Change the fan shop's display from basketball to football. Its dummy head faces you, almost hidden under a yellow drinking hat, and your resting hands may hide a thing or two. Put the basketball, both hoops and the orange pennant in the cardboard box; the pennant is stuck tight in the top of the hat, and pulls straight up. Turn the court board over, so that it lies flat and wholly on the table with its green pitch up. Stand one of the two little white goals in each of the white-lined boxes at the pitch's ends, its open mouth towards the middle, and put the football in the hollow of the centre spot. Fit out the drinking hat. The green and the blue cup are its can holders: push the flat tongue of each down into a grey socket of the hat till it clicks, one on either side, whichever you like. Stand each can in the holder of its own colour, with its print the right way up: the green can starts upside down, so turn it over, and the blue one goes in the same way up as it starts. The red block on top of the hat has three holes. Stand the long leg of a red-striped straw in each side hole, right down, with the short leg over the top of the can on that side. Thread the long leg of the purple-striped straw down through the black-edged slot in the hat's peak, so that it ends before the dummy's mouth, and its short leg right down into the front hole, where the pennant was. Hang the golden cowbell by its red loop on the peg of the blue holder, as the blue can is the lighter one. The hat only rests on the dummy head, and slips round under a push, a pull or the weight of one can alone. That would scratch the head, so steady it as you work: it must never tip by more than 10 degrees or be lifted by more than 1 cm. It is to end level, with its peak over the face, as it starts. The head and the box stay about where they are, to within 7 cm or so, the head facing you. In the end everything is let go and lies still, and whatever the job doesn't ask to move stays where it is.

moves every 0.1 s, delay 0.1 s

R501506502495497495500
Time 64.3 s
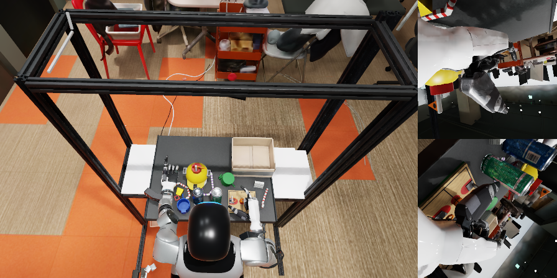C558 R535776343423510563549444567095e559752279 L451772391499439579510421440098e462748308

R501512503490494491500
R504511506487493489500
R504509509486493489500
R505506510486493489489
R504505511486493490489
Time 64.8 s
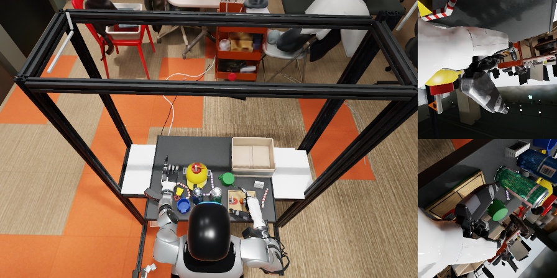C558 R536783344420532551533453582093e563750273 L451772391499439579510421440098e462748308

R504504510485493490484
R503504508484493491488
R502503506484493491484
R502502506484494491489
R503501506484494490491
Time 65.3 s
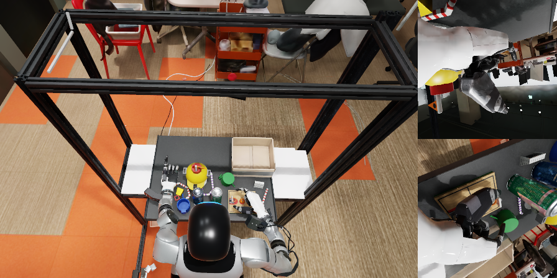C558 R537787346422555529516472595065e570745272 L451772391499439579510421440098e462748308

R503500506484494490494
R502501506483494491500
R502502505482495492500
R502500505489498495500
R502497503496500498500
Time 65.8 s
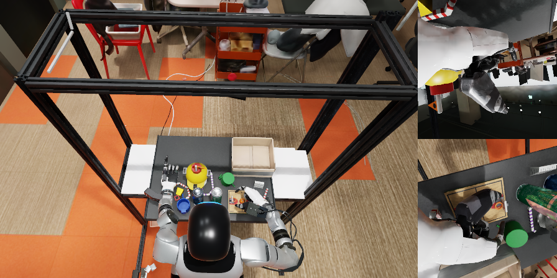C558 R538790347429570504504498600057e574741277 L451772391499439579510421440098e462748308

R502495504
R502493505
R502493505
R502493505
R502494505
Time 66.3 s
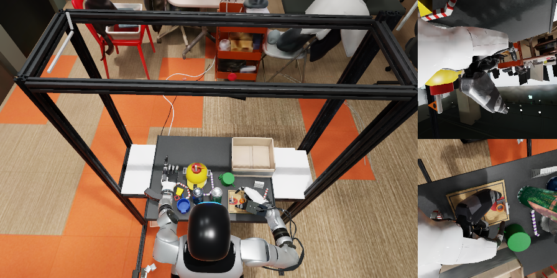C558 R538790346430571502504501600057e575740278 L451772391499439579510421440098e462748308

R502496504
R501497503
R501498502
hold
hold
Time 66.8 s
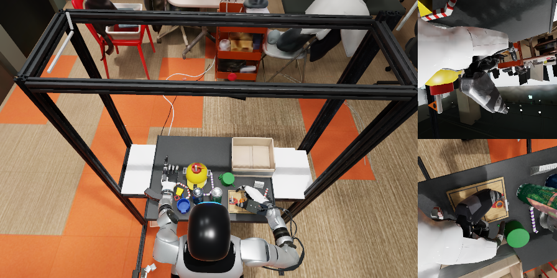C558 R538789347429571503505500600057e575740278 L451772391499439579510421440098e462748308

hold
R497503500
R494506499
R491509499
R490511497
R491511498
R491511498
R491511498
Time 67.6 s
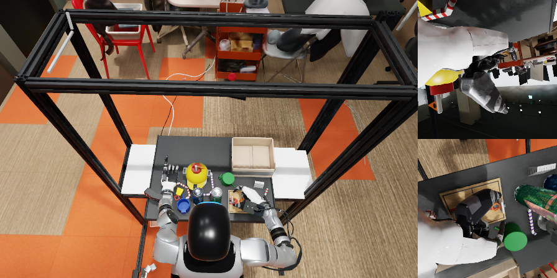C558 R535791348429570504505499600056e573742278 L451772391499439580510421440098e462748308

R491512498
R493509498
R496505498
R498503498499500499460
R497502498499500500460
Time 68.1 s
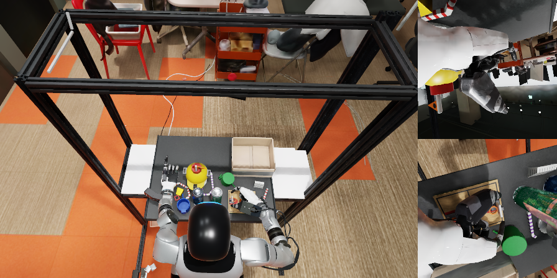C558 R533794348430571504505500600043e572743279 L451772391499439580510421440098e462748308

R497502497499499500488
R497502497499499500490
R497502497499499500490
R498502498499499500490
R498493498
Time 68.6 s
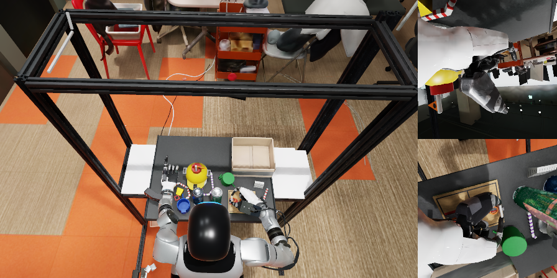C558 R533794348430571504505500600029e572743279 L451772391499439580510421440098e462748308

R499484498
R500476500
R501471504
R501480504
R501489503
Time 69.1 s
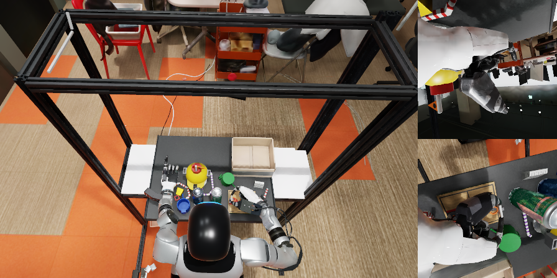C558 R532788346430571501503502600029e574741277 L451772391499439580510421440098e462748308

R502495503
R503496503
R503496503
R503497503
R502498502
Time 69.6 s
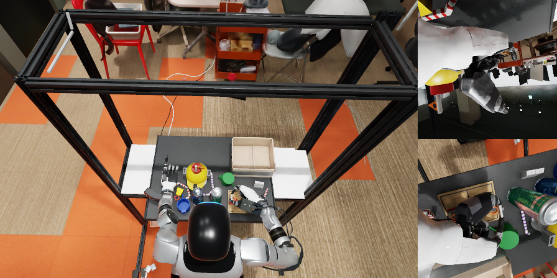C558 R532786347430571502504501600029e575741277 L451772391499439580510421440098e462748308

hold
hold
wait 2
R501492506501503499490
R502485512501505498490
R503482518501507498490
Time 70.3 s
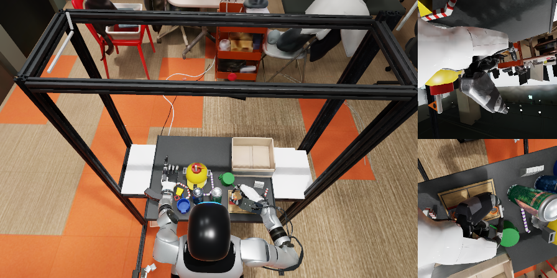C558 R533784349430572505507500600029e575740278 L451772391499439580510421440098e462748308

R504483522500507498490
R505485524500506498490
R505486524500506498490
R506487524500506499490
R506488524500507499490
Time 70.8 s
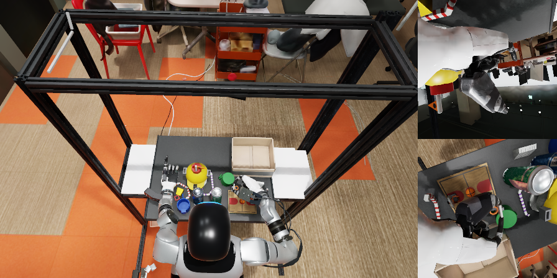C558 R534777358433573511515499599029e575740283 L451772391499439580510421440098e462748308

R506489525500507498490
R507489525499507498490
R507491524499506497490
R506492524499506497490
R506493523500506497490
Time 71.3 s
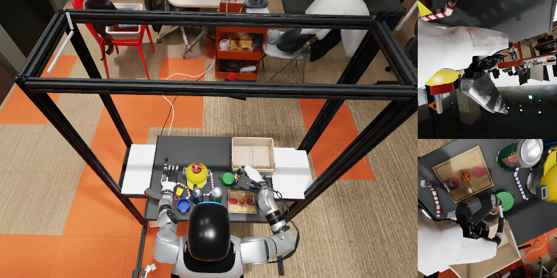C558 R537771369435574517524498597029e573739292 L451772391499439580510421440098e462748308

R507494521500506497490
R506496519500506497490
R505495519500505497490
R505496518500505497490
R506496518500505497490
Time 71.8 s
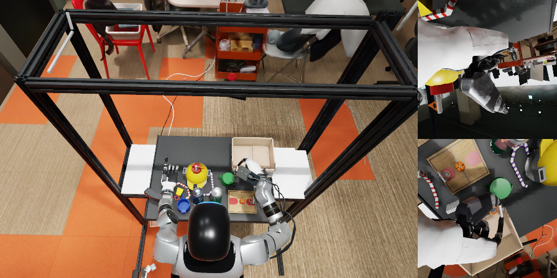C558 R538768377438576522531498595029e570737299 L451772391499439580510421440098e462748308

R505498518500506497490
R505498518500506496490
R506499519500506496490
R506499519501506496490
R506501519501506496490
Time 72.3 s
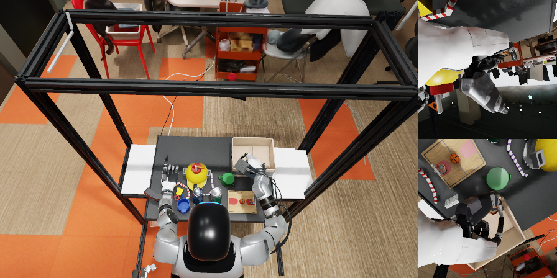C558 R540768384442577525538498592029e567736305 L451772391499439580510421440098e462748308

R505502518500506495490
R505504517500506495490
R505506516500505495490
R505508516501505495490
R504508516501505495490
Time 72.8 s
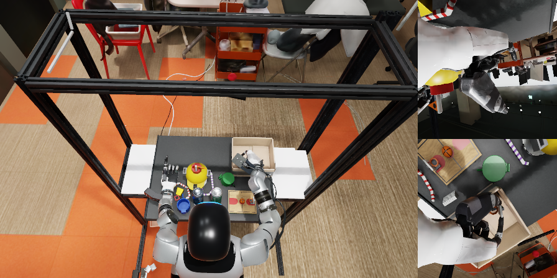C558 R542771391448580529547498588029e561735310 L451772391499439580510421440098e462748308

R504510515501505494490
R504511515501505493490
R503513514501505493490
R504514513501505493490
R504513510501505493490
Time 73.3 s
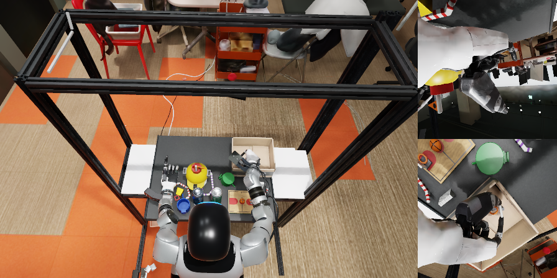C558 R543778395454582533554497584029e555735314 L451772391499439580510421440098e462748308

R504511509501504493490
R502509508501503493490
R502507507501503494490
R502502505501501495490
R501500505502501495490
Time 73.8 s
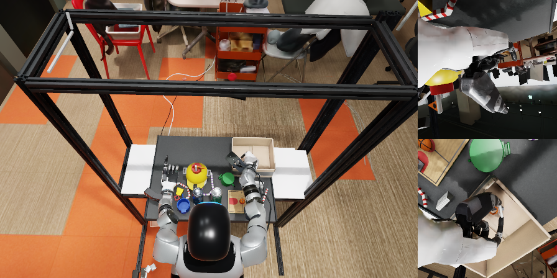C558 R545786396461585535561496579029e548734317 L451772391499439580510421440098e462748308

R499499505502500495490
R499499505502500495490
R499500505502500495490
R498502504501500495490
R498501502501500495490
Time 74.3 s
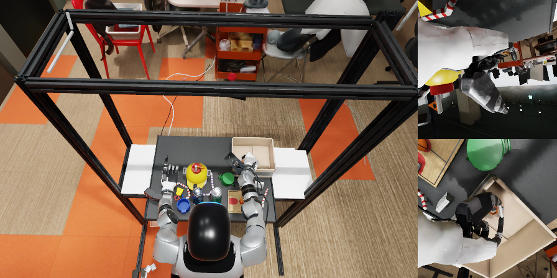C558 R545787397464586537563493577029e546734318 L451772391499439580510421440098e462748308

R499500501500499496490
R498499501500498496490
R498500500499498497520
R498499500500498497520
R498499500500498497510
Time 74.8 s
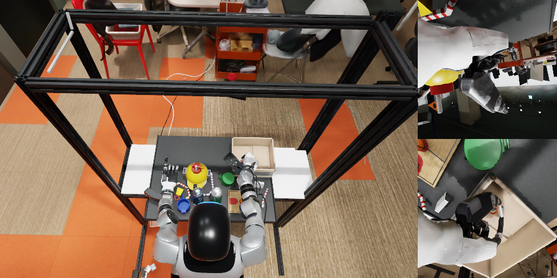C558 R545788398465586538564492576036e545733318 L451772391499439580510421440098e462748308

R497499501500498497500
R498499501
R500498501
R499497502
R499498502
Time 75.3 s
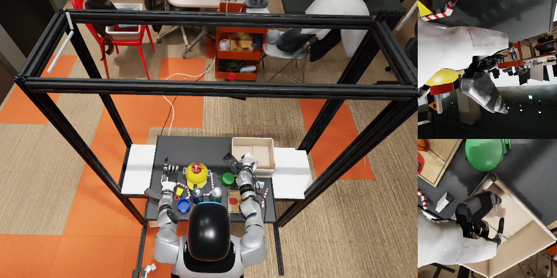C558 R544788397467587537563491577037e544733318 L451772391499439580510421440098e462748308

R501499501
R499498502
R499497502
hold
hold
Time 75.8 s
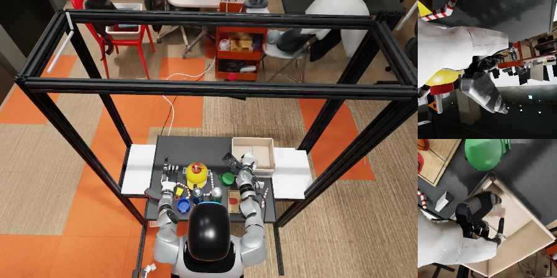C558 R544788398467587537563491577037e544733318 L451772391499439580510421440098e462748308

hold
R503494501499498501500
R505488502499496501500
R507483500499494502500
R506484497498493503500
R507482493498492503500
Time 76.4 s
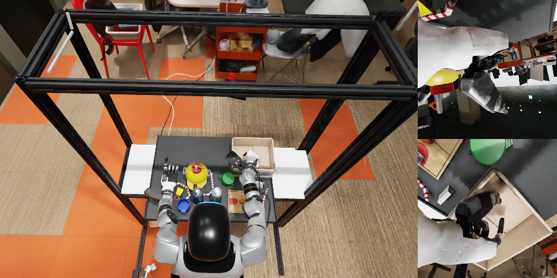C558 R547783398464586535559492580037e549732317 L451772391499439580510421440098e462748308

R507482490498491503500
R507483485498490503500
R506484483498490504500
R504486479499490504500
R504488478500490504500
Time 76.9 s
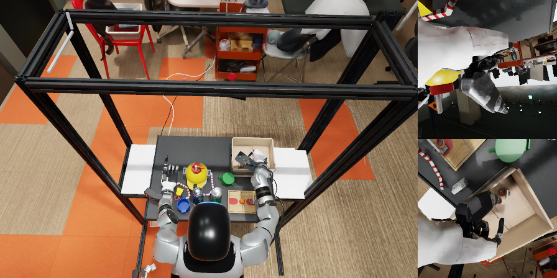C558 R553776392459587527549495587037e561732312 L451772391499439580510421440098e462748308

R504490477500491504505
R504490478500492504505
R505493477500492504505
R506494477501493504505
R507496477501493503506
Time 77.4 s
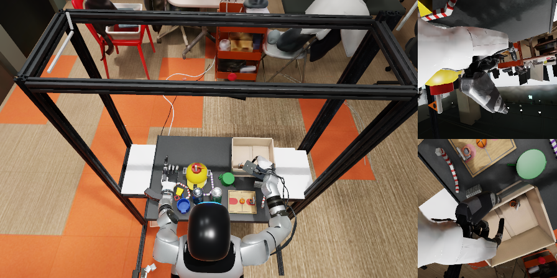C558 R556775381454587519536498593040e571733302 L451772391499439580510421440098e462748308

R507496477501494503505
R508497477501494503505
R508498477502495503505
R508499478502495503506
R508499479502495502505
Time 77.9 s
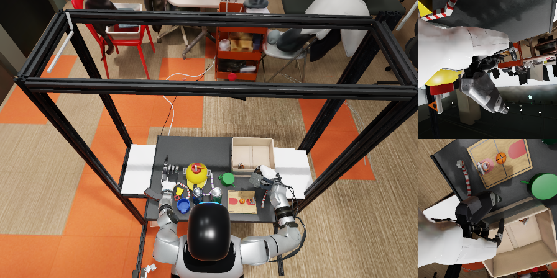C558 R559778367452587512525501597044e577732291 L451772391499439580510421440098e462748308

R509500479502495502505
R510501479502495502505
R510503478502495501506
R510504479502495501505
R510501486502498501500
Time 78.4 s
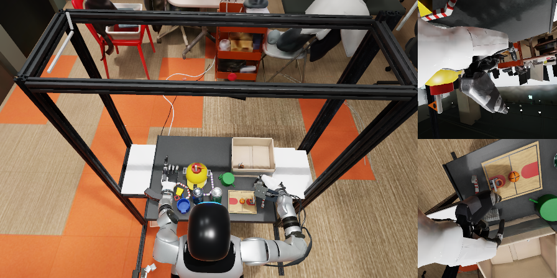C558 R561783355451587506514501599047e580731283 L451772391499439580510421440098e462748308

R508500489502498501500
R509502490502499501500
R510504489501499501500
R510502491501500500500
R510500495
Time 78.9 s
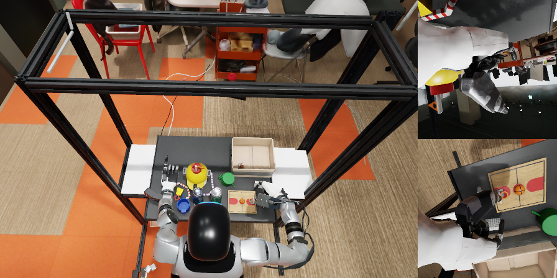C558 R561785350450586503508501600047e581731280 L451772391499439580510421440098e462748308

R509500497501501500500
R508500497502500500500
R508502496501500500500
R506504494500500500500
R507505494500500500500
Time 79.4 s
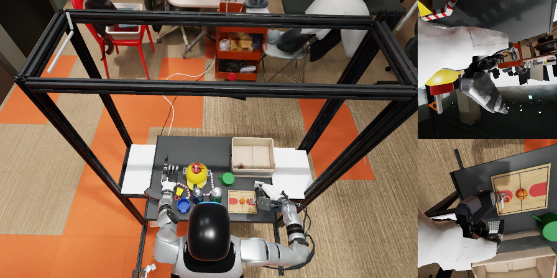C558 R562787348451587502504500600047e581730279 L451772391499439580510421440098e462748308

R506503495
R507502497
R507500499
R507499500
R507498500500503501500
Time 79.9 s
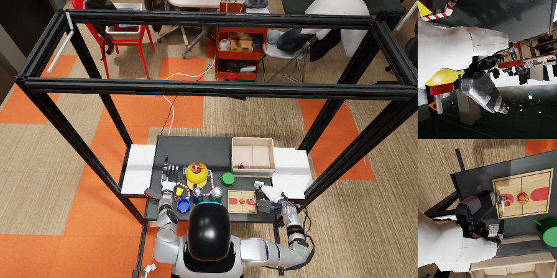C558 R562788346451587501502500600047e581731278 L451772391499439580510421440098e462748308

R506498500500503501500
R505497501
R504498501
R503499500
hold
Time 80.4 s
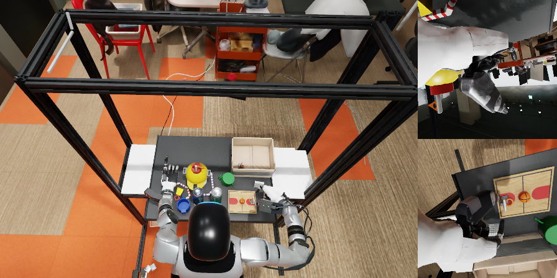C558 R563788347451587502504500600047e581731278 L451772391499439580510421440098e462748308

hold
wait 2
R494510500
R488520500
R490518500
R494515499
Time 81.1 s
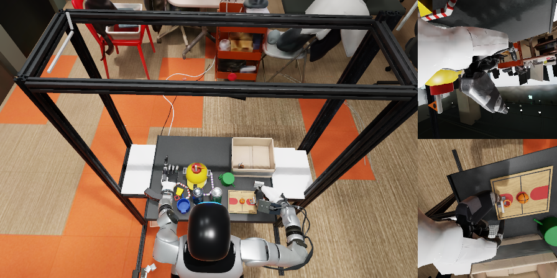C558 R560792347450586502504500600047e580733278 L451772391499439580510421440098e462748308

R494513499
R495510500
R497506499
R498503499500499500464
R497502500500498500464
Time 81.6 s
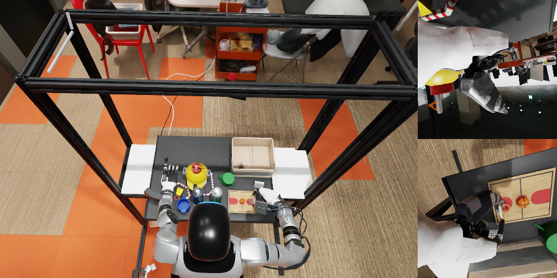C558 R559794347450587502505500600040e579735279 L451772391499439580510421440098e462748308

R497502499499498500486
R497502499499499500490
R498502499500499500490
R498501499500499500490
R498493499
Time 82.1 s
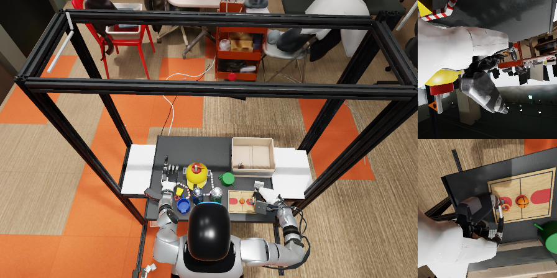C558 R559794347451587502504500600029e579735279 L451772391499439580510421440098e462748308

R499484499
R499475500
R501470505
R500478505
R500487505
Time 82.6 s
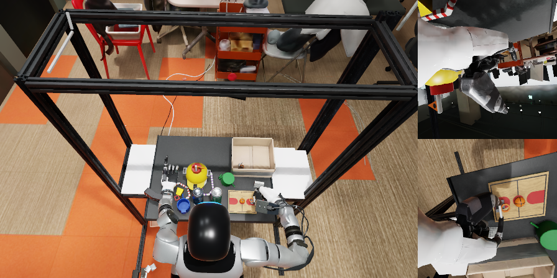C558 R559788345451587500502501600029e581731277 L451772391499439580510421440098e462748308

R501494504
R503496503
R503495503
R503495503
R501496503
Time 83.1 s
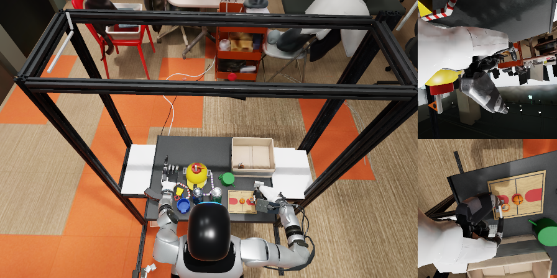C558 R559787346450587501503501600029e581731277 L451772391499439580510421440098e462748308

R500498502
hold
hold
R501491507501503500490
R501484513501506500490
R500480520501508501490
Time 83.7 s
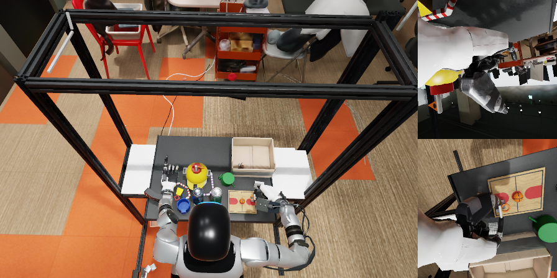C558 R559785348450587503505500600029e581730278 L451772391499439580510421440098e462748308

R499482523501508501490
R500484524501507500490
R500486524501507500490
R499488523500507501490
R499490522500507501490
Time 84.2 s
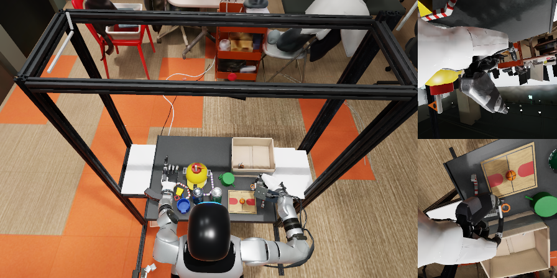C558 R559776359451586511516496599029e581730283 L451772391499439580510421440098e462748308

R500491523500507500490
R501492523500507499490
R502493523499507499490
R503494522500507499490
R503496520500506499490
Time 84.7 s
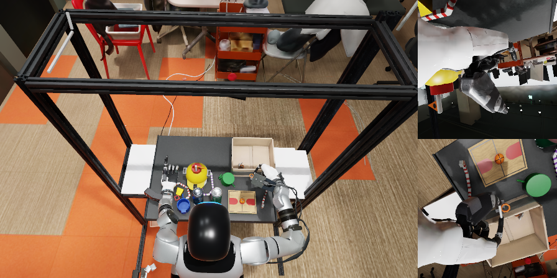C558 R558770370450585517526496597029e579730291 L451772391499439580510421440098e462748308

R502497518500506498490
R501497518500506498490
R501497517500505498490
R501498517500505498490
R501499517500505498490
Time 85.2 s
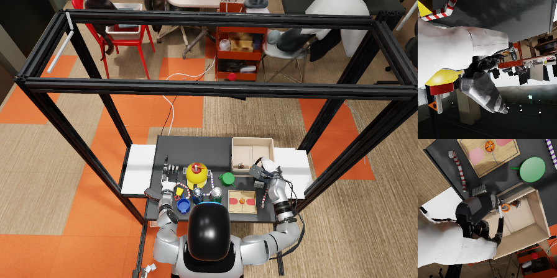C558 R558768378452585522534495594029e575731298 L451772391499439580510421440098e462748308

R500500517501506498490
R501500518501506497490
R500501518501506497490
R500502518501506497490
R500504517501506497490
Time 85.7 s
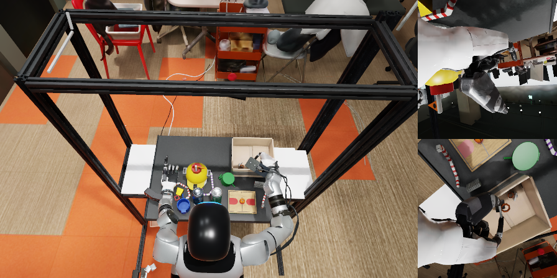C558 R558768385454585526542495591029e571731304 L451772391499439580510421440098e462748308

R500505516501506497490
R499506515501506496490
R498507515501506496490
R498509515501506496490
R498510515501506496490
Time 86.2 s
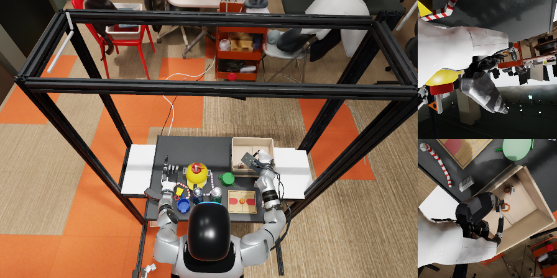C558 R557772391458585532552494585029e564732310 L451772391499439580510421440098e462748308

R498512513501506495490
R498513512501506494490
R497513511501505494490
R497513510501505494490
R497511508502504494490
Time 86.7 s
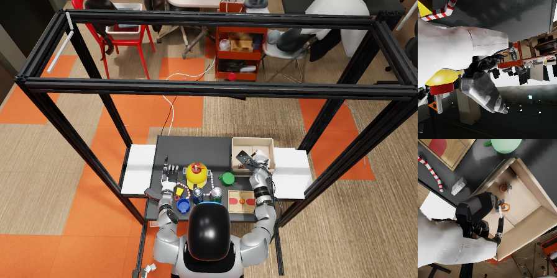C558 R556779395463586535561494579029e558733314 L451772391499439580510421440098e462748308

R496509508502504494490
R496506507502503494490
R496504506502502494490
R497501505502500495490
R495499506502500495490
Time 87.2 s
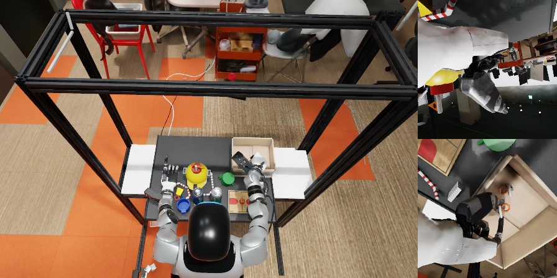C558 R556785396469587538567492574029e551734316 L451772391499439580510421440098e462748308

R493499506502499495490
R493500505502499496490
R493501503502499496490
R492503502501499496490
R492503501500499496490
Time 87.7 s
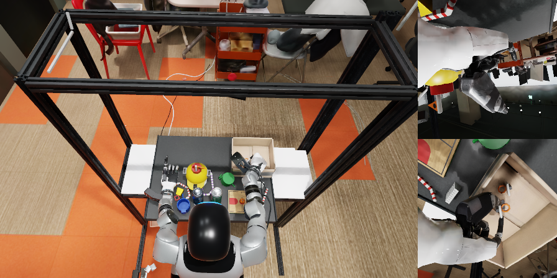C558 R556786397473587542570488570029e548733317 L451772391499439580510421440098e462748308

R492503500499498497490
R492502500499497498520
R492502499498496498520
R492502499498496498510
R492502499498496497500
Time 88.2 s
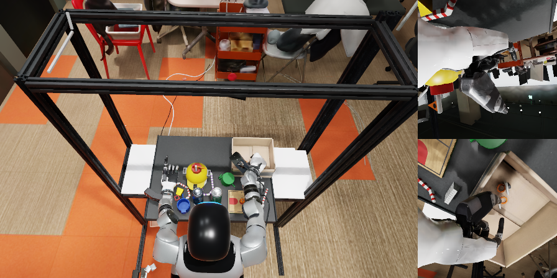C558 R556786397474586543571487569037e547733318 L451772391499439580510421440098e462748308

R493501500499497498500
R494501500499497498500
R495500500
R496499500
R497499501
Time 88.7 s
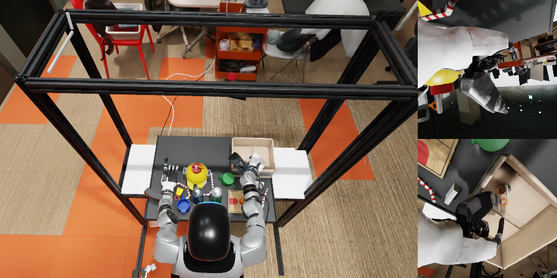C558 R554787397474588541569488571037e547733318 L451772391499439580510421440098e462748308

R500498501
R501498501
R501498502
R502498502
R502498501
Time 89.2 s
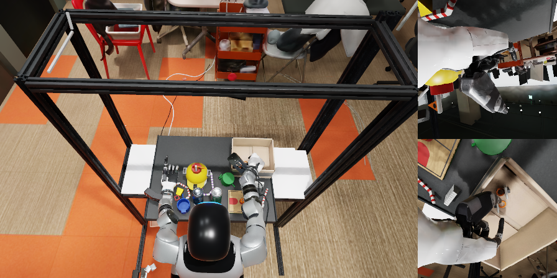C558 R553787397474588540568488572038e546733318 L451772391499439580510421440098e462748308

R501498501
R500498501
R501499501
hold
hold
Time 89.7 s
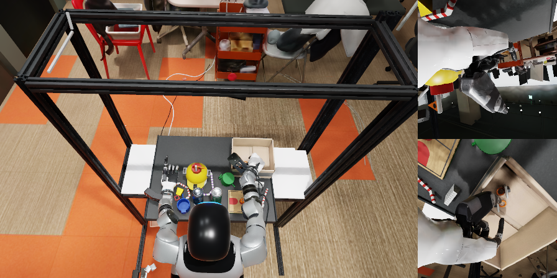C558 R554787397474588540569487572038e547733318 L451772391499439580510421440098e462748308

R499498501
R499498501
R499498501
hold
hold
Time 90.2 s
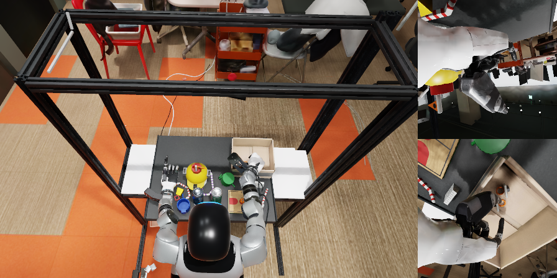C558 R554787397474588541568487572038e547733318 L451772391499439580510421440098e462748307

R496495501500499501500 L503499498499503508500
R491491503500497502500 L506498495498506515500
R485485503500496503500 L510494494498508521500
R482484502499495503500 L511490495498508522500
R478480501500493504500 L513489494498508523500
R477481498499493504500 L514490493498508523500
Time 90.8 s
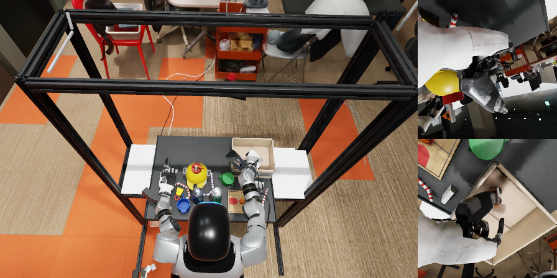C558 R548782398469586539565490575038e548733317 L453772387519444581523423441098e464753301

R476479496500492504500 L516490493498507523500
R476481494500493504500 L517491492498507523500
R477483491500493504500 L517491491498507523494
R476483490500493505500 L518491490498507523494
R478483489500493505500 L520491490499507522493
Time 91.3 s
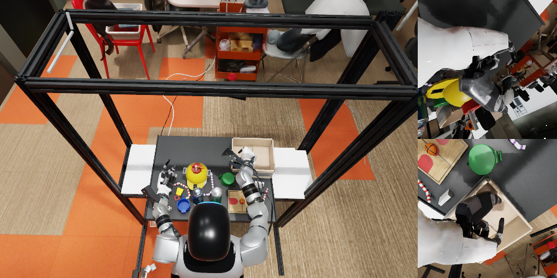C558 R538773396459584535556493582038e551734316 L459770383545459579542432441096e466756293

R477483488500492505500 L520491490499506522495
R477483487500492505500 L520492490500506523493
R477484486500493505500 L521493489500506523495
R476484485500493505500 L521494489500506523493
R476484484500493506500 L521495489501505523495
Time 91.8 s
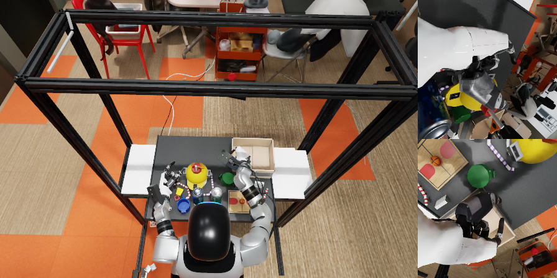C558 R528766391451582530546496589038e554734315 L467768378564479574557448437083e466758286

R474482482500492506496 L521496490501505523493
R472481480500491506500 L520497491502505523495
R481487486499494505500 L513496494502503515500
R480487486499494505500 L511498495502503514500
R477485484499493506500 L512498495502503515500
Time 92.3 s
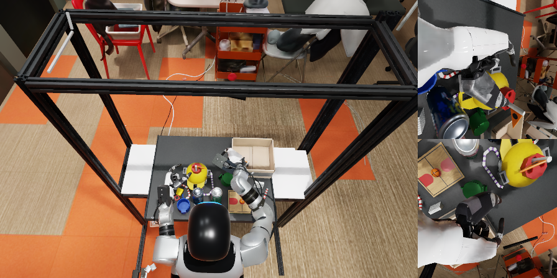C558 R517760384442579523535498594038e555734314 L475768374573498569564467431074e466758281

R477484485500493505500 L512499495502503515500
R475485484500492506500 L512498496503503516500
R474486484500492506500 L511499497503503517500
R477488487500493505500 L509499497503503514500
R479493490500494504500 L508499498503503513500
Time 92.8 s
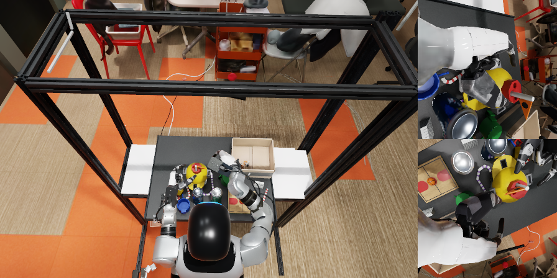C558 R506754377436575515522500597038e555734315 L481768372576513564565483426074e465758279

R481496493500494504500 L506500499503502513500
R482497494500495504500 L505500500503502512500
R485497496500496504500 L504499500503502510500
R491498498500498503500 L502498500502501507500
R493499501501498503500 L500497501502500504500
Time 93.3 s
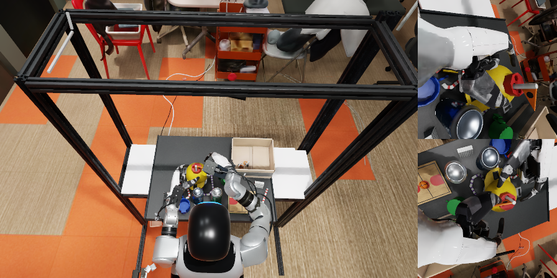C558 R498754374432573509514501599038e552735315 L484769372576524560563496422074e463758279

R494502501500498503500 L499496501
R493503501500499503500 L497496501
R494503501500499503500 L497497501
R494504501 L498497501
R496503502500499502500 L498497501
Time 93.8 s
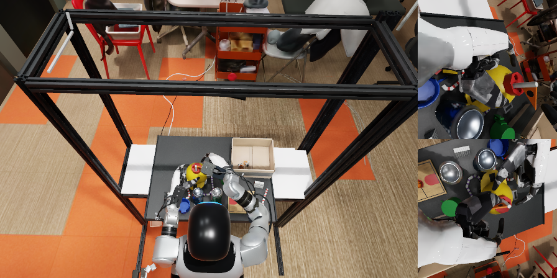C558 R495755373431572507510500600038e551736315 L485769372576525560563498422074e463758280

R497501502 L498498500
R500500502
R500499502
R500498501
R500498502
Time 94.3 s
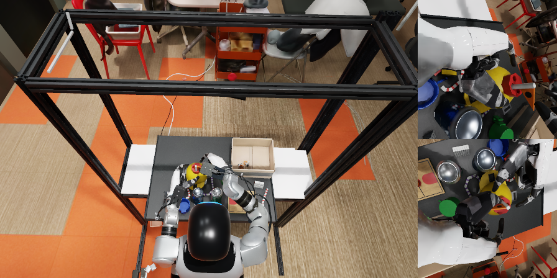C558 R494756373431572506508499600038e551736315 L484768372575525561563499422074e463758280

R500498501
hold
hold
hold
hold
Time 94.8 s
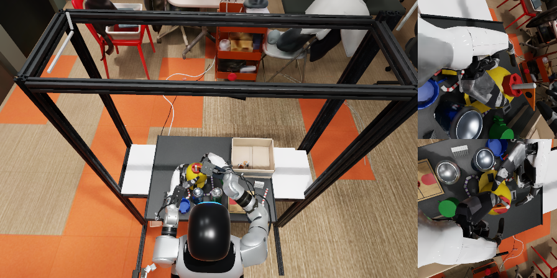C558 R494756374430571506509500600038e550737314 L484769372575525561563499422074e463758280

hold
R492508501 L507504508499499500500
R484517503 L513508516498498501500
R484519504 L515510517
R490516503 L514511511
R496510502 L507507506
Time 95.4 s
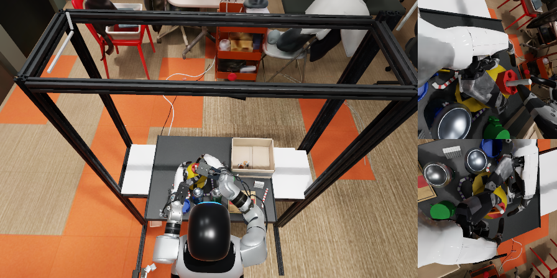C558 R489760374429570506509501600038e547738314 L488770376574526562565499424074e466758283

R498505500 L505503503
R500503500501499499463 L504500501500501500461
R500502500501499499463 L504499501500501500461
R500501500501499499494 L503499501501501500488
L503499501500501500490
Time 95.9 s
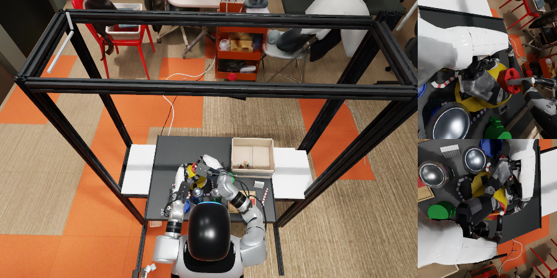C558 R488761375429570506509500600007e546739314 L488771377573527563565498424047e466758285

L503499501500501500490
L503499501500501500490
L501504499499501500490
L500509497497500501490
R499498501 L500514496495500501490
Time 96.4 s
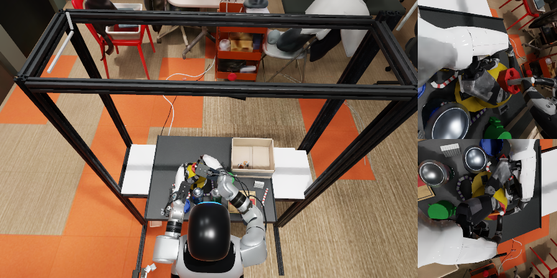C558 R488761375429571507509499600007e546739314 L488771377573527562565499424047e466758285

R498495501501500500497 L498518495494500501490
R498493502502500501497 L497523493492500501490
R497491502503499501497 L497527492491499501490
R496489503504499502497 L496527492491499501490
R496486504504499502497 L496527492491499501490
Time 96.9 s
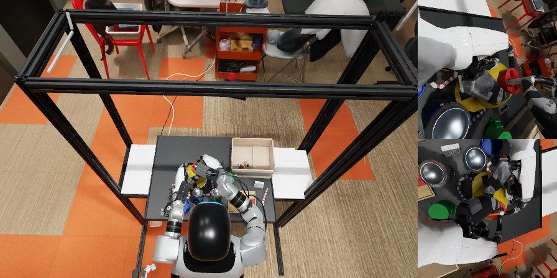C558 R488761375430571506509500600007e546738314 L489771377574527562565500424047e466758285

R495484504505499502497 L496526492490499501490
R494481504505499502497 L496526492490499501490
R494478505506499502497 L496526492490499501490
R494477505506499502497 L496526492490499501490
R494476504506498503497 L496526492491499501490
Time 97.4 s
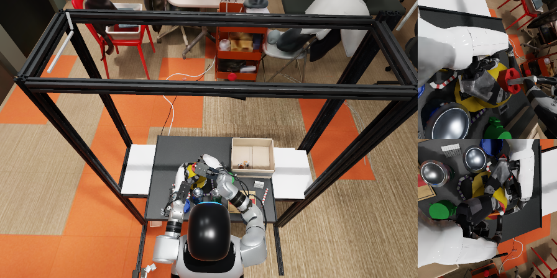C558 R488760375430571507509500600007e546738315 L489771377574527562565500424047e466758285

R494474504506498503497 L496526492491498501490
R494474505506498503497 L496526492491498501490
R494474505505499503497 L496526492490499501490
R494479504505499503497 L495526492490499502490
R495484502504499502497 L496526492490499501490
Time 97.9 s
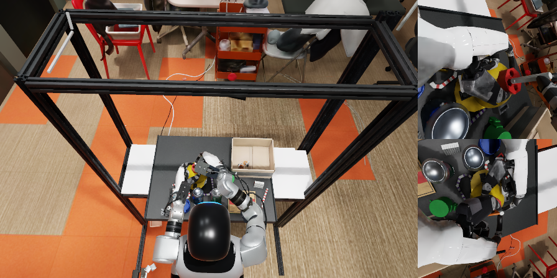C558 R488755376430570508508496600007e546736316 L489771378574526562565500424047e466758285

R498495500 L496526492490499501490
R499496500 L496526492490499501490
R499496500 L496526492491499501490
R498496500 L495526492491499501490
R499496501 L496526492491499501490
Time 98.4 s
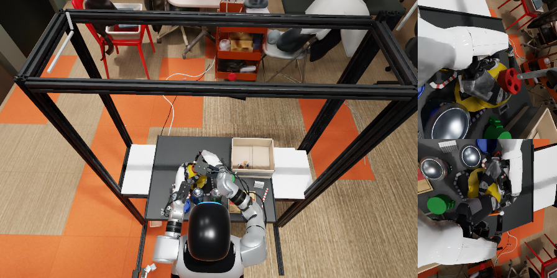C558 R487753376429570509507494600007e546736316 L489771378574526562565500424047e466758285

R499498501 L495526492490498501490
L495526492490498501490
L496526492490499501490
L496526492490499501490
L496526492490499501490
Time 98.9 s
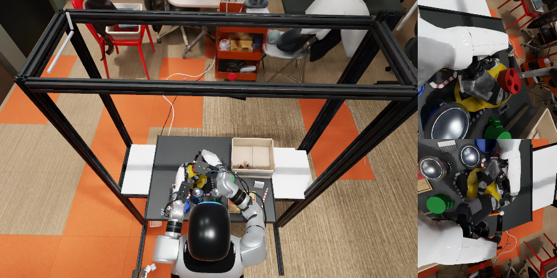C558 R487752376429569509507494600007e546735316 L489771378574526562565500424047e466758285

R513496506501506499497 L497518494493499501490
R527492512502511497497 L498511496496499501490
R536494515502513497497 L499505498498500500490
R539500516502511497497 L501499500500500500490
R528502511501507498497 L501498500
R528506511501507497497
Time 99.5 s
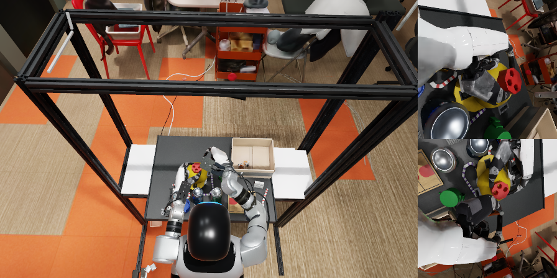C558 R499751381433572520521492597007e549735316 L489771378573527562565499424047e466758285

R531508513500508497497
R529508512500507497497
R530510512500507498497 L500499500500501500522
R533512513500508497497 L500500500500500500521
R528511511500507497497 L500499500500500499511
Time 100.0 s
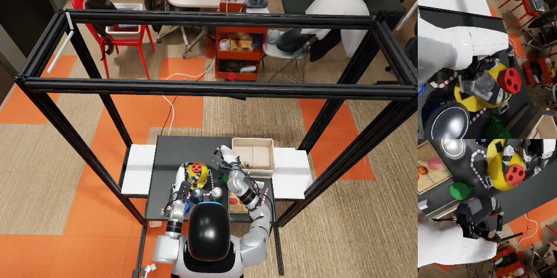C558 R512755386439574527531491595007e553735314 L489771377574527561564499423056e466758285

R529511511500507497497 L499500500500500500505
R533515512500509497497
R534515512500509497497
R534516512500509497497 L497500498
R536518512500509496497 L495499495
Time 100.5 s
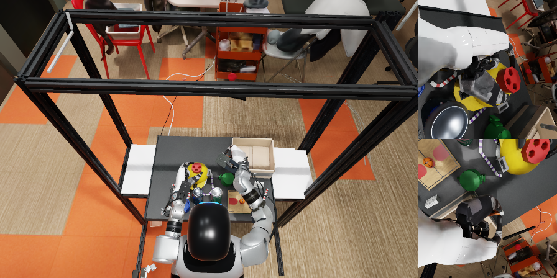C558 R524760391445576534541489590007e556736313 L489771377574527561564499423058e466758284

R529515509500507497497 L495499495
R527515508500507497497 L489498491
R528517508500508497497 L485497488
R531521508500509497497 L488497490
R530523507499508497497 L494498496
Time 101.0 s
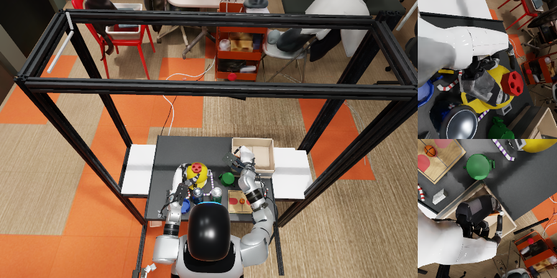C558 R536767394453578540551488585007e556737312 L485769374574527561564500423058e464758282

R530524506499508497497 L497501498
R529524505499508497497 L497503498
R527524503499508497497 L497503499
R525523502499507497497 L497502499
R519517501499505498497 L498502499
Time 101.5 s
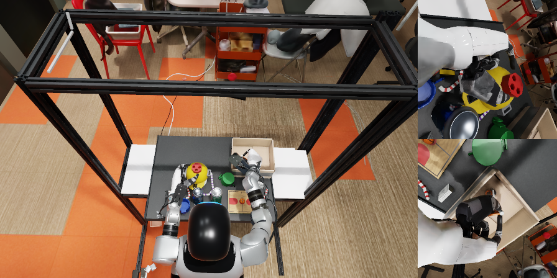C558 R547776396460580544560487579007e555738311 L485769374574527561564500423058e464758281

R515514500500504498497 L499502499
R512511500500503499497
R510510500500503499497
R509510499
R505506500
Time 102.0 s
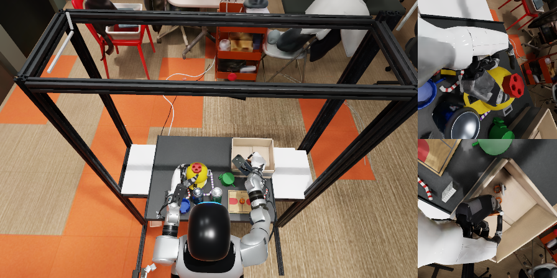C558 R554782396464582546565486575007e554738312 L485769374574527561564499423058e464758281

R504504501501501499497
R504504500
R505505500500502499497
R506505499
R507506499
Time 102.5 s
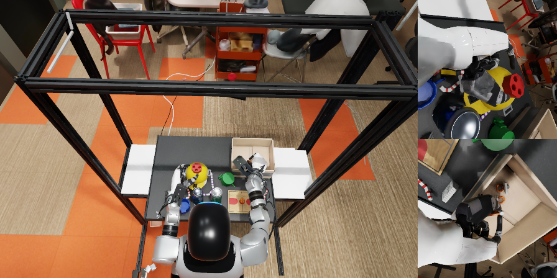C558 R555784396466581547566485573007e553738312 L485770374574527561564499423058e464758281

R504505498
R504505497
R503505496498501499521
R503506496498501499521
R503505496498501499511
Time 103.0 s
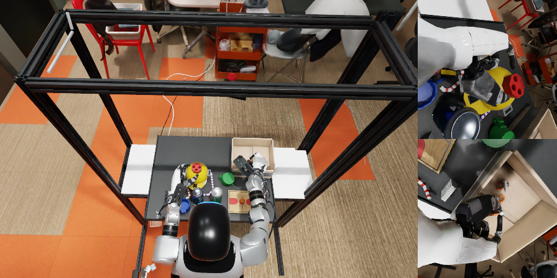C558 R556784397467581548567485573012e553738312 L485770374574527561564499423058e464758281

R500502498500500500505
R500502499
R500502499
R500502499
R500502499
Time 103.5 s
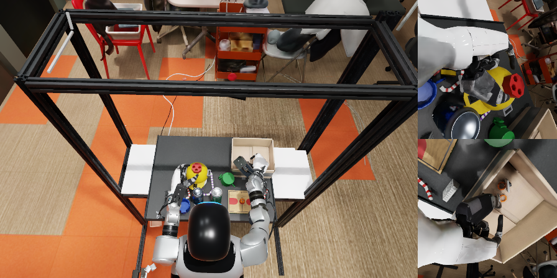C558 R557785396467581548567484573018e553738312 L485770374574527561564499423058e463758281

R500502499
hold
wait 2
L494501495501506505500
L489501489501513509500
L486502485501517512500
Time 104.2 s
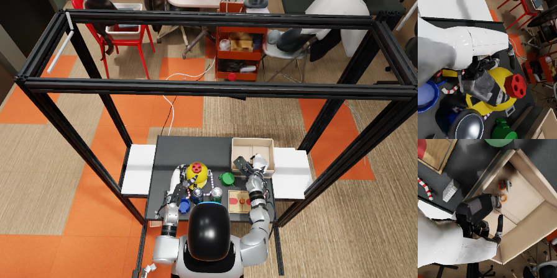C558 R557785396467582548567484572018e553738312 L483770372576530558561502420058e461758281

L488503484501518511500
L488505484501518511500
L487506484501518511500
L487506484501518511506
L487506483500518511506
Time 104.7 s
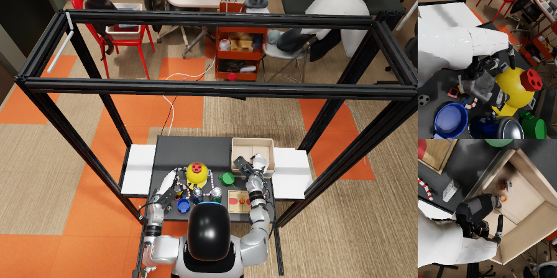C558 R557785396467582548567484572018e553738312 L478773365582545535534511407059e448753280

L487506483500517511509
L487505484501517511508
L487504485501517511509
L487504485501517512507
L487505484501517512509
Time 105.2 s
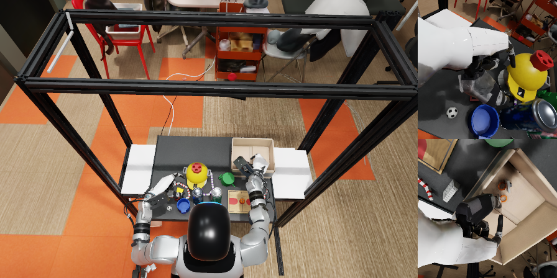C558 R557785396467582548567484572018e553738312 L473777356579560511503514401067e440748282

L487506484501517512508
L488507485501517512509
L489508486500517512508
L490509487500517513508
L490510487500517513506
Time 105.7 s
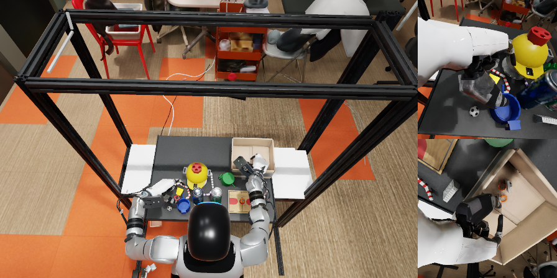C558 R557785396467582548567484572018e553738312 L470781348565575487469511406078e436743286

L493512489500516512500
L495512492500513510500
L496510495500510508500
L497507497500508506500
L498505500500506505500
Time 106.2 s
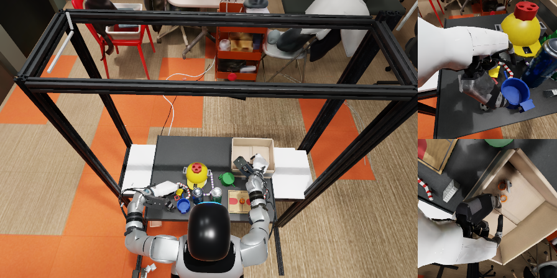C558 R557785396467582548567484572018e553738312 L470787343550583474448505415080e436741291

L498504501500505504500
L499504501500504504500
L499504502500504504500
L499503503501503503500
L498500504
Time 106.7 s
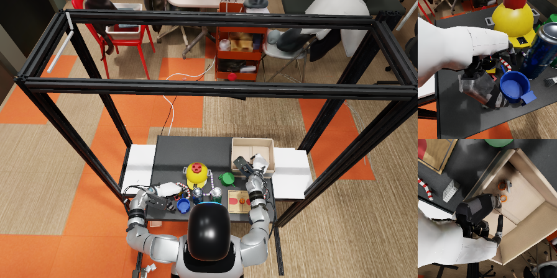C558 R557785396467582548567484572018e553738312 L471790341540586468439499421080e437741294

L497498504
L498496506
L498496506
L498496506
L497496506
L497496506
L498496504
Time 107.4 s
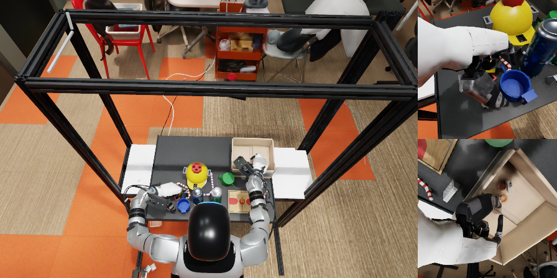C558 R557785396467582548567484572018e553738312 L470791341539586468438499421080e437741295

L499497503
L500498502
hold
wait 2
L504509497
L508519493500500502500
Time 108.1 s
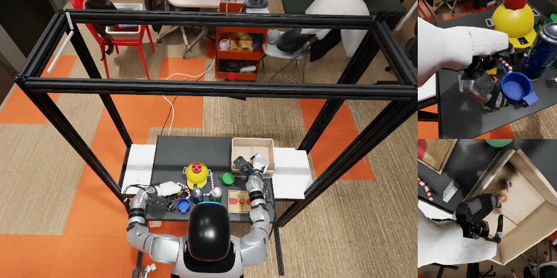C558 R557785396467582548567484572018e553738312 L470790342540586470439501421080e437741295

L506519493
L504516493
L505514494
L504511494
L501508494
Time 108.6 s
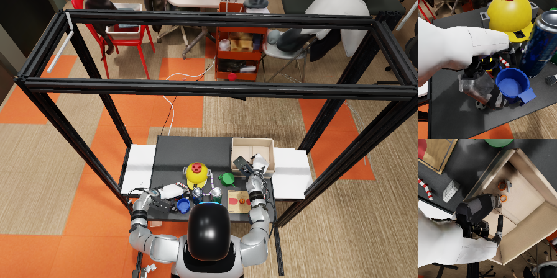C558 R557785396467582548567484572018e553738312 L473795341540587471439501421080e439743294

L500506495499500501464
L500505496499500501464
L500504496499501501487
L500504496499501501490
L500504496499501501490
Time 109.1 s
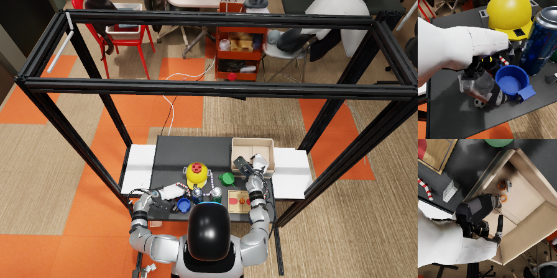C558 R557785396467582548567484572018e553738312 L473796340539587471439501420062e439744293

L500504496499500501490
L500495496
L500487496
L501478497
L502472502
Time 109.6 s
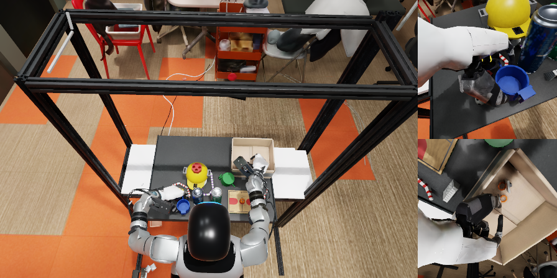C558 R557785396467582548567484572018e553738312 L473793339537587469439498421062e438743292

L502480502
L502490501
L501496501
L500497501
L500498500
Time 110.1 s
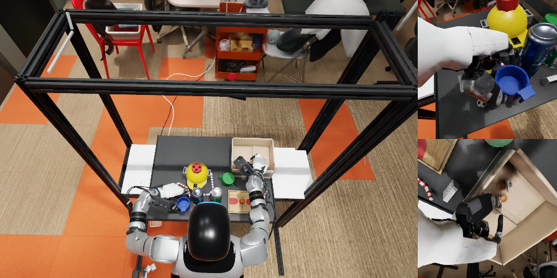C558 R557785396467582548567484572018e553738312 L473789339538587470439499421062e436742290

L500498501
L500498501
hold
hold
hold
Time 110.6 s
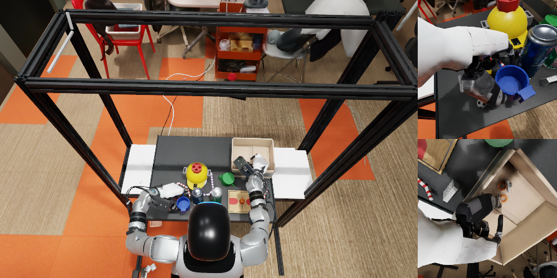C558 R557785396467582548567484572018e553738312 L473788339539587470440499420062e436742290

hold
R494494502500498501500 L498495504499493499490
R488489503500496503500 L496491508499485498490
R480482504500493505500 L492487514499480498490
R476476505502492505500 L489485519500478498490
R474474503503491505500 L487485524500477499490
R472474500504490506500 L484486525500477500490
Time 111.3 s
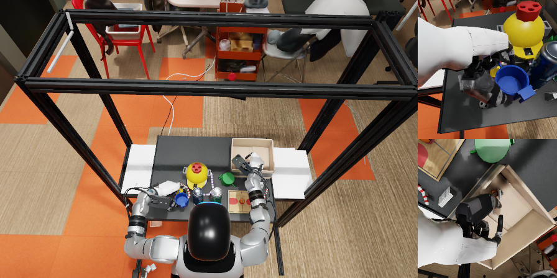C558 R549782396457580543562492578018e554738312 L471784344547586479459499409062e436743286

R471476496504489507505 L483487526500477501490
R470476494504489507505 L480489526500477502490
R469477492504489507513 L480490526500476502490
R468477491504489507513 L479490526501477503490
R468479490504489507516 L480490527501477503490
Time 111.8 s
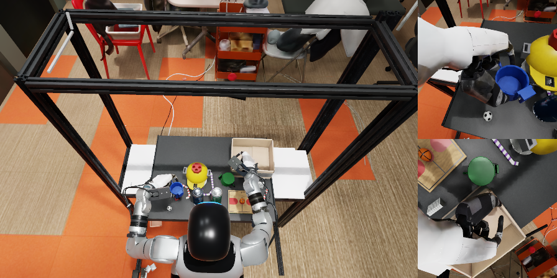C558 R534776392441573535548497587026e556740309 L465779355551586495492498400062e437744287

R468480490504490507513 L479491527501476504490
R468481489504490507517 L481494527501476503490
R466482488504490508513 L483497526501476503490
R465483487503489508518 L486500526501478503490
R464483486504489508515 L488502525501478503490
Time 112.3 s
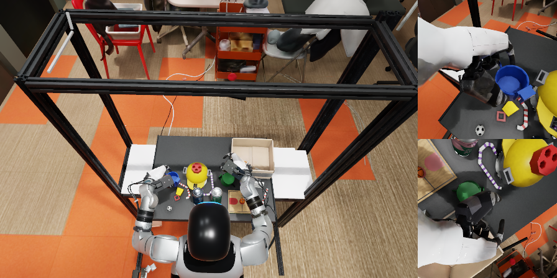C558 R519771386428565525534500594049e556743306 L459775367550586512526499403062e441745293

R473485490504491506508 L490504518500484503490
R475487491504492506509 L493505515500486503490
R476488493503492506509 L496504515500487504490
R476489493503493506506 L499502515501488504490
R481490494503494505500 L497502512501489504490
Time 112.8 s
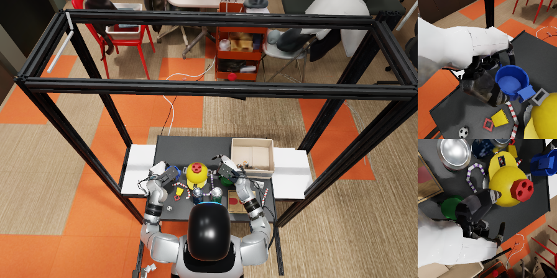C558 R505768379419557514519502598062e554744305 L459777375546586523548498412062e447747300

R488491497503496503500 L497501508501493504490
R490493499503497503500 L499501508501493504490
R489494500503497503500 L501501508501493504490
R490495501503497503500 L502501508501493504490
R493495502502498503500 L500500507501493505490
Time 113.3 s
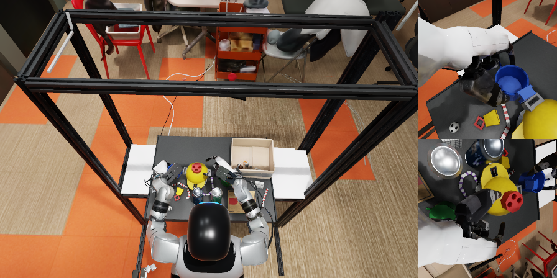C558 R500768377416554510513502599062e553745305 L461778377544586527557497418062e452747303

R493494502503498503500 L500500507501494505490
R492493502503498503500 L501499507501494505490
R492493503503498502500 L501499507501494505490
R495493504503499502500 L500498506502497505490
R498492504503500501500 L498497504502499505490
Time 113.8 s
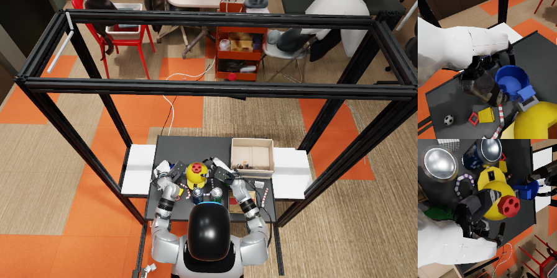C558 R497769376415551507509502600062e552745305 L462780379541586530564496423062e456748305

R499492504503500501500 L498495504502500505490
R499492504 L498496503502500505490
R499492504 L498496503502500505490
R500492505 L499496503502501504490
R500493504 L500496503501501503490
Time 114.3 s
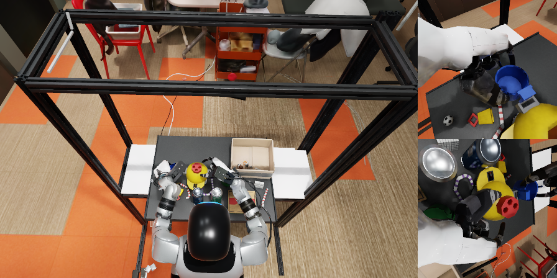C558 R496768377414551507509501600062e552745305 L461780379539587531565498424062e456748306

R500495503 L501497502
R501497502 L500498501
R501498501
R501498501
hold
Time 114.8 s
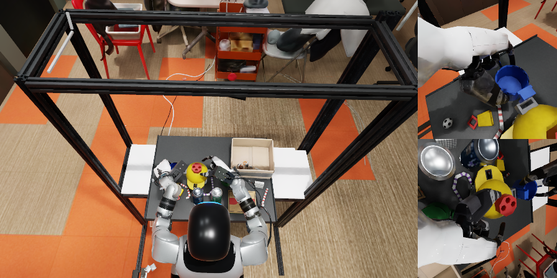C558 R496767377414550508509500600062e551745306 L462779380537588531564500423062e456747306

hold
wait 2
R494504500 L500500500
R489507501 L501500500498500500490
R488510502499501500500
R490510501 L501500500497500500490
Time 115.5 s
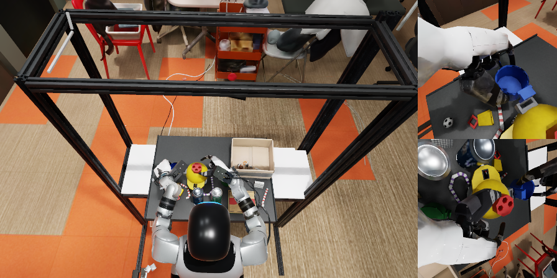C558 R494767378413549508509500600062e550745306 L462779380537588530564499423062e456747306

R492509500
R493508500 L501500500497499500490
R492508499 L501501500496499500490
R491507499 L501500500495499500490
R493506499 L500501499496500500490
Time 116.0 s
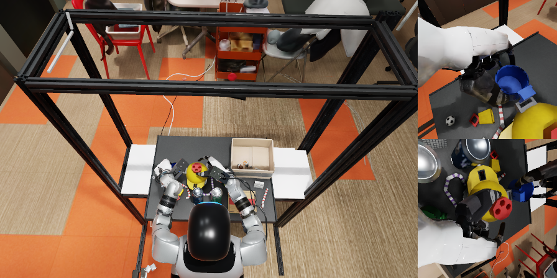C558 R491769379413549509510500599062e547745307 L462779380537589527565496424062e457746308

R496505499 L500501499496500500490
R498504499 L501501499495500500490
R497503498500500499468 L502500500496499500490
R497502498500500499468
R498502499500500499487
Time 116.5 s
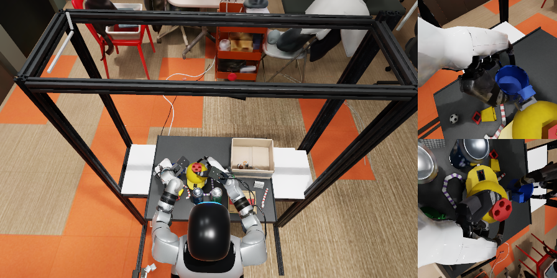C558 R490770379413549509510500599049e546745307 L463779380537590522565492424062e457744311

R499502499500500499491
R499502499500500499490
R499502499500500499490
R500502499
R500502499
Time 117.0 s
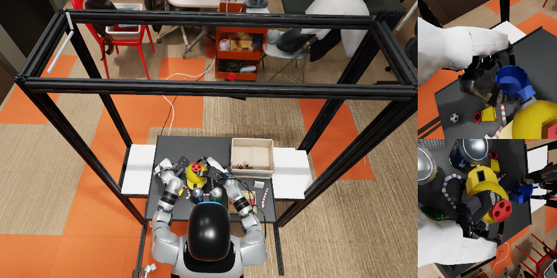C558 R490770379414550509510500599047e546745307 L463779380536591521565492425062e457743311

R499502499
R499502499
R500502500
R500502500
R500502500
R500502500
R500502500 L501501499
R501502500 L502503497499500499490
R501502500 L502504497
R500502500 L501505498
R500502500 L501506499
R500502500 L501506501
R500502500 L501506501501500499490
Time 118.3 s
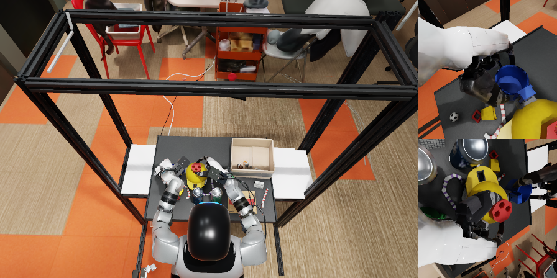C558 R490770378414550509510500599047e546745307 L463780380536591521565491425062e458744311

R500502500 L502506501
R500502500 L501504501505500499490
R501502500 L501504500507501499490
R501502500 L501504498508501499490
R500502500 L502502499508501498490
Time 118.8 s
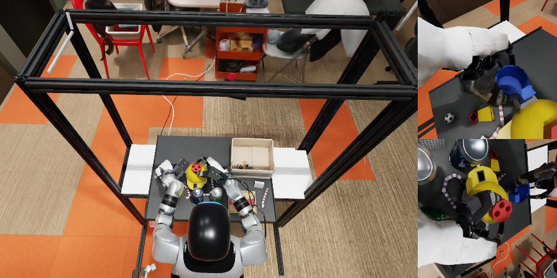C558 R490770378414550509510500599047e546745307 L463782380537589526566495425062e459746308

L502504499505500498490
R500502500 L502507498503500498490
R501502500 L501509498
R501502500 L501510498
R500502500 L501511498
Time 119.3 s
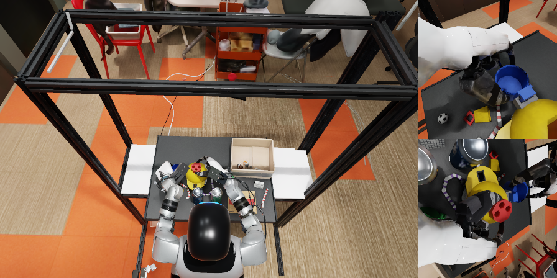C558 R490770378414550509510500599047e546745307 L463784380537587533566500425062e459749305

R500502500 L502512497
R500502500 L502511497
R500502500 L500500500500500500490
R501502500 L500500500
R501502500
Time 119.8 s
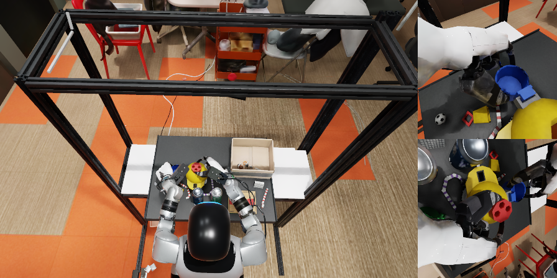C558 R489770378414550509510500599047e546745307 L463786380538587533566500425062e460750304

R500502500
R500502500
R501502500 L500502499
R501502500 L501503498
R501502500 L501505497
R501502500 L501506496499500499490
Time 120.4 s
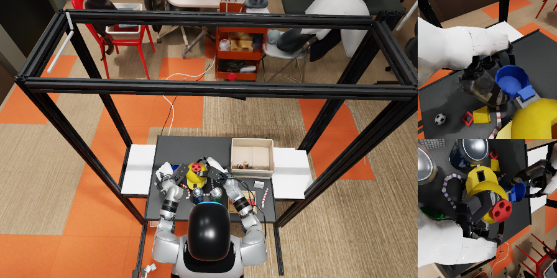C558 R489770378414550509510500599047e546745307 L463786380537587533566500425062e460750304

R501502500 L501506496
R501502500 L501505496
R501502500 L501505496
R500502500 L501505496
R501502500 L501505496
R501502500 L501504497
R501502500 L501504497
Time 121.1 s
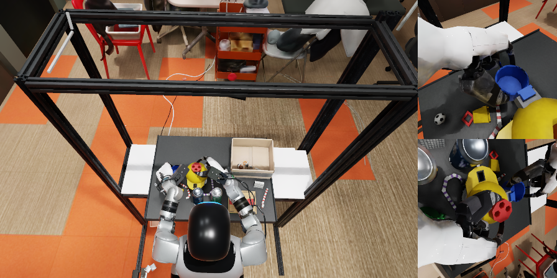C558 R489770378414550509510500600047e546745307 L463786380537586534566501425062e460750303

R501502500 L501504497
R501502500 L501503497
R501502500 L501503497
R501502500 L500502499500500499490
R501502500 L500500500
R501502500 L501500500500500500521
R501502500 L501501500500500500521
R501502500 L501500500500500500511
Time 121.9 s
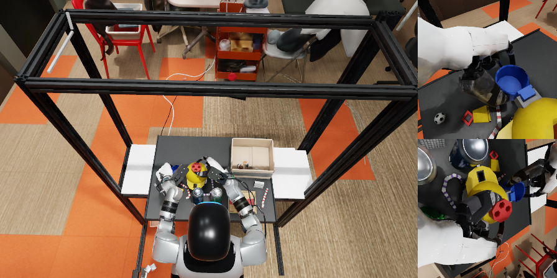C558 R489770378414550509510500600047e546745307 L463787379538586533566500425067e460750303

R501502500 L500497503501500501505
R501502500 L499496503
R501502500 L499496503
R501502500 L500496504
R501502500 L499496504
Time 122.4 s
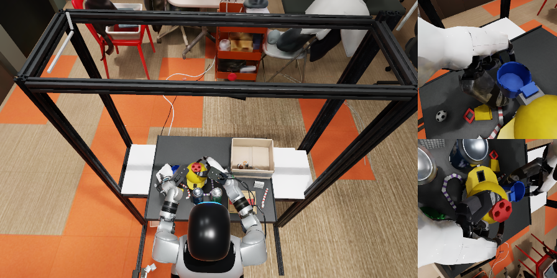C558 R489770378414550509510500600047e546745307 L463788379539586532566498425072e460750303

L499497503
R501502500500500500523 L498494500
R501502500500500500523 L495491497
R500502500500500500513 L493483494
R499499499500499501505 L491479490
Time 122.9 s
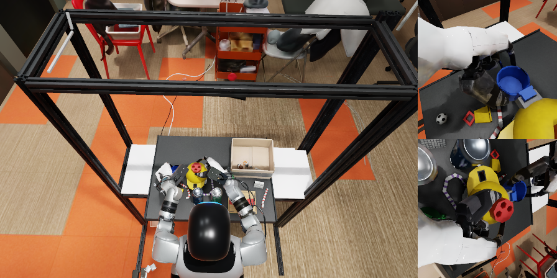C558 R490771379414550509510500599058e546745307 L462785379538586533566500425072e459750303

R504496499 L493486492
R508494499 L498495495
R516490499502500498500 L500501497
R520487499503499496500 L499501497
R519489498506497490500 L498502498
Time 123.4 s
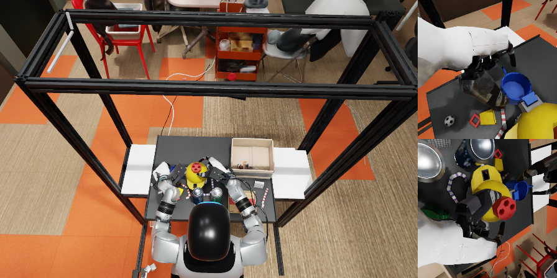C558 R493770378415552509509499600059e549745307 L461780378538586534566501425072e456749303

R517494499508495485500 L498501499
R516501498509494481500 L498501499
R516503498510494480500 L498501499
R516504498510494480500
R517506498510494480500
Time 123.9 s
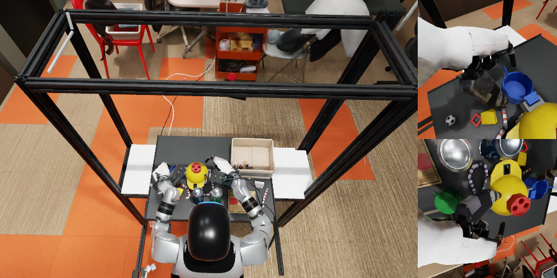C558 R501769377429570509500487599059e556743306 L460780377538586533566500425072e456750302

R518507498510494480507
R519508498510494480507
R518508498510494480509
R518508498510494480508
R519508498511494480509
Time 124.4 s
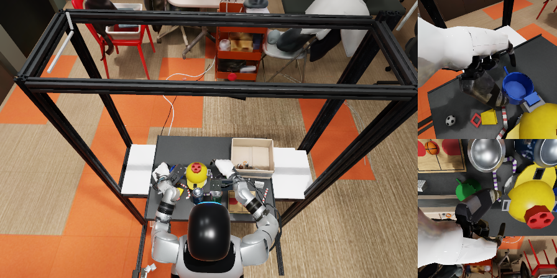C558 R508774374453587513484476596066e561740306 L460780377538586533566500425072e455750302

R520509498511494480507
R520509498510494480509
R521510498510494479508
R521510498510495479509
R522509499511495479507
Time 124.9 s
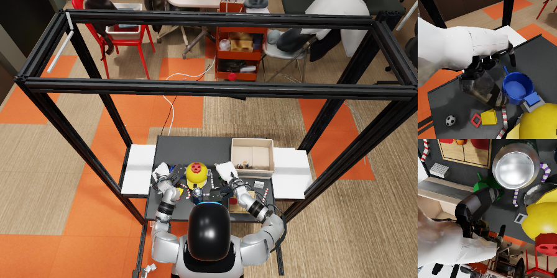C558 R515779372479595522465472589076e565738305 L460780377538586533566500425072e455750302

R522509499511495480508
R521509500510496481506
R515505502507497487500
R514504503507498488500
R514504503506498488500
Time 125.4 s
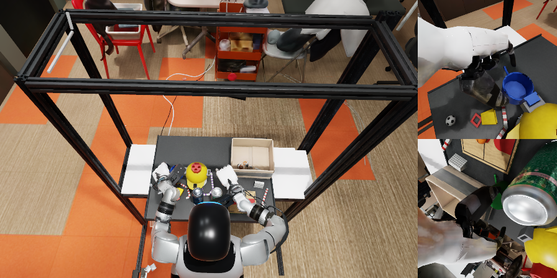C558 R521784369501595532449473582082e566738303 L460780377538586533566500425072e455750302

R514503504507498487500
R514503504505499490500
R513502506506500490500
R512502507507499488500
R513503507508498487500
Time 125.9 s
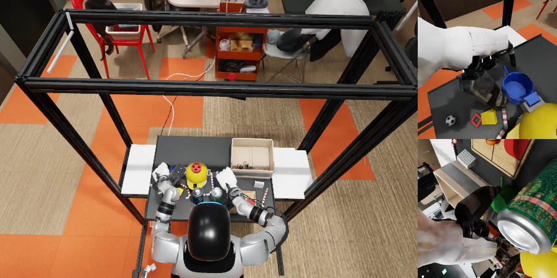C558 R524787369514591538441477577082e566738303 L460780377538586533566500425072e455750302

R511501506506499490500
R508499506504501494500
R506497505503502498500
R507497506502502499500
R507497506
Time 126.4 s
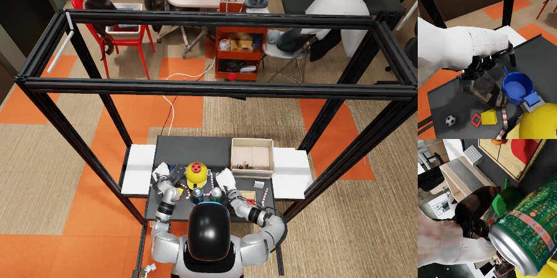C558 R525788369521588543436479574082e565738304 L460780377538586533566500425073e455750302

R507497505
R506497505
R503497503
R502498502
hold
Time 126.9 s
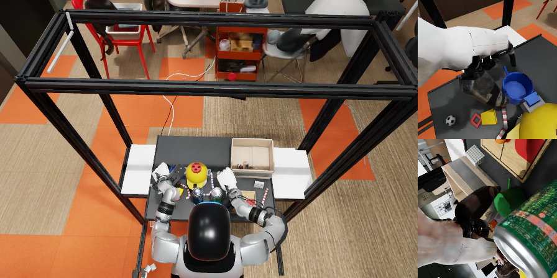C558 R526787370522587543437479575083e565738304 L460780377538586533566500425073e455750302

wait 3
R502505503499501500500
R503510505498502499500
R504513507498503499500
R503513507498503499500
R503513507
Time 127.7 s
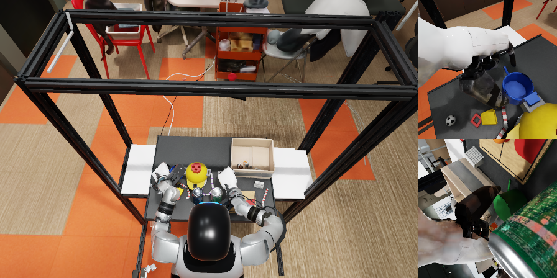C558 R528790372525587542439481577083e564739304 L460780377538586533566500425073e455750302

R503513507
R502509504
R500504502
R498501500499499501463
R497501500499499501463
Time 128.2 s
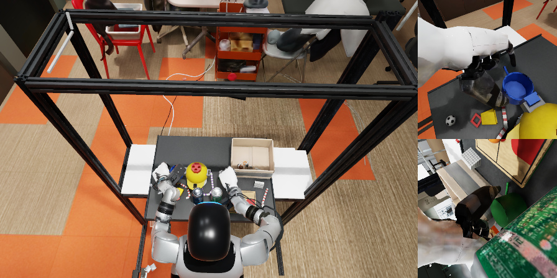C558 R530794374526587541440482578075e562740305 L460780377538586533566500425073e455750302

R497501500499499501485
R498501500499500501491
R498501499499500501491
R498500499500500500491
R496493496
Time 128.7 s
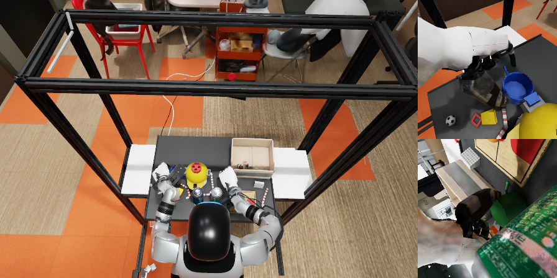C558 R529794374526588540440482578061e562740305 L460780377538586533566500425073e455750302

R494485494
R491477493
R491475493
R494482496
R497489499
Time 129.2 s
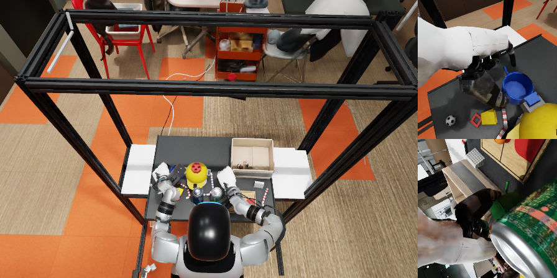C558 R527788371526588539440483578061e564739305 L460780377538586533566500425073e455750302

R500494502
R501496502
R501496503
R501496503
R500497502
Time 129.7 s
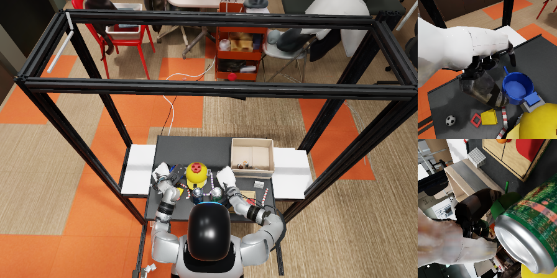C558 R526787371526588539440483578061e564738305 L460780377538586533566500425073e455750302

R500497501
R500498501
hold
hold
hold
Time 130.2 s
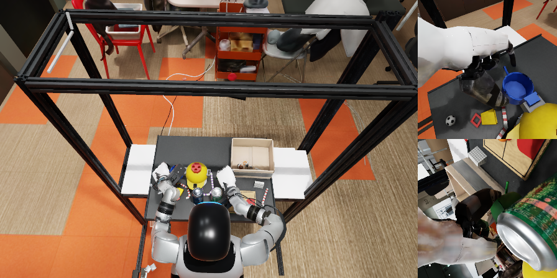C558 R526786371526588540440482578061e565738305 L460780377538586533566500425073e455749302

R501490498500497507490 L501494498501504493500
R501479495500495513490 L500489496502507486500
R498472491500493518490 L505484495503509481500
R493470490500492520490 L511481496503510479500
R492471491500492520490 L514480495504510478500
R490472491501491520490 L514481494504510478500
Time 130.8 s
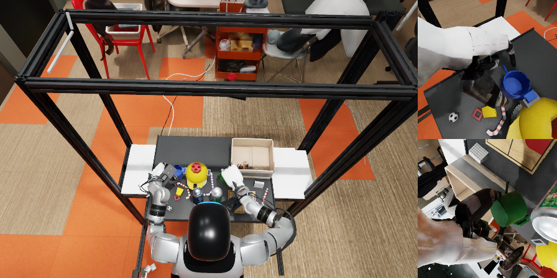C558 R529777369507590543440469574061e573733300 L461776375558576530557488419073e451749299

R486476491500491520490 L516481494504510478496
R484479491500491519490 L516481494504510478500
R481482492500492519490 L517483493503510478493
R481485492499492519490 L517482492503510478494
R481486492499493519490 L517481491503510478491
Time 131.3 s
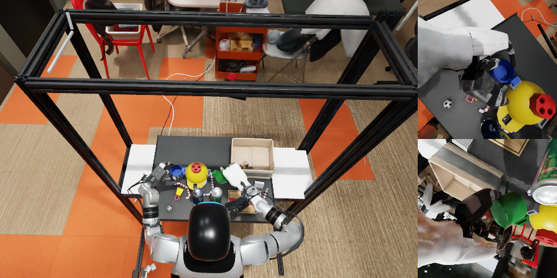C558 R523767367477586545442451565061e577729295 L466769372582553523540476412070e449749297

R482487493498493519490 L518481490503509478493
R481486493499493519490 L519481490503509478492
R480486493499493519490 L519481490504509477494
R480485493499493519490 L519481490504509477492
R481486493499493519490 L520480489504509477494
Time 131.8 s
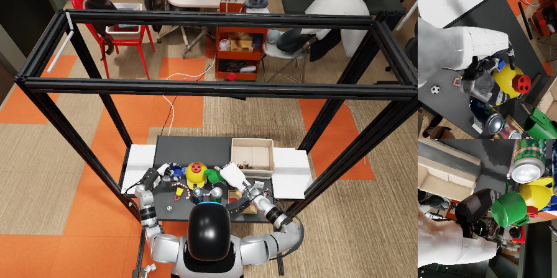C558 R514760364451576542449436558061e577731295 L473762368596526513521470407053e449750296

R483486493498494518490 L520481490504509477500
R483485493498494517490 L520481490504509476500
R490489496499496512490 L516485493503507481500
R496493498499498507490 L513486496504505485500
R499496500499500504490 L510488498503504488500
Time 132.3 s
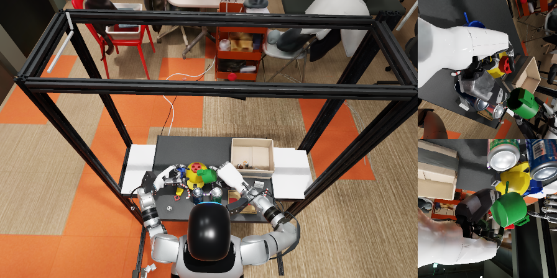C558 R508756362434565538458426553061e575733296 L480757364600497503502469405049e452751296

R499497499498500503490 L510489498503504489500
R500497500499500503490 L510489498503504489500
R500497500499500503490 L508490499503503491500
R500498500 L505491500502502494500
L503492500502501496500
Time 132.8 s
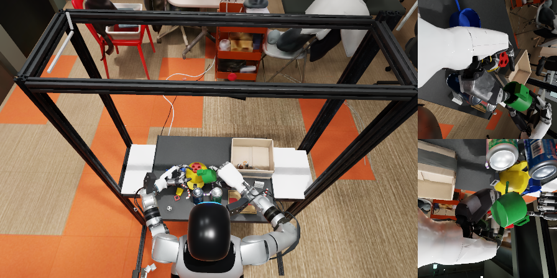C558 R508755362432564537460426554061e575733296 L483756363599486500495470405049e454752297

L503492500502501496500
L503492500502501496500
L503493500502501497500
L502495499
L502497499
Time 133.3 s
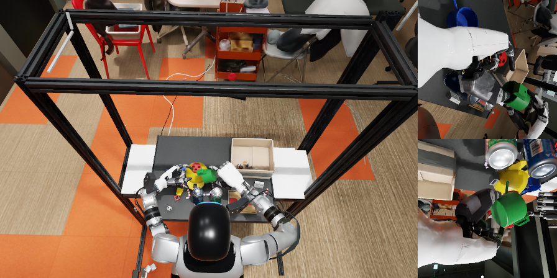C558 R507755362432563537460426554061e575733296 L483755363599484499494471404049e454752297

L502498500
hold
hold
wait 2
L507498499
L513497499
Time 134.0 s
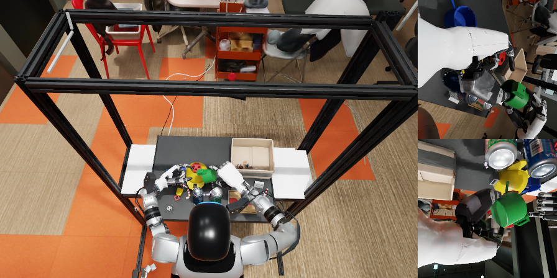C558 R507755362432563537460425554061e575733296 L484754363599483498494472404049e455752297

L514497499
L511499500
L508500499500499501500
L508501499
L507502499
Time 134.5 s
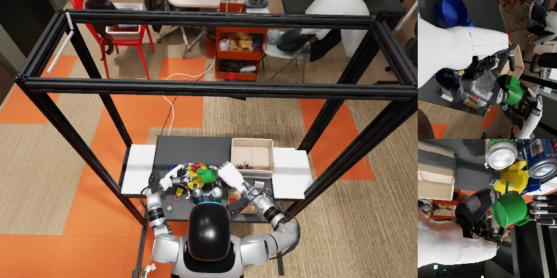C558 R507755362432563537460426554061e575733296 L490751363598482498493474404049e458753296

L507503500
L507504500
L505504500
L503504499
L501504499
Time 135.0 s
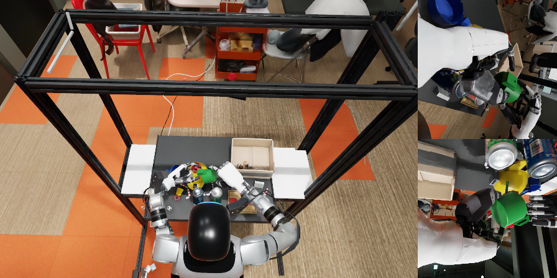C558 R507755362432563537461426554061e575734296 L492751363598482498493474404049e459754296

L500505499498499501462
L500505500498499501462
L500505499498500501490
L500505499498500501492
L500504499499500501492
L500504499499500501492
L500503499
L499502499
R501499501
R500498501
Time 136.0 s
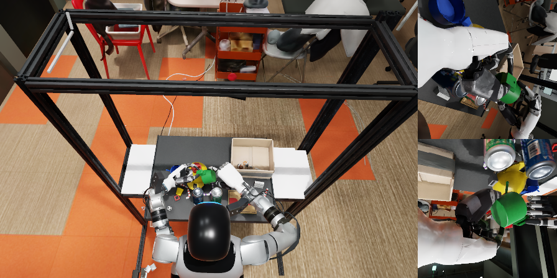C558 R507755361431563536460426554061e575734296 L493751363598483499494474404021e459754295

R501498501
R500498501
R500498501
R500498501
R501498501
R501498501
R501498501
R501499501500501500524
R501499501500501500524
R500499501500500500513
R499501499499500500505
hold
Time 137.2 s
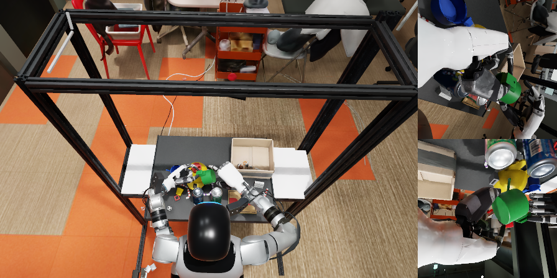C558 R507755362432563537460426554075e575733296 L492752362599484499494473404021e459754295

hold
R499501499
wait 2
R502498497
R506495496
R512489493
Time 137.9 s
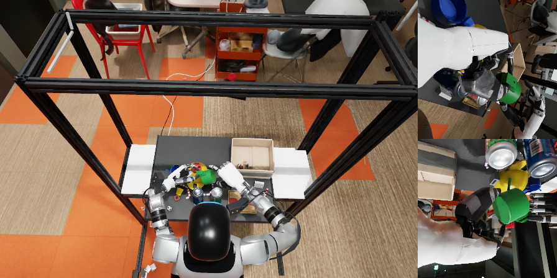C558 R508754362432563537461426554075e575733296 L492752362599484499494473404021e459754295

R515485490
R509490490
R501496493
R499501496
R500503496
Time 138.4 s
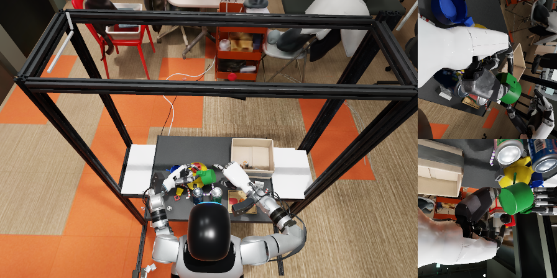C558 R513749360432563538462425554075e578729293 L492752362599484499494473404021e459754295

R500504497
R500504497
R500504498
R500504499
R500503499
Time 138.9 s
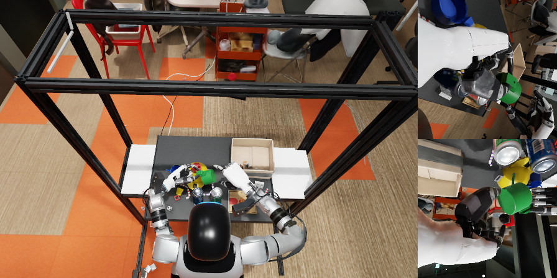C558 R513749360432563538461425554075e579729293 L492752362599484499494473404021e459754295

R500503499
R500502499
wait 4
L501499501501500501490e499499501
L500498501505501505490e496498501
L500496501511503510490e490496502
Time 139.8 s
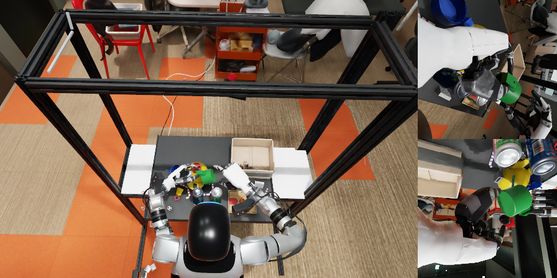C558 R513750360432563537461426555076e579729293 L492752363599484499495474404021e458754295

L500495501516504515490e485494503
L501495500520505519490e482492503
L503494498524506521490e480490502
L503493496526508522490e478488502
L504493493528510521490e477486502
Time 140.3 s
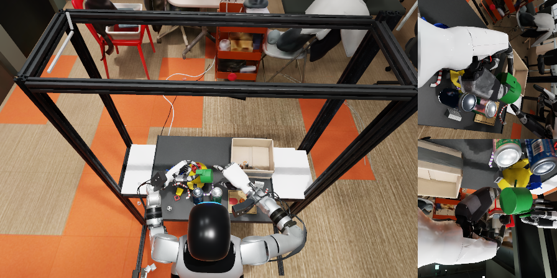C558 R513750359432563537461426554076e579729293 L492749362599512491490500400021e451751297

L505494490527512519490e478485502
L504495487525512517490e479484501
L503496486523512514490e481485500
L501497485520511511490e483485499
L500497486517510508490e486487499
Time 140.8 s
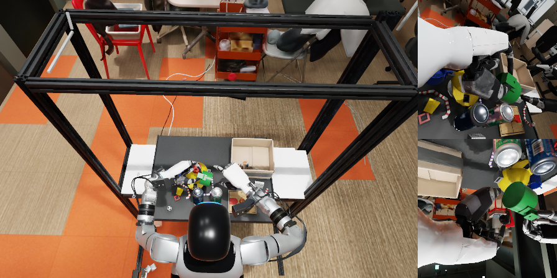C558 R513750359432563537461426554076e579729293 L494748356588543483467532411021e442744298

L498497490513507506490e489490499
L497496495508503503490e494494499
L496496500504500501490e497497499
L495496503
L495497504
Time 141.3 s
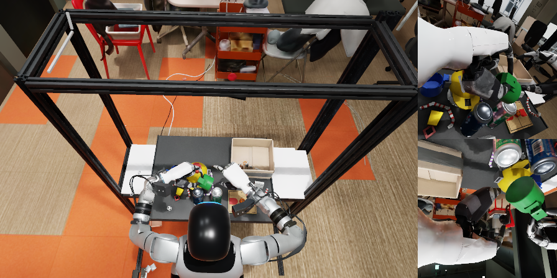C558 R513750359432563537461426554076e579729293 L495748352583552480455542421021e438741298

L494497505501497499490
L494497505501497499490
L494497505501497499490
L495497505
L496499503
L498500502
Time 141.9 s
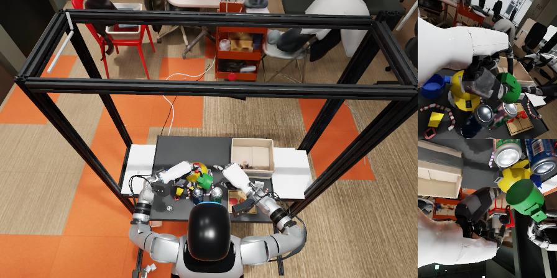C558 R513750359432563537461426554076e579729293 L494747353584552482456543421021e438741298

hold
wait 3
Re500500501
R498499500499499498500e500500501
R496497500498499496500e499500501
R495494500496499495500e499501502
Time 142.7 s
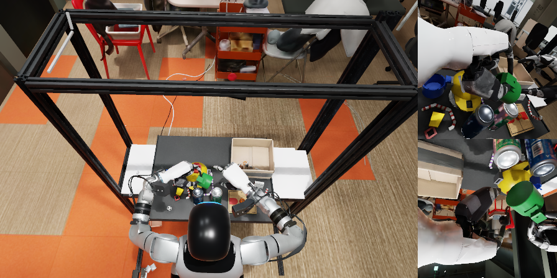C558 R512751359433565536459428555076e579729293 L494747353584552483457543420021e438741298

R493489499496499495500e499501502
R493488497494498493500e499501502
R494488495494498492500e498501503
R496487492494498491500e498501503
R498488490493498491500e499501502
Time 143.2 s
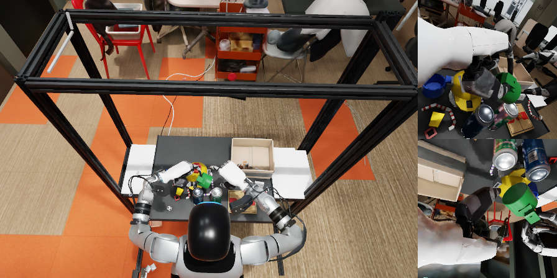C558 R510749357441576527449439561076e578729293 L494747353584552483457543420021e438741298

R499489487493497491500e499501502
R501490486493498491500e499501502
R503491486494498491500e499501502
R503492487496498493500e499501502
R503494490497498494500e499501502
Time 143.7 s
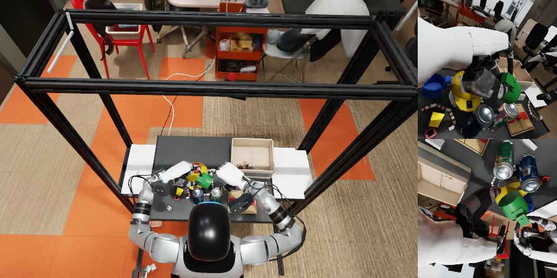C558 R511746351452586516439454564076e578730294 L494747353584552483457543420021e438741298

R501495494498499497500e499501501
R500497497e499501501
R500497499
R499498500
hold
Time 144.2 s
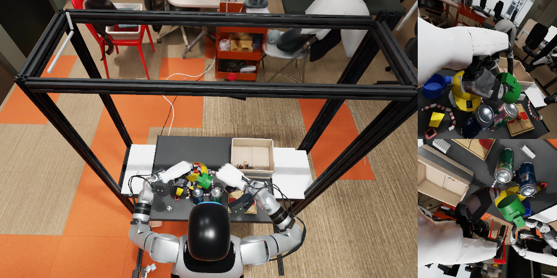C558 R511744348456589513436458564076e578730294 L494747353584552483457543420021e438741298

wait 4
R500500501500500500509 L496499497506501506490
R500500501500500500509 L493497495511503511490
R501500501500500500506 L491496493515504514490
L490497493516505515490
L489497493517506515490
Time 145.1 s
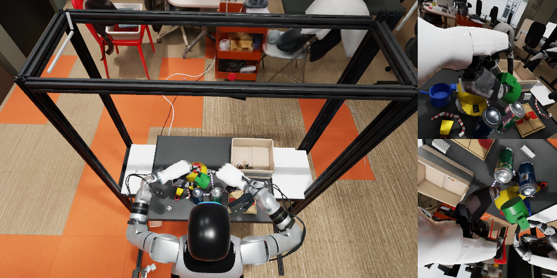C558 R511745349455588513436458565083e578730294 L491745351575565488448548430021e436738297

L489498494516506516490
L489497494516506516490
L488497495516506516490
L489498495515507515490
L489498496515507515490
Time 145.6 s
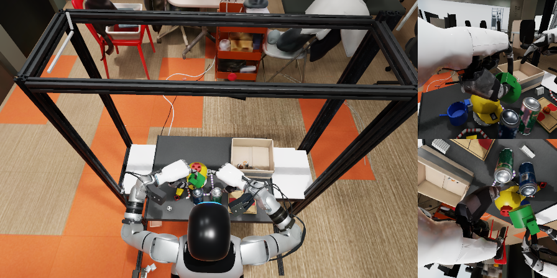C558 R511745349455588513436458565083e578730294 L487744349561580499432551447021e433734297

L491499495515507515490
L491499495515507515490
L493500496515508515490
L495500496515508515490
L497502496514508515490
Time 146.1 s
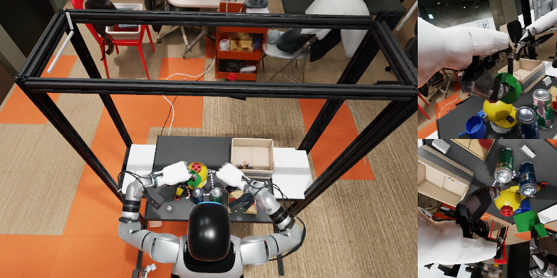C558 R511744349455588513436458565083e578730294 L484743347542589514415545471021e432731298

L498503496514508515490
L500504496514509515490
L501506496513510515490
L504507496512510515490
L506509496511511515490
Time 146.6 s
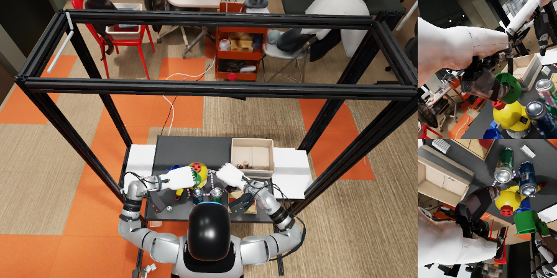C558 R511744349455588513436458565083e578730294 L486743345527592530405530494021e432730300

L508512496511511515490
L509512496510512515490
L510513496510512515490
L510513496510512515490
L512514496510512515490
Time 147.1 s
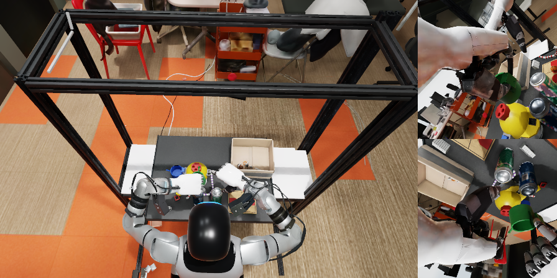C558 R511744349455588513436458565083e578730294 L491746342516589543402509519021e435729305

L512513497510512515490
L512512497510512514490
L511512497510511514490
L506510498506507510490
L505509499506506509490
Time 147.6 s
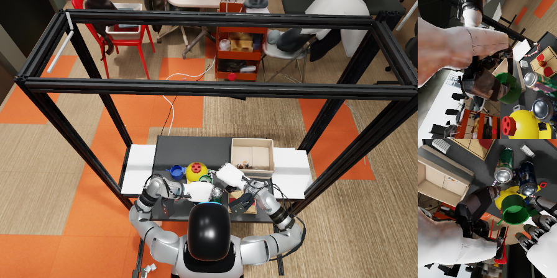C558 R511744349455588513436458565083e578730294 L497749340511583554408489536021e440729310

L505508500506506508490
L507506499506507508490
L503506501504503506490
L503506500504503506490
L504505500505504506490
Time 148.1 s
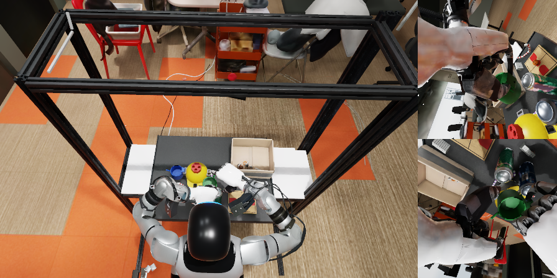C558 R511744349455588513436458565083e578730294 L500751339510579561414476545021e443728314

L505505500506505507490
L504505501505505507490
L502505502503502505490
L499504502501499503490
L498503503
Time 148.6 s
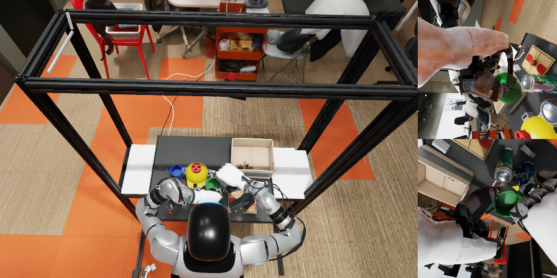C558 R511744349455588513436458565083e578730294 L502752338510575566420466550021e445728316

L498502503
L498502503
L499502503
L499502503
L499502502
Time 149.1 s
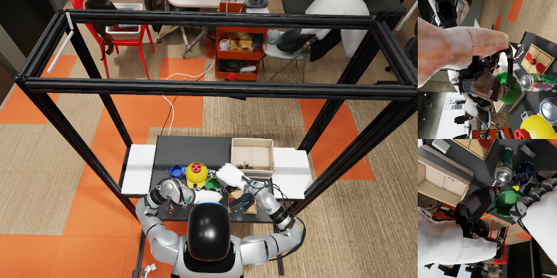C558 R511744349455588513436458565083e578730294 L502752339508575566420466549021e445728316

hold
hold
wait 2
R497506499
R494511499
R493514499500500501500
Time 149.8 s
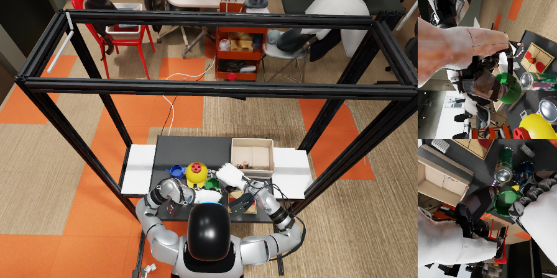C558 R511745349455588513436458565083e578730294 L502752339508575566419466548021e445728316

R494514498
R496512498
R497509498500499500500
R497508499
R496509499
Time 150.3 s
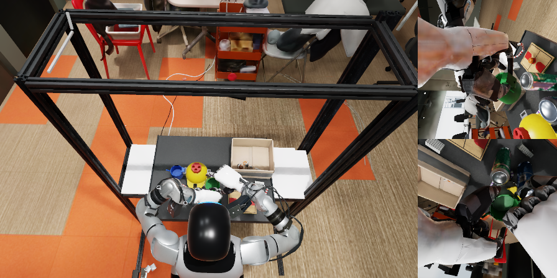C558 R509749349454588514437457564083e576733294 L502752339508575566419466548021e445728316

R495510499
R496508499
R497506498
R498504498
R498503498500500500462
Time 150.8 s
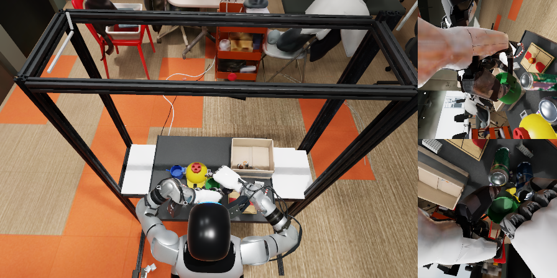C558 R508751349454588514437457564083e576734294 L502752339508575566419466548021e445728316

R498502498500500500462
R498502498500500500486
R498501498500499501492
R498501498500499501492
R499501498499499501492
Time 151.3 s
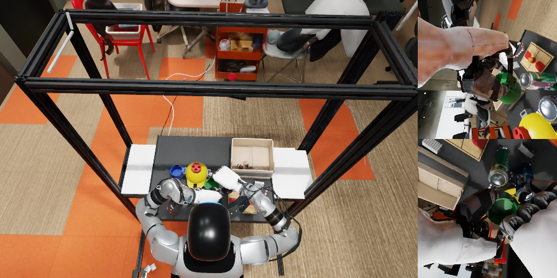C558 R508752349454588514437457564061e576734293 L502752339507575566419465548021e445728316

R499500499
hold
hold
hold
hold
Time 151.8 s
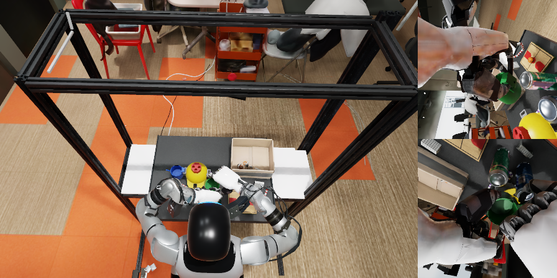C558 R508752349454588513437457564061e576734293 L502752339507575566419465548021e445728316

L501499499500501499522
L501499500500501499522
L500499500500500500512
L498501501501500501505
L498501501
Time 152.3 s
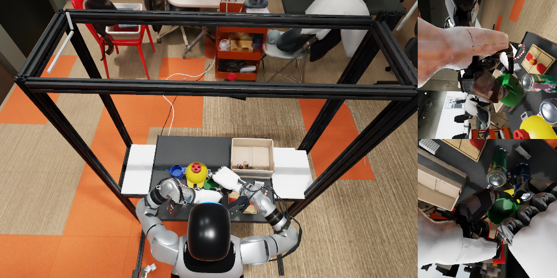C558 R507752348453587512436457564061e576734293 L502752339509575566419467548033e445728316

R501499502 L498501500
R501500502 L498501501
R501500502
hold
L499497497
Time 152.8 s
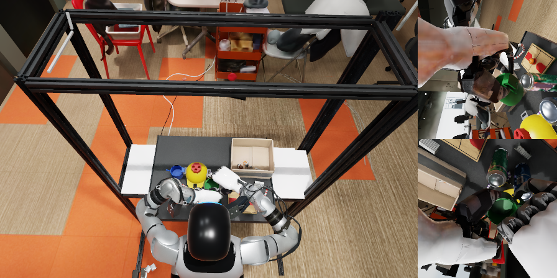C558 R507752348453587512436457564061e576734294 L502752339509575566420466549033e445728316

L499494494
L500487486
L501483480
L501487484
L502495490
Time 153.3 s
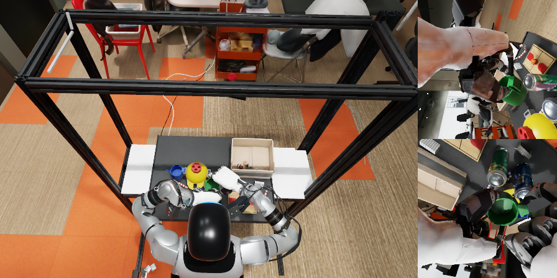C558 R507752349453588513436457564061e576734294 L501747336508573568419465547033e443724316

L501500496
hold
hold
hold
hold
hold
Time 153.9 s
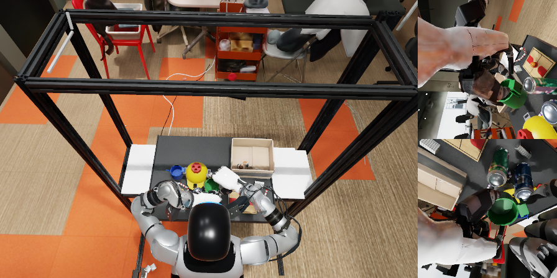C558 R507752349453588513436457564061e575734294 L501747334508574566419466548033e442723316

hold
R504502506497507501490 L499498500493496497500
R508505513494514502490 L498495501487493493500
R511507517492518503490 L496493503483490489500
R513509518491519503490 L495491505483488488500
R513511518491519503490 L493491507483487488500
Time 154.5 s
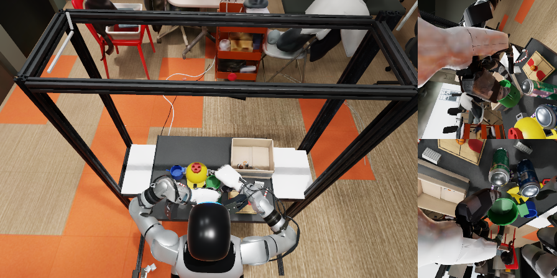C558 R510753353452587514449459576061e574736294 L500746334508583555413478545033e440722314

R513512519491519503490 L492491509484487488500
R513514518490519502490 L491492511484486488500
R514516519490520502490 L490493512485486488500
R514519519490520502490 L489493513485485488500
R514521519490520502490 L488494514486485488500
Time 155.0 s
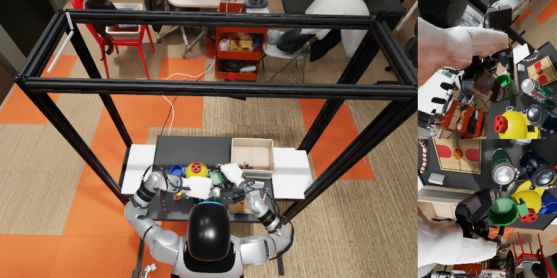C558 R515759362451586516479471593061e569740296 L495743339512593534403503525033e437722311

R513522519491519501490 L488495515487485488505
R512523519491519501490 L488496516487484488505
R510525519491519500490 L488497517487483489508
R508525519491519500490 L489497518488483489507
R505525518491519500490 L490499518488483489508
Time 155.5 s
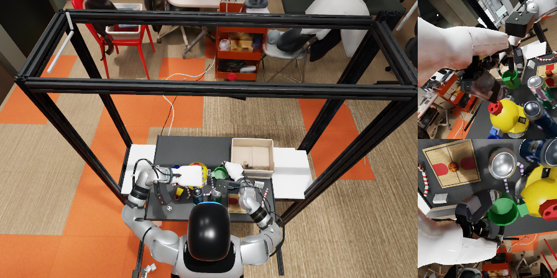C558 R518769370451586517507485599061e561744300 L489743347519597517402520498038e435722309

R503525517490519500490 L490500518488483489507
R498524513490519499490 L491501518488483489508
R495524511490519498490 L492502518489483489506
R498516506494513497490 L493504519489483489508
R503508503498506497490 L493504519489483489507
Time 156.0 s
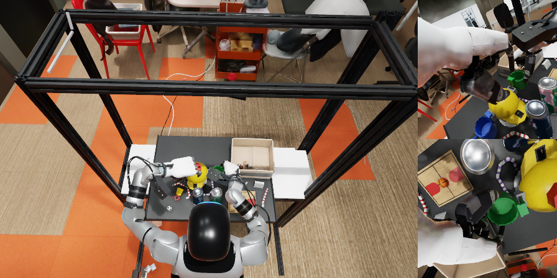C558 R516778375453587516532500595061e551745306 L486746354527596506409528470045e435724308

R504501502501501497490 L493505520489482490508
R499498501 L493506520489482490506
R499498501 L494507520489482490508
R498497501 L493508520489482491507
R498497501 L494508519489482491508
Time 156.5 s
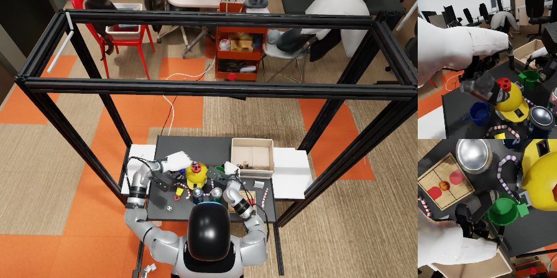C558 R517779376455588516536501593061e549745307 L483751362539592496425530441053e437727309

R498498501 L494509519490482491506
R498498500 L495509519490482491508
L495509519490482492507
L496509519489482492506
L497510518489482492505
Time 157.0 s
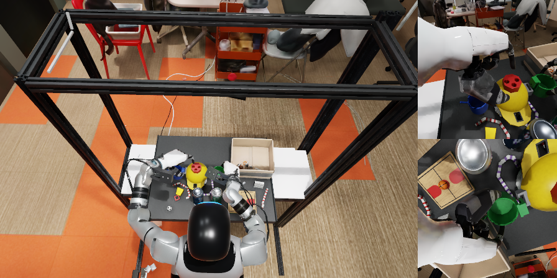C558 R517779376456588517535500594061e549745307 L481756370552585493448524418060e439730309

L498510516489482491500
L499508515490483491500
L500504510494489494500
L502502509495490495500
L503502508495490495500
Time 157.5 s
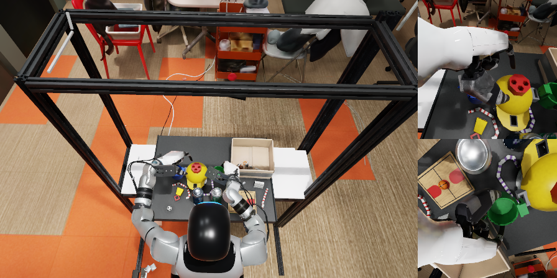C558 R517779376456588517535500594061e549745307 L480762376562578492473512404061e441732310

L504502507494491494500
L503499506497494496500
L504499505497494496500
L505499505497493496500
L507499504496493495500
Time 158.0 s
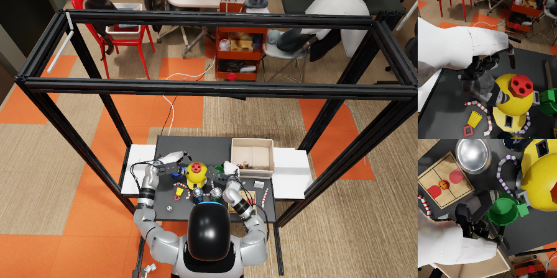C558 R517779376456588517535500594061e549745307 L481765377567574493485504401061e443734310

L506499504496493495500
L505497503498496497500
L503495502
L503494502
L503493502
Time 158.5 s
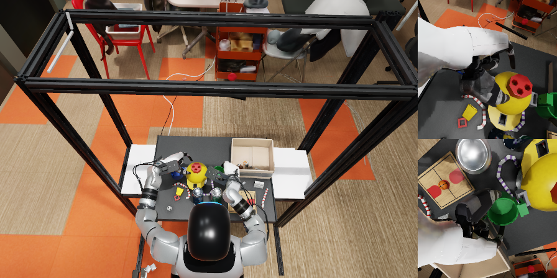C558 R517779376456588517535500594061e549745307 L482767378570571493493497400061e444735310

L503493502
L503493502
L503494502
L502495502
L501497501
L501498501
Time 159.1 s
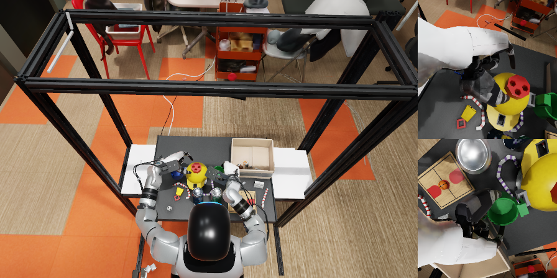C558 R517779376456588517535500594061e549745307 L482766378570571494493499400061e444735310

hold
hold
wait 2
R500500501501500500490 L505506500
R500500501502500500490 L509509499
R499501501 L510512499
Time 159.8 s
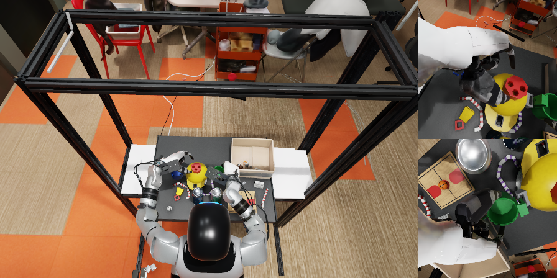C558 R517779376456588517535499594061e549745307 L484765379571570495492500400061e444735311

R499501500502500500490 L509512498
L507511498498500500500
R500502500503500499490 L505511497
R499502500503500500490 L505511497
R498501500504500500490 L505511498
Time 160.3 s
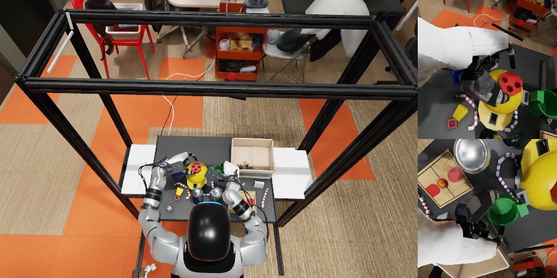C558 R517779376456588520535496594061e549746306 L488768379572570494492500400061e446737311

R498500501503500500490 L504510498
R498500501504500499490 L502508497
R499501501505500499490 L501505497
R499501500504499500490 L501504497499500501468
L500504498499500500468
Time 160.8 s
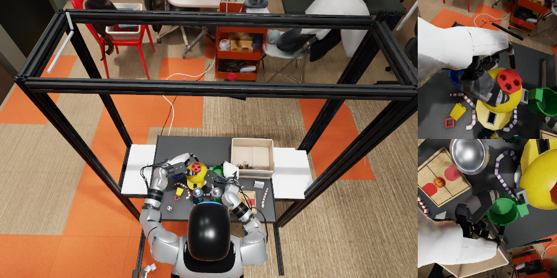C558 R516779376457587525535491593061e548747304 L489770378572570494492500400055e447738311

R498499500 L500504498499500500488
L500504498499500500490
L499504498499500501490
L499504498499500501490
L500504498
L500504498
L499504498
L499504498
L500504498
L500503498
L499503499
L500504498
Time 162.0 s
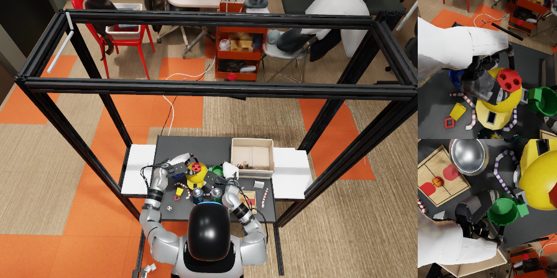C558 R516779376457586526534489593061e548748304 L489770378571570494492500400047e447738311

R499502500 L499504498
R498503499499501500490 L499503499
R498505499 L500503499
R500507499 L499503499
R500506498 L499503499
R500505496 L499503499
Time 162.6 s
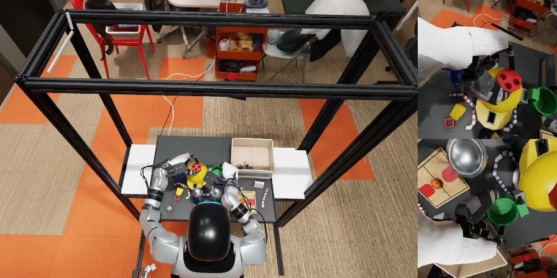C558 R515780376457586526535490593061e547748303 L489770378571570494492500400047e447738311

R499504496498500500490 L499503499
R499503497497499500490 L499503499
R499504498494499500490 L499503499
R499504499492499500490 L499503499
R500506499491500500490 L499503499
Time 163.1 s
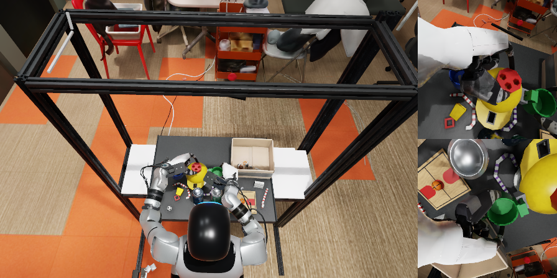C558 R515781376456587523535493594061e547748304 L489770378571570494492500400047e447738311

R501506499491500500490 L499503499
R501508499493500500490 L499503499
R501509498496500500490 L499503499
R501510498 L499503499
R501511498 L499503499
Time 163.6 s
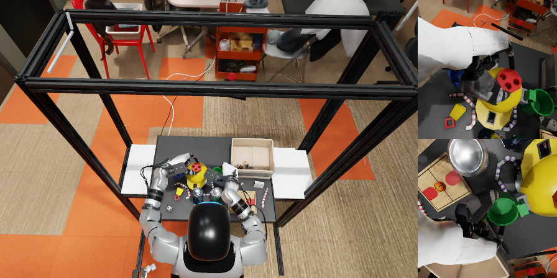C558 R515783376456588516534500594061e547746307 L489770378571570494492500400047e447738311

R501512498 L499503499
R501512498 L499503499
R501510497 L499503499
R501508497 L499503499
R501506497 L499503499
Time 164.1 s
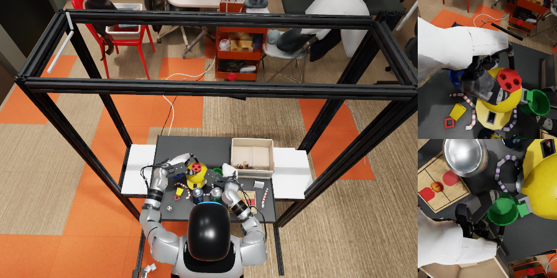C558 R515786376456588516534500594061e546747306 L489770378571570494492500400047e447738311

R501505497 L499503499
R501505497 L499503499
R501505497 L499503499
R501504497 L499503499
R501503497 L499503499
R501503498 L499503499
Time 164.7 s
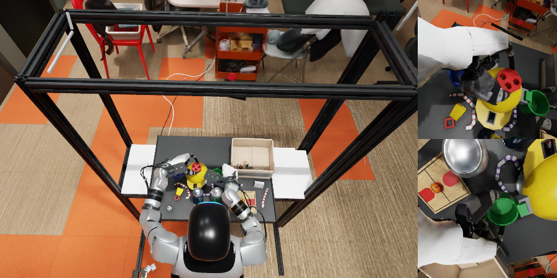C558 R515786376456588516534501594061e546747305 L489770378571570494492500400047e447738311

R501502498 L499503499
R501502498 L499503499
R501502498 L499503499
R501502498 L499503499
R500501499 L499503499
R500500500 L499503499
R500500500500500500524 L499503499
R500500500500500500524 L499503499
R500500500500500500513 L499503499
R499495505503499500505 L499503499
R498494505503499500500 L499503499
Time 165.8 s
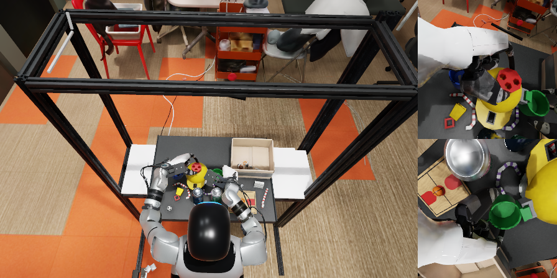C558 R516788374456589513535504594075e546747305 L489770378571570494492500400047e447738311

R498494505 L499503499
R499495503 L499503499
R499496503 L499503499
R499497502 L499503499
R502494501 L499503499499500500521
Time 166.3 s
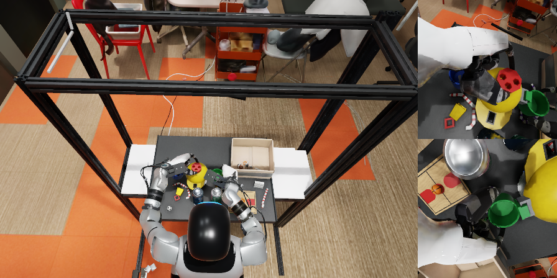C558 R515787375456588514534502594075e547747305 L489770378571570494492500400047e447738311

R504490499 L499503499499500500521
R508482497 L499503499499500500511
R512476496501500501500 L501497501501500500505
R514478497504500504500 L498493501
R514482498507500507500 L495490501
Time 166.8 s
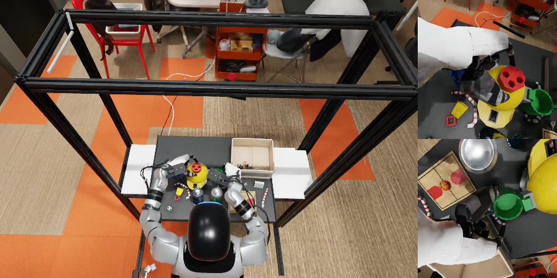C558 R519781375455588516534501594075e551746305 L489772378571570493492498400057e447738310

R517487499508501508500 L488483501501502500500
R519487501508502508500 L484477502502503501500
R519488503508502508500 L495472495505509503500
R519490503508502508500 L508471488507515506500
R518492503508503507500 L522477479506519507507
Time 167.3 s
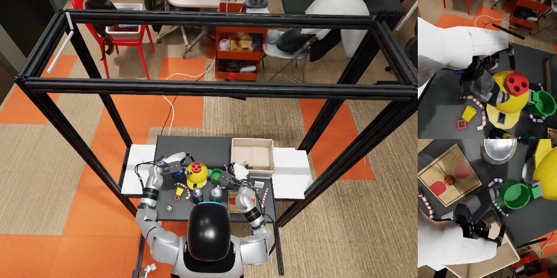C558 R527776374447581526537494593075e557748298 L484765377567574491486500401057e444735311

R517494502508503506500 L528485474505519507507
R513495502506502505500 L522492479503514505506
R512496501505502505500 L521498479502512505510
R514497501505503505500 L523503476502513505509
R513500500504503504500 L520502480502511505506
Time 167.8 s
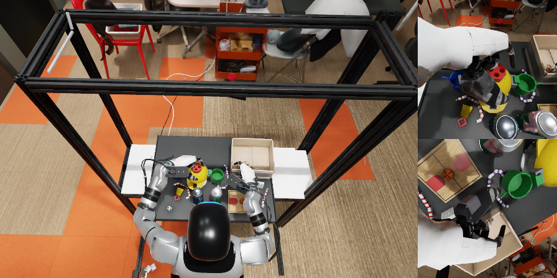C558 R533774375442573536541487590075e559750292 L494761366557579480463503407066e443734310

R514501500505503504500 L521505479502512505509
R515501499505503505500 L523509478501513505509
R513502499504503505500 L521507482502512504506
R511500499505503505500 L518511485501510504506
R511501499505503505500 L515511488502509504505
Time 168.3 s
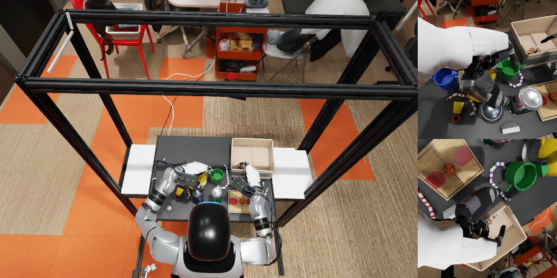C558 R539774375440567545546482587075e560751287 L503765356547583471446501416073e444736310

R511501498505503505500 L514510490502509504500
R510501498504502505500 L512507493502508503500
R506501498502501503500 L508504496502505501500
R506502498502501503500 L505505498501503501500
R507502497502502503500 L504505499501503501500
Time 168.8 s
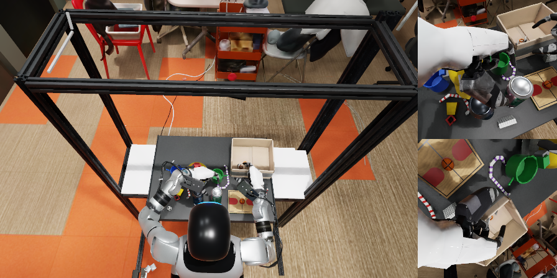C558 R542773375439561551549478584075e560752284 L508769352540585467437499422074e447737311

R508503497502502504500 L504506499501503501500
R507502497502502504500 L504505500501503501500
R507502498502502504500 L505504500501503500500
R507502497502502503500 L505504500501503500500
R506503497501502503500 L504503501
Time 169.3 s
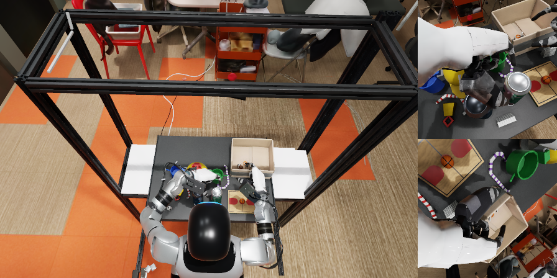C558 R545773375438556555552476582075e560752283 L510772350537586465433498425074e448737311

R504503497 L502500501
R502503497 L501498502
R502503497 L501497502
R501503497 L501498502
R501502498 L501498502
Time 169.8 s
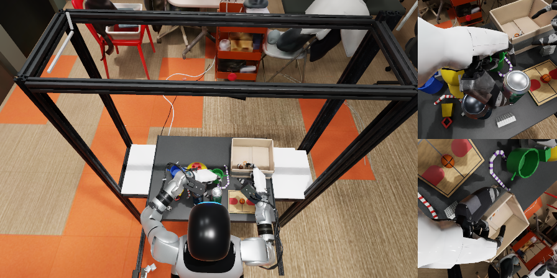C558 R546774375438555556553476581075e560752282 L510773350536586465432498426074e449738312

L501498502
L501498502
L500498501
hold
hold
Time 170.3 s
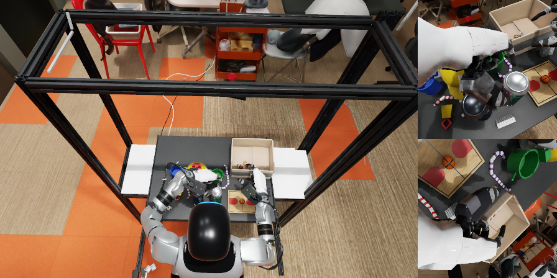C558 R546774374438554556554477581075e560752281 L511773350536586465432499426074e449738312

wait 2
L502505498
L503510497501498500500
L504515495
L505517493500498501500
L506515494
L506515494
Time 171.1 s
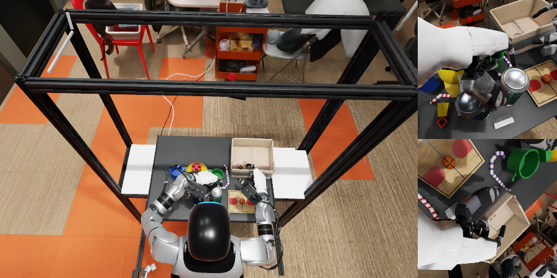C558 R546774374438554556554477581075e560752281 L512777349538587467434500425074e449740310

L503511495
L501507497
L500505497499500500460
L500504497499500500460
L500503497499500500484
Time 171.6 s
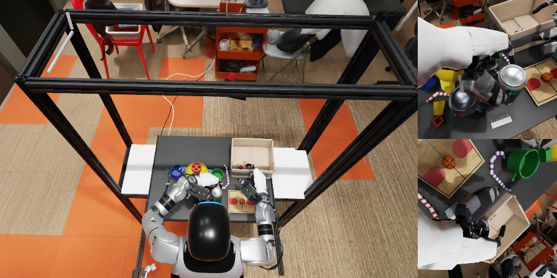C558 R546774374438554556554477581076e560752281 L513779348538587468435500424054e450741309

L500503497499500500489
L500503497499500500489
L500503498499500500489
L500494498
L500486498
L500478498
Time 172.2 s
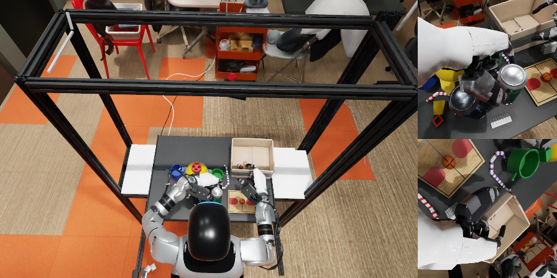C558 R546774374438554556554477581076e560752281 L513779348536587467435498424052e449741309

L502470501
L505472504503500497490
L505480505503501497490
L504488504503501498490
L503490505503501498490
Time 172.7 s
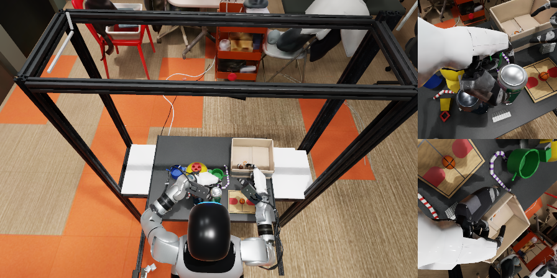C558 R546774374438554556554477581076e560752281 L512774347535587466435496424052e448740310

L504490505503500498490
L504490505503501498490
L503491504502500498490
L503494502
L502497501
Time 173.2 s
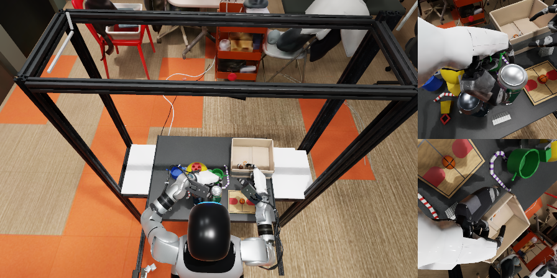C558 R546774374438554556554477581076e560752281 L513772348536587467435498424052e449739311

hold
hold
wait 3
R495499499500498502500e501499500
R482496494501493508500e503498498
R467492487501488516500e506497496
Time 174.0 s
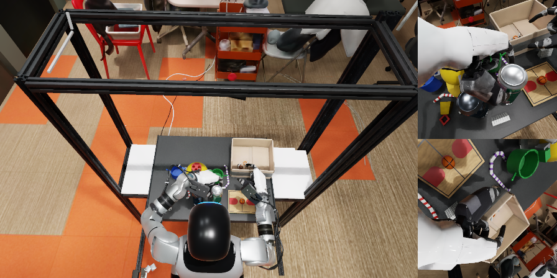C558 R545773374436553556553477582076e560752281 L513771348537587467435499424052e449739311

R459487481500485522500e508496494
R459483478500485525500e509496494
R466481480500487524500e507496494
R476484485500491518500e505497496
R488490493500496510500e502499498
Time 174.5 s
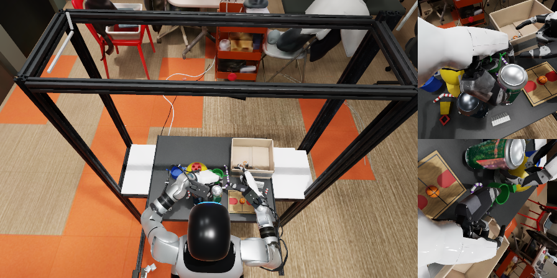C558 R531768367414530542541490591076e563750279 L513771348537587467435499424052e449739311

R495496497500499504500
R498497499
R498498499
R499499500
R499499500
hold
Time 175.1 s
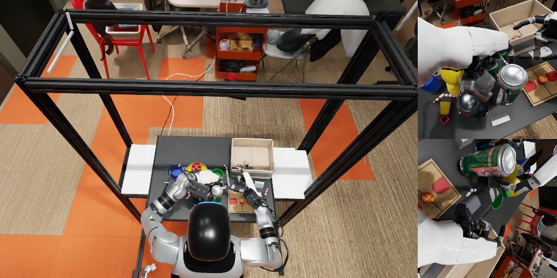C558 R529767366412525540540492591076e564750279 L513771348537587467435499424052e449739311

hold
hold
L498497500494496497490
L496493501488491494490
L493491501483488492490
L491492500481487492490
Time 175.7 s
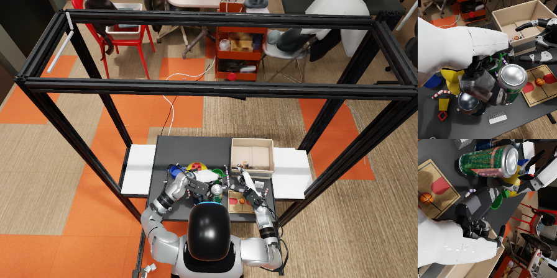C558 R529766366412525540540492591076e564750279 L513769348543583463439496421052e449739311

L490493499480487492490
L488493499480487492490
L486493499480487492490
L486493498480487492490
L485494498480487492490
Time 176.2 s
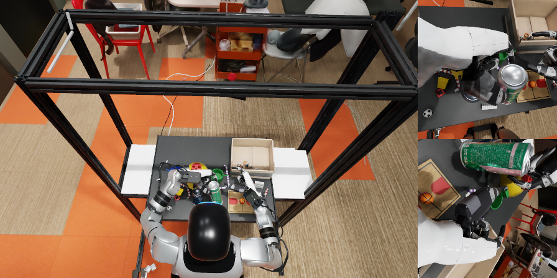C558 R529767366412525540540493591076e564750279 L509764350560565454455480413052e448739310

L485494497480487492490
L484495497480487492490
L484495496480488491490
L484496496480488490490
L484496496480488490490
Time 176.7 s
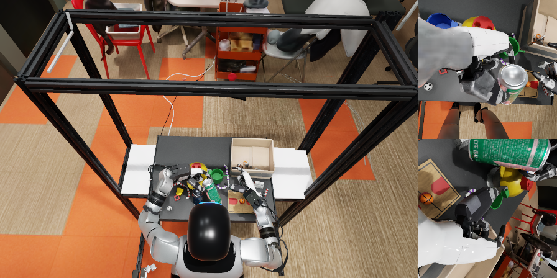C558 R529767366412525540540493591076e564750279 L503761351576545454470462413052e445739309

L485497495480488489490
L485497494480489489490
L486498493480489488490
L486498493480489488490
L487498493481490486490
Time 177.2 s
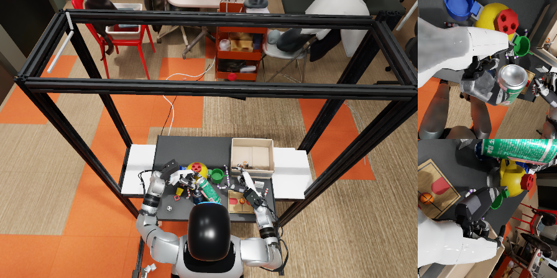C558 R529767366412525540540493591076e564750279 L496760352590522462480443420052e443740306

L487498493481490486490
L488498493482490484490
L489498492483490483490
L489497492484491482490
L490496492485491482490
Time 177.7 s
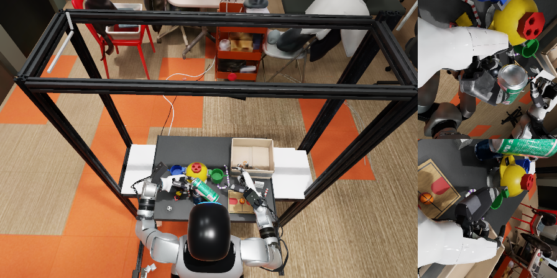C558 R529767366412525540540493591076e564750279 L490760352598497479483429432052e442742301

L491496492486491480490
L492495491487491479490
L492495493488491478490
L492494493489491478490
L492494493491491477490
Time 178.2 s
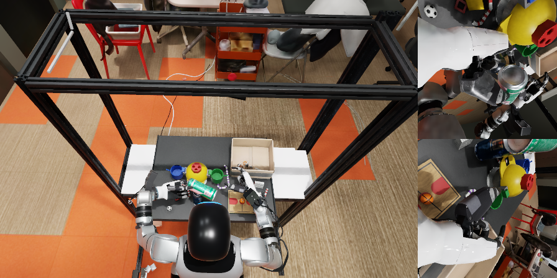C558 R529767366412525540540493591076e564750279 L485760351595468502475422443052e444747295

L492493492493491477490
L492492493495491476490
L491492493496490476490
L491492493497490476490
L490492492497490477490
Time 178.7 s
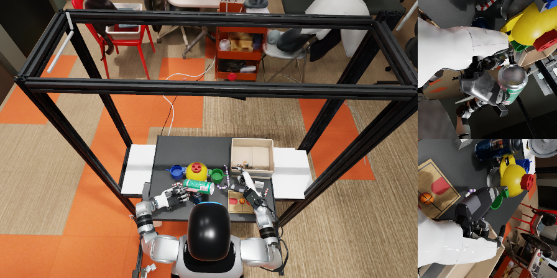C558 R529767366412525540540493591076e564750279 L481760350579443523463426444052e448752288

L490492492498490477490
L490492491499489477490
L490492491499489477490
L490492491500489477490
L491492491500489477490
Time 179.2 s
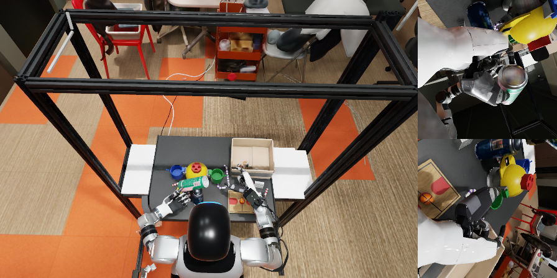C558 R529767366412525540540493591076e563750279 L477759350556427539455434440052e454756282

L491492491500489477490
R490495494500496507500 L495494492501494485490
R480491489500492513500 L499493493502499492490
R473487485500490517500 L502494493502502496490
R471486484500489517500 L503494493502503496490
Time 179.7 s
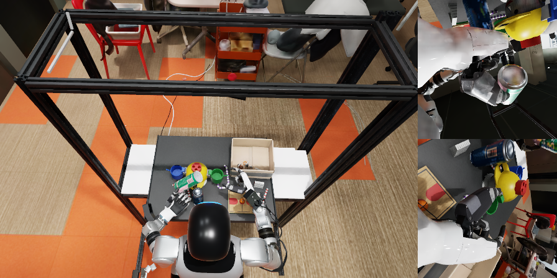C558 R523764363407514534534497594076e562751278 L473758349536419547453441434052e459758279

R471485483500489518500 L504495492502503495490
R471485483500489518500 L504495492502503495490
R471485483500489518500 L503495494502502496490
R470485483500488518500 L502497497
R470485483500488518500 L501499498
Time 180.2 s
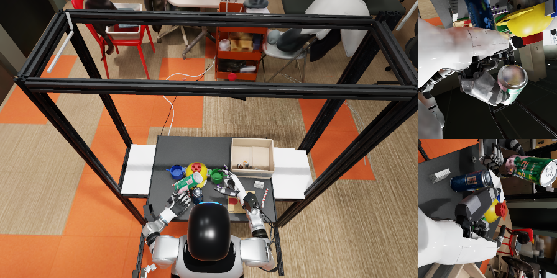C558 R512759357403490521521503598076e557753278 L474757348534418546450443434052e459758278

R470484483500488518500
R479489488500492512500
R481490489500493510500
R481490490500493510500
R480490490500492510500
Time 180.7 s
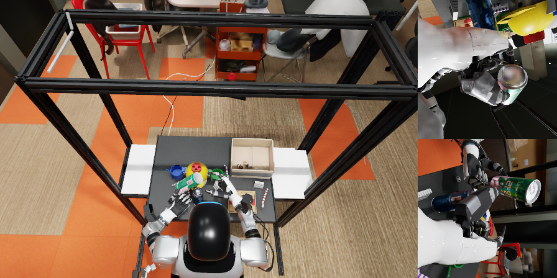C558 R503754353405470510508506599076e552755279 L474757347533417545449444435052e459758278

R484492492500494507500
R486493493500494506500
R487494494500495506500
R487494494500495506500
R488494494500495505500
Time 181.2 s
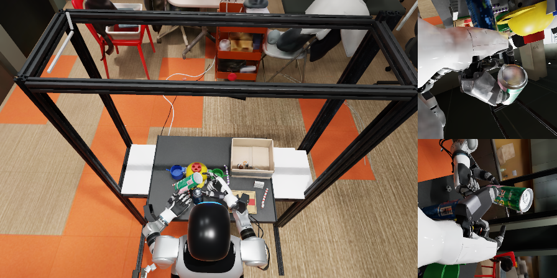C558 R498751351408460504501507600076e549756281 L474757347533417545449444434052e459758278

R488494495501495505500
R487494495501495505500
R488495495500496505500
R491496495500497503500
R493497495501497502500
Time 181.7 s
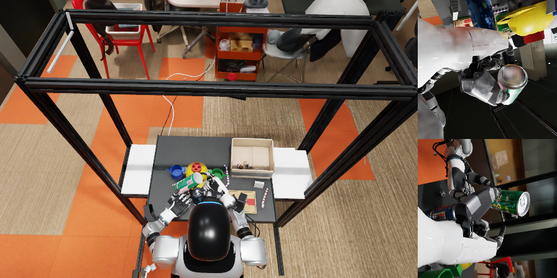C558 R495749350411454501498507600076e546756282 L474757347533417545449444434052e459758278

R494498496
R494498496
R494498497
R495497496
R496498497
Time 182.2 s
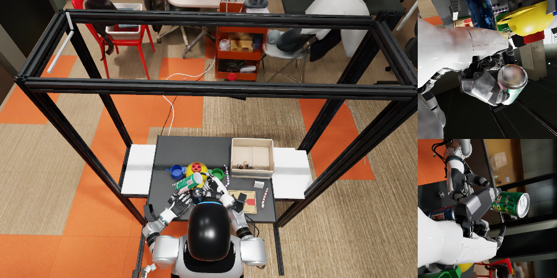C558 R494749350412453499496506600076e546756282 L474757347533417545449444434052e459758278

R497499498
R498499499
hold
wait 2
R494497500
R489494500
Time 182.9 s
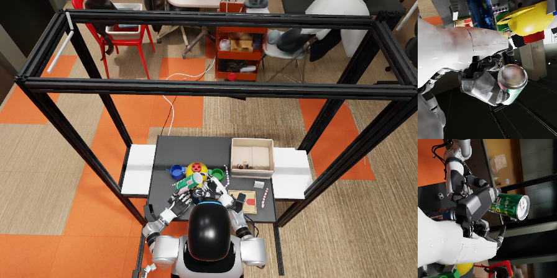C558 R493748349412452499495506600076e545756282 L474757347533417545449444434052e459758278

R487494500
R488495500
R490496500499499499500
R493498500
R493498499
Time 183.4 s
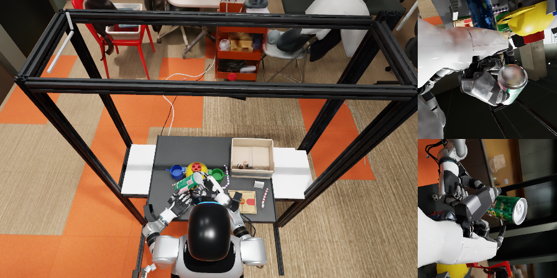C558 R489746349412452499495507600076e544756282 L474757347533417545449444434052e459758278

R493497499
R491496499
R493497499
R496499500
R497500499
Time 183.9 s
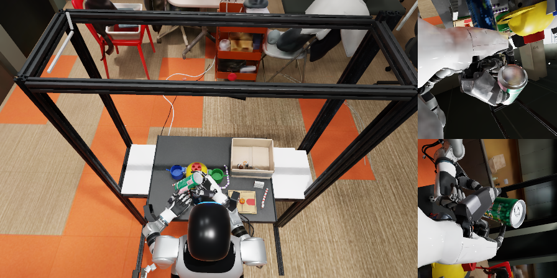C558 R486745350412452499495507600076e543756283 L474757347533417545449444434052e459758278

R498500500500500499460
R499500500500500499460
R499500499500500499483
R499501499500500500490
R500501500500500500490
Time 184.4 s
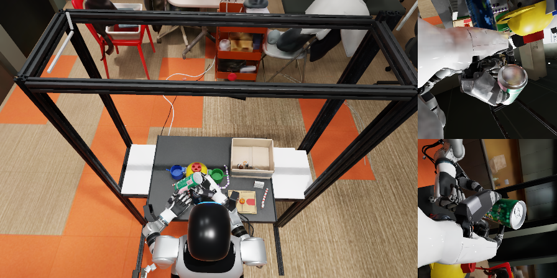C558 R486744349412453498494507600051e543756283 L474757347533417545449444434052e459758278

R500501500500500500490
hold
hold
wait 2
L501500500500501500521
L501500500500501500521
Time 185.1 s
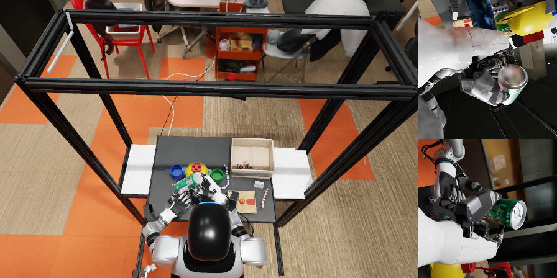C558 R486745349412453498495507600051e543756283 L474757347533417545449444434053e459758278

L501500500500500500511
R502495500 L500502501
R501495500 L499502501
R501495500 L499503501
R501495500 L499503501
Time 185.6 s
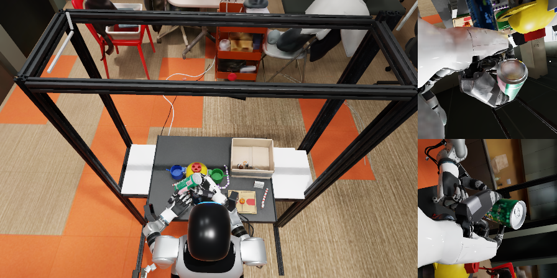C558 R485746349411454499494508599052e543756283 L474756347533416544448445434062e460758278

R501495500 L499502501
R501497500
R501497501 L499505498
R501498501 L497508495
L497511494
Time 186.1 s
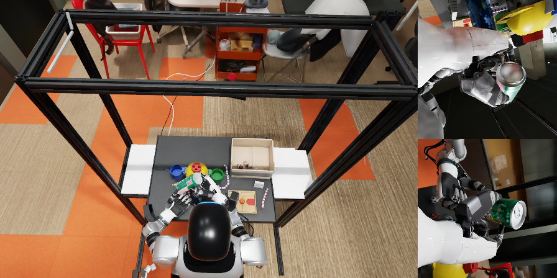C558 R486745349412453498494507600052e543756283 L473757347533417544450445434062e459758278

L499512494
L499511494
L499510495
L499510495
L499510495
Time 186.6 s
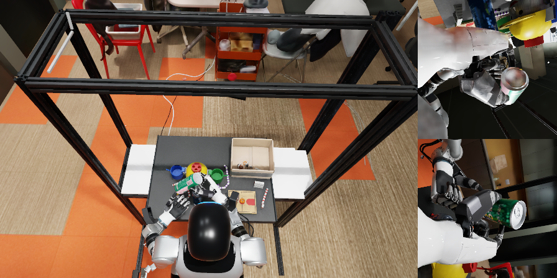C558 R486745349412453498494507600052e543756283 L472761345532416544449445434062e457757278

L500508496
L501505498
L502503499
L502501499
L501501499
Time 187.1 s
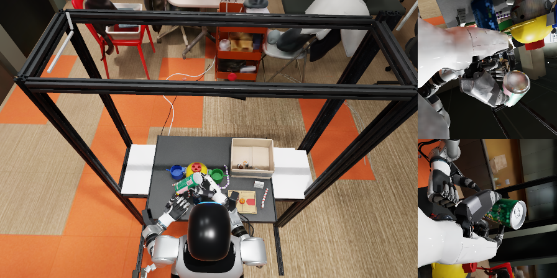C558 R486745349412453498494507600052e543756283 L471763344532417545449445434062e457757279

L501501499
L501501499
hold
hold
hold
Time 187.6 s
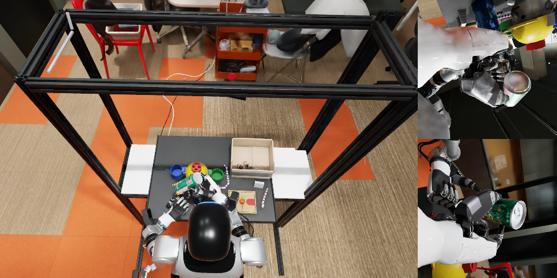C558 R486745349412453498494507600052e544756283 L471763344533417544449445434062e456757279

R508501507501501495490 L499505497503499508500
R517503514501501490490 L498510494506498515500
R523504518501502487490 L499512493509497520500
R525504519501503488490 L500512494510498521500
R524503519501503489490 L502510496511498522500
R524502519501503489490 L503508498512498522500
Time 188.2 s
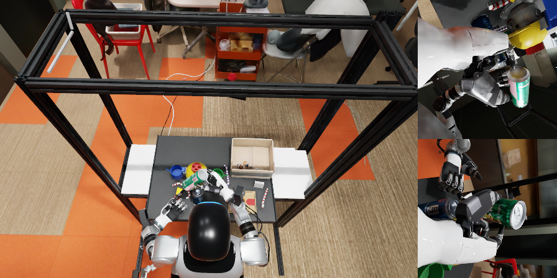C558 R494747355405469498497505600052e551754286 L471767342553423535466442426062e455756279

R523502519500503489490 L503506501513498521505
R523502518500504489490 L503505502513498521505
R523501519500504490490 L504506503512498521506
R523501519501504490490 L504506503512498521506
R524500520501505490490 L504506505513498521507
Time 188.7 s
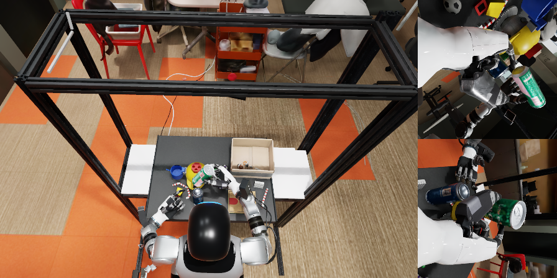C558 R501747361401484500499505600052e557751290 L473769342574436523484450415065e454756281

R525502521500505489490 L504507505513499521506
R525503521500506488490 L504508505513499521507
R525502521501506489490 L504508505513498522506
R525503522501506488490 L505508506513498521506
R525503523501506487490 L505508507513498521506
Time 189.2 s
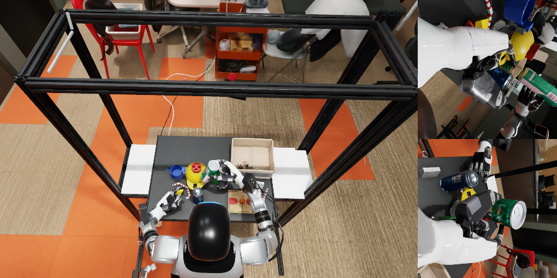C558 R507748366400499501501505600052e561747294 L475772344588455514496464407070e454756283

R525506524501507486490 L506509507514499521507
R525509525501507486490 L506510506514499521506
R520507519500506490490 L504507504509499514500
R517509516500507492490 L504507503508499512500
R514510515501507493490 L505506504508499512500
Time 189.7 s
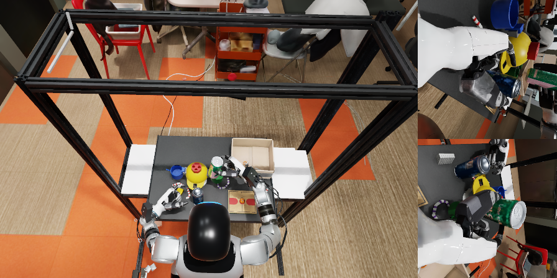C558 R513752372401516504505504600052e564744298 L478775345597478508504481402074e454755286

R514509516501507493490 L505507504508500512500
R514506515501506494490 L504504504506500509500
R512503512502505496490 L504504503505500508500
R512502511502505497490 L505504503505499508500
R511502511502506498490 L506505503506500508500
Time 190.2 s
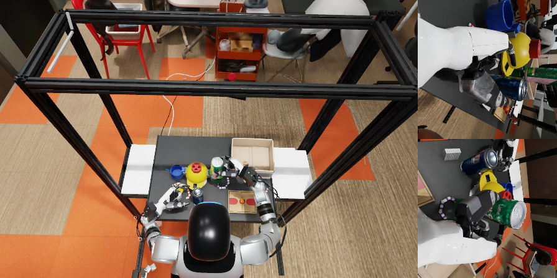C558 R513757374403523506508505600052e563743299 L480778346599490507506491401074e454755287

R510503511501506498490 L506505503506500508500
R510505510501505497490 L506506502505500508500
R511505509501505497490 L504504502504499506500
R512504509500505497490 L502501502503500504500
R513503508500505498490
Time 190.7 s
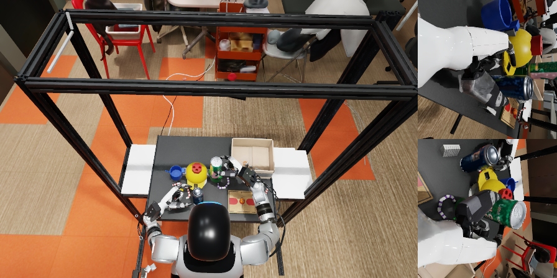C558 R512757374403524508509503600052e562744300 L482780347600500506506498400074e455755288

R513503508500505498490
R513502508500505498490
R513503508499505498490 L500499502
R512502507499504499490
R510502506499503499490
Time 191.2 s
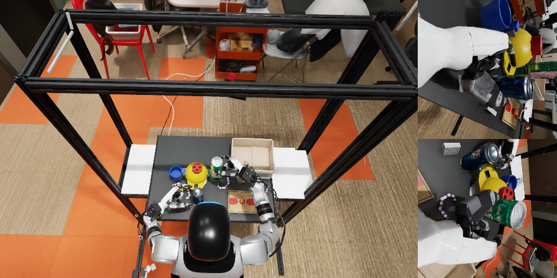C558 R514758375404525510511503599052e563744300 L482780347600501505505499400075e455755288

R504498503
R500494501
R499494501
R498494500
R498495500
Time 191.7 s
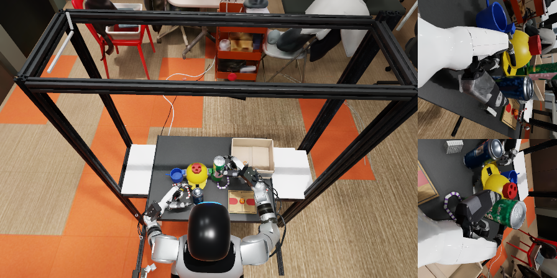C558 R516759376404526512513504599052e563744300 L482780347600501506506499400075e455755288

R499497500
hold
hold
hold
hold
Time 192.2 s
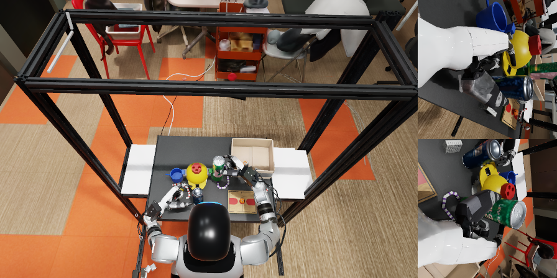C558 R516758376404525511513503599052e563743300 L482780347600501506506499400075e455755288

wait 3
L508500501
L517500501500502499500
L521499501500503499500
L520501500499503499500
L516500500
L513501499
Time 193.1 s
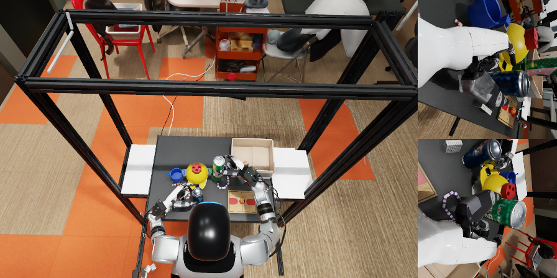C558 R516758376404525511513503599052e563743300 L488780348600500504504500400075e457756287

L509501499
L505501499
L503501498499500500460
L503501498499500500460
L502501498500501500484
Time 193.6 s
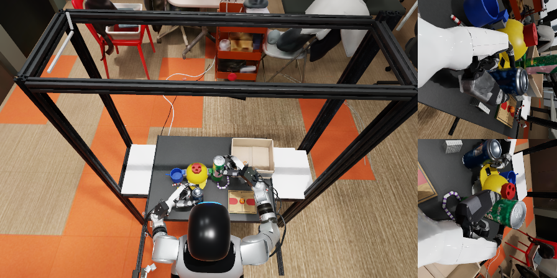C558 R516758376404525511513503599052e563743300 L491780348600501504504499400054e459757287

L502501499500501500490
L502501498499501499490
L501501499499500499490
L499495492
L496489486
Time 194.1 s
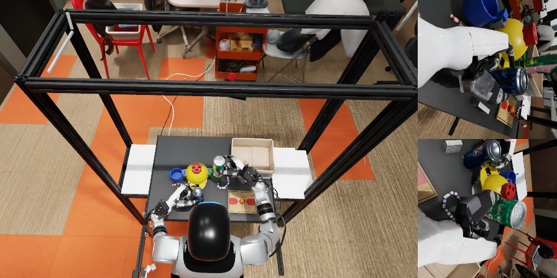C558 R516758376404525511513503599052e563743300 L491780348600500504504499400051e459757285

L495484483
L495479485
L497481493504500499490
L499485500504500499490
L499491503503500499490
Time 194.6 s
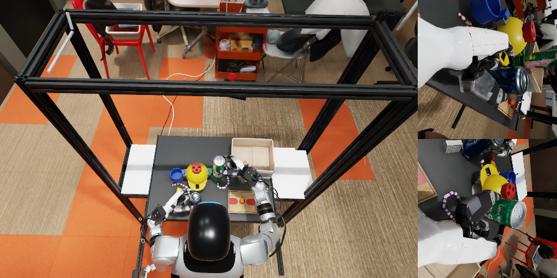C558 R516758376404525511513503599052e563743300 L489776341600501504504496400051e458757276

L499493503
L499494502503500499490
L499494502503500499490
L499495502
L499497502
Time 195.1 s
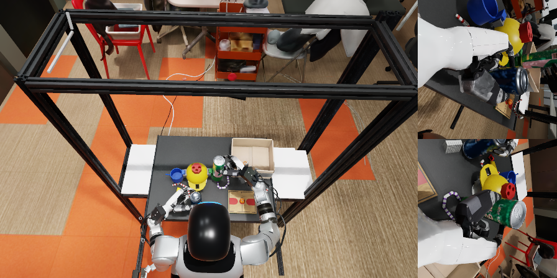C558 R516758376404525511513503599052e563743300 L489775341600500503503498400051e458757276

L499498501
hold
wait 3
R501493501501504500490 L491489500501494500490
R503486502501508501490 L482478500501489500490
R503488505501511500490 L476470506501487500490
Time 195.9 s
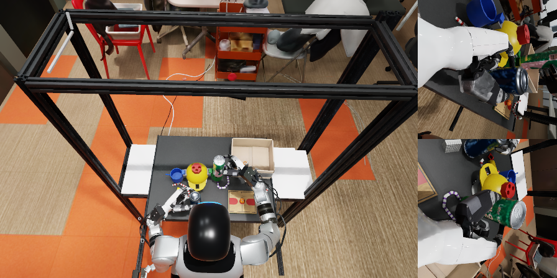C558 R516757377404526514515503599052e563744299 L487773341600500506506499400051e458757274

R503494507501512500490 L474467513502488500490
R502500506500509499490 L482477511501491500490
R501505504499509499490 L482480513500491500490
R500507504499511498490 L480479516500491500490
R497510503499513499490 L477475522501489500490
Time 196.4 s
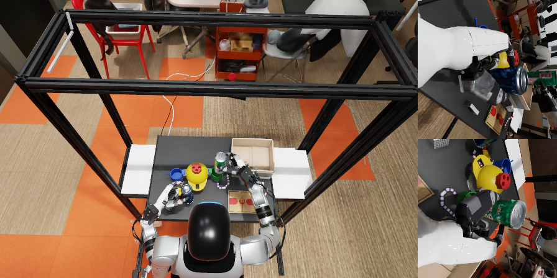C558 R518755379408525529531502595052e563745297 L478762346598501521521501402051e457756270

R495512502499514499490 L478473525502488499490
R494510500499508498490 L479475527502488499490
R496506498500503498490 L479476529502487500490
R498503498 L479479531501486500490
R497501498 L479481532501485500490
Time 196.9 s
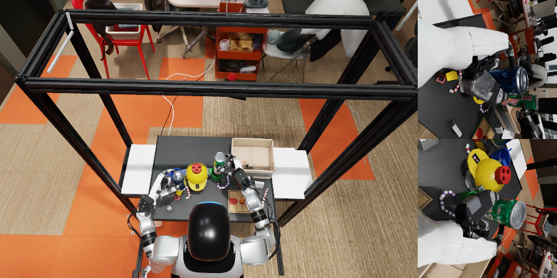C558 R517758381413526541544505590052e559748295 L470751358593498538538504407051e454756275

R496501498 L485490522500490501490
R496501497 L486497521499489502490
R497501498 L486499523499488502490
R498500498 L489499521499489502490
L492507516498490502490
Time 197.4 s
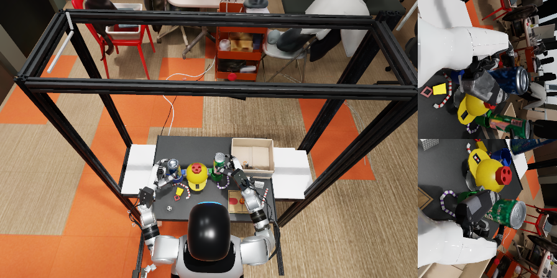C558 R516759380413526541544503590052e559748295 L464746369585498553553504415051e455756281

L494512514498490502490
L494512514498491502490
L496508511500493502490
L498506507500495502490
L500506505500496502490
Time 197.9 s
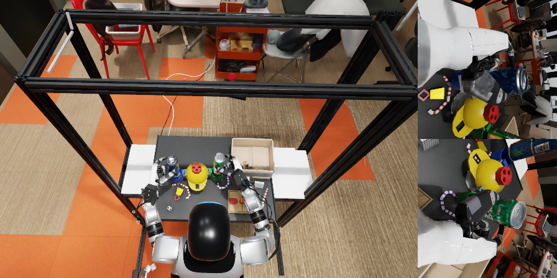C558 R516759380413526541543503590052e559749295 L462752374577500564564500423051e458757283

L500505504500496503490
L501505504501497503490
L501505503501497502490
L501506503500497502490
L501503502500498502490
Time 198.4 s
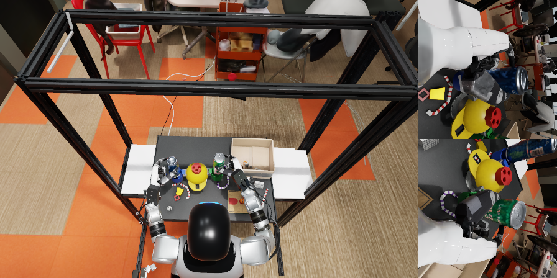C558 R516759380413526541543503590052e559749295 L462755375574500567567499426051e460757283

L501501501501499503490
hold
hold
hold
hold
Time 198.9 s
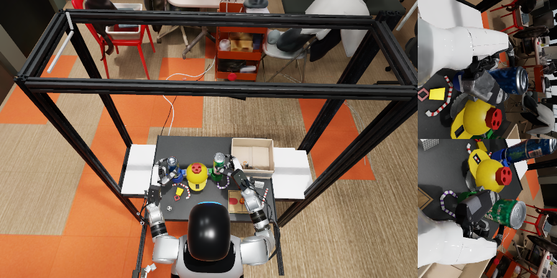C558 R516759380413526541543503590052e559749295 L462755375573500568568499427051e461758283

hold
hold
hold
hold
R499502500 L502500500
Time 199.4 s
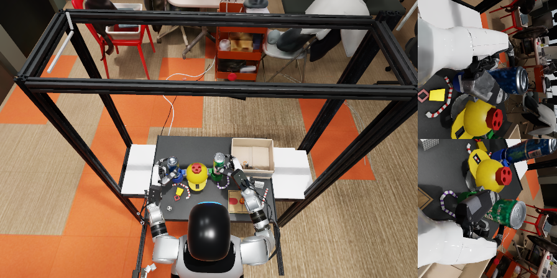C558 R516759380413526541543503590052e559749295 L462755375573501568568501427051e461758283

R497503499 L503502500
R496505499 L504504500500500499490
R497506499 L504505501
R499505499 L503505501
R500504500 L501503500
R500504500 L501502500
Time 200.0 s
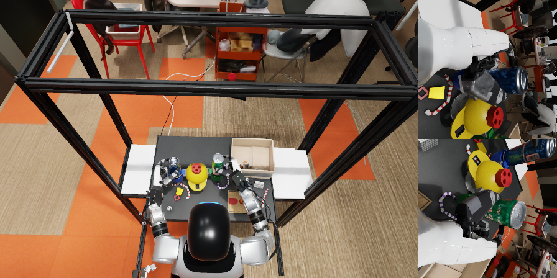C558 R515760380413526541543503590052e558749294 L464757375573501568568501427051e462758283

R500505500 L501503500
R500505500 L500504500
R500506500 L500505500
R500506500 L500505500
R500506500 L500505500
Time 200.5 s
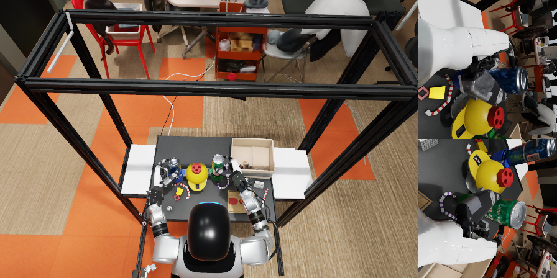C558 R515761380413526541543503590052e558749294 L464757375573501568568501427051e462758282

R501506500 L500505500
R501506500 L500505500
R500506499 L500505500
R500506499 L500505500
R500507500 L500506500
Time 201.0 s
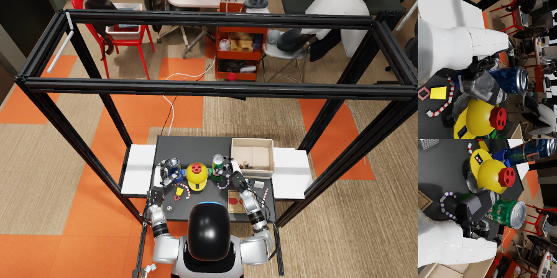C558 R515762380413526541543503590052e558750294 L464759375573501568568501427051e462758282

R501507500 L499506500
R501508500 L499504500
R500509499 L499502501
R500507500
R500505499
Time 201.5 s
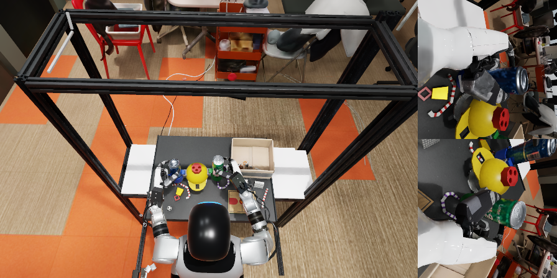C558 R515764380413526542544503590052e557750294 L463761375573501568568500427051e462758282

R500503499
hold
hold
hold
hold
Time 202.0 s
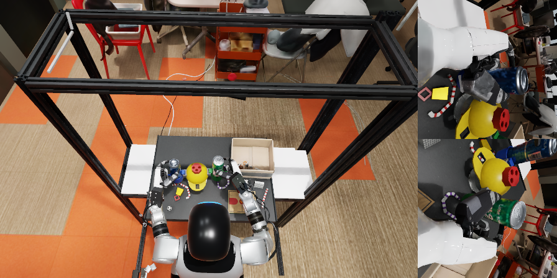C558 R515765379413526541544503590052e557750293 L463761375573501568568500427051e462758283

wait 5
R500502499 L500502501
R501504497 L500505503
R501505496 L500506503
R500506495 L500507504
R500505495499500499490 L499507504
R500505496 L499507504
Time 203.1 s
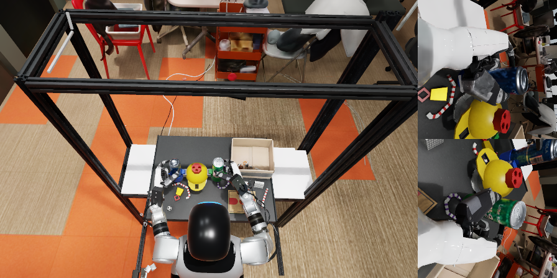C558 R515767378413526541543503590052e557750292 L463763377573500568568500427051e462758284

R500505495 L499507503
R500505495 L499507504
R500504495 L500507504
R500505496 L500508503
R500505497 L499509503
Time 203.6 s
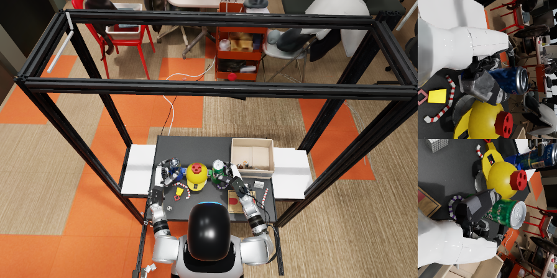C558 R515769376413527541543504590052e557751290 L463765379573500568568500427051e461757287

R500505498 L500507502
R500506499 L500506501
R500507500 L500506501
R500505500 L500505501
R500503500 L499503501
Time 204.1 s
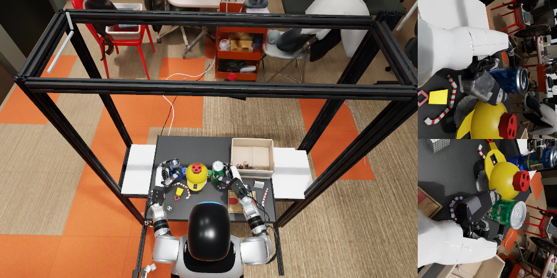C558 R515771375413527541543504590052e557751290 L463768379573500568568500427051e461757288

hold
hold
hold
hold
R500500500500500500528 L500500500500500500526
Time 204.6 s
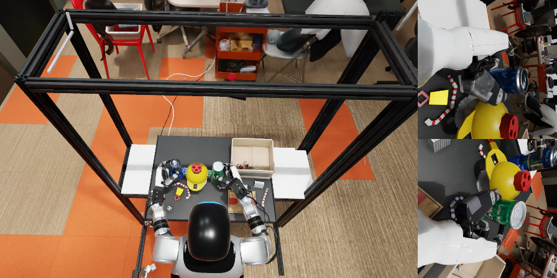C558 R515772375413527541543504590052e557751290 L463768379573501568568500427051e461757288

R500501500500500500528 L500500500500500500526
R500501500499500500516 L500501500500500500515
R502508498496501499505 L500505499498499500505
R503509498496501499500 L500506499
R502505498 L501505499
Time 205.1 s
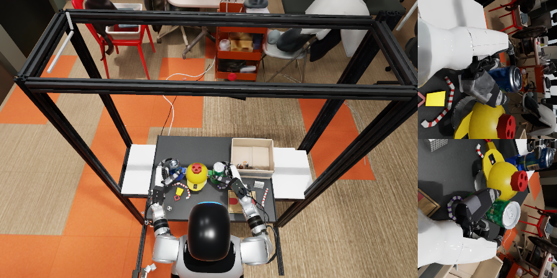C558 R515770376413526541543502590069e557751290 L463767380573499568568502427067e461757289

R502504499 L501505498
R501504499 L501504498
R501502499 L501502499
R504501498 L497501496
R507499497 L493500493
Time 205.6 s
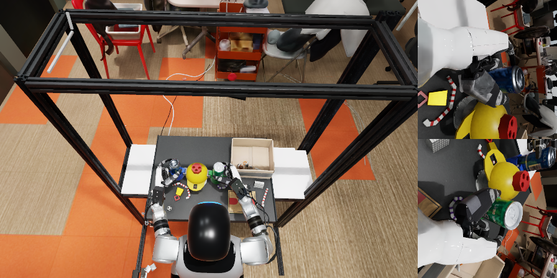C558 R515771375413527541543503590069e557751290 L463768379573500569569501427067e461757288

R512495495 L486500486
R515492494 L479498482
R518491492 L480497482501500504500
R519490492 L484495485502501510500
R513491495 L490495488504502516500
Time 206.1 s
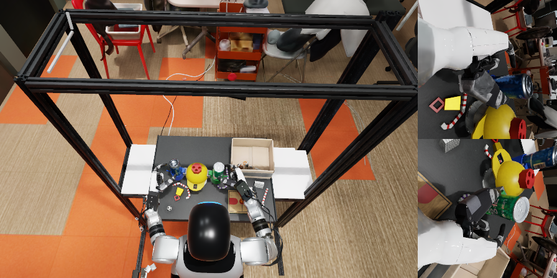C558 R522771372413529541543504590069e561750286 L457769373573504568568502427067e458757283

R505493499 L492497490504502521500
R501494501 L494499491504502523500
R501496501 L495500491504503523500
R501497501 L497500490505503523500
R501497501 L497501490505504522500
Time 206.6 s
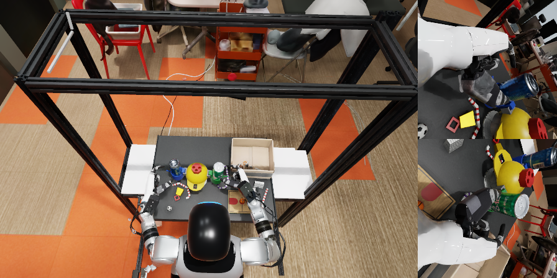C558 R524769371413528541543504590069e563750285 L455769369572523565560527424067e454756280

R500498501 L498503489504504522500
L498502490504505522500
L500503489504505521500
L501502490505506521500
L503503490505507521500
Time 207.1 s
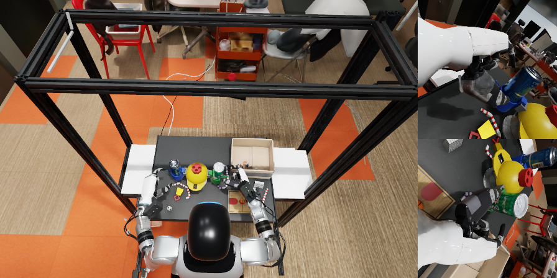C558 R524769371413527541543504590069e563750285 L455770364567541561540549423067e450754277

L503504491505508521500
L503507491505508520500
L503508491505508520500
L504509491504509519496
L503509491504509519500
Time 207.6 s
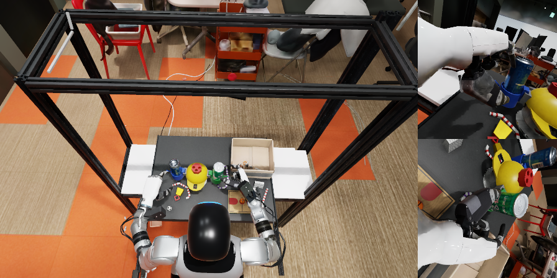C558 R524769371413527541543504590069e563750285 L459772361560557556511564424067e446752277

L502509492504509519500
L502509494505509519500
L501509495505509519500
L501508496506510519500
L500508496506510518493
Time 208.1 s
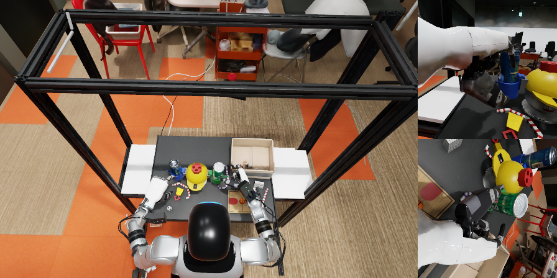C558 R524769371413527541543504590069e563750285 L462777358550569552478568430067e442750278

L500508497507510518493
L499509497507510517495
L498508498508510517500
L497508498508511517500
L496509498507511517500
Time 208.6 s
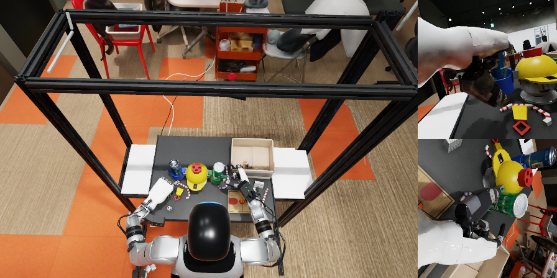C558 R524769371413527541543504590069e562750285 L464782355541576551448565445059e439747280

L496510498507511517500
L496510498508511516500
L496510499508512516493
L495510499508512516493
L495511499507512516500
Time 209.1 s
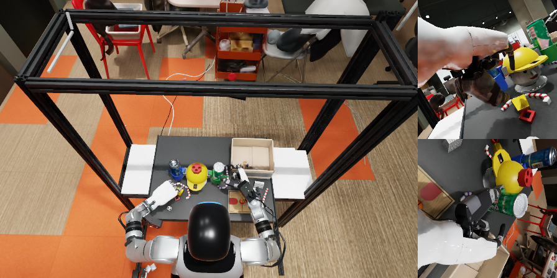C558 R524769371413527541543504590069e562750285 L465787353533579552422554467053e436744284

L494511499507513515500e491487510
L493509500507513515500e490485513
L492510499506513515500
L495510499506513513500
L492510501507513514500
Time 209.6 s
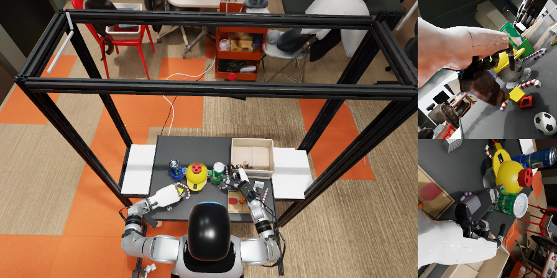C558 R524769371413527541543504590069e562750285 L466792351527580553407536493051e434740289

L490509502507513515500
L490508502507513514500
L491505502505508509500
L491505503505508509500
L491505504506510511500
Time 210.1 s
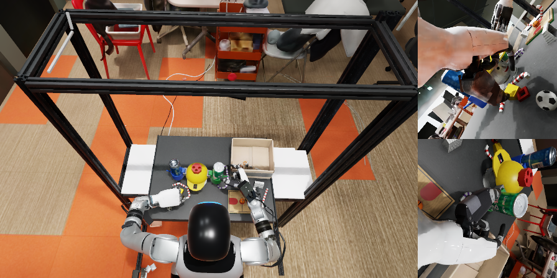C558 R524769371413527541543504590069e562750285 L466796350525580554403518519051e433736295

L490505506507513514500
L491506505507514514500
L490503505505508509500
L489501504503502505500
L489499505502497502500
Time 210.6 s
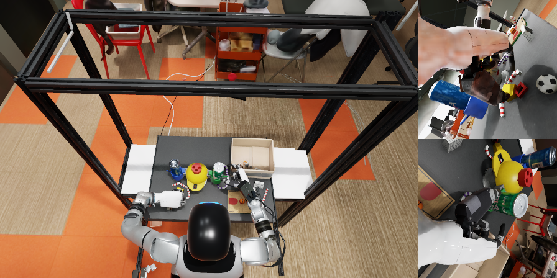C558 R524769371413527541543504590069e562750285 L465799350524580555408502539051e434733300

L491496508502497501500
L492495509503496501500
L491495509502496501500
L494495508502497500500
L497497505
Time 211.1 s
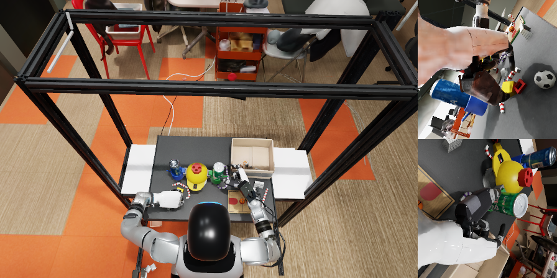C558 R524769371413527541543504590069e562750285 L463798351522579557407500537051e434732300

L499498503
L500499502
hold
hold
hold
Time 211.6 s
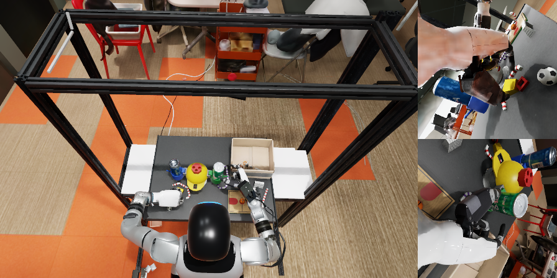C558 R524769371413527541543504590069e562750285 L463798352522579557407500536051e434733301

hold
L504508508500499499500
L507517515
L502516511
L493514506499498503500
L495512504
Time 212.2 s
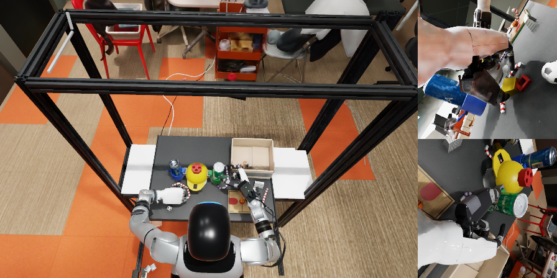C558 R524769371413527541543504590069e562750285 L466802356523578558406502535051e440736305

L498509503
L494506500
L495503498500500502463
L499502498500501501463
L500501498500501501487
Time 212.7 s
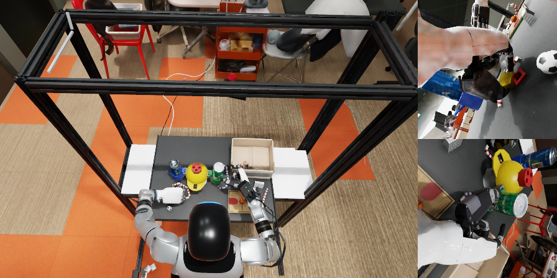C558 R524769371413527541543504590069e562750285 L466804358522579558406501534029e444738308

L499502498499501501487
L500502498499500500487
L501494496
L504485493
L510479490
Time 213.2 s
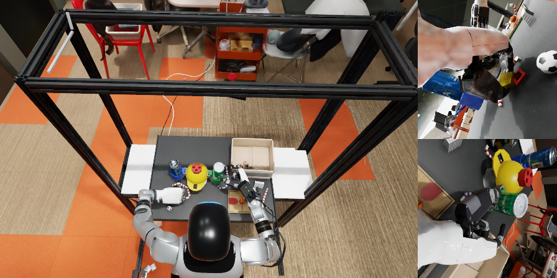C558 R524769371413527541543504590069e562750285 L464803357520579558406500533030e442736307

L519476492500502497490e480474493
L515483496501501497490e489481500
L510493496
L506501497
L501498502
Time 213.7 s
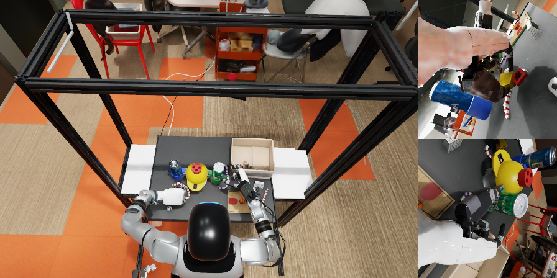C558 R524769371413527541543504590069e562750285 L468797353522580557406501535030e434729304

L500497503
L500497504
L500497503
L500497503
L500498502
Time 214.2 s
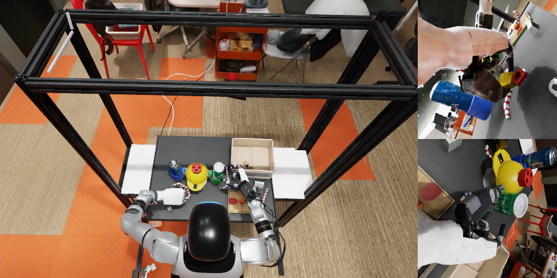C558 R524769371413527541543504590069e563750285 L468797354522579557406501534030e434729304

hold
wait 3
R514501493500499497500 L499499500498494496490
R527502486499498494500 L498498500497489493490
R525500487500499495500 L498499500497489493490
R524501487500499496500 L499500499497489493490
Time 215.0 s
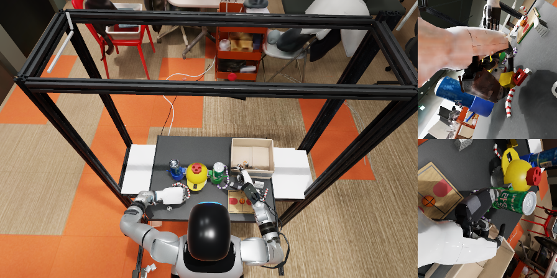C558 R529770368414532540543503590069e566748282 L467796354521579558404506527030e433729303

R528505485499499495500 L498499500496488492490
R531508484499499494500 L498499499496488492490
R531509483499500494495 L497498500496488492490
R533512482498500493495 L495499500496487491490
R532512483498500493500 L496499500496488492490
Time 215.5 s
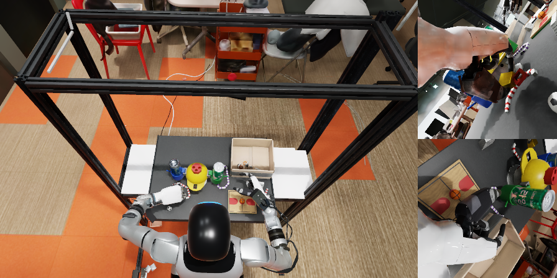C558 R540774361416540537541501591069e571745276 L466795355520579558402518509030e432730300

R533512482498500493488 L494498501495488492490
R534513480498500492488 L493498501495487492490
R534513481497501492495 L494498500495488492490
R534513481497501492490 L492498500495487491490
R535514480497501491490 L490496501495486490490
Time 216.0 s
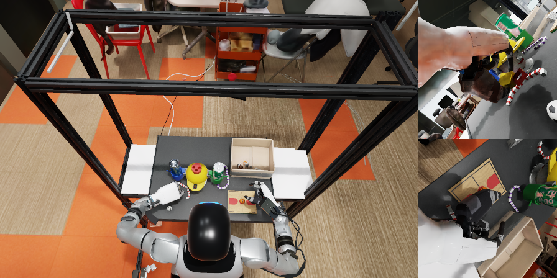C558 R553780352420550534540501592054e574741270 L463794356518580557405529489030e431730297

R529511484498501493500 L491498500495488492490
R530511483498501493490 L490497500495488491490
R534513480497501492490 L490497501494487490490
R530511482497501493500 L491498500495489492490
R529510483496501492495 L489498501494487492490
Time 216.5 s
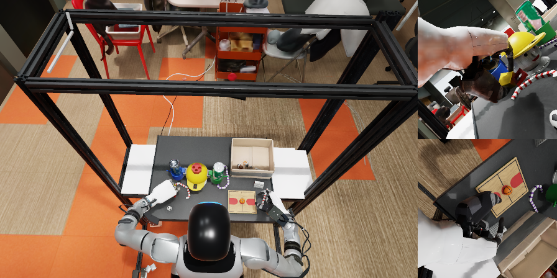C558 R563785344426559532539500592037e576738267 L459792358518582555413539469030e430730295

R531511481496501491494 L487498501493485490490
R531513480495500490500 L487497502492484487490
R528513482496499490500 L487497504492483487490
R520508488497500493500 L485498504492483487490
R513504493498501496500 L486499504492483487490
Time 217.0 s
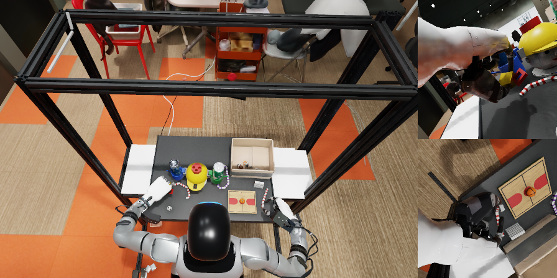C558 R573790337433569526537500593032e577736267 L453790360518584550432548444030e429730293

R509501496 L487499506492483486490
R509500497 L487499507491483486490
R508500497 L488500508491483486490
R509500497 L489500509491483486490
R506500499 L489499511492483486490
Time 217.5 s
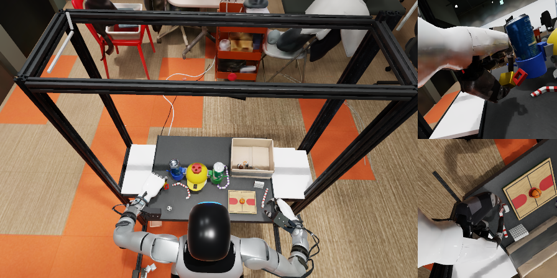C558 R573790336434570526537500593032e577736266 L448789364521586546456550426030e429730293

R504500500 L489499512492484486490
R503500500 L490497514493484485490
R502500499 L490496516494484485490
L490496516494484485490
L491496517494484484490
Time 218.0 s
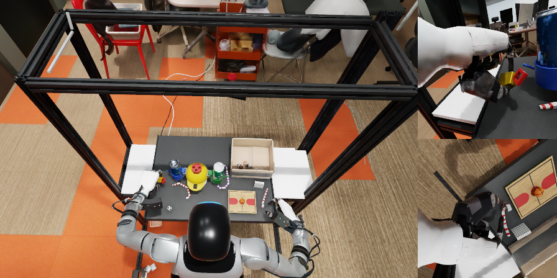C558 R575791336435571527538501592032e577735266 L443788371528587541490545411030e431732296

L492496517494485484490
L493497516494485484490
L495499514493486484490
L497500513493487484490
L500501511493488484490
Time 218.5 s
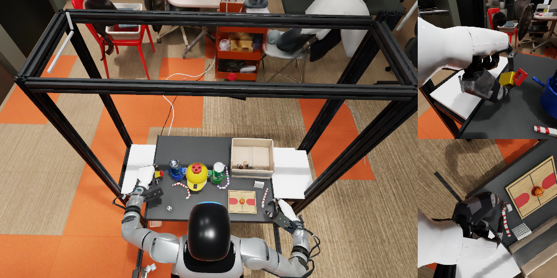C558 R575790336435571527538500592031e577735266 L441788377538584539517536408030e434734299

L502502508493490485490
L503502506494493488490
L505502505495495490490
L506502504495495491490
L508503503495495491490
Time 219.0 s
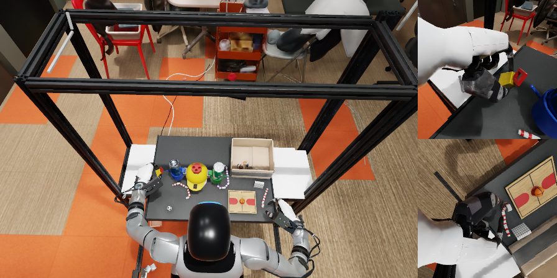C558 R575790336435571527538500592031e577735266 L442790380548580537536521409030e437736303

L508502503496497492490
L508500503498499494490
L505498502
L504498501
L505498501
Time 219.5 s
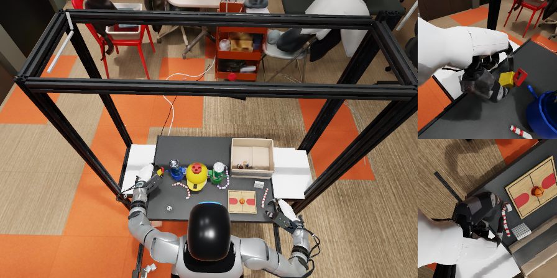C558 R575790336435571527538500592031e577735266 L443791381552578536543512410030e439736304

L504498501
L504498501
L504498500
L503498501
L503499501
hold
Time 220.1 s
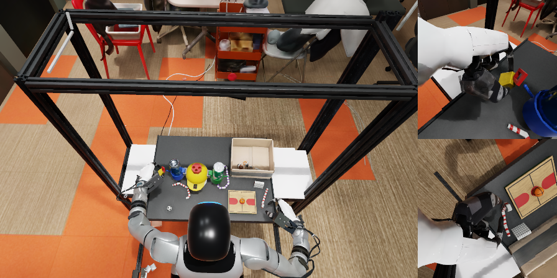C558 R575790336435571527538500592031e577735266 L444790381553577535542513410030e439736304

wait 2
L502501500
L503502500499501500490
L505503500
L504504500499502500490
L505504500
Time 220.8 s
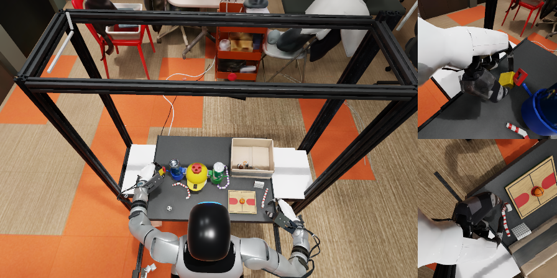C558 R575790336435571527538500592031e577735266 L445790382554577535541512410030e439736304

L505504500
L506504500
L507504500
L505504499
L505504499
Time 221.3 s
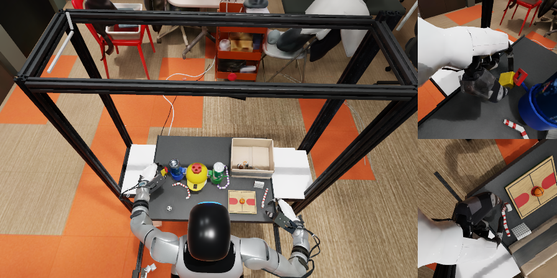C558 R575790336435571527538500592031e577735266 L447792382554577534540512409030e440737305

L507505498
L506505498
L506505498499501499490
L505505498
L504504498
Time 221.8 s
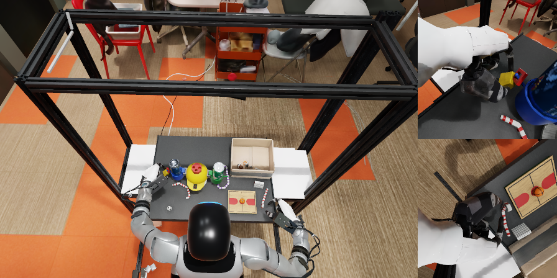C558 R575790336435571527538500592031e577735266 L450793381555577533540511409030e441738305

L503504499
L501507499
L499507499
L499503500
L499502499
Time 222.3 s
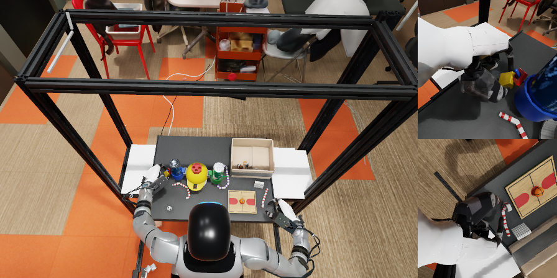C558 R575790336435571527538500592031e577735266 L451794381556576533539511409030e442739305

L499502499
L500502499
L499502499
L499502499
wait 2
R492508503501500499500 L499501499499499501519
R484516507502499499500 L499501500500499501519
R483518506 L500500500500500500509
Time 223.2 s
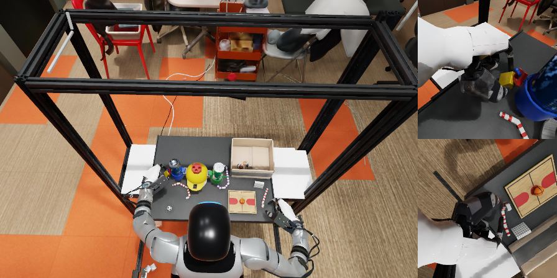C558 R574791337435571528539499592031e577736266 L451795381555577533540511409033e442739305

R486516502
R492511499 L500497498
R495506499 L499494497
R498504499499500500471 L496491495
R497503499499500500471 L493489494
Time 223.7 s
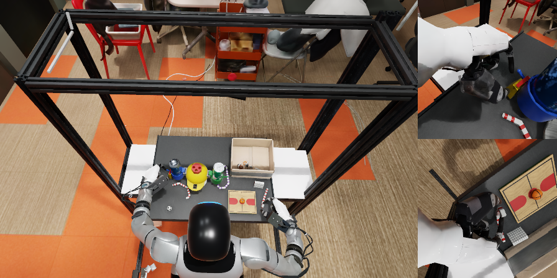C558 R570795339435571528538498593020e575739268 L449794380554577533539511408037e440738304

R497494499 L492484494
R496484499 L491482493
R498481501 L495487496
R499484504 L500493499
R499488503 L501497501
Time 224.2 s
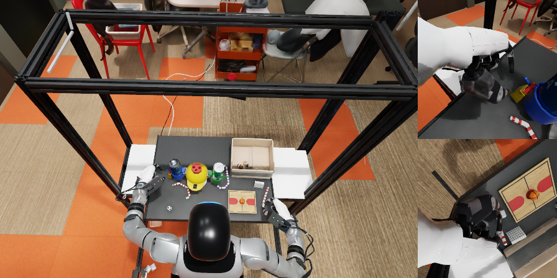C558 R569792338436572527538499593008e576736265 L446789378554578532538511408037e435735300

R500490502 L499498501
R500489501 L498498501
R500490502 L498498500
R500493502 L498499500
R500496502
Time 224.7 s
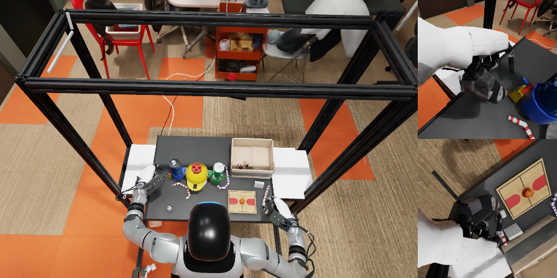C558 R569788338435571527538499593008e577734264 L446788378555577533539511408037e435735300

hold
hold
hold
hold
hold
hold
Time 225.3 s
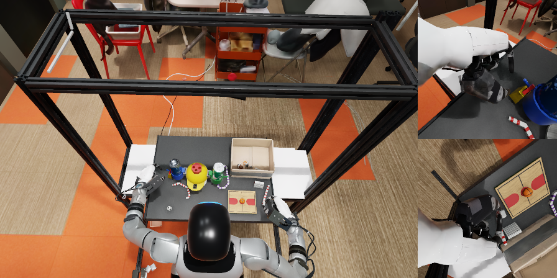C558 R569787338435571528538499593008e577734264 L445788378555577533539511409038e435735299

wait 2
R491493499506494499497 L499496494498496493500
R483486499511488498497 L497491488496492486500
R471483498514485497497 L502489484495492482500
R465484498514484498497 L508488485496493480500
R471488498510488499497 L509490490497495485500
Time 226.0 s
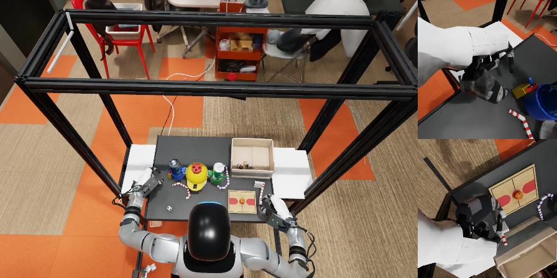C558 R563783338434570528526487596008e577734263 L445787373563570534547499412038e432734295

R468489498510489500497 L511492490497496486500
R463490497511488500497 L514493487497496485500
R465491497510489500497 L513495487497497486500
R464491496510488500497 L517493489497497485500
R461489497511487500497 L520493489497497484500
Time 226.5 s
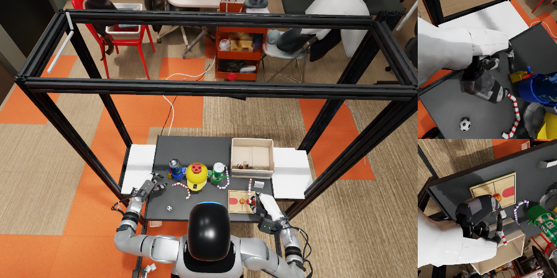C558 R551778338431567527510471595008e576736262 L450785367575556534551483416038e430733289

R464490497509488501497 L518494489497497486500
R463490497510488501497 L520492491498497485500
R460489497511487501497 L524491491498497483500
R465491497509489501497 L520493493499497486500
R466492497508489500497 L524491494499497484496
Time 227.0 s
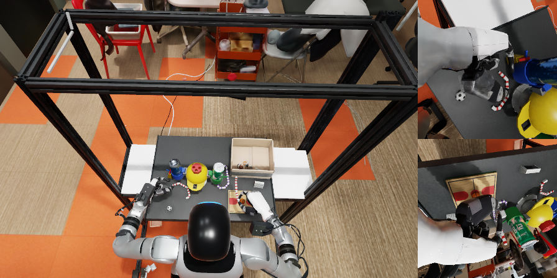C558 R535773339427563525492456589008e574739264 L459782361586537536549465420038e429735285

R464491498509489500497 L528489493499496482500
R462490501510488501497 L534487492499496478500
R463491502510489501497 L535485493499495477500
R465492504509490500497 L535484494500495477500
R467494506508491500497 L535482494500495477500
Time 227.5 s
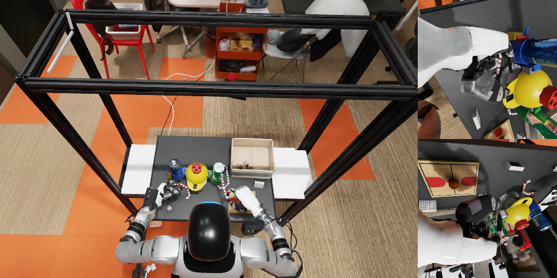C558 R523769341424561523480445581008e572743269 L471779358590514542543450425038e431738281

R470494508507492500497 L535482494500495478493
R474495508506493500497 L535481494499495478493
R479498507504494500497 L535481495499494478500
R481498507503495501497 L534482495499494478500
R486499503502497501497 L525488495499497485500
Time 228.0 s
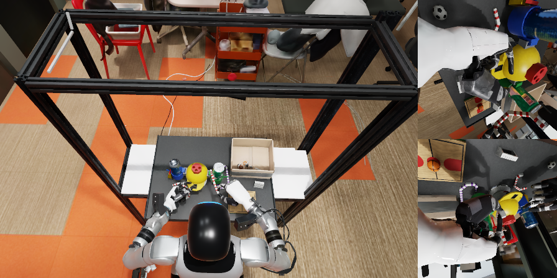C558 R513766346423560522472437573008e569746276 L486771356583482552530435430032e437746277

R490499499501498501497 L521489497500497487500
R492499498 L521490499500497487500
R492498498 L522489499500496486500
R492497498501498502497 L516493498499498492500
R492497498501498502497 L514493499500499493500
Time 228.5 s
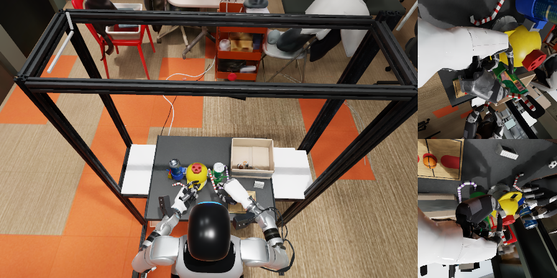C558 R512767347424561522471437572008e568747277 L492767357575470558524430433032e443750275

R494498498 L515494499500499493500
R497499499 L515494500500499492500
R498499499 L514495500500499494500
L514495500501499494500
L514494500501499494500
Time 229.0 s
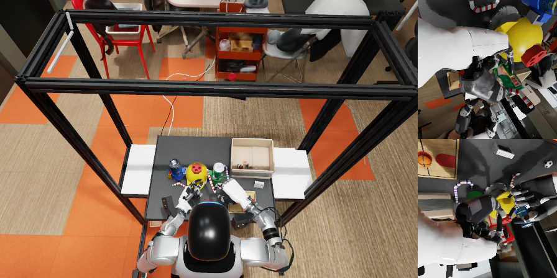C558 R511766346422559522471436571008e568747278 L495765359569462562520427434032e447753275

L513495499501500495500
L512496498500501497500
L510497496
L510497496
L510496495501503498500
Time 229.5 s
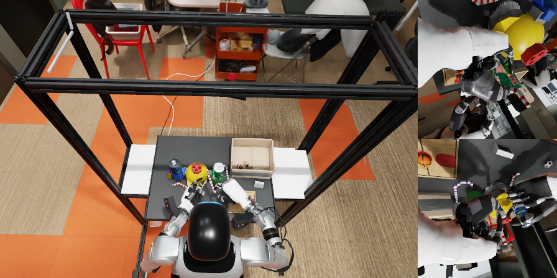C558 R511766346422559522471436571008e568747278 L496765360565461565519426435032e450754275

L510496495501503498500
L508496496
L505498497
L503499498
hold
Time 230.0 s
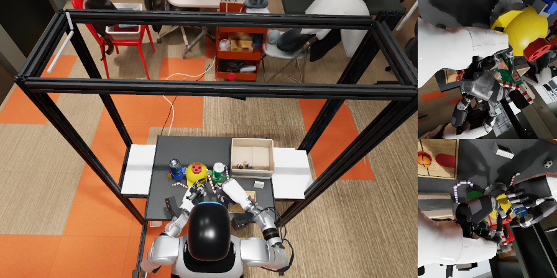C558 R511766346422559522471436571008e568747278 L498764359566459563516426435032e450754275

hold
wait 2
L504498504
L507495508
L508495510
L507496509
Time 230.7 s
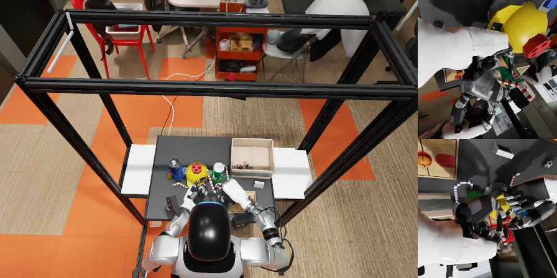C558 R511766346422559522471436571008e568747278 L500763360566458562516427434032e451755276

L506498508
L503500505
L503500505
L504498506
L505497507
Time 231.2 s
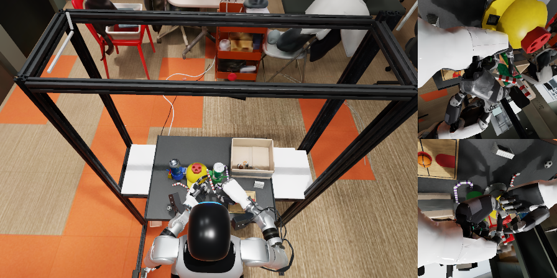C558 R511766346422559522471436571008e568747278 L503761363567459562516427434032e452755279

L504498505
L502500503
L500500502
L500500502500500500471
L500500502500500500471
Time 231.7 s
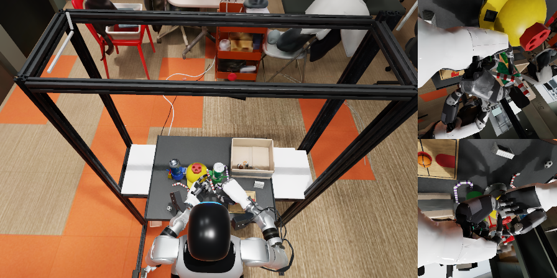C558 R510766346422559521471436571008e568747278 L504761363567459563517426435020e453755280

L501499501
R502500502
R501500502
R501500502
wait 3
R500500500500500500524
R500499500500500500524
R500499500500500500513
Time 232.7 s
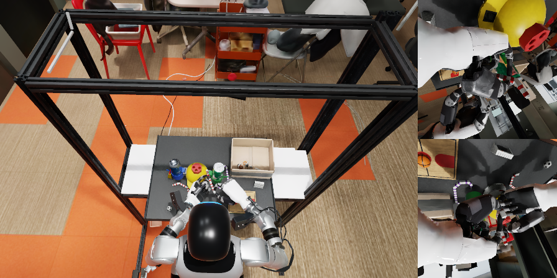C558 R511767347423560522472437572019e568747278 L504761364567459562516427434008e453755281

R498498498500498501505
R498498498
R499499498
hold
hold
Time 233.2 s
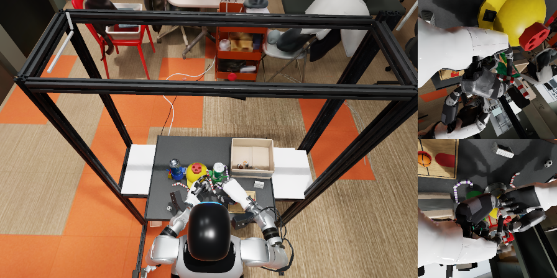C558 R511766346422559521471436571021e568747278 L504761364567459562516427434008e453755281

R503498498
R507495498
R514489496
R519483496
R514486497
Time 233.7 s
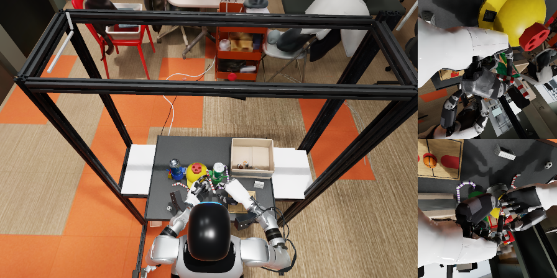C558 R514764345423560520470437572021e570746277 L504761364567459562516426434008e453755281

R506491500
R501496501
R501499501
R501499501
R501499501
hold
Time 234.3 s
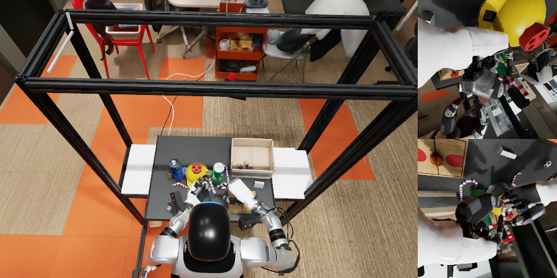C558 R516762344422559521471436572021e572744276 L504761364567459562516427434008e453755281

hold
hold
L501498500504500507497
L502495499507499514497
L504493498510499519497
L504492498511499521497
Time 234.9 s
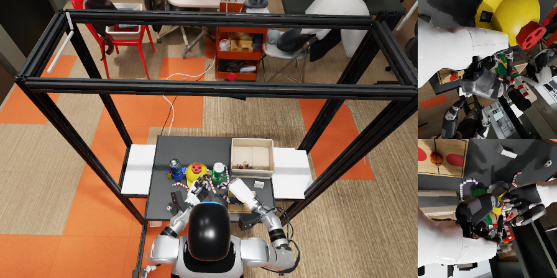C558 R516762344422559521471436571021e572744276 L504760364570462561523431431008e453755281

L503492500512500521497
L503492500512500521497
L502492501512499521497
L502492501512499521497
L502493501512499521497
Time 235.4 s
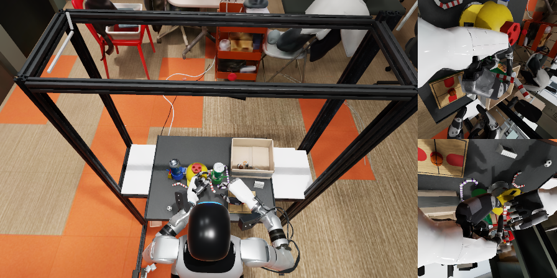C558 R516762344422559521471436571021e572744276 L505756364579474556541454421008e451754284

L501494501512499521497
L500493502512498521497
L498492503512498521497
L497492504512498521497
L496493504513498521497
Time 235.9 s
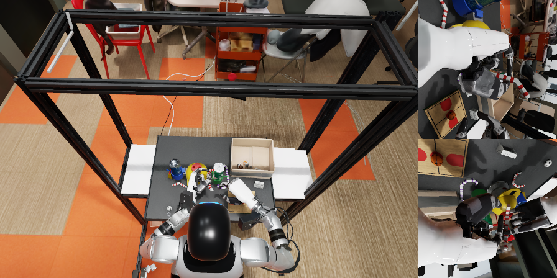C558 R516762344422559521471436571021e572744276 L506753365584489554551483416008e448752287

L496493505513498520497
L495493505513498520497
L493493506513497520497
L493494506514497521497
L492493506514497521497
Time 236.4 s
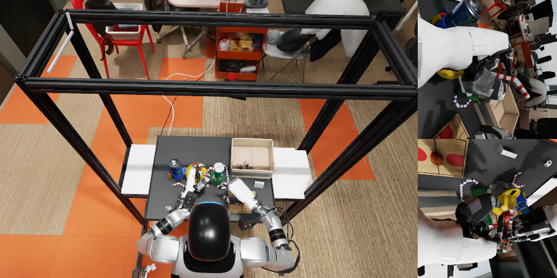C558 R516762344422559521471436571021e572744276 L505750366584502554553514416008e445750290

L491494507514497521497
L490495507514497520497
L490494507514497520497
L488495508514497521497
L488495508514497521497
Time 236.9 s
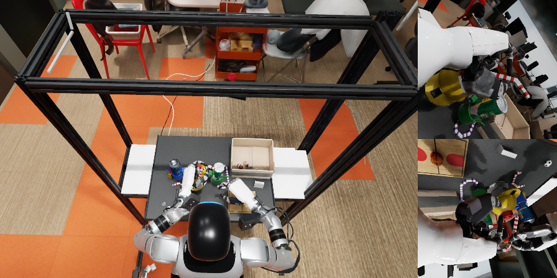C558 R516762344422559521471436571021e572744276 L503747368581514556546545423008e442747293

L487496509514497521497
L486496509514497520497
L486496509515497520497
L486496509515497520497
L487495509515497520497
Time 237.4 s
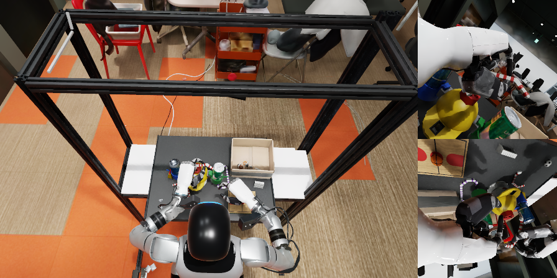C558 R516762344422559521471436571021e572744276 L499746370574525562528572437008e439742296

L486495509515497520497
L485496509515497521497
L484497509515497521497
L485497509515498520497
L485497509515498520497
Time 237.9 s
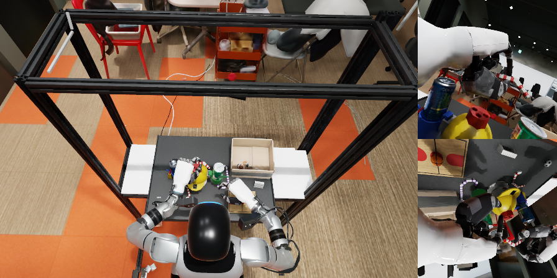C558 R516762344422559521471436571021e572744276 L495746372567532567508587451008e437739298

L485498509516498520497
L485499509516498520497
L484501509515499520497
L483502509515499521497
L483504510514499521497
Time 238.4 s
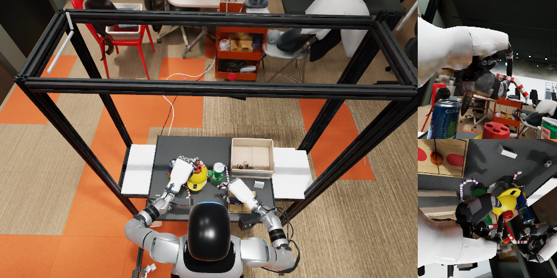C558 R516762344422559521471436571021e572744276 L492747374559534573482594471008e436736300

L483505510514499521497
L483507510514499521497
L482508510514499521497
L483508510514499519497
L484507509512499517497
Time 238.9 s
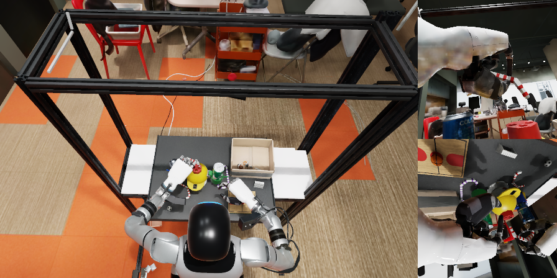C558 R516762344422559521471436571021e572744276 L488751376552535578455589490008e436734303

L485506509510499514497
L487501508507498509497
L488501508506498508497
L489501507507498508497
L488502509508498510497
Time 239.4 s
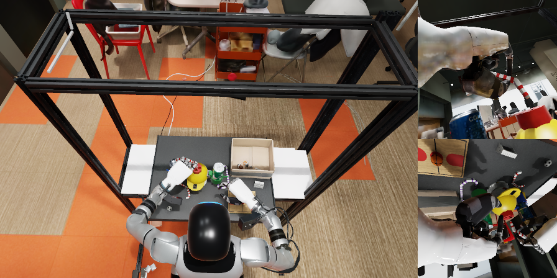C558 R516762344422559521471436571021e572744276 L487755377549535580441581501008e438734304

L488503509509499510497
L488500508507498508497
L488498507505497505497
L490495506503497502497
L491495507502497501497
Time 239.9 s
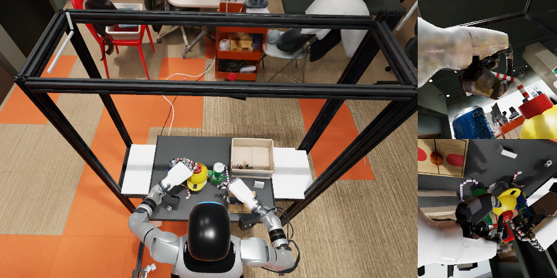C558 R516762344422559521471436571021e572744276 L486758377547534581433574508008e439735306

L491495507502497501497
L491495507502497501497
L492495505502498500497
L495495504
L497497503
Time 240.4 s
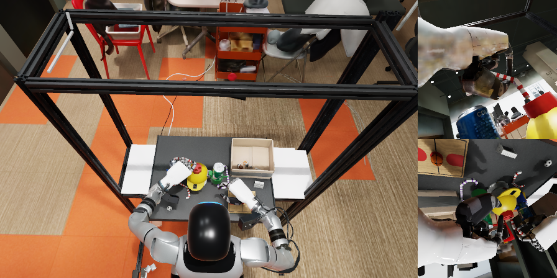C558 R516762345422559521471436571021e572744276 L484757378546533583433574508008e439735306

L499499501
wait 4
L500501499
L499502499
L499503498500501500497
L499504498
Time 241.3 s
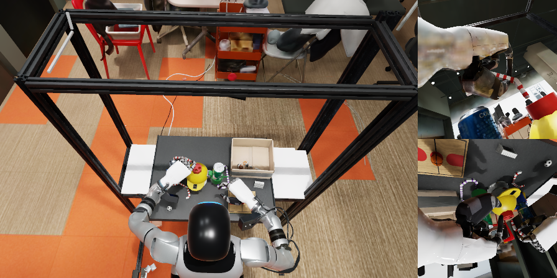C558 R516762345422559521471436571021e572744276 L484757379546532583433574509008e439734306

L499505498500502500497
L500505497
L499506497
L500505497500502500497
L500507498
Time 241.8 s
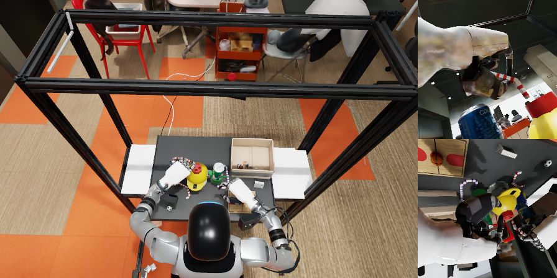C558 R516762345422559521471436571021e572744276 L484757378547531583434575510008e440735307

L500508499
L500506499
L501505499
L501505499
L501506499
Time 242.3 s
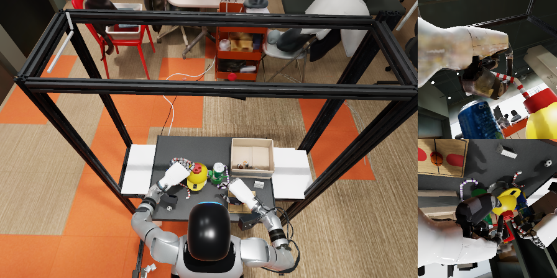C558 R516762345422559521471436571021e572744276 L483759378548530582435575510008e442736307

L501506499
L501507499
L502508499
L502509500
L501509500
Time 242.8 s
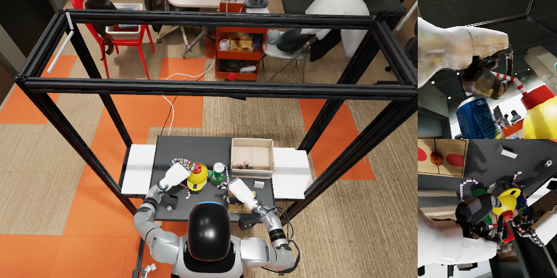C558 R516762345422559521471436571021e572744276 L484761378548530582435575510008e443737308

L501509499
L501509499
L501508499
L500507499
L501506499
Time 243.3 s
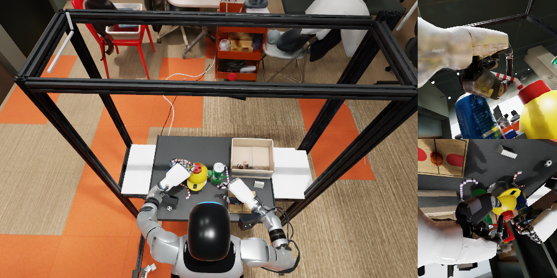C558 R516762345422559521471436571021e572744276 L484763379548530582435576511008e446738309

L501504499
L501504499
L501503499
L501503499
L501502499
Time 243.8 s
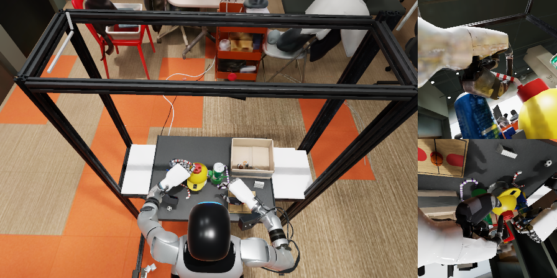C558 R516762345422559521471436571021e572744276 L484764379548531582435575511008e446739309

hold
hold
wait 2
L500501500500500500523
L500501500500500500523
L500501500500500500513
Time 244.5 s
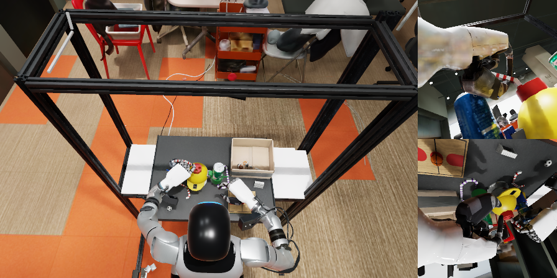C558 R516762345422559521471436571022e572744276 L484764378548531582434574511014e446738309

L500499500500500500505
hold
hold
hold
hold
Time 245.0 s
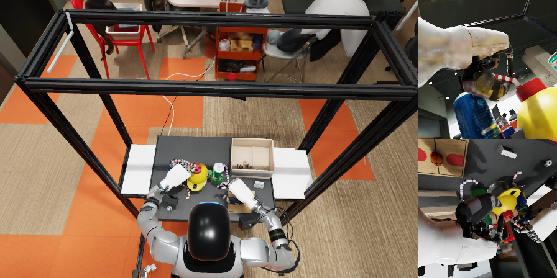C558 R516762345422559521471436571022e572744276 L484764378548531582434574511020e445738308

hold
L497499496
L495497492
L491494483
L489491477
L492492479499496493500
L497494485498491487500
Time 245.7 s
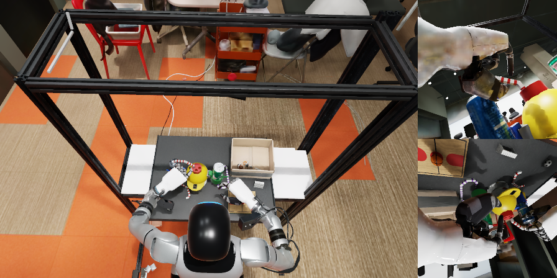C558 R516762345422559521471436571022e572744276 L479763372547533582433573509020e439737303

L498498490496487484500
L494500491496485484500
L493502491495484483500
L493504490494484483500
L493506490493484484500
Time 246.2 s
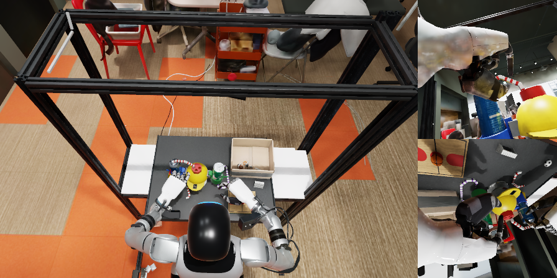C558 R516762345422559521471436571022e572744276 L478765366538531587450586491020e437741294

L493507490493484484500
L494509490492484485500
L493511490492484485500
L493512490492485486500
L493513491491485486500
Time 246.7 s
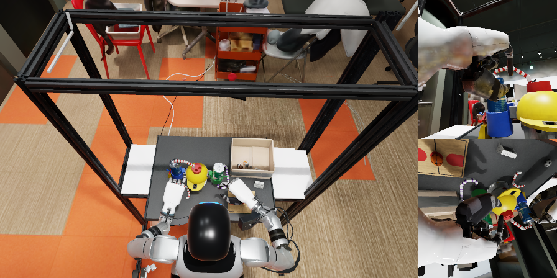C558 R516762345422559521471436571022e572744276 L475770362523536590476592470020e439747285

L494513492491485486500
L495513493490485486500e516513483
L495514494490485486500
L495513495491485487500
L497512497491486487500
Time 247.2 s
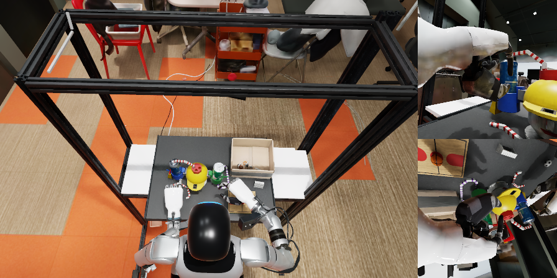C558 R516762345422559521471436571022e572744276 L472777360510547588505588453020e446752279

L498516496490486486500
L499516495489487485500
L500517494489487485500
L501516494489488485500
L503516493488489485500
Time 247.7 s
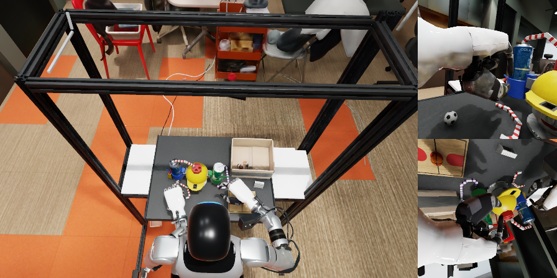C558 R516762345422559521471436571022e572744276 L470783359502559580534575444020e454756278

L505516492488490484500
L506515492488490483500
L507514491488491483505
L509513490488492483505
L510511490488492483500
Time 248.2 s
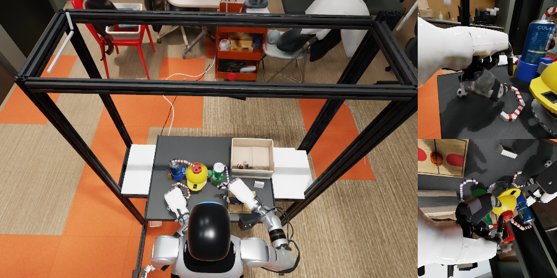C558 R516762345422559521471436571022e572744276 L471791356506575566561550439022e460758278

L511511489488493483500
L511510490489494483500
L511508491490495484500
L510504493493497487500
L509502493494498488500
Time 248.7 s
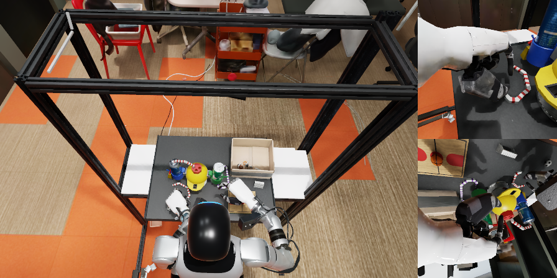C558 R516762345422559521471436571022e572744276 L473796353516583554576525440022e464758278

L510502494494498488500
L510503494493497487500
L509501495495499491500
L508501495494498489500
L509501495493497485500
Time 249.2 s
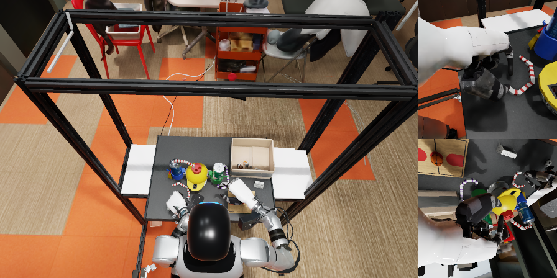C558 R516762345422559521471436571022e572744276 L475798351527585546581506442022e465758280

L507500496495497488500
L507499497498499494500
L506498499
L506498499
L506498499
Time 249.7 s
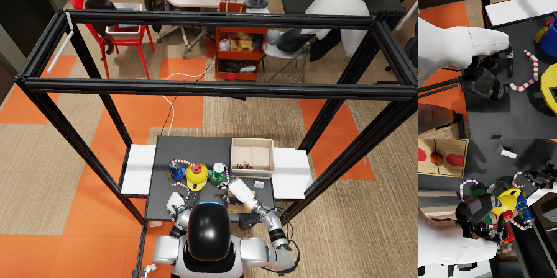C558 R516762345422559521471436571022e572744276 L475798350534584542584493446022e465758281

L506498499
L505498499
L503499499
hold
hold
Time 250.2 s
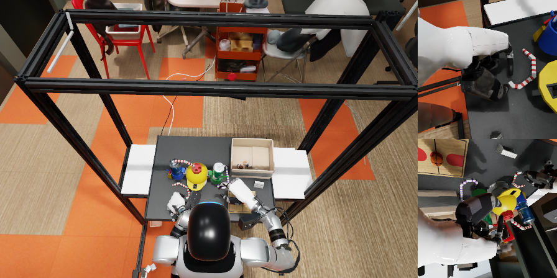C558 R516762345422559521471436571022e572744276 L476798350535584542583493445022e466758281

hold
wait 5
Le498500501
L500500501e495499502
L503502501e491499504
L502501501e489498505
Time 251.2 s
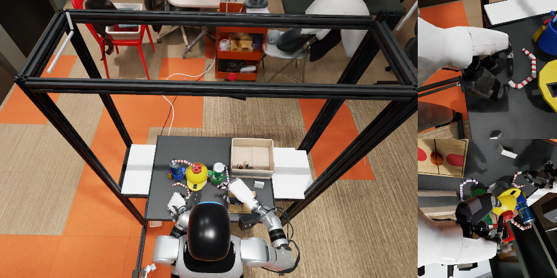C558 R516762345422559521471436571022e572744276 L477798350535583543583493445022e465758281

Le487498505
L502500499e489498505
Le492498504
Le494499502
hold
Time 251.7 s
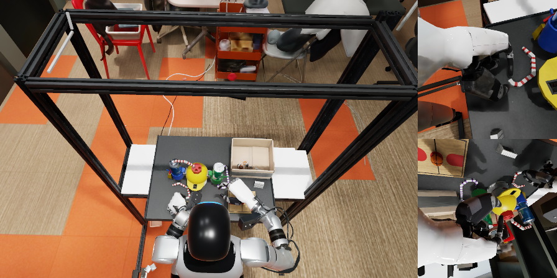C558 R516762345422559521471436571022e572744276 L478798349536583542583492444022e461758283

L498500501
L497500501
hold
hold
hold
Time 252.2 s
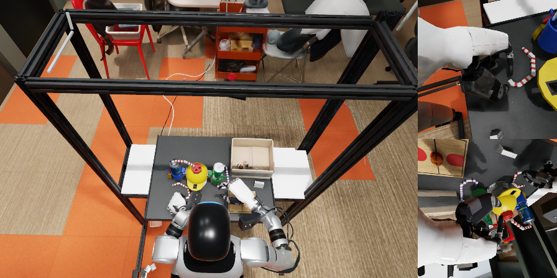C558 R516762345422559521471436571022e572744276 L477798350536583542583493444022e461757283

hold
L501504503
L502509505501499501500
L504512507
L504513508502499503500
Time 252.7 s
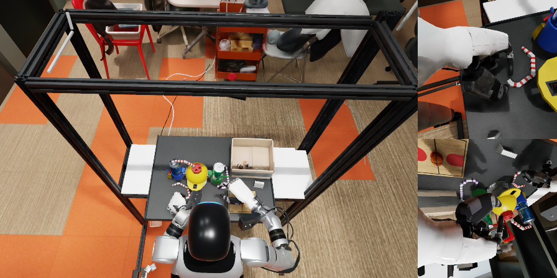C558 R516762345422559521471436571022e572744276 L477800351535584542583493445022e461757284

L504512508502499502500
L503512507
L502509505501500501491
L502506503500501501491
L502504501
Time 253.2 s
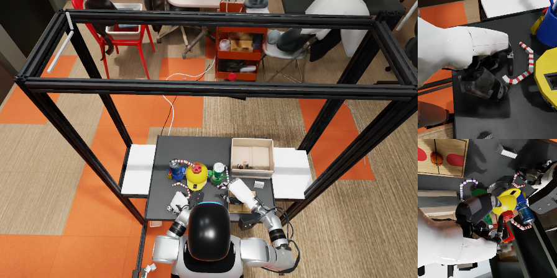C558 R516762345422559521471436571022e572744276 L478805354532583545584496446021e463757286

L503503499
L503503499499501500484
L503503499499501500484
hold
hold
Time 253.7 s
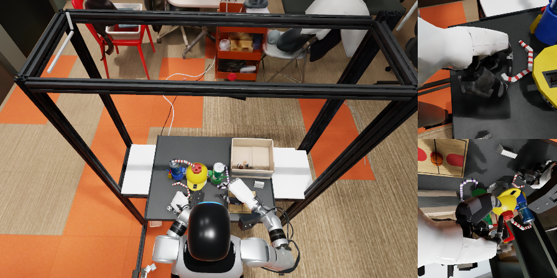C558 R516762345422559521471436571022e572744276 L479805354533583544584496446008e463757286

hold
L500495492
L500490485
L501485481
L501481483
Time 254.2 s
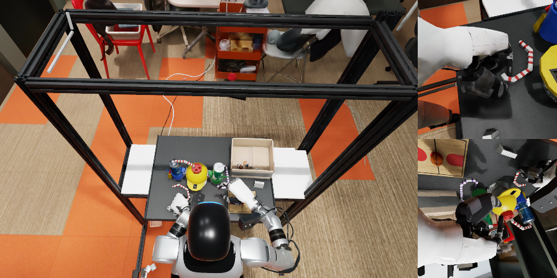C558 R516762345422559521471436571022e572744276 L479804350532584543584496445008e463758284

L501486490
L502492496
L501497499
hold
hold
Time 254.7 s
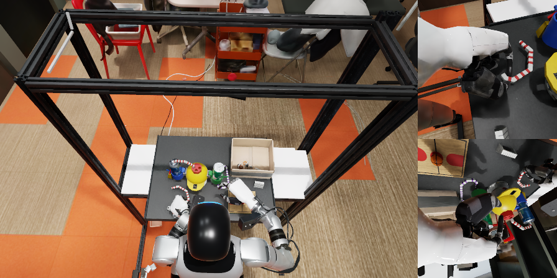C558 R516762345422559521471436571022e572744276 L478800347532584543584496445008e463758281

hold
hold
hold
hold
R499499501494502505500 L498494496506502499496
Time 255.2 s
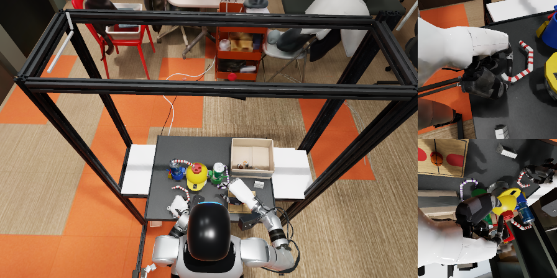C558 R516762345422559521471436571022e572744276 L479800347533584544584496445008e462758279

R498499501488503510500 L495489492512504499496
R495498501483504514500 L494481493517506499496
R494499501482504515500 L495475498519507498496
R492499502482504516500 L496472501519508498496
R489498502482503516500 L497471503518508498496
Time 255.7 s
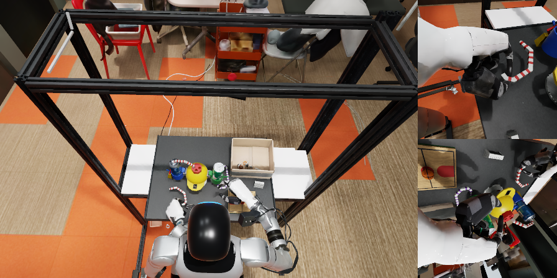C558 R515761345414549515485447583022e570745276 L475796342537576554580505440008e453755270

R487499502482502516500 L501471505518508499496
R486499503482502515500 L502471506518509499496
R485498503482502515500 L505470508519510499496
R485498504482502515500 L506469509520510500496
R484497503483502516500 L508471510519511500496
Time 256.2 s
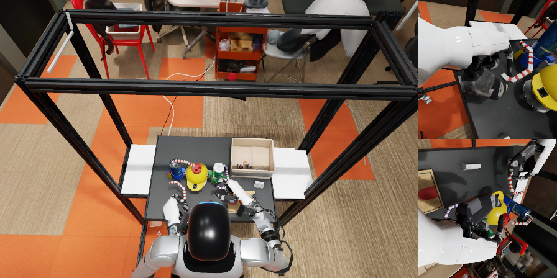C558 R510761347405530510500469595022e566748276 L475784344546559566572519433008e444749265

R484497503483502516500 L509472509519512501496
R484497503482501515500 L509473510519512501496
R483497503482501515500 L510472511519512500496
R483497503483501515500 L509472511518513500496
R483497503483501515500 L509473511518513501496
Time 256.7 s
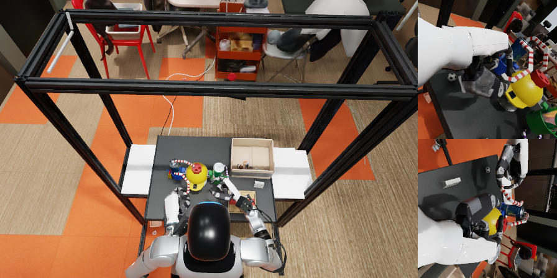C558 R505760350401508510509497600022e562751277 L480773348559539570560537429008e440746267

R483496504483500515500 L508473511518513501496
R484496503484500514500 L507474511517512501496
R487497501489500510500 L503482507512508501496
R487497501489500511500 L500490504506504501496
R486496503487500513500 L497496503503501501496
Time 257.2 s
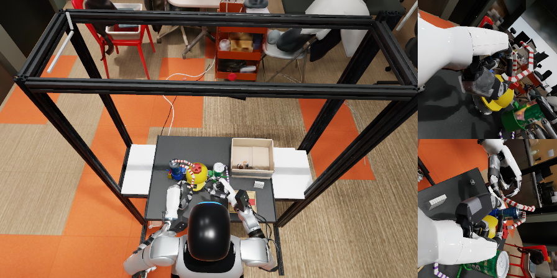C558 R500760352401490513511521597022e557753278 L484763351571524566549551429008e438746272

R485496505485499514500 L496497503
R488497506486499512500 L496497503
R490498505488499510500 L496497503
R491498504490499509500 L497497503
R491497504491498508500 L498499502
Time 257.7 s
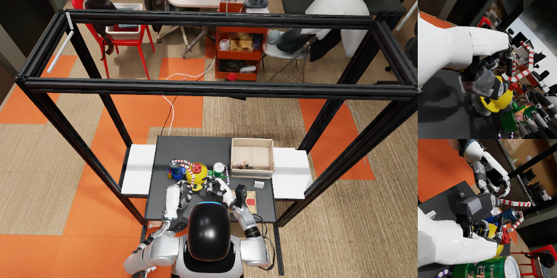C558 R497758355405475518506542591022e554754280 L484763352572523566548553430008e438746273

R491497504491498508500
R491497503492497507500
R493498501495498505500
R494498500498498502500
R495497498
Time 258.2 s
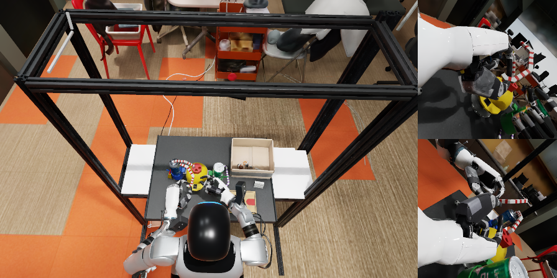C558 R495758357408467521501552585022e552755283 L483763352571523566548553430008e438746273

R495498498
R495497498
R495497498
R495498498
R496498498
R498498499
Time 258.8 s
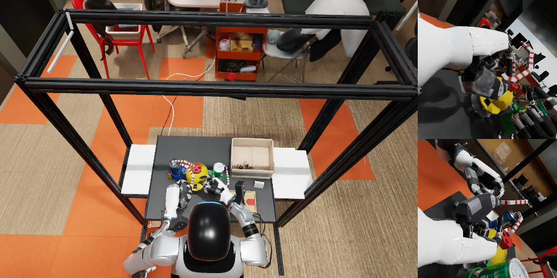C558 R494758357408467520500553585022e552755283 L483763352571523566548553430008e438746273

R499499499
hold
hold
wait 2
R493498500500501500500
R488496500499503501500
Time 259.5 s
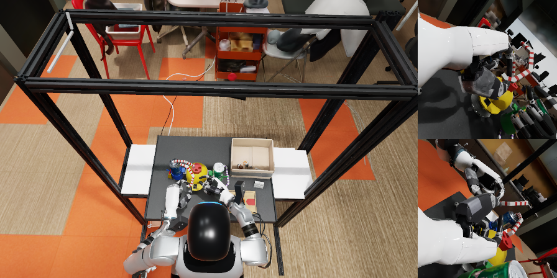C558 R493757357408467519499552585023e551755283 L483763352571523566548553430008e438746273

R487495500498503501500
R489497499498503500500
R491499499
R493500499
R493501500
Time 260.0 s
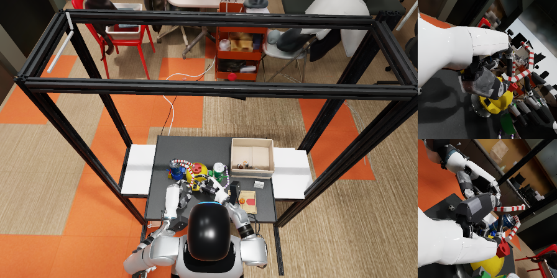C558 R489755357409466523502553585023e548756283 L483763352571523566548553430008e438746273

R492499500
R491499501
R493500501
R496500500
R498503500
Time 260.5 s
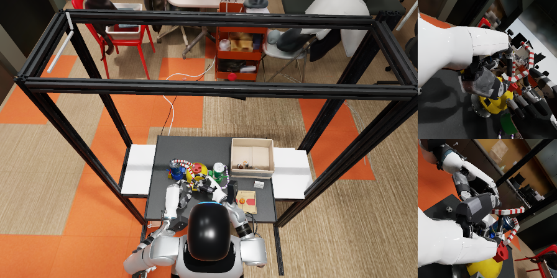C558 R486754358409466523502553585023e546756283 L483763352571523566548553430008e438746273

R498503499498500500475
R499502499498500500475
R498502499499500500495
R499502499499500500495
R499502499499500500495
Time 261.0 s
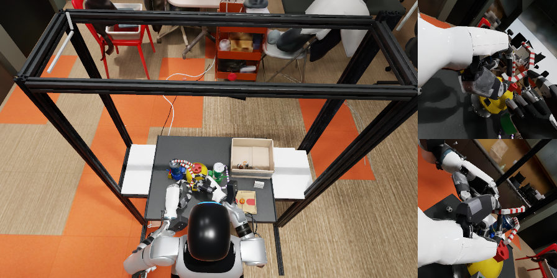C558 R486754358409467524503553585009e546756283 L483763352571523566548553430008e438746273

R499501499
hold
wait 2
L500499500500500500523
L500499500500500500523
L500499500500500500513
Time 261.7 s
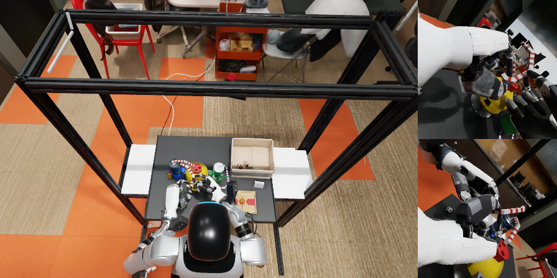C558 R486755358409467524503554584009e546756283 L483763352571523566548553430014e438746273

R501498501 L499501500500499500505
R501497501
R501497501
R501498501
hold
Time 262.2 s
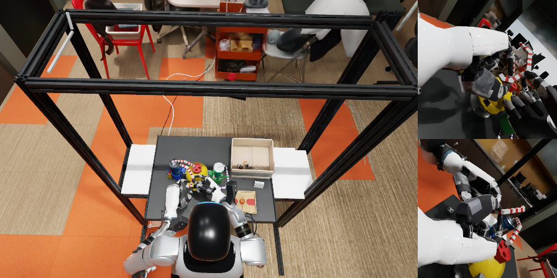C558 R486755357409467524503554584009e546756283 L484762352571522567548553431020e438746273

hold
L497500496
L494499493
L492496492
L494493493
L495493494
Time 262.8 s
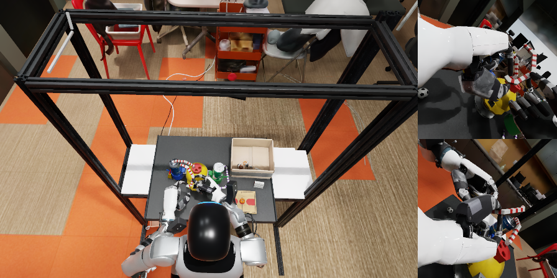C558 R486755358409467524503554584009e546756283 L481763350570524567548554430021e436744271

L494494495
L494495495
L494495494
L495496495
L497496498
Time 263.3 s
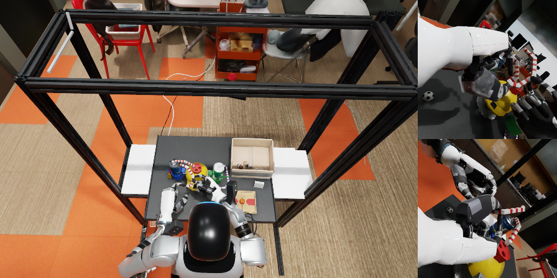C558 R486755358409467524503554584009e546756283 L478762347571524567547554431021e434742269

L499497500
L500498500
L500498500
hold
hold
hold
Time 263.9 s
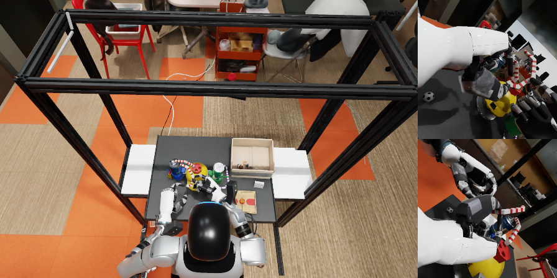C558 R486755358409467524503554584009e546756284 L478761347571523567548554431021e434741269

hold
hold
R499498502501498499495
R497496503502496497495
R496497504501495495495
R496499504500495494495
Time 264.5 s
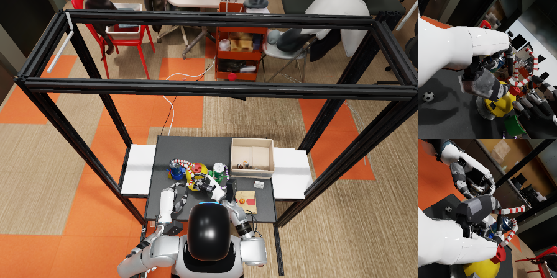C558 R485753359408468521501552586009e547755286 L478761347571523567548554431021e434741269

R497499504500495494495
R498498504501495494495
R498499504500496494495
R498499504500496494495
R499499505500496494495
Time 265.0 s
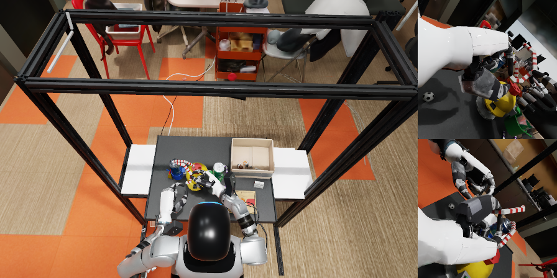C558 R483751360404476512499550587009e549753292 L478761347571523567548554431021e434741269

R500498506501496494495
R500498505501496494495
R500498505501496494495
R500498505501496494495
R501499506500496494495
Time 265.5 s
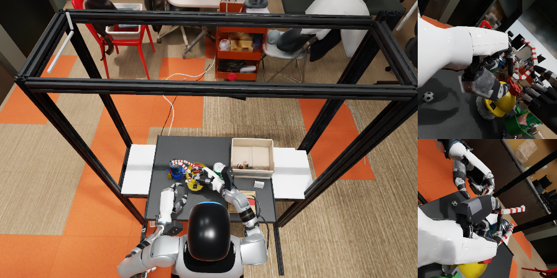C558 R482749362401486504496547588009e550750299 L478761347571523567548554431021e434741269

R501499506500496494495
R501499505501496493495
R502499505501497493495
R502498505501497493495
R503498506501497494495
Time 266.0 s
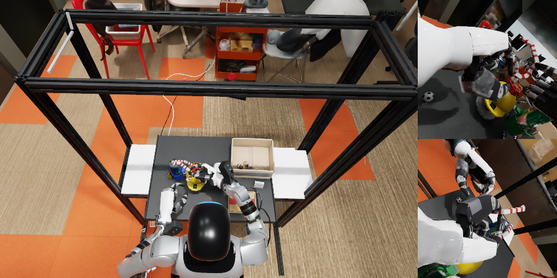C558 R482747363400495496495545589009e552746305 L478761347571523567548554431021e434741269

R503498507501497494496
R504498507501498493496
R505498508501498493496
R506497508501498493496
R506497509501498493496
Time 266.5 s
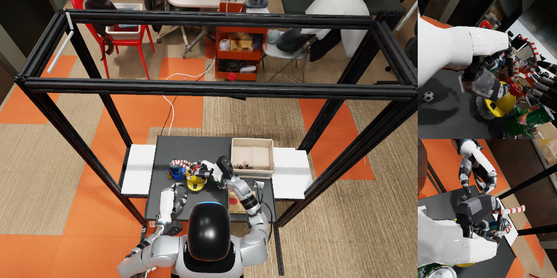C558 R482746364401504490493544589009e553741309 L478761347571523567548554431021e434741269

R506497509502498493496
R507497509502498493496
R508497509502499493496
R508497510502499493496
R509496510502499493496
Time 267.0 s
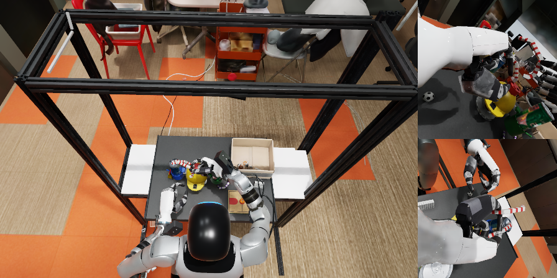C558 R483744365403515483491543590009e554735314 L478761347571523567548554431021e434741269

R510496510502499493496
R510496510502499493496
R510496511502499493496
R511495511502500492496
R511495511502500492496
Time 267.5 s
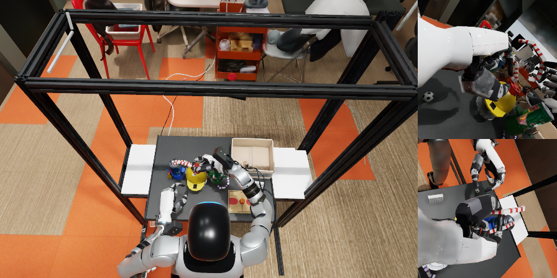C558 R485744366406525478490542590009e554730317 L478761347571523567548554431021e434741269

R512495511502500493496
R513495512502500493496
R513495512502500493496
R513493512502500493496
R513494512502500493496
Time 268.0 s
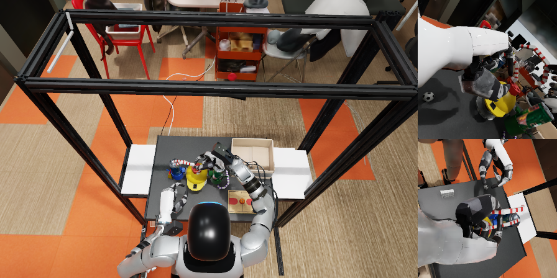C558 R488743367411537474491542590009e555723320 L478761347571523567548554431021e434741269

R514494512503501492496
R514494512503501492496
R515493512503501492496
R515494512503501492496
R515494512503501492496
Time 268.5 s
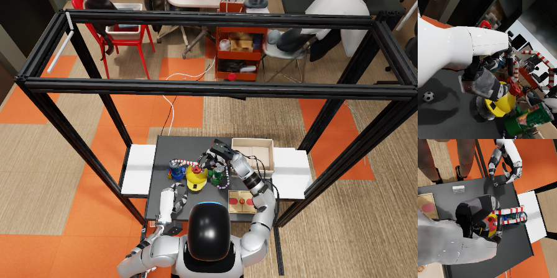C558 R491743369417548470492541591009e554717322 L478761347571523567548554431021e434741269

R515494512503500491496
R516494513503501491496
R516495513504501491496
R515495512504501491496
R514495513504500490496
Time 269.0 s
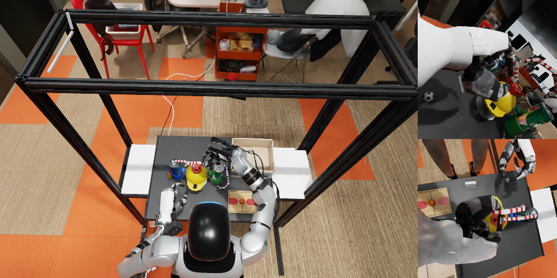C558 R496743370427560468493541591009e553711323 L478761347571523567548554431021e434741269

R514495513504501489496
R514497513505501489496
R514498512505500488496
R512498512505500488496
R511498513505500488496
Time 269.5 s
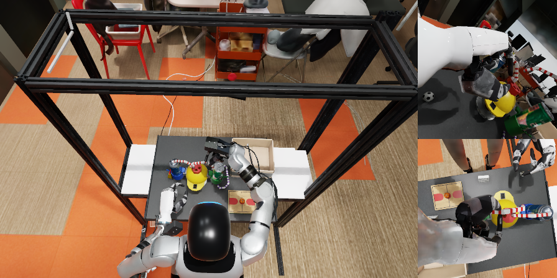C558 R500744371442574467496538592009e549706324 L478761347571523567548554431021e434741269

R510499513505501489496
R510500513505501489496
R509500512505501490496
R509500512505501490496
R508499512506501490496
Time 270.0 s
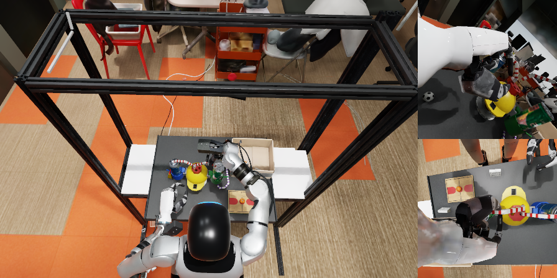C558 R501747372456583466497536593009e545704325 L478761347571522567548554431021e434741269

R508499513506502490496
R507499512506502491496
R507500512505503491496
R507499512505503492496
R507499512505503492496
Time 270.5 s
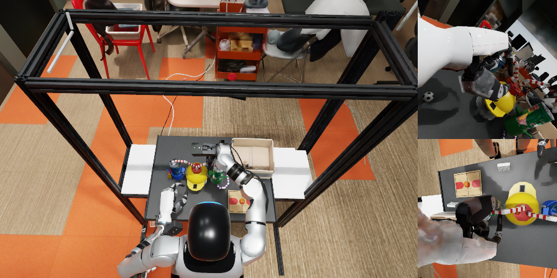C558 R501751373470590468498533594009e540704325 L478761347571522567548554431021e434741269

R507496512505503495496
R507494511504503498496
R507493510504504499496
R506493510503504500496
R507493510503504500496
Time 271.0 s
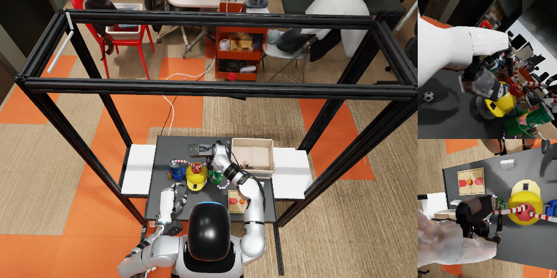C558 R501752374475592469499532595009e537704325 L478761347571522567548554431021e434741269

R507493510503504500496
R504493507503503500496
R502494505
R501496503
R500498501
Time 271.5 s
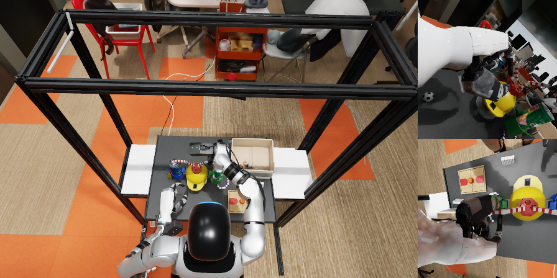C558 R503751376475593472502529596009e537703325 L478761347571522567548554431021e434741269

hold
hold
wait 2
R500501500
R500502499502501499496
R501503498502501498496
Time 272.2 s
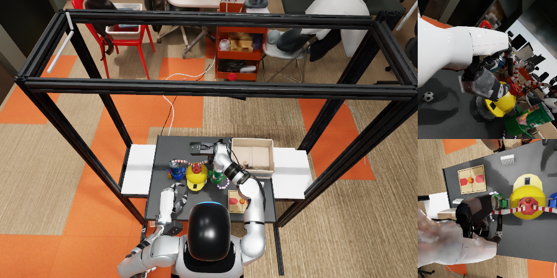C558 R503750376474593474503528596009e538703325 L478761347571522567548554431021e434741269

R501504497502501498496
R501506498
R502507498501502499496
R502507499
R501506498
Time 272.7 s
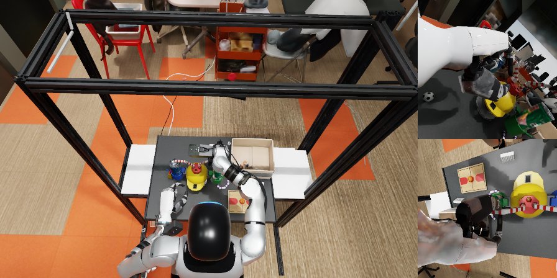C558 R503751376476594477505525597009e539703325 L478761347571522567548554431021e434741269

R500506499
R500506499
R500506499
R499506499
R499507499
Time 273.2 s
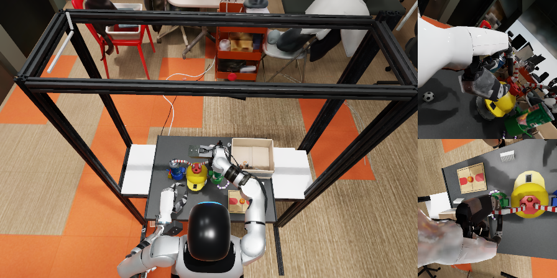C558 R504752376476594478506524597009e539704326 L478761347571522567548554431021e434741269

R499508499
R499509499
R499509499
R499509499
R499509499
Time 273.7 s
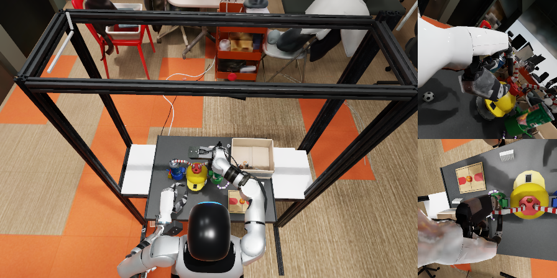C558 R503754376476594478506524597009e539705326 L478761347571522567548554431021e434741269

R499509500
R499508500
R499506499
R499504499
R499504499
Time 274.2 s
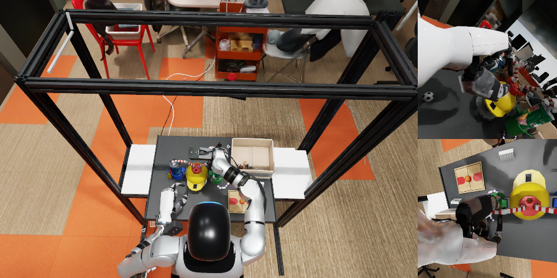C558 R503756376476594478506524597009e539707326 L478761347571522567548554431021e434741269

R499504499
R499503499
R499502499
R499502499
R499502499
R499502499499499500523
R499502499499499500523
R499502498499499500513
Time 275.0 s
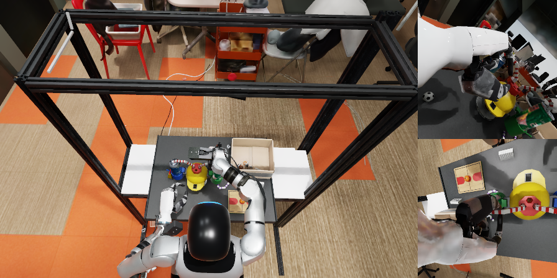C558 R503757376476594477505525597015e539707326 L478761347571522567548554431021e434741269

R501500499500500499505
hold
R502499500
hold
hold
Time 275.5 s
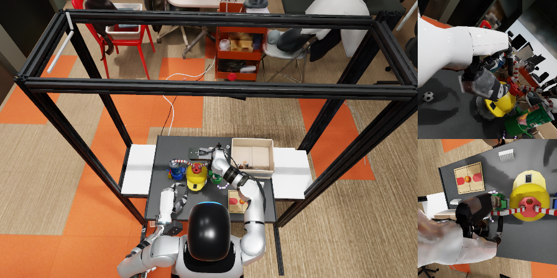C558 R503757376476594477506525597021e538707326 L478761347571522567548554431021e434741269

hold
R502494502
R502490503
R505481505
R506475507
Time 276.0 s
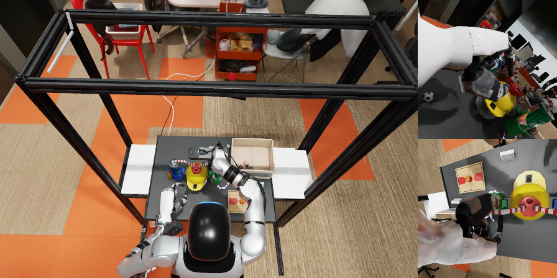C558 R503755376477594477505525597021e539706326 L478761347571522567548554431022e434741269

R510479506501504503500
R512486503503508505500
R513493498503509507500
R512497496503509507500
R515501495502509507500
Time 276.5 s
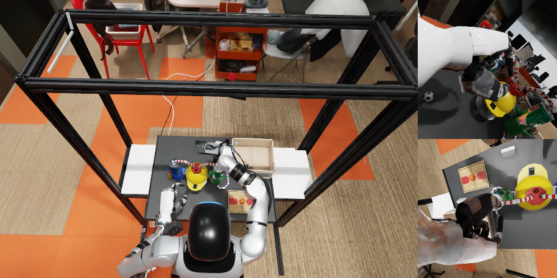C558 R510748378471594483513522597021e544703325 L478761347571522567548554431022e434741269

R517502495502509507500
R518504494502508506500
R518506494502508506500
R516509493501507506500
R517510493501507506500
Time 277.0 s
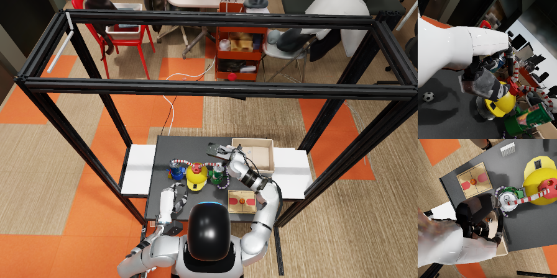C558 R520751376462592490526521594021e555707322 L478761347571522567548554431022e434741269

R515512493501507505500
R513513493501507505500
R511515494501507505500
R511516494502507505500
R509518494502507505500
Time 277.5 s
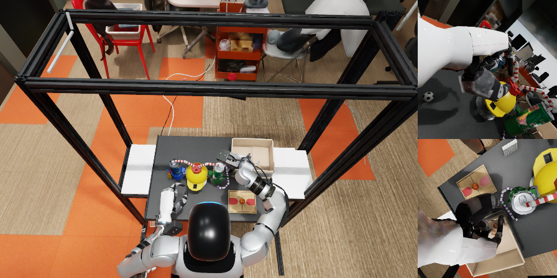C558 R529760372456590495537523590021e563716318 L478761347571522567548554431022e434741269

R507518494502506504500
R505519495503506503500
R503520495503506503500
R501520495503506502505
R500519496504506502500
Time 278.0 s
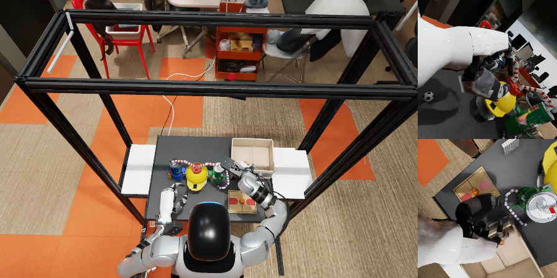C558 R532770368453588500544524587021e565726313 L478761347571522567548554431022e434741269

R498520495504506501500
R497520494504506501500
R496518494504506501500
R496518494504506501500
R495518495505506500500
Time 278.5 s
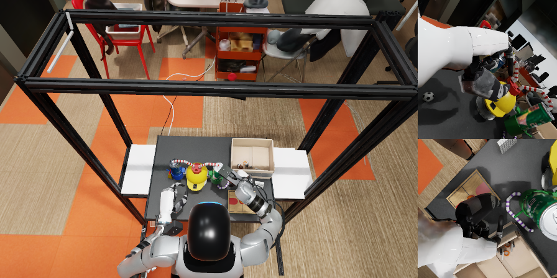C558 R531781364452588506551522583022e562736308 L478761347571522567548554431022e434741269

R494518495505506500500
R492517496504506499500
R492516497504506499500
R493516498503507499500
R493517499503507499500
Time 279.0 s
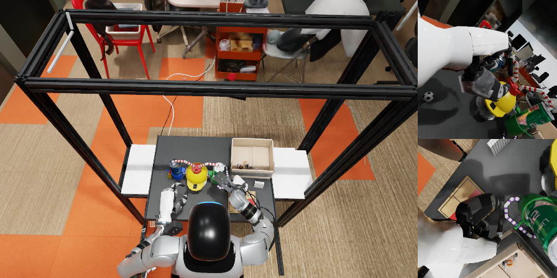C558 R527789362454588515559518579022e556745304 L478761347571522567548554431022e434741269

R495510500502504499500
R495509500502503499500
R494509500502503499500
R493508500501503499500
R494507500501502499500
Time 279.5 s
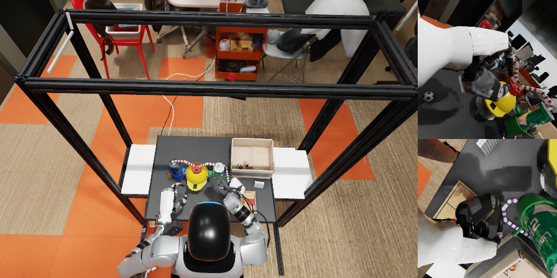C558 R524794363457588520565514575022e550749302 L478761347571522567548554431022e434741269

R494506500
R492505501502501499500
R491506500
R492505502502501498500
R491505501
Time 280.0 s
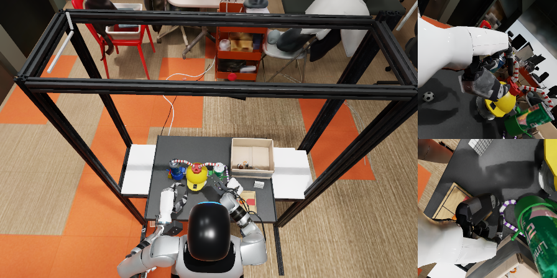C558 R523796364460589522567512573022e546750301 L478761347571522567548554431022e434741269

R495503500
R494500499
R494499499
R494499498
R494499498
R495499498
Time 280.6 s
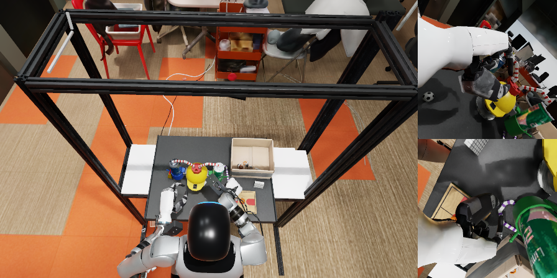C558 R523797365461589524568510572022e544750301 L478761347571522567548554431022e434741269

R496500498
R498501499
hold
hold
hold
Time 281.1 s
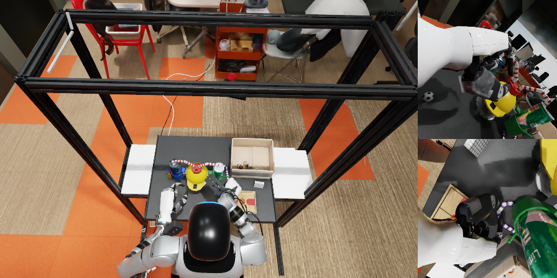C558 R522797364461589524567510573022e544750301 L478761347571522567548554431022e434741269

hold
R498504500
R496508501
R494511503
R495511504
R496511505
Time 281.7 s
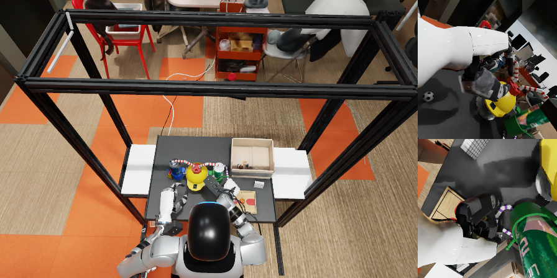C558 R520800364461589523567511573022e542750301 L478761347571522567548554431022e434741269

R496509506
R496508505
R496507505
R497505504501500500491
R498503503501500500491
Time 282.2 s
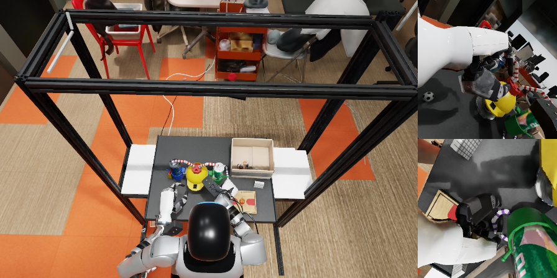C558 R518804366461589523568510573022e539750301 L478761347571522567548554431022e434741269

R499502502
R498501500
R498501500500500501483
R498500499500500501483
hold
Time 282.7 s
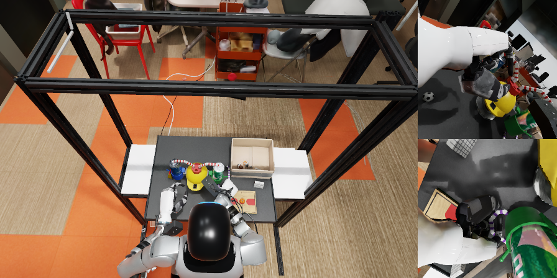C558 R518805367461589525568509573008e539750301 L478761347571522567548554431022e434741269

hold
hold
R499496497
R499492494
R499489491
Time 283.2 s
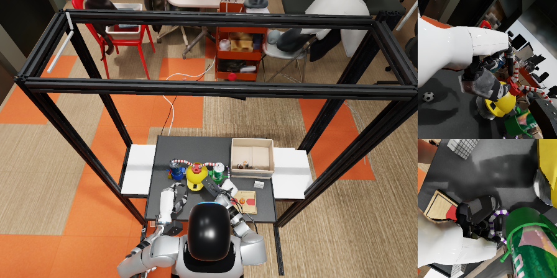C558 R518804366461589524568510573008e539750301 L478761347571522567548554431022e434741269

R500488489
R502489488
R501491488
R500492490
R501494491
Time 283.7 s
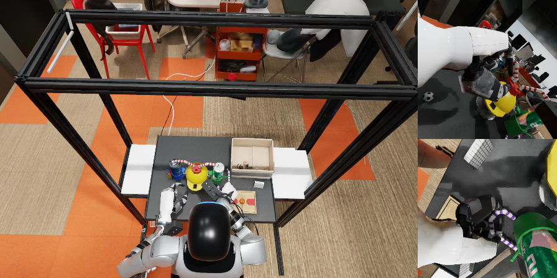C558 R517801360460589523568511573008e541752297 L478761347571522567548554431022e434741269

R502495493
R502496493
R501496494
R502497493
R502497495
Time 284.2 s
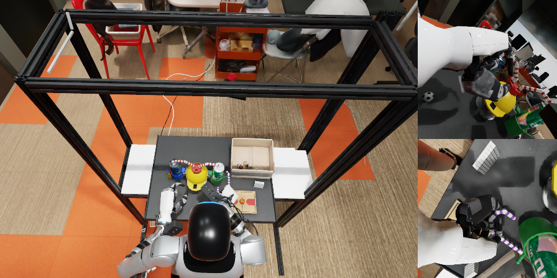C558 R517799356460589523568511573008e541753295 L478761347571522567548554431022e434741269

R502498498
R501498500
R502500501
R502500501
hold
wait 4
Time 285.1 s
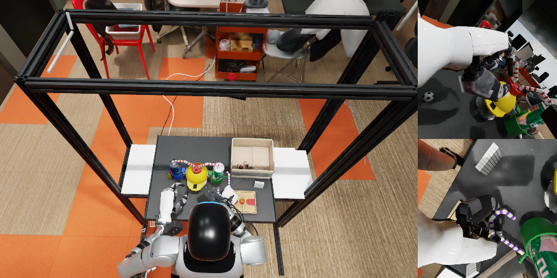C558 R518799355461589524568510573008e542754294 L478761347571522567548554431022e434741269

R501498500498497502496 L501500500500505507500
R501496500496495505496 L503501500501510514500
R499494498495493508496 L507500499503513518500
R497493497495493510496 L511499499504514519500
R496492496495493511496 L513501497505514519500
R497490497494494511496 L514501497506514519500
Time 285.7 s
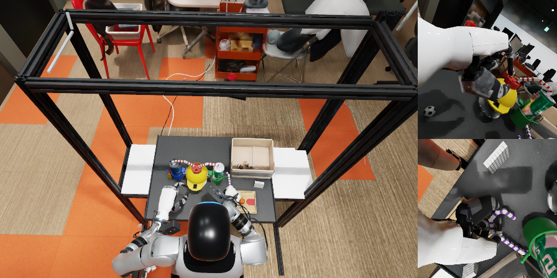C558 R519798354453587516561519577008e549752295 L480762346575536556525563426022e430736272

R499488498494494510496 L514502494506513518500
R500488497494495510496 L514504491506513519500
R501488496494496510496 L514504489507514519500
R501488496494496510496 L513504489508514518500
R502486497494497510496 L511505487509514518500
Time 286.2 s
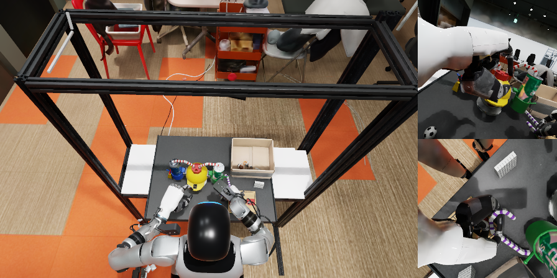C558 R521795351442582503552533579008e557748297 L486763342573552544491572431022e428732275

R503485498494497510496 L510506486510513518500
R504485498495498511496 L508505487511513517500
R505485498495499511496 L507505488511513516500
R505484499495499511496 L505504491512514516500
R505484498494500511496 L505503492513514516500
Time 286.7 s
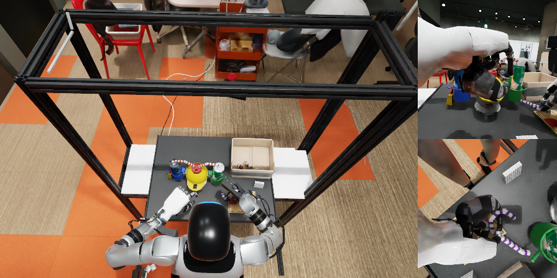C558 R524792348433574493543546577008e564744297 L490766336567564538459575447022e426729277

R506485499494501511496 L503502496509509510500
R507485500495501511496 L500501499504504505500
R508485499495502511496 L500499502
R508485499494502512496 L499499503
R506485499494502512496 L499499503
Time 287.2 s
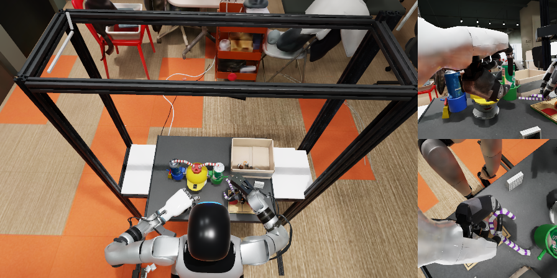C558 R527787346424563486536559573008e569741295 L491767334564567537446574460022e426727279

R507485499495503512496 L498500503
R506485498495503512496 L499499502
R505485498494503512496 L499499502
R504485498494503513496
R504486496494503514496
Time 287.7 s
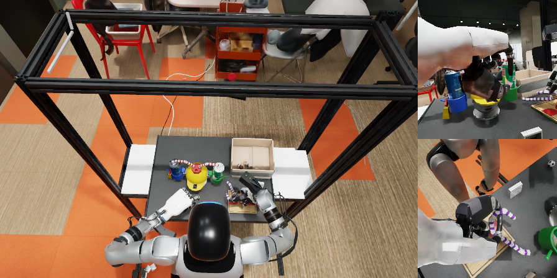C558 R529784343415550483528570566008e572738293 L491767334564567537446574460022e426727279

R503485495494503514496
R502484496494504515496
R501484496494504515496
R501485496494504515496
R500484497494504514496
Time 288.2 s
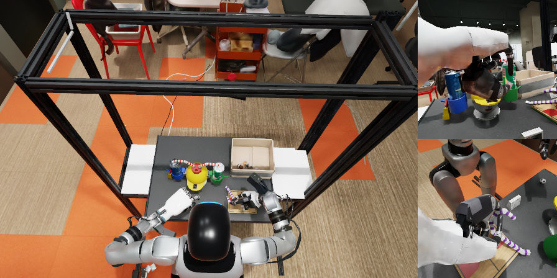C558 R530781339407532480515581557008e574738291 L491767335564567537446574460022e426727279

R500484497494505514496
R500484497494505515496
R499485498495505515496
R499484499495506515496
R498484499495506516496
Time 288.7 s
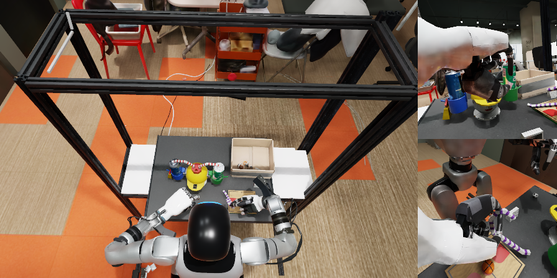C558 R529779335402513482503588548008e574738289 L491766335564567538446574460022e426727279

R497483499495506516496
R497483500495507517496
R496482500494508518496
R496481501494509520496
R496481502494510520496
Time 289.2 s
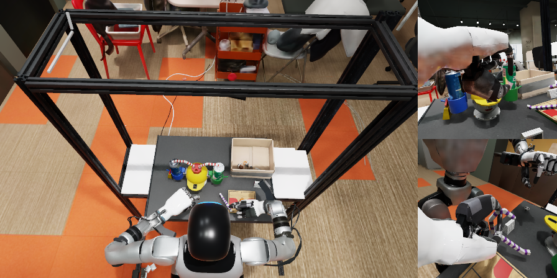C558 R526775332401491489487591539008e573741286 L491766335564567538446574460022e426727279

R496481503494510521496
R496480504495510521496
R496481504495511520496
R495481505496511520496
R495481506496511519496
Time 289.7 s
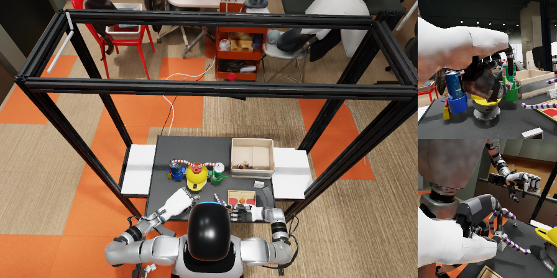C558 R522771331407462505466588533008e570745281 L491766335564567538446574460022e426727279

R495482506496510518496
R496483506496510517496
R495483505497510517496
R495484505497510517496
R495484505497509516496
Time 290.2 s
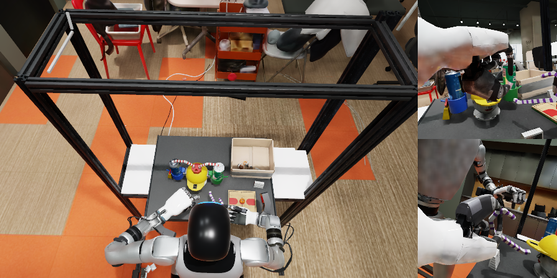C558 R518768332418446517453582533008e565749278 L491766335564567537446574460022e426727279

R495484505497509515496
R495486504497509514496
R495486504497508514496
R495486504497508514496
R495487504497508514496
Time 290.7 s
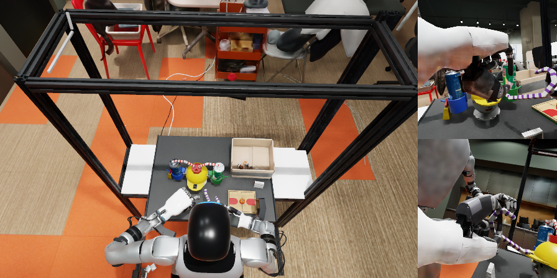C558 R514765332431433529443574534008e559752274 L491766335564567537446574460022e426727279

R495488503496508513496
R495488503496507513496
R498489502498505510496
R498490502498505509496
R498491502498505509496
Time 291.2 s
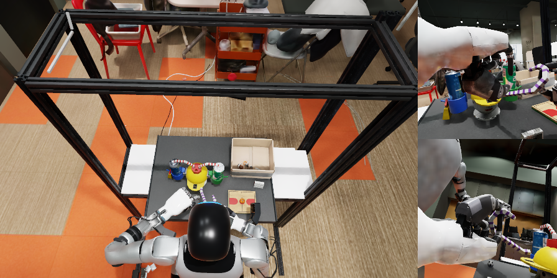C558 R510763333443427538436568536008e553755270 L491766335564567537446574460022e426727279

R498491502498505509496
R497491502498505509496
R496491502497506509496
R497491502497505509496
R501491502498504507496
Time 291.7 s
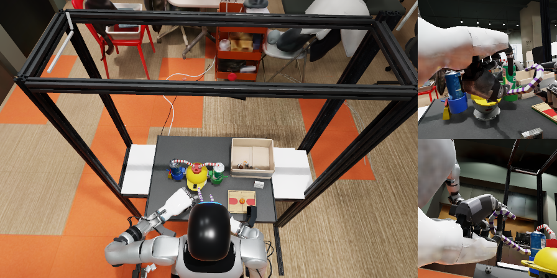C558 R507762333451425544433565537008e549755268 L491766335564567537446574460022e426727279

R502493501499502505496
R503493501500502505496
R503493500501501505496
R503493500501501505496
R502493500500501504496
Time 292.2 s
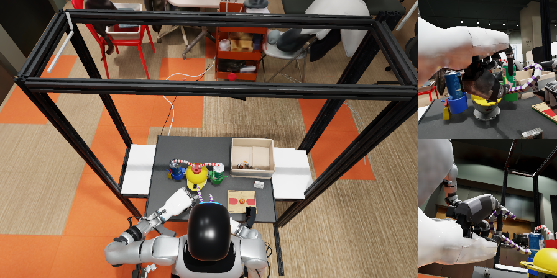C558 R507762334454424546433564538008e547756267 L491766335564567538446574460023e426727279

R502495501500501503496
R501497500
hold
hold
hold
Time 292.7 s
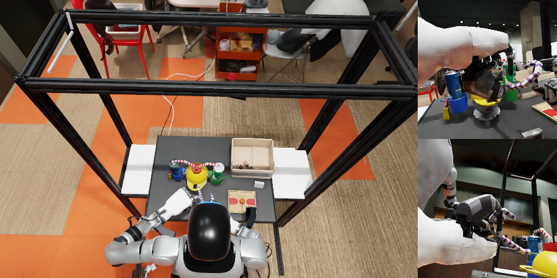C558 R508760334456423546431562538008e547755267 L491766335564567538446574460023e426728279

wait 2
L505504502500500502500
L509508504500501504500
L511510504499501505500
L509511502499502506500
L507509501499501505500
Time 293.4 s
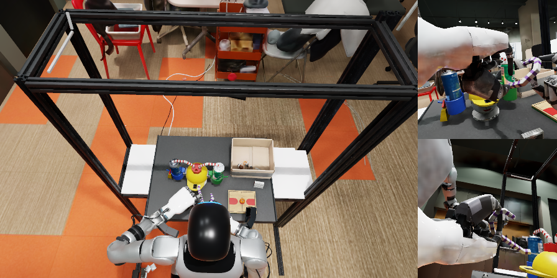C558 R508760334456422546431561538008e547755267 L493768336561570537443572460023e427730280

L505506500500501503500
L505506500
L506506501
L506508502
L503508501
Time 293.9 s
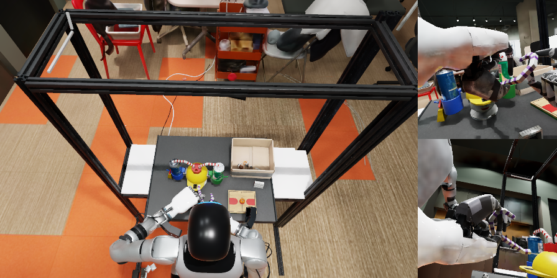C558 R508760334456422546431561538008e547755267 L496770337560571537441570460023e428732281

L502506500
L501504499
L501502499500501501475
L500501499500501501475
hold
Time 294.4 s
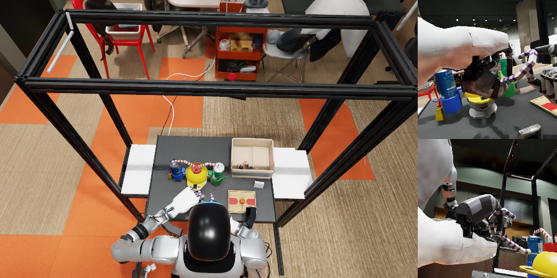C558 R508760334456422546431561538008e547755267 L496772338560572536441570460008e428734282

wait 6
R500500500500500500523
R500500500500500500523
R500500500500500500514
R500499500500500500505 L501498501
L501498501
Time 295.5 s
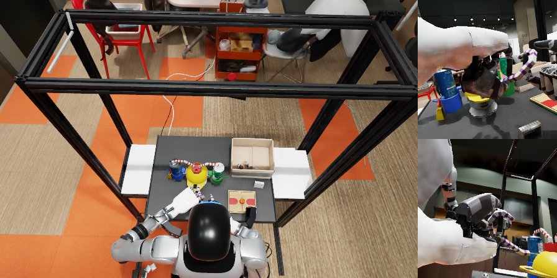C558 R508760334456423546431561538020e547755267 L496772337558573536439568460008e428733282

L501498501
L501498501
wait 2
R502504498
R505508496
R505511494
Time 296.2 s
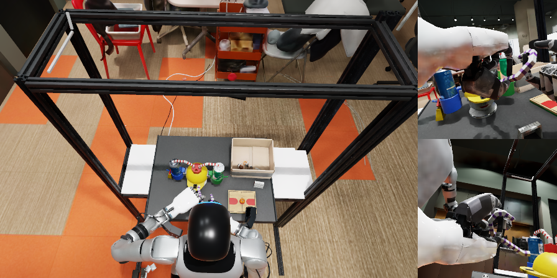C558 R508760334457422546431561539020e547755267 L496772337559572536439569461008e428734282

R504512494
R503510494
R504510495
R504510495
R503510495
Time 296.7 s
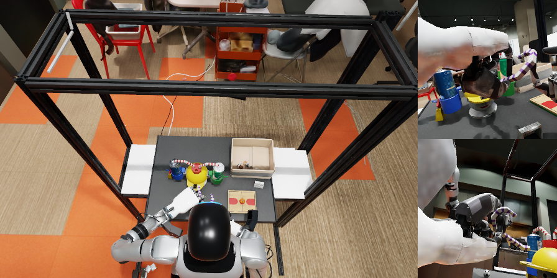C558 R511764332458422546431561539020e549755267 L496772337559572536439569461008e428734282

R502507496
R501505498
R500503499
R500503499
R500502499
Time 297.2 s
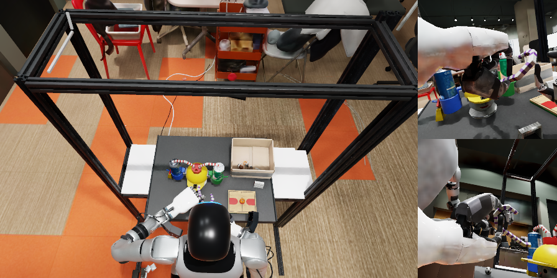C558 R511765331458422546431561539020e549755267 L496772337559572536439569461008e428734282

R500502499
hold
hold
hold
hold
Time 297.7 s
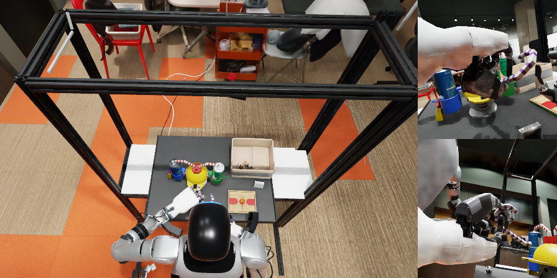C558 R511766331457422546431561539020e549755267 L496772337559572536439569461008e428733282

hold
L499496503494497497497
L497492506487494493497
L496490507483492491497
L496489507482492491497
L496489508482492491497
L495489509482492490497
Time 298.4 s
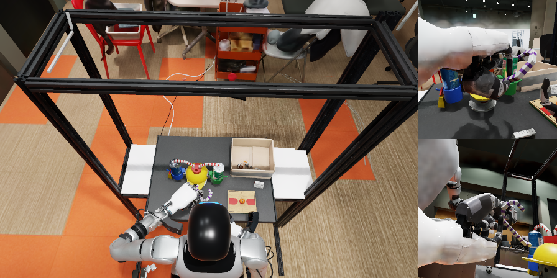C558 R511766331457422546431561539021e550755267 L495768340564572526452564440008e428732283

L494489510482491490497
L493489511483491491497
L493490511483492491497
L492490511483492491497
L492491511482492490497
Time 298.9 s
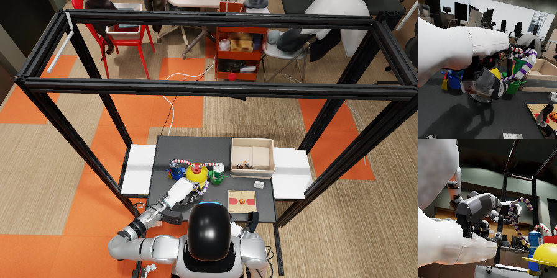C558 R511766331457422546431561539021e550755267 L493764344571569517468552421007e427730284

L491491512482492490497
L491492512483493490497
L488494513483493490497
L488495515483493490497
L488496517483492490497
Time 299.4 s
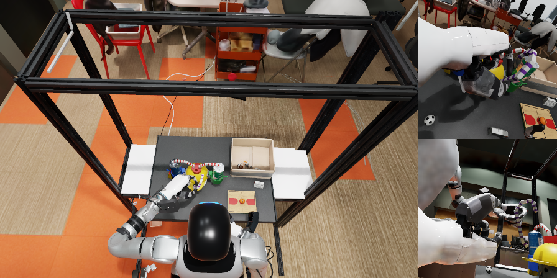C558 R511766331457422546431561539021e550755267 L491760349580559505485529406007e427729286

L489498517485492490497
L490500515487493491497
L491501513490494493497
L493502512492495494497
L494503511493496495497
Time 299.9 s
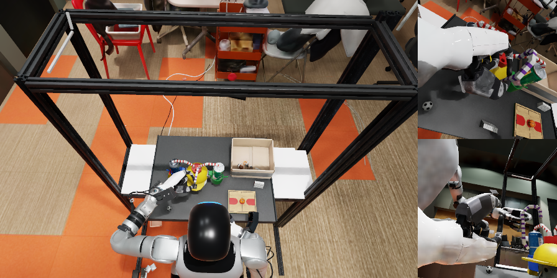C558 R511766331457422546431561539021e550755267 L488760354587549502496511401007e428730289

L495504510494496495497
L495505509494496495497
L495504507495496496497
L495502506497498498497
L497500504
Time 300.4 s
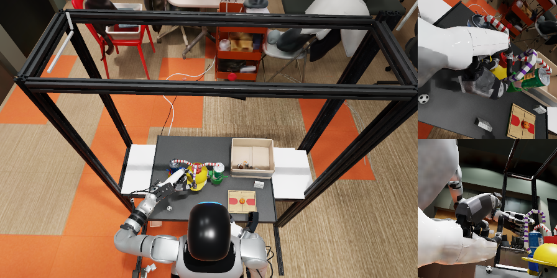C558 R511766331457422546431561539021e550755267 L488762357590543502501503400007e429733290

L497499503
L498499502
L497499502
L497499502
L498499502
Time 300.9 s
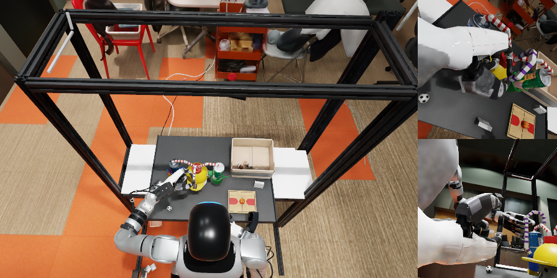C558 R511766331457422546431561539021e550755267 L488763357591542502501501400007e430733290

L499498502
L499498501
hold
hold
hold
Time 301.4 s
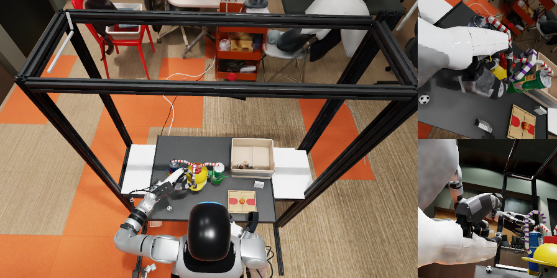C558 R511766331457422546431561539021e550755267 L487762358591542502502502400007e430733290

hold
L500501500
L500503500
L500504499
L500505499
L500506499
L500507499
L500507498
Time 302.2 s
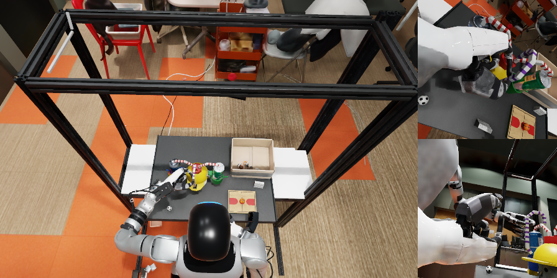C558 R511766331457422546431561539021e550755267 L487763358591542503502503400007e430733290

L501507498
L501507498
L500507499
L499507499
L500508498
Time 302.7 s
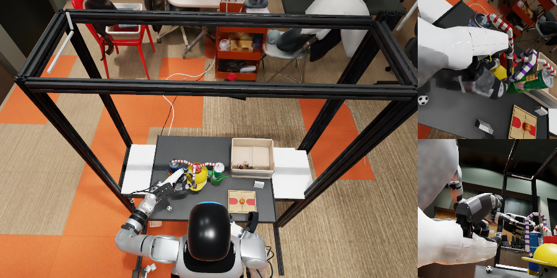C558 R511766331457422546431561539021e550755267 L487764358591542503502503400007e430734290

L501508499
L501509500
L500509502
L500508503
L500508503
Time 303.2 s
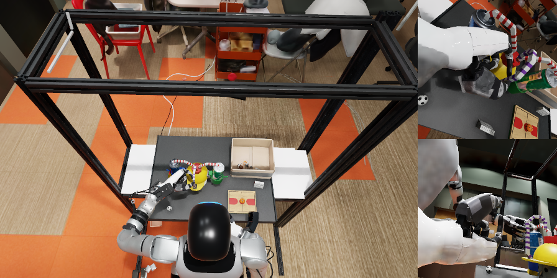C558 R511766331457422546431561539021e550755267 L487766359591542503502503400007e431736291

L500509502
L501509502
L501508503
L501506502
L501504500
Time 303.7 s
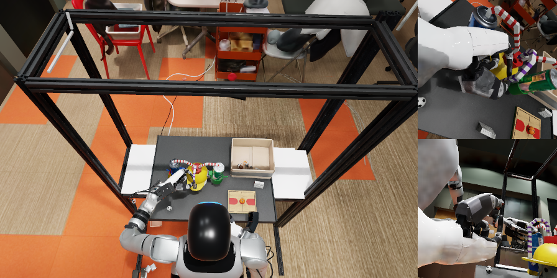C558 R511766331457422546431561539021e550755267 L487769360591542503502503400008e433737292

L501503499
L501503499
L501502499
L501502499
L501502499
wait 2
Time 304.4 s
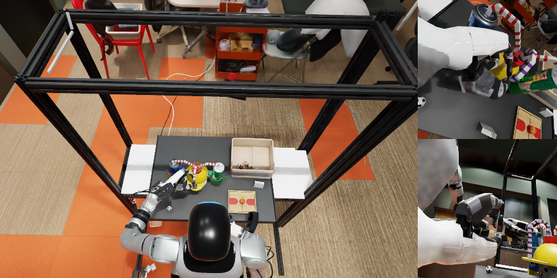C558 R511766331457422546431561539021e550755267 L488770360591542502501502400008e433738292

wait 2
L500501500
L499502499500499501497
L499502499
L500503498501499501497
L499504498
L499504498
L499504498
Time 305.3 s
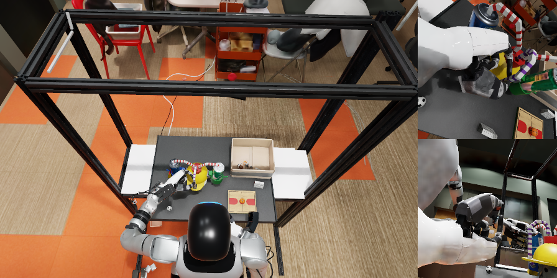C558 R511766331457422546431561539021e550755267 L488770360590543504503503400008e433738292

L499505498
L499505498
L499505498
L499505498
L499506498
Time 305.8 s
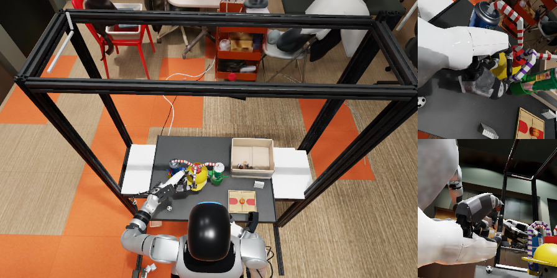C558 R511766331457422546431561539021e550755267 L488772360590543504503504400008e434738292

L499507499
L499507499
L500507499
L499507499
L499508499
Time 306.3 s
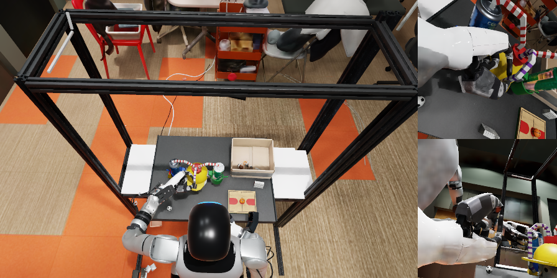C558 R511766331457422546431561539021e550755267 L488773360590543504503504400008e435739292

L499507499
L499507500
L500507500
L500505500
L499502499
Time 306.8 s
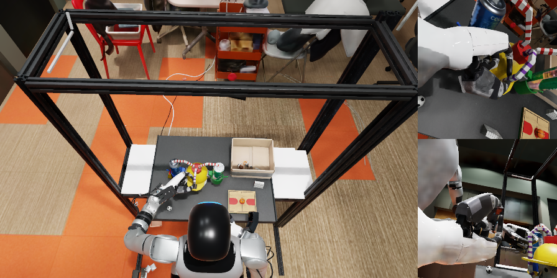C558 R511766331457422546431561539021e550755268 L488776360590543504503504400008e436741292

hold
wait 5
R501501501503498495500 L500501499500500500523
R502502502506496490500 L500501500500500500523
R502503503509495487500 L500501500500500500513
R503502503509495486500 L500501500500500500505
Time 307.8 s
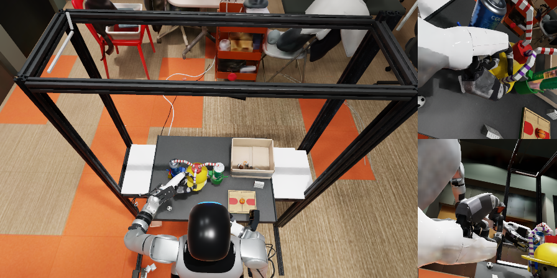C558 R511766331450424542434565539021e552755269 L487776360590544504503503400019e436741292

R503502504509495487500 L498498499
R504502504509496487500 L495496499
R504502506509496487500 L490494499
R506502506508496487500 L487490500
R506502508508496487500 L483488500
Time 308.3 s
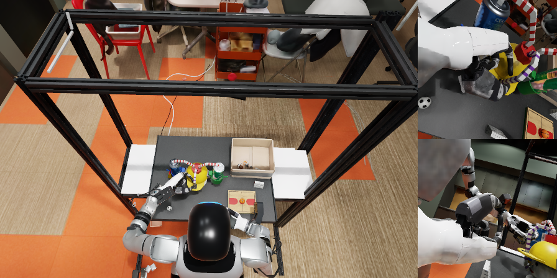C558 R513767333433431528445572543021e556754273 L485776359589545503502503400020e435740292

R506502509508496487500 L480488500
R506502510508497487500 L487491501
R507503510508497487500 L494494502
R508502510508497487500 L498496502
R509501511509497487500 L499497502
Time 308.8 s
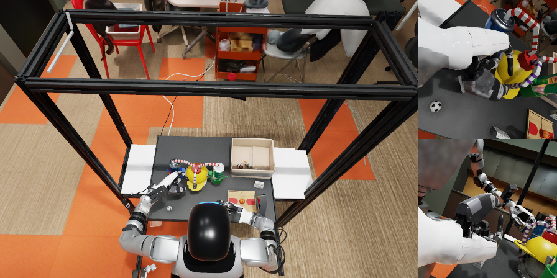C558 R516768336418444516457577548021e561751278 L480774359589545503502503400020e433738291

R509502512508498488500 L499497502
R509501513508498488500 L499497501
R510501514508498488500 L499497501
R510501514509498487500 L500498501
R510501515509498487500
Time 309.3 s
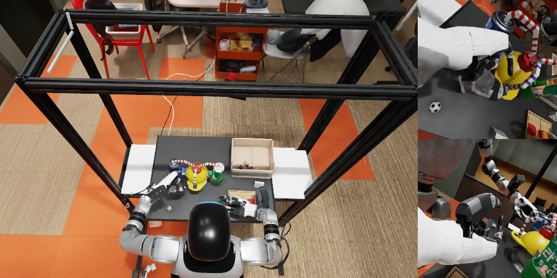C558 R518769340410457507467578553021e564749283 L479773359590544504503504400020e433738291

R511501515509498487500
R511500516508498487500
R511500515508498487500
R511499516509498487505
R512500516509499487505
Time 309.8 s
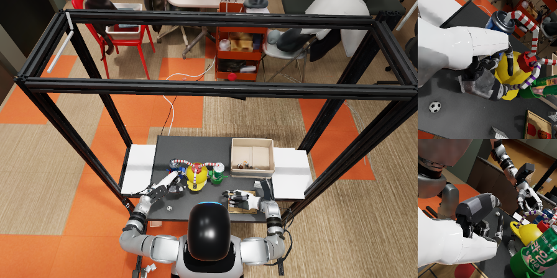C558 R521770345404474498478577560021e567746288 L479773359590544504503504400020e433738291

R512500517509499487505
R512499517510498487500
R513498519510498486500
R513498518510498486500
R513498518510498486505
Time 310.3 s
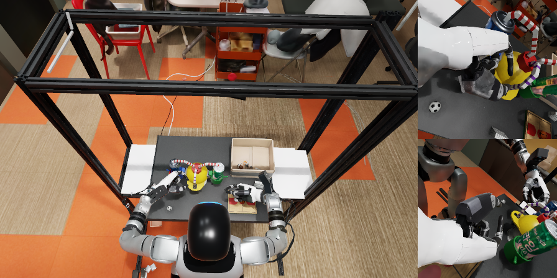C558 R525771350401495490489573568023e569742294 L479773359590544504503504400020e433738291

R513498519510498485505
R514498520511499485505
R515498520511499485500
R515498521511498485500
R516497522511498484500
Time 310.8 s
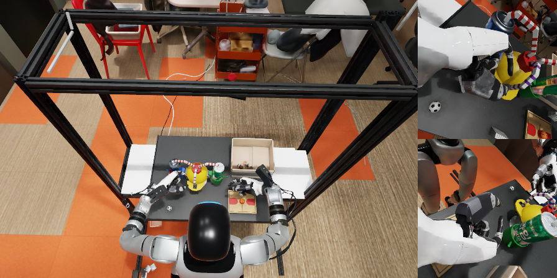C558 R528772355402515485499566575025e570739298 L479773359590544504503503400020e433738291

R516497522512498483505
R517497522512498483505
R517496523512498483505
R517495524512498482500
R517495525513498482505
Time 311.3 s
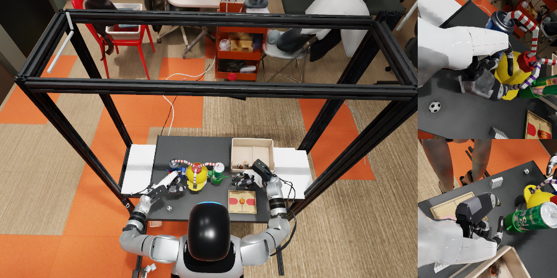C558 R534773362411542482509554584027e570734303 L479773359590544504503504400020e433738291

R518495526514497481500
R519495526514497481505
R519494526514497480500
R518494526514497480505
R517494526514496480500
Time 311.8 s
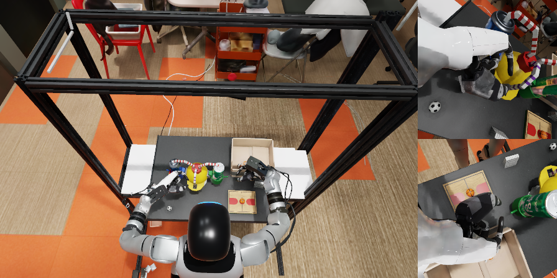C558 R538774369426565483514539591030e569731307 L479773359590544504503504400020e433738291

R517494525514496480500
R516494524514496480500
R514494523514495481500
R511493522514495482500
R508491518511496487500
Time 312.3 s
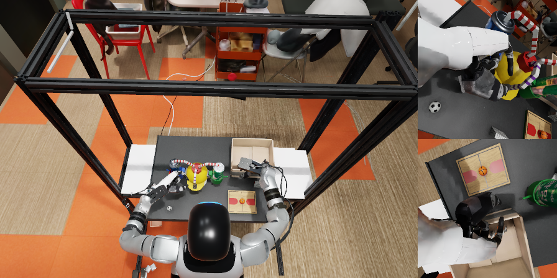C558 R543776375449585488514522597031e568729309 L479773359590544504503504400020e433738291

R507491516511497488500
R506491517511497488500
R506491517512496488500
R507493516511496486500
R506492516513495485500
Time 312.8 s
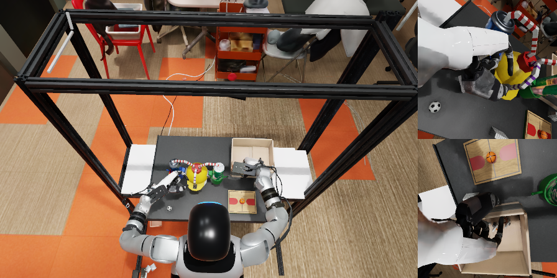C558 R545778377467594493509511599031e567729310 L479773359590544504503504400021e433738291

R506491514510497489500
R505488513508499495500
R505488511506502498500
R504487511506502499500
R504487511505502499500
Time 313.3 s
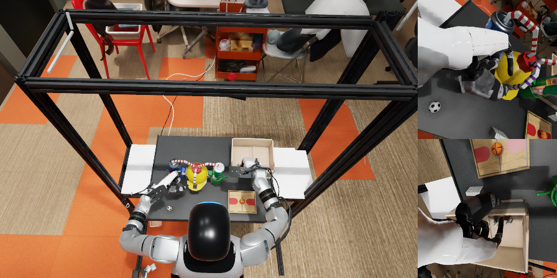C558 R545780378477597497505504600031e567729310 L479773359590544504503504400021e433738291

R504487511505501500500
R505489509504502500500
R503492506503501500500
R502494504
R500496503
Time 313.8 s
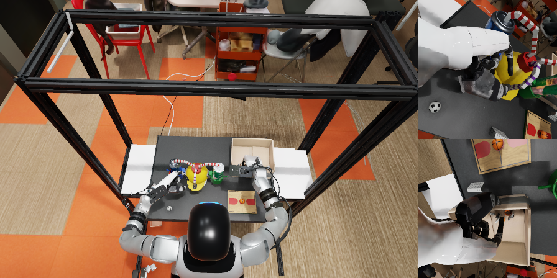C558 R546777380478598501506501600031e567729310 L479773359590544504503504400021e433738291

R500498502
hold
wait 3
R499512499
R498523499500498501500
R497526499
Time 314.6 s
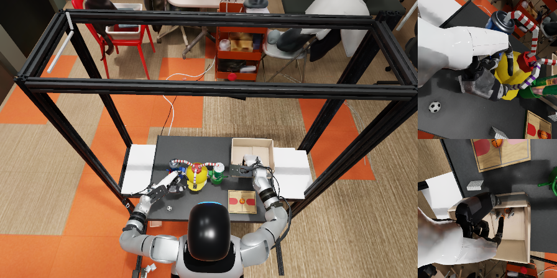C558 R546778381478597502506499600031e566729310 L479773359590544504503504400021e433738291

R497523497
R498515497
R500509496
R500506496499500500466
R498505496499499500466
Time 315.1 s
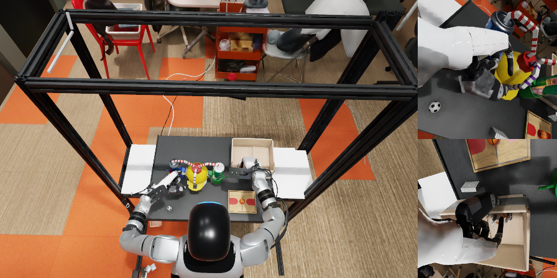C558 R546784382477597503505499600021e564732310 L479773359590544504503504400021e433738291

R498504497499499500493
R498504497
R499503497
R499503497
R502503494499497500500
R506503491499494500500
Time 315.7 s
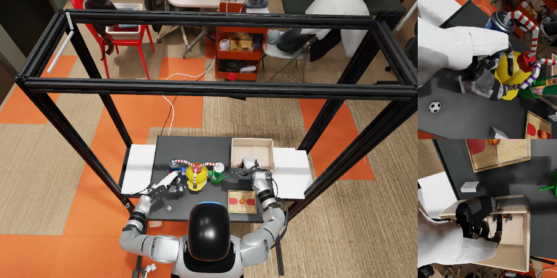C558 R546784382477597503504498600005e565732310 L479773359590544504503504400021e433738291

R509503489498492500500
R511503489498492500500
R513503490498493500500
R514502490499493499500
R517502490499493499500
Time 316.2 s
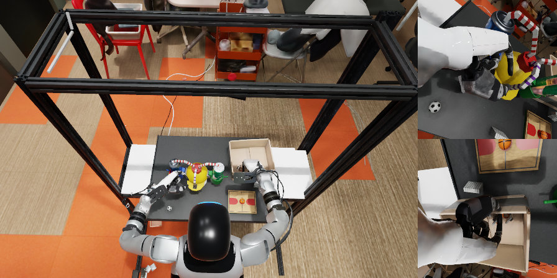C558 R547784377476597499488498599005e568730308 L479773359590544504503504400021e433738291

R519501491499494499500
R517501495499498499529
R515501499500502499529
R514500501500504498515
R504497502501501500505
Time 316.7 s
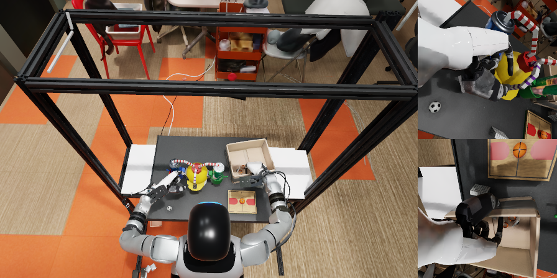C558 R552786374478597496483500599021e570729307 L479773359590544504503504400021e433738291

R502496503
R503497503
R503497503
R501497502
R500497502
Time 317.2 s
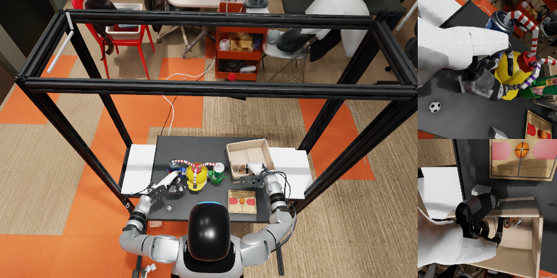C558 R553786374479598496483500599022e570729306 L479773359590544504503504400021e433738291

R500493502
R501490501
R503482500
R503475501
R501481501
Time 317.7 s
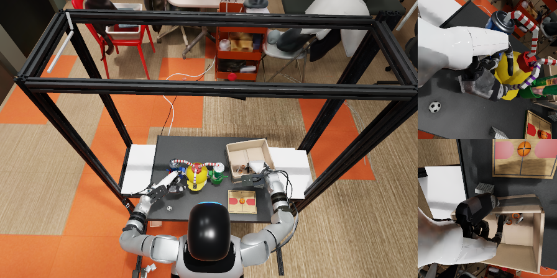C558 R554781375479598497484499599022e571728306 L479773359590544504503504400021e433738291

R498491500
R499498500
hold
hold
hold
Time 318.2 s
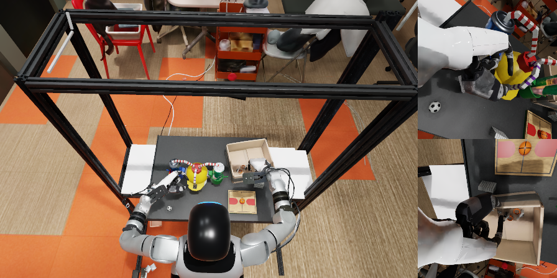C558 R554778375478598497484499599022e573726306 L479773359590544504503504400021e433738291

hold
R501495497500502503500
R502490494501503505500
R500489489501504506500
R498490487501503506500
R497493485501503506500
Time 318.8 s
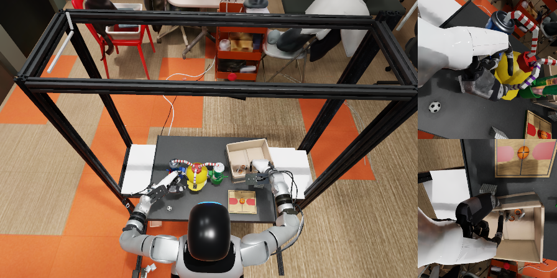C558 R556775372473596499488498599022e575725302 L479773359590544504503504400021e433738291

R497496485501503506500
R497499486501503506507
R497501486501503505507
R498504487500503504508
R497505487500502504507
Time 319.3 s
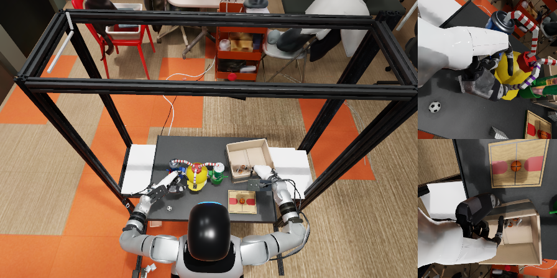C558 R555775365466594500493498600027e579726294 L479773359590544504503504400021e433738291

R498507488500503504508
R499509488500503503507
R499510488501503503508
R500510488501503503507
R500511487500503503508
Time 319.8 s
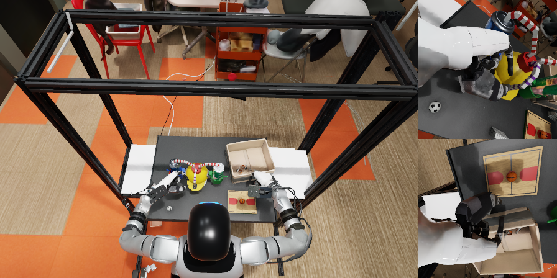C558 R554780359461592501497498600034e581727289 L479773359590544504503504400021e433738291

R499512487500504503507
R499513486500504503508
R498514485500504503507
R497513486500503504507
R496513486500503504506
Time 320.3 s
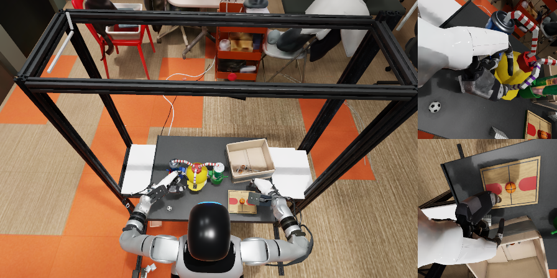C558 R554785353457590503503499600042e581728284 L479773359590544504503504400021e433738291

R496513487499504503505
R495512488499503503500
R497508492
R498508492500502501500
R497509492499502502500
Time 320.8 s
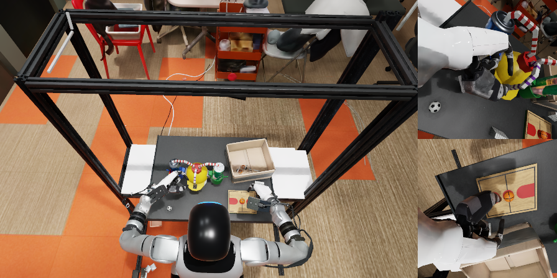C558 R553789349453588505507499600044e581730281 L479773359590544504503504400021e433738291

R497510492499502502500
R497510493499502502500
R497512492499503501500
R497511492
R498509492
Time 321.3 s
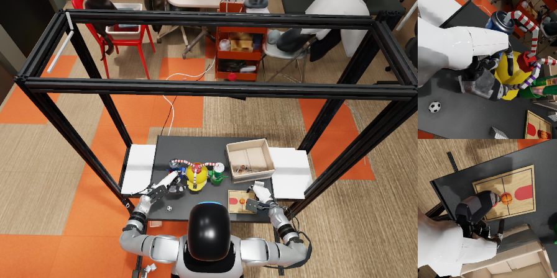C558 R551792348450587507512499599044e580732279 L479773359590544504503504400021e433738291

R499506493
R499505494
R498505494
R499505494
R499504495
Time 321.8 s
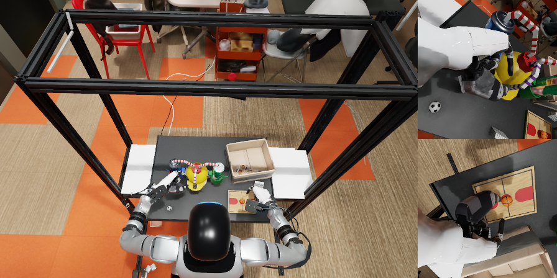C558 R551792348451587507512499599044e580732279 L479773359590544504503504400021e433738291

R499503497
R499501498
hold
hold
hold
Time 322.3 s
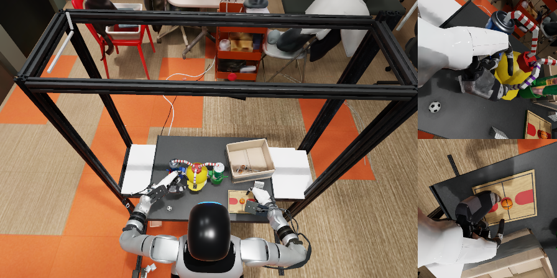C558 R551793347451587506512500599044e580733278 L479773359590544504503504400021e433738291

hold
R494510501500501501500
R488520502
R491519501
R496514500
R496512500
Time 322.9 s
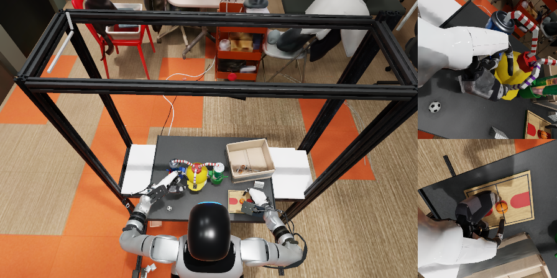C558 R547798347450586507513500599044e578736279 L479773359590544504503504400021e433738291

R496508500
R498504500
R499501500499500499463
R499501500499500499463
R498501500500500500486
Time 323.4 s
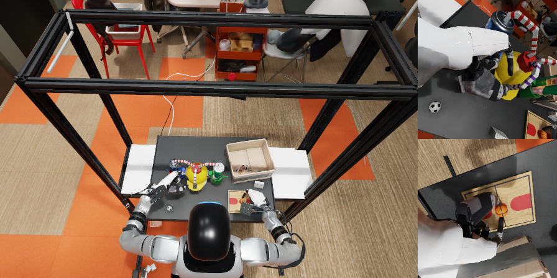C558 R547800347451587507513500599027e577738280 L479773359590544504503504400021e433738291

R498500500500499500491
R498500500500499500491
R500501500500500500491
R501492500
R501483500
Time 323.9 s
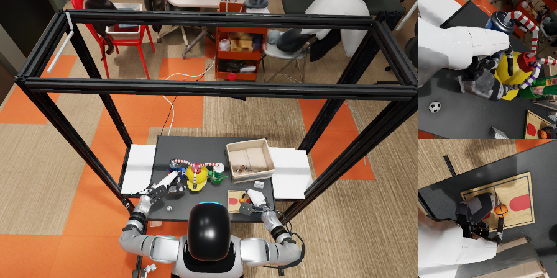C558 R546800347451587506512500599024e577737280 L479773359590544504503504400021e433738291

R499475500
R498472502
R498481502
R499490502
R500497501
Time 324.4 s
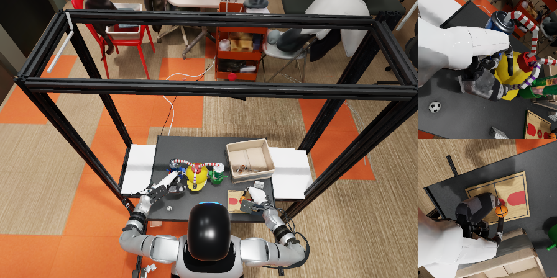C558 R546792347451587506512500599024e579734279 L479773359590544504503504400021e433738291

R501498501
hold
hold
hold
hold
hold
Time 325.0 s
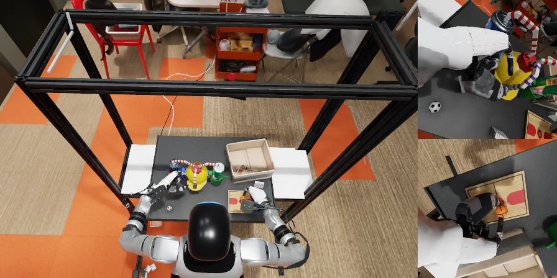C558 R546792347451587507513500599024e579734279 L479773359590544504503504400021e433738291

hold
R500492504500501499490
R499484509501502499490
R498479515502503499490
R497479519502503500490
R498480521502503500490
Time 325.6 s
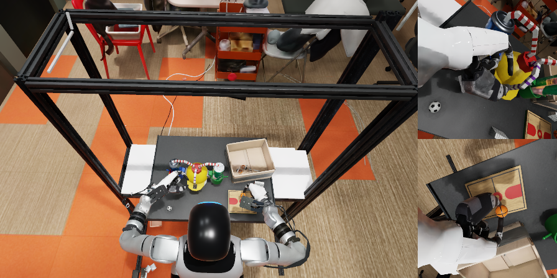C558 R546787351452587508515499599024e580733281 L479773359590544504503504400021e433738291

R498482521502504499490
R497483520502504499490
R497485520502503500490
R498487519501502500490
R498489519501502500490
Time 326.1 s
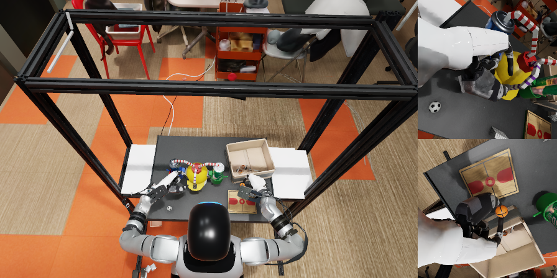C558 R544778360452587513519496598024e579733287 L479773359590544504503504400021e433738291

R499491518501503499490
R498492517501503499490
R499492518502503499490
R500493518502503499490
R501494519502502498490
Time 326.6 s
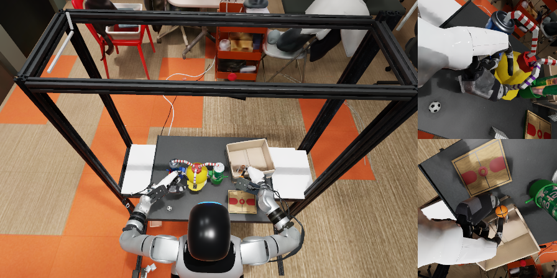C558 R543774367452586516523495597024e577733293 L479773359590544504503504400021e433738291

R500495519502502498490
R500497520501503498490
R500499520501503498490
R501500520501503498490
R501502519501503498490
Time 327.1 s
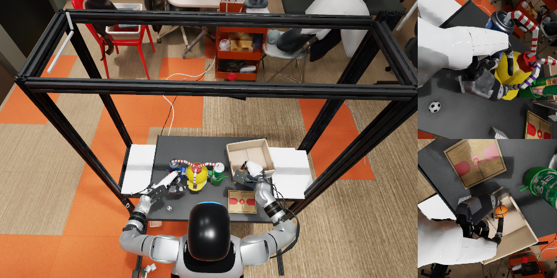C558 R543773375453587518526493596024e573733299 L479773359590544504503504400022e433738291

R499504519501503498490
R499505520501502498490
R499507519501502497490
R499508519501502497490
R498510517501502497490
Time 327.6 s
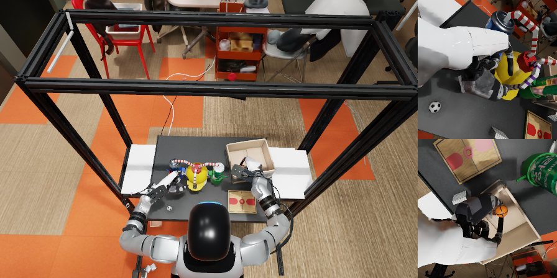C558 R542777382455587519530494595024e568734305 L479773359590544504503504400022e433738291

R499510517501502497490
R498511516501502497490
R498511515501502497490
R498511513501502496490
R498511513501502496490
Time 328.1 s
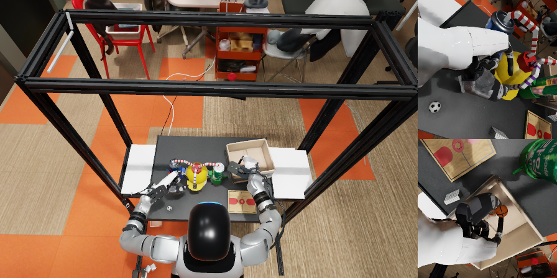C558 R541783387457588520535495594024e561735310 L479773359590544504503504400022e433738291

R497510511501502496490
R498510510501501497490
R498508509501501497490
R497507509502501497490
R496507507502501496490
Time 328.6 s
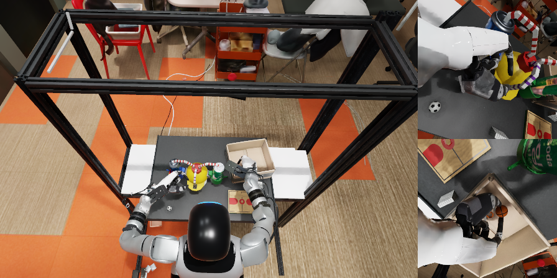C558 R540789390460589521539496592024e555736313 L479773359590544504503504400022e433738291

R496506506502500497490
R497505506502500497490
R496504505502500497490
R496501505502500497490
R496500505502499498490
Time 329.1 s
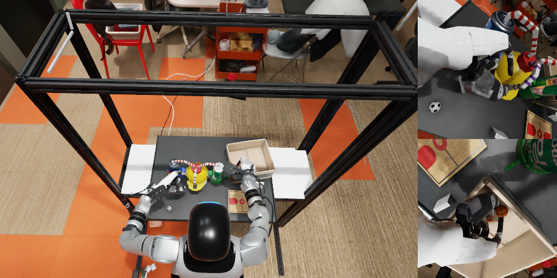C558 R540794390462590522542496591024e551736314 L479773359590544504503504400022e433738291

R495500505502499498490
R495499505502499498490
R495499505
R496501504502500498490
R496500503
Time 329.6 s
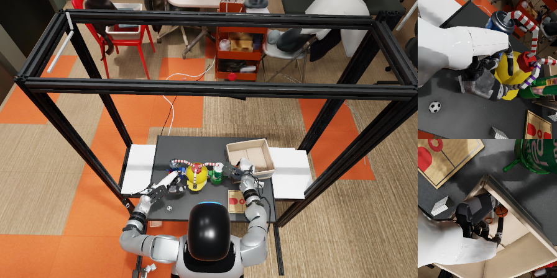C558 R540796390462589523544495590024e549737315 L479773359590544504503504400022e433738291

R496497504
R496496504501498498521
R496496503501498498521
R495495504501497498511
R494495504502497498500
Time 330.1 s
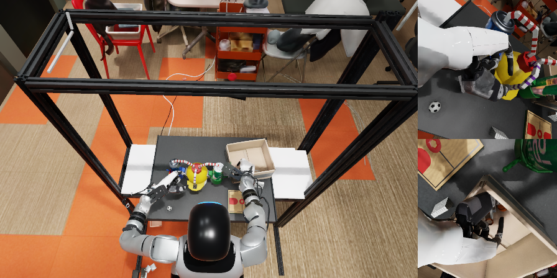C558 R540796391462589524545495589034e548736315 L479773359590544504503504400022e433738291

R497497502501498498500
R497498501
R498499501
hold
hold
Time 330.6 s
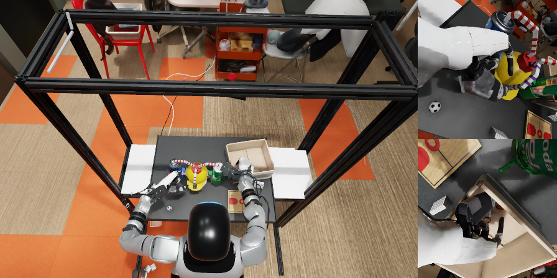C558 R539795391463590524543493590034e548736315 L479773359590544504503504400022e433738291

hold
hold
R500496501500499500500
R500492501499498501500
R500490501
R501490500498498501500
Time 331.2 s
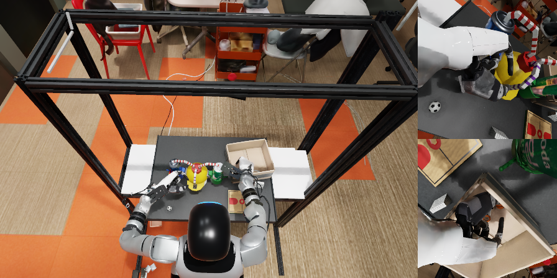C558 R539794392463590524542494591034e549736315 L479773359590544504503504400022e433738291

R502490499
R502490498498498502500
R501489498499498502500
R501490497498498502500
R501490496498499502500
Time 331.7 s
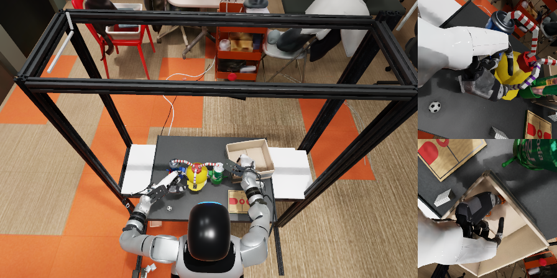C558 R540789392461590521539495592034e553735315 L479773359590544504503504400022e433738291

R502490496498499503500
R502489496498499503506
R502489496498499503506
R502489495498499503506
R503489494498499503505
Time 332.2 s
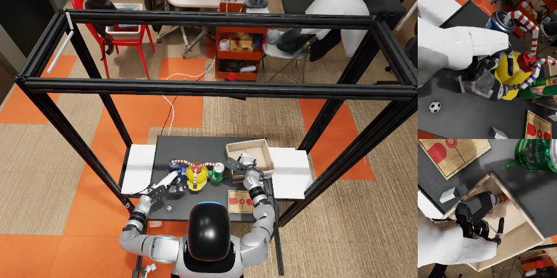C558 R540784390459589518536498593037e557733314 L479773359590544504503504400022e433738291

R503488494499499504506
R503487494499499504506
R503487493499499504507
R503487493499499504506
R503487491499499504507
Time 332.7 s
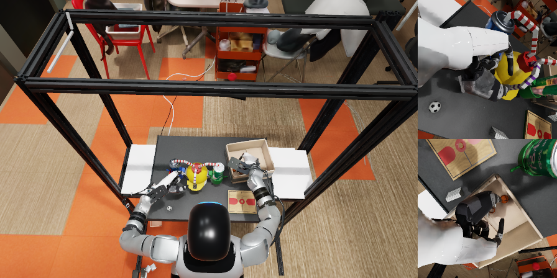C558 R541779388456589515532500595042e562732312 L479773359590544504503504400022e433738291

R503486491499499504506
R504486490499499505507
R504486490499499505506
R505487488499500505507
R504488488499500504506
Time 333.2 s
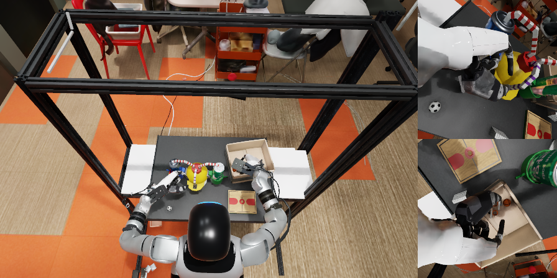C558 R543775383453588511529503596048e567731309 L479773359590544504503504400022e433738291

R505489487499500504507
R505489487500499504506
R506490486500499505507
R505490486500499505506
R505491485500499504508
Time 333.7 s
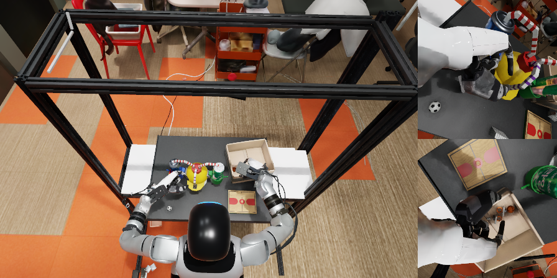C558 R544773376450586508526507596054e572730303 L479773359590544504503504400022e433738291

R505492484500499504507
R505494483500499503508
R505495483500499503507
R504496485500499503508
R505497487500500503507
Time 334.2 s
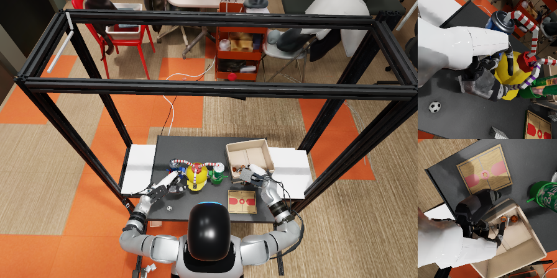C558 R545774367447585503522510597061e576730297 L479773359590544504503504400022e433738291

R505500488501500502508
R505501489501500502506
R504503491500500502507
R504504493500500502506
R505507494500501501505
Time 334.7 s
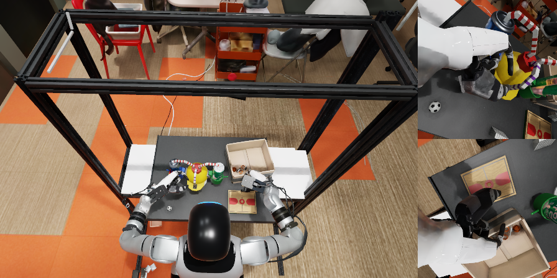C558 R545777360445584499519513597069e578731292 L479773359590544504503504400022e433738291

R505508495500501501500
R505510496
R504513496499501501500
R505515496
R505515497499501501500
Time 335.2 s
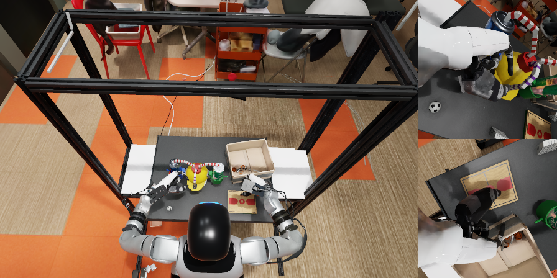C558 R545783357444583497517515597069e578733290 L479773359590544504503504400022e433738291

R505516497
R505516498499502501500
R506515498
R506515498498502500500
R506515498
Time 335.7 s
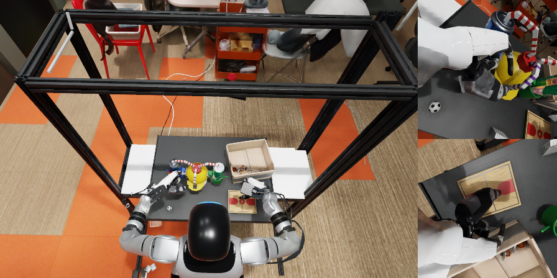C558 R544789356443582496517516597069e576735289 L479773359590544504503504400022e433738291

R506515499
R505512500
R505511500
R505510501499502500500
R505510500
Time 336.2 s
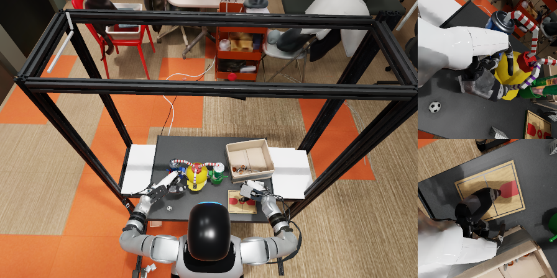C558 R544795355444583495517517597069e575737290 L479773359590544504503504400022e433738291

R505507500
R505506500
R505507501
R504506501499501501500
R504505501
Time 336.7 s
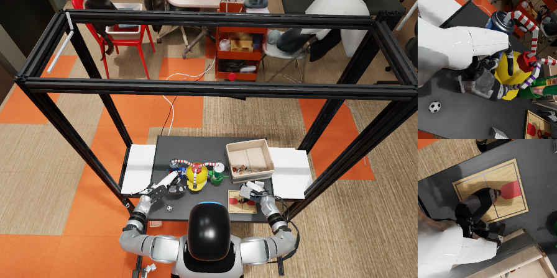C558 R544799355444583494517518597069e573739291 L479773359590544504503504400022e433738291

R504506500
R504504499
R505502500
R504500501
R505500501
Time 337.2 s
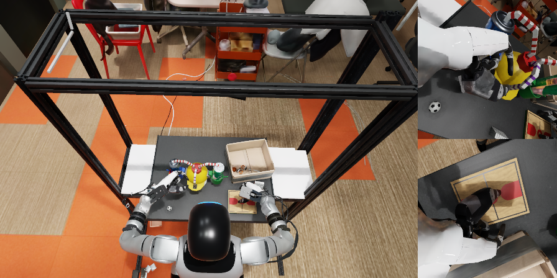C558 R544801355444582493516519597069e572739292 L479773359590544504503504400022e433738291

R504499500
R504499500
R503499501
R503499501
R503500500
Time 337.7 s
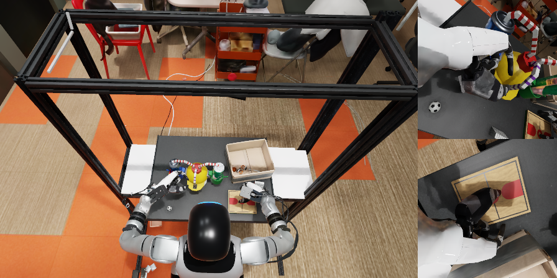C558 R545801355444582494517519597069e572739291 L479773359590544504503504400022e433738291

hold
hold
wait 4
R500501498
R500503496498500500500
R500502491
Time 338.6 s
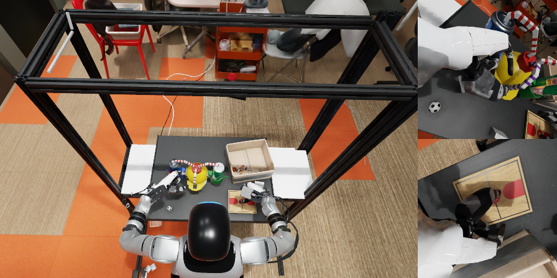C558 R546801355444582494517519597069e573739291 L479773359590544504503504400022e433738291

R499501486
R498500483
R496498485
R497499485
R497499485
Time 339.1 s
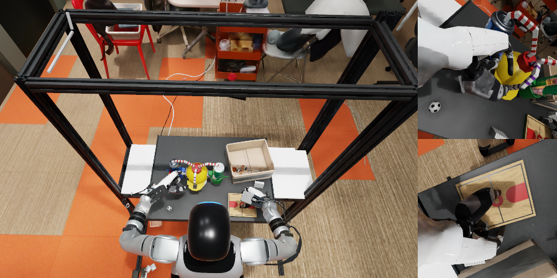C558 R546802348444582492518521596070e575739286 L479773359590544504503504400022e433738291

R497498484
R497499483
R497499485
R497499487
R497499489
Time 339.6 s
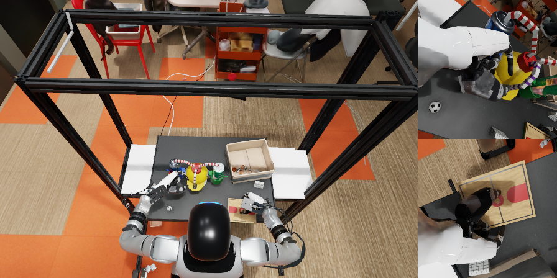C558 R546802341444582493518521596070e577738280 L479773359590544504503504400022e433738291

R497499493
R498499494
R499500493
R499500491
R498500490
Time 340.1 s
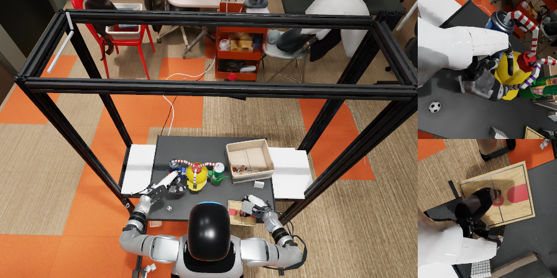C558 R546801338444582493518520596070e577737277 L479773359590544504503504400022e433738291

R498500493
R498500496
R498501498
R498501498
R499501498
R499501498
R498501498
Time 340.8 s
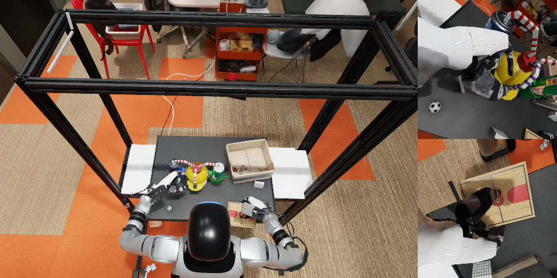C558 R545801337444582493518520596070e578736276 L479773359590544504503504400022e433738291

R499501498
R499501498
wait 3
R499493503499501501500
R499486508
R500483507496506505500
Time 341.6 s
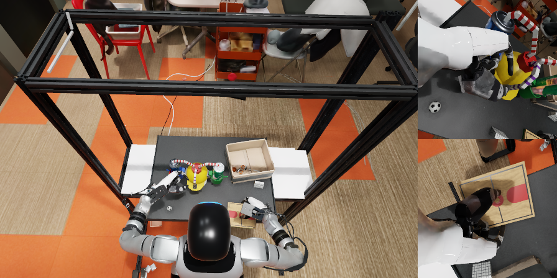C558 R545801336443582492518521596070e578736276 L479773359590544504503504400022e433738291

R503484506495511508500
R504486501493514510500
R505488499493514510500
R505488497493514511500
R505489495492515511500
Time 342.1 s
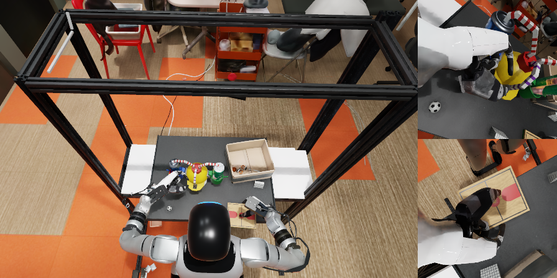C558 R545796336432573494529534590070e579735274 L479773359590544504503504400022e433738291

R506489493491515512500
R506490491491515512500
R507491489491515512500
R507492489492514512500
R506493489492513511500
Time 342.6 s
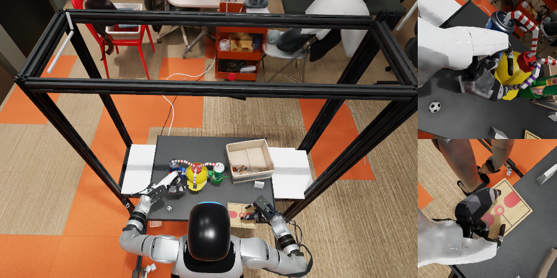C558 R547793329419559501539553575070e579733269 L479773359590544504503504400022e433738291

R506494489492513511500
R506495488492513510495
R505495487492512510495
R504495486492512509494
R504495486492512510500
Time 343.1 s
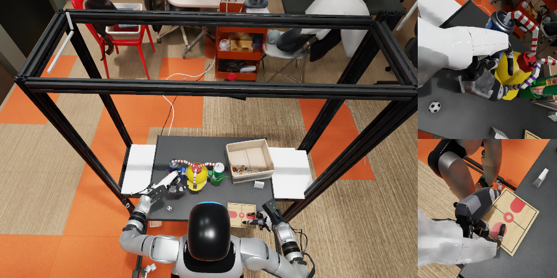C558 R549792323412547510543568560069e578732262 L479773359590544504503504400022e433738291

R504496486492512510494
R504496487493512509500
R505498487492512509495
R505498487492512509500
R505499488493512509495
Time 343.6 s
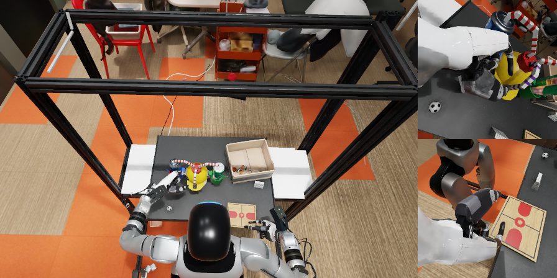C558 R550791316409535520541580544060e577731257 L479773359590544504503504400022e433738291

R505500488493513509500
R505501489493513509495
R505502490493513509500
R505504491493514509495
R505506491493514509500
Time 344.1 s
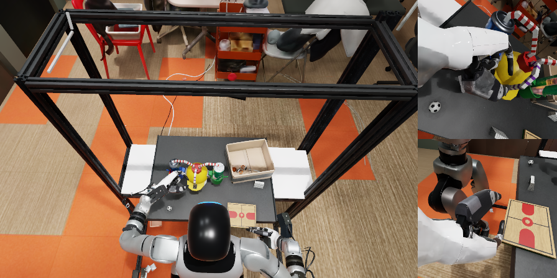C558 R551791311410524535535589528049e574731252 L479773359590544504503504400022e433738291

R504507493493514509495
R504508494494514509500
R503510494494514509494
R503512496494515509500
R501514497494515510500
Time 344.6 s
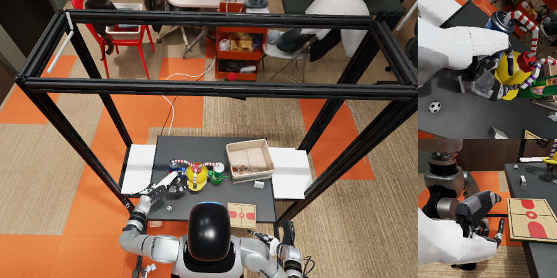C558 R552794309415516550528595516040e571734250 L479773359590544504503504400022e433738291

R500515498494515511500
R499517498493514511500
R497517499494514511500
R496516500494513510500
R496513500495511509500
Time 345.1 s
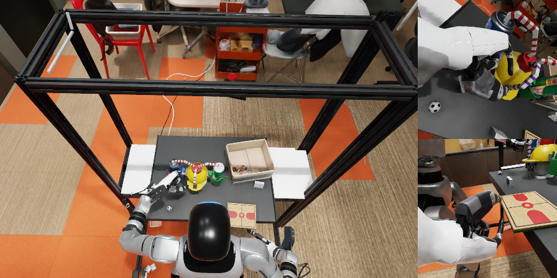C558 R551800311425507566515599506039e567739251 L479773359590544504503504400023e433738291

R496511500496509508500
R497508497497505506500
R496507498497505506500
R496506500497505506500
R496507501497506506500
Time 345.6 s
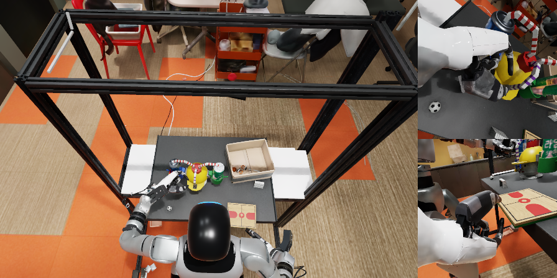C558 R550803313432502573506600503039e565743253 L479773359590544504503504400023e433738291

R496507500497506507500
R497505498498505505500
R498503497498503503500
R498502496
R498502496
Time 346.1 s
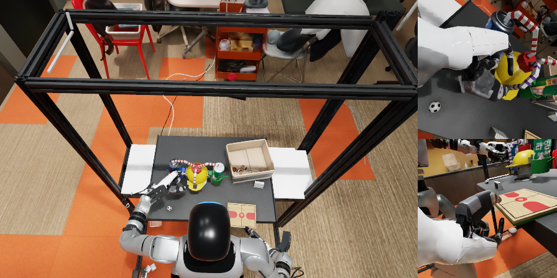C558 R549804314436499577501600501039e563744255 L479773359590544504503504400023e433738291

R498502496
R498502496
R498501497
R499501498
R499501498
hold
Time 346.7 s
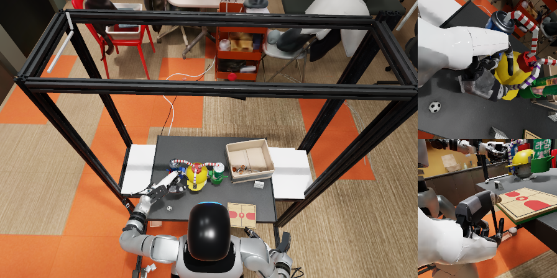C558 R549805314437500578500600500039e563745255 L479773359590544504503504400023e433738291

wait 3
R493500507500498500500
R488501513500497500500
R487500513500496500500
R489499512
R490499511
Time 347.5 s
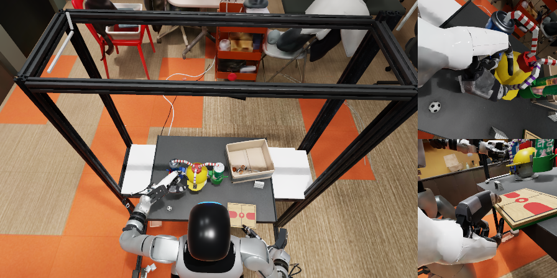C558 R546805317435500576500600500039e563746256 L479773359590544504503504400023e433738291

R494499507
R497498505
R499498503501500500464
R499498503501500500464
R499498503501500499495
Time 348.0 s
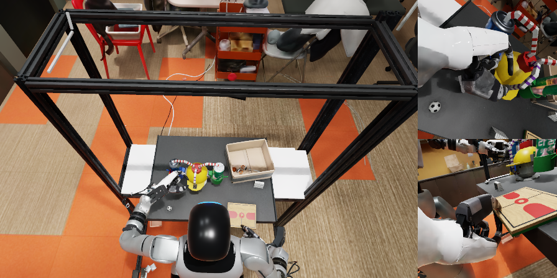C558 R544806318435500576499600499010e562747257 L479773359590544504503504400023e433738291

R500499503501500499494
R500498503501500500494
R500488502
R500479501
R500480503
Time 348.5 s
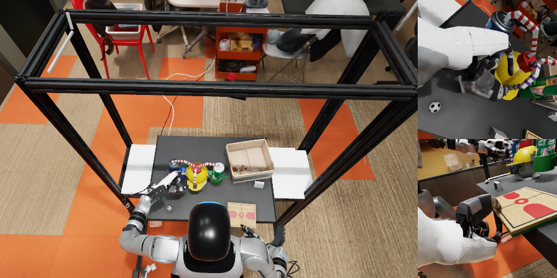C558 R544804318435501576500600499010e562746256 L479773359590544504503504400023e433738291

R500488504
R500495503
R500497502
R501497502
R501498501
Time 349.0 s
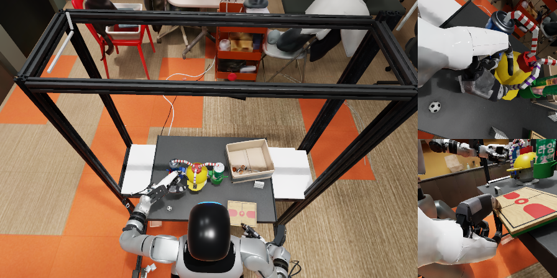C558 R543801319434500575500600500010e562745254 L479773359590544504503504400023e433738291

hold
hold
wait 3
R497487500504497505494 L497495497507503504500
R494474501508494510494 L494490494514506508500
R488465500510492514494 L495484492519508510500
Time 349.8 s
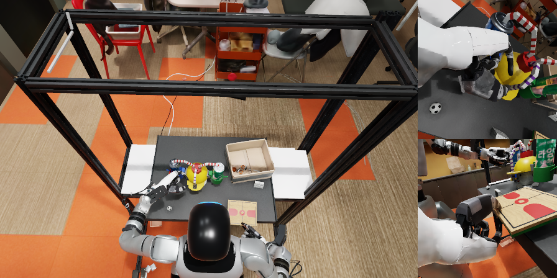C558 R544797319433496574497600503010e563744254 L479772359589546504501507400023e432737291

R483463499510491516494 L499480492520510509500
R481462499511491516494 L504477492519511509500
R480463499511491515494 L506475492519511509500
R480463499511491515494 L509475491519511508500
R480463500511491515494 L511474491519512507500
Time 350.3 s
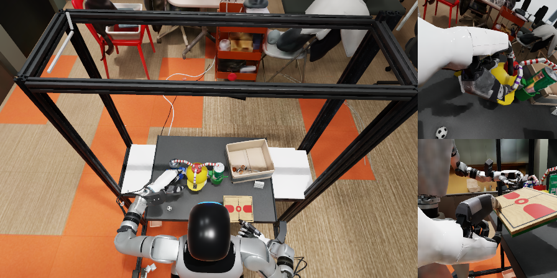C558 R537781319428469562475595518010e567742255 L479763356583556506483535408023e430733289

R480462500511491516494 L513473491519513507500
R480462500511491516494 L514474491519513508500
R481463499511491516494 L516473492519513507500
R481463499511491516494 L517473492519513507500
R483465499511491515494 L517474492519513506505
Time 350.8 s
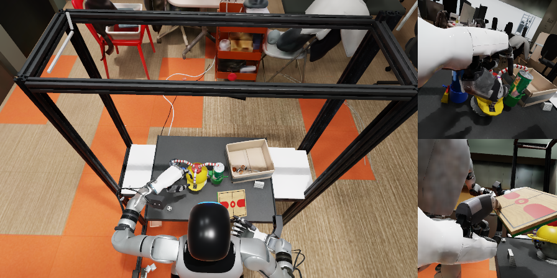C558 R529765320431444545452583529010e568742258 L485752352578562507462556426023e428730290

R484467499510492514494 L518475491519513506505
R490480499506495509494 L518476491518513506505
R495490500503498504494 L519476491518513506505
R498497500 L518477490518513506505
R498497501 L518478489519512506505
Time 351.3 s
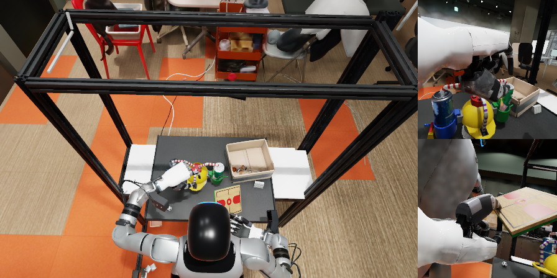C558 R525756319436431533439572533010e568743260 L493742348574567510444569454025e429728294

R499498501 L519478489519512505505
R499498501 L520477489519513505505
L519479488518513506505
L518482487517512506505
L518487486517512507500
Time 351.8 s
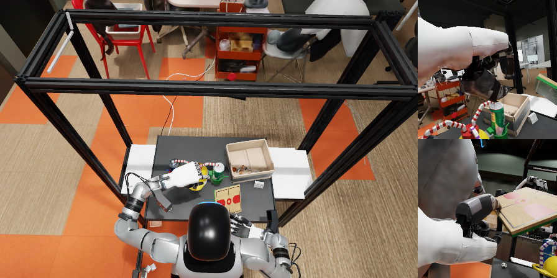C558 R525755319436430533438572533010e568744261 L501732343570570515432572488028e430727299

L519490486517512507500
L518497487516512507500
L517502489514510507500
L512505492510508506500
L509507494507506505500
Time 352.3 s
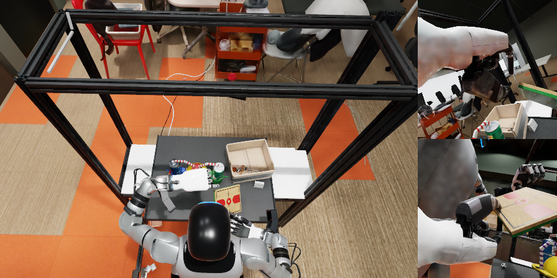C558 R524755320436430532438572533010e568744261 L509729337567572521425564518029e433726304

L507508496505504504500
L507507497504504503500
L506506497504504503500
L506506497504503503500
L506506498504503502500
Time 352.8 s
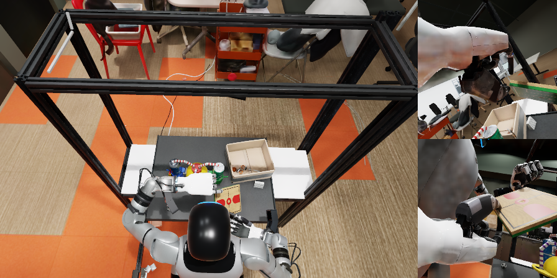C558 R524755320436430532438571533010e568744261 L512732335563574523423556530029e435727307

L506504498503503502500
L503502499
hold
hold
hold
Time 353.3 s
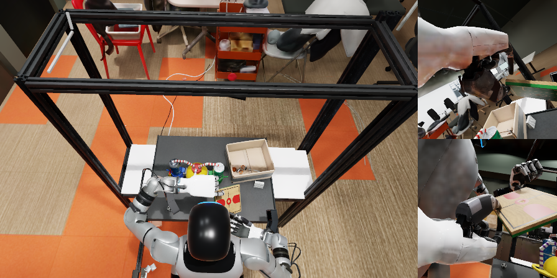C558 R524755320436430532438571533010e568744261 L513733334562574524423554534029e436728308

L505506503
L508510505
L508511506499498500500
L506510505
L505508504
L505508503
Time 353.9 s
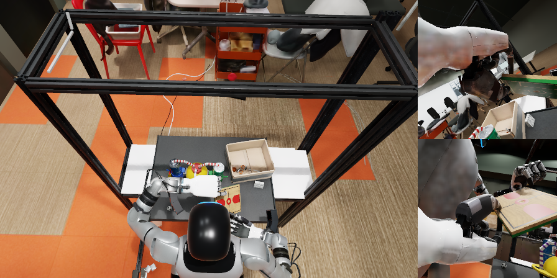C558 R524755320436430532438571533010e568744261 L516737335562575524422553533029e438730309

L505507503
L505507504
L505506504
L504505503
L502503501
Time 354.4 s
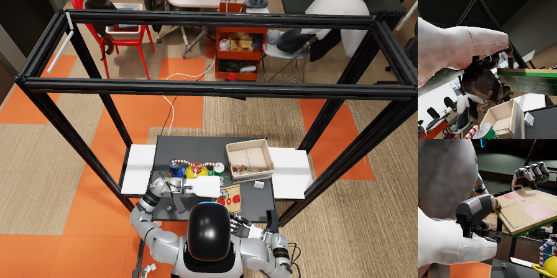C558 R524755320436430532438571533010e568744261 L518740336561575524422553533029e440732309

hold
L501500500499500499468
L501500500499500499468
L501500501499500500494
L501500500500500500493
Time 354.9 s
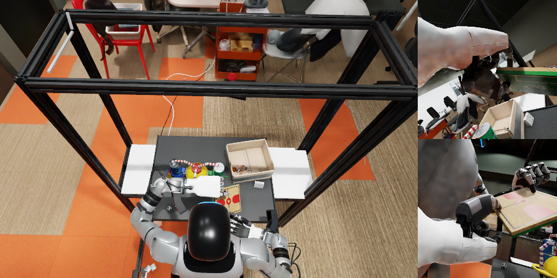C558 R524755320436430532438572533010e568744261 L518740336562575524422554533011e440732309

L501500500500500500493
hold
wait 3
R500500500500500500523
R500500500500500500523
R500500499500500500514
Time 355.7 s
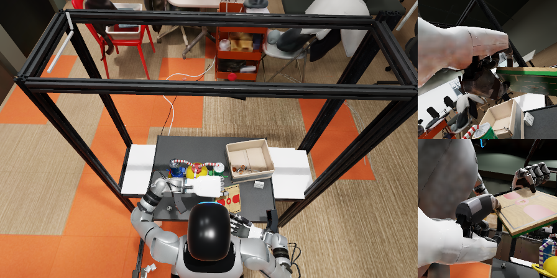C558 R524755320437430532438571533016e568744261 L518741337561575524422553532011e441732309

R500502500499500500505 L500498500
R500502500 L500498500
R500502500
R500502500
hold
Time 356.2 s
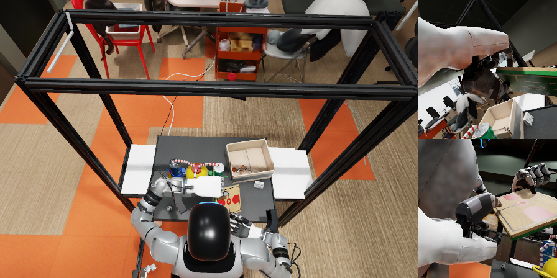C558 R524755320437429532438571533022e568744261 L518740337562575524422553533011e441732309

hold
R503504498
R506507497
R508509496
R508509496
R507508497
R506507497
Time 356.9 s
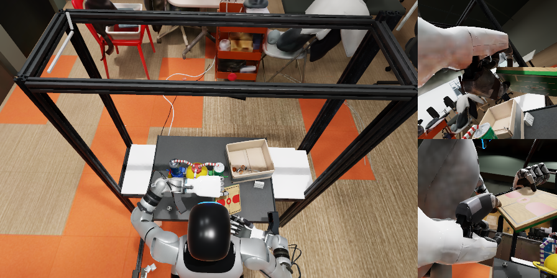C558 R527758318438429533437571533022e569744261 L518740337562575524422554533011e441732309

R505507497
R506507497
R505506498
R503504498
R501502499
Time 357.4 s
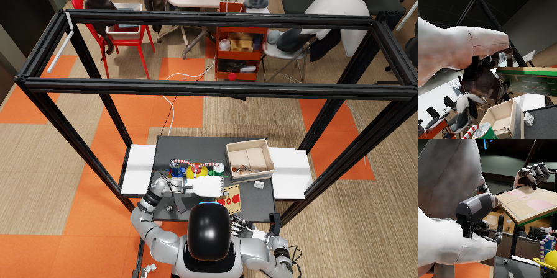C558 R529760317438429533437571533022e569743262 L518740337562575524422554533011e441732309

hold
hold
R506507501501502491500
R510513502502505484500
R513517506503507479500
R514517510503507478500
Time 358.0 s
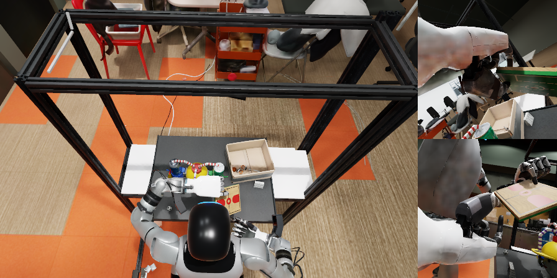C558 R531764317431437535447577534022e570742260 L518740337562575524422553533011e441732309

R515518514503507477500
R516519517503507478500
R517520520502507478500
R518521521502507477500
R519520523502507477500 L495503497492496498493
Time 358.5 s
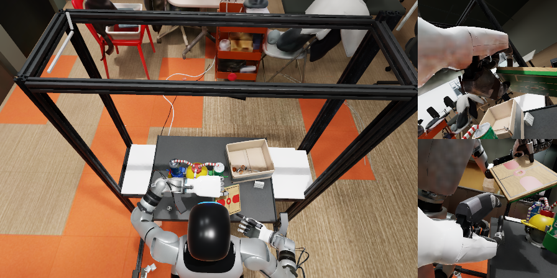C558 R537773323418461542478589539023e570741259 L518740337562575524422553533011e440732309

R520520525502508477500 L490506495485493497493
R520519526501508477509 L488506492480491495493
R520518526501508478509 L490504491480492494493
R520516526501507478512 L491505491480492494493
R520516526500507478510 L491504491480492494493
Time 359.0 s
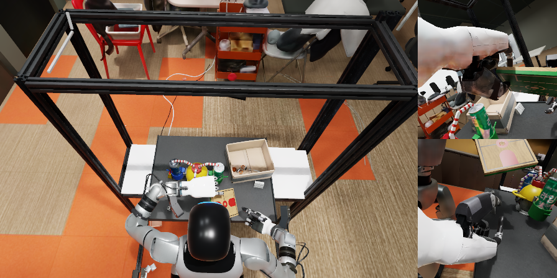C558 R546783334415492552515591539031e570742262 L513745334562577512422562506011e436733302

R520515526500507477511 L492505490480492494493
R520514526500507477509 L492505490480493494493
R520512525500507477511 L493505490480493493493
R520511525499508477509 L493506489480493493493
R519510524499508478511 L494507488479493494493
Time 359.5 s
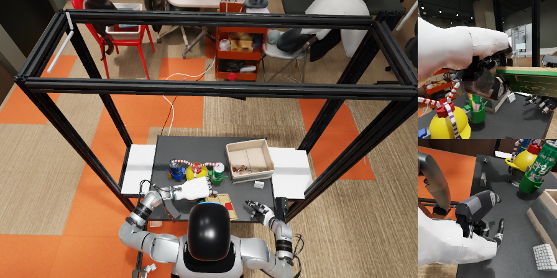C558 R553789343421518559545582535043e569745267 L508749332566575499427564479011e432734295

R519509524498508478509 L495506488480493493493
R519508522497508477511 L495506488480493493493
R518507520496508477509 L495506488479493493493
R517505518496508478511 L496505489479493493493
R516503517496509478509 L498506488479494493493
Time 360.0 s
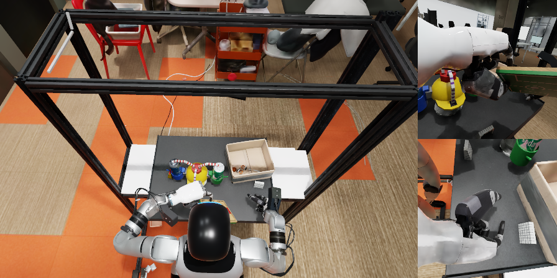C558 R560794354440546565574564522057e565749276 L504753328573566485437557447011e429733287

R515501516495509478511 L498507488479494493493
R515499515494509478509 L499508487479494493493
R516498514493508477507 L499508487479494493493
R516498513493509477505 L500508486479495493493
R514498511492508478500 L502508487479495493493
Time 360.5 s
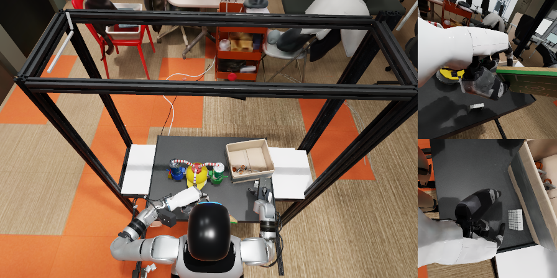C558 R564794360462565566590543508065e559751286 L502757325580555476448543426011e428732283

R513496512491509478500 L503509486478495493493
R512496511490508478500 L504510486478495494493
R510496510489508478500 L505510486478496493493
R509497508488508478500 L506511486478496493493
R507498507488507479500 L506511486478496493493
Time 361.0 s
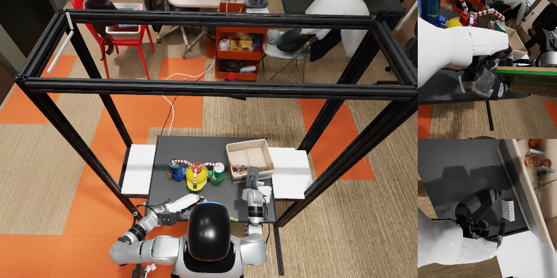C558 R567794365491581557598517492066e550750299 L502762322587540470460521411011e428733279

R507497504492505485500 L506513487477495493493
R507496502497502491500 L507512487477495493493
R504493504501500495500 L508513487477495493493
R501491507503499496500 L509513486478496493493
R501491507502499497500 L511513486478496493493
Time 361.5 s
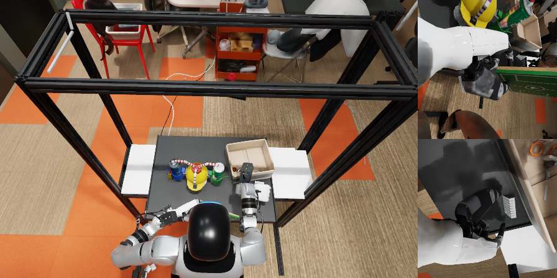C558 R568795364504588548599503486066e545747306 L503768319593523470471494405011e429735277

R500491507502499497500 L511513487477496493493
R499493506502499498500 L511513487477496493493
R501495503 L511513487477496493493
R500497503 L512513487478495493493
R499498502 L513513488478495492493
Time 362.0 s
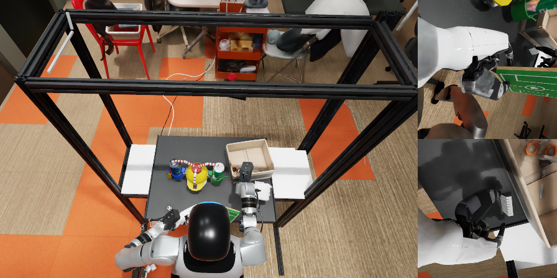C558 R569794365506587549599501486066e544747306 L506774318597507476480465408011e432739276

L515513488478495492493
L515513489477496492493
L516512489477496492493
L516511490478496492493
L517511490478496492493
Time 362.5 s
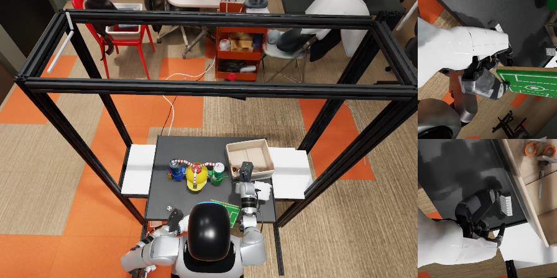C558 R569794366506586550599501486066e544747306 L511781317599492489486437424011e436744275

L518511491478496492493
L518511492478497492493
L518511492478497492493
L518512493478497492493
L519513493477497492493
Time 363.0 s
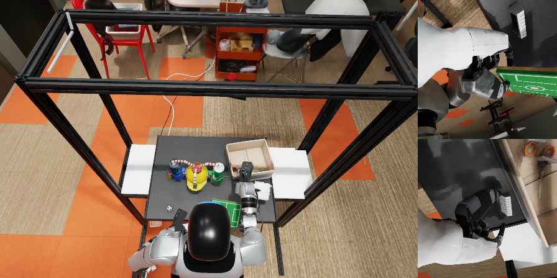C558 R569793366506586550599501486066e544747306 L516788317598483503487417446011e442749276

L519514495477497492493
L518514496477498493493
L515514498479498494493
L513511498481499495493
Re495500500 L512509497484499495493
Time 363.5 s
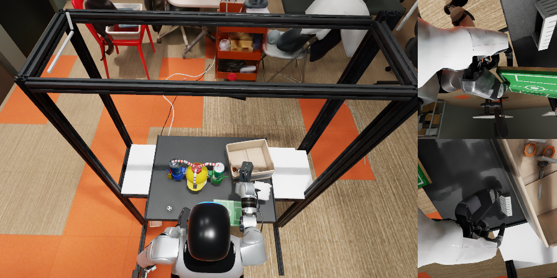C558 R569793366506586550599501486066e544747306 L520795319597481515486405471011e447753279

Re495500500 L510503495490500495493
R502499500 L509502495493500496493
R503500499 L509500496493501496493
L509501497493501496493
L509501497492501496493
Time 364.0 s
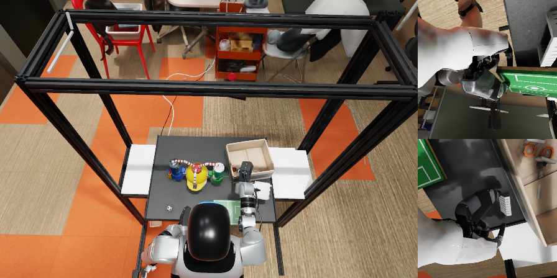C558 R569793366507586550599500486066e543747306 L521799321596483522486402485011e450754282

L509502497492501496493
L509501497493501496493
L509499495496501496493
L508496493498501496493
L508494493500502496493
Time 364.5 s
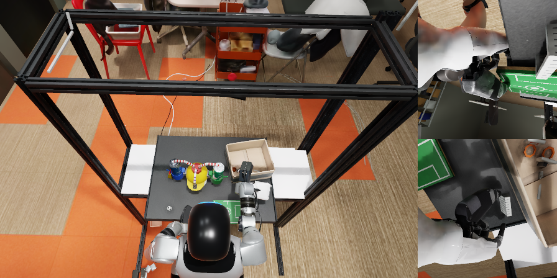C558 R569793366506586550599501486066e543747306 L522802322596485525486401494011e453755284

L508494493500502496493
L509494493500503497493
L509494493500503497493
L507495494500502497493
L505496496
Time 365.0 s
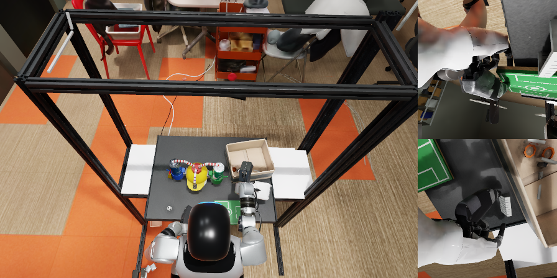C558 R569793366506586550599501486066e543747306 L523801321596483524484401495011e453755284

L503497498
L502499499
hold
hold
hold
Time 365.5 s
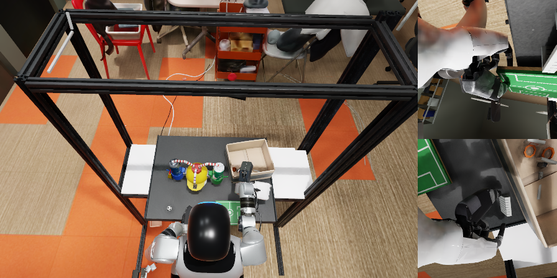C558 R569793366506586550599501486066e543747306 L524800321595481524482402495011e453755284

hold
L499504499499500501493
L500508499498501502493
L500509499498501502493
L500508499
L500507499
L500507500
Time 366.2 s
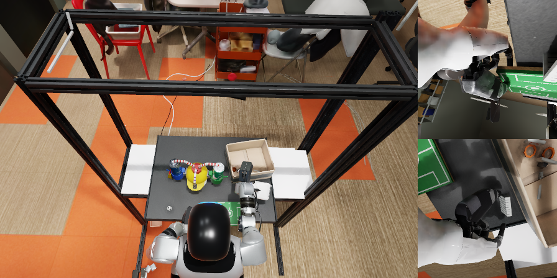C558 R569793366506586550599501486066e543747306 L524803321596483524483401497011e454755285

L500505500
L499503500
L500501500500501502528
L500501500500501501528
L500501500500501501517
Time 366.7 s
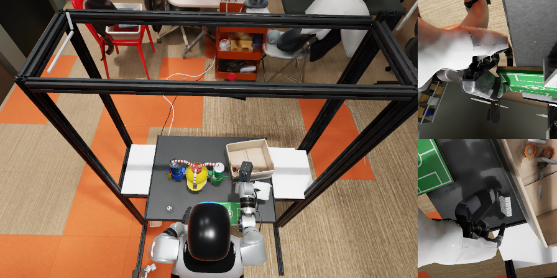C558 R569793366506586550599501486066e543747306 L525804321596483524483401497027e455756285

L498502500500500501505
L498502500
L499502500
L499502499
L499502491
L500501483
L502498480500500501500
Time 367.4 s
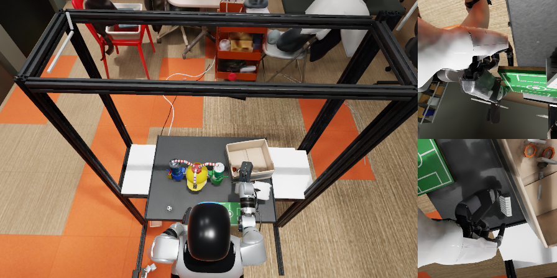C558 R569793366506586550599501486066e543747306 L524804319596484524484401498029e455756284

L502496482499500502500
L504492485497500503513
L505489489496499503513
L507485493495498502517
L508484494495499502513
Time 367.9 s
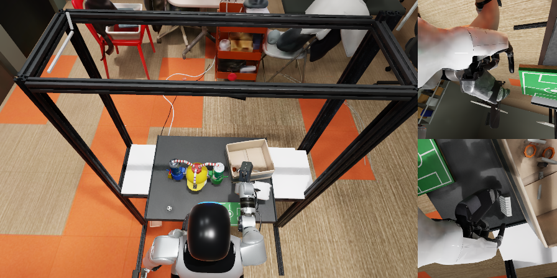C558 R569793366506586550599501486066e543747306 L524803312596491525490401501041e452755277

L507484496496499502517
L507484497496498502513
L506485498496498502515
L506485499496498502512
L506486499496499501510
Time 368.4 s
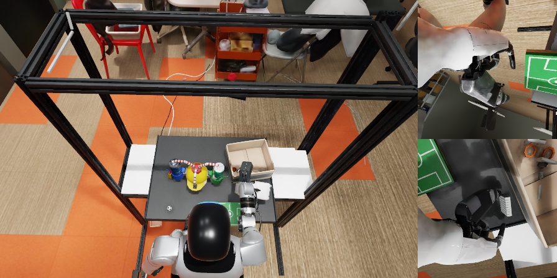C558 R569793366506586550599501486066e543747306 L526797311596498528496400507064e452755273

L507486499496499500507
L506488499497499500505
L506488500497499500500
L505490501497499501500e510503493
L505490502497499501500e512503493
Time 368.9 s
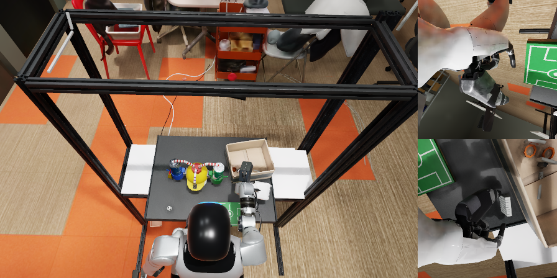C558 R569793366506586550599501486066e543747306 L528794312595502530499400510067e453755272

L504491502498499501500
L502494503
L503494500
L504496498
L504496498
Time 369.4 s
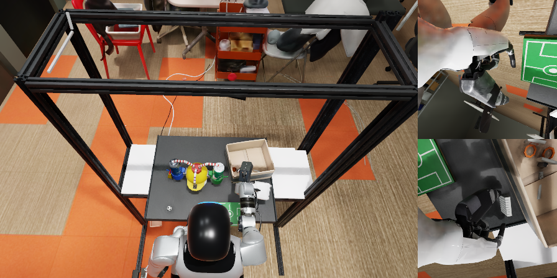C558 R569793366506586550599501486066e543747306 L528792314595506531502401511067e456756271

L504496497
L503497497
L503497497
L503497497
L503498498
L502498499
hold
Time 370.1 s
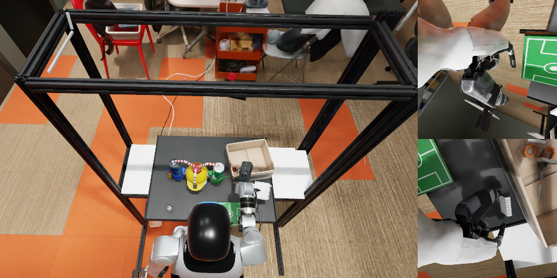C558 R569793366506586550599501486067e543747306 L529791314595504531501401512067e456756271

hold
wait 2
L500503502499499501500
L501505504
L500505506
L499504508
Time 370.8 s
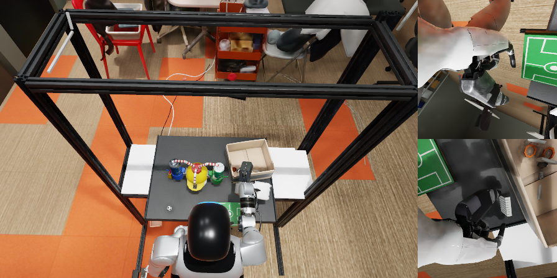C558 R569793366506586550599501486067e543747306 L529791314595505532501401513067e457756272

L500502509e509503502
L500501509e511503501
L498503510
L495506509500500503500
L497503510
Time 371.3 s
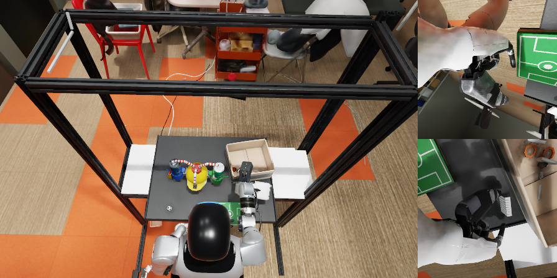C558 R569793366506586550599501486067e543747306 L530792317595504532500401513067e460757273

L498502510
L498501510e508502503
L498502510e509502503
L496503511
L496505510
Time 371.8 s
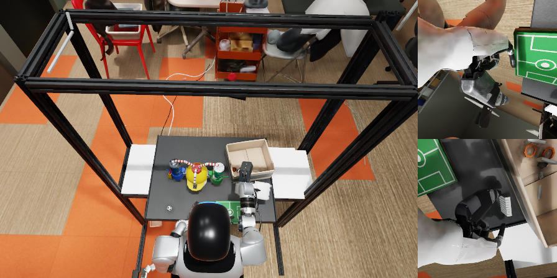C558 R569793366506586550599501486067e543747306 L531791320595503531499401513068e462758275

L496505512501499503500
L496505511500498503500
L495504511500498502500e508501504
L495504512e509501505
L494505513
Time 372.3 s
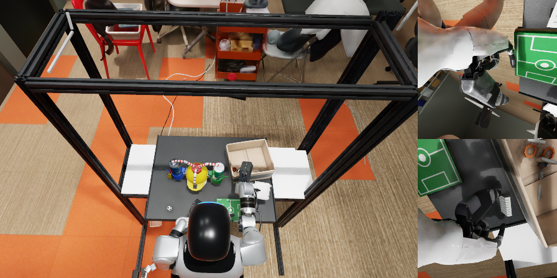C558 R569793366506586550599501486067e543747306 L531791323595503531499401513068e464758278

L495505511500500503500
L496506510500499503500
L496506511500499503500
L495506512500499503500
L495506512500499503500e508500507
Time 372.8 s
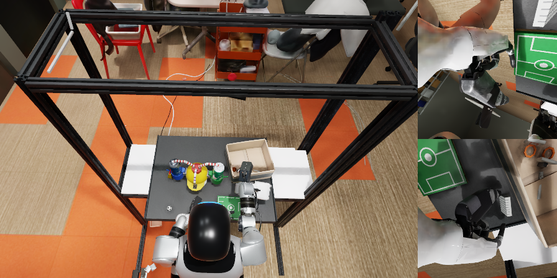C558 R569793366506586550599501486067e543747306 L531791327595503530499401512068e466758280

L495506512499498503500e509500506
L494506511500498503500
L493506508500499503500
L494506506500499503500
L494506505500499504500
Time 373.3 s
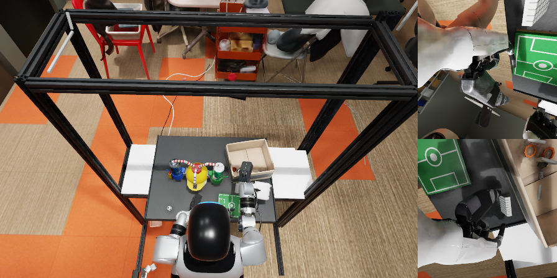C558 R569793366506586550599501486067e543747306 L531791329595502530498401512068e468758282

L495506505500499504500
L495506505500498504500
L495505505500498503500
L495505504500498503500
L496504503
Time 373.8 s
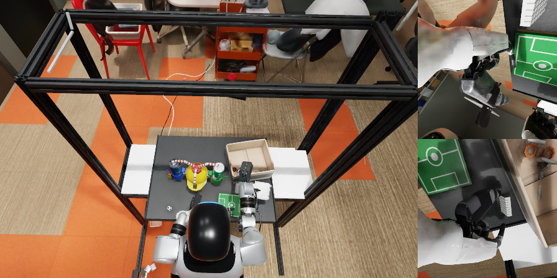C558 R569793366506586550599501486067e543747306 L531791330595503531499401512068e468758283

L497504502
L497504502
L497503505
L497503508
L498503509
L498503507
L498503504
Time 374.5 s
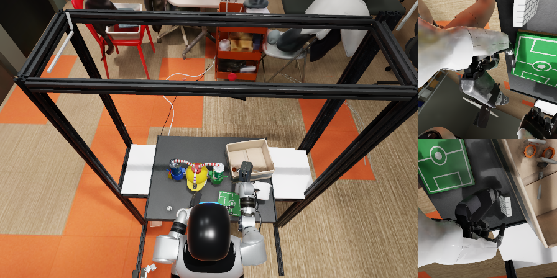C558 R569793366506586550599501486067e543747306 L531791332595503531499401512068e468758285

L498503501
L498503501
L498503501
L498504500
L498504500
L498503500
L498503501
R502510506499500499500 L498497496
R504520511 L498491492
R505517508 L498491493
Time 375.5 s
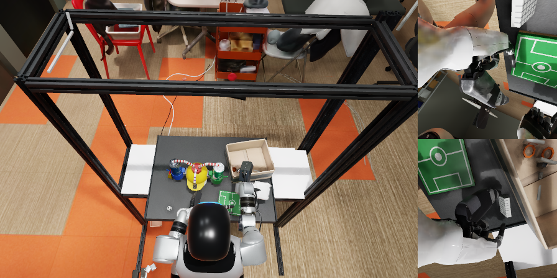C558 R569795367506586550599501486067e543746307 L530791332594506532502401512068e468758285

R504513505 L503489496501501497500
R502510507 L506490498502502495500
R503506506 L506492497501502496500
R503503502 L506493497501502496500
R503499501500500499463 L506493497501502497500
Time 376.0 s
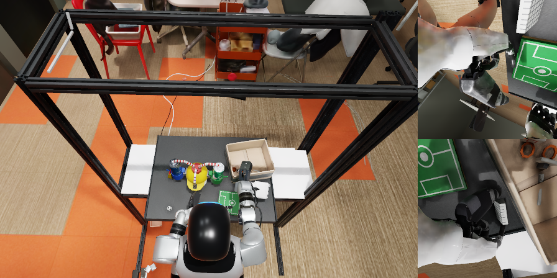C558 R569801370506587549599501485067e543742312 L529790332594508533504401513068e468758283

R502498501500500499463 L505494498501501497500
R502498502501499499486 L503496499
R502498502501499499492 L502498499
R501498502501499499492
R501499500500500499492
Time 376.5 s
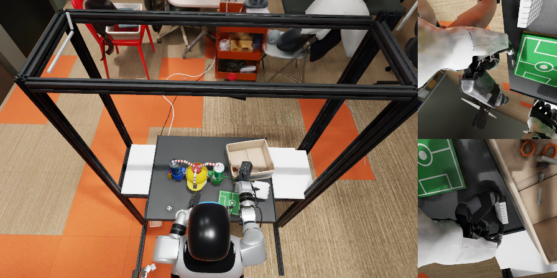C558 R570801370506587549599501486046e543742312 L530789332594505533501401512068e468758283

R503493498
R504488496
R504486496
R501490497
R501492497
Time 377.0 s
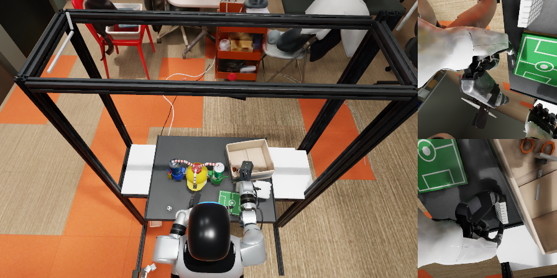C558 R571797369508587549599499487046e544744310 L530789332594505533501401512068e468758283

R502494496
R502494496
R502493496
R502493496
R502494496
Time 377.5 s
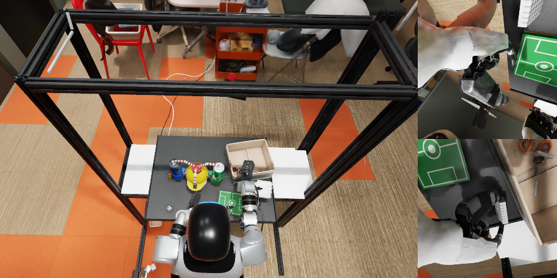C558 R572794368508587550599499487046e545745308 L530789332594505533501401512068e468758283

R501498497
hold
R500501498
R501501498
R501501499
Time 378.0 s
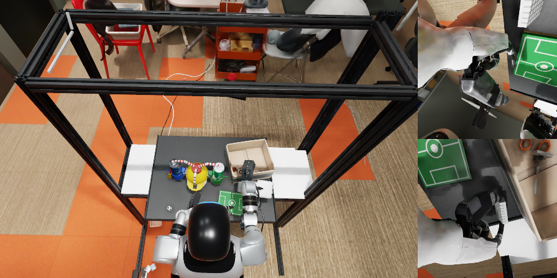C558 R572792367508586550599499487046e545745308 L530789332594505533501401512068e468758283

hold
hold
hold
R498501498500492500490 L499496497506505501500
R497501497501484500490 L499492494512510502500
R492500497502477499490 L499491491517514503500
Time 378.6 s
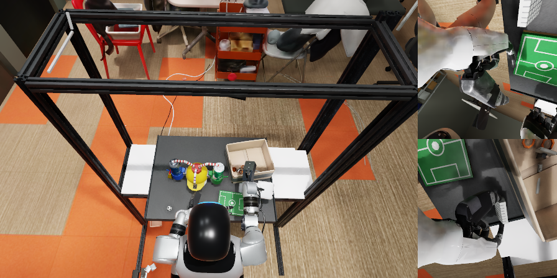C558 R573793366505587549600500490046e547746306 L529788331595504530502400508068e467758283

R485499499502475500490 L500490492518514503500
R480500496502475501490 L499492493518514504500
R479501494502475501490 L499493494518514504500
R478502492502476502490 L498494495519514504500
R477501491501476502490 L498495497519514503500
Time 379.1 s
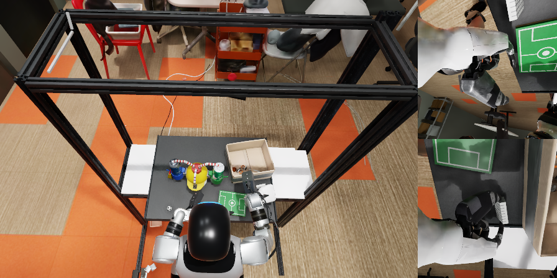C558 R570794362489586549597498526046e559748294 L529785327600503509505402481068e462757285

R477501489501476502490 L497496499519514503500
R478500488501477502490 L496496501519513503500
R478499487501477502490 L495496502519512503500
R479498488501477501490 L495495503519513502500
R481496488501477500490 L494495505520513501500
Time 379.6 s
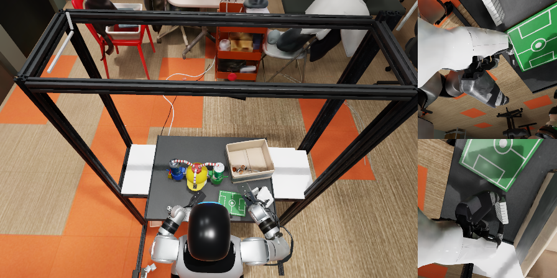C558 R561796356471587541581499558046e570744286 L528784325599507488501411455068e455755289

R481496488501477501490 L494495506520513501500
R481496487500478501490 L493495506520513501500
R481496486500478500490 L493495507520513501500
R482495487500478500490 L493495507520513501500
R484495487500478500490 L493494508520513501500
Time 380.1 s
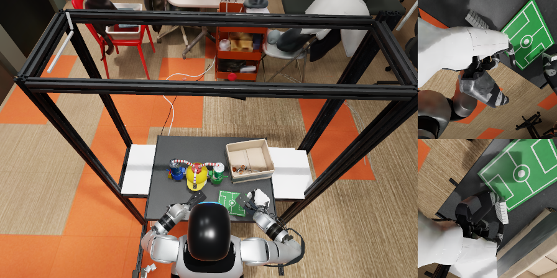C558 R553795349459587527556501583046e578736282 L526783324594512468488425435068e449751293

R486495489500478500490 L493495509520513502500
R487496491500477499490 L493496509519513502500
R491497494500477498490 L492497509519514502500
R496498497500478497490 L491498510519514502500
R500498500500486498490 L492498511520514502500
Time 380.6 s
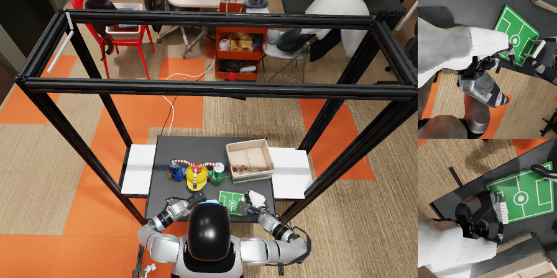C558 R546795343453588509523503597046e581729282 L524781323584522451471443423068e445747298

R502498503501494499490 L492498512520513502500
R504498504 L491498512520513502500
R506497506 L491499512520514503500
R505497506 L492499513520514503500
R506497506502502499490 L492500514520514503500
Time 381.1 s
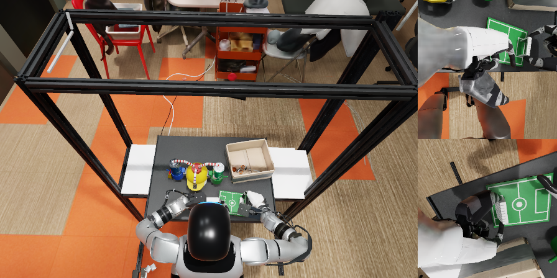C558 R545795342453588503513504599046e582727283 L522782323570537439452462421068e445744302

R505497506 L491500514519514503500
R503498504 L490500514519514503500
R502499502 L490500515519514503500
L491500515519515503500
L491500515519515503500
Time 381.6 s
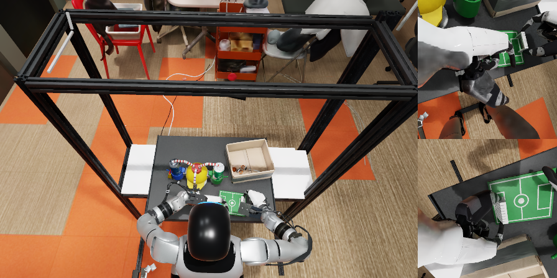C558 R546794344454589505515502599046e582727283 L519784323552554434433478429068e446741306

L491500515519515502500
L490500515518515502500
L490500515518516502500
L490500516517516502500
L489500516517516502500
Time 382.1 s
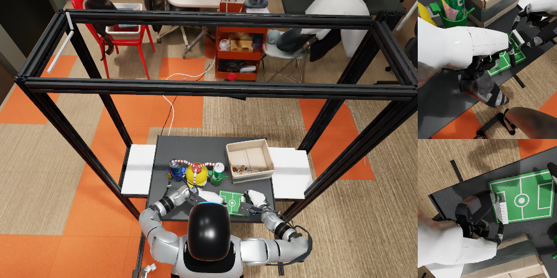C558 R546794344454589505515502599046e582727283 L516786324530572437415491448068e448738311

L488500517517515502500
L488499518518515501500
L488499519518515501500
L489499520517515501500
L488499521517515501500
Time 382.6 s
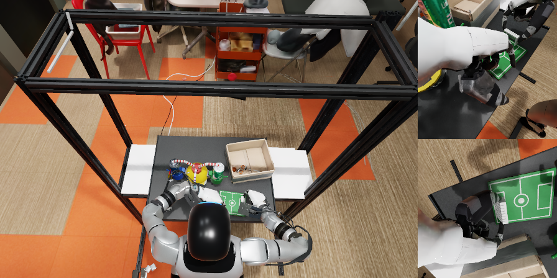C558 R546794344454589505515502599046e582727283 L511789327514584447405496470068e451736314

L488499522517515500500
L487500522516515500500
L488500521514514500500
L489498519511510500500
L490497517509506499500
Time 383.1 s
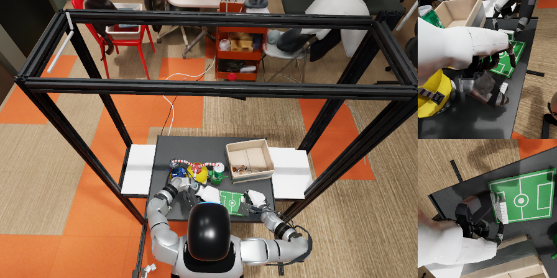C558 R546794344454589505515502599046e582727283 L506791331500593463400499495068e456733319

L492497515507505498500
L494496515506505498500
L493496515506504499500
L492496515506504499500
L494496514506503498500
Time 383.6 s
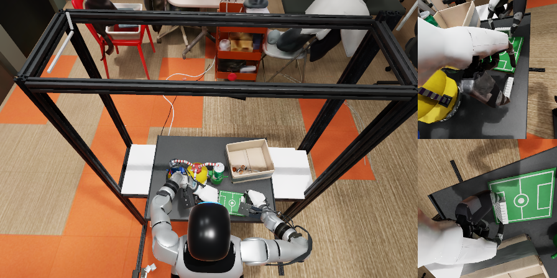C558 R546794344454589505515502599046e582727283 L503793334497596471400499508068e460730321

L495495513504500499500
L498494511503498499500
L501492511502497498500
L502492511502497498500
L502492511502497498500
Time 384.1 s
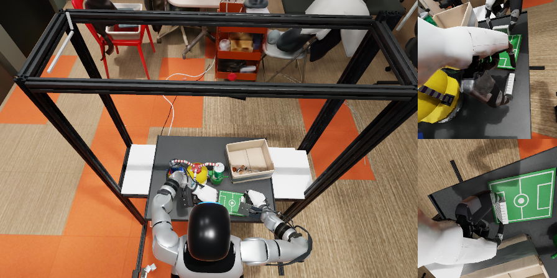C558 R546794344454589505515502599046e582727283 L502793334496596472401499511068e461729322

L501492511503497498500
L502493509502498498500
L503495506
L502498503
hold
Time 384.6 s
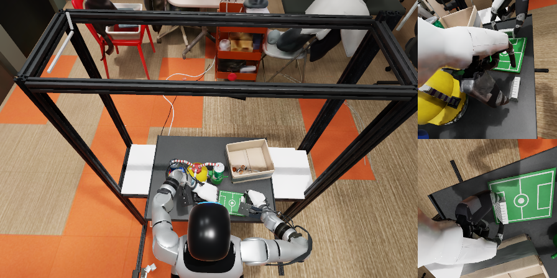C558 R546794344454589505515502599046e582727283 L502792337498597474400500509068e461729322

hold
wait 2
R501503499500500501490 L500505499
R501507498500499502490 L499509498
R501509498 L498513497
R501509498501499502490 L497515496
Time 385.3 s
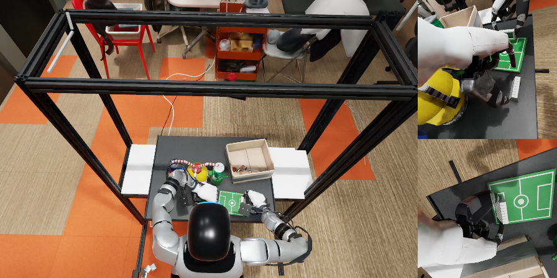C558 R546796344452588506515502599046e582728283 L502793337499597475400501509069e462729322

R501509498 L497516495500499501500
R502508498 L498515495
R502505499 L498514495
R501503499 L499514496
R500502499499499499524 L498511497
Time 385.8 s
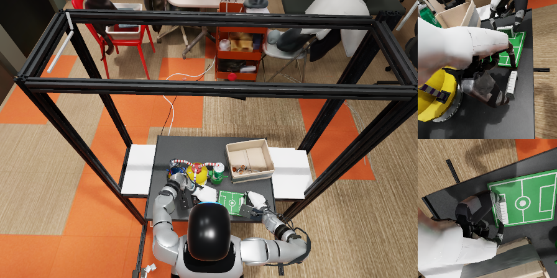C558 R546798343451587506514501599046e581730282 L502798335499597475400501508069e462731321

R500501499499499500524 L496507498
R501501499499500500514 L496504498
R501501499499500500505 L498503498
L499503498
L499503498
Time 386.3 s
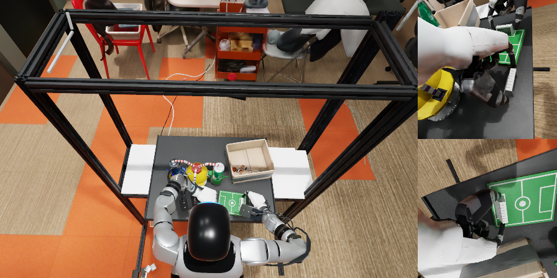C558 R546798343451587506513501599059e581730282 L502800335499597475400501508069e463732321

L499502498
L499501499500500500461
L500500499500500500461
L501500500500500500486
L501500500500500500490
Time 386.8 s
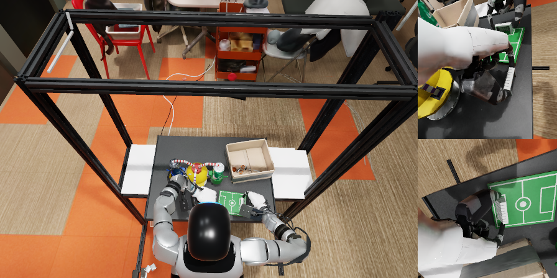C558 R546798343451587505513502599059e581730282 L502800334498597475400500509046e463732321

L500500501500499500490
L500499501500499500490
R502497500 L501492497
R504494499 L503487494
R503493499 L506485493
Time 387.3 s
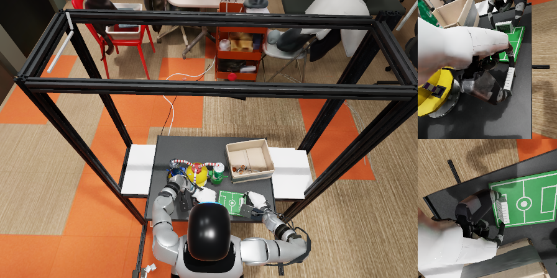C558 R548798343452588505514502599059e582728282 L500799333496597475400498507046e460732320

R504485500 L511480493500501497490
R507478500 L508478492
R504483500 L508483493
R498491500 L508489496
R496497501 L506495500
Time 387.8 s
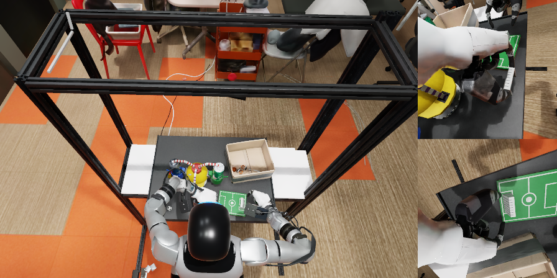C558 R551792342452588505514502599059e583724281 L502793331497597474400499508046e453732318

R497498500 L503497501
R498498501 L502498501
R498498501 L502498501
L502498501
hold
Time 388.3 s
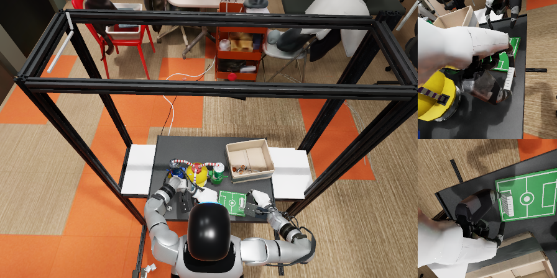C558 R550792343452587505514502599059e583724281 L503792331498597475400500508046e453732318

hold
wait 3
L502493499499493498490
L504487499498485495490
L509480501497479494490
L513476505498478493490
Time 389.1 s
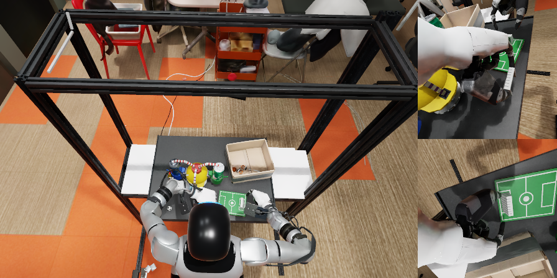C558 R550792343451587505514502599059e583724281 L503790330503596472400503496046e449733315

L515473508498478494490
L514473511498478494490
L514474513497478494490
L512477513497477495490
L512481515496477496490
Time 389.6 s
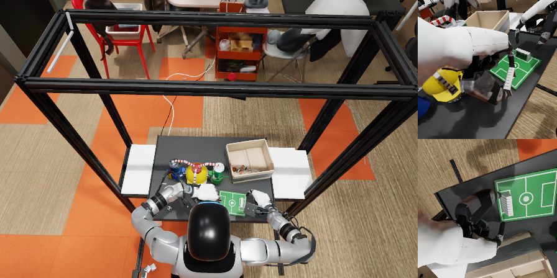C558 R550792343451587505514502599059e583724281 L508780333521594472408509463046e442733309

L512485516496477496490
L511492518497476498490
L511498518497476499490
L511505519498477501490
L509511520499476502490
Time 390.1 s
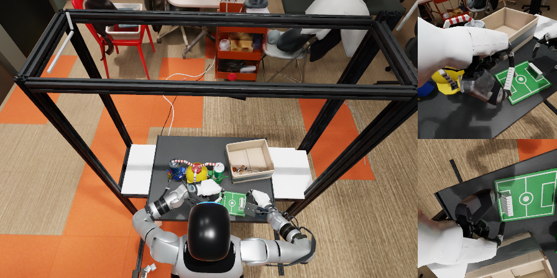C558 R550792343451587505514502599060e583724281 L516776339536590473428508431046e444737308

L507517518500476505490
L507520515500476506490
L506521514501476508490
L505520512502478508490
L500515511503484507490
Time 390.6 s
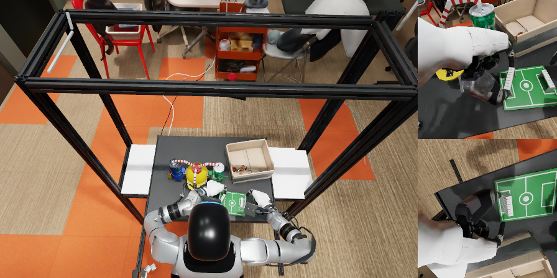C558 R550792343451587505514502599060e583724281 L521784343537591480453500412046e453743309

L499511511504486507490
L500509509505488506490
L501508510505488506490
L500505510505490506490
L499505508505490507490
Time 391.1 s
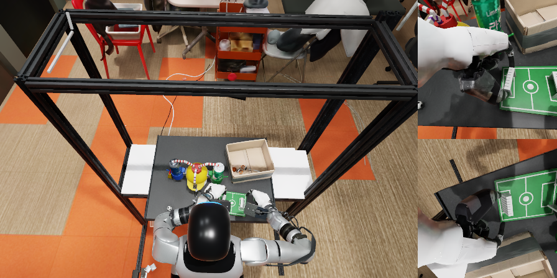C558 R550792343451587505514502599060e583724281 L522790344533594487471496404046e462747309

L499504508506490507490
L499504508506489507490
L498503508506490507490
L498500508506494505490
L497498508506498503490
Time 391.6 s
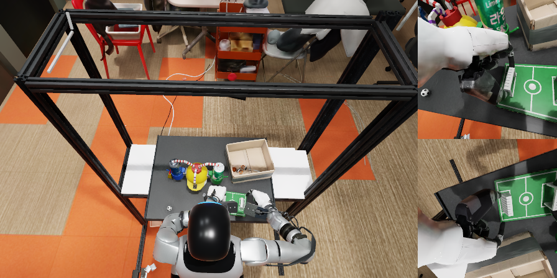C558 R550792343451587505514502599060e583724281 L523794344526596491486495401046e470748308

L499495507505500502490
L501494506505501501490
L501495505505501501490
L501496505505501501490
L502496504504501500490
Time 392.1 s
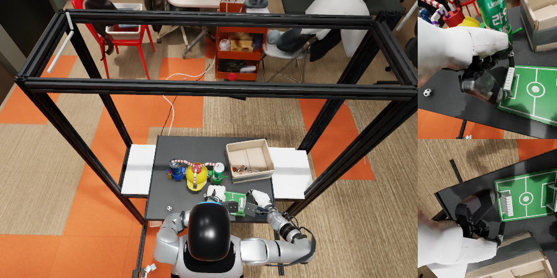C558 R550792343451587505514502599060e583724281 L522794346524597494487497401046e471748308

L502498502
hold
hold
hold
hold
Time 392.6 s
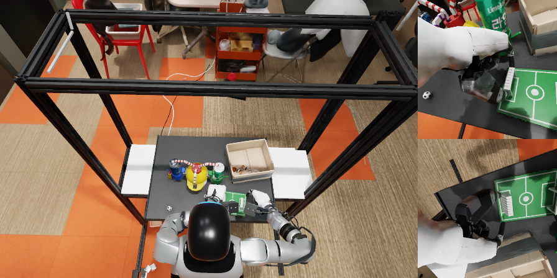C558 R550792343451587505514502599060e583724281 L523793346524597497487500401046e472748308

hold
L499503499
L499507499
L499509499500499500490
L498509500
L498508500
L499508500
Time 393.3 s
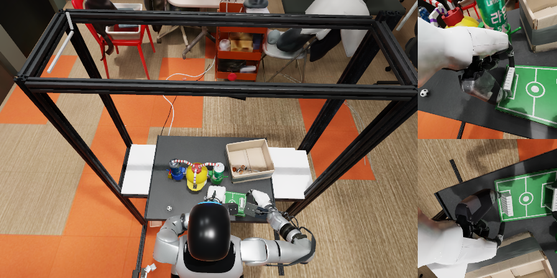C558 R550792343451587505514502599060e583724281 L522796346524597497487500401046e472749306

L500505500
L500503499
L499502499499500499522
L499502499499500499522
L500501499499500499512
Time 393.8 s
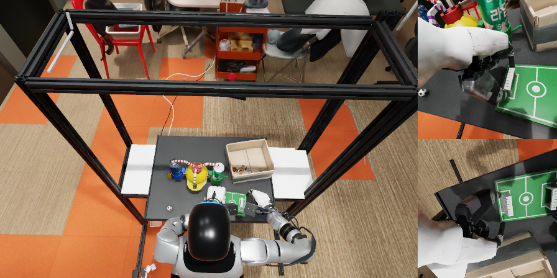C558 R550792343451587505514502599060e583724281 L522797346524597498487501401052e471750305

L501501499499500500505
hold
hold
hold
hold
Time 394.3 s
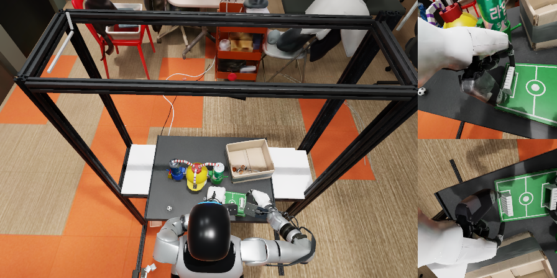C558 R550792343451587505514502599060e583724281 L522797346525597497487500401058e471749306

hold
L498495500
L497490500
L495481499
L493475498
L485481494501503499500e480498501
L480489490501505498500e472504491
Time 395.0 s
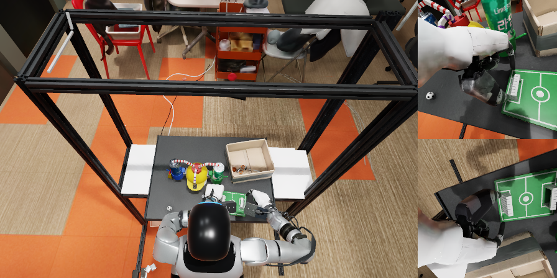C558 R550792343451587505514502599060e583724281 L520791346524597497487500401058e468747308

L477493490503506497500
L477493491503505497500
L478495489502505498500
L477495489502504499500
L476495490502504500500
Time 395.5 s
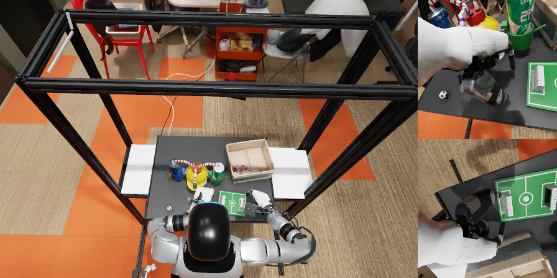C558 R550792343451587505514502599060e583724281 L507791341525597496481500402058e454748303

L475496489502503500500
L473497491502503501500
L473497490501503502500
L472498492501503503496
L471499493500502504500
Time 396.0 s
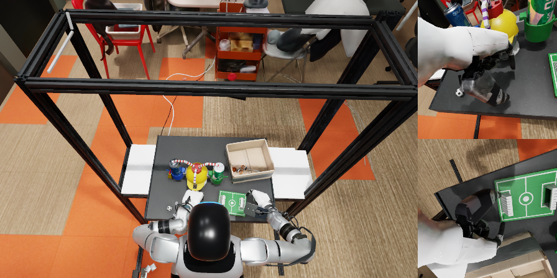C558 R550792343451587505514502599060e583724281 L493791337520598496477501403058e441744296

L469501495500502505500
L468501497500502506500
L466502498500502506495
L465503499501502506495
L463504500501502506495
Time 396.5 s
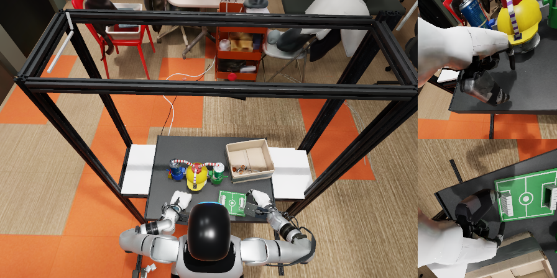C558 R550792343451587505514502599060e583724281 L478792335510599496474499403055e432737290

L463504501501502506500
L474502502500501504500
L479502502500501503500
L479503502501501502500
L476503501501501503500
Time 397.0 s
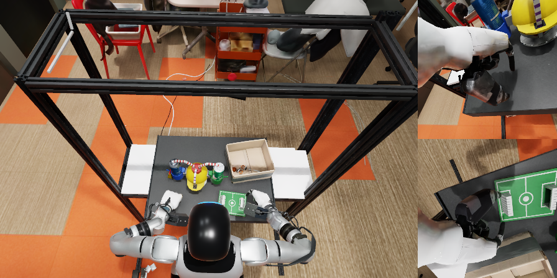C558 R550792343451587505514502599060e583724281 L466793336503600497471498404051e427729287

L480502500
L488501501
L489502500500500502500
L488503500
L487503500501501502500
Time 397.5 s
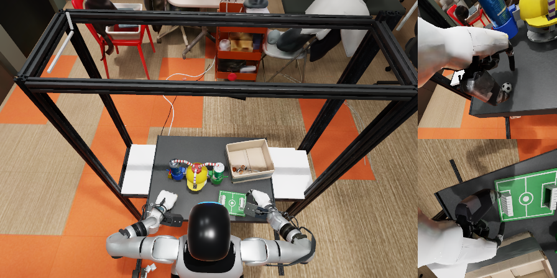C558 R550792343451587505514502599060e583724281 L460794337502600498470499405051e426726285

L486504500500501502500
L487503500500501502500
L486503500500501502500
L489502500
L492501499
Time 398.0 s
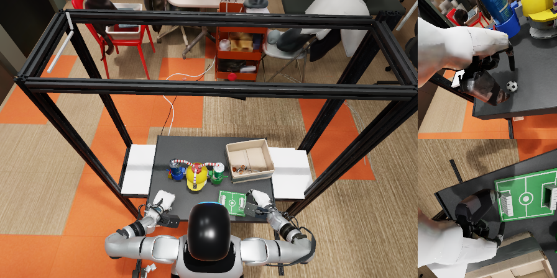C558 R550792343451587505514502599060e583724281 L457796337500600499467499406051e425724285

L494500499
L494500499
L494500499
L494500499
L495500500
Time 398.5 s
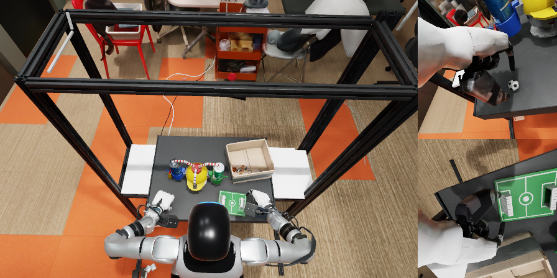C558 R550792343451587505514502599060e583724281 L456796337500600499467499406051e425724284

L497500501
L498500500
hold
hold
hold
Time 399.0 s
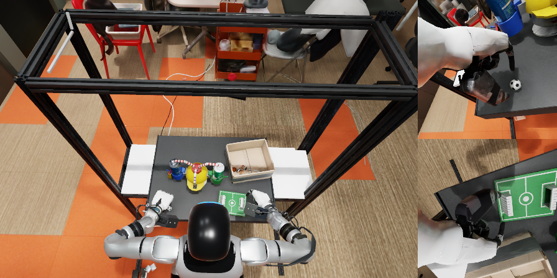C558 R550792343451587505514502599060e583724281 L455796337499600499467499406051e425724284

hold
L501510501
L501521502501499500500
L499523502
L498518501
L498509502
L500503501
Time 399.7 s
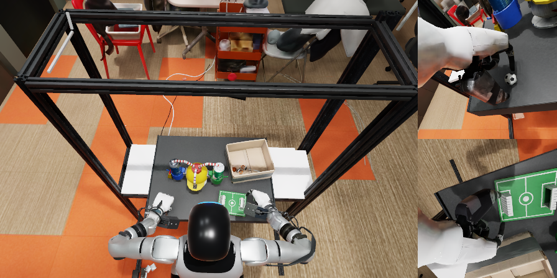C558 R550792343451587505514502599060e583724281 L455803337499600499469499405051e427729284

L501500501501502500461
L502500501501502500461
L502500501501501500489
L501500501501501501493
L501500501501501500493
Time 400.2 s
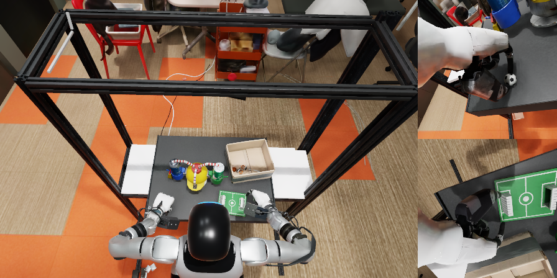C558 R550792343451587505514502599060e583724281 L455804337499600500468499405021e427729284

L501499501500501500493
L502491500
L500482500
L501476500
L502475500
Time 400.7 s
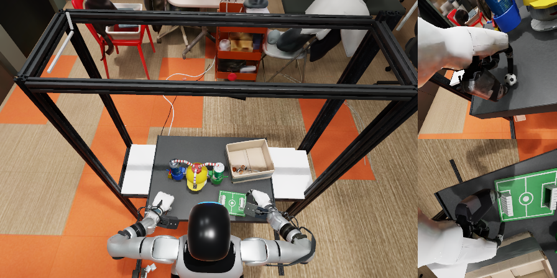C558 R550792343451587505514502599060e583724281 L455800337498600500467500406021e426727285

L502485498
L502493498
L501499499
hold
hold
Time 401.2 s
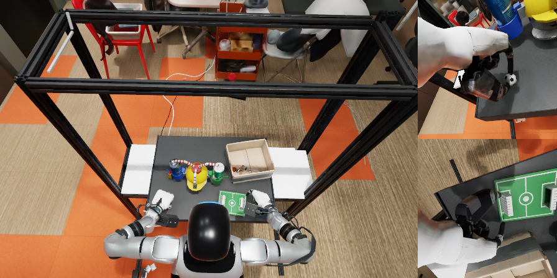C558 R550792343451587505514502599060e583724281 L456795337499600500467500406021e425723284

hold
hold
R506495498 L511499499497500496490
R512490496 L524497498494502493490
R513486496 L536497498494504491490
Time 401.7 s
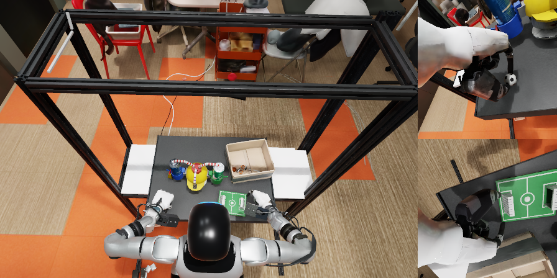C558 R553791341452588505514502599060e584722281 L459794337502600497468498405021e425724285

R511485498 L542497497495505491490
R507488499 L532499496496504493490
R509488499 L531499496497504494490
R513487498 L534498498498504494490
R516485497 L540496498499505493490
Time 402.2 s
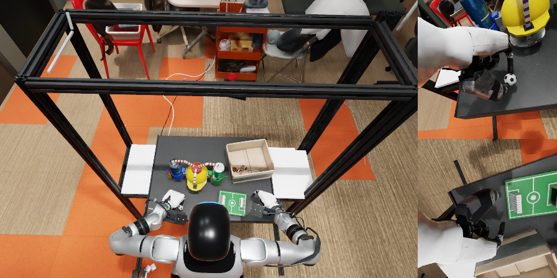C558 R557786339451587504513503599060e585715279 L474794335514598490462496408021e428730289

R516484498 L537495499499505494490
R510489500 L534494499499505495490
R505494502 L534494500499505495490
R502497503 L534494500500505495490
R503499502 L534494500500505495490
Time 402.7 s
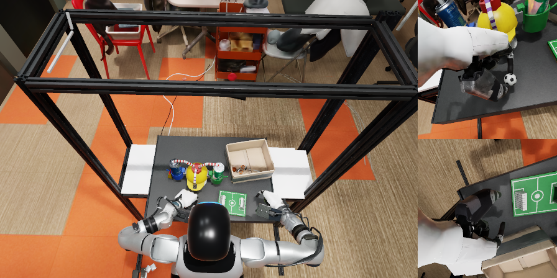C558 R561782338451587505513502599060e585710278 L490791335523596486456497410021e433737293

R504499501 L532494501500505496490
R503499501 L531494503500505496490
R503500501 L529495504501505497490
R502500501 L527496504501505497490
L526497505501504498490
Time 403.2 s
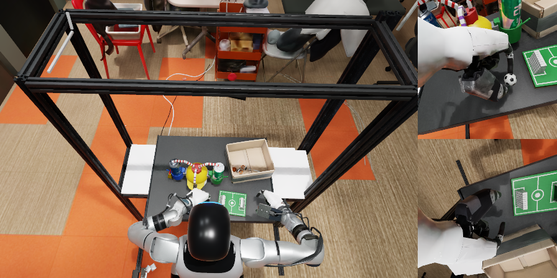C558 R561782339451587505513502599060e585710278 L502789335528595483451499413021e439741298

L526497506501504499490
L527497508501504499490
L526498509501504500490
L526499509502504500490
L526499510502504501490
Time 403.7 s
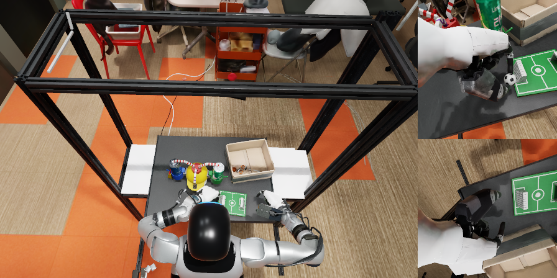C558 R561782339451587505513502599061e585710278 L513789338529594482447500415021e447744304

L525499510502504501490
L524500511502504502490
L524501509502504503490
L524502508503504503490
L522504508503504504490
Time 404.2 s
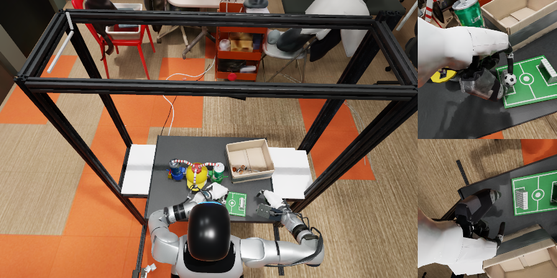C558 R561782339451587505513502599061e585710278 L523790342526595481443499418021e457744310

L520505509503503504490
L514502507503503503490
L512503506503503503490
L514502504503504502490
L513501505503503502490
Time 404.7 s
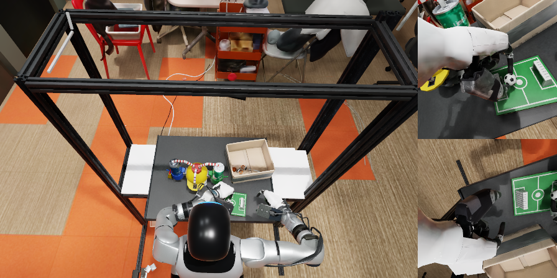C558 R561782339451587505513502599061e585710278 L529793344520596481442496419021e465744313

L510501504503503502490
L510501503504503502490
L511502503504503502490
L510502504504503502490
L509502504504503502490
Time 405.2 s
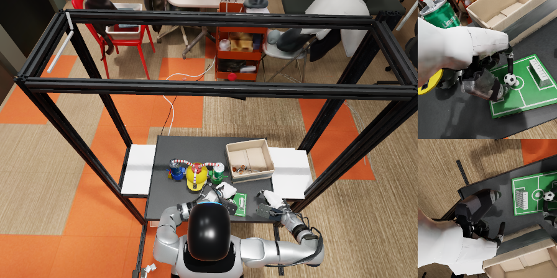C558 R561782339451587505513502599061e585710278 L531796344516597482441495419021e469743313

L508501503503503502490
L508499502503503501490
L507496502503503500490
L507495502503503499490
L507494501503503499490
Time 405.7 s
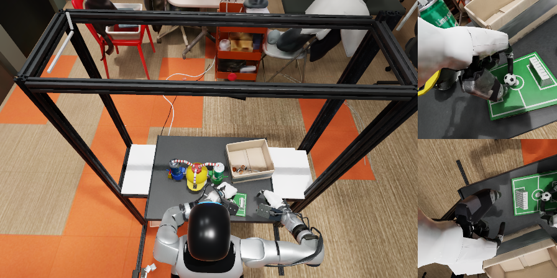C558 R561782339451587505513502599061e585710278 L532798345514597482441494420021e471743313

L507494501503503499490
L507494501503503499490
L505496501502502500490
L504497501
L502498500
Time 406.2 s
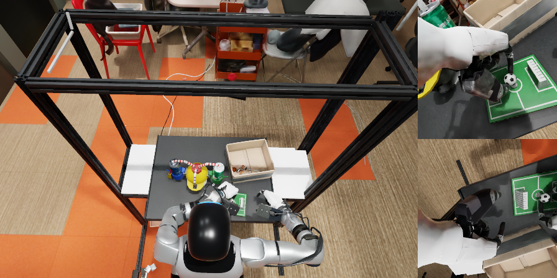C558 R561782339451587505514502599061e585710278 L533797345514598484439496421021e472743314

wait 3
L500504499
L500507499
L500510499
L499511498
L500511498
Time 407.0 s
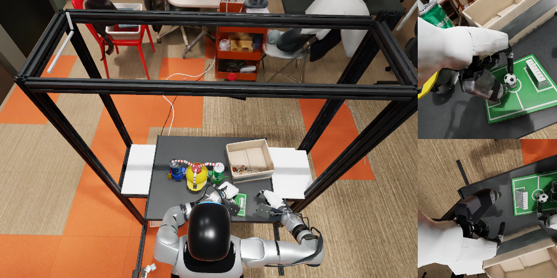C558 R561782339451587505514502599061e585710278 L533798345514598484439496421021e472743313

L500510498
L500507498
L500505498
L500503497499500499524
L500503497499500499524
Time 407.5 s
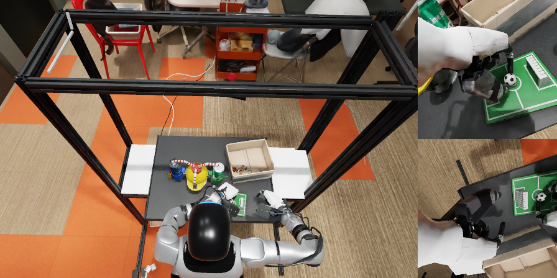C558 R561782339451587505514502599061e585710278 L533801346514598485439496421022e473744313

L501502497499500499514
L501501497499500499505
L500502497
L501501498
hold
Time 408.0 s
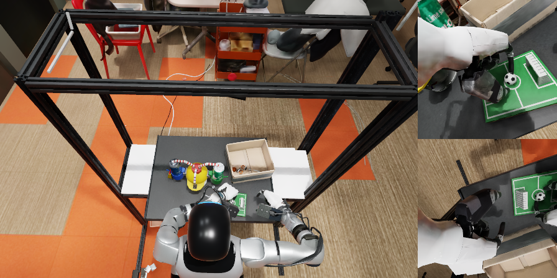C558 R561782339451587505514502599061e585710278 L533801345514598484439496421035e473744312

hold
hold
L498495501
L498491502
L497481503
L497473504
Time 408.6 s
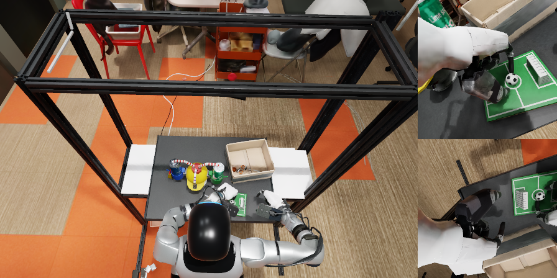C558 R561782339451587505514502599061e585710278 L533800345514598484439496421035e471744313

L492471500500501498500
L490474494499502497500
L485479489500502495500
L481484487500501495500
L480487483500502495500
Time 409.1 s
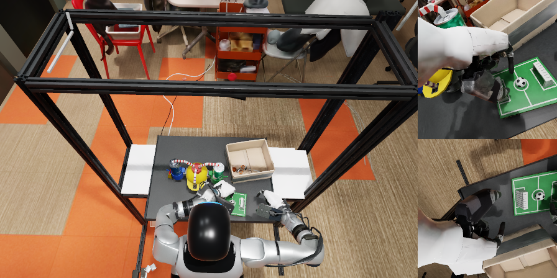C558 R561782339451587505514502599061e585710278 L527791343517597482438497422035e463742314

L478488486501501496500
L478490485501502497500
L478491485501502497500
L476492487
L475492488
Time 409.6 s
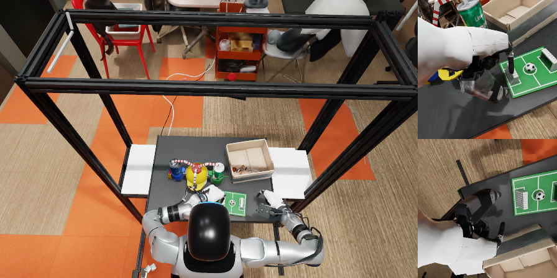C558 R561782339451587505514502599061e585710278 L515788336520596481437498422035e449741308

L472493491
L471494492500500499500
L471495495500500500500
L471495498500500501500
L469496502
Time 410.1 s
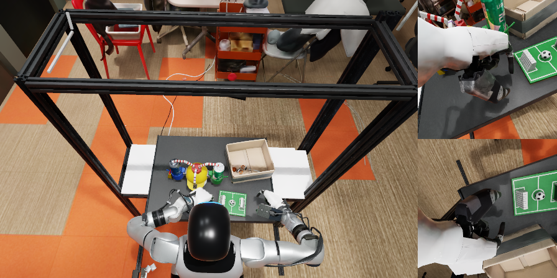C558 R561782339451587505514502599061e585710278 L501787333520596481437497422035e437736301

L468497504501500501500
L467497506501500501500
L466497508500499502500
L467497508
L469497508500498501500
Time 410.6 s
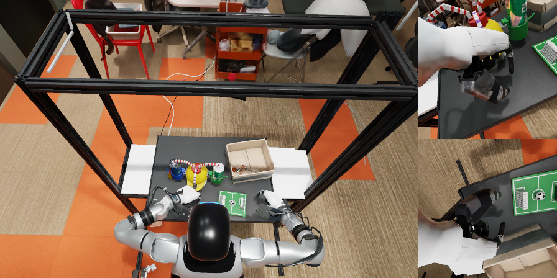C558 R561782339451587505514502599061e585710278 L485786336516597482437496422035e429728296

L477498506
L480498505
L482498504
L481498504501498501500
L485498504
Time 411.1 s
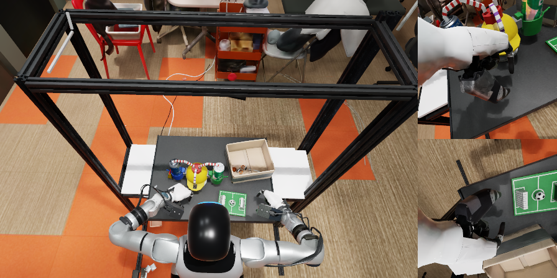C558 R561782339451587505514502599061e585710278 L477786338516597482438496422035e427723294

L487498504
L487498504
L486498503
L486498503500497501500
L487498503500497501500
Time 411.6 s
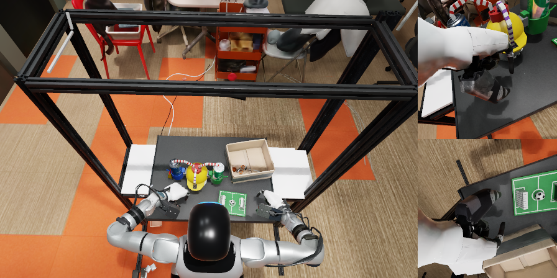C558 R561782339451587505514502599061e585710278 L473785338515597483438496422035e426721293

L490498503
L492499502
L494499502
L494499502
L494499503
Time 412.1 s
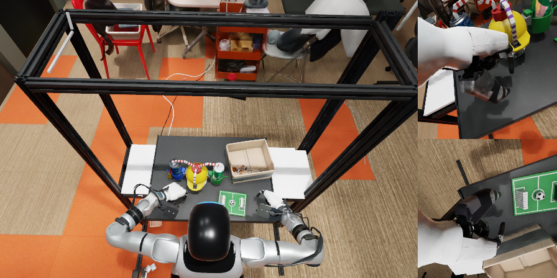C558 R561782339451587505514502599061e585710278 L472785339515597483438496421035e426720292

L494499503
L496499502
L498500501
hold
hold
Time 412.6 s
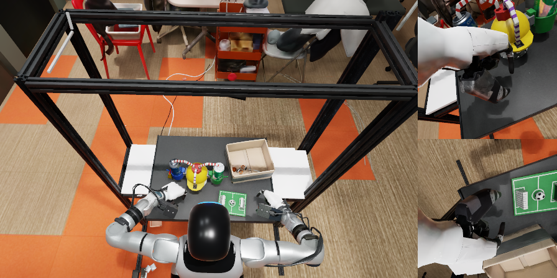C558 R561782339451587505514502599061e585710278 L471785339515598484440496420035e426720292

hold
hold
hold
hold
hold
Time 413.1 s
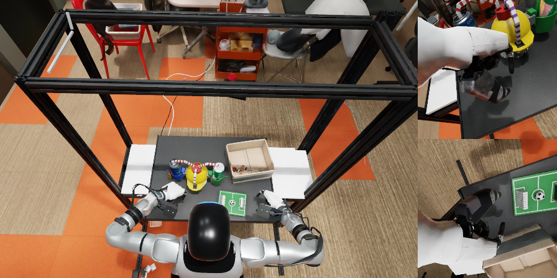C558 R561782339451587505514502599061e585710278 L470785339515598484440496420035e426720292

hold
hold
hold
hold
hold
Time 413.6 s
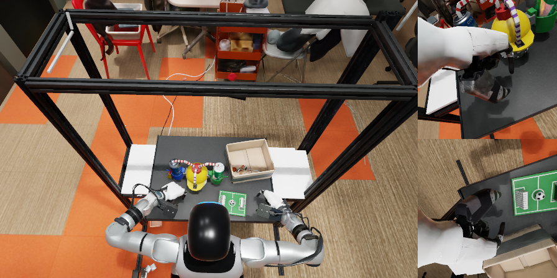C558 R561782339451587505514502599061e585710278 L470785339515598484440496420035e426720292

done
